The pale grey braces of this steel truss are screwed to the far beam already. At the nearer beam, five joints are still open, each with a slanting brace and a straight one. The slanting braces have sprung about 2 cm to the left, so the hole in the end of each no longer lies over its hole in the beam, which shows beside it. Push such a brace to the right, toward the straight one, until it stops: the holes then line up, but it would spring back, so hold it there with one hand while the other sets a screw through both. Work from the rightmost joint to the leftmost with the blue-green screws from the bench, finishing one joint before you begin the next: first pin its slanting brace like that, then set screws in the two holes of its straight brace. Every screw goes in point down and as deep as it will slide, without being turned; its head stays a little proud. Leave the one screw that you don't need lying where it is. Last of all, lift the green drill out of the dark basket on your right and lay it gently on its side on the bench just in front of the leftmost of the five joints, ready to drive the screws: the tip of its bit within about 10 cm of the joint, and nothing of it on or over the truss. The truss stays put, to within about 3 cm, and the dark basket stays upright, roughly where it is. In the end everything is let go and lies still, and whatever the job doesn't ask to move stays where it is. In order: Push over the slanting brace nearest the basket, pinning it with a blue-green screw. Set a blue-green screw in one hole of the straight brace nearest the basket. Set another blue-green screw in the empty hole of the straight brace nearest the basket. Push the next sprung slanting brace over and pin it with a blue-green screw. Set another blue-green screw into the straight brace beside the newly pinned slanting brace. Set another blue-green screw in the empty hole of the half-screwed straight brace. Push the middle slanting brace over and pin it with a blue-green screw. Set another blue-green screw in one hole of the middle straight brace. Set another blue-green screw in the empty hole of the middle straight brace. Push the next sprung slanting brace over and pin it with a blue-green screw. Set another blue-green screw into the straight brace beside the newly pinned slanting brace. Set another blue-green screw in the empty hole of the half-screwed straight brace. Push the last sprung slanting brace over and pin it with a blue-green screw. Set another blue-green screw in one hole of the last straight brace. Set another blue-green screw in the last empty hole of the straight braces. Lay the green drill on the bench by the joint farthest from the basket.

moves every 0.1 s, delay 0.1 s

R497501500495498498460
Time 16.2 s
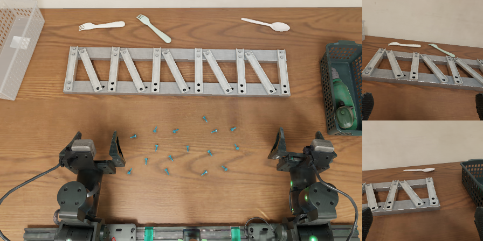C570 R576679310506507600600505494092 L448682308503513599599489498092

R495502500490496497460
R488500500485494495460
R482487499485491493474
R475483500485490492486
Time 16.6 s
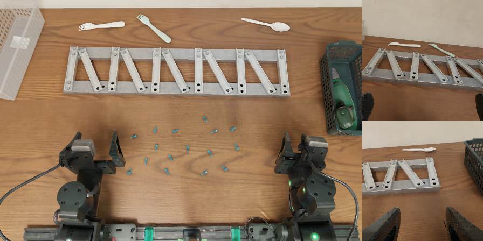C570 R574687309503526597600502496035 L448682308503513599599489498092

R472485501485490492500
R469488501485492492500
R468490502486494492500
R466491503487496493500
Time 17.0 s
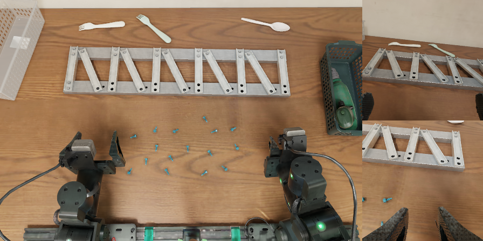C570 R562689307491550586599494514028 L448682308503513599599489498092

R467491505487498494500
R477487506493501497500
R475487507494501498500
R469491506492500498500
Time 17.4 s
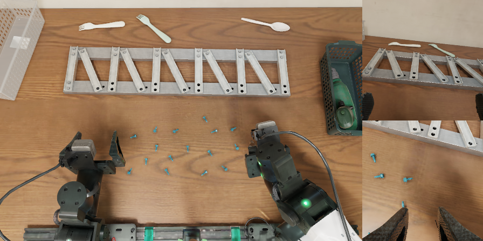C570 R551693306490568573597489523028 L448682308503513599599489498092

R468489508493499499500
R466493507492499499500
R462493506491498499500
R462492507492497500500
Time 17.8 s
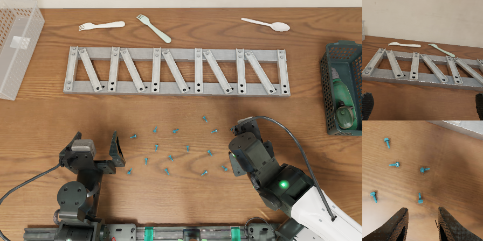C570 R542696305493579560595487529028 L448682308503513599599489498092

R460495506491497500500
R455497504489495500500
R456498504490495501500
R455499503489495501500
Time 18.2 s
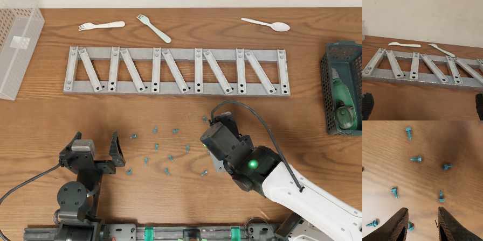C570 R532699305496588547593486535028 L448682308503513599599489498092

R453501502487494501500
R455500503488495501500
R454502502487494501500
R452503501485493501500
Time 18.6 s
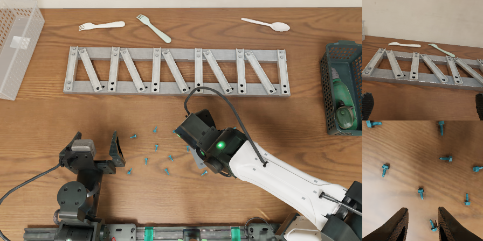C570 R521702305499595532590487542028 L448682308503513599599489498092

R457501502488494502500
R457504500486493501500
R455505499483492500500
R451509500481490499500
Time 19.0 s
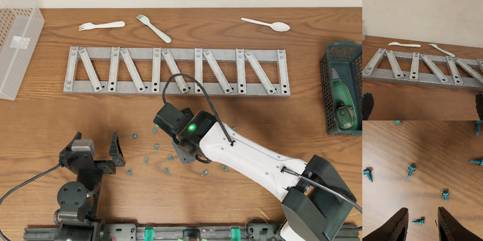C570 R511705305502599515588491547028 L448682308503513599599489498092

R454510499480489500500
R464505499486491502500
R468504499489492503500
R472503499490492503500
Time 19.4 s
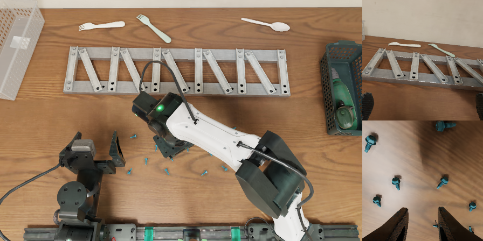C570 R501710305507600495585497553028 L448682308503513599599489498092

R474504500492493503500
R478507499494494503500
R481506499495494503500
R483504499497495503500
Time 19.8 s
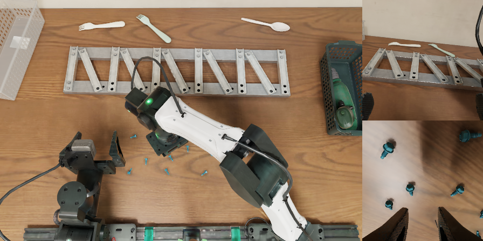C570 R497712305508599486583501556028 L448682308503513599599489498092

R486504498498495502500
R489505498498496501500
R490506499498496501500
R491507499498497501500
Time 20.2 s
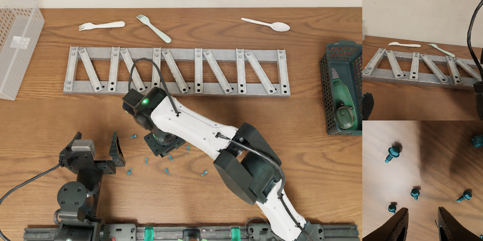C570 R496715304509598484582502557028 L448682308503513599599489498092

R491504499499497501500
R491501500499497502500
R491499501500497502500
R490499501500497502500
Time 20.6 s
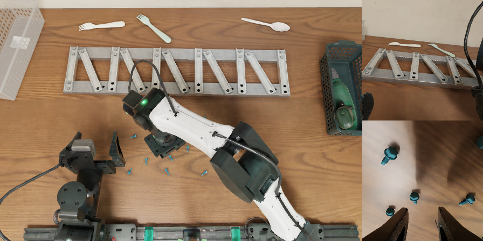C570 R496716304511598482582501557028 L448682308503513599599489498092

R490498501500497503500
R490499501500497503500
R492499500500497502500
R494499500
R497500499
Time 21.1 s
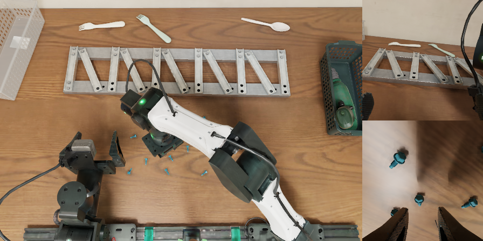C570 R494716304509598483581503559028 L448682308503513599599489498092

hold
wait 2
R502505498499501499500
R503509496498501498500
R504512495498501497500
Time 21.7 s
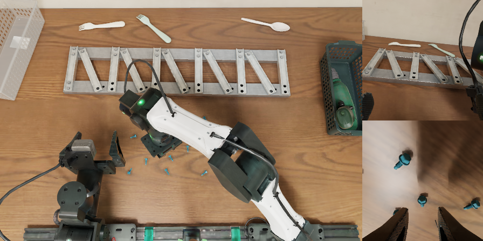C570 R493716304509598482580503560028 L448682308503513599599489498092

R504513494498501497500
R504511495498501497500
R505511495498501497500
R506513495498501497500
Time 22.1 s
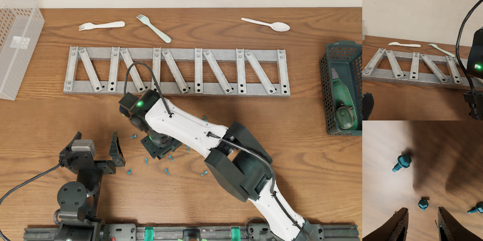C570 R494718303511598481580503560028 L448682308503513599599489498092

R506513495498501497500
R506511495498501497500
R506510495498501497500
R506508495498501497500
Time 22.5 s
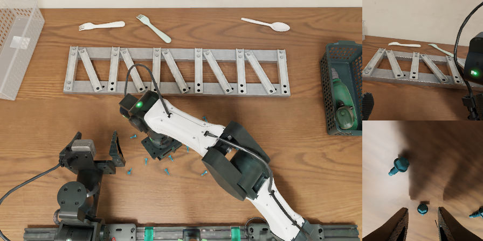C570 R494720303512597480580502560027 L448682308503513599599489498092

R505507496
R504506497
R504505497
R503504497
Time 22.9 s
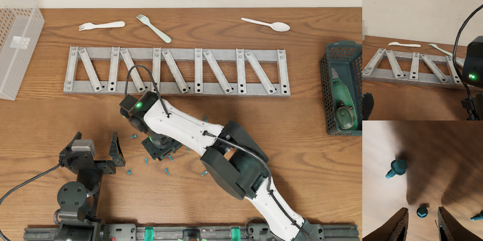C570 R494721303513597479580502560027 L448682308503513599599489498092

R504503497
R503502498
R502501499
hold
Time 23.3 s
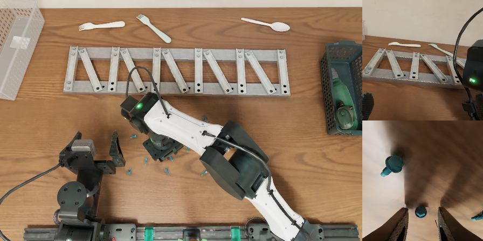C570 R495722302514597478580502560027 L448682308503513599599489498092

hold
hold
R500500500500500500472
R500500500500500500472
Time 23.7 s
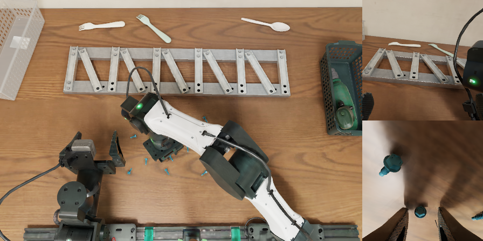C570 R495722302515596478580501560018 L448682308503513599599489498092

R500500500500500500491
R500500500500500500491
R500500500500500500491
R498491502502500503491
R495482504504500505491
R498478506509502506491
R501474508514504507491
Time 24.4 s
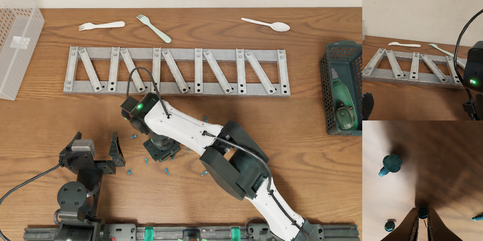C570 R495722302514597479580502559009 L448682308503513599599489498092

R509471513519507508491
R517470518523509507491
R527470524525510505491
R535472529526511504491
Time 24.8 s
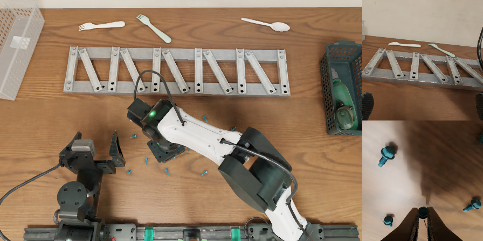C570 R497718303503600494584501555009 L448682308503513599599489498092

R541474533525511504491
R545475537524511503491
R540477533520510502491
R539478531519508501491
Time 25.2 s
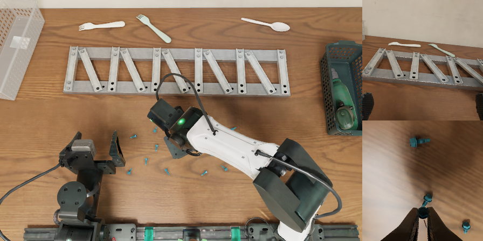C570 R507714310497599516589495546009 L448682308503513599599489498092

R540479532519508502491
R542479532519507502491
R544478532519507501491
R544479531519506500491
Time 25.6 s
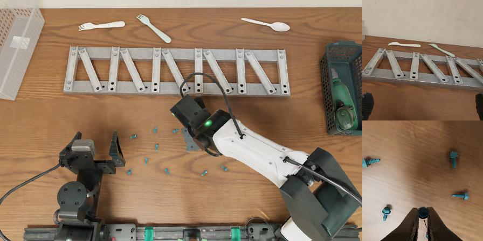C570 R518712318494594532593494537009 L448682308503513599599489498092

R546480531519506500491
R535482523514504499491
R535483522513504498491
R536482525515504500491
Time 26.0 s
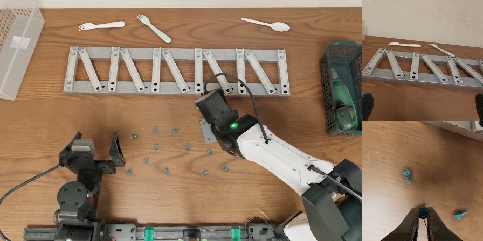C570 R528709325493589546595492529009 L448682308503513599599489498092

R544481529517506500491
R536483521513505499491
R534484520512504499491
R537484522514505500491
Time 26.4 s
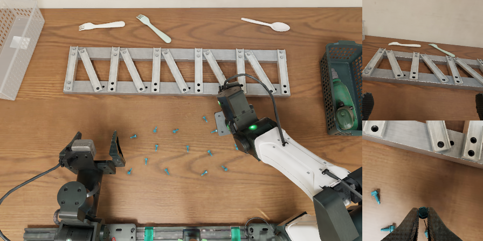C570 R538707333493581558597492523009 L448682308503513599599489498092

R543482526516506500491
R531485517511503499491
R530486516511503500491
R533484520514504502491
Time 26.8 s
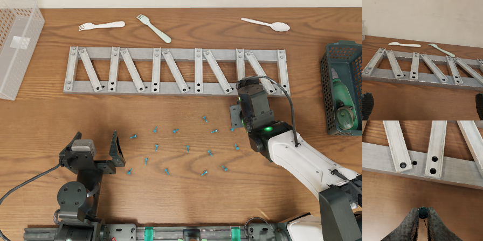C570 R548706339496573568598491515009 L448682308503513599599489498092

R538484522515505502491
R539485521516505502491
R538487521517505502491
R533493516512505501491
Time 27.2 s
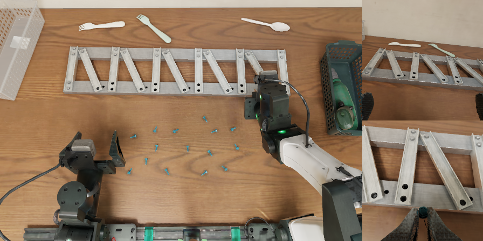C570 R559701348498558582600494506009 L448682308503513599599489498092

R533499515510505501491
R535497518513505502491
R536496517513506502491
R532500513509505502491
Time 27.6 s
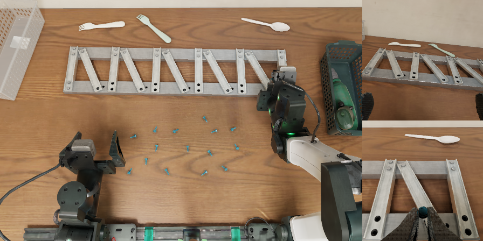C570 R569698355502543590600498499009 L448682308503513599599489498092

R522499509506503501491
R517498507505502501491
R511506504501501500491
R509514501497501500491
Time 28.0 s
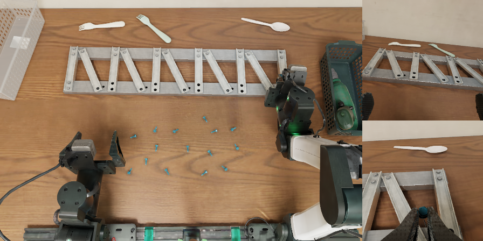C570 R575699358504536593600500496009 L448682308503513599599489498092

R508513499496502499491
R508509500497502499491
R508508500498502499491
R508510500497502499491
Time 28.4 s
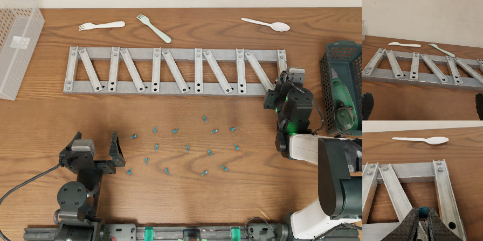C570 R575704357504540592600501496009 L448682308503513599599489498092

R508508500498502499491
R508506500498502499491
R508506500
R508505500498502499491
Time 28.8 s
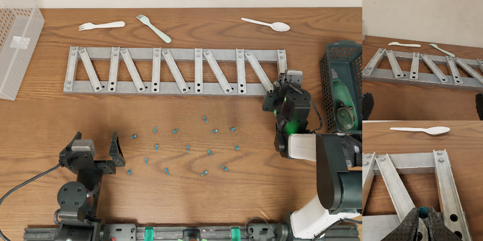C570 R575708357504543590600500496009 L448682308503513599599489498092

R508505500
R508502501
R508500501
R508497502
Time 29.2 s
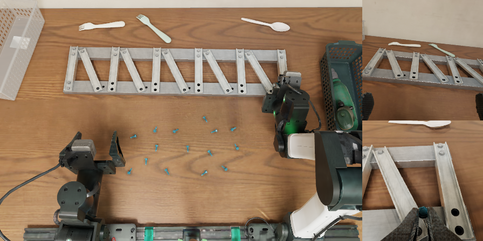C570 R575710356504545589600500496009 L448682308503513599599489498092

R508496502
R508496502
R508496502
R507496502
R505496502
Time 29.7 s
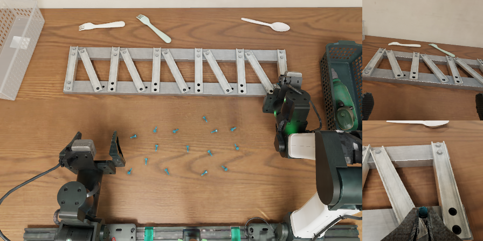C570 R576710356504545589600500495009 L448682308503513599599489498092

R503496502
R501496502
R501496502
R500497502
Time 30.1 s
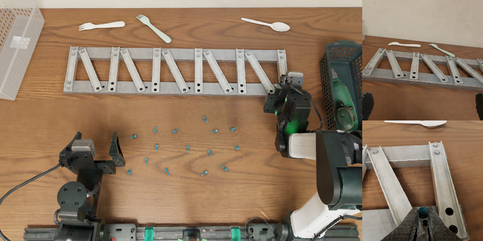C570 R577710356505545589600500495009 L448682308503513599599489498092

R500497502
R500497502
R500497502
R500497502
R500497502
R500497502
R500497502
R500497501
R500497501
R500498501
R500498501
R500498501
R500498501
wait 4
L503500501499503501460
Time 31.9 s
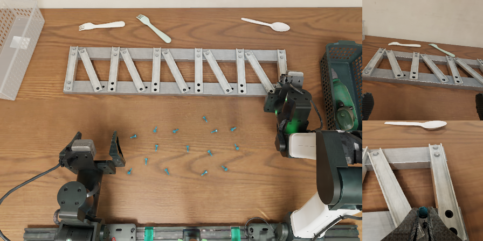C570 R577710357505545589600500495009 L448682308503513599599489498092

L505501502497506503460
L511501506496510504460
L518497508496514506460
L527495511496516507460
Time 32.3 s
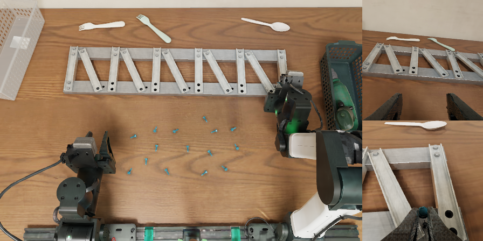C570 R577710357505545589600500495009 L449685310507519598599490495032

L531491513498516507478
L537489517499516507500
L539491519498515507500
L539492521498514507500
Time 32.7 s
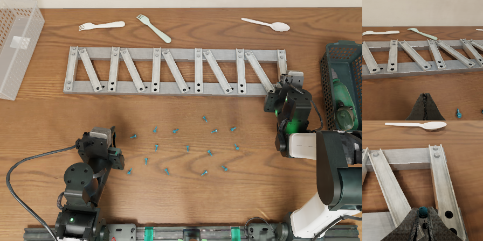C570 R577710357505545589600500495009 L459687314522526594598494479000

L537492523499512507500
L528490519500508505500
L529491520501507505500
L532489522502507504500
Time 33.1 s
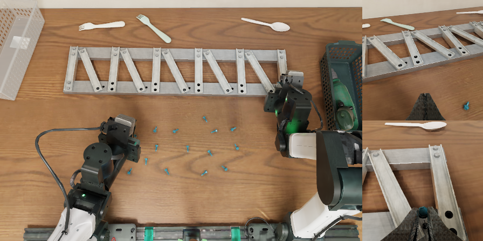C570 R577709357505545589600500495009 L471690320533535587594497465000

L532488523502507504500
L532491523501507504500
L535490525501508504500
L537491526501508504500
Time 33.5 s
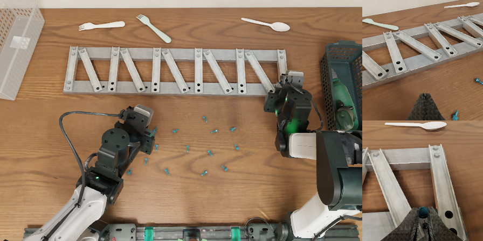C570 R577710357505545589600500495009 L482691326539540583590499457000

L538491526502508504500
L539492526502509504500
L540493526501509503500
L541493526501509503500
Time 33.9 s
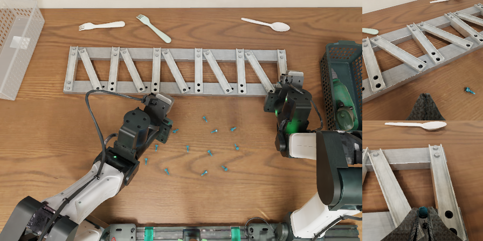C570 R577710357505545589600500495009 L494692333545545577586502449000

L542495524500510503500
L543498523499510504500
L544498523499511504500
L545498523499511503500
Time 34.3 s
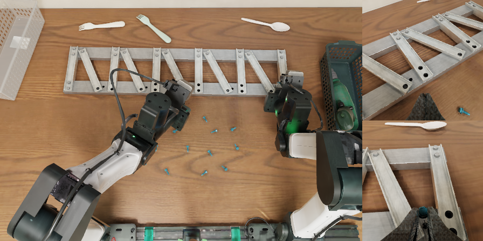C570 R577710357505545589600500495009 L506694341549549572582503443000

L544498522500512503500
L545499521499512503500
L545500521499512503500
L544499520499512502500
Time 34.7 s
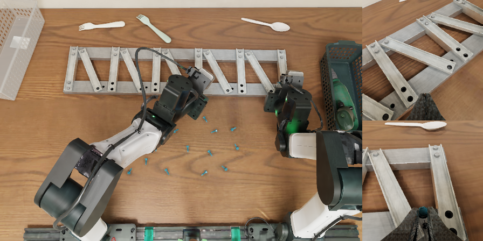C570 R577710357505545589600500495009 L518696349553555565576504435000

L544500520499512502500
L545501520499513502500
L542500518499512502500
L542501518499512502500
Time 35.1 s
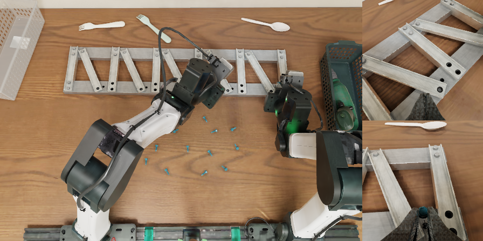C570 R577710357505545589600500495009 L531698356556559557569503428000

L543502519499512502500
L538501516500510501500
L538503514500510501500
L540504515499511501500
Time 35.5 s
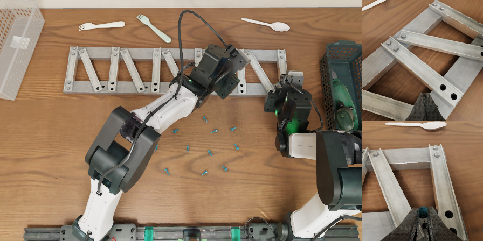C570 R577710357505545589600500495009 L542701362559563550563503423000

L531501512501509500500
L529504510501508500500
L528505510500508501500
L526503509500507500500
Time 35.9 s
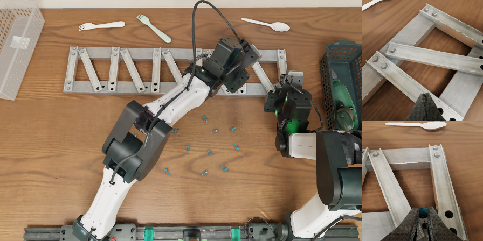C570 R577710357505545589600500495009 L550703367560566545558502419000

L523505507500507500500
L521505505500506500500
L520503506501506500500
L517506503501505500500
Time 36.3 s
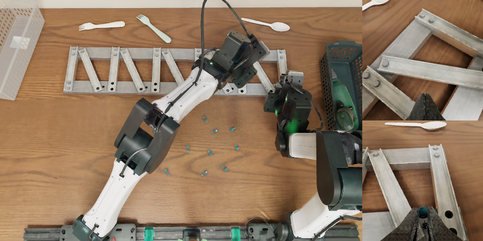C570 R577710357505545589600500495009 L555705370561567542555502417000

L515506502501505499500
L512506500501504499500
L509507499500504500500
L508508498500504500500
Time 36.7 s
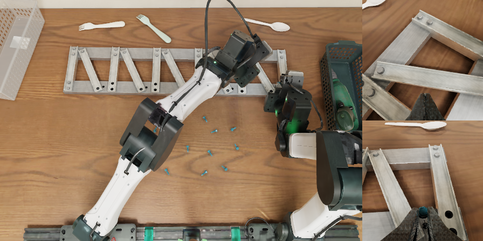C570 R577710357505545589600500495009 L558707371562567541554502416000

L507508498500504500500
L507510498499503500500
L507507498500503500500
L507505498500503500500
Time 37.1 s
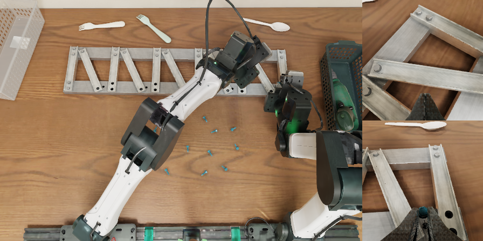C570 R577710357505545589600500495009 L558709371561568540554501416000

L507502498500503500500
L507501498500503499500
L507501499501503499500
L507501499501503499500
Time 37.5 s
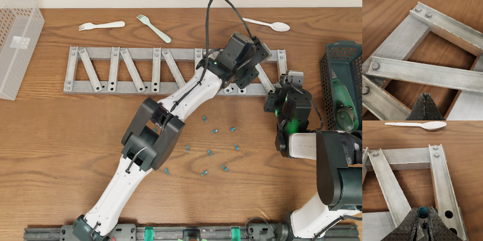C570 R577710357505545589600500495009 L558709371561569540554501416000

L507501499
L505500499
L503499500
L501498501
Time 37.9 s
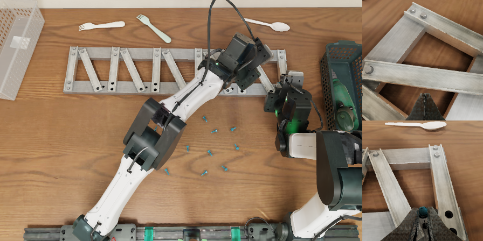C570 R577710357505545589600500495009 L559710370562568539552501414000

hold
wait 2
L502506497499500501500
L504512494
L503517493498500502500
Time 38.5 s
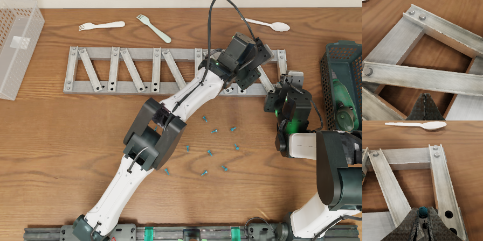C570 R577710357505545589600500495009 L560710370563568538551501414000

L501520494497499503500
L497521495496499503500
L495519497497498503500
L496514498497498502500
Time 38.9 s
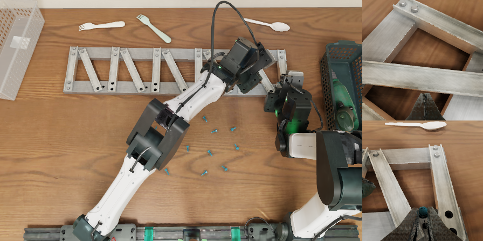C570 R577710357505545589600500495009 L561714368562569537550501413000

L496512499497498502500
L497513499497498502500
L497512499498498502500
L498508499
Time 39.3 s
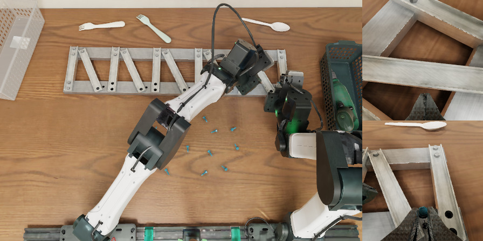C570 R577710357505545589600500495009 L561717368562570536550500413000

L498505499
L498505500
L498505500
L498505500
L498505500
L500506500
L501506501
L503505502
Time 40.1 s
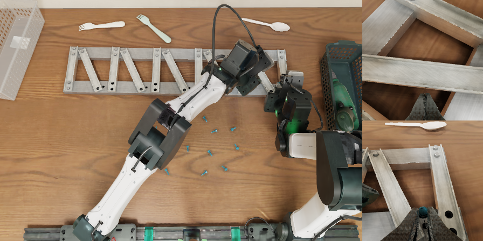C570 R577710357505545589600500495009 L562718368562570536550500414000

L503504503
L504503503
L505502503
L506502504
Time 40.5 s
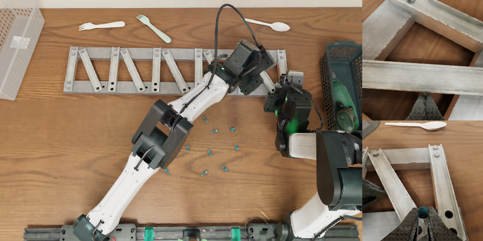C570 R577710357505545589600500495009 L564719369561571536551500414000

L507501504
L504499503
L503499502
L503498502
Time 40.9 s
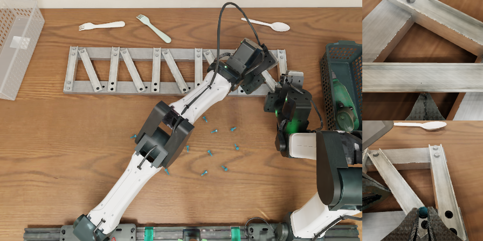C570 R577710357505545589600500495009 L565719369560572535551499414000

L503499502
L503499502
L503499502
L503499502
L503499502
R501505500498500500491 L503499502
R503510500497500500491 L503499502
R503509500 L503499502
R502511500 L503499502
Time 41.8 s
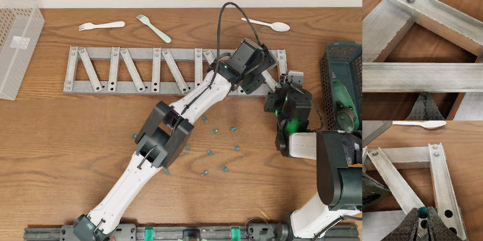C570 R577710357505545589600500494009 L565719369560572535551499414000

R500514498496499500491 L503499502
R500517498495499500491 L503499502
R500519497495499500491 L503499502
R500521497495500500491 L503499502
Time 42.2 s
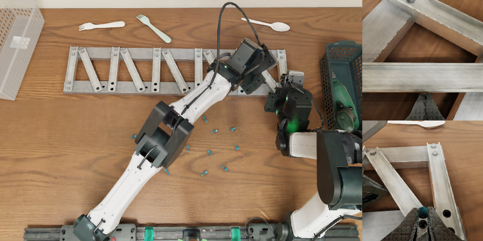C570 R578710357506546589600500494009 L565719369560572535551499414000

R501522496494500500491 L503499502
R500518497495499500491 L503499502
R500514498496499500491 L503499502
R500513498497499500491 L503499502
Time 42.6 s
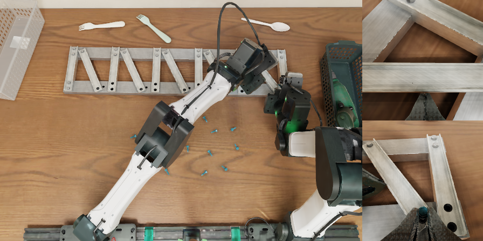C570 R578713356506548588600499494009 L565719369560572535551499414000

R500513498497500500491 L503499502
R500513497497500500491 L503499502
R500512498497499500491 L503499502
R500509498 L503499502
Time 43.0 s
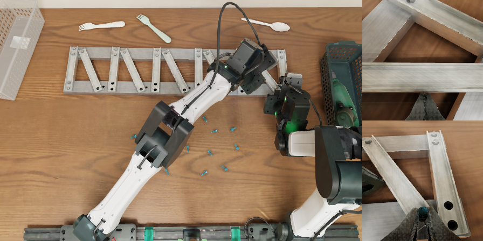C570 R578715356506549587600499494009 L565719369560572535551499414000

R500505499 L503499502
R500505498 L503499502
R500504498 L503499502
R500504498 L503499502
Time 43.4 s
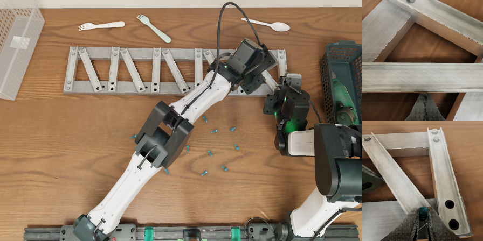C570 R578715356505550587600500494009 L565719369560572535551499414000

R501503498 L503499502
R501503498 L503499502
R500503498 L503499502
R501503498 L503499502
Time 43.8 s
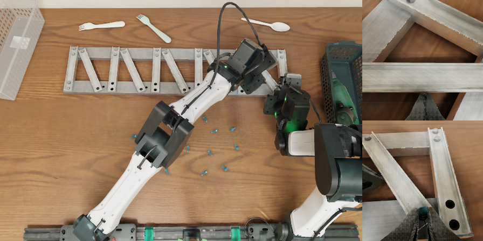C570 R578715356504550587600500495009 L565719369560572535551499414000

R501503498 L503499502
R501503498 L503499502
R500503498 L503499502
R500503498 L503499502
R500503498 L503499502
R500502498 L503499502
R500502498 L503499502
R500502498 L503499502
R500502498 L503499502
R500502498 L503499502
R500501499500500500514 L503499502
R501499500500500500508 L503499502
L503499502
L503499502
L503499502
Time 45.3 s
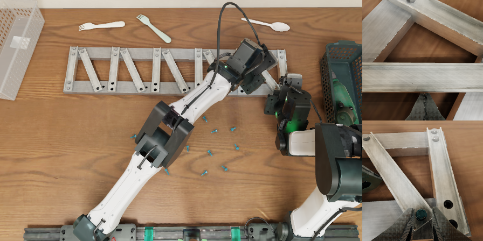C570 R578715356505550587600500495017 L565719369560572535551499414000

L503499502
L496497499
L490495496
L491487497502500498500
R499498501 L492479498502500498500
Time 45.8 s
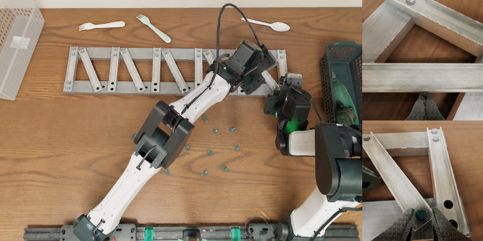C570 R578715356504550587600500495017 L565719369561570536551500414000

L493469499502500498500
R499498501 L495459501504499497500
R499498501 L494457500500495498528
R499498501 L491454499496491500528
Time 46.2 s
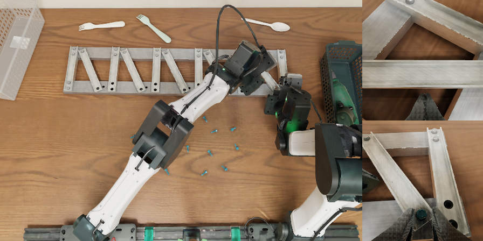C570 R578715356504550587600500495017 L564719369561571536551499414005

R499491502503500500500 L486452498493486500517
R499484504505500500500 L482452498491482500500
R499474505507500500510 L477451495490479500500
R499463507510500500510 L473451493490478501500
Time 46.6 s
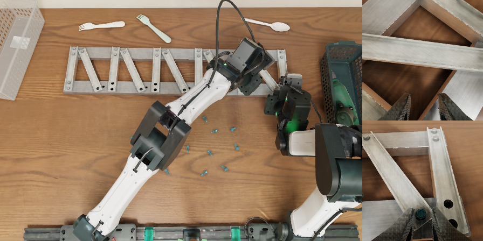C570 R578715356504550586600500495019 L559716365552579532561492421027

R498462507506503503506 L467453491490477501500
R497468505501505506500 L463456488490478501500
R498471508503506506500 L472461492494483499500
R495466513504508509500 L469467490494484500500
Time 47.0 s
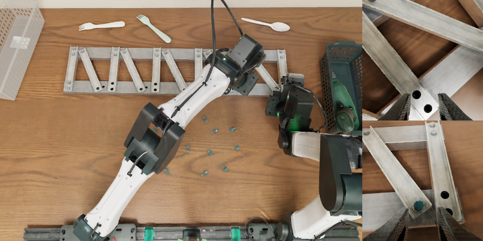C570 R578713353505556583600501493027 L550710359541586529576485437027

R491467511501510511500 L462473486491483501500
R490467512502510511500 L462476487492485501500
R489464514503511511500 L461472489493484500500
R487467511501512512500 L458471485492484501500
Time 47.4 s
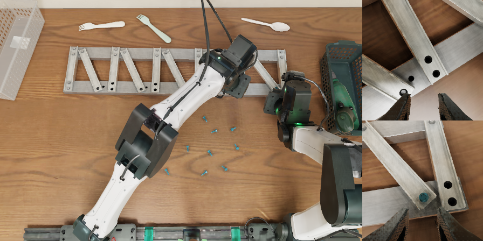C570 R576713351506566575599507485027 L541709354534591524585482450027

R487468510502511511500 L461473485492485501500
R485467511503512512500 L460474485493485501500
R483468509501513513500 L457476483492484502500
R483469509502513512500 L459478482492485502500
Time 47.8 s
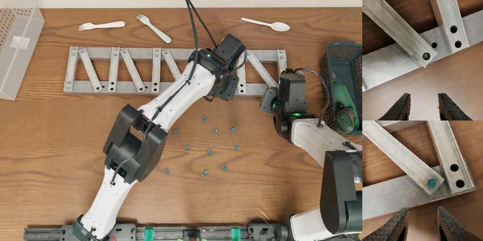C570 R573712348507576565596513475027 L530707348527595518591481464027

R481469509502513512500 L459478483492484501500
R478471507500514513500 L457480481491483501500
R479472508502513512500 L461481482492485501500
R477472509502514513500 L461482481492484501500
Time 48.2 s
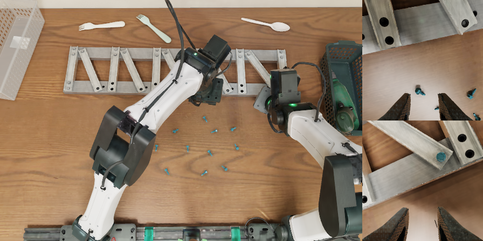C570 R567711344505584554591518463027 L518706341519598510597483481027

R474475505499514514500 L460483478490484502500
R476477507501512512500 L465484480491486501500
R471480506499513514500 L465485482491484501500
R467484500495514516500 L463486478489483501500
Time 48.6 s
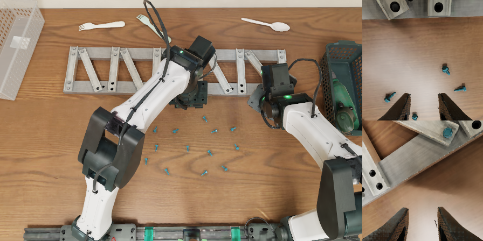C570 R562709341504589545584521450027 L507705336513599501599487497027

R471486505498511514500 L471486481492486500500
R469489505497512515500 L473487483492485500500
R466492499494513516500 L472488480489483501500
R460494496491515518500 L470491479488483502500
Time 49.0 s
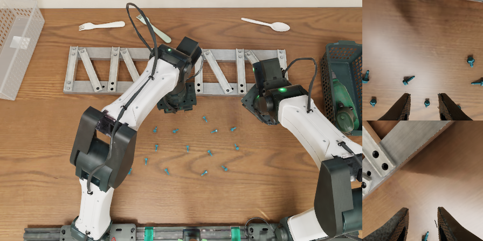C570 R555708336499594534576523439027 L499705331510599491599492512027

R457494496490516520500 L472493483490484501500
R458495497489516520500 L480495485493488500500
R458495496489516521500 L485496487495491499500
R459496496488516521500 L490494489497494499500
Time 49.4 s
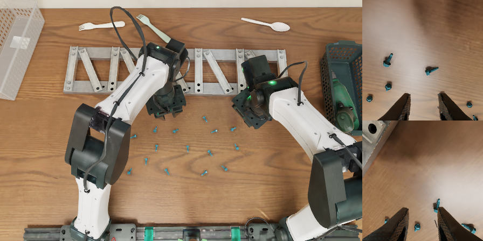C570 R546709331489598518563521425027 L491707327508598482596497526027

R460497496488516520500 L493491491499496498500
R462498497487516520500 L494490493500497498500
R464499497486516520500 L495489494500497498500
R468499499488514519500 L495488495501497498500
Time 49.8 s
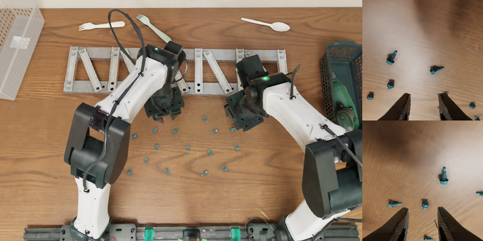C570 R537711326475597505548516414027 L491708325508598480596498529027

R471499501490512516500 L495488495501497498500
R478496505495509512500 L496489496
R482498507498507509500 L498492498
R485499508499506508500 L499497498
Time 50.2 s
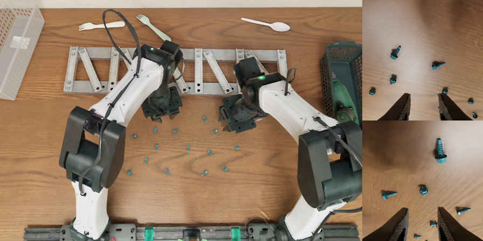C570 R532713323464593496537510408027 L490705325510598481595496531027

R487500508500504506500 L499501498
R490503506499503504500 L499501499
R492504506500502503500
R493505506500502503500
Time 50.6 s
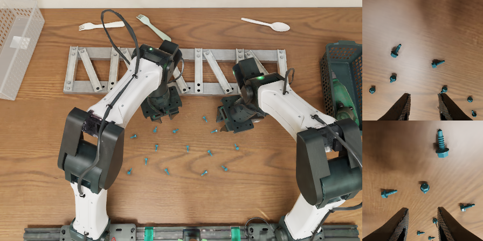C570 R530714323461592494534508406027 L489705324510598481595496531027

R493506505500502502500
R493504505
R494503505
R494501506501502502500
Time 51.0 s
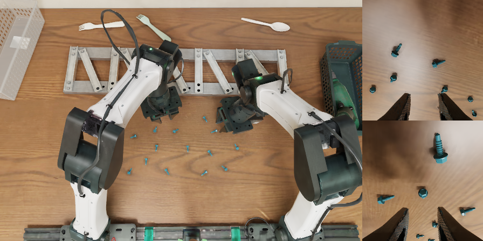C570 R530716323461592492534506406027 L489705324510598481595496531027

R494500506
R494500506
R493499506501501502500
R494499505
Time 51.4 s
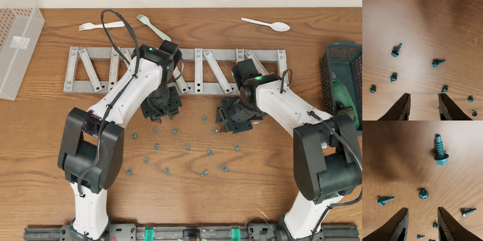C570 R530716323461592493533506406027 L489705324510598481595496531027

R495498504
R496497504
R496497504
R497497503
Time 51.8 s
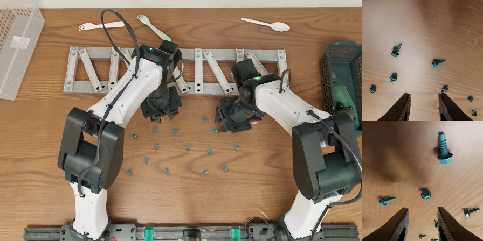C570 R529716323460591493532506406027 L489705324510598481595496531027

R498498502
hold
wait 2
R500505499499500500500
R499509498498500499500
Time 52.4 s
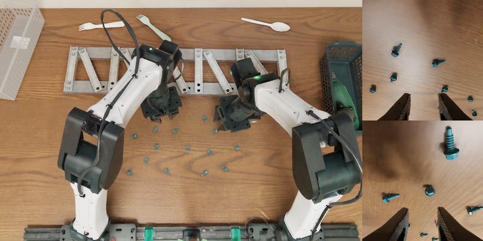C570 R529716324460591493532507406027 L489705324510598481595496531027

R499512496497500499500
R499511495496501499500
R501508496497501499500
R502508496497501499500
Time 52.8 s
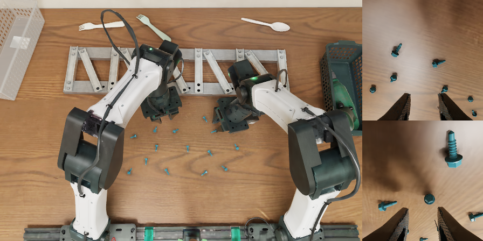C570 R528719324460591491532505406027 L489705324510598481595496531027

R502509496497500499500
R502510495496500499500
R502508496497500499500
R501504497
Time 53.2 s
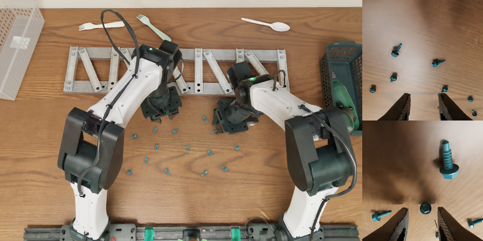C570 R528721323461591489532502405027 L489705324510598481595496531027

R501501498
R501501498
R501501498
R501501498
R501501498
R501501498
R501501498
R501501498499500500472
R501501498499500500472
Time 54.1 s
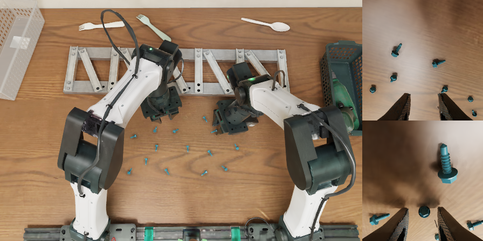C570 R528722323461591488532501405018 L489705324510598481595496531027

R501501499500500500491
R501501499500500500491
R501501498499500500491
R501501498
hold
R499492502503500501491
R499483505506500502491
R502479506508499497491
R505475508511498492491
R513475512514497485491
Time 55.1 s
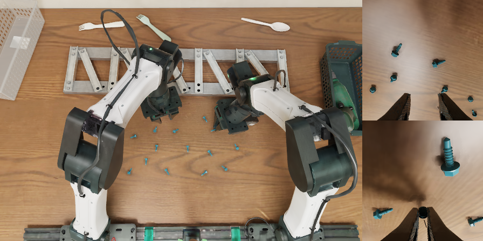C570 R528720323461592490532504405009 L489705324510598481595496531027

R520475516517497479491
R528474525519497476491
R534472531521496475491
R540472535521496475491
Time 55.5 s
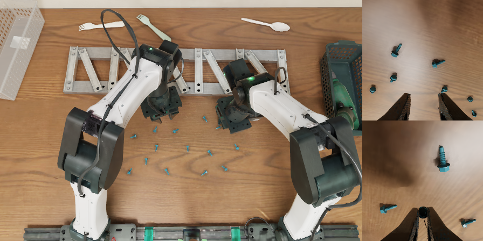C570 R533716325478597499537507407009 L489705324510598481595496531027

R544472535521495474491
R535475529517496480491
R537474530517496480491 L508499494500505500500
R541473533517496480491 L517498488501510499500
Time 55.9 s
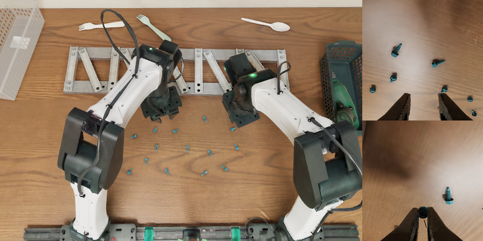C570 R542713331498599511543511410009 L489705324510598481595496531027

R539473531516497482491 L517498488501511499500
R539471532517497482491 L526502482502514499500
R539470532516497482491 L531506479502514499500
R542470532516497481491 L535510473502515499500
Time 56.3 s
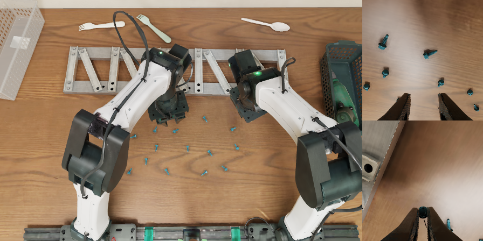C570 R551711337512597520548512413009 L495705321509598480597496523027

R547470533517497479491 L531520473501513499500
R549469534518497477491 L525527474500509500500
R543471525514497480491 L516524479499506501500
R546474520512498477491 L506523483496503503500
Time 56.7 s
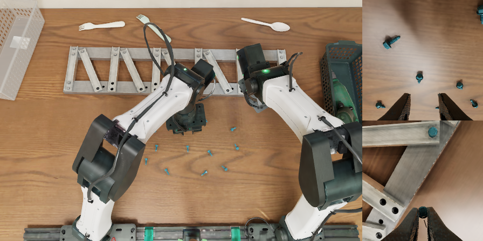C570 R560708348525590536554518418009 L506709315509598483599493509027

R549477519513498475491 L499525487494501504500
R542480512510499479491 L497522489495500504500
R543481508508499477491 L497517490496500503500
R542478512511498475491 L498511492
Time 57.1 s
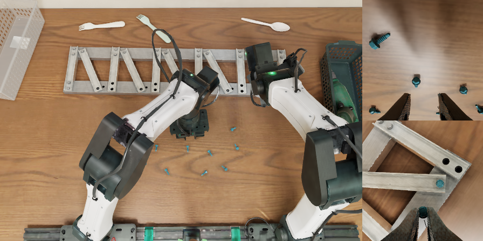C570 R570705355537580547559519422009 L507713313506598480600495508027

R543478512512499474491 L499509492
R542479506509500474491 L499509492
R536481501506501478491 L499509492
R530484498503501482491 L499508493
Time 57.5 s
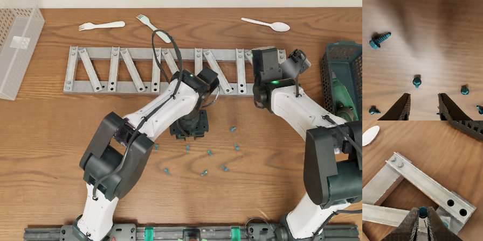C570 R578703361548564560566519427009 L507714313506598479600496508027

R523495495498502487491 L499506495
R518504493496503490491 L500503498
R515506493496503492491
R514511493495503493491
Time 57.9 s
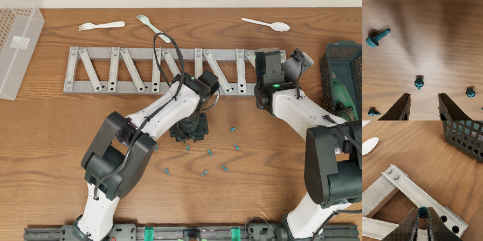C570 R581702362552559561568513428009 L507716312504597478600497508027

R513512493495503494491
R513512493496504494491
R513509493496504495491
R513508493497503495491
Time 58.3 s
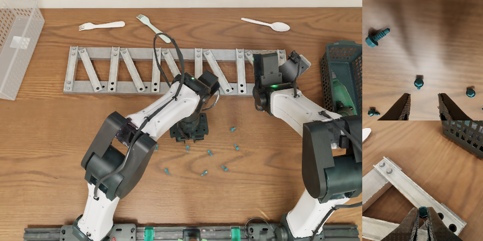C570 R581706361553561558569509428009 L507716312504597478600497508027

R512507494497503495491
R512508493497503495491
R513509493496503495491
R512505494497503495491
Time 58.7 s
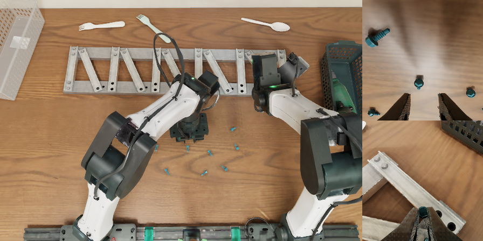C570 R582709361554562557569507428009 L507716312504597478600497508027

R512502494498503495491
R512500495499503495491
R512500495499503495491
R512500495499504495491
R512500495499504496491
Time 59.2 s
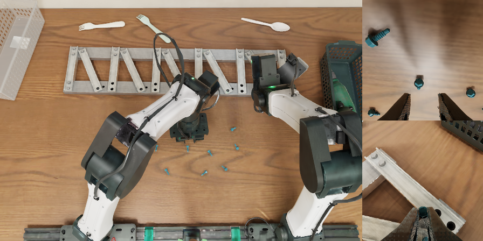C570 R582710361554562556569506428009 L507716312504597478600497508027

R511500495499503496491
R508500496499502497491
R504499498
R501498500
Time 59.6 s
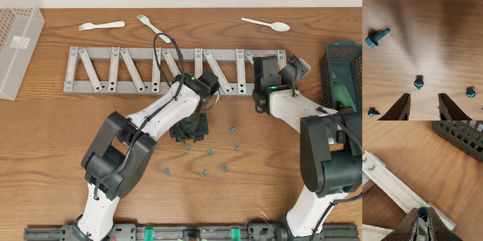C570 R584710359558561554567503426009 L507716312504597478600497508027

hold
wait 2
R499505500499500501491
R499510499497500500491
R500512499 L499506498499501501500
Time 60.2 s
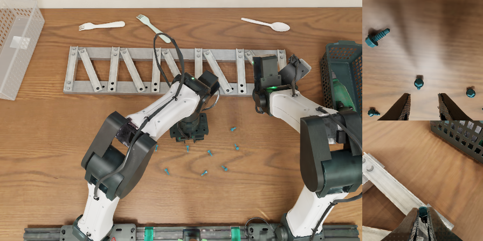C570 R585710359558561554567502426009 L507716312504597478600497508027

R499509500 L498510497498501502500
R499505501 L497513496497500502500
R499503501 L497512496497500502500
R499502501 L497507497
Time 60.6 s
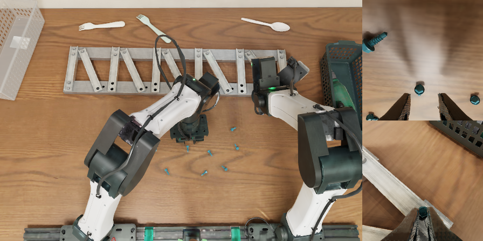C570 R585713358559562552567499426009 L506719311503597476600499508027

R499505500499500500491 L498506497
R499508499 L498506497498500501500
R499510499497500500491 L497507496498500502500
R499510499 L497507496497500502500
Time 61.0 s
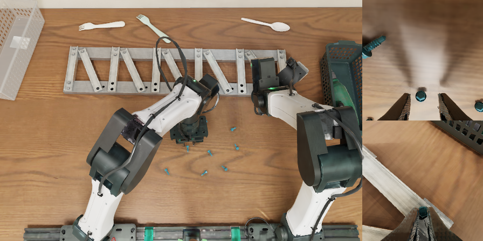C570 R585714358559562552567499426009 L506721311502597475600500508027

R499508499 L497505497
R499508499 L498502498
R499508499 L499500498
R499508499
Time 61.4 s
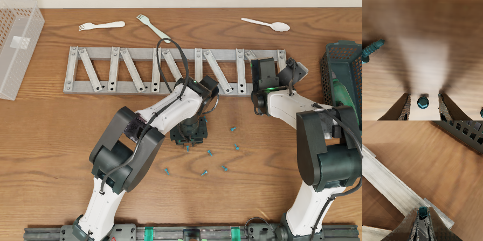C570 R585715358559562552567499426009 L506722310501596473600501508027

R499508499
R499507498
R499507498
R499507498
R499507499
R499502500
R500497501
R499497502
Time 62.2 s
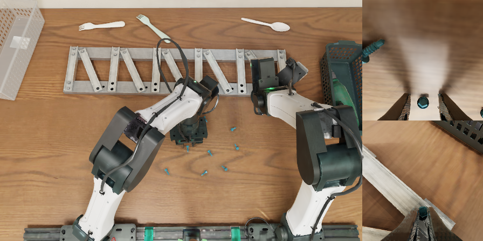C570 R585715359559562551567498426009 L506722310501596473600501508027

R499498501
R499499501
R500500501
R500503500498500501491
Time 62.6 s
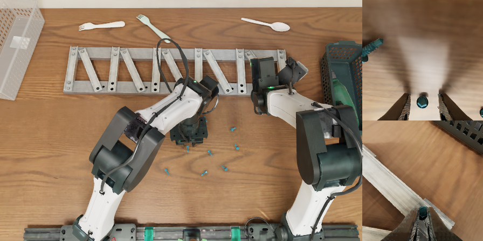C570 R585715359559563551567498426009 L506722310501596473600501508027

R500507499
R500509499497500500491
R500509498497500500491
R500507498
R500506498
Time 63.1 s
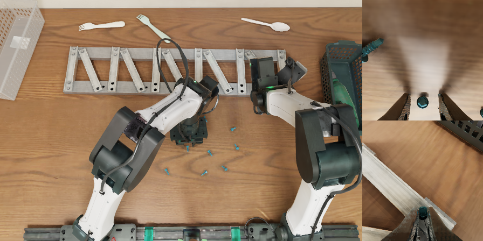C570 R585716359559563550567497426009 L506722310501596473600501508027

R500506498
R500506498
R500506498
R500506498
R500506498
R500506498
R500503499499500500514 L499500500500500500473
R500499501500500500508 L499500500500500500472
R500493501502500501508 L500500501501500500491
R497487504504499502500 L500500501501500500491
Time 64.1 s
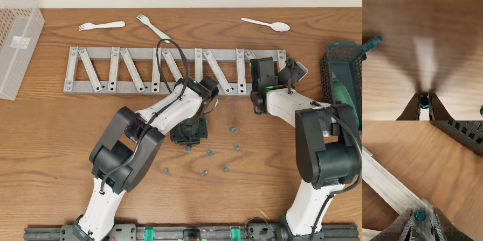C570 R585715358560562550566496425018 L506722310502596472600501508010

R497476505506499503509 L499500501500500500491
R497465507509499503508
R497454505509503508500
R497447503508506512500
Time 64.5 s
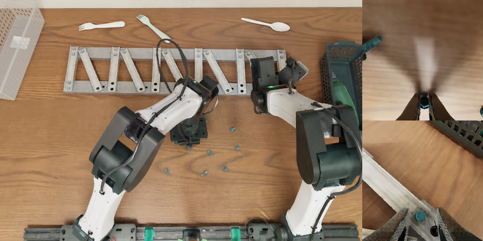C570 R586714357560563549566495425026 L506722310502596472600501508010

R496443503510511519500 L502491503503500499491
R494440505514514523500 L504482505505500497491
R493444499515516526500 L506478508510502496491
R492449495514517527500 L510474510516504494491
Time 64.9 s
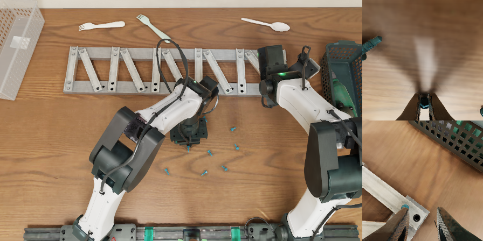C570 R587704352557572539558498419026 L506722310502596473600500508010

R492454488513518528500 L518472514521506493491
R491457485513518528500 L523472516524508494491
R491460481513518528500 L529474520525508495491
R491463479512518527500 L531475522525507496491
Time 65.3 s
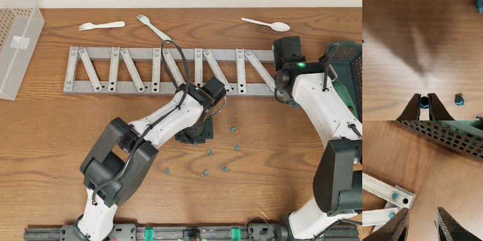C570 R587696344547583529541509409026 L512717313508599492600492500010

R490468478511517526500 L534476525524506496491
R490471478511516525500 L536475526524506496491
R490476483510513521500 L532474526521504496491
R490482480508512519500 L535473529520504495491
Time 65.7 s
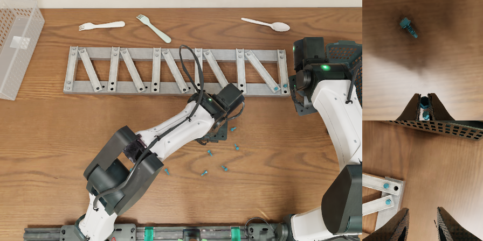C570 R587690335534591525521519404026 L522715318511599512599490490010

R490490475505511519500 L539474531521504495491
R491492472503511519500 L540478530520505495491
R491492473504511519500 L540484528519505497491
R491493474505511519500 L539487528518505498491
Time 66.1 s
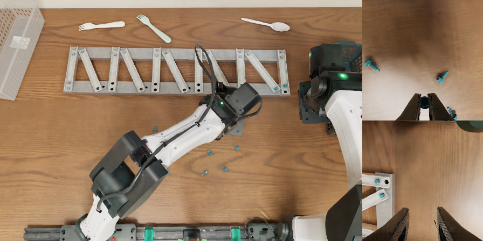C570 R587688327523595522506522403026 L534710325519594529597486482010

R490494473504510519500 L540486529518505498491
R490496474504510519500 L542484529519505497491
R489498475504510519500 L543483529519505497491
R489499475504510519500 L541484528519505497491
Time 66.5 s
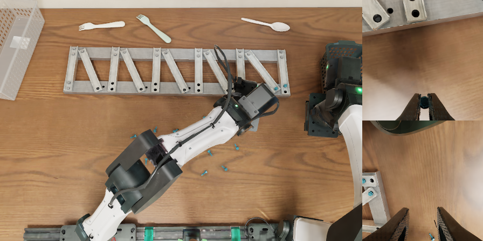C570 R587689318510597520491521403026 L546709333524587543596486474010

R489500476504510519500 L541485528519505498491
R489501477504511519500 L541485528520505498491
R489502480504510519500 L539485526519505498491
R488505481504509519500 L539486525520505498491
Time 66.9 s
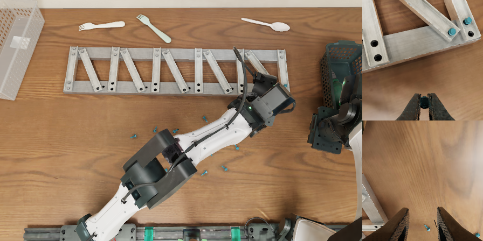C570 R588692309498598519476518405026 L560707340530577556593488466010

R488507482504509519500 L540485526521505497491
R488505486504507516500 L534486522518504498491
R488508488505506514500 L532488521518505499491
R489512489506505513500 L535486522519505498491
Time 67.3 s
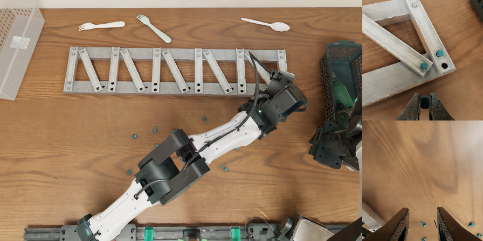C570 R587697302485597517462511408026 L571706347537565566591491459010

R490507494506503510500 L527487517515504499491
R491509498506502508500 L522490513513503500491
R493511502507501506500 L521489513512502499491
R493513500505501505500 L521487513511502498491
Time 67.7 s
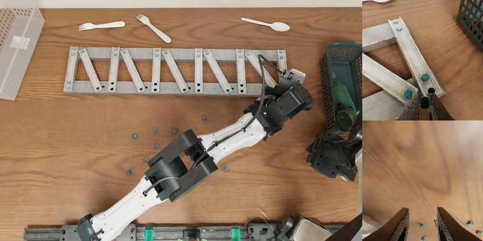C570 R586703299479596519456508410026 L579705352541555573588495453010

R493505501505500504500 L517490510509502498491
R493499502504499504500 L515491508508501498491
R494496503504499503500 L512495506506501499491
R494496504505499503500 L509498504504500500491
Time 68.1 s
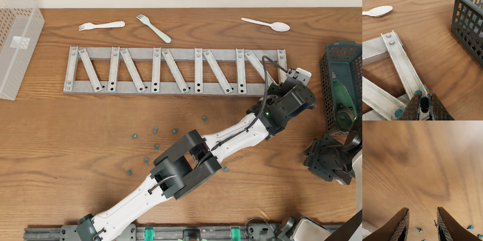C570 R586706298477595520456508411026 L583705354544550575587498451010

R495496504504499503500 L507500503
R495496504504499503500 L506498503
R496496503504499502500 L506498502502500499491
R497496503503500501500 L506499502
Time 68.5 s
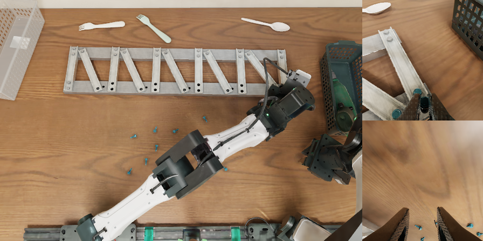C570 R585706298475595521456508411026 L583708354543550575587499451010

R498497502 L505501502502500500491
R500498501 L505500502
L506497502
L506494502
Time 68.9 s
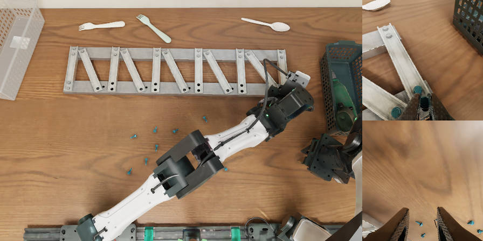C570 R584705299474594523456510411026 L583710354543551575587500450010

L506493502
L506493502
L506493502
L505494502
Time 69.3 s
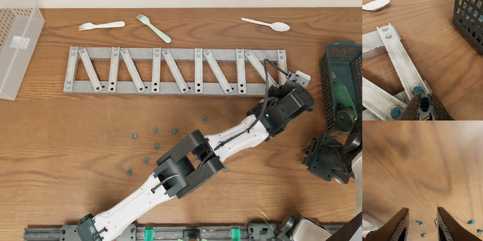C570 R584705299474594523456510411026 L583710354543550575587500450010

L503495502
L502497501
L501498501
hold
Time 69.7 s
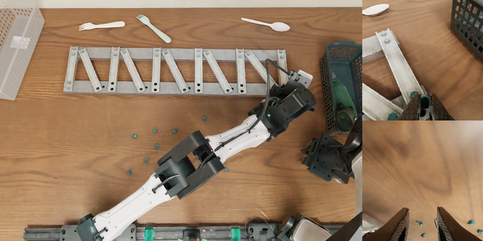C570 R584705299474594523456510411026 L584708355543549576587500450010

hold
hold
L499505499
L497510499499500501491
L496512498
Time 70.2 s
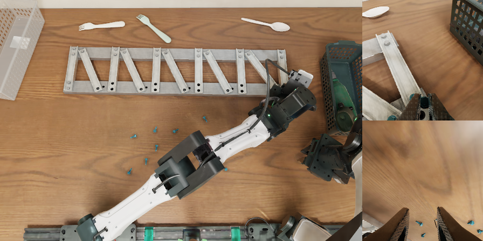C570 R584705299474594523456510411026 L585708355544548576587500451010

L495516497498500503491
L495519497497500504491
L494521497497500504491
L494522497497500504491
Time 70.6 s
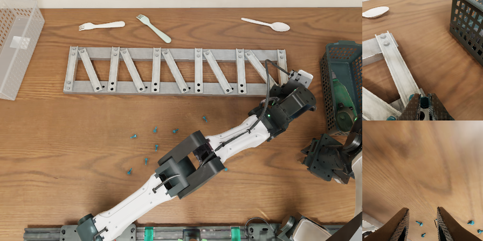C570 R584705299474594523456510411026 L585709355544548576587500451010

L494521497497500504491
L494521497497500504491
L495518497497500504491
L495515497498500503491
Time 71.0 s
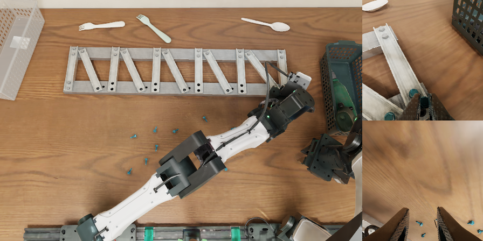C570 R584705299474594523456510411026 L585712355543549576587500451010

L495511497498500503491
L495510497498500503491
L496509497498500502491
L495509497498500502491
L496509497
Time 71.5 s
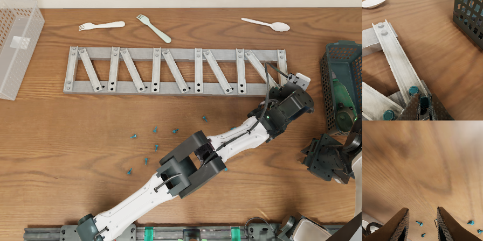C570 R584705299474594523456510411026 L584713355542550576587501451010

L496508498
L498504499
L498502499
L498502499
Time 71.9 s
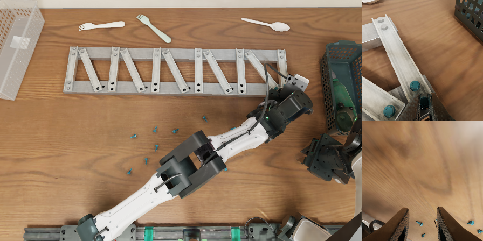C570 R584705299474594523456510411026 L584714355542551575587501451010

L498502499
L498502499
L498502499
L499502499
L499501499500500500514
L500500500500500500508
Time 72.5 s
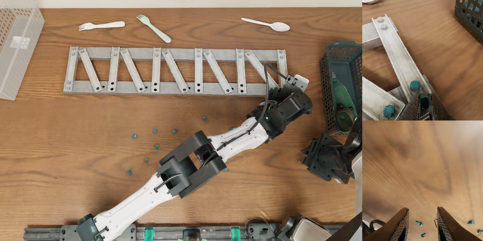C570 R584705299474594523456510411026 L584715354542551575587501451010

L501493500500500499508
L501486502501500498500
L502475502502500497509
L503464503503500495508
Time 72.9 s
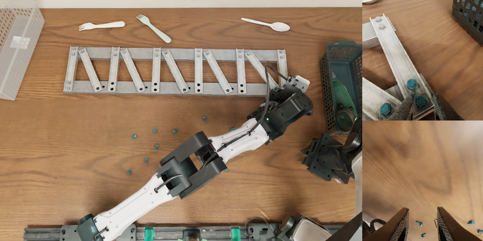C570 R584705299474594523456510411026 L584715354542551575587501450021

R495497500500494500500 L498459505501503497500
R490495500501488500500 L494452507499507499500
R479493499501480500500 L486445510497512501500
R469492501503474499500 L477437518497515501500
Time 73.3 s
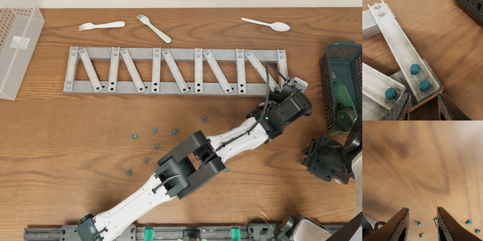C570 R583705298473594521459509409026 L581716352541558570585504447026

R463492502504473499500 L470437521497515500500
R460493502504475500500 L469443520498515499500
R463495500503479500500 L475452514499515499500
R461497498502481501500 L476459511500515499500
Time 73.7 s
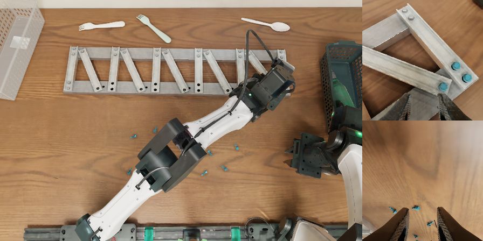C570 R572704298470594516484512402026 L568707357543568559579504438026

R458499496501482501500 L474462511500514499500
R455502495499482501500 L469460513500513499500
R454503496500483501500 L467458516501512498473
R455504495499484501500 L467457517503512497473
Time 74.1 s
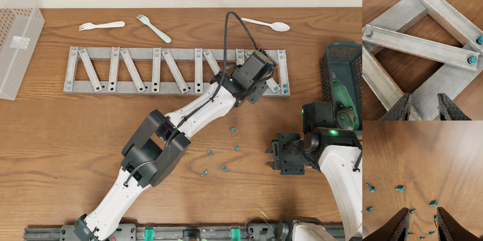C570 R559703297467594511506514401026 L555707360544576549572503431017

R455505493498485501500 L468458516503512497492
R470505494497491500500 L482462512505510497500
R469506495497490500500 L483464512505509496500
R464506496498488500500 L479466512505509497500
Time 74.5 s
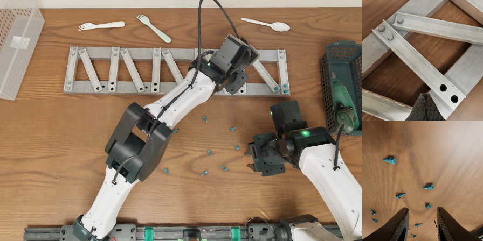C570 R546704296464593506521515403026 L543705363545579542567502426000

R459507496499485500500 L474467512504508497500
R457506498500483500500 L471466517505507497500
R455505500501482500500 L472467517505507496500
R461501503502484500500 L481469514506507496500
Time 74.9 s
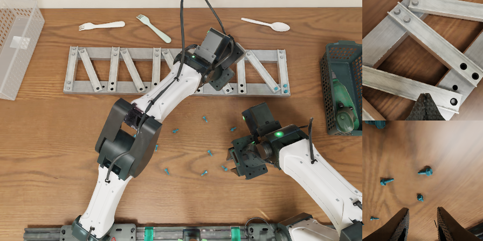C570 R534708293464593498537513408026 L533705365545581537564500423000

R465501504502486500500 L488472511507507496500
R468502505502488500500 L494474509507506496500
R470504505502489500500 L496474509507505495500
R479501505502492500500 L499471510507504495500
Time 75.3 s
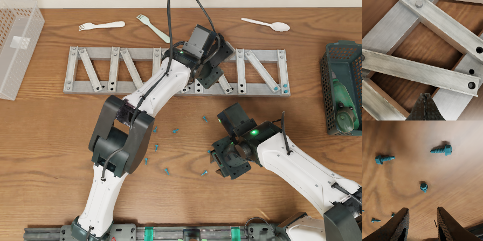C570 R524711292465593493550512414026 L527707366545583534560500420000

R483502505503494500500 L501468511508503495500
R484503505503494501500 L504466511508502494500
R484505504502494501500 L504466510508502494500
R487504503501495500500 L504466511508502494500
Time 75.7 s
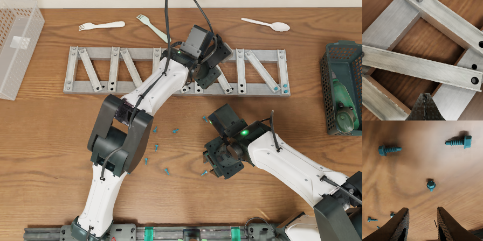C570 R521713292465593492554514417026 L526708366545583533559499420000

R490504502500496499500 L504466511508502495500
R492504502500496499500 L504469511508501495500
R492505502499496499500 L504476509506501496500
R493505501499496498500 L503486506504500498500
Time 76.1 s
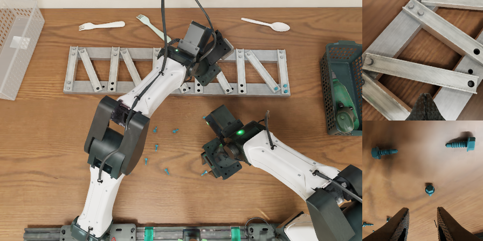C570 R520715292466594490555511417026 L527702368549580536558501419000

R492504502500497499500 L502493504
R491500503501497500500 L501496503
R491498504502497500500 L501497503
R492499503501497500500 L501499502
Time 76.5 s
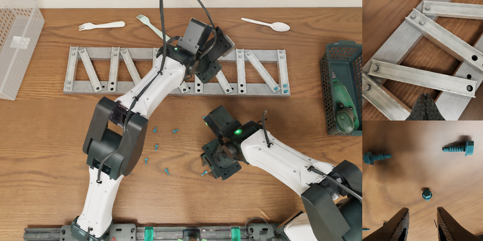C570 R520717291467594488555509417026 L527700369550578537558502419000

R492499503501497500500
R492498504501497500500
R494498504502497500500
R496498503
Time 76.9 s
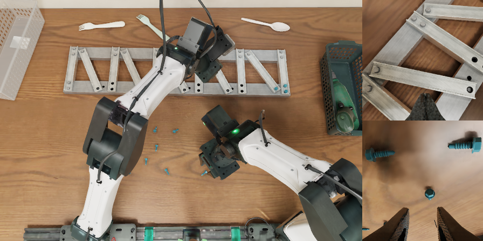C570 R519716292467594488556509418026 L527699369550578538558502419000

hold
hold
hold
hold
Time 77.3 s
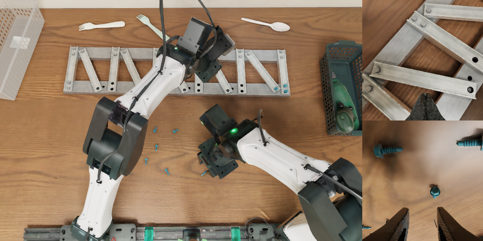C570 R518716292467594489557510419026 L527699369550578538558502419000

hold
R502505498498500499500
R503509497496500498500
R503511497496500497500
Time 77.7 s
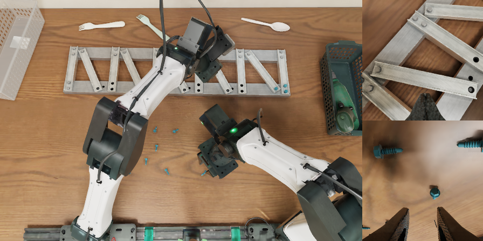C570 R519717292468594488558509419026 L527699369550578538559503419000

R503509498496500498500
R502506499
R502505499498501499500
R503506498497501499500
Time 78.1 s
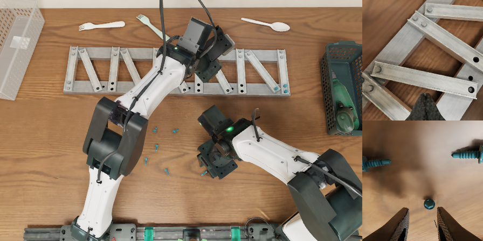C570 R519720291471594484559505419026 L527699369550578538559503419000

R503508497497501498500
R503507498497501498500
R502503499
hold
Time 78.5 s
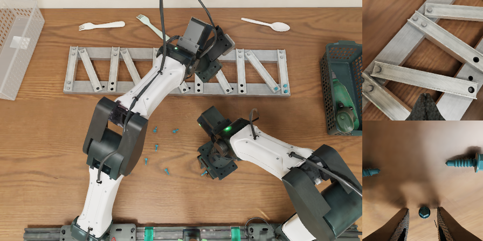C570 R520722291473594482559501419026 L527699369550578538559503419000

hold
hold
hold
R501500500500501500473 L500505501501500499500
R501500500500501500473 L500510501502500498500
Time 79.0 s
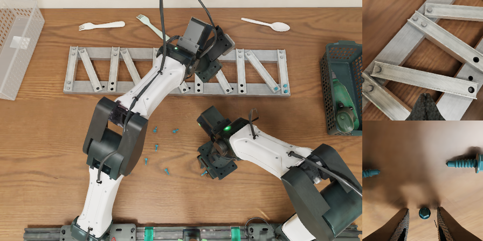C570 R520722291473594482559501419018 L527699370550577539559503419000

R501500500500501500491 L499520498
R501500500500501500491 L496532492497500501500
R498491503503501503491 L495536490495500502500
R496482506506501505491 L494539489492500504500
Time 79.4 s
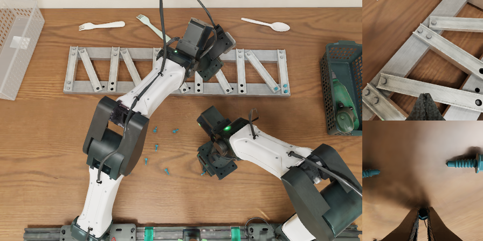C570 R520722291473594482559501419009 L529699372553573544559506419000

R497479508511498503491 L494540488491500504500
R499479509514495499491 L494542489491500504500
R504484512517493494491 L494540489491500504500
R506485516520490491491 L494537489492500504500
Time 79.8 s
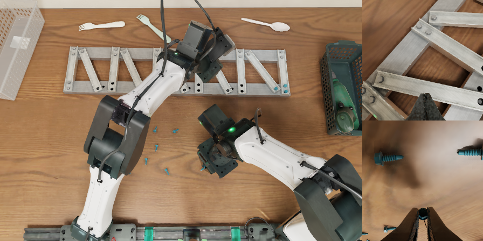C570 R519717293472595490560510421009 L528702372552574543559506419000

R508483524523488490491 L495533489493500504500
R510482531524487489491 L495531489493500503500
R512481536525487488491 L494531490493500503500
R513481539525486488491 L494531490493500503500
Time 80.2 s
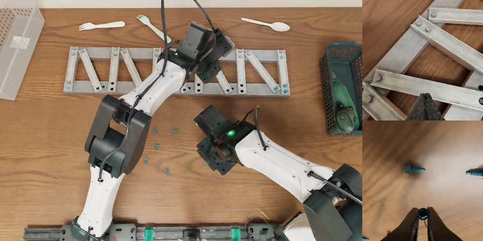C570 R522714299482598506569517430009 L528703372552574542559505419000

R515480542525486487491 L495527491494500503500
R515479547526486488491 L497516494496500502500
R516478550526486488491 L499505497
R519478551525487487491
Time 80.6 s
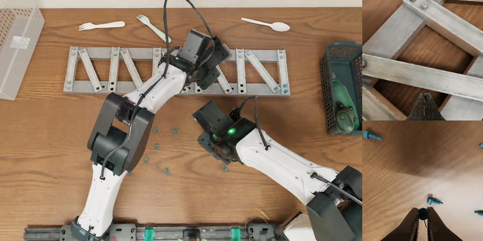C570 R525712310491596526580523444009 L527711369550578538559503419000

R516481538519490490491
R516482537518490489491
R517482541519490489491
R516485534516492491491
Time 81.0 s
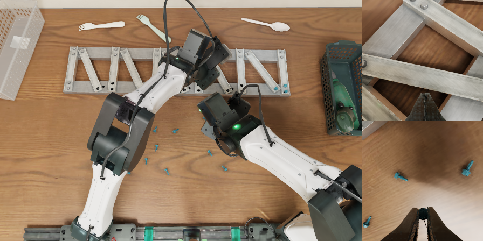C570 R529708323495590544587526458009 L527711369550578538559502419000

R519487532516492489491
R519489535517490487491
R519494525512492488491
R523501522511492485491
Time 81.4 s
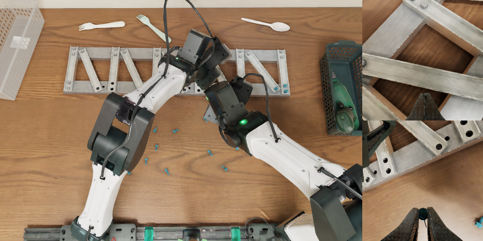C570 R531701336495579561591529471009 L527711369549578538559502419000

R522503525513491485491
R524504529516490483491
R526507527515489481491
R524509523514489480491
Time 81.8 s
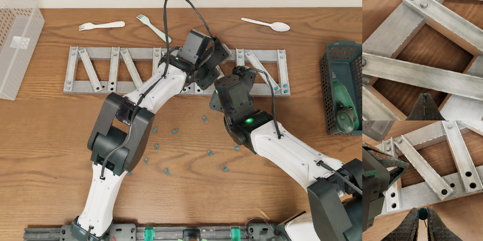C570 R535698348495564577595526484009 L527711369549578538559502419000

R522510520514489480491
R519511515512490481491
R517512511508491483491
R513513505504493486491
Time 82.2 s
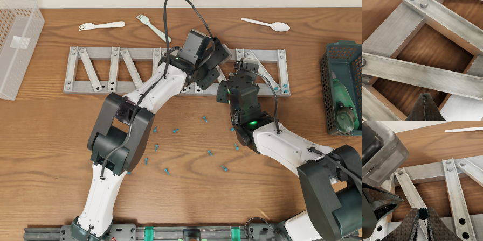C570 R539696358495547588599515497009 L527711369549578538559502419000

R509512502502494490491
R505521497497495493491
R504529494494496494491
R504528493494497496491
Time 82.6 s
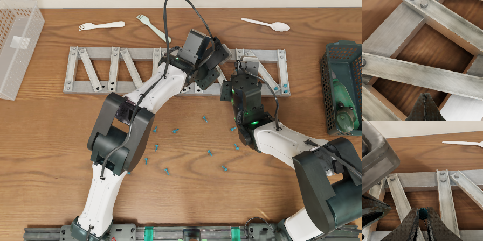C570 R542697360496543590600505501009 L527711369549578538559502419000

R504525493494498497491
R504522493495499498491
R504522493495499498491
R504520493495499498491
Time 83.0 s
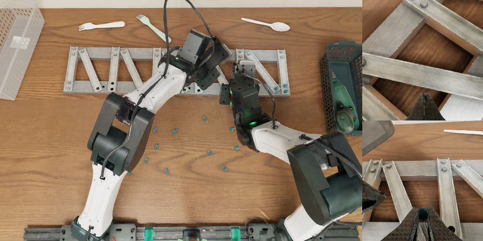C570 R542703359496547588600503503009 L527711369549578538559502419000

R504519493496499498491
R504518493496499498491
R504520493495499498491
R504518493495499498491
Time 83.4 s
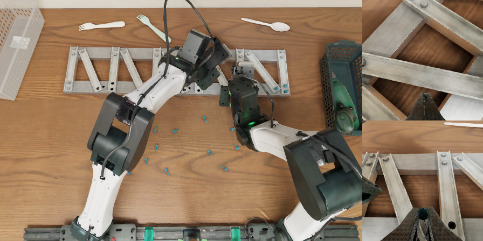C570 R542706359497550587600502503009 L527711369549578538559502419000

R504515493496499499491
R504512494497499499491
R504511494497499499491
R504511494497499499491
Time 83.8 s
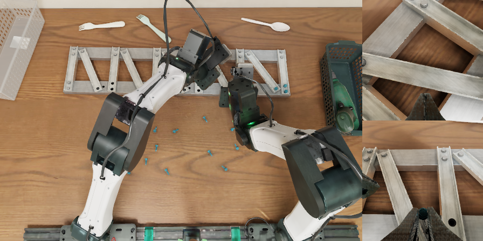C570 R542707359497551586600502503009 L527711369549578538559502419000

R504511494
R503510495
R502506497
R500502499
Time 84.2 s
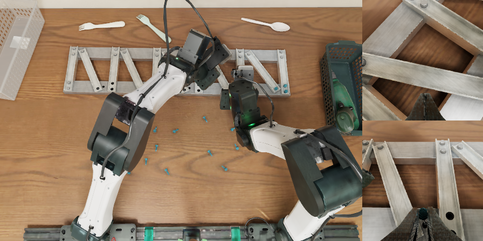C570 R543710358497553585600501503009 L527711369549578538559502419000

hold
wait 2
L499503500499501500500
L498508500498501501500
L498513500497501501500
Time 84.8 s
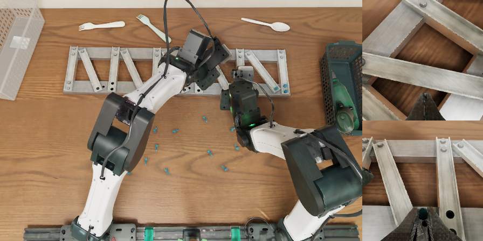C570 R543710357497553585600501504009 L527711369549579537558502419000

L497517501497500502500
L497520502497500502500
L497523502497500502500
L498524502497500502500
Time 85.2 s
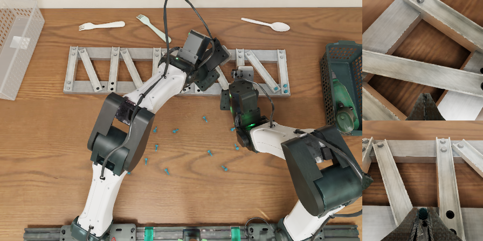C570 R543710357497553585600501504009 L527712368549579536558501419000

L498525502497500502500
L498524502497500502500
L499523503497500502500
L499522503497500502500
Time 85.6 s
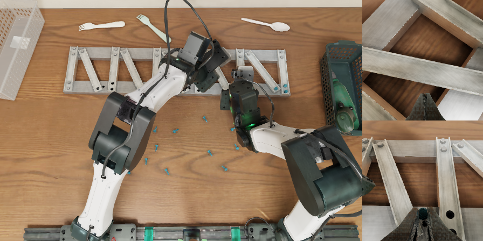C570 R543710357497553585600501504009 L527714367549580535558500419000

L499520503
L500516504
L501514505
L501513505
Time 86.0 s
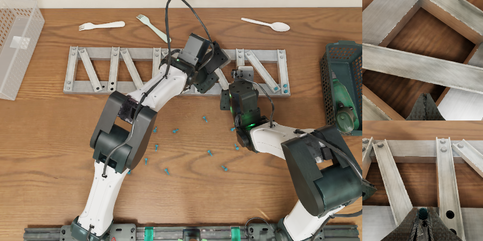C570 R543710357497553585600501504009 L526716367548581534558499419000

L501513505
L502510504
L503504505
L504500505
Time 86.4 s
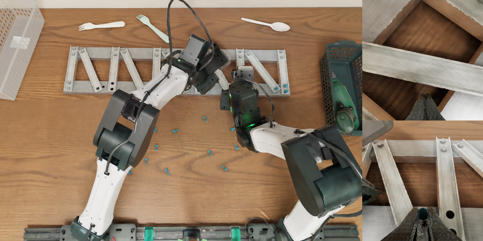C570 R543710357497553585600501504009 L527719368548582532558498419000

L506499505
L508499505
L509499505
L507500504
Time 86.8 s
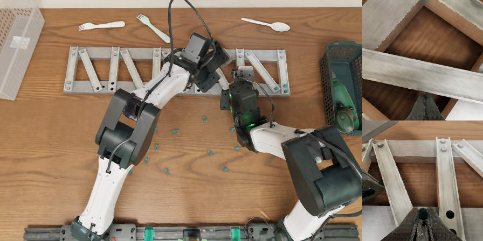C570 R543710357497553585600501504009 L528719369548582532558498419000

L508500504
L510500504
L510500503
L508500502
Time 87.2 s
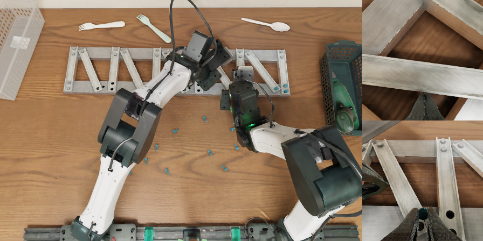C570 R543710357497553585600501504009 L529719371548582532558498419000

L505499501
L504500501
L504499501
L504500501
L504499501
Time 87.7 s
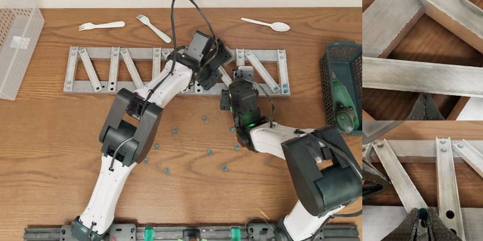C570 R543710357497553585600501504009 L529719371548582532558498419000

L504499501
L504499500
L504498500
L504498500
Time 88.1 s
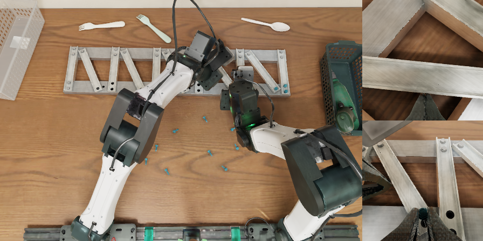C570 R543710357497553585600501504009 L529720371546583533559499419000

L503497501
L503497501
L503497501
L503497500
L503497501
L503497500
L503497501
R500504499499500500491 L502497500
R500509499498500499491 L502497500
R500509499 L502497500
R500507499 L502497500
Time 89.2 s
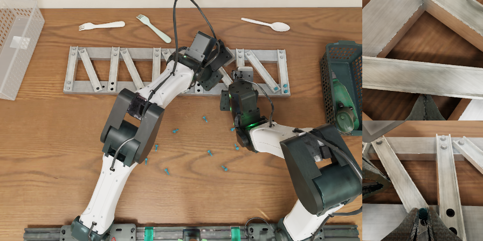C570 R543712357497554584600500504009 L530720371546583533559499419000

R500505500499500500491 L502497500
R500507499498500499491 L502497500
R500509498 L502497500
R501508498498500499491 L502497500
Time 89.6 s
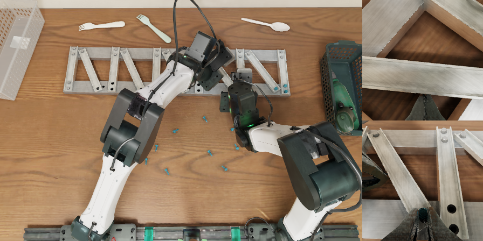C570 R543714357497556583600500504009 L530720371546583533559499419000

R501508498497500499491 L502497500
R500507498 L502497500
R500506499 L502497500
R500506499 L502497500
R500506498 L502497500
R500506499 L502497500
R500506498 L502497500
R500506499 L502497500
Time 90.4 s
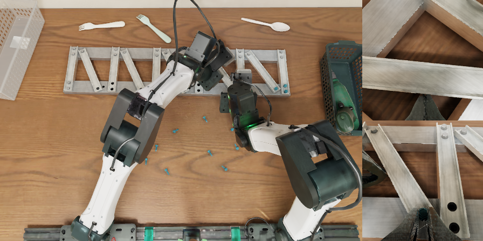C570 R543715357498556583600499503009 L530720371546583533559499419000

R500505499 L502497500
R500503499 L502497500
R500503499 L502497500
R500501500500500500514 L502497500
R500500500500500500508 L502497500
R500500500500500500505 L502497500
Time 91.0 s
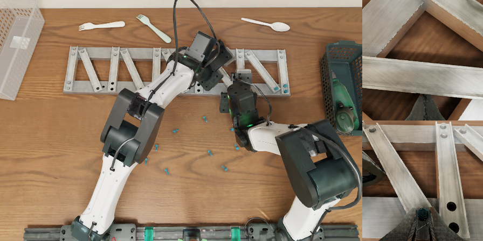C570 R544715357499556583600499502015 L530720371546583533559499419000

R498501499 L502497500
R498501499 L502497500
R498501499 L502497500
R498501499 L495495497
R498501499 L488493494502501498500
R498501499 L489485495503501498500
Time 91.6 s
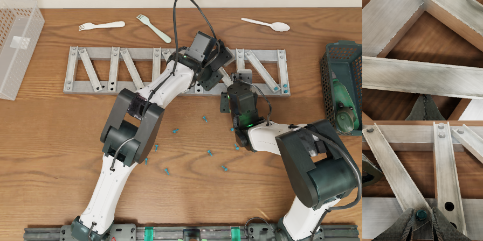C570 R544715357499556583600498502017 L530721371546582533559499419000

L490474496503500498500
R498494501501499501500 L490462499504500498500
R498487502503499502500 L490453501506500497500
R497475504506499503510 L482450498503495497528
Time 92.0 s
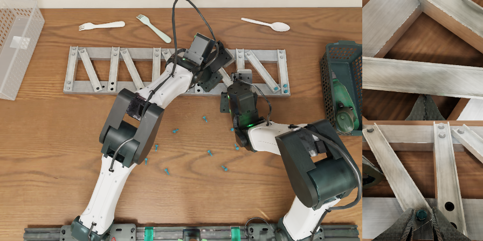C570 R544715357499556583600498502017 L530720370548581534558499419000

R497465505508499504510 L473450496499491498528
R500460503507501504506 L465457489492485499517
R503457500505502503500 L457474481486480502500
R511458493503505503500 L451487476483476503500
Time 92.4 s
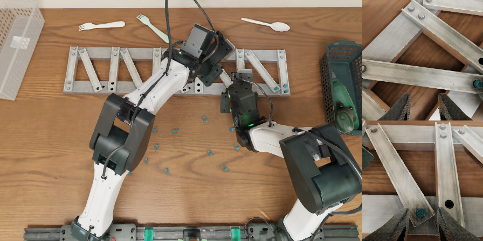C570 R544713355498558581600499503027 L528706368549579535562496422027

R517457489503506504500 L447491471482474504500
R524459484504508504500 L447491467483474504500
R529465478503508504500 L448490466484475504500
R524474482503507503500 L455492473488479504500
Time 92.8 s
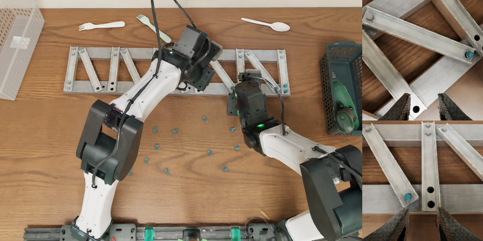C570 R549707349501563577600499499027 L519704359542586529576484437027

R525477481503506503500 L457495472488480504500
R526479478503505502500 L456499468487480505500
R527479476503505502500 L456500465487481505500
R526479477503504503500 L457498465488481505500
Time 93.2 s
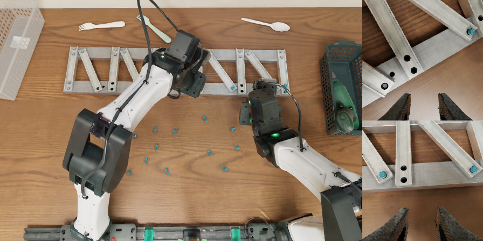C570 R558705339506567574600499493027 L512702350538589524585477452027

R527482475503504503500 L457499463488481505500
R527484474503503502500 L458500463488481505500
R526486474503502501500 L458502461487480506500
R526487474503501500500 L458503458486480506500
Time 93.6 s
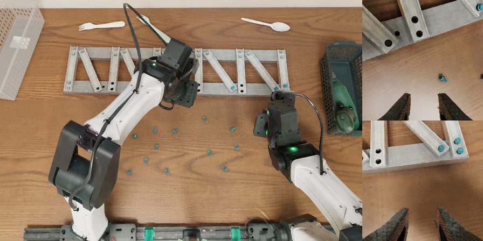C570 R567703329509570571599500487027 L506701340535592519591473468027

R524489476503500500500 L460504460487481506500
R524491476504499500500 L461505458487480506500
R524493475503499500500 L461507455486479506500
R518494480503498499500 L464507460487481506500
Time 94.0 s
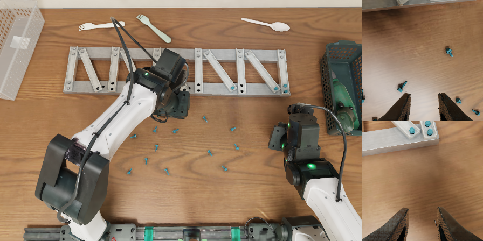C570 R577703319512572568598500483027 L500701329531594512595471485027

R515495484504497499500 L466509459486480505500
R516498484504497499500 L466510455485479505500
R512498488504497499500 L469510460487482506500
R507500493504496498500 L473510460486481505500
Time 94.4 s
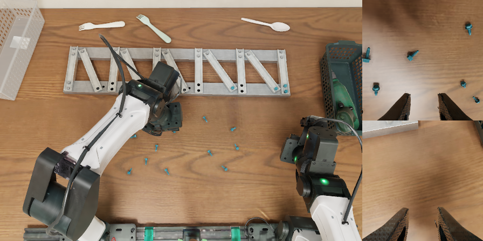C570 R583704311513573567598501480027 L494703318528596505596472504027

R505503495504496498500 L475512457484480505500
R504501497504497498500 L477516451481477505500
R502495502505497498500 L480517452480476505500
R501490506506498498500 L486518456480476504500
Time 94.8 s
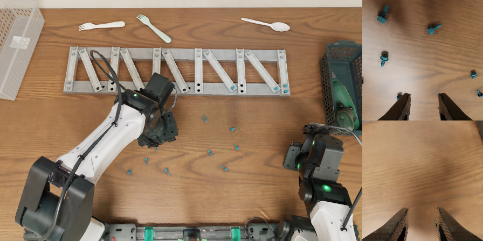C570 R585708308511575566598501482027 L491705308526596497594475525027

R501490505506499498500 L490519460480477504500
R502490505506499498500 L490514469484482504500
R502490505506499498500 L491515474487487505500
R502493504505499499500 L492518477489490506500
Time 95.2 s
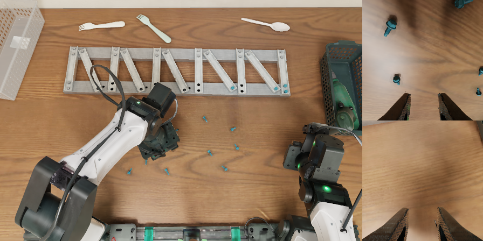C570 R585706308511573567599501483027 L493708301528595489587479545027

R501497502 L492521477490493506500
L491521479491494506500
L487517481492495506500
L484517482492496507500
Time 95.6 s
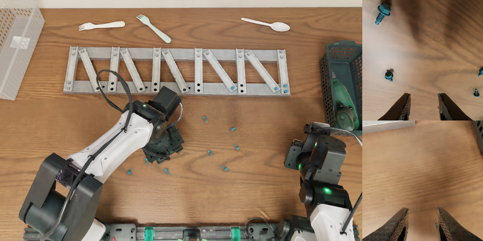C570 R585705309511571570599501484027 L496710299529595486585481550027

L482519482492497508500
L481521481491498508500
L481521481491498508500
L481518482492498508500
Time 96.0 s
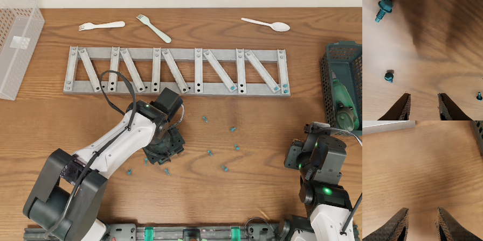C570 R585705309511571570599501484027 L496712298528595484584484552027

L481515483493498507500
L482513484494498506500
L482512484494498506500
L482512484494498506500
L482512484494498506500
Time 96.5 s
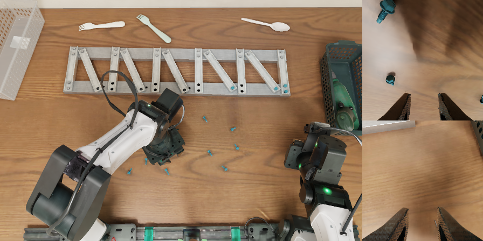C570 R585705309511571570599501484027 L495714297527595482584486552027

L485509487496499506500
L489505493498499504500
L493502497
L495501499
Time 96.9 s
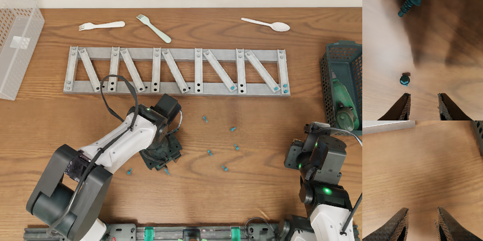C570 R585705309511571570599501484027 L493716294524594478584490553027

L496500500
L497499500
L498499500
hold
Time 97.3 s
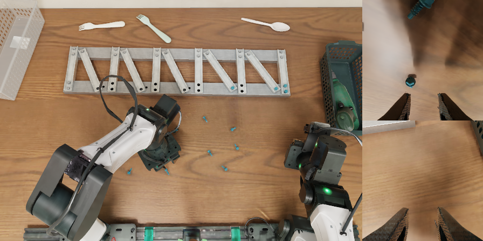C570 R585705309511571570599501484027 L492717293523595478584492554027

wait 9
L499503499499500501500
L497507497497500502500
L495510496496500502500
L495513495495500503500
L495513495495501503500
L496514494494501503500
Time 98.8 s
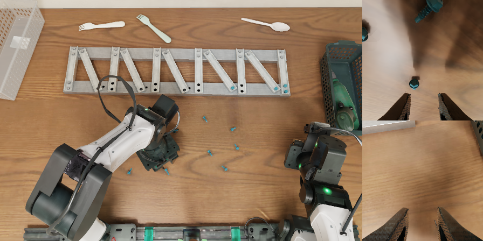C570 R585705309511571570599501484027 L491717293522595477584493554027

L496514494494501503500
L496515493494501504500
L497514493494501503500
L497511495495501503500
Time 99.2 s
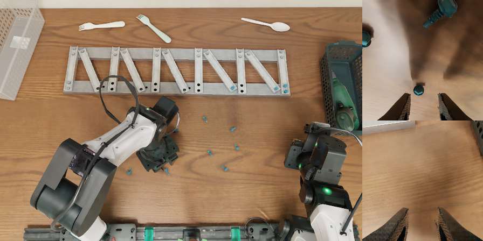C570 R585705309511571570599501484027 L490719292521594474584497555027

L498509495496502502500
L499508496497501502500
L499508497497501501500
L499508497497501501500
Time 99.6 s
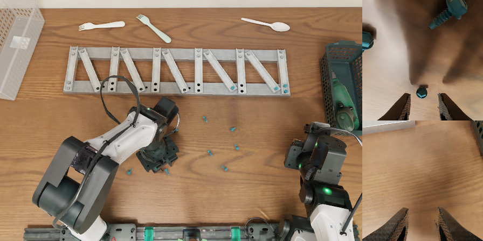C570 R585705309511571570599501484027 L490720292520594472584499555027

L499506498
L500503499
hold
hold
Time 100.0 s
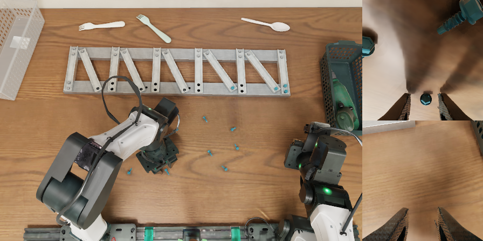C570 R585705309511571570599501484027 L489722291518594470584501554027

hold
hold
hold
L500500501501500500473
L500500501501500500473
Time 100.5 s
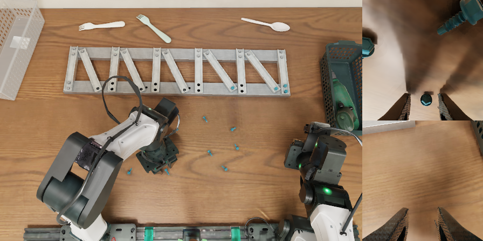C570 R585705309511571570599501484027 L489722291518594470584501554018

L500500500500500500491
L500500500500500500491
L500500500500500500491
L503491504504500498491
L505482508508500496491
L507478511513502498491
L509476512517504500491
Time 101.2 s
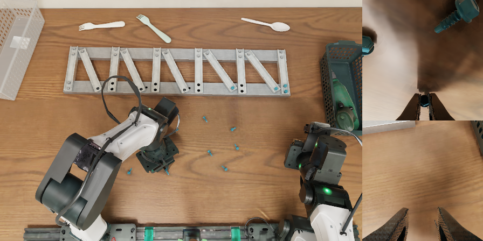C570 R585705309511571570599501484027 L490721292519594472584499554010

L512479516520505503491
L517481520523506505491
L522481528526506507491
L527478536528505507491
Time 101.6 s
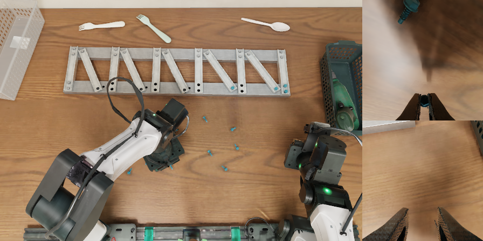C570 R585705309511571570599501484027 L493717295515598487589493546010

L531475544528504506491
L532476546526503506491
L526482538521502505491
L526487536520502505491
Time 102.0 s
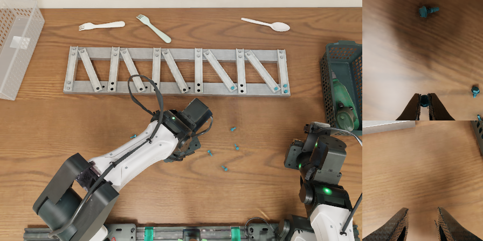C570 R585705309511571570599501484027 L502712306509599511592488536010

L528486537520503505491
L530484538520503505491
L531484539520503505491
L532484540520504505491
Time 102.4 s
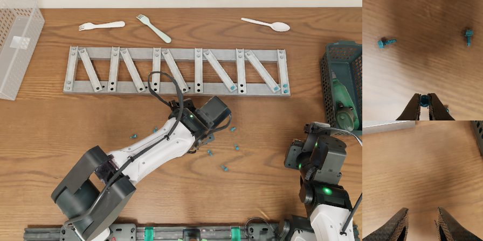C570 R585705309511571570599501484027 L510711315504596527594487531010

L533484539520505505491
L533483539520505506491
L534483539520506506491
L534483539520506506491
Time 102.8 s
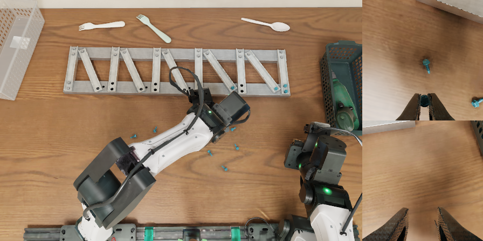C570 R585705309511571570599501484027 L520709326501590543596487524010

L533484538521506506491
L533484538521506506491
L531484534520505506491
L531484534520505507491
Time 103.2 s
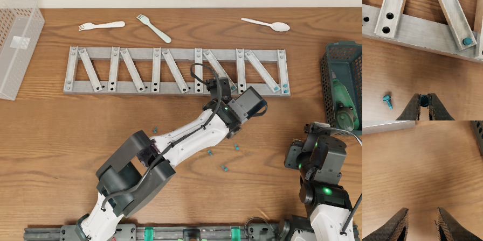C570 R585705309511571570599501484027 L530708338501581559598488515010

L532484534520505507491
L528485529517505507491
L526487528516504507491
L527486527516504506491
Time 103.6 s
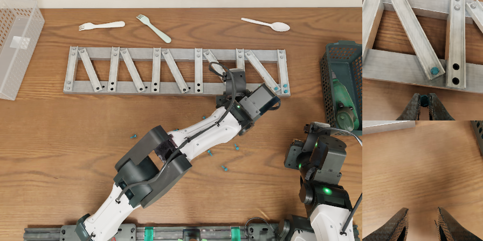C570 R585705309511571570599501484027 L538707348500570571599492508010

L524487522514503504491
L520489517511503505491
L519489516510503504491
L520489515510502502491
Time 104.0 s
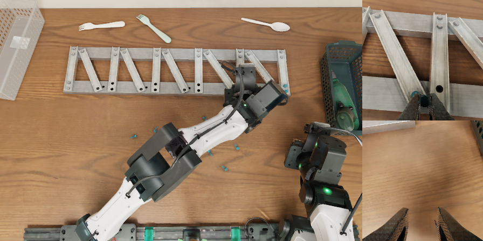C570 R585705309511571570599501484027 L544707355500562578600495504010

L514490510507501502491
L512492507506501502491
L513492507506501501491
L513492506506501500491
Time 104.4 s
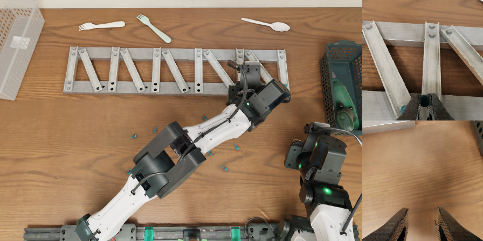C570 R585705309511571570599501484027 L547707358500559581600498502010

L510495504504501500491
L509496502503500500491
L508498501
L508500501503500500491
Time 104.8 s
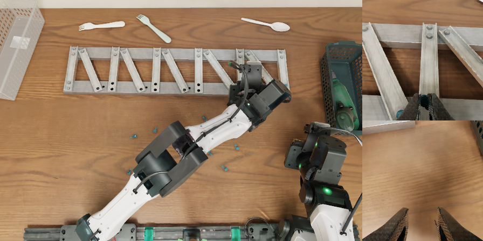C570 R585705309511571570599501484027 L547709359500558582600499501010

L508498500
L507496500
L507494500
L507494500
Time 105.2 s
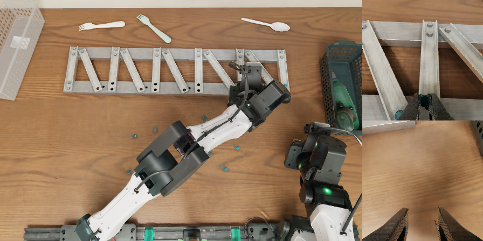C570 R585705309511571570599501484027 L547710359499558582600499501010

L507494500
L507494500
L507495500
L505495501
L503495502
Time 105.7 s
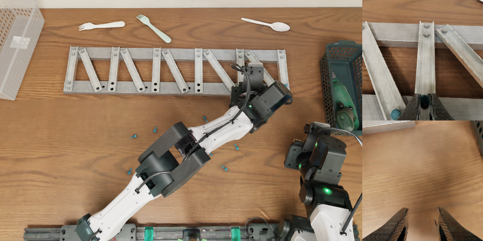C570 R585705309511571570599501484027 L549709359500556583600500501010

L501497501
hold
hold
hold
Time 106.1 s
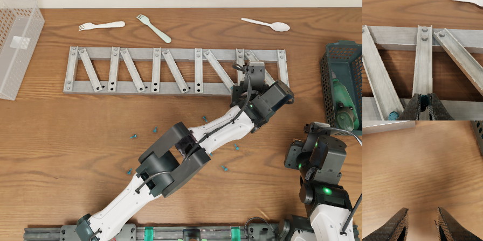C570 R585705309511571570599501484027 L549708359500555583600499501010

L500506499499500501491
L499510499498500502491
L499511499
L499510498
L498508498498500502491
L498509498
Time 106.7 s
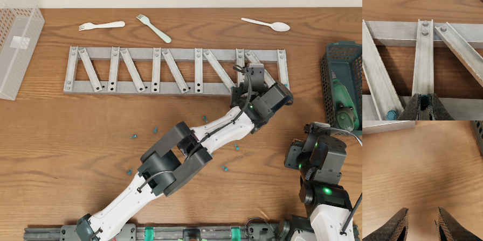C570 R585705309511571570599501484027 L549711359499556583600500501010

L498510498
L498512498498500502491
L498512497498500502491
L498509498
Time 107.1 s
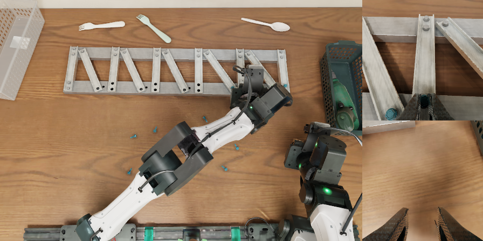C570 R585705309511571570599501484027 L549713359498557582600502501010

L499506498
L499505498
L499505498
L499505498
L499505498
L499505498
L499504498
L499504498
L499504498
L499504499
L499504498
L499504498
L499504498
L499503498
L499503499
L499503499
L499503499
L499503499
L499503499
L499503499
L499503499
L499503499
L499503499
L499503499
L499503499
L500501499499500500514
L500499500500500500508
L502491501501500498508
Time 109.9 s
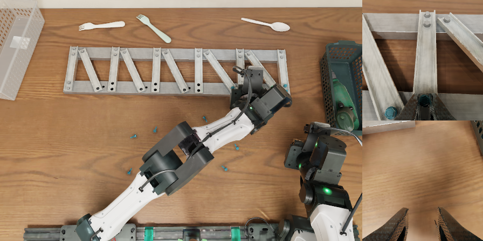C570 R585705309511571570599501484027 L549714358498558582600503501015

L502484503502500497500
L503473504503500495509
L504462505505500493508
L501461503499501494500
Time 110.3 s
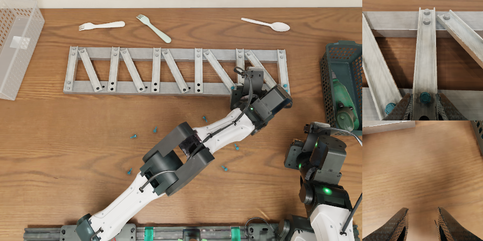C570 R585705309511571570599501484027 L549715358497558582600503501025

L497460501493501494500
L492458497487502493500
L490457496484502490500
L483453496482501488500
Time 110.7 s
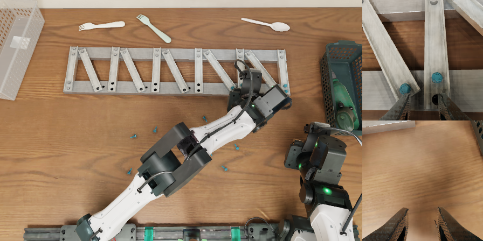C570 R585705309511571570599501484027 L545715353494569572599510498027

L479453494482501487500
L491450502491500485500
L490449499493501485500
L482456490491501489500
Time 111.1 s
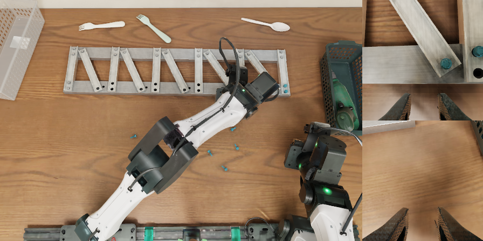C570 R585705309511571570599501484027 L536715348495585553600509496027

L479461490491501491500
L477461492491501491500
L474462490491502491500
L474463489491502491500
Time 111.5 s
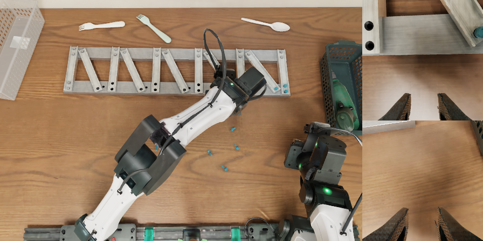C570 R585705309511571570599501484027 L527714341495593536600508495027

L474464489491503491500
L473466488491503491500
L473469487491503492500
L472470487491503492500
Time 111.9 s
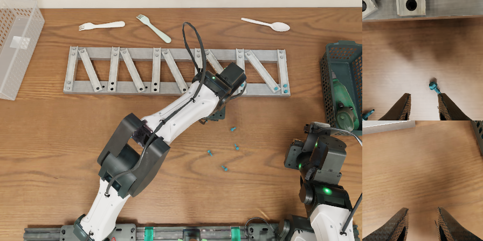C570 R585705309511571570599501484027 L515713333495598518600506494027

L472472487490504492500
L474473489491504492500
L474475489492504491500
L474477488492504492500
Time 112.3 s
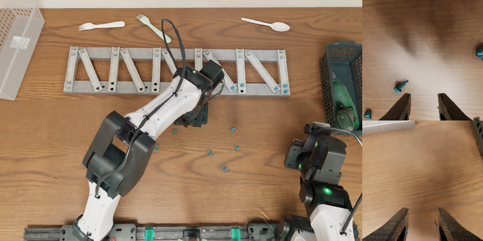C570 R585705309511571570599501484027 L503713325494600499600505492027

L477477490494504492500
L478479492495504492500
L477481492495504492500
L483481496498503492500
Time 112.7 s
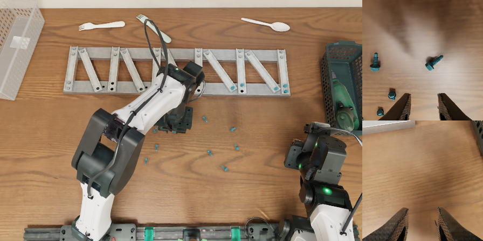C570 R585705309511571570599501484027 L493714318494598482599504489027

L486483499500502492500
L489484500502502493500
L489484501502502493500
L491486504504502493500
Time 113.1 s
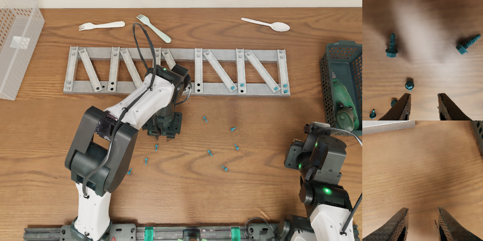C570 R585705309511571570599501484027 L486716313495596472599502488027

L494487506505501493500
L497487508506501494500
L501488511507501494500
L502489512507500495500
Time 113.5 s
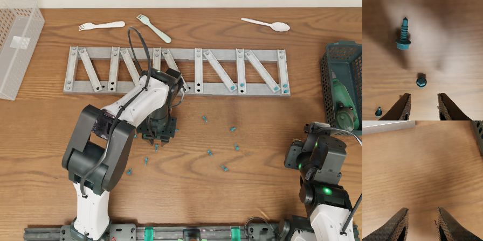C570 R585705309511571570599501484027 L483718310494594468599501487027

L502491512506500495500
L502493512505499496500
L502493512505499496500
L503493513506499495500
L503494513506499495500
L502493512505499496500
L502493512505499496500
L502493513506499496500
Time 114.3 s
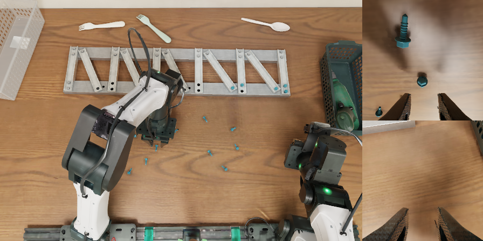C570 R585705309511571570599501484027 L483718310494594467599501486027

L503493511505500496500
L503492508504500497500
L503492507504500497500
L503492506504500498500
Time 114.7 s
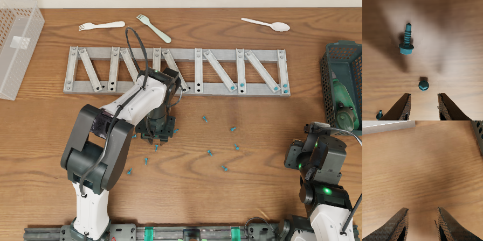C570 R585705309511571570599501484027 L482718311496595468599500487027

L502492505503500498500
L502494504
L501497503
L501498503
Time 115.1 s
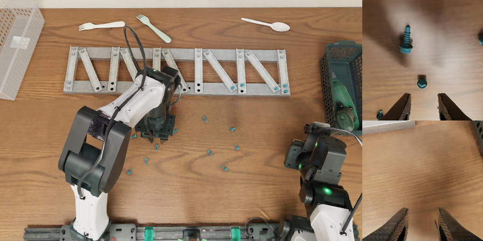C570 R585705309511571570599501484027 L483717312498595470599498487027

L501499502
hold
hold
hold
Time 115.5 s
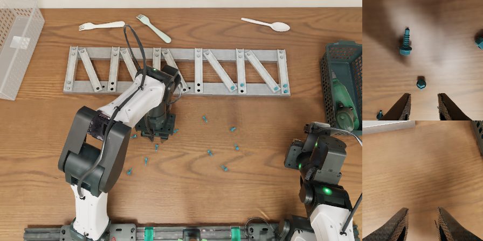C570 R585705309511571570599501484027 L483716313498596471599498487027

L499505499499500501500
L499508498497500502500
L498511496496500503500
L498514496495500503500
L497515495495500503500
L497518494494500504500
L496519493494500504500
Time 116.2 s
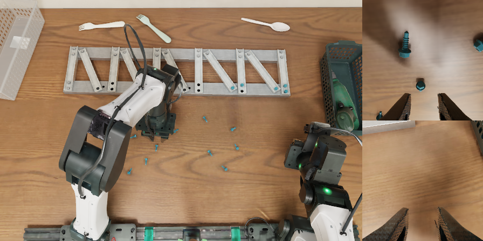C570 R585705309511571570599501484027 L483717313498596471599498487027

L496521492493500504500
L496519492493500504500
L496516492494500504500
L497514494495500503500
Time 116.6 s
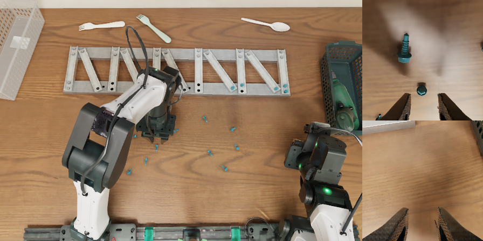C570 R585705309511571570599501484027 L483719312497595468599499487027

L497513495496500503500
L497512495496500503500
L497513495496500503500
L498510495496500503500
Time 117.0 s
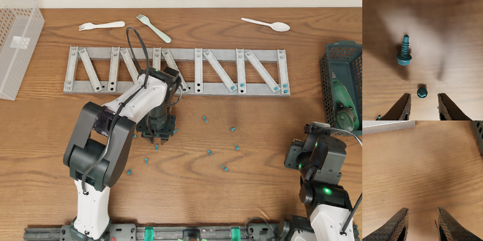C570 R585705309511571570599501484027 L483720312496594467599499487027

L498506497
L500503499
hold
hold
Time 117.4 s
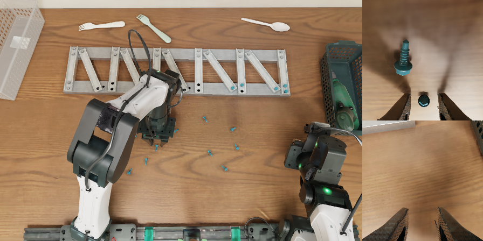C570 R585705309511571570599501484027 L482722311495593464599500487027

hold
L500500500500500500473
L500500500500500500473
L500500500500500500492
L500500500500500500491
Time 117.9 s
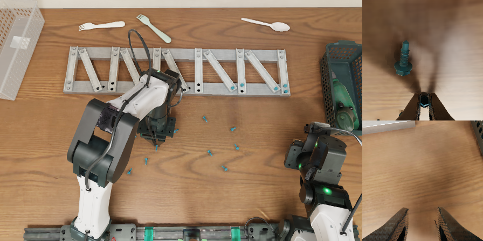C570 R585705309511571570599501484027 L482722311495593464599500487010

L500500500500500500491
L501491503504500498491
L503482507507500497491
L506478508512500496491
L509474510517500495491
L515473511522500495491
L518476508523500496491
L524479510524499497491
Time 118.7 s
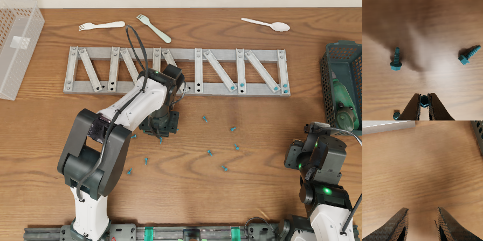C570 R585705309511571570599501484027 L487717317501598483599496487010

L526480512523498498491
L515485508516498500491
L515486509515497500491
L519486513517497499491
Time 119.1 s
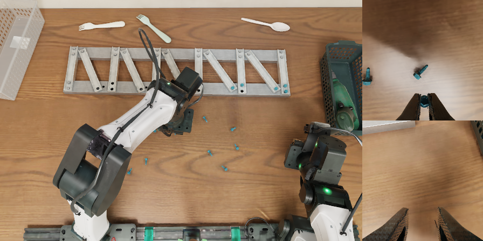C570 R585705309511571570599501484027 L497713322505600505599495485010

L521485513517498499491
L524484513517498499491
L526482518519498498491
L527481521519498498491
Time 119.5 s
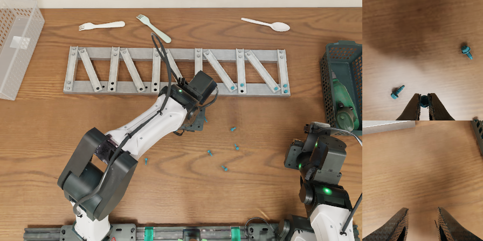C570 R585705309511571570599501484027 L506711327508597521599495485010

L529482523519498498491
L531483526519497498491
L531488525518497499491
L530491523518497500491
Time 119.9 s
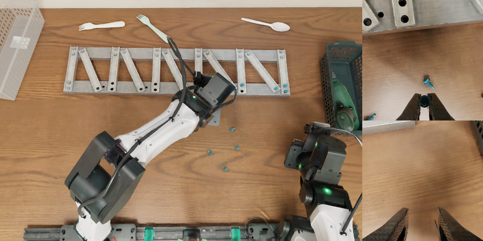C570 R585705309511571570599501484027 L518706334513591540598493484010

L531491524519497500491
L529490523518497500491
L528490524519497500491
L529489525521497499491
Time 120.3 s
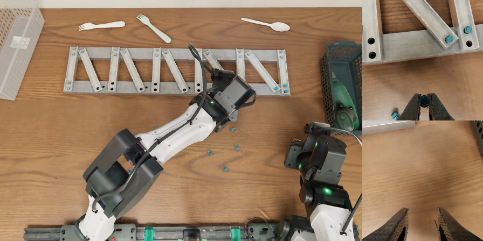C570 R585705309511571570599501484027 L530705341515581556598493483010

L524490521518497500491
L524491520518497501491
L527490523520497501491
L518491517515498502491
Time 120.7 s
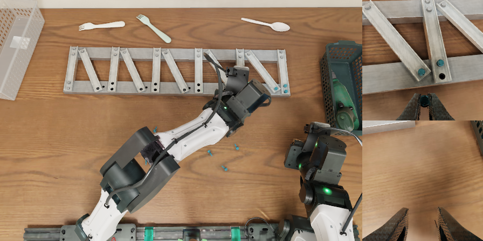C570 R585705309511571570599501484027 L541703348518568571598491484010

L514494513513498504491
L515492514513499502491
L512491512511499502491
L507495506507499504491
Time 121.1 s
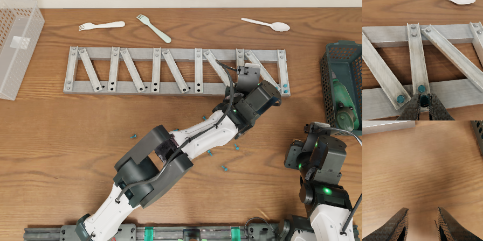C570 R585705309511571570599501484027 L548702353518557580598491484010

L506495506506499503491
L505501505505499503491
L502507502503500504491
L499512500501500505491
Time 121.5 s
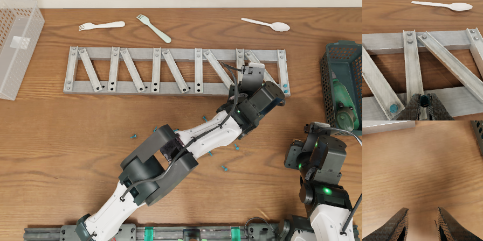C570 R585705309511571570599501484027 L550702355517554582598493484010

L499510500501500505491
L499505500501500504491
L499504500501500503491
L500504500501500503491
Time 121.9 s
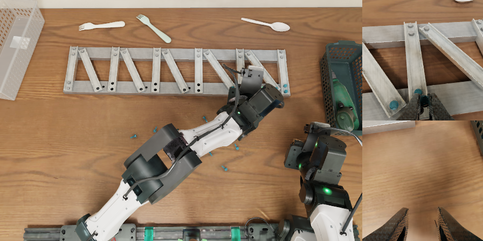C570 R585705309511571570599501484027 L550706355516556582599496484010

L499506499501500504491
L499508499501500504491
L499505500501500503491
L500503500501500503491
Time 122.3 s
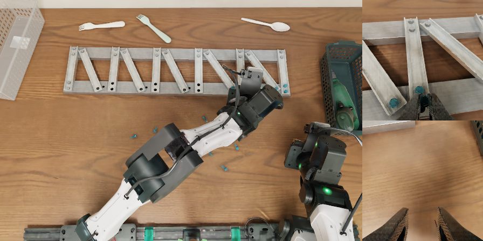C570 R585705309511571570599501484027 L549708355515557581599497484010

L500500500502500503491
L500499500502500502491
L500498500502500502491
L500498500502500502491
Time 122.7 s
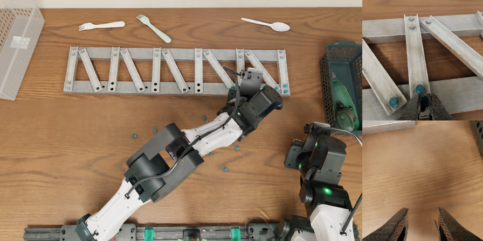C570 R585705309511571570599501484027 L549709355515557581599497484010

hold
hold
hold
hold
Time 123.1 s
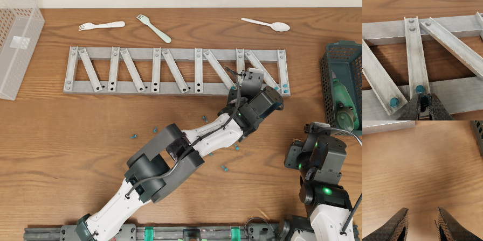C570 R585705309511571570599501484027 L549709355514556582599499484010

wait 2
L499506499499500501491
L499510498
L499509499
L498509498499500502491
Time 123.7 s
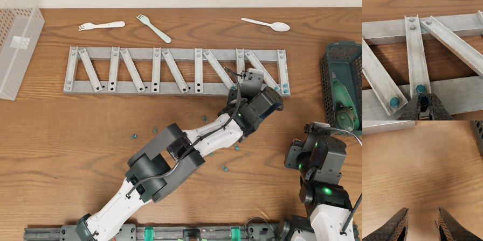C570 R585705309511571570599501484027 L549710355513556582599500484010

L498509498
L498510498498500502491
L498512498
L497511498498500502491
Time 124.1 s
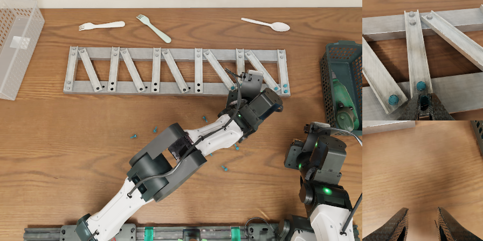C570 R585705309511571570599501484027 L549712354513557581599501484010

L498511498
L498508498
L498506498
L498505498
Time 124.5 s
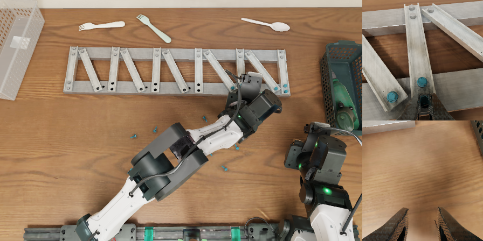C570 R585705309511571570599501484027 L549714354512557581599502484010

L498504498
L498504498
L498504498
L498504498
L498504498
L498504498
L498504498
L498504498
L498504498
L498504499
L498504499
L498503499
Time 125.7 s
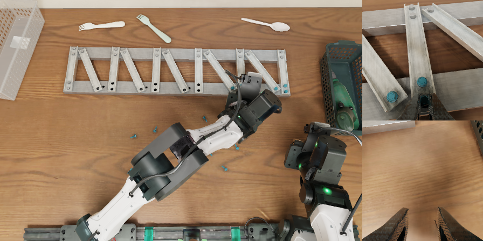C570 R585705309511571570599501484027 L549714354512557581599502484010

L498504499
L498503499
L498503499
L499503499
L499503499
L499503499
L499503499
L499503499
L499503499
L499503499
L499501499500500501514
L500500500500500501508
L501492501501500499508
L502484503502500498500
L503474503503500496509
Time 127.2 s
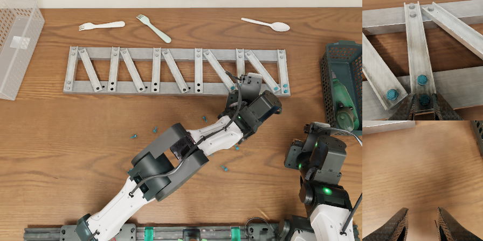C570 R585705309511571570599501484027 L549715354512557581599502484018

L504463504505500494509
R496498500495497499500 L500458506503505496500
R492496499491493498500 L496454507501510497500
R484490503487489496500 L487450511499517499500
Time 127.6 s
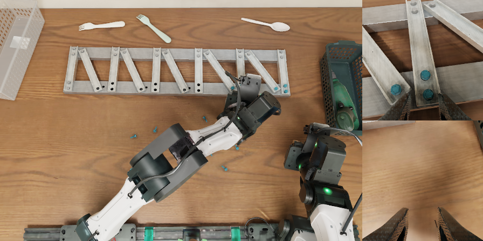C570 R585706308510574567599501484027 L547715352512559579598504482027

R476486508486484494500 L477444519499521499500
R472487509487484493500 L471444523499522499500
R472490507489486493500 L472448521500523500500
R475491506491489493500 L479454515501522499500
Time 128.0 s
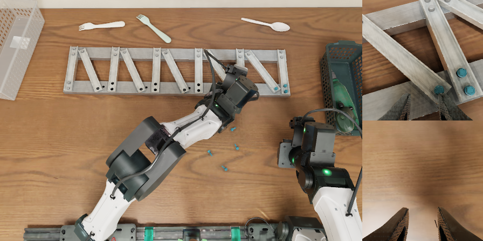C570 R576706307502586552600497500027 L535711356520568571594506467027

R474492506491491494500 L479459513501521499500
R472493507491492495500 L477459514502521499500
R470493507491492495500 L473458518503521499500
R480493507495496497500 L485456516505516497500
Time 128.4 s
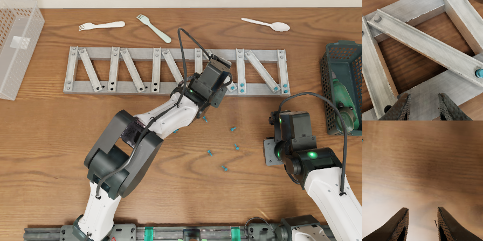C570 R567705307500592539599493514027 L523711359528575560587507451027

R478495506495496497500 L485457516506517497473
R473496505493494496500 L481459516505518497473
R465497505490492496500 L474458518505520498492
R475496506494495497500 L482455520508515496500
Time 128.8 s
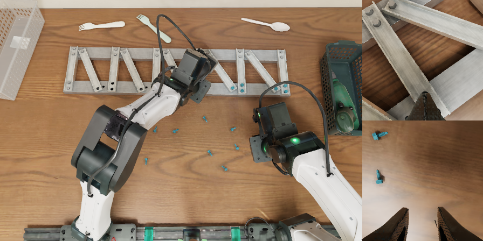C570 R558706307501596529597492523027 L513712361532581549580505440000

R473497507494495497500 L485452523510516496500
R468499505492493497500 L483451525509517496500
R463500505491491497500 L482451527510518496500
R460502504489490497500 L478455533512516496500
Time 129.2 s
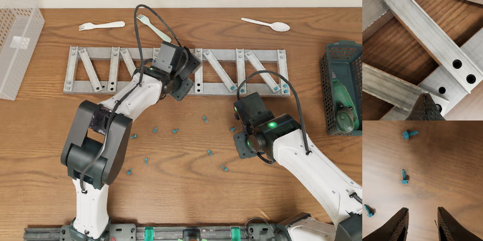C570 R549706307502598518595492531027 L502713361536585539572502430000

R457502503487489497500 L479464530510516497500
R462502503489491499500 L487470525510514497500
R460504502488490499500 L491479525510512497500
R460505500486489499500 L495486521509510497500
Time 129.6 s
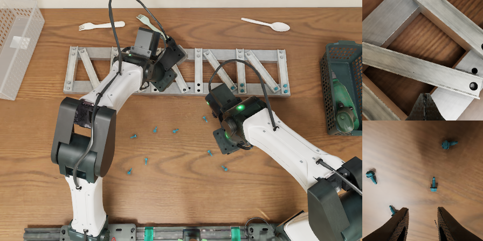C570 R538707308506600505590492542027 L493710366540585535564502423000

R465506501489490500500 L498484520508508497500
R470508499488490500500 L501484519507505497500
R473506498488489500500 L504483519508504497500
R473507499488488500500 L504483519508503497500
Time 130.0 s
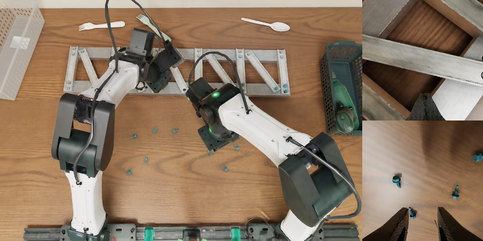C570 R530710309510599491587496550027 L491714366541586531560501420000

R478509498491489501500 L504480519508502497500
R482510498493491501500 L504478520508502496500
R485509497494493501500 L504476520508502496500
R488506497495494501500 L504475520509502496500
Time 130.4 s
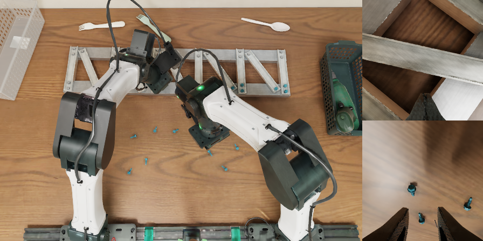C570 R525712309512598483583500556027 L491716365541586530559500419000

R491506497496495501500 L504475521509501496500
R493506496496496500500 L504474520509501496500
R494508496496496499500 L503477518508501497500
R494509495496496499500 L502484512506501498500
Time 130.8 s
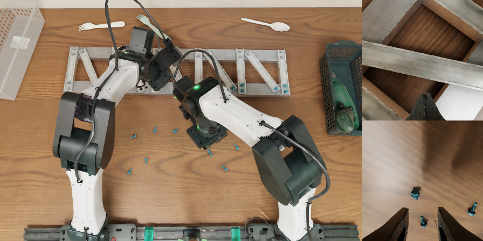C570 R524714309513597481582501557027 L492713368543584532559501419000

R494507496496496500500 L502489507504501499500
R494504496497496500500 L501493503
R493503497498497501500 L501495502
R493502497498497501500 L500496501
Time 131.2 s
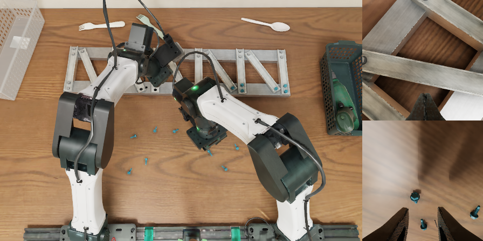C570 R525716308514597479582501557027 L492711370544583535558503418000

R493502497498497501500 L500496501
R494502497498497501500 L500496501
R495501498499497501500 L500496501
R496500499 L500496501
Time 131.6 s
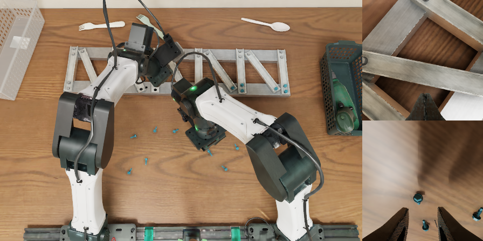C570 R524717308514597478581502558027 L492711370544583535558504418000

R498500500 L500497500
L500497500
L500497500
L500498500
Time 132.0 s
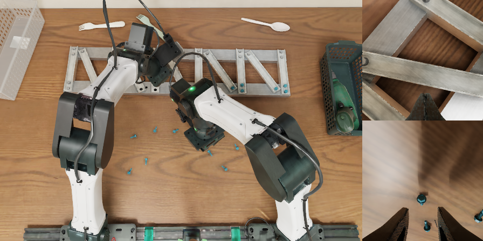C570 R523716308513597478580502560027 L492711370544583535558504418000

L500497500
L500497500
L500498500
L500498500
L500498500
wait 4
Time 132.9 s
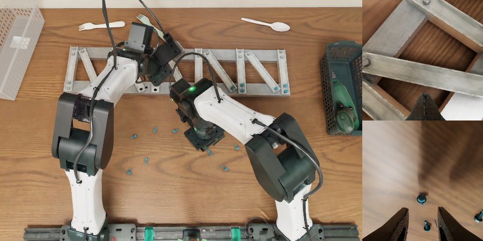C570 R523717308513597478580502560027 L492710370544582536558504418000

hold
L499507499498500500500
L498514498496499501500
L498514498496499501500
R501505498498500498500 L498517497495499501500
R501509497497500497500 L498521497495499501500
R501511496496500497500 L498523496494499501500
R500509497497500497500 L497525496494499501500
R499504499 L497526496494499501500
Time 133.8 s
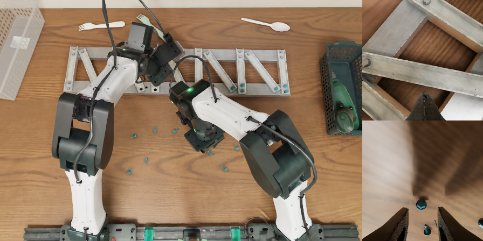C570 R524720307516595475580502560027 L492710370544582536558504418000

R499504499 L498529495493499501500
R500504499499501499500 L499531495492499501500
R501507498498501498500 L499534495492499502500
R501507498 L499533495492500502500
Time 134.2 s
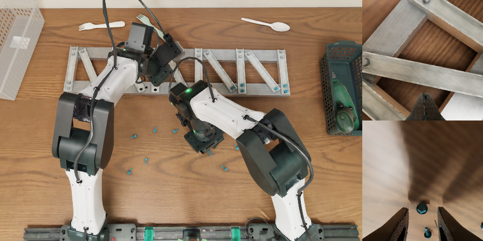C570 R524721306518595473580502560027 L492711370544583535558504418000

R500504499 L499529495493500501500
L499525496494499501500
L499524495494499501500
L499525495494499501500
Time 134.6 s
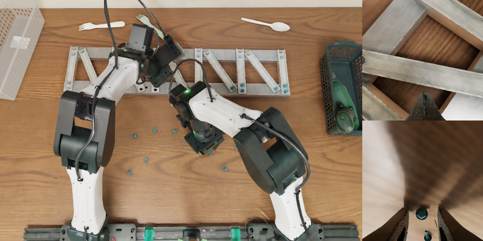C570 R524722305519594472580502560027 L492713370544583534558503418000

L499525495494500501500
L499521496494500501500
L500513497496500501500
L500503500
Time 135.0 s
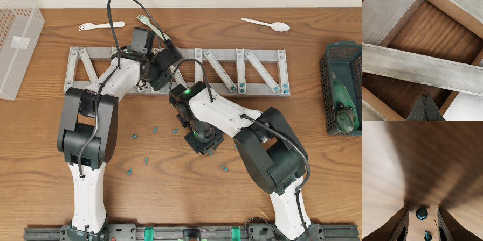C570 R524722305519594472580502560027 L492719369543585530558500418000

hold
hold
hold
hold
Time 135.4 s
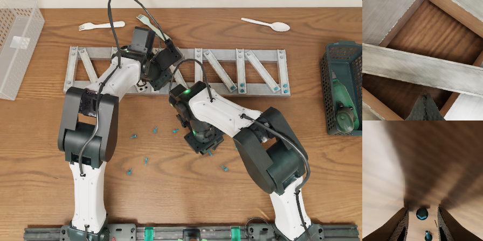C570 R524723305519594472581502559027 L492718369543585530558499418000

hold
hold
R500500500500500500472
R500500500500500500472
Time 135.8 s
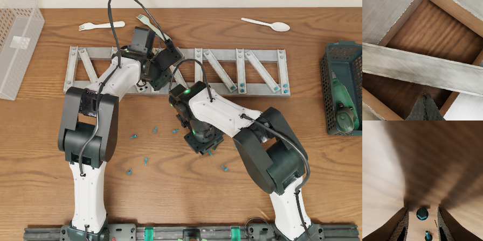C570 R524722306519594472580502559018 L492719369543585529558499418000

R500500500500500500491
R500500500500500500491
R500500500500500500491
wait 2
R497491503502500502491
R495482506505500504491
R494478508509498508491
R495474510512496512491
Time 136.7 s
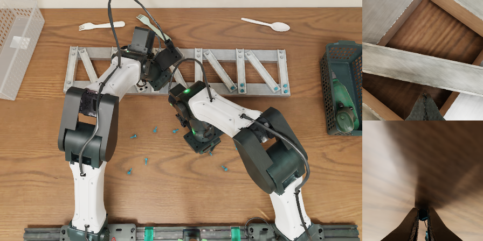C570 R524722306518595473580502559009 L492719369543586529558499418000

R496471513516494515491
R500474512515492516491
R502478516515491516491
R503479520515491516491
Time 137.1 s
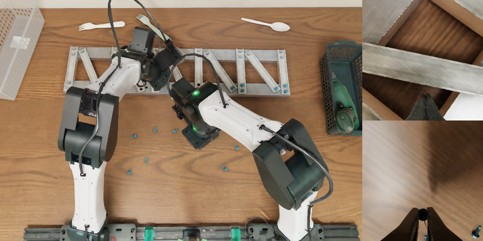C570 R519716312502600492577504564009 L492719369543586529558499418000

R504479526515491516491
R503479529515491516491
R501481530515490516491
R501482531515490516491
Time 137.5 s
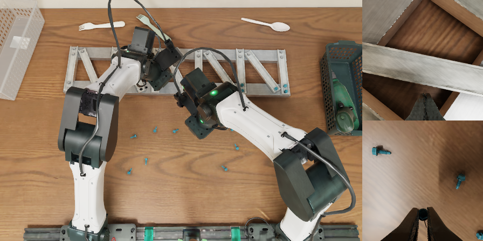C570 R516711323483598510571505570009 L492719369543586529558499418000

R500482531515490516491
R500481531516490516491
R499481531516490516491
R498481530516490516491
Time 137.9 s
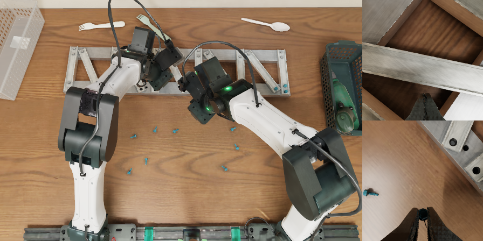C570 R513707338464589527564503576009 L492719369543586529558499418000

R498483528516489516491
R499488526515489516491
R500495521513489515491
R501501518512490515491
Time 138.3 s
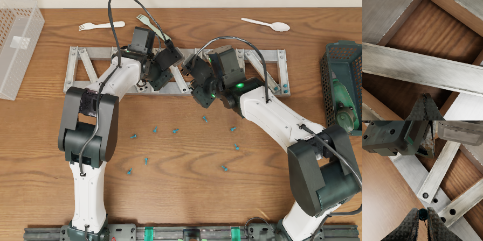C570 R509699352444572542557497582009 L492719369543586529558499418000

R502506512510490514491
R502507508510490514491
R504507503507492511491 L502501500
R505509498503493507491 L504501501
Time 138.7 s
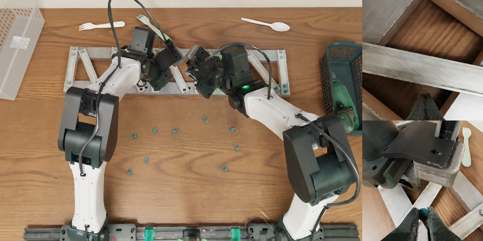C570 R507697360429552548551491585009 L492719369543586529558499418000

R506518494498496503491 L506500502
R508523493495497500491 L507499503
R510524492495499499491 L505499502
R511522493495500498491 L506500501
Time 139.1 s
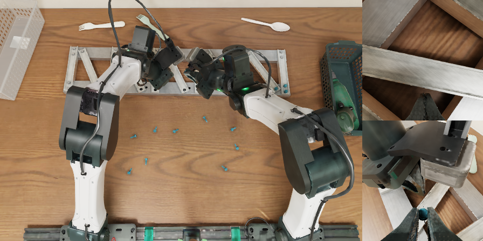C570 R505700360425548545548493588009 L492719370543585530558499419000

R511520494496500498491 L508501501
R511519495496500498491 L509501501
R511519495496500498491 L508500500
R511517496496500498491 L508500500
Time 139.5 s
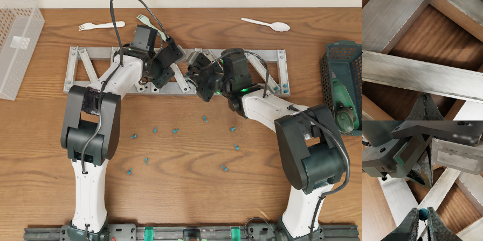C570 R506704359425551543547495588009 L493719371543585530559499419000

R511516496496501499491 L509499501
R511515496497501499491 L510499501
R511513496497501499491 L510499501
R511511496 L508499501
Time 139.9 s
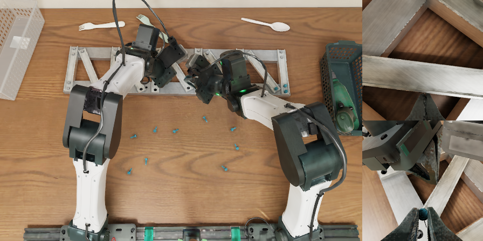C570 R506707359425552541547497588009 L494719372542586529559499419000

R511509496 L507499500
R511508496 L506499500
R511507497 L506499499
R511508496 L506499499
R511507497 L506499499
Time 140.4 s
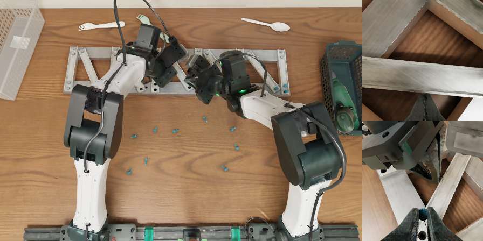C570 R506708359426553541547498588009 L495719372542586529559499419000

R509506497 L506499499
R504502498 L506499499
R501501498 L505499499
L505499499
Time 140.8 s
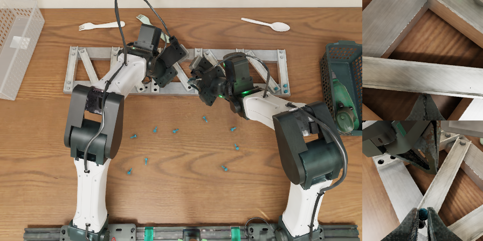C570 R508710358426554541548499588009 L495719372541586530559500419000

L505499499
L505499499
R500498500 L505499499
L505499499
L505499499
R500497501 L504499499
R500498501 L504499499
R500498501 L505499499
R500498501 L505499499
R500498501 L504499499
R500498501 L505499499
R500498501 L504499499
R500498501 L504499499
R500498501 L504499499
R500498501 L504499499
R500503500 L505499499
R501507500499500499491 L505499499
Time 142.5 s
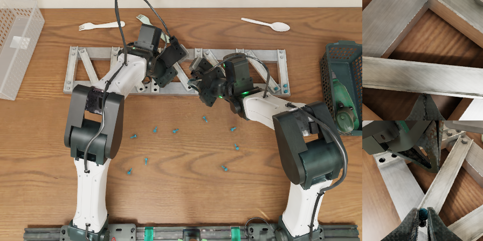C570 R508710358426554541548499588009 L495719372541586530559500419000

R501509499 L504499499
R501512498497500499491 L504499499
R502514497496500499491 L504499499
R502517497495500498491 L505499499
R502520496495500498491 L505499499
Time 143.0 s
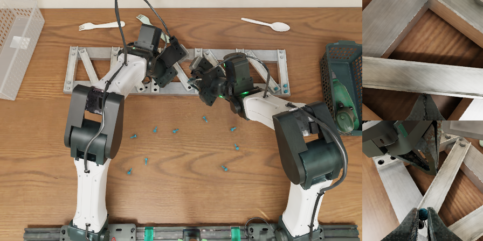C570 R508710358426553541548498588009 L495719372541586530559500419000

R501522496495500498491 L504499499
R501522496495500498491 L504499499
R501519497495500498491 L505499499
R500516497496500499491 L505499499
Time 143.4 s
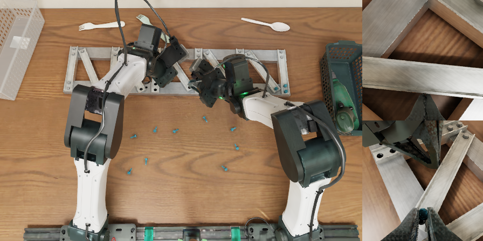C570 R509713358427555540548500588009 L495719372541586530559500419000

R500513498497500499491 L504499499
R500512498497500499491 L504499499
R500512498497500499491 L505499499
R500513498497500499491 L505499499
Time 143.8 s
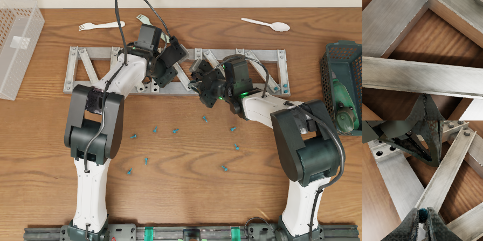C570 R509714358427555539548500588009 L495719372541586530559500419000

R500510498 L505499499
R500506499 L504499499
R500505499 L505499499
R500505499 L505499499
R500504499 L504499499
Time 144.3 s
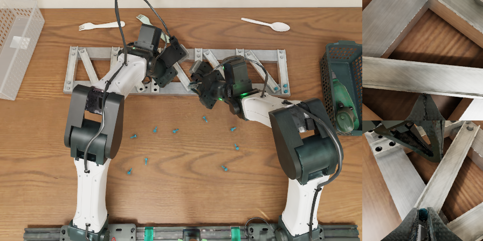C570 R509715357427556539547501588009 L495719372541586530559500419000

R500504499 L504499499
R500503499 L504499499
R500503499 L504499499
R500501500500500500514 L504499499
R500499501500500500508 L504499499
R501499501500500500505 L505499499
R502499503 L505499499
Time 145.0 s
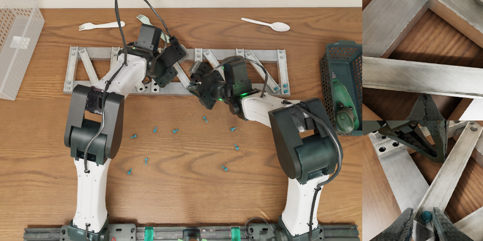C570 R508715357426555537546502589018 L495719372541586530559500419000

R502499503 L504499499
R502499503 L504499499
R502492504503501499500 L497497496501501498500
R501485505504501500500 L489495493
R501474506506501501510 L490487494503501498500
R500463508509502502510 L490475497505500498500
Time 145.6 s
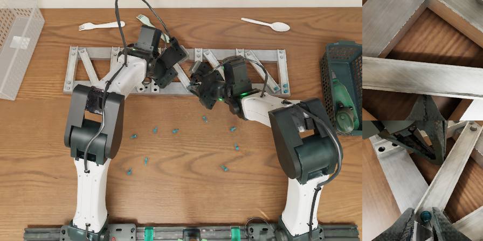C570 R508715357426556537546502589019 L495720371542586529559499419000

R503456507508500496506 L489462502508499499500
R506449506507498491500 L488453505510499499500
R511443507508494486500 L486456501507500504528
R515439511512492484500 L484461496503502510528
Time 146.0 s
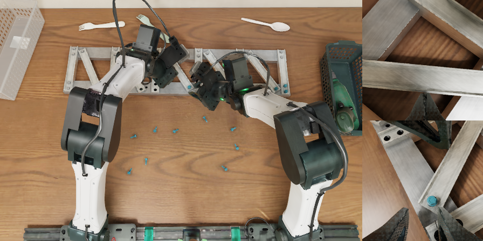C570 R511714353431565531546506589027 L496715371544584531558500418005

R524440510514491482500 L477470486498503517516
R531443509514490481500 L472473483499504522500
R537449507513490481500 L466475478500505524500
R539453507513490481500 L462475476501505524500
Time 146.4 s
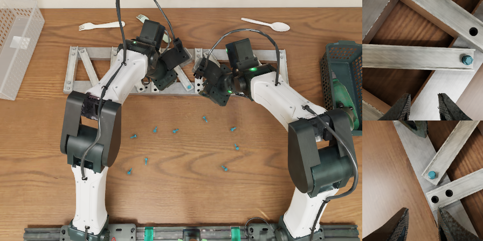C570 R519706350444580520538503593027 L494712362534592519553498415027

R530458508514491486500 L466475484503503520500
R530461507514491486500 L464479481503503519500
R533463503512492486500 L461486472500503520500
R534464503511493486500 L461490468498503520500
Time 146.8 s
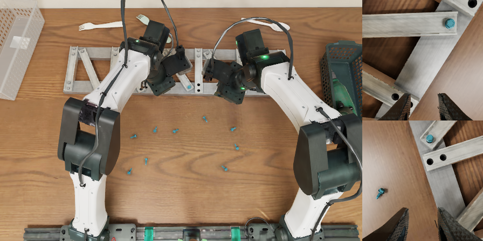C570 R530703346458589514529499596027 L490708355520597515547504412027

R537464504511492486500 L460493464497503521500
R539466502510492485500 L459495463497503522500
R537468502510492486500 L460495464497503521500
R539470502510492485500 L460496466497503522500
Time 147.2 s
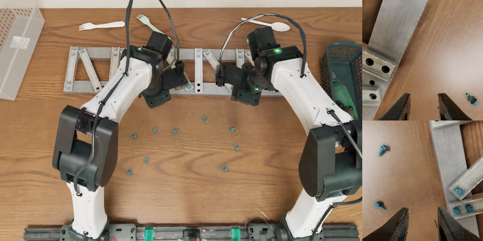C570 R542701343471595509522498598027 L484708343505600508542505409027

R541471501510492483500 L459497466496504522500
R539472501510492484500 L461497468496503521500
R541475500509492483500 L462498471497503519500
R544478496507492482500 L464499472498503518500
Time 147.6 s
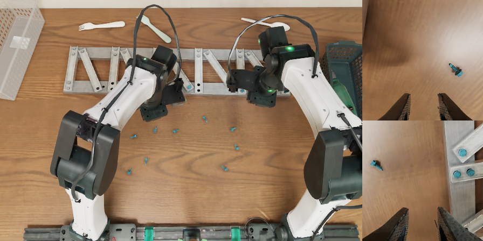C570 R554699340486599507514495599027 L479710333489599501536505407027

R540481496506493484500 L466498475498502516500
R541486493505492482500 L469500480499502514500
R543491488503491480500 L472502484500501512500
R536491489503493482500 L474500488501500509500
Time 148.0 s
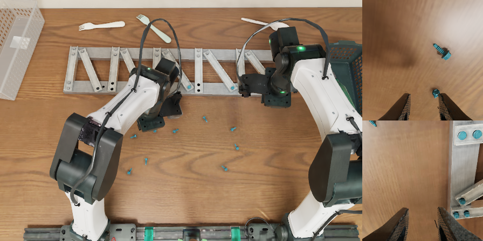C570 R566699338501600506506494600027 L475713326478598497533504406027

R537492490503493482500 L477502491500500508500
R535493491503493482500 L479502495499499507500
R531493493503494485500 L480502495499499507500
R527494496504495487500 L480502495499499507500
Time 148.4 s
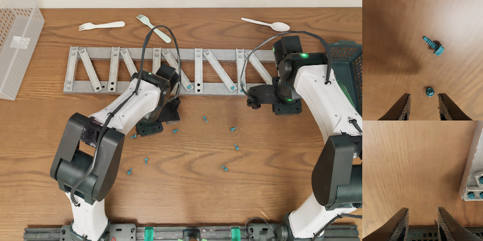C570 R575701333517598502498498600027 L473715324475597495532504405027

R524494497505496489500 L480502495499499507500
R521494496504497490500 L480502495499499507500
R517492497504497492500 L480502495499499507500
R513492500505498494500 L480502495499499507500
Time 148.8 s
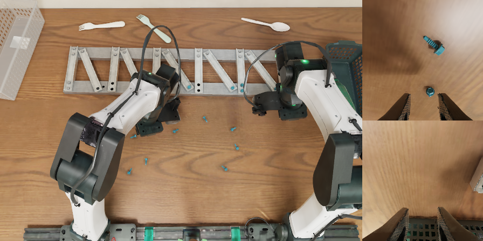C570 R581704331527596501494501600027 L473715324475597495532504405027

R511493501506499495500 L484501496499499506500
R510494500506499496500 L489499498500500504500
R509495500505499497500 L492498500
R509494500505499497500 L495498500
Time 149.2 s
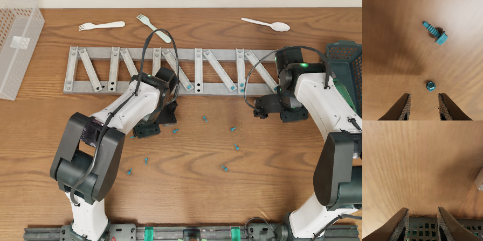C570 R583706331530595501493501600027 L470716323470595495531505405027

R507493501505499497500 L498498500
R506492501505499497500
R505490501505500498500
R505489502505500498500 L501498500
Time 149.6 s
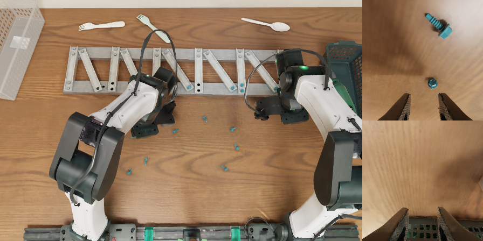C570 R584708331531595502492501600027 L468716323469595495531505405027

R504489502505500498500 L501498500
R504489502505500498500 L501498500
R504489502505500498500 L501498501
R504490502505500499500 L501498501
R503492501504500499500 L502498501
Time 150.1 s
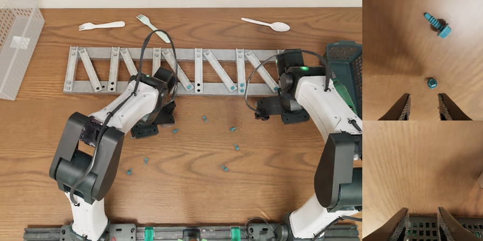C570 R585707331532595504492499600027 L468716322468595495531505405027

R502496500 L501498501
L501498501
hold
hold
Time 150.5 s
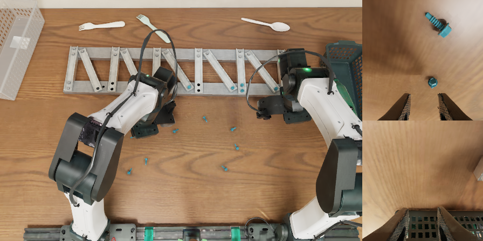C570 R586705331533594506492496600027 L468716323469595495531505405027

hold
L500505499498499500500
L499509497497499500500
L499512496496499501500
L498514495495499501500
L498515494494500502500
L497517493493500502500
L497520492493500503500
L497520492493500503500
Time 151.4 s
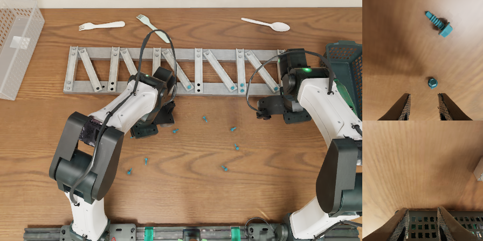C570 R586705331533594506492496600027 L468717322469595494531504405027

L497519492493500503500
L497516492494500502500
L498514493494500502500
L498513493495500502500
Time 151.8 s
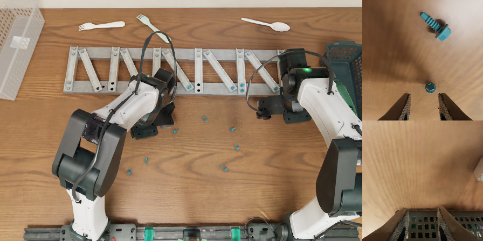C570 R586705331533594506492496600027 L468718322468594492531503405027

L498513494495500502500
L498513494495500502500
L499511495496500501500
L500506497
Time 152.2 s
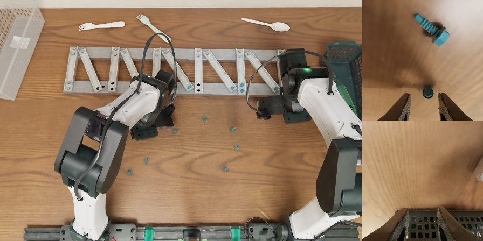C570 R586705331533594506492496600027 L467721321467594489531500405027

L500503498
hold
hold
hold
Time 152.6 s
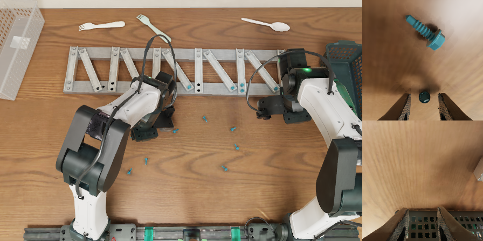C570 R586705331533594506492496600027 L467722320466593488531499405027

hold
hold
L500500501
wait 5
L500500502
L500500502
L500499503
L500499503
L501499503
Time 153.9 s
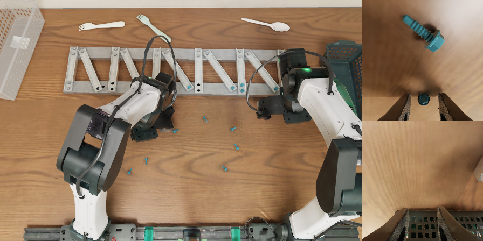C570 R586705331533594506492496600027 L467722320466593487531498405027

L501498503
L501498503
L501498503
L501498503
L501498503
L501498503
L501499502
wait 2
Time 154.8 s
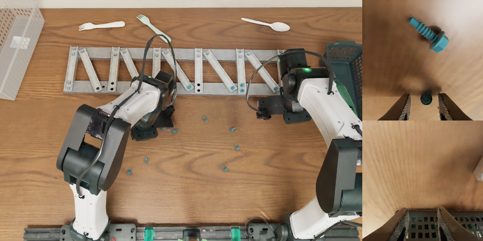C570 R586705331533594506492496600027 L467722321467593488531499405027

hold
L500500500500500500473
L500500500500500500473
L500500500500500500491
L500500500500500500491
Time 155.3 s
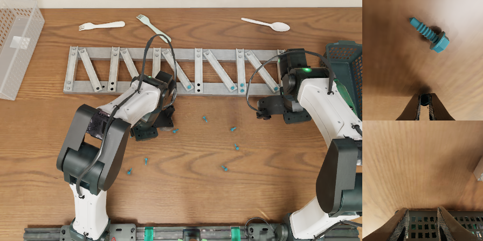C570 R586705331533594506492496600027 L467722321467593488531499405010

L500500500500500500491
L502491503503500499491
L503482507506500498491
L506478509508500492491
L508475510510500486491
L513473512511500480491
L517476510510501477491
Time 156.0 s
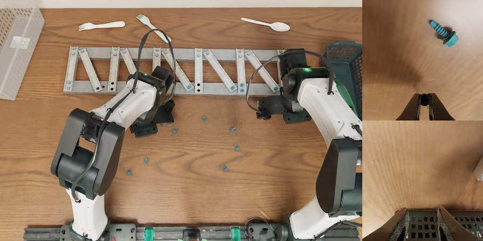C570 R586705331533594506492496600027 L469718325474596495532504405010

L523481508508502475491
L527483508507503474491
L532483512507503474491
L536482514507503473491
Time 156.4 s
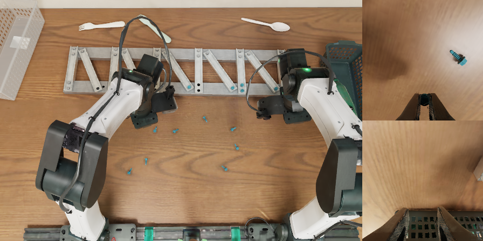C570 R586705331533594506492496600027 L475712332498600507533507406010

L539482516507503473491
L540480519507503473491
L532481514505503479491
L532481516505502479491
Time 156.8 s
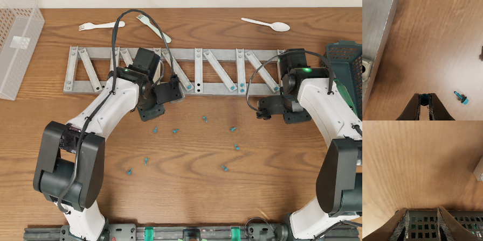C570 R586705331533594506492496600027 L485710339523596515533507406010

L535483521506501478491
L530487517505501481491
L531490516503501481491
L534491518503501479491
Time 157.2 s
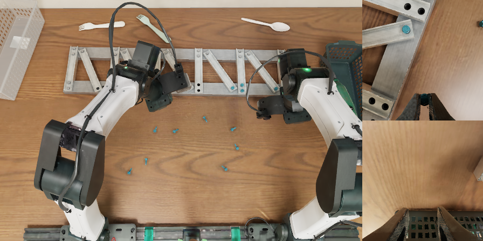C570 R586705331533594506492496600027 L494705346541588523533510406010

L528492514502500482491
L529491513501501480491
L533489516503501477491
L535491517503502476491
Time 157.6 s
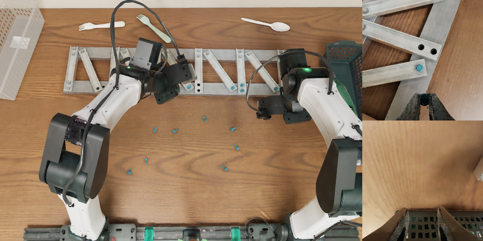C570 R586705331533594506492496600027 L503703354556577530534512407010

L533494513501502476491
L529497508498502479491
L525499503497502482491
L519502498495502487491
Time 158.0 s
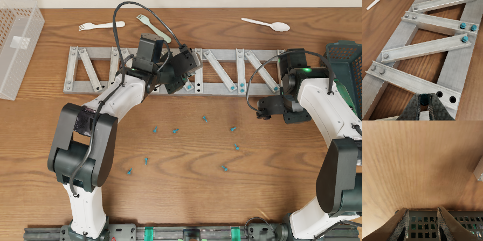C570 R586705331533594506492496600027 L512699363572559537536514408010

L515503495495502491491
L510510493493502495491
L507514492493502497491
L506516492494502498491
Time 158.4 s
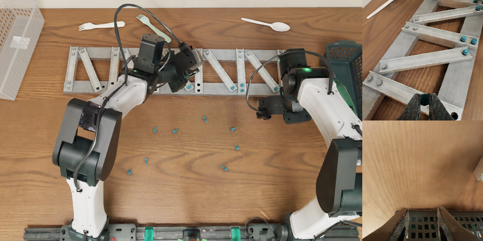C570 R586705331533594506492496600027 L514701365576554536537509408010

L506513493495502499491
L505508494496501499491
L505507494496501499491
L505508494496501499491
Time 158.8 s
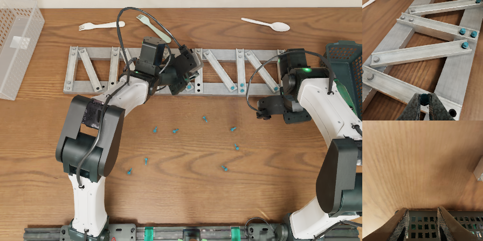C570 R586705331533594506492496600027 L514705364576555534537506407010

L505510494496501499491
L505511494496502499491
L505508494496502499491
L505505494497502499491
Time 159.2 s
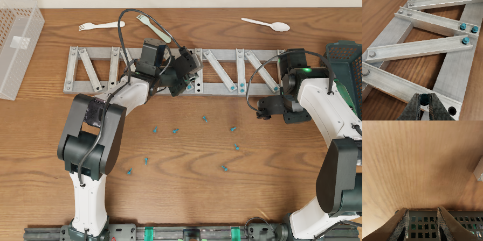C570 R586705331533594506492496600027 L514707364576556533537504407010

L506501495
L506500495
L505500495
L506500495
L505500496
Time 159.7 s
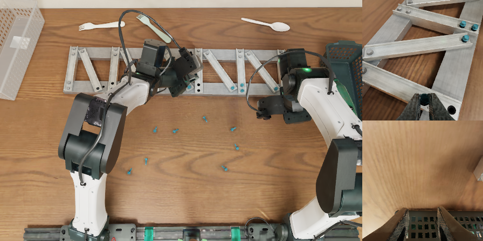C570 R586705331533594506492496600027 L514708363576556532537503407010

L504500496
L503500497
L502500499
hold
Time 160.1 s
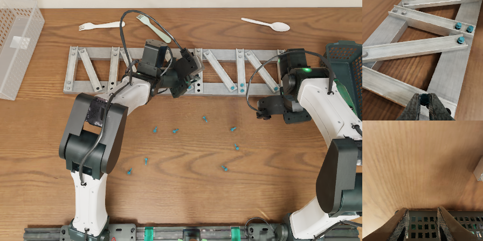C570 R586705331533594506492496600027 L516708363577556530536502407010

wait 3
L500505499
L500510497498499500491
L500510497
L500510497
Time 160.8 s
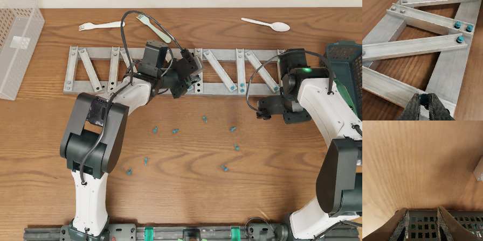C570 R586705331533594506492496600027 L516709362577556530536500407010

L499510497498500501491
L498512496
L498513496
L498513496498500501491
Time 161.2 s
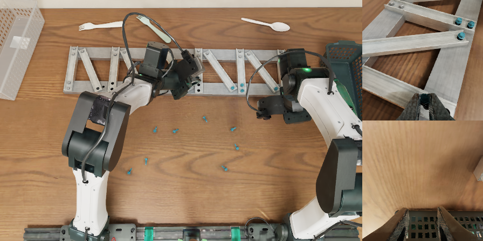C570 R586705331533594506492496600027 L516712362577557529536499407010

L498513496497500501491
L498510496
L498507497
L498504498
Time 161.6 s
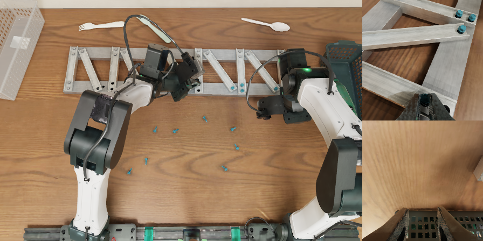C570 R586705331533594506492496600027 L516714361577558528536497407010

L498504498
L498504498
L498504498
L498504498
L498503498
L498504498
L498503498
L498503498
L498503498
L499503498
L499503498
L499503498
L499503498
L499503498
L499503498
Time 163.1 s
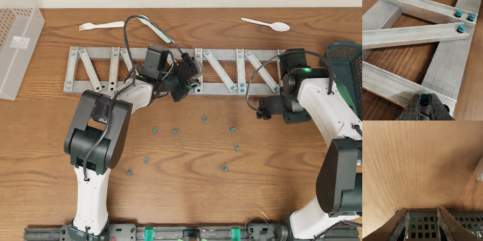C570 R586705331533594506492496600027 L516714361577558528536497407010

L499503499
L499502499
L499502499
L499502499
L499502499
L499502499
L499502499
L499502499
L500500500500500500514
L500499500500500500508
L501492502502500499508
L500485506504499500500
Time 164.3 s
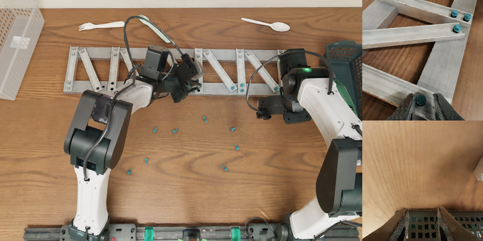C570 R586705331533594506492496600027 L516714360578557526534496406019

L500475507506498499509
L501463509509498498508
L501462507510502503500
L503462506511505507500
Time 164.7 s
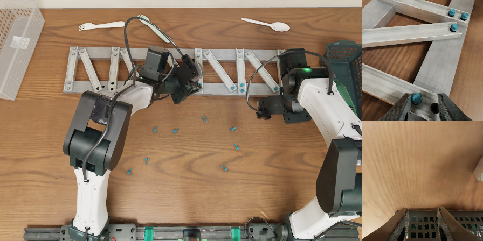C570 R586705331533594506492496600027 L516714359577558525535495406027

L507460505515511511500
L510460504518514513500
L514459499521517515500
L518457497523519514500
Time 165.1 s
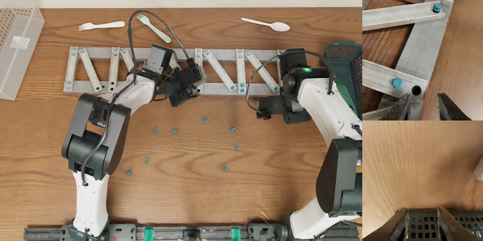C570 R586705331533594506492496600027 L515715353569571516526496404027

L522455492523520514500
L524455488523520513500
L524455488523519513500
L523455488523518513500
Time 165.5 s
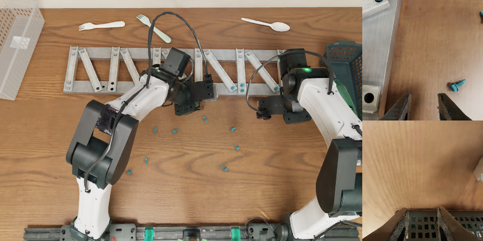C570 R586705331533594506492496600027 L519715341555583506505504400027

L523458486522518512500
L524460485521517511500
L520461496518512506500
L520464494517511506500
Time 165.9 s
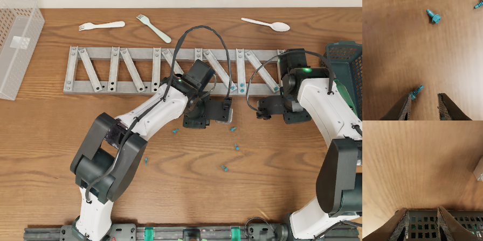C570 R586705331533594506492496600027 L524713329539592503483510402027

L521466489516512507500
L521464495516510504500
L525464491516512504500
L525465488516512506500
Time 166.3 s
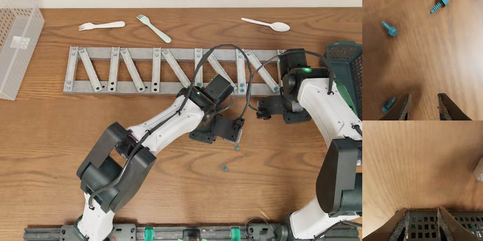C570 R586705331533594506492496600027 L526714320525597503469511406027

L523465495515509503500
L528465493515511503500
L528468488515512505500
L525469497513509502500
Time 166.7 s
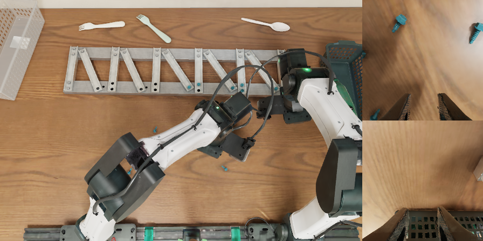C570 R586705331533594506492496600027 L529714310511599505455510411027

L527475493513511503500
L526480490512512507500
L525486487512513509500
L528492486511513509500
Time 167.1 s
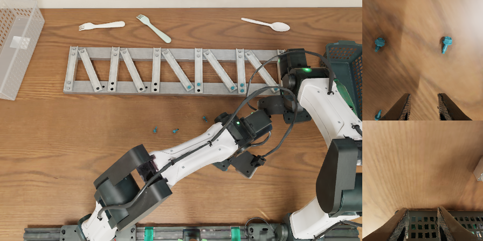C570 R586705331533594506492496600027 L533711302499599511442508419027

L523491496509509504500
L522490501509507501500
L522489501508506500500
L522489502507505499500
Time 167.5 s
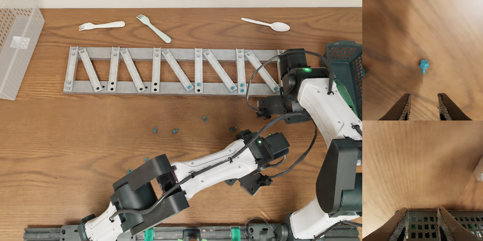C570 R586705331533594506492496600027 L535714295488598515433503426027

L522493501506504497500
L521494503505503496500
L520492505505502495500
L519494505504501495500
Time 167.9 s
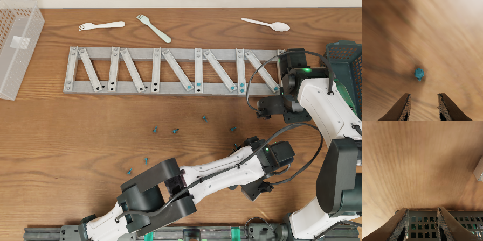C570 R586705331533594506492496600027 L536716293483597518430501429027

L519494506504501495500
L518495506503501495500
L518496506503501495500
L519493506503500494500
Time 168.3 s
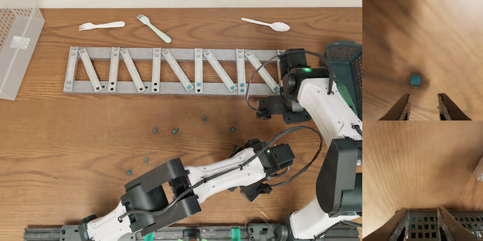C570 R586705331533594506492496600027 L535718293481597518429499429027

L519491507503501494500
L520489507503500493500
L520488507503500493500
L520488507503501492500
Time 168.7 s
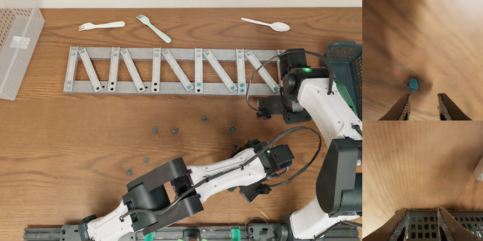C570 R586705331533594506492496600027 L535719293480596517429498429027

L520488507503501493500
L516490505503500494500
L512492503502500496500
L506496501
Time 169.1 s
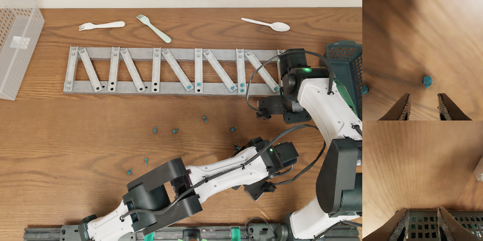C570 R586705331533594506492496600027 L538717294484597519429502429027

L503498501
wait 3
L499505499500500501500
L499509499
L498512498499500503500
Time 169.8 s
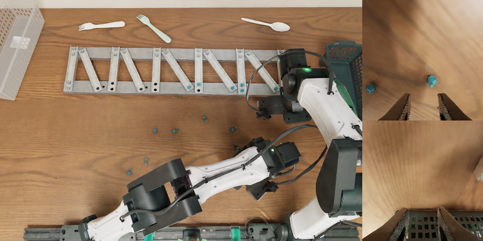C570 R586705331533594506492496600027 L540716294485597520429504430027

L496515497498500504500
L496513497498500504500
L497510498499500503500
L497508498
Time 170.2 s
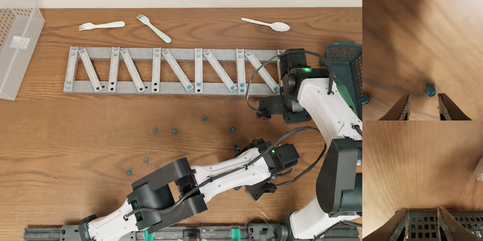C570 R586705331533594506492496600027 L539720294483597519429501430027

L496509498499500503500
L496509498499500503500
L496508498
L497505498
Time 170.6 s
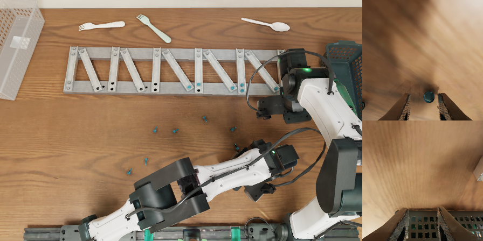C570 R586705331533594506492496600027 L539721294481596519429499430027

L498503499
L498503499
L498503499
L498502499
L499501499
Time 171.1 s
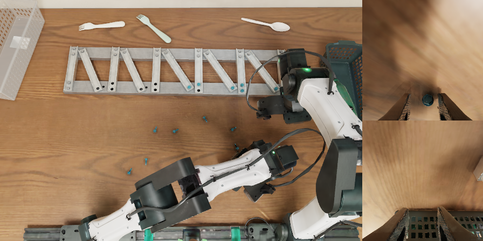C570 R586705331533594506492496600027 L539722294480596518429499430027

hold
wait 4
L500500500500500500473
L500500500500500500473
L500500500500500500492
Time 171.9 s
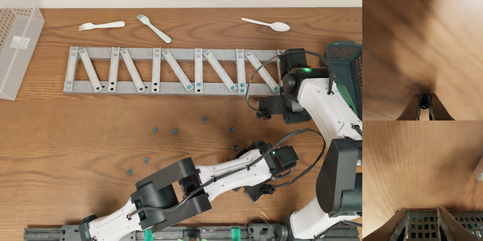C570 R586705331533594506492496600027 L539722293480596518429499430009

L500500500500500500491
L500500500500500500491
L503491501501500497491
L505482502502500495491
L504479504501496490491
L504476505501493486491
L500473507500488481491
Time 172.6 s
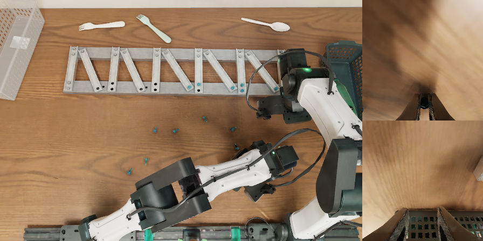C570 R586705331533594506492496600027 L539722294483597519429501429010

L496473510499485479491
L491476515498483478491
L490478517497482478491
L488479518496483478491
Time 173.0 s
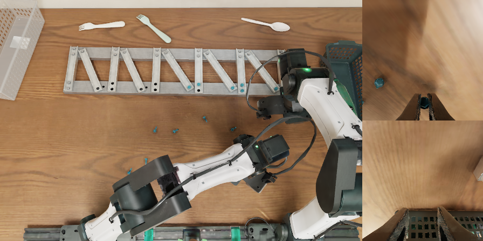C570 R586705331533594506492496600027 L540716299500598521442517421010

L488479520496483477491
L487479522496483477491
L487479523496484477491
L487480525496484477491
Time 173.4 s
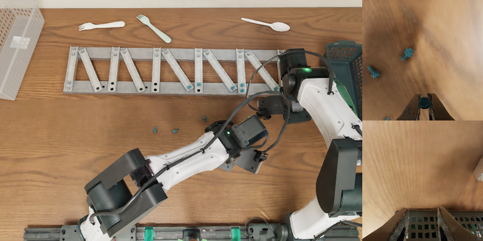C570 R586705331533594506492496600027 L536713308519596522463528411010

L486480526496485477491
L486481527495485477491
L486480528496485477491
L486481528496486476491
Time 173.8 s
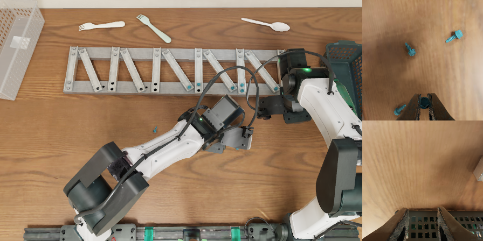C570 R586705331533594506492496600027 L532710320535590527487533407010

L486480528496486476491
L486481527496486476491
L487481527496486476491
L487481525496486476491
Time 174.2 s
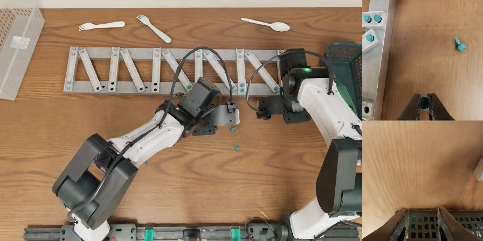C570 R586705331533594506492496600027 L527707333549580534511533406010

L487482525496486476491
L487485523495486476491
L487489522494486476491
L487495519493486477491
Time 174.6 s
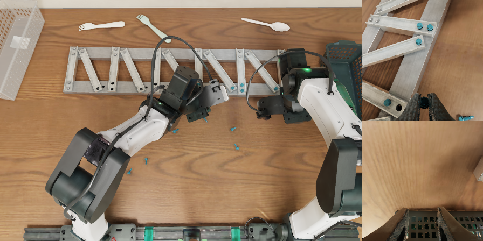C570 R586705331533594506492496600027 L523701345561565546535530411010

L486502517492486478491
L487507514491487480491
L487508512491487481491
L488507510492489483491
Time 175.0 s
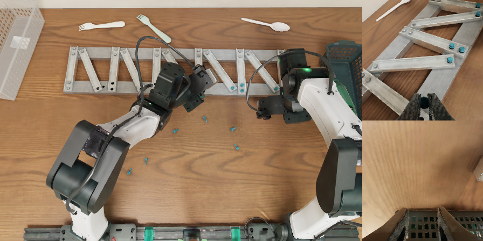C570 R586705331533594506492496600027 L520698354567549556555519418010

L489507508492491486491
L490507504493494490491
L491506501494496493491
L492512498494498496491
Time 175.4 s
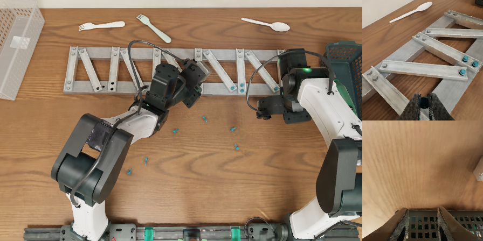C570 R586705331533594506492496600027 L518698358567542561564508424010

L493518496494499499491
L494521494495500500491
L494518494496501500491
L494513495497501500491
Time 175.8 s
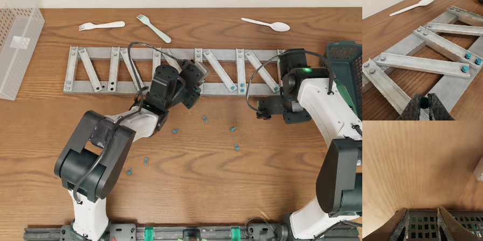C570 R586705331533594506492496600027 L518702358567544561566504425010

L494511495497501500491
L494511495497501500491
L494513495497501501491
L494514495497501501491
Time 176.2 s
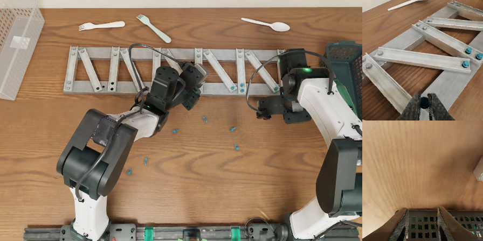C570 R586705331533594506492496600027 L518705358566545560566503425010

L494512495497501501491
L494508495
L494505496
L494505496
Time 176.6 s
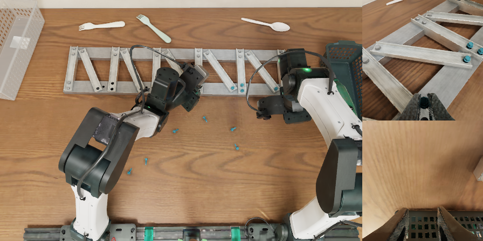C570 R586705331533594506492496600027 L518707358566547559566502425010

L494505496
L494505496
L495505495
L497503496
L499500498
L500498500
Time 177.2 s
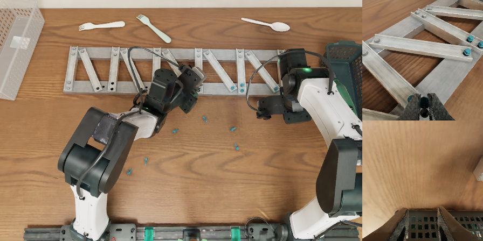C570 R586705331533594506492496600027 L516709357566548558566500424010

L500498500
L500498500
L500498500
L500498500
L500497501
L500497501
L500497501
L500497501
L500498501
L500497501
L500498501
L500498501
L500498501
L500498501
L500498501
L500498501
L500502500
L499507500499499500491
L499507500
L498510499
L498512499497500501491
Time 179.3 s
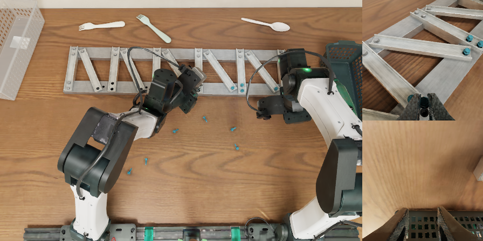C570 R586705331533594506492496600027 L516708357566548558565501424010

L498516498496500501491
L498519497496500502491
L499522496495500502491
L499524496495500502491
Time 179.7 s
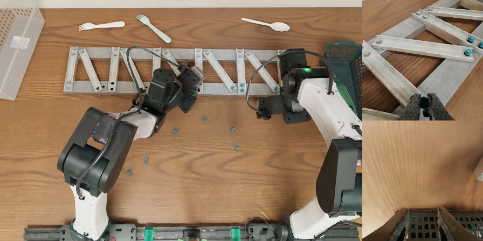C570 R586705331533594506492496600027 L516708357566547558565501424010

L499524496495500502491
L499521496495500502491
L500517496496500501491
L500516497496500501491
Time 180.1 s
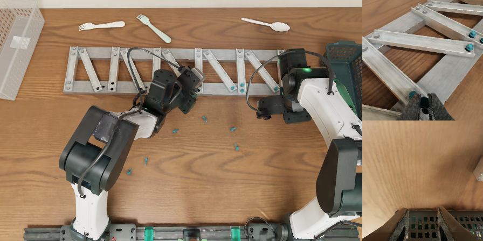C570 R586705331533594506492496600027 L516710357566549557565500424010

L500517497496500501491
L500517497496500501491
L500513497497500501491
L500507498
L500506499
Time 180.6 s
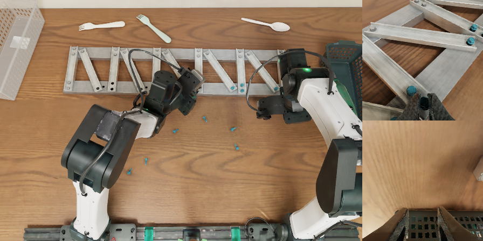C570 R586705331533594506492496600027 L515713356566550556565499424010

L500506499
L500505499
L500504499
L499504499
L499503499
L499503499
L499503499
L499503499
R493497499500494500500 L500501500500500500514
R486494499500489500500 L500499500500500499508
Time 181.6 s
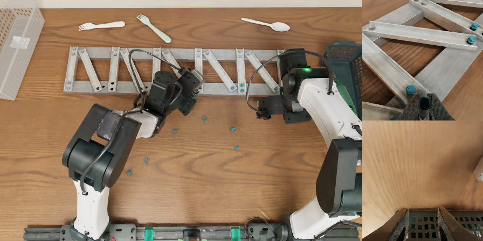C570 R586705331533594506492496600027 L516714356566550556565499424010

R473494497501482501500 L501492501502500499508
R461496495501477501500 L501484503504500498500
R467499494500481500500 L501482503504500498500
R466502493499483500500 L502475504505500497508
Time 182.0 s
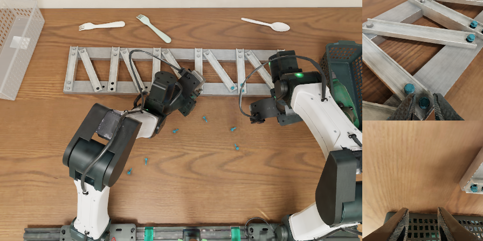C570 R578703331531594514476494597027 L516714356566551555565499424019

R463505493499485500500 L502467505507500496508
R458505493500484500500 L502461506508499496505
R457507493500485500500 L499458507507500499500
R458508492500487500500 L495455507506500501500
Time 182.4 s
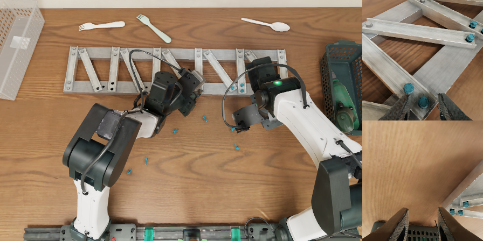C570 R565704330527594519460493592027 L515714356566552555565498424027

R458509492500489500500 L494451511506501502500
R459514492500491500500 L486446519508502504500
R460519492499493500500 L479442525508503506500
R470521492498496499500 L481442525511504504500
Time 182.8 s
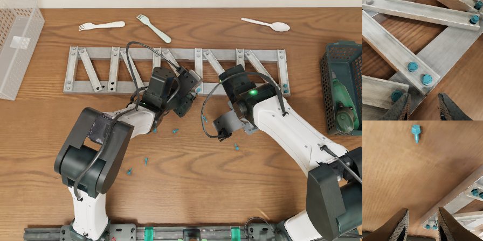C570 R550705329523594525447490585027 L511715353561564547565494424027

R479523492497498498500 L474443530513503504500
R485523495498499498500 L467448528511503506500
R488523495 L470451524510505506500
R495523494497500497500 L470450526511506504500
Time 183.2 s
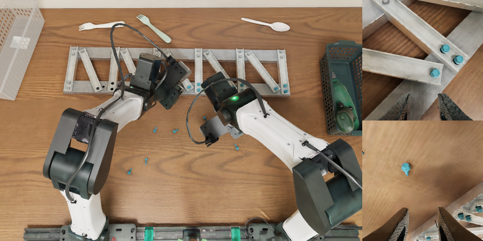C570 R542709328521594526444490582027 L499713357553573543566496425027

R501522492495500496500 L470450526512507503500
R504522492495500495500 L467453526511507503500
R504518493495500496500 L465458525511507503473
R503514494497500496500 L465463525511507503473
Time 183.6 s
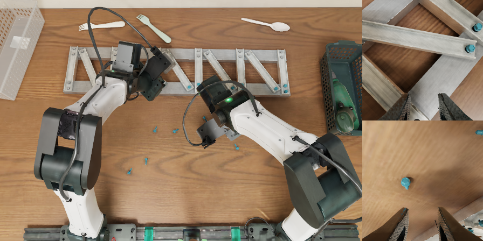C570 R541713327522595524444493582027 L486709360548578539565498424018

R503510495498500497500 L465469524509507504492
R503510495498500497500 L464477523508507504500
R503510495498500497500 L463482523507507503500
R502509495498500497500 L468484521507506503500
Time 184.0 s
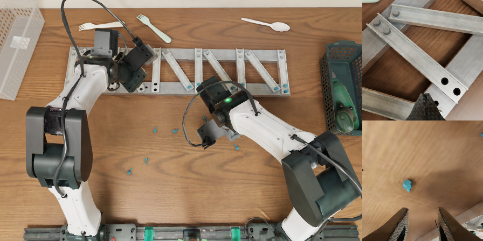C570 R541714327523595523444494582027 L472706364544582537563501423000

R502508496498500497500 L472484521508506502500
R501505498 L477484520509506501500
R502502499 L479485519508506501500
L486483516508505500500
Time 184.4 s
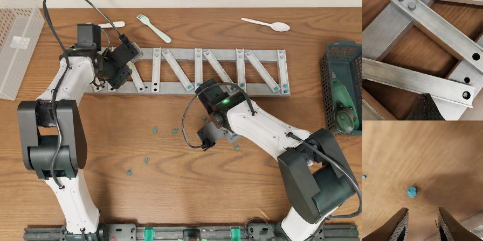C570 R541716326524595521443496582027 L462709367542584535562501421000

L491485515509504500500
L494485514509504499500
L494487514508504499500
L494488515508503499500
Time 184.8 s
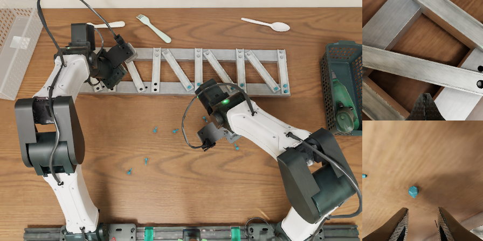C570 R542716326525594521443496582027 L458711368541585534560502420000

L497487515508503498500
L499485514507503498500
L500486514507502498500
L501486514507502498500
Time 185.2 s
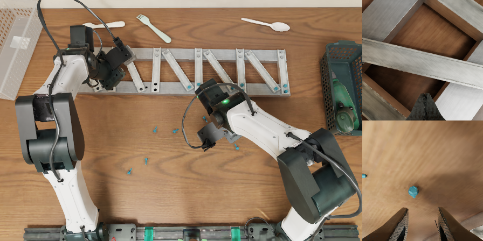C570 R542716326525594521443496582027 L457714368541585532560501420000

L501485513507502498500
L500483513507502498500
L500480514508502498500
L501479514508502498500
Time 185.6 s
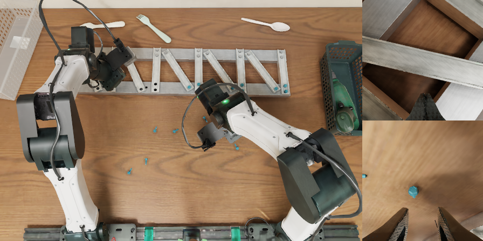C570 R542716326525594521443496582027 L457715368541586531560500420000

L501479514508502498500
L500479514508502498500
L500482511507502498500
L500487508506501499500
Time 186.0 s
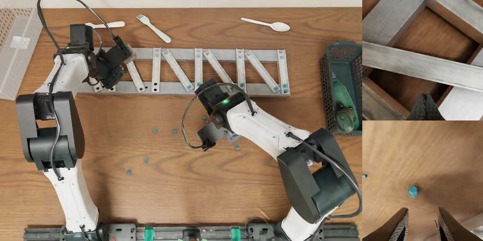C570 R542716326525594521443496582027 L457713369542584533559502419000

L501490505504501499500
L501491502
L500492502
L500493501
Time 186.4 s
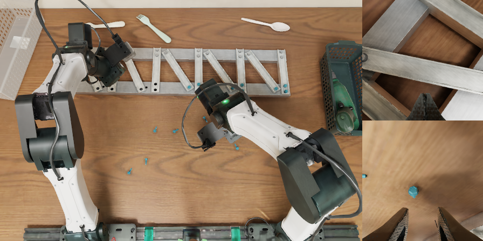C570 R542716326525594521443496582027 L457712371544583535558503419000

L499494501
L500495500
L500495500
L500495500
L499496500
hold
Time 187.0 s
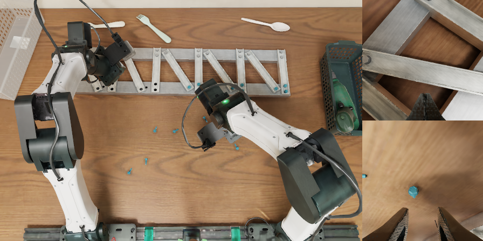C570 R542716326525594521443496582027 L457711371544582536558504419000

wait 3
L500507498498500500500
L501514497496500500500
R500505498499500499500 L501517496495500500500
R500509497497500499500 L500520496495500500500
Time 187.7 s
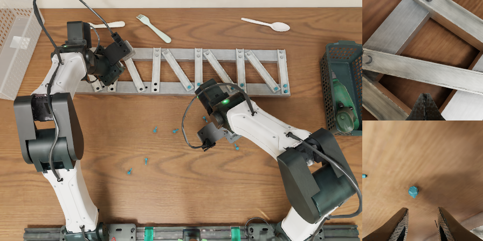C570 R542716326525594521443497582027 L457710371544582536558504419000

R501512496496500498500 L500522497495500500500
R501511496497501498500 L501524496495500500500
R500507498 L501525496494500500500
R500506498498500499500 L501528496494500500500
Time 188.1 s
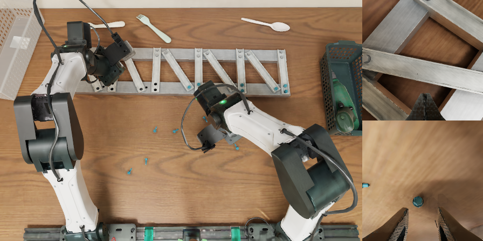C570 R542719325527595518443500582027 L457710371544583535558504419000

R501508498 L502530496493500500500
R501510497497500499500 L503532495492500500500
R502508497 L503530496493500500500
R501505498 L503527496494500500500
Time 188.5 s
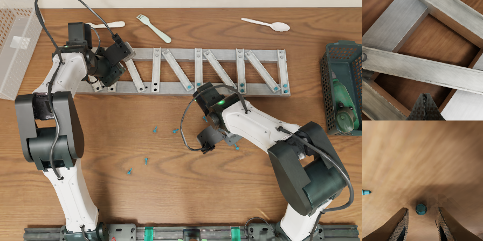C570 R542721324528595516443503582027 L457712371544583534558502419000

R500503499 L503525496494500500500
R500502499 L503524496494500500500
R500502499 L503524496495500500500
R500502499 L503524496495500500500
R500502500 L502521496495499500500
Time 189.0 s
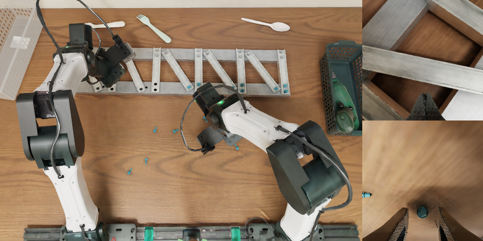C570 R542722324528595516443503582027 L457715370544584532558501419000

L501513497497499501500
L500506499
hold
L501502499
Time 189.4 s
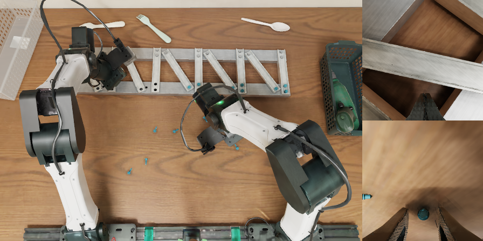C570 R542722324529595515443504582027 L457719370544585530559499419000

L501502498
L501502498
L501501498
L501501497
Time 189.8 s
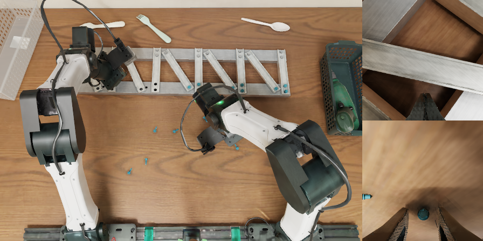C570 R542722324529595515443504582027 L457719370543585530559499419000

L501501498
L500501498
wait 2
R500500500500500500472
R500500500500500500472
R500500500500500500491
R500500500500500500491
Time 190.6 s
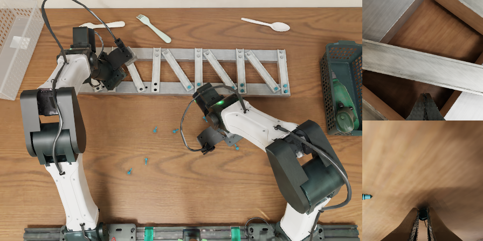C570 R542722324529595515443504582009 L457719370543585530559499419000

R500500500500500500491
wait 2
R498491503503500501491
R496482506506500503491
R494478507505503508491
R492475508505506513491
R485475509504510519491
R482476512503513522491
R474475516502515525491
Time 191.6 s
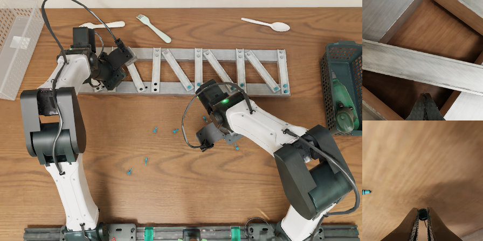C570 R540719324520597515447497585009 L457719370543585530559499419000

R467473521503516527491
R461471524503516528491
R459472524502516528491
R455474527502516528491
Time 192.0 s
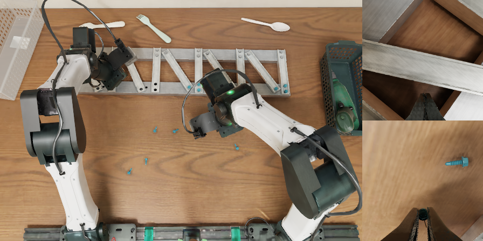C570 R532715328499599514462487592009 L457719370543585530559499419000

R454477527501517527491
R467485519499513520491
R467486517498512519491
R462484520499512520491
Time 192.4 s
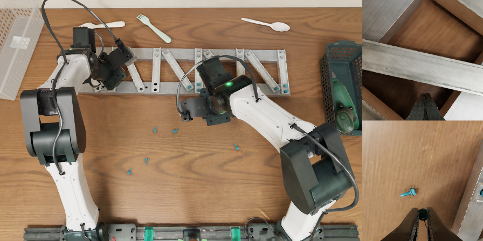C570 R520711335479597516479479595009 L457719370543585530559499419000

R466483520500511518491
R464483519499511518491
R460483521499512520491
R462484519499510518491
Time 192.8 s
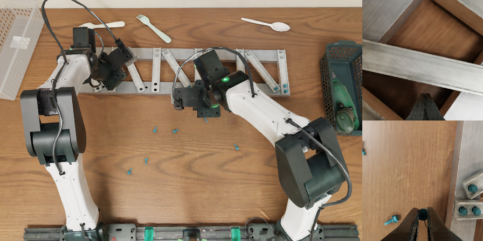C570 R512709341466592520493477597009 L457719370544585530559498419000

R460484516498510519491
R456483518498510521491
R462483515498509518491
R461484514497510519491
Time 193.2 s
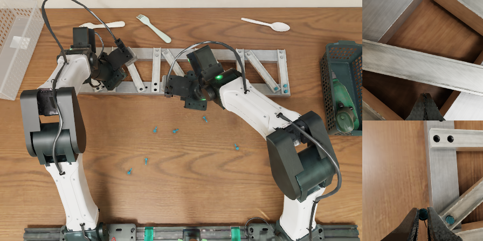C570 R502708347453585524508477597009 L457719370544585530559498419000

R457482517498511521491
R465484513498509517491
R466485511496509518491
R463484515497511521491
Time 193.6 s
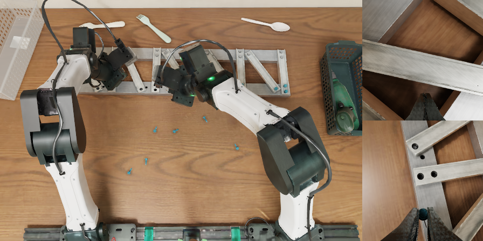C570 R492706351442576529521479596009 L457719370544585530559498419000

R460484516497512524491
R462487512495513524491
R468490508493512522491 L502500500
R474496505492511520491 L503501501
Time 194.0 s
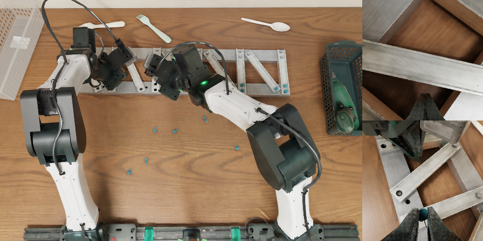C570 R480701359430559539537483591009 L457719370544585530559498419000

R482502501492509515491 L505501502
R488506497492506510491 L506499504
R493514495492504505491 L508499505
R496516495493502502491 L509498506
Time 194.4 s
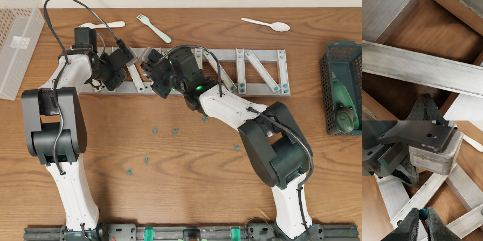C570 R475700361425549544546493588009 L458720369542586530559499419000

R498519494494501500491 L510497507
R498517494495500499491 L509497508
R497512495497500499491 L507497508
R497510495 L507497509502501498500
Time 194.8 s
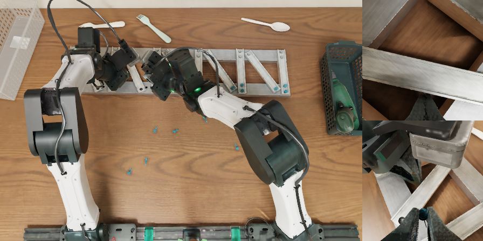C570 R475705360426551543548497588009 L459720369542586529559498420000

R497510495497500499491 L508497509502501498500
R497512495497500499491 L510497510502501498500
R497513495497500499491 L511497511502501498500
R497511495 L511496511502501497500
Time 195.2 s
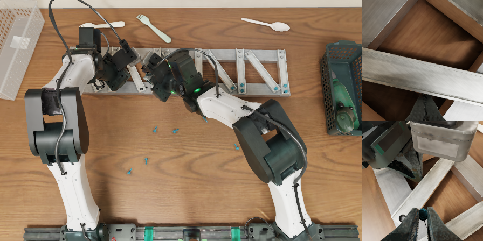C570 R475707360426552542548497588009 L460720369541586529560498420000

R497507495 L509496511502501497500
R497504496 L507496512503501497500
R497503496 L507496512503501497500
R497503496 L507496512503502497500
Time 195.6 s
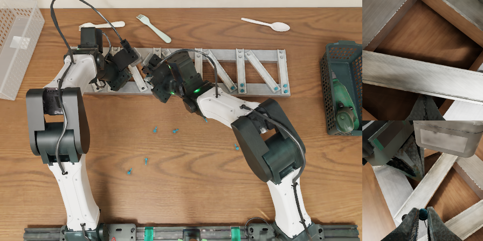C570 R475709360426553542548498588009 L461720369541587528560498420000

R497503496 L507496511503502498500
R497503496 L507496509502502498500
R498503497 L506495506502501498500
R500502499 L504496504
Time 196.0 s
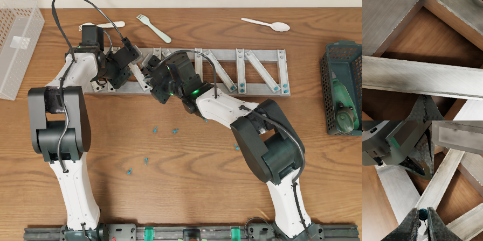C570 R475709359426553541548499588009 L461720371542586529559499420000

L504497503
L504497502
L503497502
L503497502
L503497502
L503497502
L503497502
R500506499499500499491 L503497502
R500510498 L503497502
R499511498498500499491 L503497502
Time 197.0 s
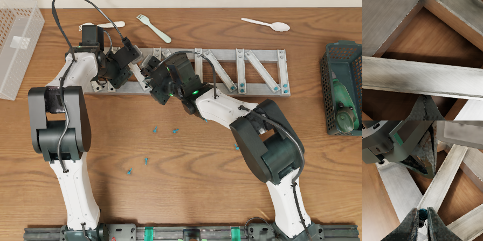C570 R475710359426554540548499588009 L461720371542586529560498420000

R500510498 L503497502
R499507498498500499491 L503497502
R499507498 L503497502
R499508498498500498491 L503497502
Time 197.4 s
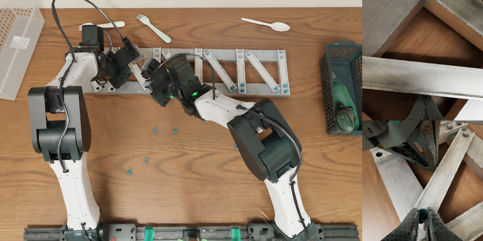C570 R475713358427555540548500588009 L461720371542586529560498420000

R500510498 L503497502
R499509498 L503497502
R500508499 L503497502
R500508499 L503497502
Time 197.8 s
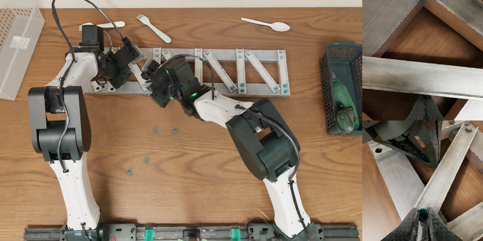C570 R475715358427556539548501588009 L461720371542586529560498420000

R501505499 L503497502
R501504499 L503497502
R501504499 L503497502
R501504499 L503497502
R501504499 L503497502
R501504499 L503497502
R501504499 L503497502
R500504499 L503497502
R500503499 L503497502
R500503499 L503497502
R500501500499500500514 L503497502
R500499501500500500508 L503497502
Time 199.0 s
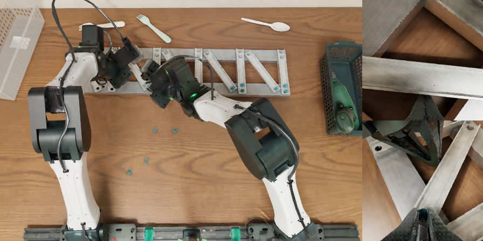C570 R474715358427556539547501588010 L461720371542586529560498420000

R500499501500500500505 L503497502
R503500503 L503497502
R503500503 L503497502
R503500503 L503497502
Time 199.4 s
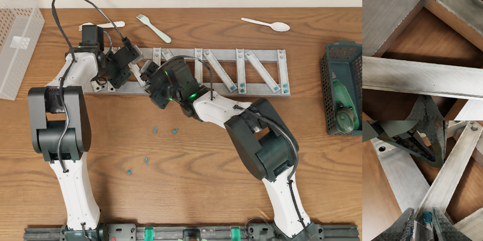C570 R474715357426556538546501589017 L461720371542586529560498420000

R502493504502501500500 L495495499
R501485505503501501500 L487493496
R500475505505501502510 L487485497504501499500
R499464506506501504510 L490477499506501500500
R505461499503503500505 L491468500508501502500
R512459491499504496500 L491459502510500503500
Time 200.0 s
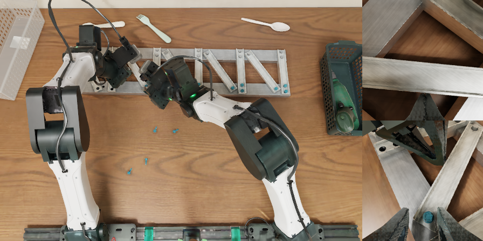C570 R474715356427557538547502588026 L461719372545584530559497419000

R519457487495506493500 L492459497505496504528
R521455487495508492500 L492466491498492506528
R523454488495509491500 L492479478490486509516
R523453489495509491500 L494485473486482511500
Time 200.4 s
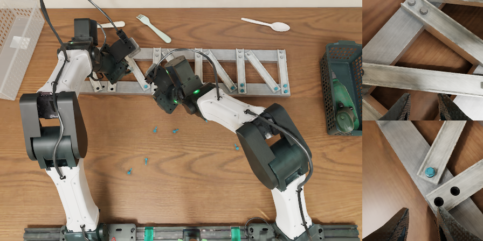C570 R484715349441575531554507584026 L462710371545583533560499420027

R522453491496508492500 L494485464485479513500
R520450496498508494500 L493487457484478514500
R508450505504506499500 L488493464488482513500
R508453508504506500500 L487498462488482513500
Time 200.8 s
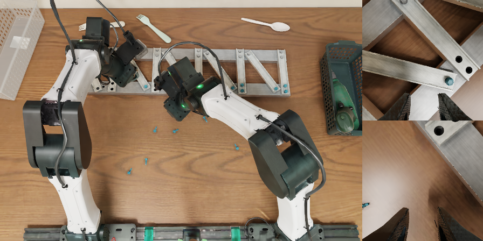C570 R496714339460589520562510578026 L466706363536590525571491430027

R512457505502506498500 L488502455486482513500
R512459504501506498500 L489502454487483513500
R512459507502506498500 L491499454488484513500
R514460508502507498500 L490500451487483513500
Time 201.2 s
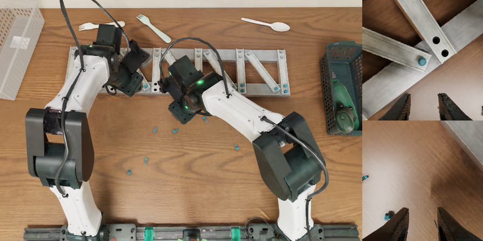C570 R502713334471595512566511574026 L469706352529594518579487441027

R515463509502507498500 L489501451487483513500
R515466510502507497500 L490501450488483513500
R515469511501507497500 L490502449488483514500
R513473511501507497500 L489502451488484513500
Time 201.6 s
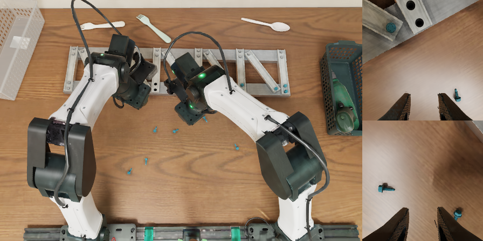C570 R509711330483598504571509570026 L473706340522597508587484453027

R513480511499508495500 L490504451488483514500
R514487510496508493500 L489505450487482514500
R512491511497507494500 L488504454488484514500
R511493513497507494500 L488505455488483514500
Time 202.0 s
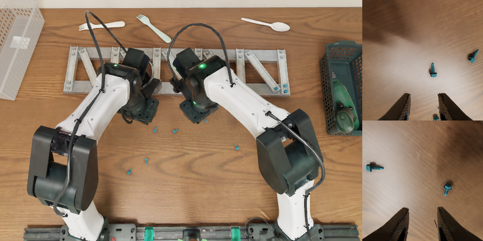C570 R516709328494600495576507564026 L477708326517599497593483467027

R510493514497508494500 L489506454487482514500
R505492515500506497500 L487505461489485514500
R503495517501506498500 L486506466491487513500
R501495517501505498500 L485507469493488512500
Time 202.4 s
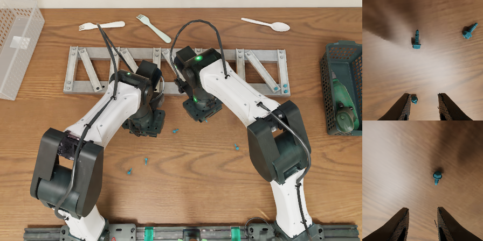C570 R520712328505599485580505559026 L480710315513598485597485482027

R500495518502505499500 L483508469493491512500
R497498520503504500500 L482507474495493511500
R495497521504503501500 L482507479496495510500
R493497522505503502500 L482507481497496509500
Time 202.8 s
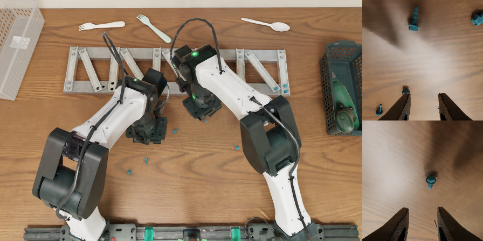C570 R521714330509598481582503557026 L481712309510597480599488491027

R495495519505502502500 L482506484498497509500
R496494515504502502500 L482507484497498509500
R497494513504502502500 L481508486497499509500
R497496512503502503500 L481510487496500509500
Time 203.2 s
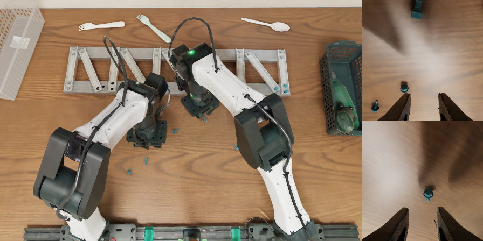C570 R520717332511597480583502556026 L480713307509597478599490494027

R498496511503502503500 L480512486495501509500
R497495511503502503500 L480513486495501509500
R497492512504501503500 L480511487495501509500
R496490512505501504500 L481509487496501509500
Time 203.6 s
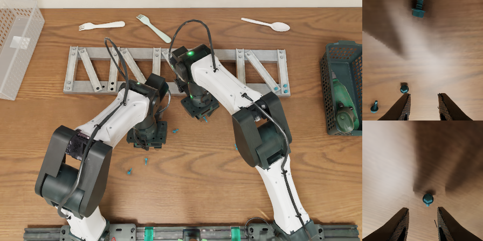C570 R520719331512597478583502556026 L480714306508597476599490495027

R496489512505501504500 L481508488497501508500
R496488512505502504500 L481507488497501508500
R496488512505502504500 L481507488497501508500
R496489511505501504500 L483505491498501508500
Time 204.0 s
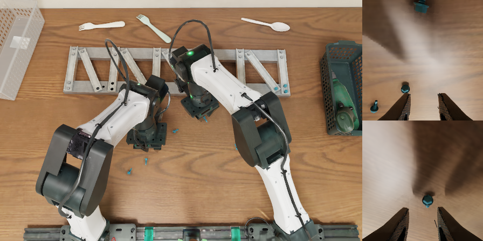C570 R520719332512597479583502556026 L480716305507596474599491495027

R497491508504501503500 L487503496500501506500
R497492505503500502500 L491501498500501504500
R497492504502500502500 L494500499
R497493503 L497499500
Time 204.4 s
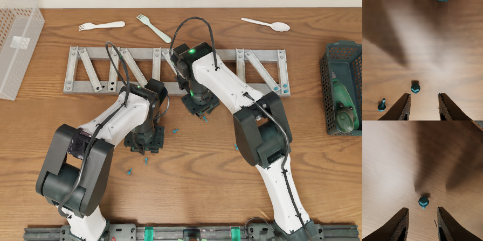C570 R520718333511597480583502555026 L477717303502596474600496494027

R498494502
R499495501
R500496501
R500496501
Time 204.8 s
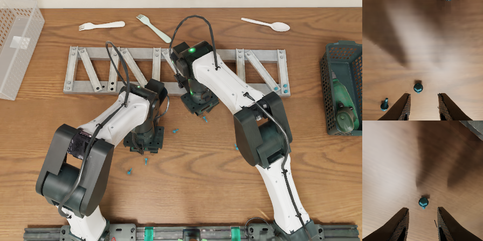C570 R520717334510598481583502555026 L476717303501596473600497493027

R500497500
hold
hold
hold
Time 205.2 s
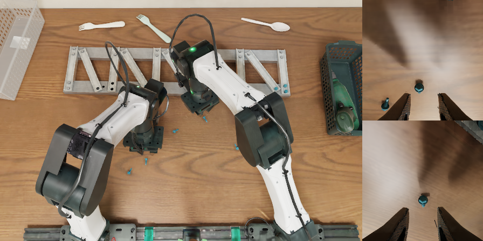C570 R520717334510598482583502555026 L476717303501596473600497493027

hold
L500504498498499500500
L499508496496499501500
L498510495495499502500
L498512494494500503500
L498510495496500502500
L499509496496500502500
L499510496496500502500
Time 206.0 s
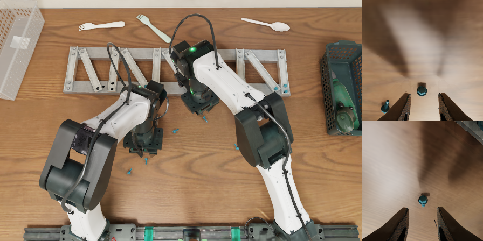C570 R520717334510598482583502555026 L475719302499595469600499494027

L499512495495500502500
L499510495496500502500
L500507497497500501500
L500506498
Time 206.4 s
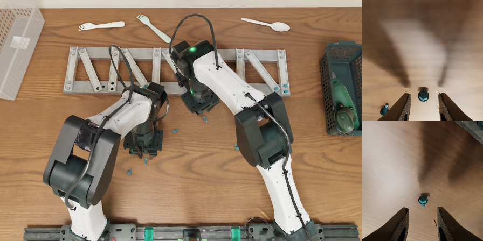C570 R520717334510598482583502555026 L475721301498594466600500494027

L500505498
L500505498
L500505498
L500504498
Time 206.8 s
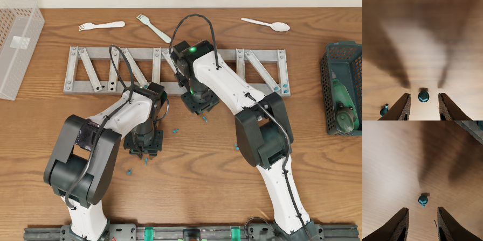C570 R520717334510598482583502555026 L475721301498594466600500494027

L500504499
L500502499
hold
hold
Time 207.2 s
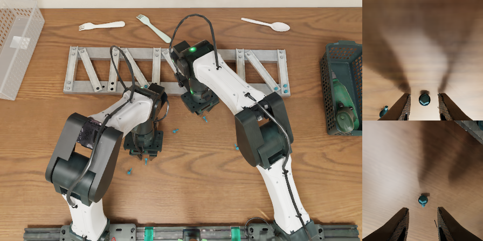C570 R520717334510598482583502555026 L475722300497593465600500494027

hold
L501500500500500500473
L501500500500500500473
L500501500500500500491
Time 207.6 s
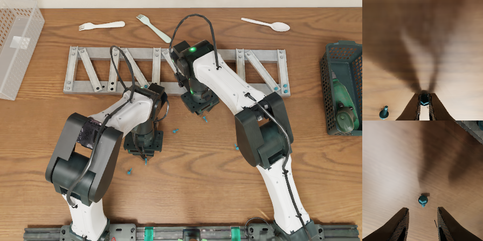C570 R520717334510598482583502555026 L475722300497593465600500494010

L500500500500500500491
L500500500500500500491
L502492504504500498491
L504483509508500497491
L504479511513501495491
L504475513518503494491
L503476517522505494491
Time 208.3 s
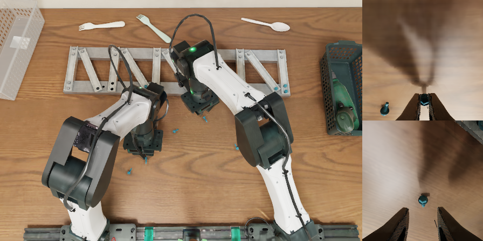C570 R520717334510598482583502555026 L475720301500595469600498494010

L503478520524506494491
L501479525525507494491
L501478528525508495491
L501478532525508495491
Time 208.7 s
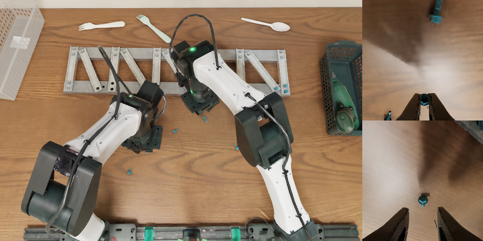C570 R520717334510598482583502555026 L477715308507600493599493488010

L500477535526508496491
L499477538525508496491
L498477540525508496491
L498478542525508496491
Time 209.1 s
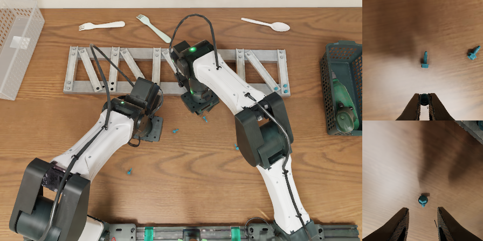C570 R520717334510598482583502555026 L479711320514597519597490478010

L498478541525508496491
L499477541525508496491
L501477540525508496491
L501478539524508496491
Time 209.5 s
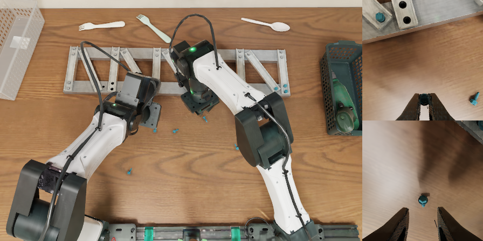C570 R520717334510598482583502555026 L479707336521587544595493469010

L502480537523509496491
L502485535522509495491
L503492532520510496491
L503496526518510496491
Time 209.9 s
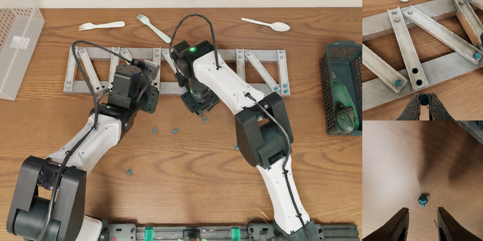C570 R520717334510598482583502555026 L479699351529568567592498462010

L504496523517509496491
L504496519514508497491
L504497516511507498491
L503497511508506498491
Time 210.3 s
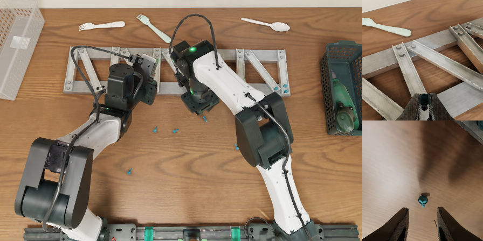C570 R520717334510598482583502555026 L480698360537553577590502456010

L502497508506505499491
L501505504501503499491
L501512501498502500491
L501510501
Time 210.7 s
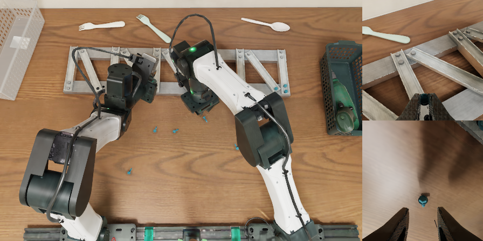C570 R520717334510598482583502555026 L481700362540550577588503453010

L500508501499502500491
L500507501499502500491
L500507501
L500505501500501500491
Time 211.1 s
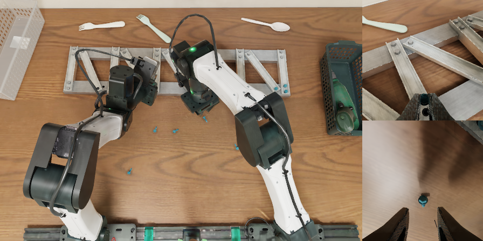C570 R520717334510598482583502555026 L481705362540553575588501452010

L500504501500501500491
L500504501
L500506501499501500491
L500505500
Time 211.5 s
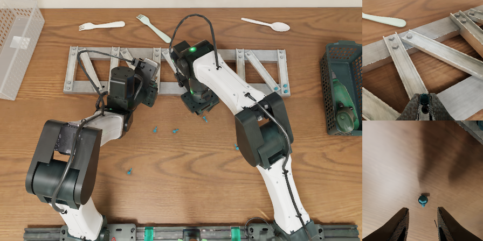C570 R520717334510598482583502555026 L481707362540554574588501452010

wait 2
L500498501
L500498501
L500498501
L500498501
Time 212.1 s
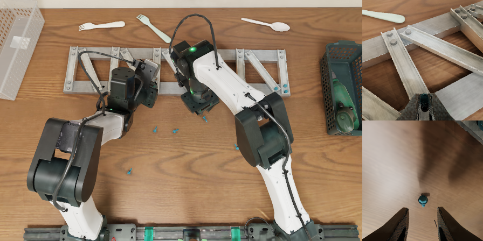C570 R520716334510598482583502555026 L481709361540555573588501452010

hold
hold
hold
hold
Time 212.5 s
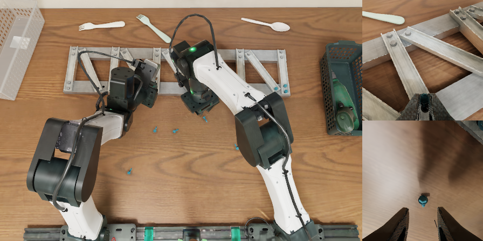C570 R520716334510598482583502555026 L481708362540555573587501451010

L499505499499500500491
L499511498497500501491
R501505498499500499500 L499512498497500501491
R502509498498500499500 L500509498
R502512497497500498500 L500506498498500500491
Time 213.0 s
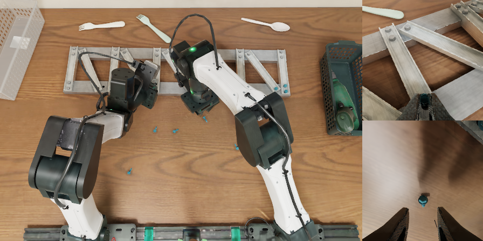C570 R520716334510598482583502555026 L481711361540556572587500451010

R503513496497500498500 L500504499
R503515496497500498500 L500506498
R503517495496500498500 L500508498498500500491
R504519494495500497500 L499510497497500501491
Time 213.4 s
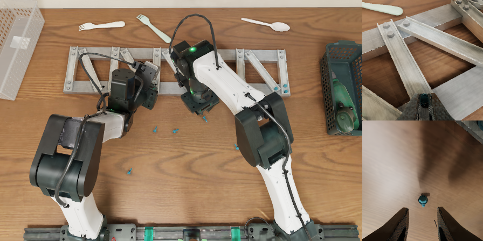C570 R520717334510598482583502555026 L481712361540557572587500451010

R504521493495500497500 L499511497496500501491
R504521494495500497500 L499507497
R504521493494500497500 L499506498
R504520494495500497500 L499506498
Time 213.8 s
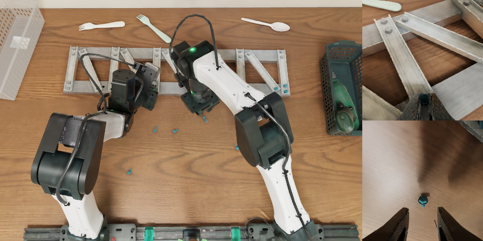C570 R520717334510598482583502555026 L481714361541558571587499451010

R504520495495500497500 L499506498
R504519495495500497500 L499506498
R503519495496500497500 L499506498
R503515496496500498500 L499506498
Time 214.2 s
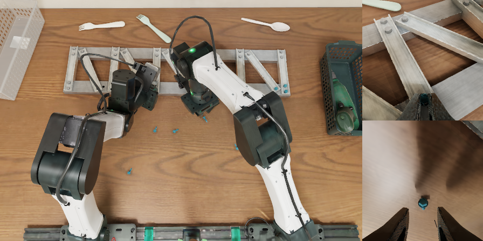C570 R520719334511597480583502555026 L481714361541558571587499451010

R502508497 L499505499
R501503499 L499505499
L499503499
L499502499
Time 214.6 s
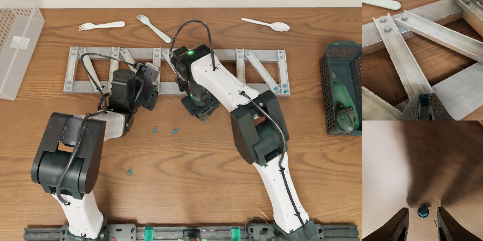C570 R521722333512597478583502555026 L481714361541558570587499451010

L499502499
L499502499
L499502499
L499502499
L499502499
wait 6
R500500500501500500473 L500500500500500500514
R500499500501500500473 L500499500500500500508
R500499500500500500491 L500492502502500499508
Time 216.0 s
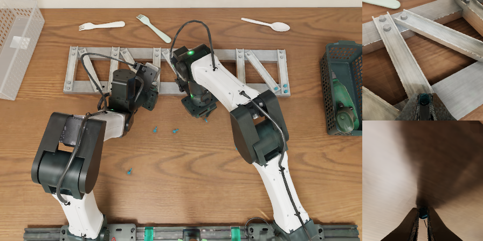C570 R521722333512597477583502555009 L481714361541559570587498450015

R500499499500500500491 L499485504504499500500
R498491502503500501491 L499474506507499499509
R497482505505500503491 L500463508509499498508
R496477505509500506491 L494460508506502502500
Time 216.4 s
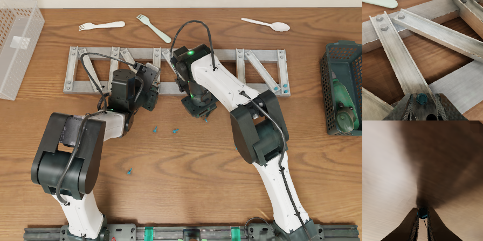C570 R521722333512597477583502555009 L481714360542559569586498450025

R494473506513499510491 L490455510505506504500
R490468508517498514491 L478451516505511507500
R487467507518497516491 L471447523506514509500
R485470506517497515491 L460447529509514510500
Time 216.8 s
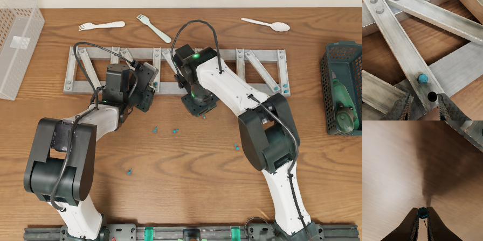C570 R518718336502600491583503556009 L478714356544570556582493443026

R490477501510498510491 L466447534516508508500
R489480500509497509491 L474452530516512507500
R488482502509497509491 L483461520510514505500
R484479503511497511491 L476463522510514505500
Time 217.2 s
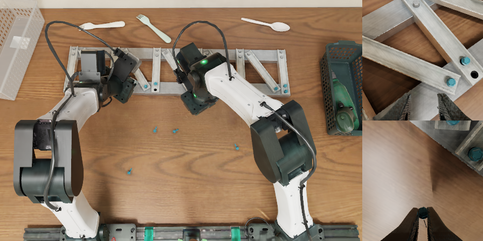C570 R515715338491599504581505558009 L464709360540576551579499438026

R481476505513496512491 L468467525510513505500
R479475505514496512491 L466472524508514505500
R478476504513496512491 L465473525509514505474
R477477503513495511491 L464474527510514505474
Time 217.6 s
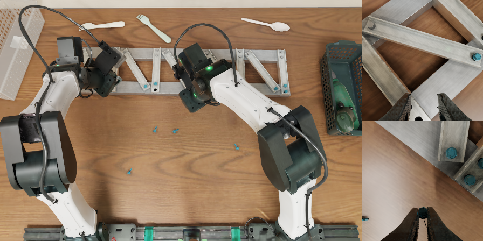C570 R511712343479596518580506560009 L451707362541581542573499432017

R474477502512494511491 L464475526510513505492
R472477502513494512491 L463477526511512504500
R471476503514494513491 L463480525511511504500
R474477500513494511491 L468481524511510504500
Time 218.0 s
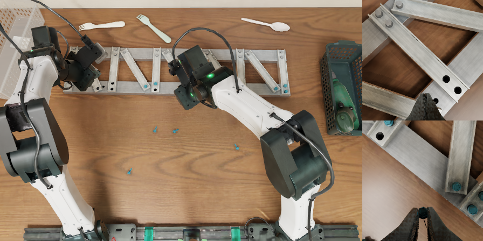C570 R504709348467589531577506563009 L437707365541584536567499426000

R472477501514493512491 L468484524510510504500
R468476504516493514491 L468486524510510504500
R466475504518492515491 L472490523511508503500
R467477502518492515491 L478494521511506503500
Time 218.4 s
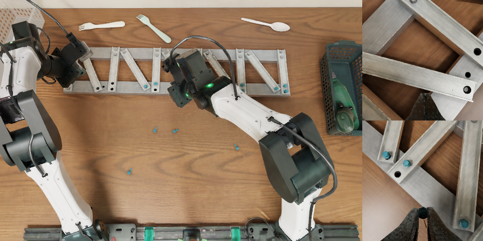C570 R496706353454576545573505568009 L426709368541585532562500422000

R470479500518491514491 L491495517509505501500
R472481499517491514491 L499496515507504500500
R475486497517491513491 L501490515507503499500
R477492495515491512491 L501484516508502500500
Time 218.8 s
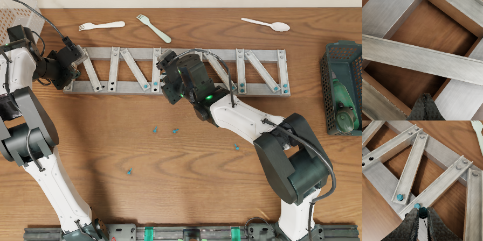C570 R487698358438553558568501573009 L422715368541586530560500420000

R482504492510492507491 L501480517509502500500
R486511490505494503491 L500478517510502500500
R490519489500495500491 L500478518510502500500
R491522488497496498491 L500478517509501500500
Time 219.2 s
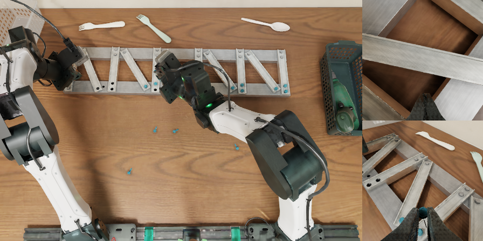C570 R484697360431539561565497576009 L422715368541586530559500419000

R492520489496497498491 L501482513507501500500
R493519489496497498491 L502487508505501500500
R493517489497497498491 L502491506504501500500
R493517489497497498491 L501492505503500500500
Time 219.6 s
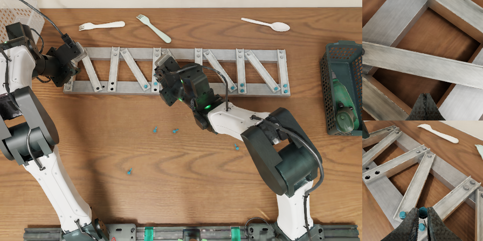C570 R483701359431541559564497577009 L422712370542584533559502419000

R493517489497497498491 L500492504
R493515489497498499491 L500494503
R494514489497498499491 L500495502
R494514490497498499491 L500495501
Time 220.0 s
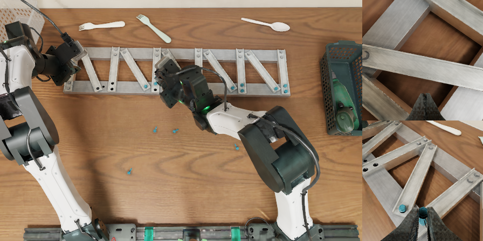C570 R484705359431543558564498577009 L422712371543584534558503419000

R493513490497498499491 L499496500
R493510491498498499491 L499496500
R493506491 L500496501
R493504491 L500496501
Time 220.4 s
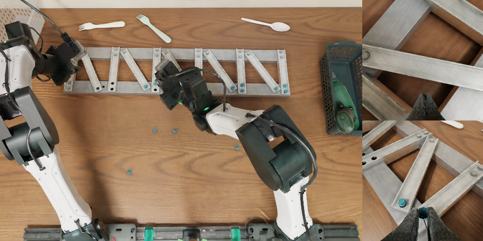C570 R484708358432545558564499577009 L422712371543584534558504419000

R493504491 L499496500
R493504491 L499497500
R493504491
R494503493
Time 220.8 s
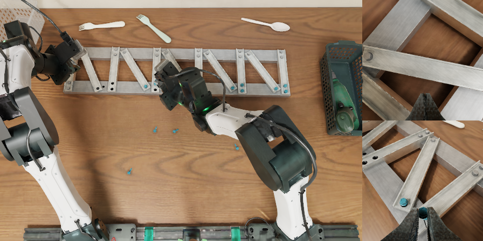C570 R483708357432545557563499577009 L422710372542583535558505419000

R497502496
hold
hold
hold
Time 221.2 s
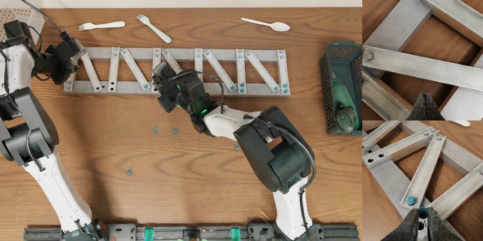C570 R482709356431546556563499578009 L422710372542583535559505419000

hold
R500506499499500500491
R499510498498500499491
R499511497497500499491
R500509498
R500507499498500499491
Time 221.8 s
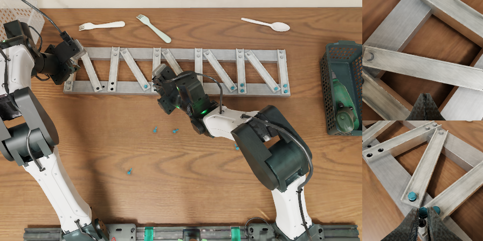C570 R482711355431547555562499578009 L422710372542583535559505419000

R501508499
R501508499498500499491
R501509499497500499491
R501509499
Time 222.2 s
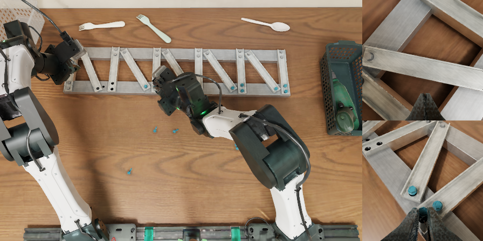C570 R482714355432549555562500578009 L422710372542583535559505419000

R501506499
R501504499
R501503499
R501503499
R501503499
R501503499
R501503499
R501503499
R501503499
R500503499
R500503499
R500503499
R500501500500500500514
R500498500500500500508
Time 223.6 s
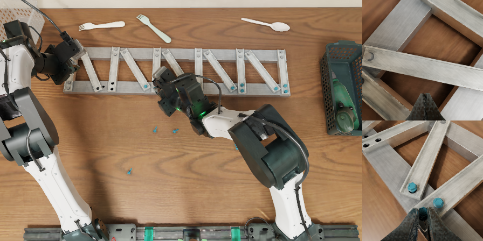C570 R482715355432549554562500578010 L422710372542583535559505419000

R499491501502500501508
R499483504503501502500
R499472505505501503509
R499462506507501504508
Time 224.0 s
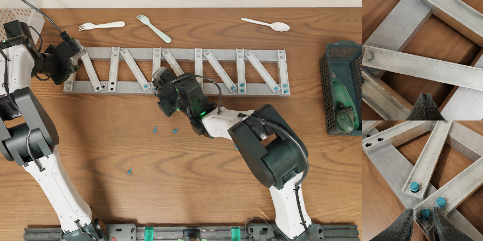C570 R482715354431549553561501579021 L422710372542583535559505419000

R500460505507498499500
R500459505507495494500
R499458505509490489500
R495452508513486488500
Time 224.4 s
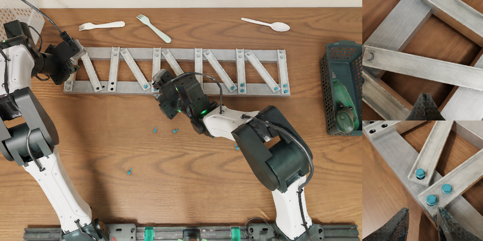C570 R484717351433558547559502581026 L422710372542583535559505419000

R494447508515484487500
R494447508516483486500
R494447507517482486500
R495448507517481486500
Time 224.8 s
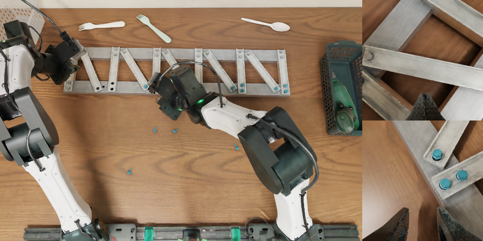C570 R486717347441573534545495589026 L422710372542583535559505419000

R496450505517481486500
R495451503518481485500
R496453501518481485500
R496455501517481484500
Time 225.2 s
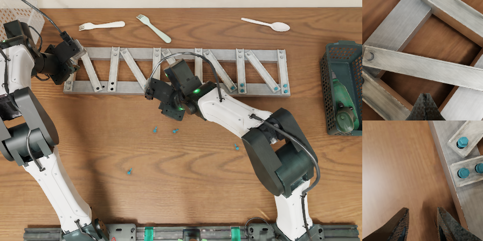C570 R488716341451584522525489596026 L422710372542583535559505419000

R498457502517481484500
R498459503517481484500
R500464501516481484500
R500468501515482483500
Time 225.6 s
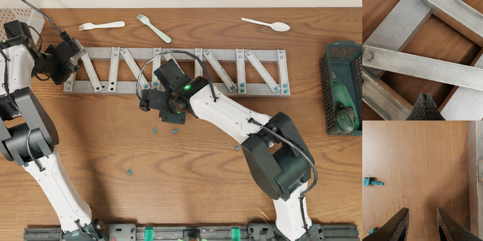C570 R490714335466593515503486599026 L422710372542583535559505419000

R500472501514482483500
R500475501514482482500
R501481501513481482500
R503487501511481480500
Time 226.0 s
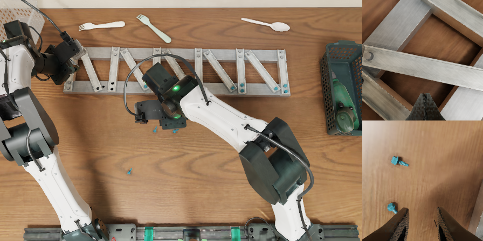C570 R492711329482598512482485597026 L422710371542583535559505419000

R503490502510481480500
R502491503511482480500
R500490504511481481500
R500490505510481480500
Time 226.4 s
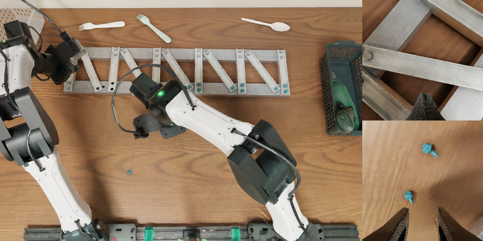C570 R495713324502599511462491592026 L422710371542583535559505419000

R499491508510483483500
R498492510510485486500
R498493511509488490500
R497492512509491493500
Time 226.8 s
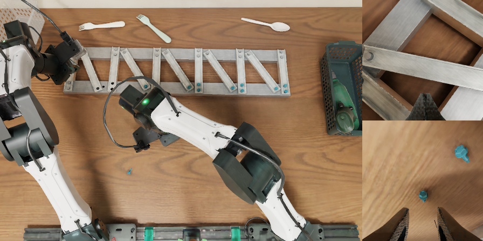C570 R496715321519597513448499585026 L422710371542583535559505419000

R496490513508493497500
R495490512507495498500
R495492511506496499500
R495494510505496498500
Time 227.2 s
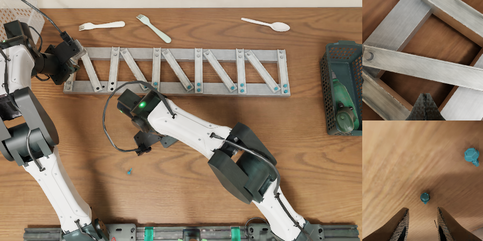C570 R497717321523596515444500583026 L422710371542583535559505419000

R495495510505496498500
R494492511506496499500
R493488511506496500500
R492486512507496501500
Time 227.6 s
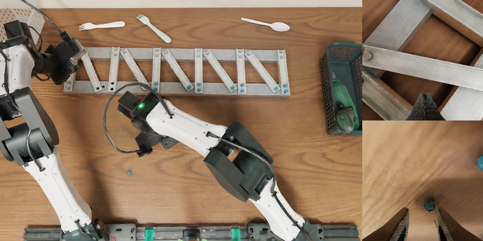C570 R498720321525596514444503583026 L422710371542583535559505419000

R492486512507496501500
R492486512506496501500
R492486511506496501500
R493488509505497501500
R496491506504498501500
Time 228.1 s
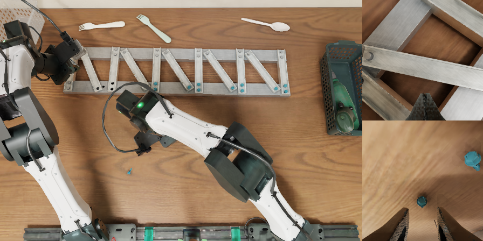C570 R497718322525595517443500582026 L422710371542583535559505419000

R498494504
R499495503
R499495502
R499495501
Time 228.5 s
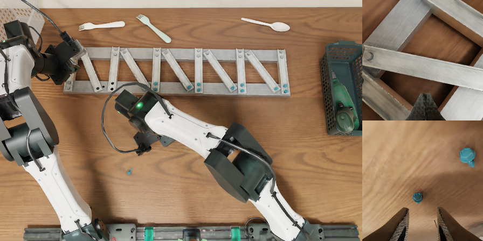C570 R497718323525595519441500581026 L422710371542583535559505419000

R499496501
R499496501 L501506499499501500500
R500496500 L502512499497501500500
R500496500 L502512498
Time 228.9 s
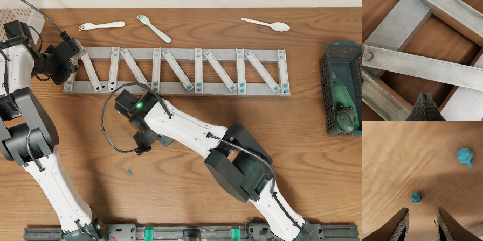C570 R496717323525595519441499581026 L422710371542584535559505419000

R501501499499500500500 L501516498496500499500
R502506498498501498500 L502519497496500498500
R502510498498501497500 L502521497495500498500
R501512498498501498500 L502519497496500498500
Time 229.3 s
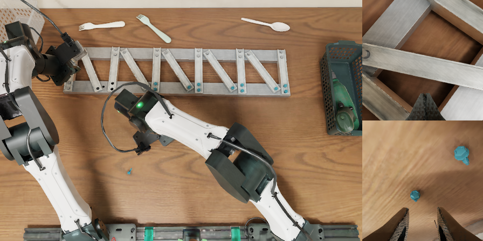C570 R496717323524595520441498581026 L422712371542584534559503419000

R502515497497501497500 L503518497496500498500
R503518497497501496500 L504518498496501499500
R504521496496500495500 L505519498496501498500
R504521496496501495500 L504518498496501499500
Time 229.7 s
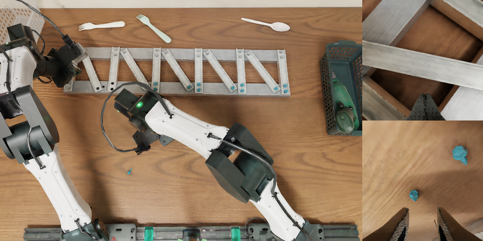C570 R496717324524595520441498581026 L422715371543584532559501419000

R504520496496501496500 L504513499497500499500
R504518496497501496500 L504510500
R503517496497501496500 L503509500
R503517496497501496500 L503509499
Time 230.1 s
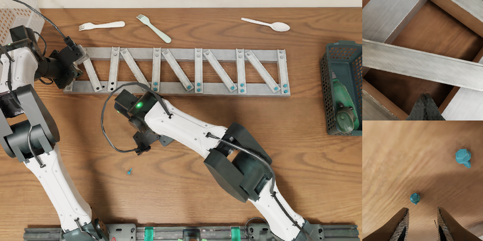C570 R496718323525595519441499581026 L422717370543585531559500419000

R504517497497501496500 L503509499
R503514497497501497500 L503508499
R502508498 L502506499
R500502499 L501503500
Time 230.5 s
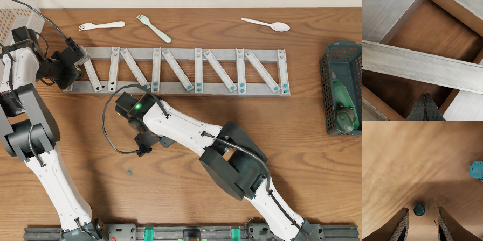C570 R497722323528595517441503581026 L423718370544585530559498419000

hold
hold
hold
hold
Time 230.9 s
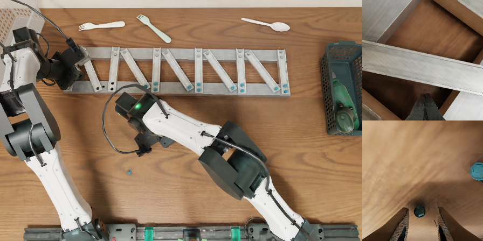C570 R497722323528594517442503581026 L423719370544585529559498419000

R501501498
R501501497
R501501497
R501501497
R501501497
R501501497
R501501497
R501501497
R502501497
R503501497
R502500498
R500498500
R500498500
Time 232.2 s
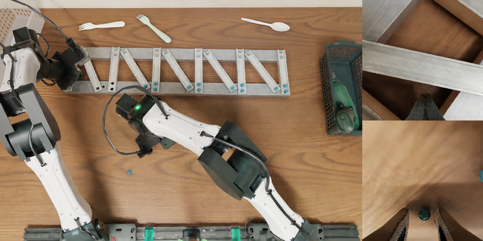C570 R498722322529594516442504581026 L423719370544585529559498419000

R500498500501499500473
R500498500501499500473
R500498499500500500491
R500498500500500500491
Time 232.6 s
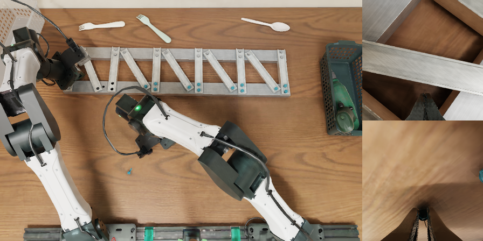C570 R498722322529594517442503581009 L423719370544585529559498419000

R499498500500500501491
R499498501
R500498500
R498489502502500502491
R496480503503500504491
R493477505503503509491
R491478506501505514491
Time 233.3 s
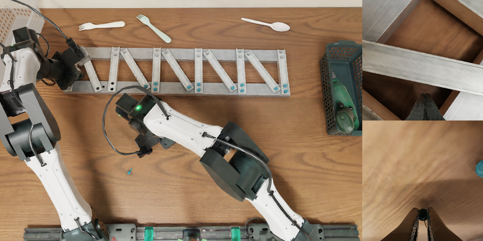C570 R497720322527595518442502581009 L423719370544585529559498419000

R489482508499509518491
R487486509496511520491
R486488514495514521491
R482488516495515522491
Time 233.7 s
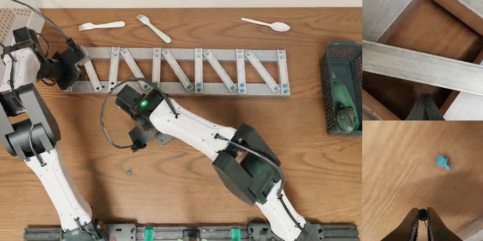C570 R492714323511598517447491585009 L423719370544585529559498419000

R475486519495515524491
R469482522496515525491
R464478527496515527491
R461479530496515527491
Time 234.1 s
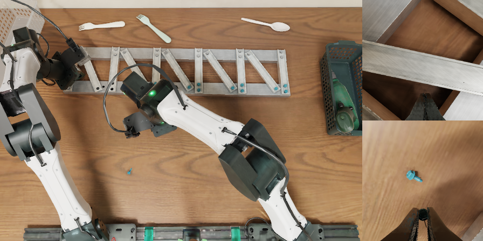C570 R485712327491599512462486591009 L423719370544585529559498419000

R460484530495515526491
R460491530494515524491
R474502521493511516491
R475505521492511515491
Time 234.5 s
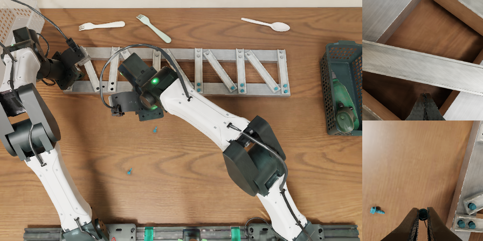C570 R473705335466593514479478595009 L423719370544585529559498419000

R470502526493512518491
R475500525495510515491
R476501524494511516491
R471500528494512518491
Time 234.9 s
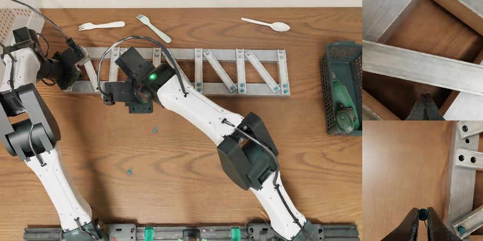C570 R464704340453587514490480597009 L423719370544585529559498419000

R466500532493514522491
R467502532492515522491
R470504530491515522491
R472504528490515522491
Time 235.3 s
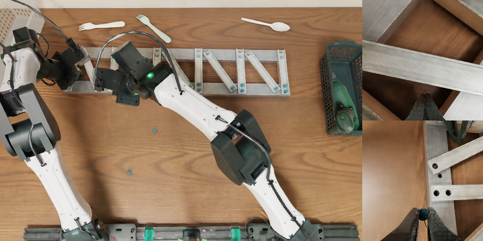C570 R452701347436574519506481598009 L423719370544585529559498419000

R476505526490514521491
R479506525490514520491
R483509522491512516491 L501500501
R487514519491510513491 L503501501
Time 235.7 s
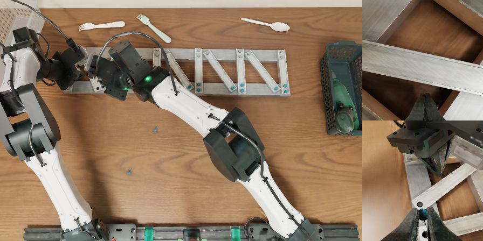C570 R442698354422558525522487597009 L423719370544585529559498419000

R491518516492508508491 L505500502
R494517513493506506491 L506500502
R496516512495504503491 L507500502
R497514510497503502491 L506500502
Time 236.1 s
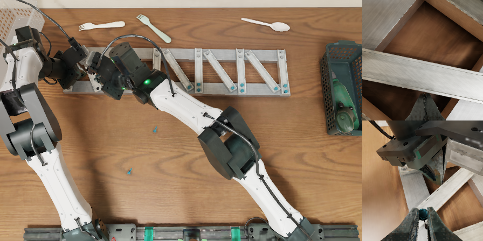C570 R439701356420553527530496595009 L425719371544585530558498419000

R499516509 L506500502
R500517509498501500491 L505500502
R501520508 L506500502
R501523507497501499491 L507500503
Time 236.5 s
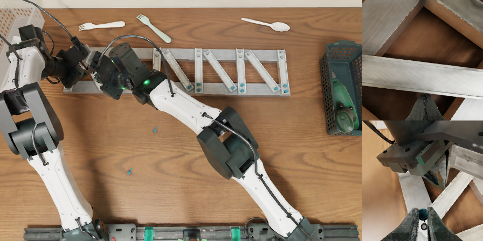C570 R439702357419552527531497595009 L426719372544585530558498419000

R501522507497501499491 L508500503
R501518508 L506500502
R500515508 L506499501
R500512508 L506499501
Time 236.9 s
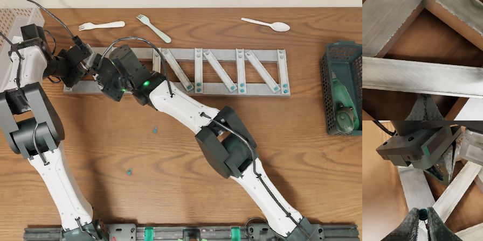C570 R439705356420554526530498595009 L427719372543586529559498419000

R500510509 L506499501
R500509509 L506499501
R500510508 L506499501
R502510507 L506499501
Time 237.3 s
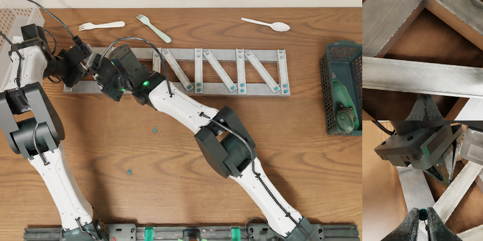C570 R438706357420553526530499595009 L427719372542586529559498419000

R503507506 L506499501
R503501506 L506499501
R502497505 L506498501
R501497502 L505499501
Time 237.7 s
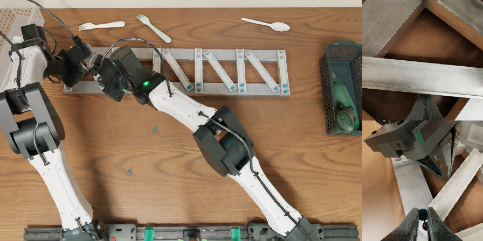C570 R439709358420554526531500595009 L427719372542586529559498420000

L505499501
L505499501
L505499501
R501507499500500499491 L505499501
R503512498499500498491 L505499501
R504515498 L505499501
R504518498498500498491 L505499501
R504521498498500497491 L505499501
R505524497497500496491 L505499501
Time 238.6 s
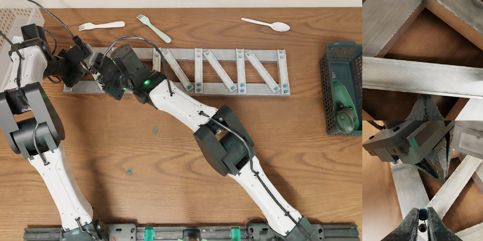C570 R439708359420553527531500595009 L427719372542586529559498420000

R505524497497500496491 L505499501
R505521497497500497491 L505499501
R505520498498500497491 L505499501
R505518498498500497491 L505499501
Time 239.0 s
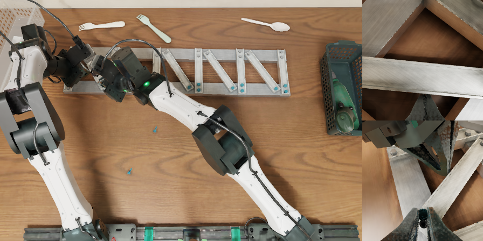C570 R439712358421555526531501595009 L427719372542586529559498420000

R504516498498500497491 L505499501
R504514498 L505499501
R504512498 L505499501
R504510498 L505499501
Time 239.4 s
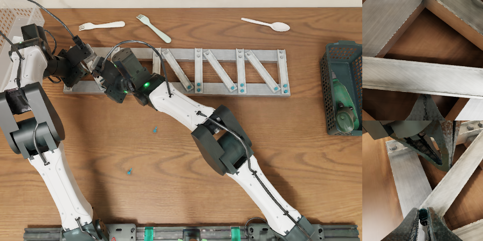C570 R439714358421556525531501595009 L427719372542586529559498420000

R504510498 L505498501
R504510498 L505499501
R504510498 L505499501
R503508499 L505499501
R502506499 L505499501
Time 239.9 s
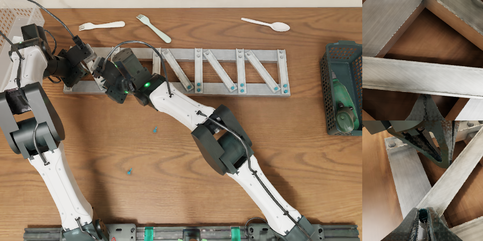C570 R440715358422557525532502595009 L427719372542586529559498420000

R501505498 L505499501
R501505499 L505499501
R501504499 L505499501
R501504499 L505499501
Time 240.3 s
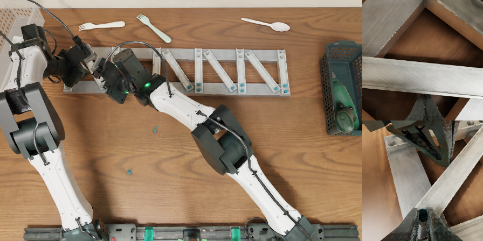C570 R440715358422557525531501595009 L427719372542586529559498420000

R501504499 L505499501
R500504499 L505499501
R500504499 L505499501
R501503499 L505499501
R501503499 L505499501
R500503499 L505499501
R500503499 L505499501
R500503499 L505499501
R500501499500500500514 L505499501
R500500499501500500508 L505499501
R500500499500500500505 L505499501
L505499501
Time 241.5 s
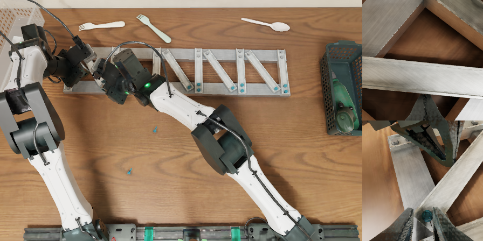C570 R440715357421557524530502595018 L427719372542586529559498420000

L505499501
R501499502 L505499501
R500492502502501500500 L496497497
R499485503503501501500 L488495494502501499500
R499474504504501502510 L488486496503501499500
R498463504505501504510 L488478498505501500500
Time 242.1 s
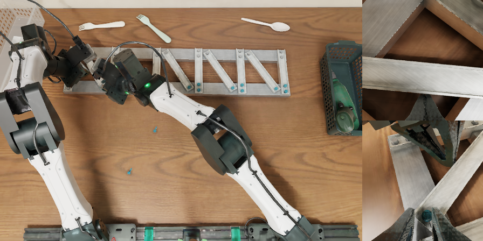C570 R440715357421557523530502596019 L427719372543586530559499419000

R501460506505505503506 L488468500507500502500
R505457508504510502500 L487459501508500503500
R512453509503514502500 L484456500509504505528
R516448509503517503500 L480454498509508508528
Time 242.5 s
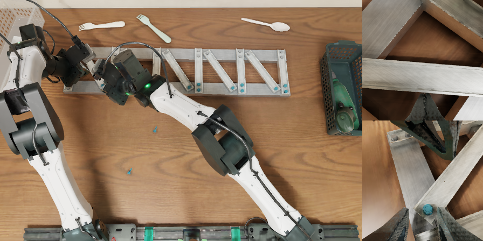C570 R442715357423559525533502594026 L427718372544585530558500418005

R523444510503519504500 L482456497511513512517
R525436512504519505500 L482462493510516516500
R531434513505519506500 L486467488509518518500
R535432515506519506500 L490469486509519519500
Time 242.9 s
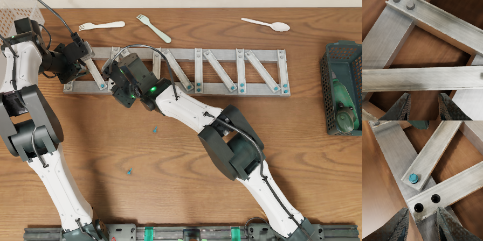C570 R451714355432565534547503588026 L428711372545584530546507411027

R524435517507514508500 L488473489508513517500
R513439518508510509500 L486479488505508514500
R517442515507510508500 L489485481502507514500
R528443512505512507500 L495489475501510515500
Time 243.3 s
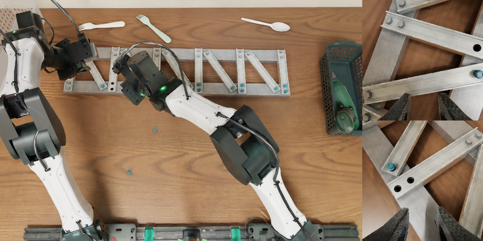C570 R460710357438566542558502581026 L431705371542586530530518406027

R530438513506512507500 L497487476502510515500
R534433516507513507500 L500483478504511516500
R536435514507513507500 L501484478505511516500
R536440512507513507500 L501485477504511516500
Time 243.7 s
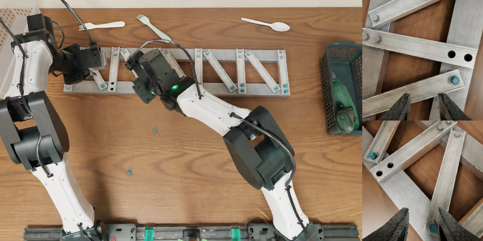C570 R471706358444568547566502575026 L438705366539588526517521404027

R538443512506513506500 L504487476504511516500
R539444512506513506500 L505488476504511517500
R540443512506513506500 L506489475504511517500
R541442512507513506500 L508489475504510517500
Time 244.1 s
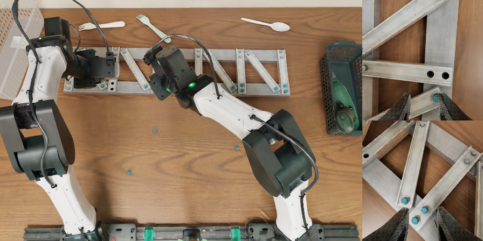C570 R485701359452570552575502567026 L447703360535591524500525403027

R541444512507513506500 L508489474504510517500
R541445511507513505500 L509490474504509516500
R527451510508510506500 L498491481503505514500
R527451510508510506500 L498492481503505514500
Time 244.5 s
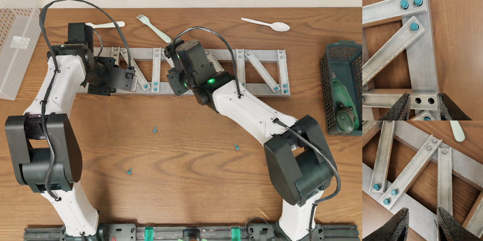C570 R499696360459572556582502557026 L459702354530593522483528406027

R531452509507510505500 L503494480504506515500
R539450510507512505500 L510494476504508516500
R542447511508513505500 L514492476505509516500
R541448510508512504500 L513493477505509516500
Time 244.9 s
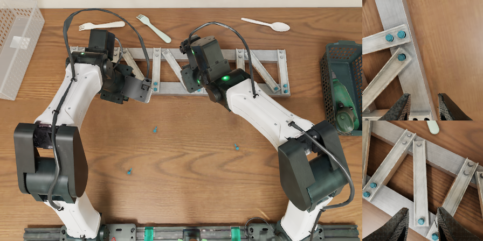C570 R510694361466573559587502549026 L469702348526594521470529409027

R539450509508511504500 L511494477505508516500
R526455508509508504500 L499494485505504514500
R525456507509508504500 L499494486505503514500
R527457506508508504500 L503495486506504514500
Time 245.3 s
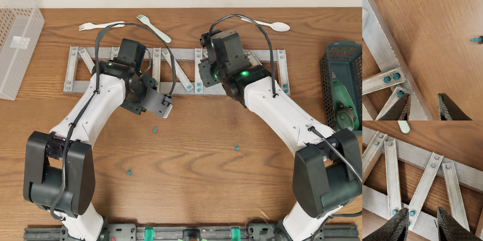C570 R521690362472574561591501541026 L481702341521596520455528415027

R534456507508509504500 L509495482506506515500
R527456508509508504500 L501494487505503513500
R524457507509507504500 L500494489506502513500
R523458505508506503500 L503495488506502513500
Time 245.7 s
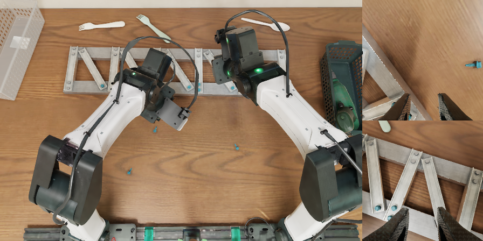C570 R531687363477575562594500534026 L491702335517596520443527422027

R528457506508507503500 L510495485507504514500
R521456507510506504500 L501494490506502512500
R519454508511505504500 L500495493507502512500
R519455507510504503500 L503496493507503513500
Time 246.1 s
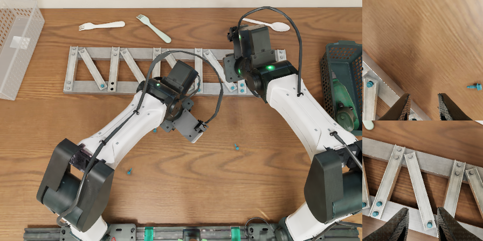C570 R539686363482576562596500528026 L502703329514597521433525430027

R523456507510505503500 L511497490507505515500
R515456508511503503500 L503497496506502512500
R512455507511502503500 L503498501507501512500
R511455506511501503500 L506499501507502513500
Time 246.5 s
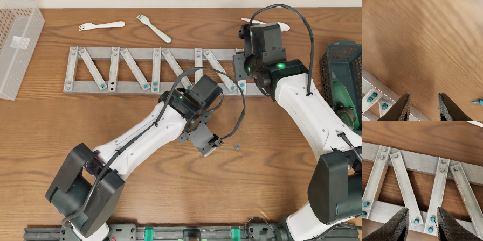C570 R545686363485577562597500523026 L512703322510597523424523439027

R513454507511501503500 L513500499508504514500
R511453508512501503500 L518501497508505514500
R507454508512500503500 L517501499508504514500
R503454508512500503500 L514499502508503513500
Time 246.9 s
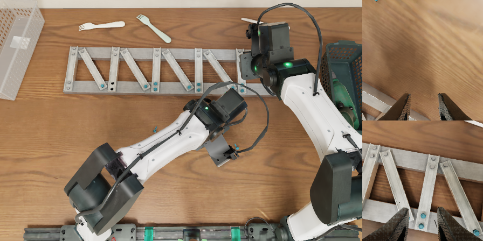C570 R550685363488578561598500520026 L523705316506597525416518448027

R501454508512499503500 L515500504509503512500
R499454508512499503500 L517500504509503511500
R498454508513499503500 L512500507509501510500
R498453509513499503500 L512501507508501510500
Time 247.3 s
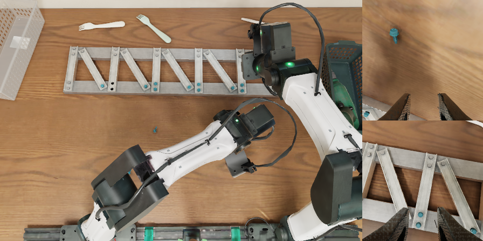C570 R551686363488578561598499519026 L535708311502596526410514458027

R498453509513499503500 L514501508508501510500
R498458509512499503500 L508500511508500508500
R498470507508499503500 L507502512508499507500
R499486504504499502500 L504501514508498508500
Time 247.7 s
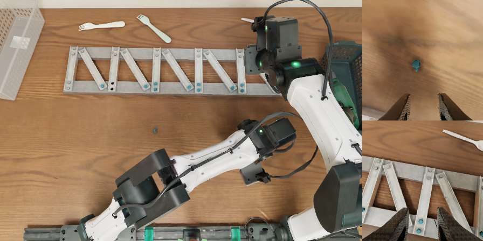C570 R551676364487572568598499520026 L545710306500596527407510463027

R499498502 L504500516508498507500
R499502500 L501502515508498507500
R500503500 L498502517508497506500
R500503500 L496501519508497506500
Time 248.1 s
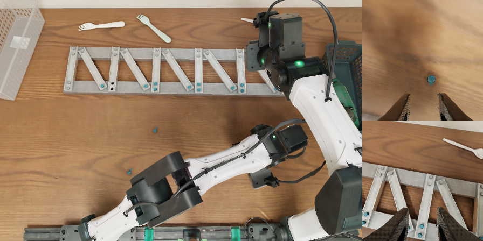C570 R551673365485570570598500521027 L551713305499596528406509466027

R500503499 L494500519507496506500
R500503499 L491497519507496506500
R500503499 L488499519507496506500
R500503499 L485500519507496506500
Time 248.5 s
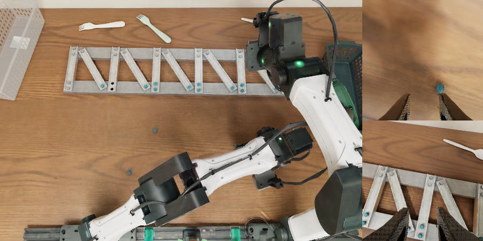C570 R550673365485570570598500521027 L553715305498596529406508466027

R500503499 L484503519506497507500
R500503499 L483505518506497508500
R500503499 L483504518506497508500
R500503499 L484500519506497507500
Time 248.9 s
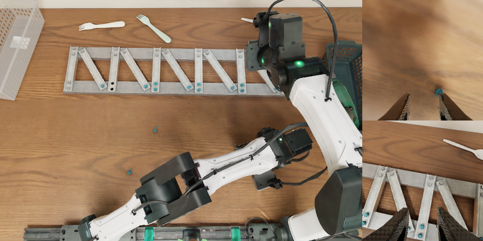C570 R550673365485570570598500521027 L553717304496596528406506466027

R500503499 L485496519506497506500
R500503499 L486495520507497505500
R500503499 L486495520507497505500
R500503499 L485495520507497505500
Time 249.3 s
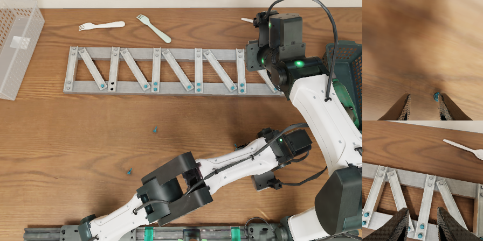C570 R550673365485570570598500521027 L553718304495596528406506466027

R500503499 L487495517506497505500
R500503499 L490496514505498503500
R500503499 L494497512503498502500
R500502499 L496499507
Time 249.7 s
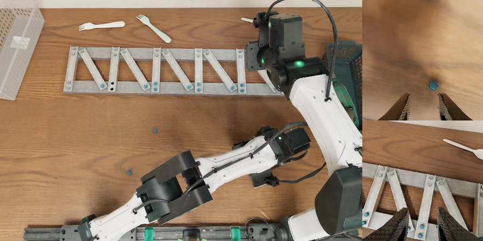C570 R550674365485570570598500521027 L550717307491594532407504465027

R500501500 L499499502
hold
hold
hold
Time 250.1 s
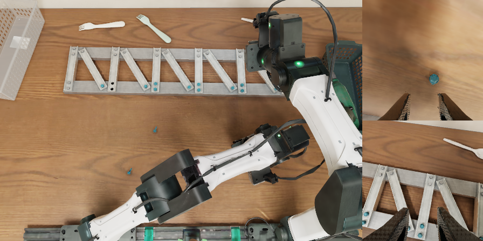C570 R551674365485570570598500521027 L549716309490594534407503464027

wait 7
L499505498
L498509498499500501500
L495512497499500503500
L494514497498500503500
L494511497498500503500
L495511497
L494511497499500503500
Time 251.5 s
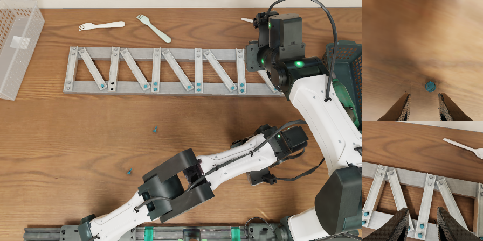C570 R551674365485570570598500521027 L549719309488594533407501464027

L494513497499500503500
L494512497499500503500
L494509497
L495507497
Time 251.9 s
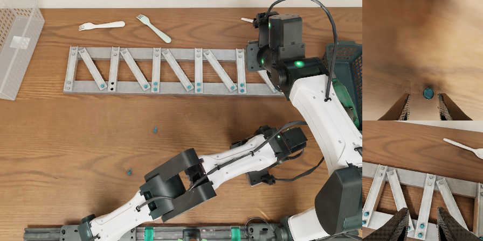C570 R551674365485570570598500521027 L548721308487594532407499464027

L496506497
L496506497
L496506497
L495506498
L497505498
L499502499
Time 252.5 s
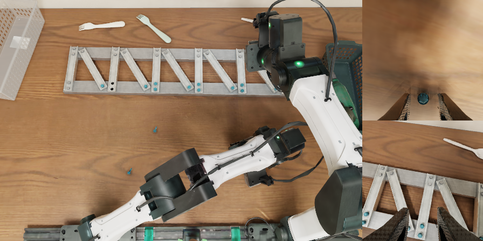C570 R551674365485570570598500521027 L547722308485594531407498464027

hold
hold
hold
L500500500500500500473
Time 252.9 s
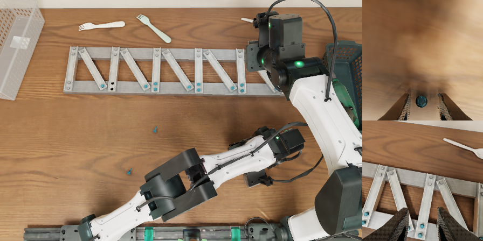C570 R551674365485570570598500521027 L547722308485594531407497464027

L500500500500500500473
L500500500500500500491
L500500500500500500491
L500500500500500500491
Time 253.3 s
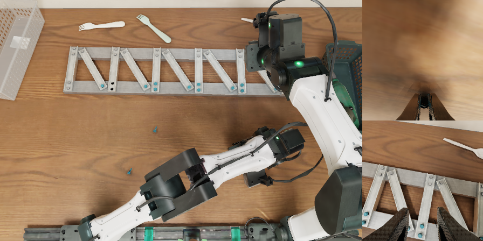C570 R551674365485570569598500521027 L547722308485594531407497464010

L502491501501500498491
L505482503502500496491
L502479504500496492491
L500476505498493488491
L493472508496488483491
L487469511494484479491
L480467515494482478491
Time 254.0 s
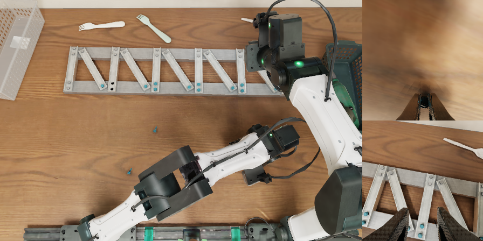C570 R551674365485570569598500521027 L545722309491596528410504457010

L477467516493482477491
L473469517493483478491
L470472518493483479491
L479475512495488483491
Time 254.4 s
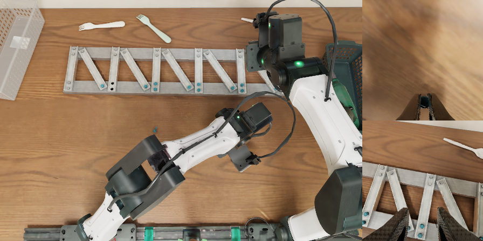C570 R551674365485570569598500521027 L534717316505598521422517439010

L480476512495490483491
L477476514495490483491
L476476515496490484491
L474474518497489483491
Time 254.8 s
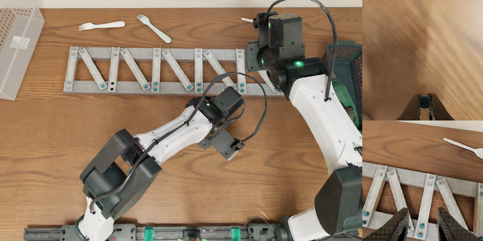C570 R551674365485570569598500521027 L524715321515598516434522428010

L474475518497490483491
L472476517496490483491
L471476519497491483491
L472476519497492483491
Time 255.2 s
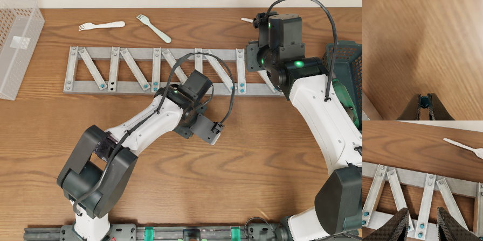C570 R551674365485570569598500521027 L512713327525596514449525418010

L472476519498492483491
L484478513500496486491
L484478513501496486491
L479477515500495486491
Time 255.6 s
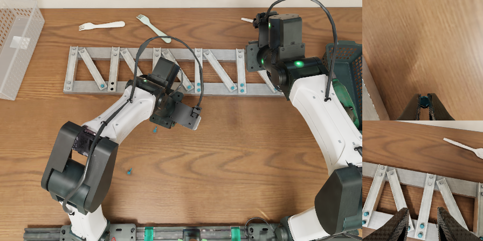C570 R551674365485570569598500521027 L501712333535593512462526411010

L471476520500493484491
L480477515501496488491
L482478514501496487491
L479478516500495486491
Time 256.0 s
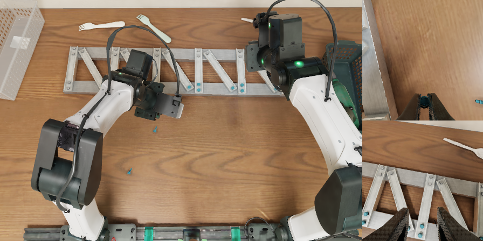C570 R551674365485570569598500521027 L491710339543589514474526407010

L471479521499493485491
L467480525499492484491
L469482527499492484491
L472483525499493484491
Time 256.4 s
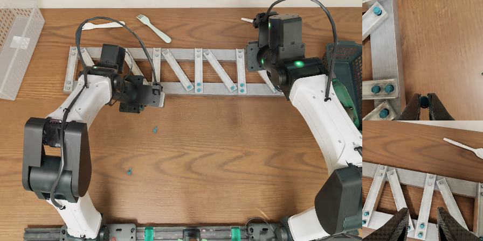C570 R551674365485570569598500521027 L480708344552584516489525404010

L472483525499492484491
L471483527499491483491
L475484525500492484491
L474484525499491483491
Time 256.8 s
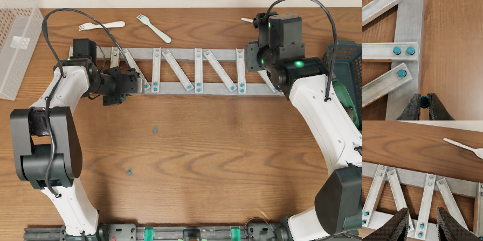C570 R551674365485570569598500521027 L468708351560577519504520402010

L472484525498489482491
L478484521500491485491
L479484520499490485491
L481484519499491485491
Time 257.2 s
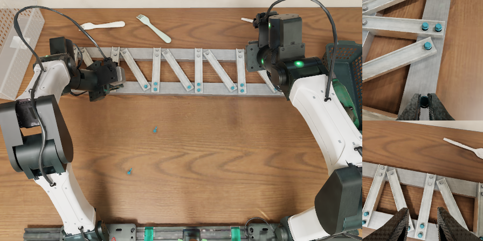C570 R551674365485570569598500521027 L457708357568570523518515403010

L484485518499492487491
L484487516499492488491
L487487515500493489491
L488487514500494490491
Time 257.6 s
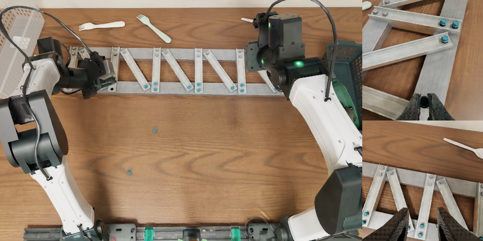C570 R551674365485570569598500521027 L452708360572563527528509405010

L489489512500495492491
L491490511501496493491
L494490509501498494491
L496492507501499495491
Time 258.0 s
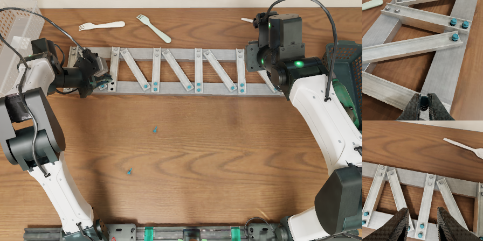C570 R551674365485570569598500521027 L449708362575560530533505406010

L497494507501499496491
L498496506501499497491
L498497505501499497491
L498495505501499497491
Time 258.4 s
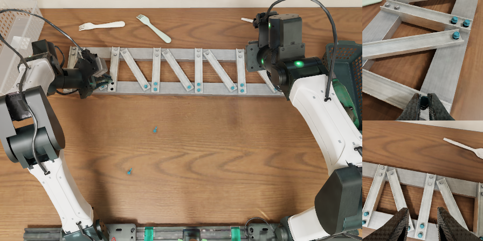C570 R551674365485570569598500521027 L448710362575559529534502406010

L498493505501500497491
L498492505502500497491
L498490507503500498491
L498489507503499498491
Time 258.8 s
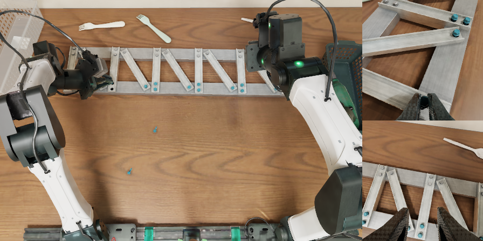C570 R551674365485570569598500521027 L448711362576559528534501406010

L497489507503499498491
L498490505502499498491
L498492504
L499496501
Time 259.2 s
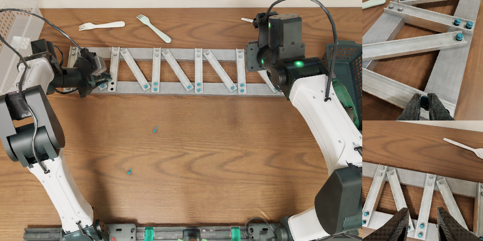C570 R551674365485570569598500521027 L448709363576557530535503406010

L500498500
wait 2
L500504498
L500508497499500500491
L500508496
L500510495497500499491
L501513495496501499491
L501515495496501499491
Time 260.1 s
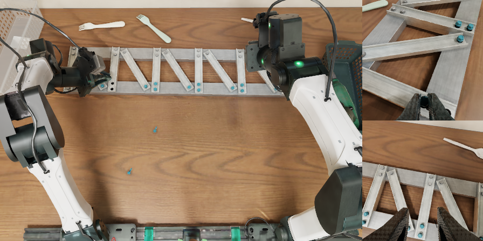C570 R551674365485570569598500521027 L448709363577557530535502406010

L501516496497501499491
L501514497498501500491
L501513497
L500511498
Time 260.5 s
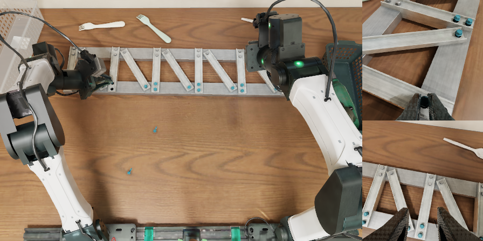C570 R551674365485570569598500521027 L448713362578557528535498406010

L500509497
L500509497
L500509498
L500509497
L500509497
L500508497
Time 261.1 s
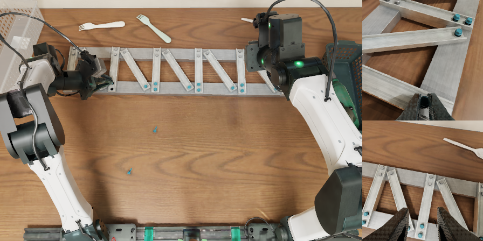C570 R551674365485570569598500521027 L448713362578556528535497406010

L500507497
L500507497
L500506497
L500506497
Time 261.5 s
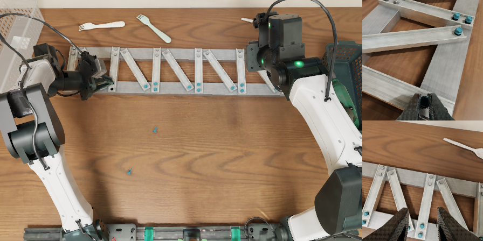C570 R551674365485570569598500521027 L448714362578556528534498406010

L500505497
L500505497
L500505497
L500504497
L500504497
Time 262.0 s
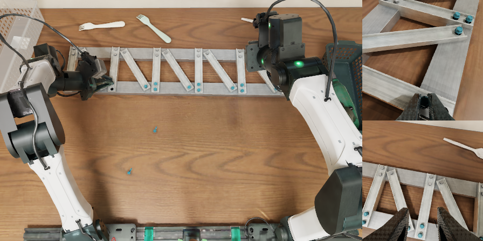C570 R551674365485570569598500521027 L448714362578556528534498406010

L500504498
L500503498
L499502499
L500502499
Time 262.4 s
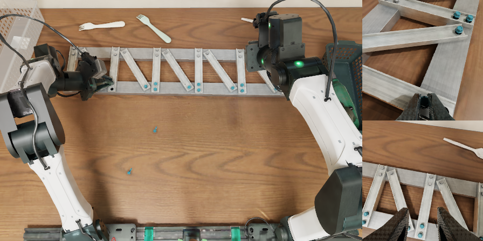C570 R551674365485570569598500521027 L448714362578556528534499406010

R499501499500496496500 L500501499499500500514
R498501499500491493500 L500500500500500500508
R495502497500485488500 L500493502502500500508
R492502497500480485500 L498486505505500502500
R488505495500477483500 L498475506508500503509
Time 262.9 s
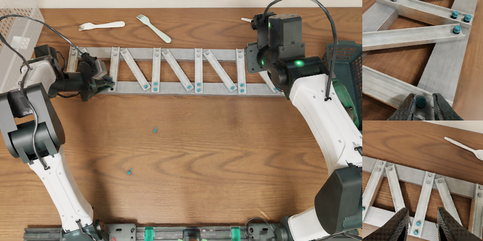C570 R551674364485572568596494527027 L448714362579556527534497406019

R485506494501475483500 L497464508510500504509
R480507491501474482500 L495461508510495504500
R476509489500473482500 L494459508510489503500
R474511487500473482500 L492456504508482500500
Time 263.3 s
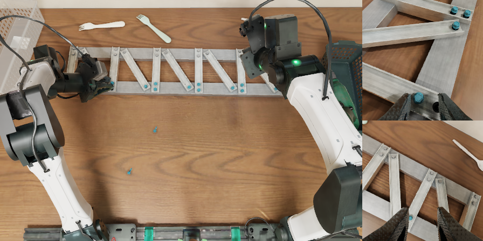C570 R548676363483575564586480547027 L447714361575559529536501407027

R474512487500474482500 L491453501506476497500
R473514485500474482500 L487451496504473495500
R473516483500475481500 L484451492503473493500
R473519482500475481500 L480453488503473493500
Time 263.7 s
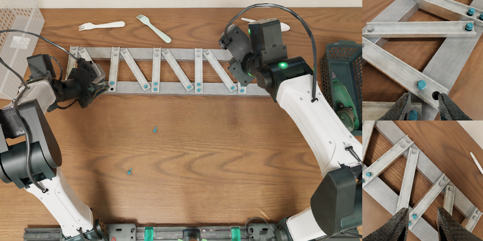C570 R539677359479578559567467567027 L443710358563561548557506418027

R474522480499476480500 L478455486503473494500
R475526478498477480500 L476455483504473494500
R475528477498477479500 L474455482505473495500
R475529477498477479500 L471456480506474496500
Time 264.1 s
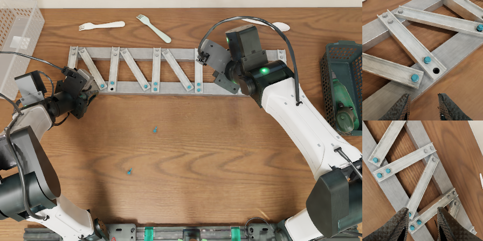C570 R528680354477580555543457580027 L435705350548561563578503438027

R476530476498478479500 L470457480507475497500
R486526482498484484500 L479461489507483497500
R487524483499484484500 L479462488508484498500
R485525481498484483500 L477462484508483499500
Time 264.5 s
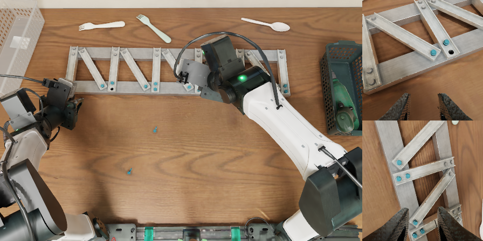C570 R520684349479583551519452586027 L426701341530562573592501461027

R486525481498485485500 L479463486508485500500
R484524482498484485500 L478461487509485500500
R484521483500484485500 L476464482508484500500
R485520484499486486500 L479467483507486500500
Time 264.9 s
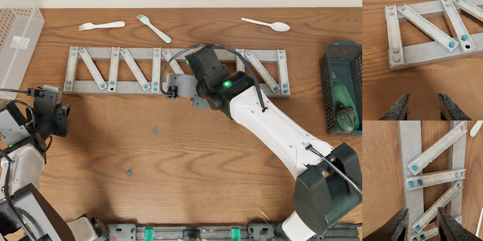C570 R513689345481586547500452588027 L418697333516561577598501479027

R483519484500484485500 L478465482508485500500
R482517485500484485500 L476465480508484500500
R483513488501485487500 L479467482508486500500
R481511489502484487500 L478466482508485501500
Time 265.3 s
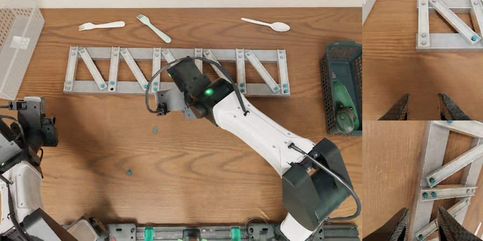C570 R507695339486589543480455587027 L410694324500562579600501499027

R481511489502483486500 L477468479507484501500
R483510490502485487500 L480469482507486502500
R482512489502484486500 L478468481507485502500
R481513489502482486500 L476469478507484502500
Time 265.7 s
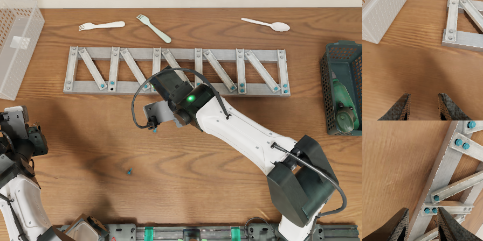C570 R500698335489591541462458582027 L402691315485562577598501518027

R484511491502485488500 L480470482507486502500
R484512489501483486500 L479469482507485503500
R483513488501482485500 L477470479507483503500
R485510491502484488500 L481470485507487503500
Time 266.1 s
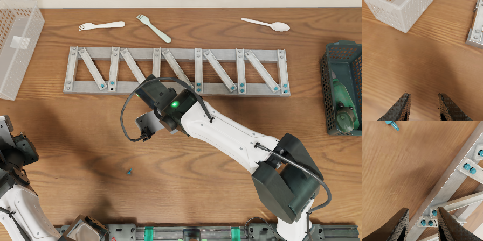C570 R494702332493592540445463575027 L394688307471563572593500537027

R485512490502483487500 L481470484507485503500
R485512490502481485500 L479469482506482503500
R482514490502478482500 L474466478507478505500
R482516488501476481500 L472464478507476505500
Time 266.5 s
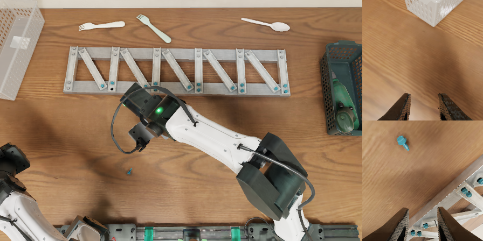C570 R488705329497592539429471564027 L388687298458564564584500554027

R485515490501476481500 L474464480507476505500
R488513492502477482500 L476464484507478506500
R493509495502482487500 L481461491507485507500
R495509496502483487500 L482460493508487508500
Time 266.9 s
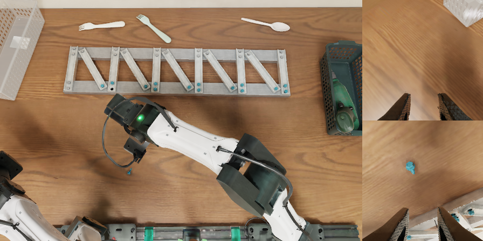C570 R483709325503592539413483547027 L383688290446567551569500573027

R496510497501484487500 L482458495508489508500
R496509497501487489500 L485459498508492509500
R497510496501489490500 L487459501508494509500
R499510497501491492500 L489461503508496508500
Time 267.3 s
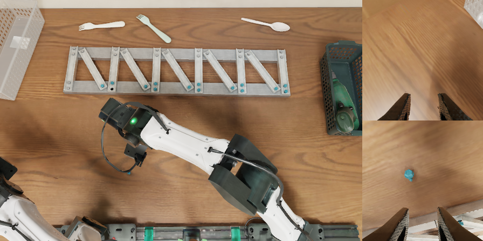C570 R481711325506592540407491536027 L380687286440567543560502580027

R499508498501493494500 L491461505509498508500
R501509497501495494500 L492462506509499508500
R502510497500496494500 L493463507508500508500
R503512497500497494500 L494463508508501508500
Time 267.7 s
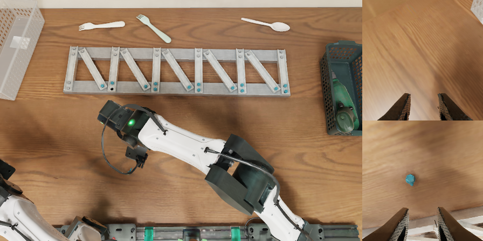C570 R480713325508591540405494531027 L379686285438567541556502583027

R503513497500497495500 L494463508508501508500
R502510497500497495500 L494463509508502508500
R503508497500497495500 L496469508507502507500
R502507497500497496500 L499481506505502504500
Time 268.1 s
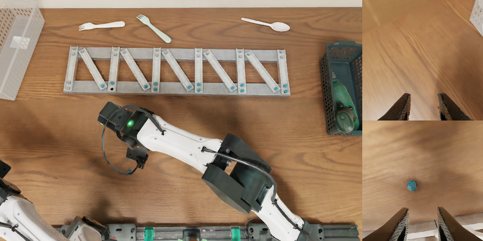C570 R481715324509592539405496531027 L377681286434563542556502583027

R501505498501497497500 L500492504503502502500
R502504497501497497500 L500496503
R502504497501498496500 L500497502
R502504497500498497500 L500497501
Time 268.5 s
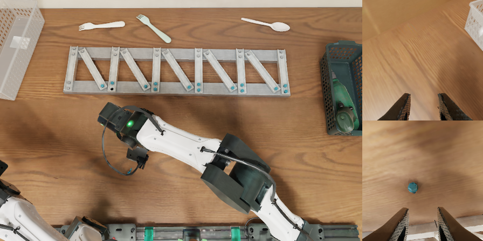C570 R481715324510591539405497530027 L377678287434560545557501582027

R502504498 L499498501
R503504499
R503503499
R503503499
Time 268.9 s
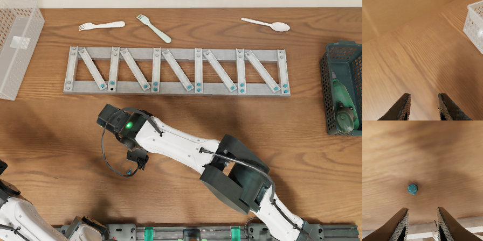C570 R480716324510591540404498529027 L377677287434559546557500582027

R503503499
R504508498499500498500
R505511498499500497500
R506514497498500497500
R505513497498500497500
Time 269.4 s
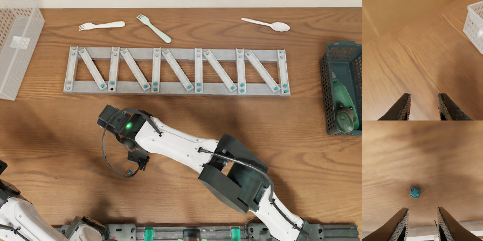C570 R481718324512591539404500528027 L377677287433559546557500582027

R503509498
R502508498499500498500
R502508498
R503509499499500498500
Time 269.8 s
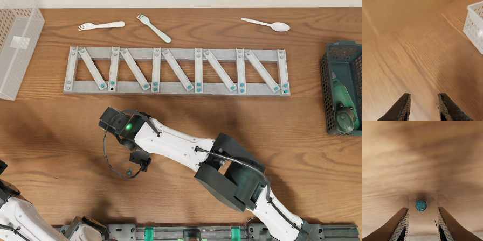C570 R482721323514591538404503528027 L377677287433559546557500582027

R502507499
R501505499
R501502499
R501502499
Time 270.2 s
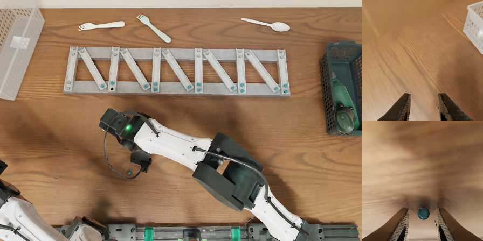C570 R483722323515591538404505528027 L377677287434559546557500582027

R501502499
R501502499
R501502499
R501502499
R501502499
R501502499
R501502499499501500473
R501502499499501500473
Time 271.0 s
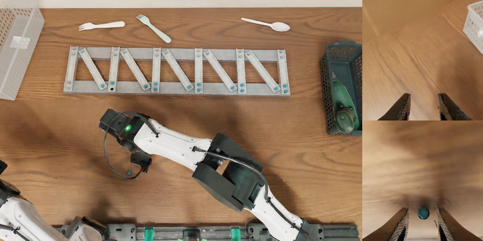C570 R483722323516591538404505528018 L377677287434559546557500582027

R501502499498501500491
R500502499499501500491
R500501499499501501491
R498492501500501503491
R496483502501501504491
R495480503500504508491
R494477504498508512491
R491474505495513517491
R488471506493516522491
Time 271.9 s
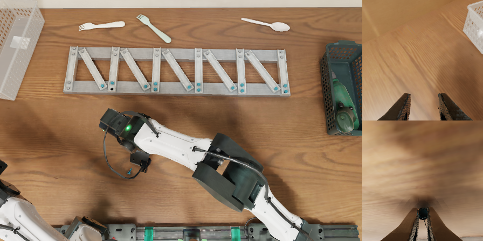C570 R483722323515592537405503531009 L377677287434559546557500582027

R483468511492519525491
R480465514492520526491
R475463518493521527491
R473463520494521527491
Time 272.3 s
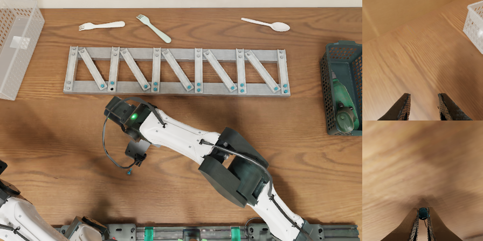C570 R481721324505597526412492548009 L377677287434559546557500582027

R473465521494521526491
R473468522493520525491
R473471523492520525491
R474476523491520524491
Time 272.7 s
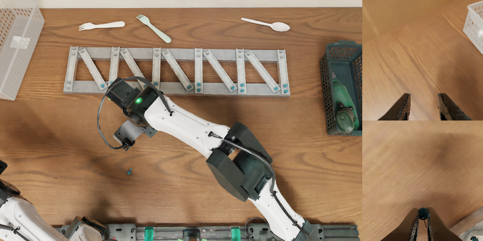C570 R475715329488597519427478565009 L377677287434559546557500582027

R473478523491520523491
R471476525491520524491
R470474526492521524491
R471473527492521525491
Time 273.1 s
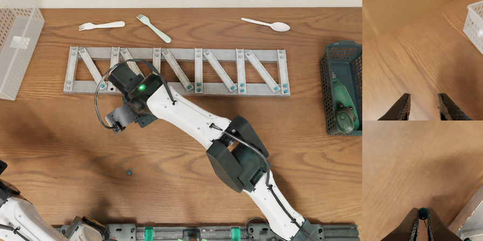C570 R469713335474596513445474580009 L377677287434559546557500582027

R472473527492521525491
R473473527491520524491
R474474526491520524491
R474474526491520524491
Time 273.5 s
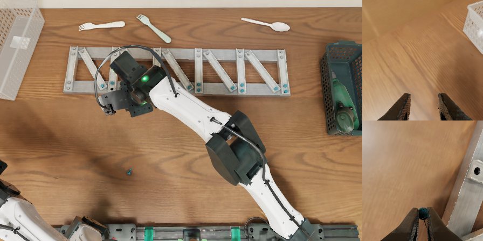C570 R462712341458590513468472591009 L377677287434559546557500582027

R476474524490520523491
R476474524490520523491
R478474524490520524491
R480474523490520524491
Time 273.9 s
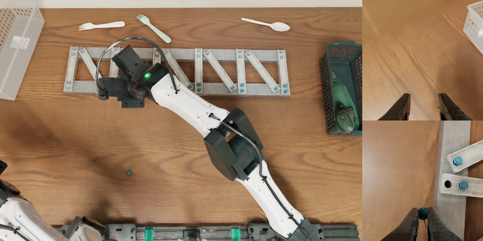C570 R455710347443581515492476597009 L377677287434559546557500582027

R485478519489520522491
R491487514486520520491
R494491511486519518491
R495488511487517517491
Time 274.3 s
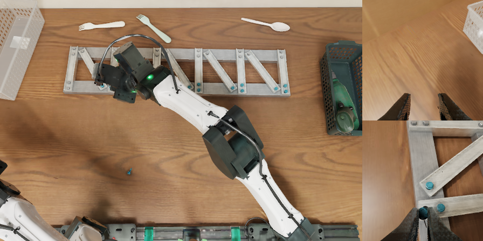C570 R448708353430568522515484598009 L377677287434559546557500582027

R497486510490514514491
R499485509493511511491
R501489507495507507491
R502491507497504505491
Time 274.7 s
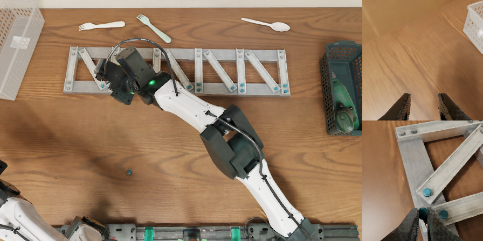C570 R447710354426563524528496596009 L377677287434559546557500582027

R502491507499503504491
R502494507499502503491
R503497506
R503498506
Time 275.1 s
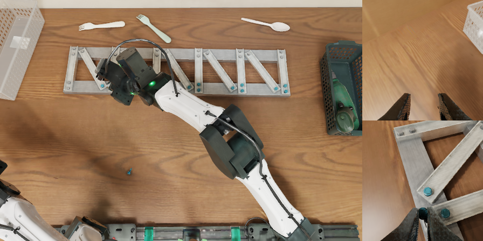C570 R447710354426563524530498595009 L377677287434559546557500582027

R503499506499501501491
R503497507
R502494507
R501487509502501503491
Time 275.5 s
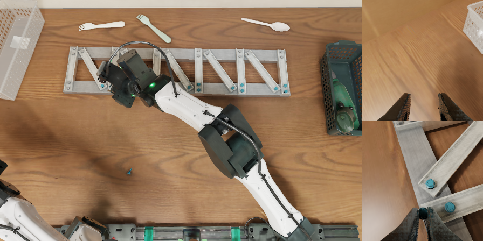C570 R447714353427564523530500595009 L377677287434559546557500582027

R500484510502501504491
R500484509502501504491
R500484509502501504491
R500485509502501503491
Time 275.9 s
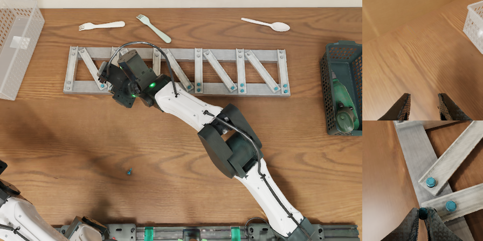C570 R447714353427564523530501595009 L377677287434559546557500582027

R500486508502501502491
R500487507502502502491
R499488505502501502491
R497490502
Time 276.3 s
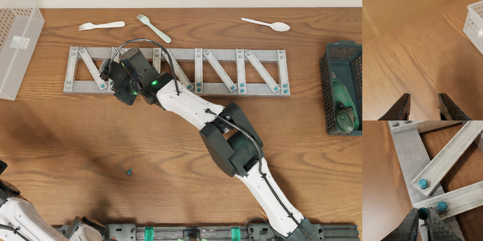C570 R448713355426563523531501595009 L377677287434559546557500582027

R496491500
R497491500
R498494499
R498494500
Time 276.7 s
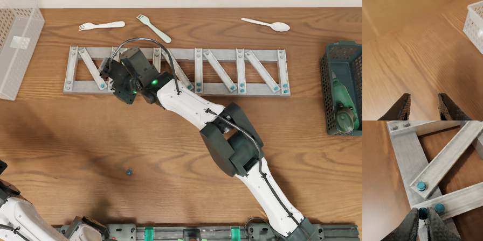C570 R448712356426563524531501595009 L377677287434559546557500582027

R498494499
R498495499
R499495500
R499495500
R499495500
R500495501
R500495501
R500495500
R499496500
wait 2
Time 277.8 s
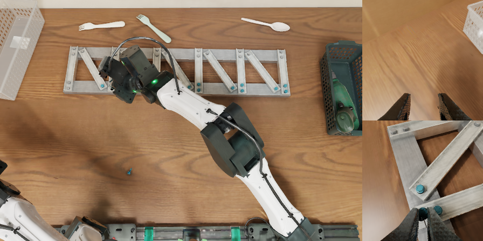C570 R448711356425562525531500595009 L377677287434559546557500582027

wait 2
R501506499
R501510498499500499491
R502513497
R503517496497500497491
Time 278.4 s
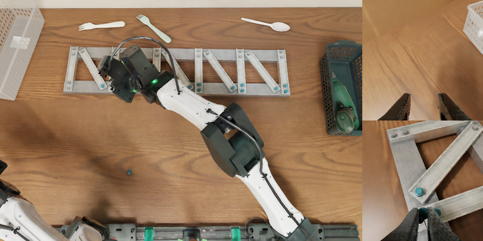C570 R448710356425561525531499595009 L377677287434559546557500582027

R503520496497500497491
R504523496497500496491
R504526496496500496491
R504528495496500496491
R504528495496500496491
R504528495496500496491
R504528495496500496491
R504528495496500496491
R504528495496500496491
R504527495496500496491
R503522495496500497491
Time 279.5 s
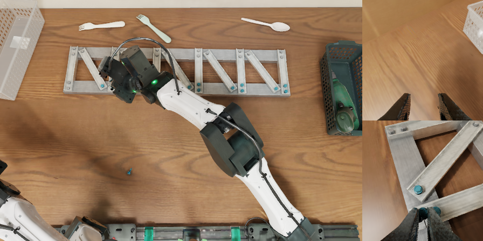C570 R448712356426562525532499595009 L377677287434559546557500582027

R502513496497500498491
R502510497
R502509497
R502509497
R502509497
R502508498
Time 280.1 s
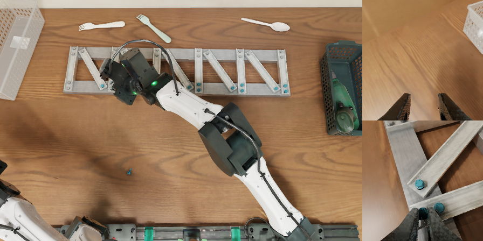C570 R448715356426563524532501595009 L377677287434559546557500582027

R503507499
R503504500
R503504499
R501503499500500499514
R500502499500500499508
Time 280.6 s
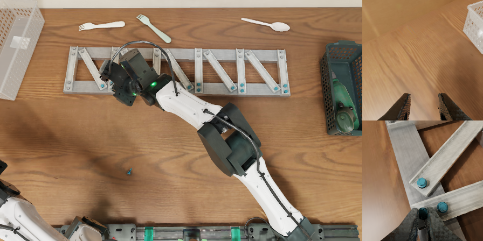C570 R448716355426563524532501595010 L377677287434559546557500582027

R500495500501500500508
R499487503502501501500
R499476504504501503509
R498465505505501504508
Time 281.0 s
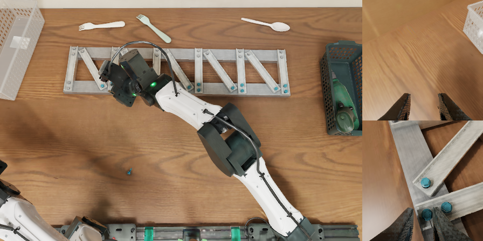C570 R447716354426563522531502595021 L377677287434559546557500582027

R500464504505503502540
R503462505506506500540
R508461506507509498526
R511456506508511498508
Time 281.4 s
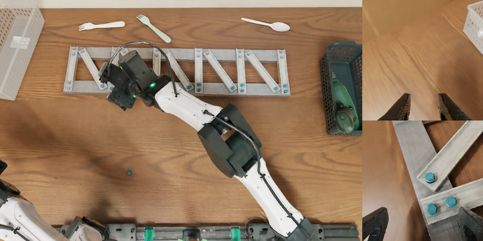C570 R449717353429567523532502595066 L377677287434559546557500582027

R515447506510512499500
R517444504510512499500
R519440501511511500500
R520437500512511501500
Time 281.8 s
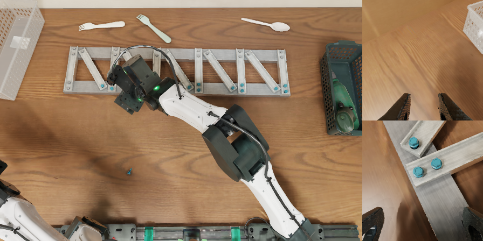C570 R458718352440574530543498590071 L377677287434559546557500582027

R524436499512511501500
R527436498512511501500
R529438498512510502500
R531440499512510502500
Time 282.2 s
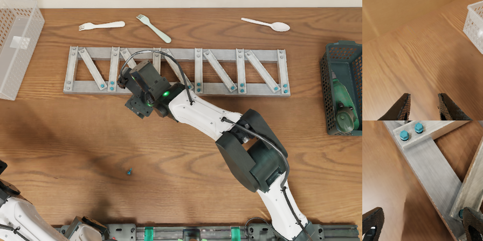C570 R470713348451578538552491585071 L377677287434559546557500582027

R522445503511508503500
R524446504511508503500
R529449501511508503500
R529450502510508503500
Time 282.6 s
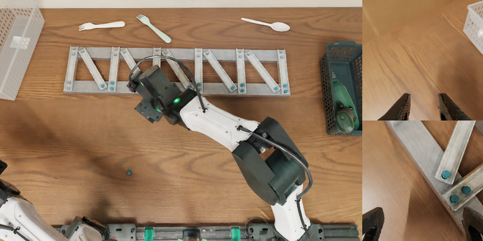C570 R480709343458580543557486581071 L377677287434559546557500582027

R532449505511508503500
R535449505511509503500
R536452503510508502500
R536452503510508502500
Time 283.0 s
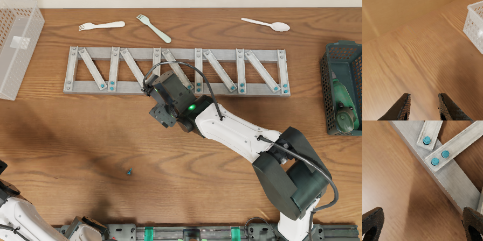C570 R492706340465581547561481577071 L377677287434559546557500582027

R536454502511508502500
R537456501511508502500
R538456501511508501500
R539457501510508501500
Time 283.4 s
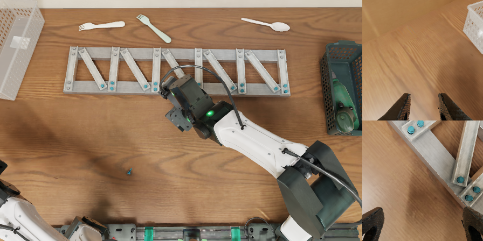C570 R505702336473582551566477572071 L377677287434559546557500582027

R540458501510508501500
R540459501511508501500
R540461500511507500500
R541462499511507500500
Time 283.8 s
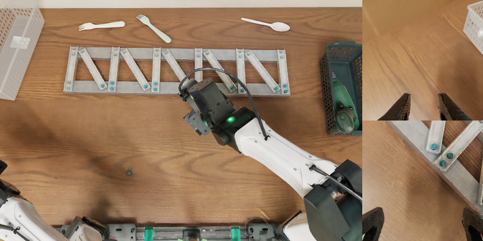C570 R519699333481582554571473566071 L377677287434559546557500582027

R527465503511504501500
R527466503511504500500
R531467500510504499500
R540466498510506499500
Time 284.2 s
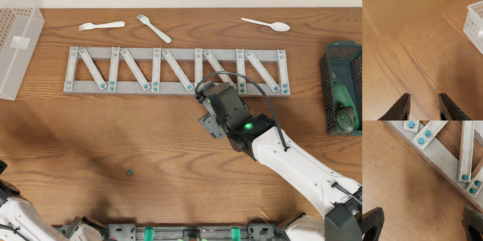C570 R530697330488582556573470561071 L377677287434559546557500582027

R527466503511504500500
R527468502511503500500
R532471499509504499500
R541470496509505498500
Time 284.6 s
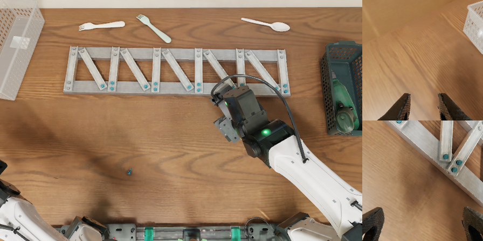C570 R541694327494582557576466556071 L377677287434559546557500582027

R541467498511505497500
R541468497511505497500
R539470497510505496500
R540471496510505496500
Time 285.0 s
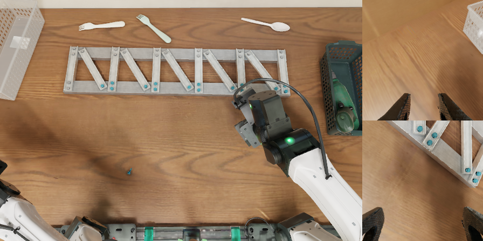C570 R555692323502581558578463549071 L377677287434559546557500582027

R541472496510505495500
R538473496510504495500
R538473496510504495500
R539474495509504494500
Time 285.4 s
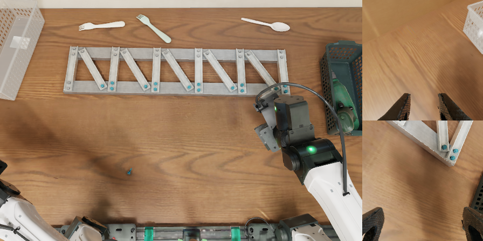C570 R569689320511580559580458542071 L377677287434559546557500582027

R534475496509503495500
R533475496509503494500
R535476495509503494500
R529477496508502495500
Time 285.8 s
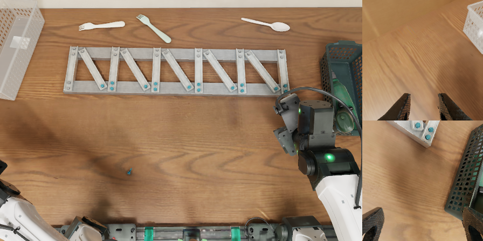C570 R582688317521578559581452534071 L377677287434559546557500582027

R529477496508501495500
R531477496508501495500
R522478498509500496500
R520477500509498495500
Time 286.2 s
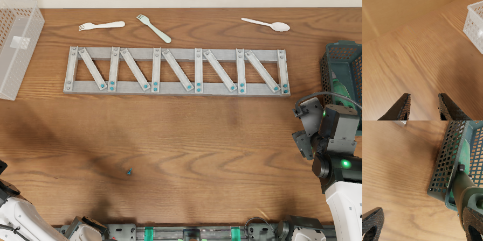C570 R593687313529577557581449528071 L377677287434559546557500582027

R519477501509498495500
R518476502509499496500
R515477502509498496500
R514476503510498496500
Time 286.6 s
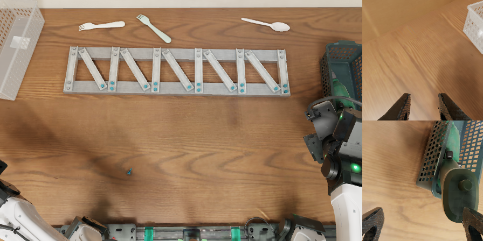C570 R600686310533576556581447526071 L377677287434559546557500582027

R513476503510498495500
R509477504509497496500
R508477505509497496500
R508477505509497496500
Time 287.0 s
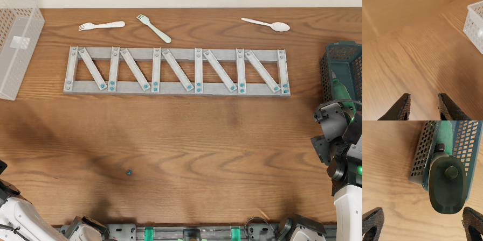C570 R604686309534576556581446524071 L377677287434559546557500582027

R508477505509498496500
R507477505509498496500
R507477506509498496500
R507478506509498495500
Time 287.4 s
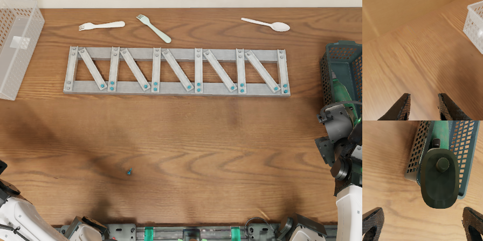C570 R607686308535575555581445523071 L377677287434559546557500582027

R505478507509497496500
R502479507509497496500
R501479507508497496500
R501479507508497496500
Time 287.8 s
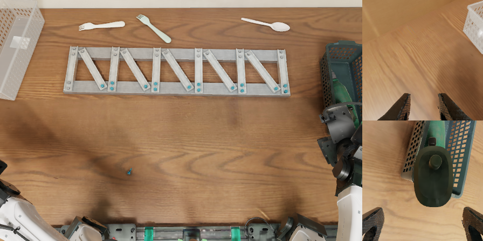C570 R608685308536575556580445522071 L377677287434559546557500582027

R501479507508497496500
R500481505507498497500
R500486503505499498500
R501490503504500499500
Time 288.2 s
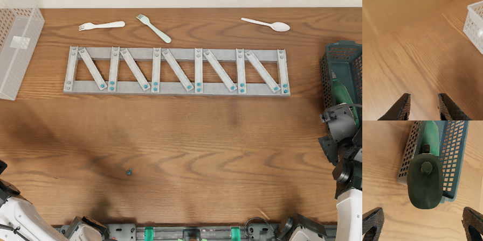C570 R608682309536571560578442522071 L377677287434559546557500582027

R502493503
R501495502
R501496501
R501496501
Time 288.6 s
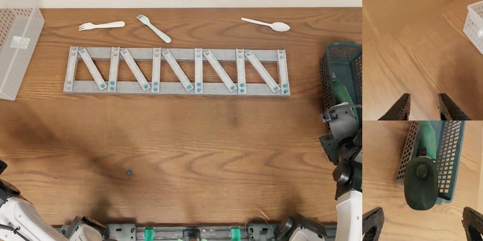C570 R608681310537570561578441521071 L377677287434559546557500582027

R501496501
R501496501
R501496501
R501497501
R500498501
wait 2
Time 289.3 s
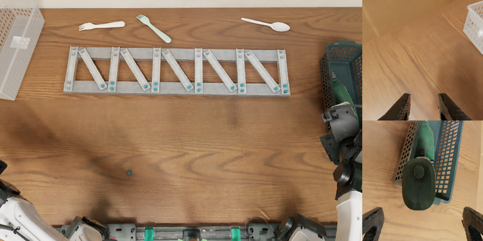C570 R608680310537569562578441520071 L377677287434559546557500582027

hold
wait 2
R502508508499500499500
R504516516499500498500
R508527518497500499500
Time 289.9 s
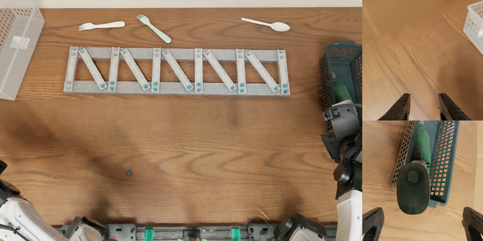C570 R609679312538567564577439518071 L377677287434559546557500582027

R508537516494500501500
R508541511493501501500
R509542507492501501500
R507537502493501501500
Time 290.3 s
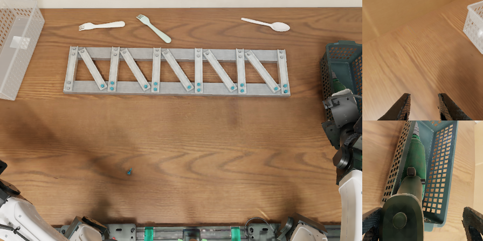C570 R613684321538565566576438518071 L377677287434559546557500582027

R505533500493501501500
R503530496493501501500
R502528493493501501500
R501525491493501501500
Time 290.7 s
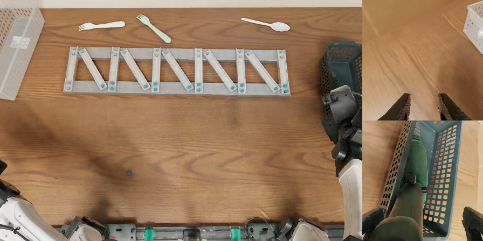C570 R614688325538565566576438518071 L377677287434559546557500582027

R500524489493501501500
R500523488493501501460
R500522488494501501460
R501520489494501500460
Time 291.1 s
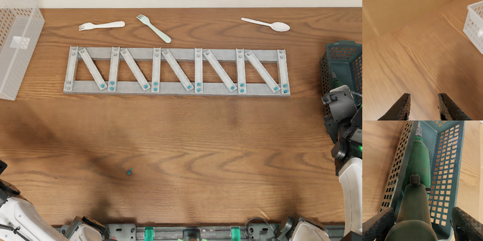C570 R614689326537566566577439519044 L377677287434559546557500582027

R502519489494502500463
R503516489495503499464
R503516489495503499464
R503515489495503500464
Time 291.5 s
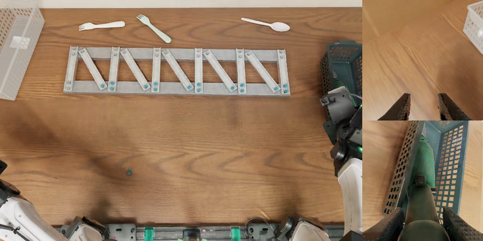C570 R614690325536566566576439520036 L377677287434559546557500582027

R503515490494503500490
R503515490494503500490
R504511491494504500490
R505508493493504500490
R506501496491505499490
R507494500489506498490
R505487505488506497490
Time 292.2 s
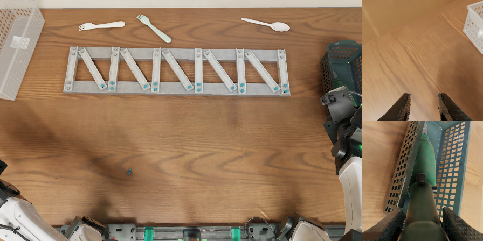C570 R614690325537569562577440521036 L377677287434559546557500582027

R503479510489506496490
R501467515490505495490
R498457520492504495490
R498460520499502495490
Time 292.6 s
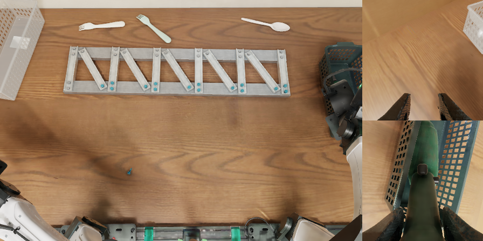C570 R615689324541580544579445528036 L377677287434559546557500582027

R500464519505501495490
R501467517508500495490
R501467517508500495490
R501467516509499495490
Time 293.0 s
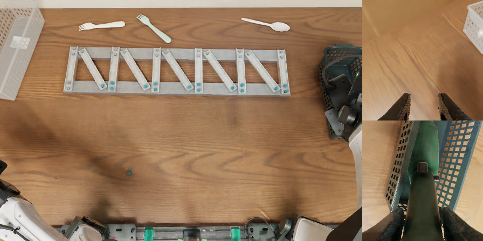C570 R615688324541583538580447530036 L377677287434559546557500582027

R501468516509499495490
R502468516509499495490
R503469515509499495490
R504471514509500496490
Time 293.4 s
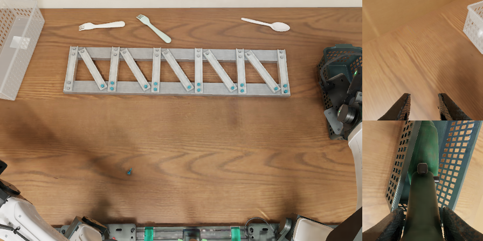C570 R614687325541583538579447531036 L377677287434559546557500582027

R506475511508501496490
R506480507506501496490
R505486504505501497490
R503490501503501498490
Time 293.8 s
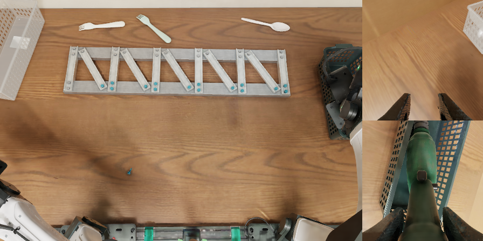C570 R614683328542580542578444529036 L377677287434559546557500582027

R503492500502501498490
R502493499
R502494499
R502495499
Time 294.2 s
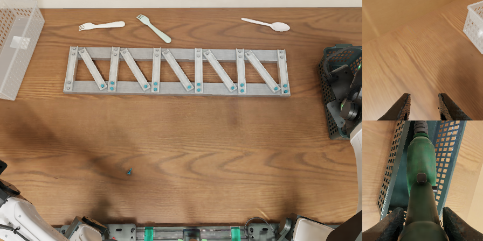C570 R614682329543580543577443528036 L377677287434559546557500582027

R501496499
hold
hold
hold
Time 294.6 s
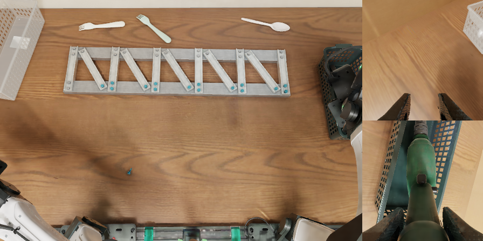C570 R615680328544579543577442527036 L377677287434559546557500582027

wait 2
R500489502
R499478505498500500490
R500459507
R500449510
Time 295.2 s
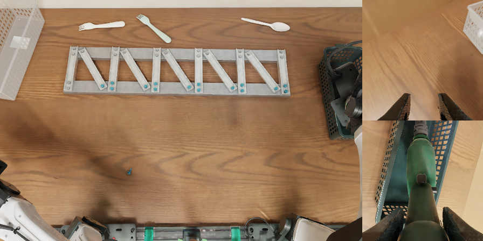C570 R614675328544579542577443528036 L377677287434559546557500582027

R500445510
R501449508
R497472504496500502490
R494493501495500503490
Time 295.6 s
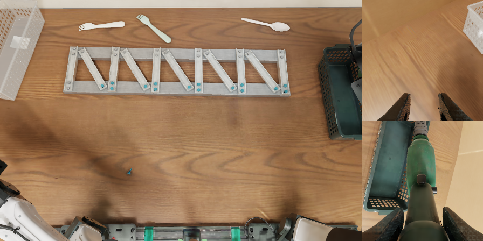C570 R614650329546576546576440525036 L377677287434559546557500582027

R488510499493500507490
R482517497492500511490
R476517497493500515490
R471515500495500518490
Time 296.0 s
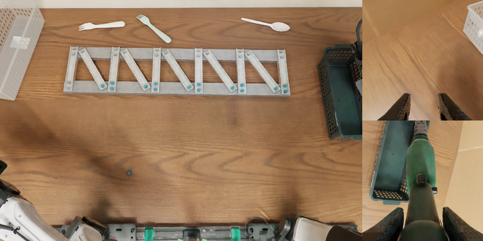C570 R611646325543580542578443526036 L377677287434559546557500582027

R465516501495500522490
R460519501495500525490
R455524500493500528490
R450527500492500529490
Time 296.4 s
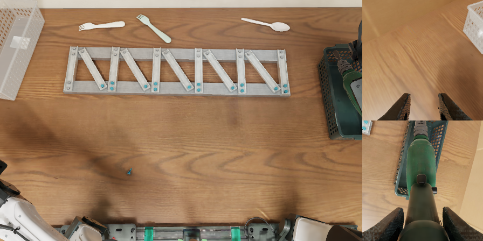C570 R602644321531586541586456526036 L377677287434559546557500582027

R446529500491500530490
R444531499491500530490
R454528501492500526490
R453529499490500526490
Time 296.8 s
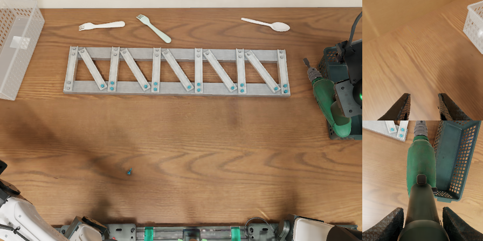C570 R590646319514591539593474526036 L377677287434559546557500582027

R449532495488500526490
R451532493487499525490
R446535490486499527490
R441539487485499529490
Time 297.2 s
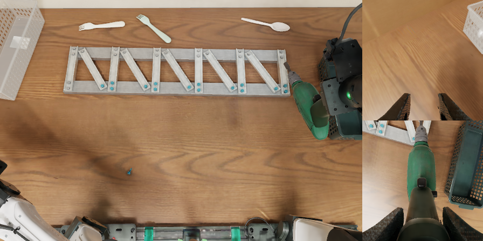C570 R581647320503592540596486525036 L377677287434559546557500582027

R444539485484499527490
R441538485484499529490
R438537484484499530490
R441537484484498529490
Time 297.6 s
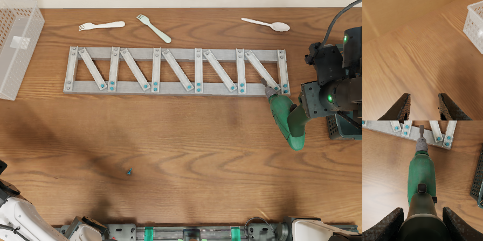C570 R570651318491592537597500524036 L377677287434559546557500582027

R437538482482498530490
R435539480481498532490
R437537479481498531490
R435537477481497532490
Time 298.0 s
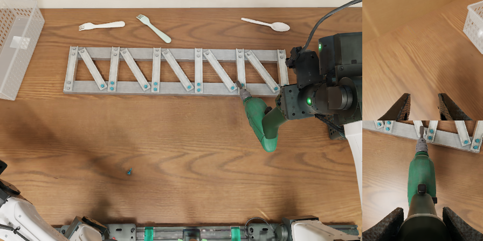C570 R558657319479591536596513524036 L377677287434559546557500582027

R433537475480496533490
R436536474480496533490
R434537472478495534490
R433537471477494535490
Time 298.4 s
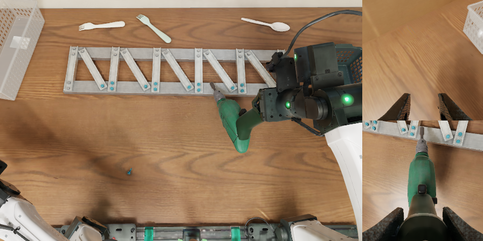C570 R546663320465586537593527524036 L377677287434559546557500582027

R436534470477494534490
R436534468476492535490
R435534467475491536490
R439532465475490535490
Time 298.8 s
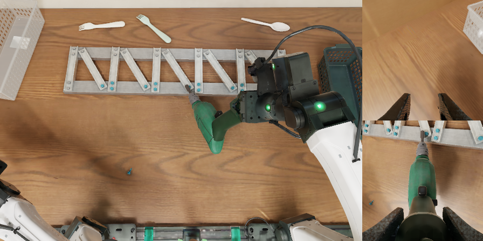C570 R534670322452579537588542524036 L377677287434559546557500582027

R439533463473489536490
R438537462471487536490
R444536461470486533490
R449539459469484532490
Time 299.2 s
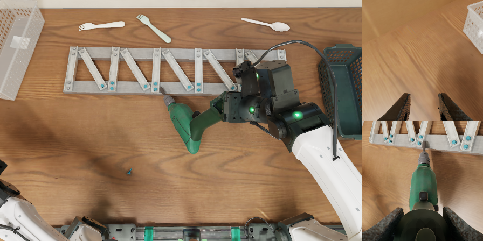C570 R523674325438568539578556526036 L377677287434559546557500582027

R454537456470482529490
R458538450468480525490
R461533445468478522490
R463532444468478520490
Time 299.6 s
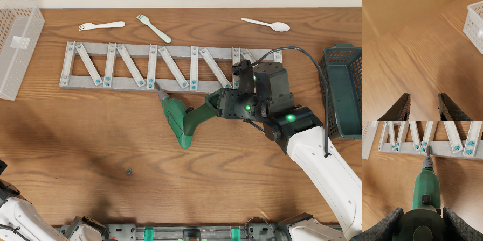C570 R521676328434561543574563524036 L377677287434559546557500582027

R463532444469477520490
R462532444469477520490
R462532444469477520490
R463532444469477520490
R463532444469477520490
R463532444469477520490
R463532444469477520490
R463532444469477520490
R463532444469477520490
R500500500500500500490
hold
R498502498
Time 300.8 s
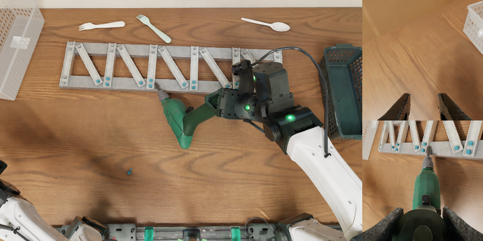C570 R521675329436562545575561524036 L377677287434559546557500582027

R495505493495496504490
R489507488492494507490
R486507485491492509490
R486507484490492510490
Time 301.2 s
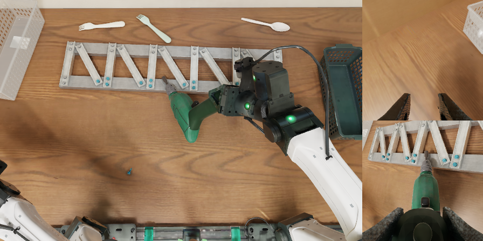C570 R523675332442563552580555524036 L377677287434559546557500582027

R486507484490492510490
R486502485491492509490
R486498485491491509490
R487488485492491509490
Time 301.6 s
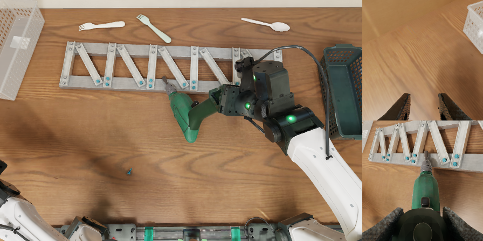C570 R523674332442563551580556522036 L377677287434559546557500582027

R487480484493491509490
R487471483494491509490
R486463482496491509490
R485463481499490512490
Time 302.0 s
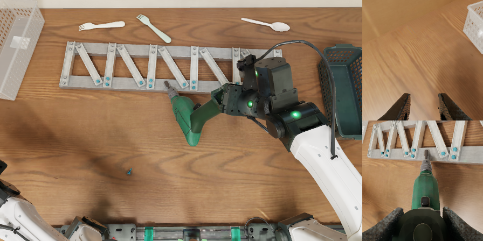C570 R525672329443567547581556518036 L377677287434559546557500582027

R483464480501490514490
R479463478501489519490
R476463476500487524490
R474468476499487526490
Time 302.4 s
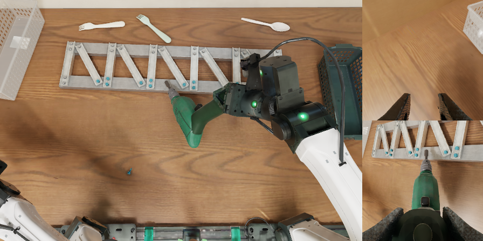C570 R525667327442565548580558518036 L377677287434559546557500582027

R474475476498487525490
R476488472495486522490
R477501471492486520490
R476506472491486519490
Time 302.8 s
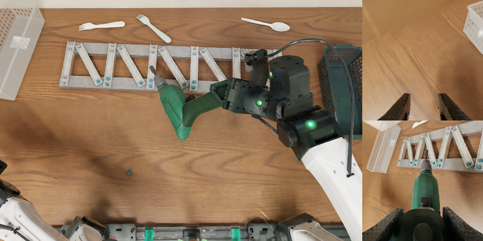C570 R521658327432552551569568523036 L377677287434559546557500582027

R475505474492487519490
R473501474493486519490
R471500473493485519490
R469502471492484519490
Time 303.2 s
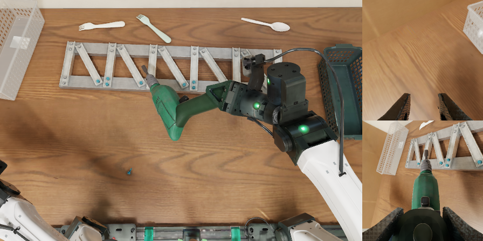C570 R519661328427545552562575522036 L377677287434559546557500582027

R466505469492483519490
R465510469491482518490
R465514470490482516490
R466519473488483514490
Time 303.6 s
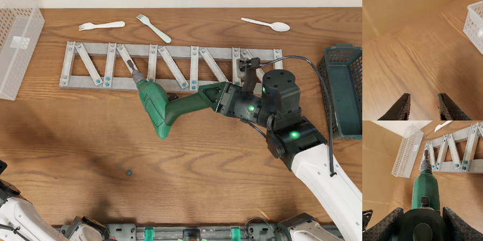C570 R514661328421534551552582526036 L377677287434559546557500582027

R466525475487483513490
R468529476487484511490
R469530476487485510490
R470529476488485508490
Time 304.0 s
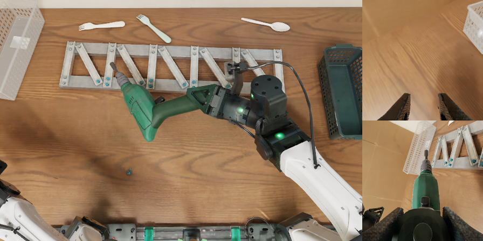C570 R506664328416527546542587527036 L377677287434559546557500582027

R471528476488485508490
R474528476488485507490
R476529476488485506490
R479528475488486505490
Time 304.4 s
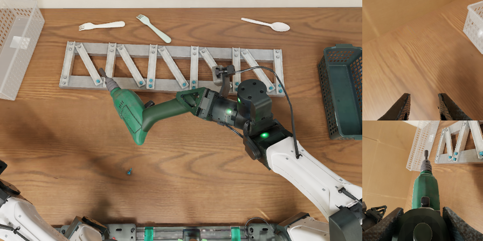C570 R500670328413524543537590525036 L377677287434559546557500582027

R481527474489486505490
R485521474490486505490
R486519474491486504490
R487518474491487504490
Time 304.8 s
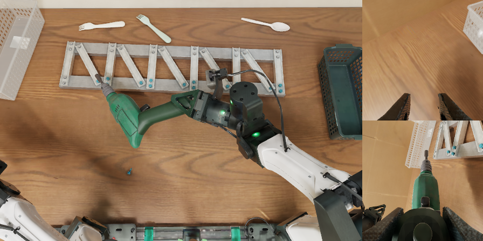C570 R498676328412524540535591521036 L377677287434559546557500582027

R487517474492487504490
R487518473491487504490
R488519473491487503490
R489517473491487503490
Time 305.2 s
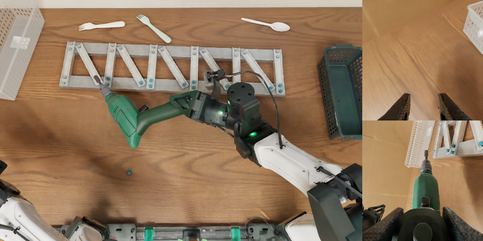C570 R496678329411524540534592520036 L377677287434559546557500582028

R490517472491487502490
R490516472491487502490
R490514472492487503490
R491513472492487503490
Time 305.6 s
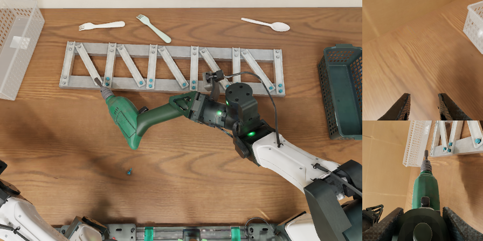C570 R496680329412525539535592519036 L377677287434559546557500582028

R491512472492487503490
R491511472493487503490
R491510472493487503490
R491510472493487503490
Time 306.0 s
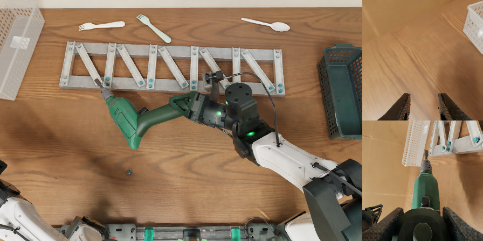C570 R496681329412526539535592518036 L377677287434559546557500582028

R491509473493487503490
R491505477494488503490
R493500483497490503490
R496496489499493503490
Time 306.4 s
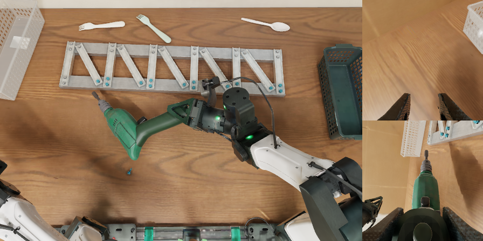C570 R495684324409527532533593515036 L377677287434559546557500582028

R498497493499496502490
R500500496
R501501498
hold
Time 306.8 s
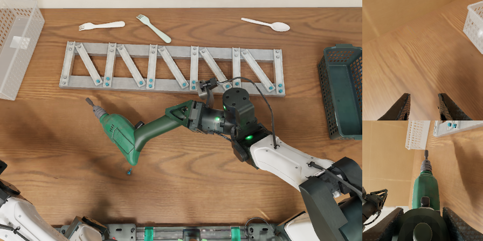C570 R494683322407525527530594516036 L377677287434559546557500582028

hold
hold
hold
hold
hold
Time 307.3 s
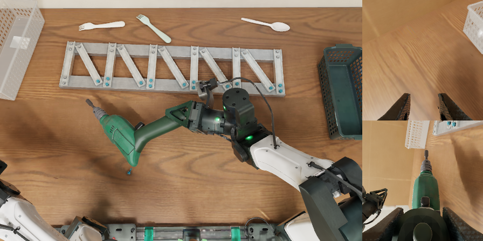C570 R494683321407525527530594515036 L377677287434559546557500582028

hold
R501499502
R502497503504500501490
R502496505506499501490
R504498506508499501490
R506501509509500501490
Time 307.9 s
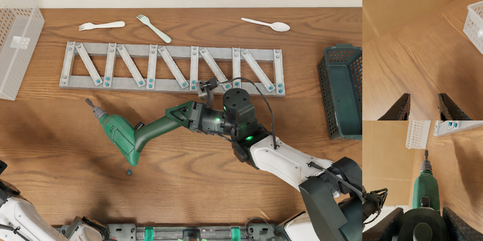C570 R494683321407524527529594518036 L377677287434559546557500582028

R508507511508500501490
R510514512506501500490
R511520511504502499490
R511521510503502498490
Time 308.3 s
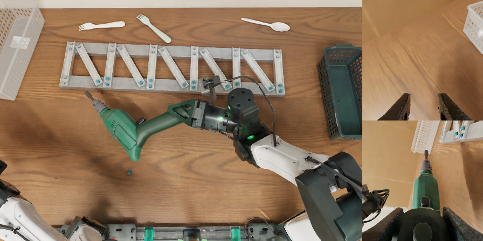C570 R495682324406519529526593526036 L377677287434559546557500582028

R509521509503502498490
R509520509503502499490
R507520508502502499490
R507522506
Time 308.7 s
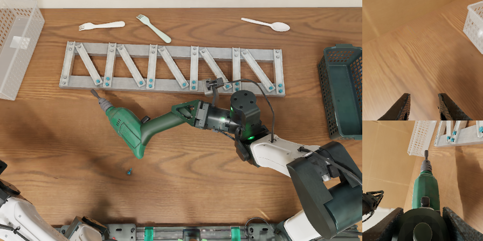C570 R497687326406518531527592528036 L377677287434559546557500582028

R506523505
R505523504499501498490
R505523503499501498490
R505522502
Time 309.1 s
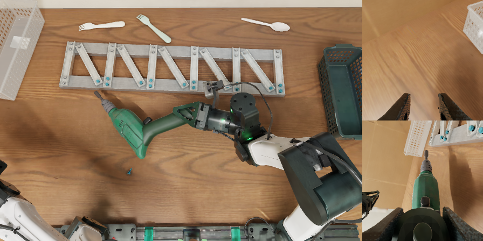C570 R498692327407518531527592527036 L377677287434559546557500582028

R505520502499502498490
R505520502499502497490
R505518502499502498490
R504517503
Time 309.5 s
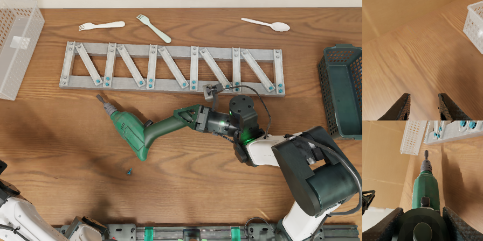C570 R498696326407519531528593526036 L377677287434559546557500582028

R504516503499502498490
R505516502498502497490
R505515502499502498490
R505515502
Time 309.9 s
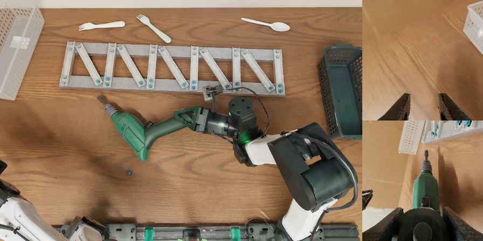C570 R498699326407520530528593526036 L377677287434559546557500582028

R505516502498502497490
R505515502498502497490
R505512502499502498490
R505510502
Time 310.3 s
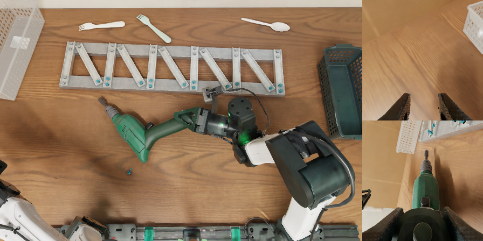C570 R498700326407521530529593525036 L377677287434559546557500582028

R505510502
R505510502
R505510502
R504509502
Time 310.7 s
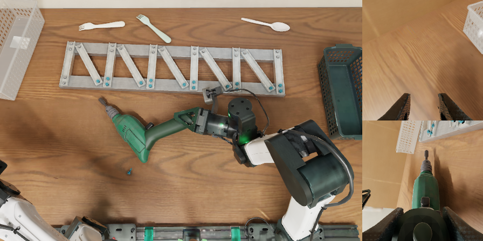C570 R499701326407521530529593524036 L377677287434559546557500582028

R503505502
R503504502
R502504502
R502505502
R502507502
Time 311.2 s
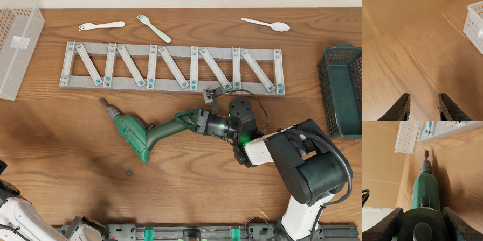C570 R499702326407521530529593524036 L377677287434559546557500582028

R502508502
R502509502
R503510502496502498514
R503511502492504497510
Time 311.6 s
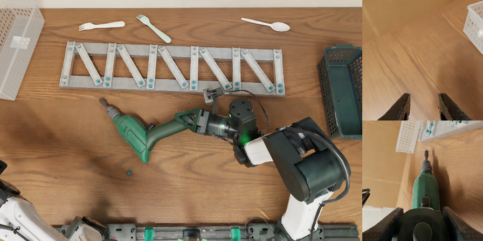C570 R499702326407520530528593525036 L377677287434559546557500582028

R504512502489504497514
R504514502488505496505
R503512503490505496509
R502511503490505496506
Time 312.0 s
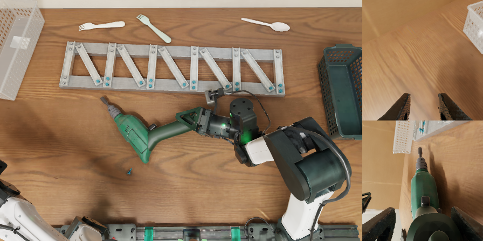C570 R500704326407523530528595515052 L377677287434559546557500582028

R502512504490505496509
R503513504490505496507
R503513504490505496509
R503514504489506496506
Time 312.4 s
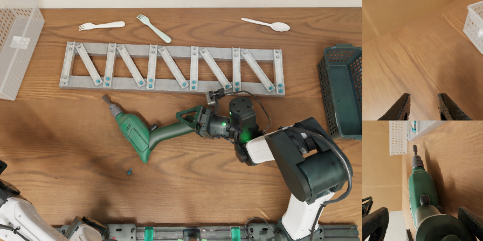C570 R501706326408526529529596505064 L377677287434559546557500582028

R504515504489506496506
R504516504489506495500
R504517504492505495500
R504517504495504495500
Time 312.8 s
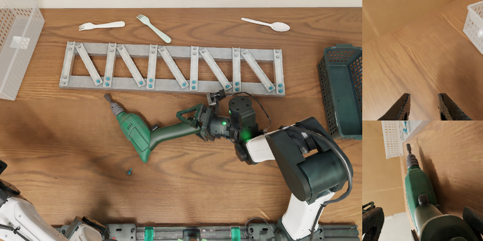C570 R502708326409530529529595494071 L377677287434559546557500582028

R508516505497504495500
R511516506497503495500
R516516506498503495500
R519515505498502495500
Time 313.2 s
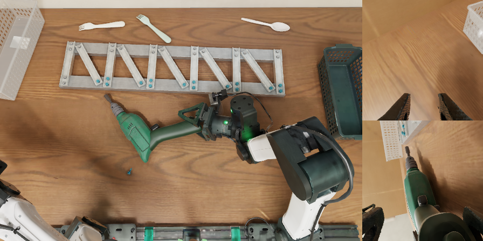C570 R503708327409530530529595491071 L377677287434559546557500582028

R521515504499501495500
R523514503500501495500
R525512503500500495500
R526512501500499495500
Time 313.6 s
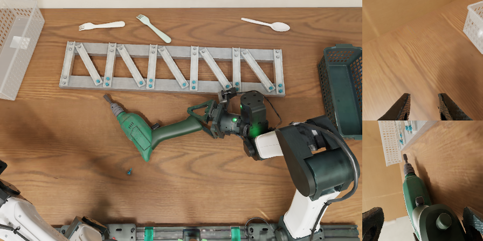C570 R510709330410531531529595488071 L377677287434559546557500582028

R526509501501498496500
R523506501503497496500
R522506502503498496500
R521506502503498496500
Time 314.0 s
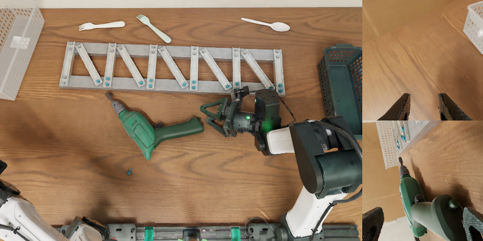C570 R519710331410531532528595487071 L377677287434559546557500582028

R521501503502498496500
R522496504502498496500
R522482506504498496500
R521472506505498496500
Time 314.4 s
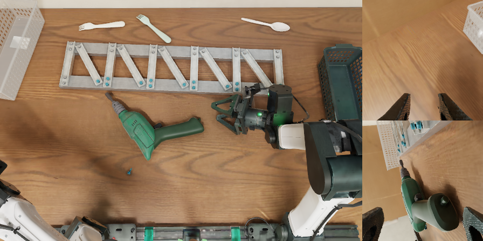C570 R527708333411532531528595484071 L377677287434559546557500582028

R519459505506497496520
R518452505506497496520
R511468503507497496510
R504487502507497496500
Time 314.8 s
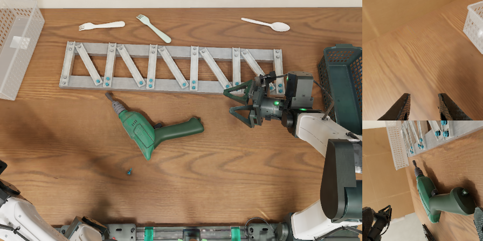C570 R534693336410531531528595485091 L377677287434559546557500582028

R500506497501498496500
R499513495498499496500
R500512496498499496500
R500512497498499496500
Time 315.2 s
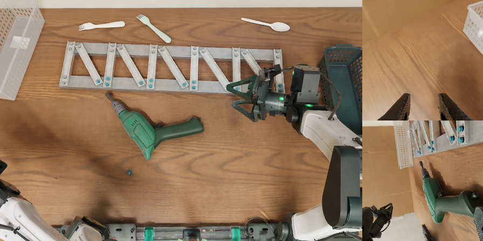C570 R535689336410530531528595491091 L377677287434559546557500582028

R500510499499500496500
R500508501500500497500
R500508501499501497500
R499507500
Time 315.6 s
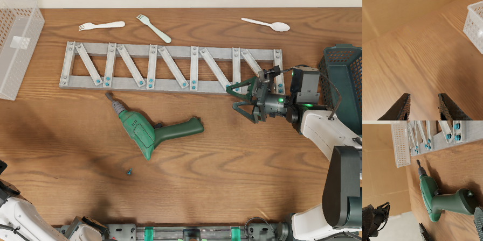C570 R535690336410532531531595491091 L377677287434559546557500582028

R499506500
R500504500
R500503499
hold
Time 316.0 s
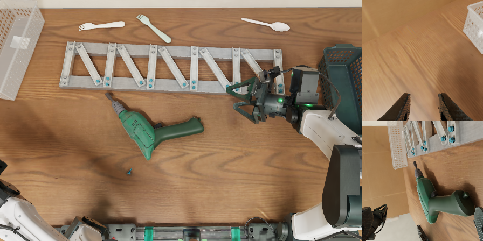C570 R535691336411534532532594490091 L377677287434559546557500582028

hold
hold
hold
hold
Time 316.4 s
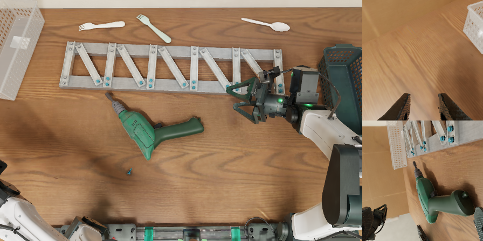C570 R535692336411534532532594490091 L377677287434559546557500582028

hold
hold
hold
hold
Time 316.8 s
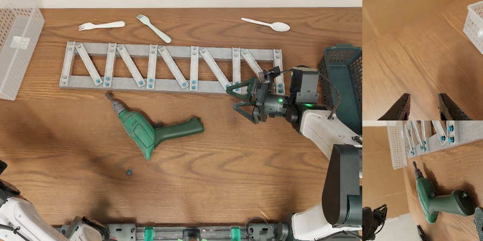C570 R535692336411534532532594490091 L377677287434559546557500582028

hold
hold
hold
hold
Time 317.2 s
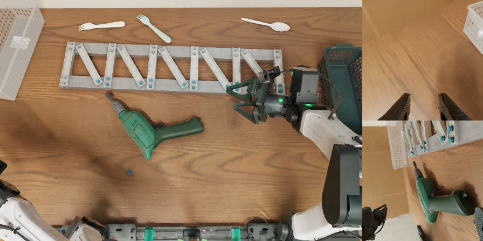C570 R535692336411534532532594490091 L377677287434559546557500582028

done
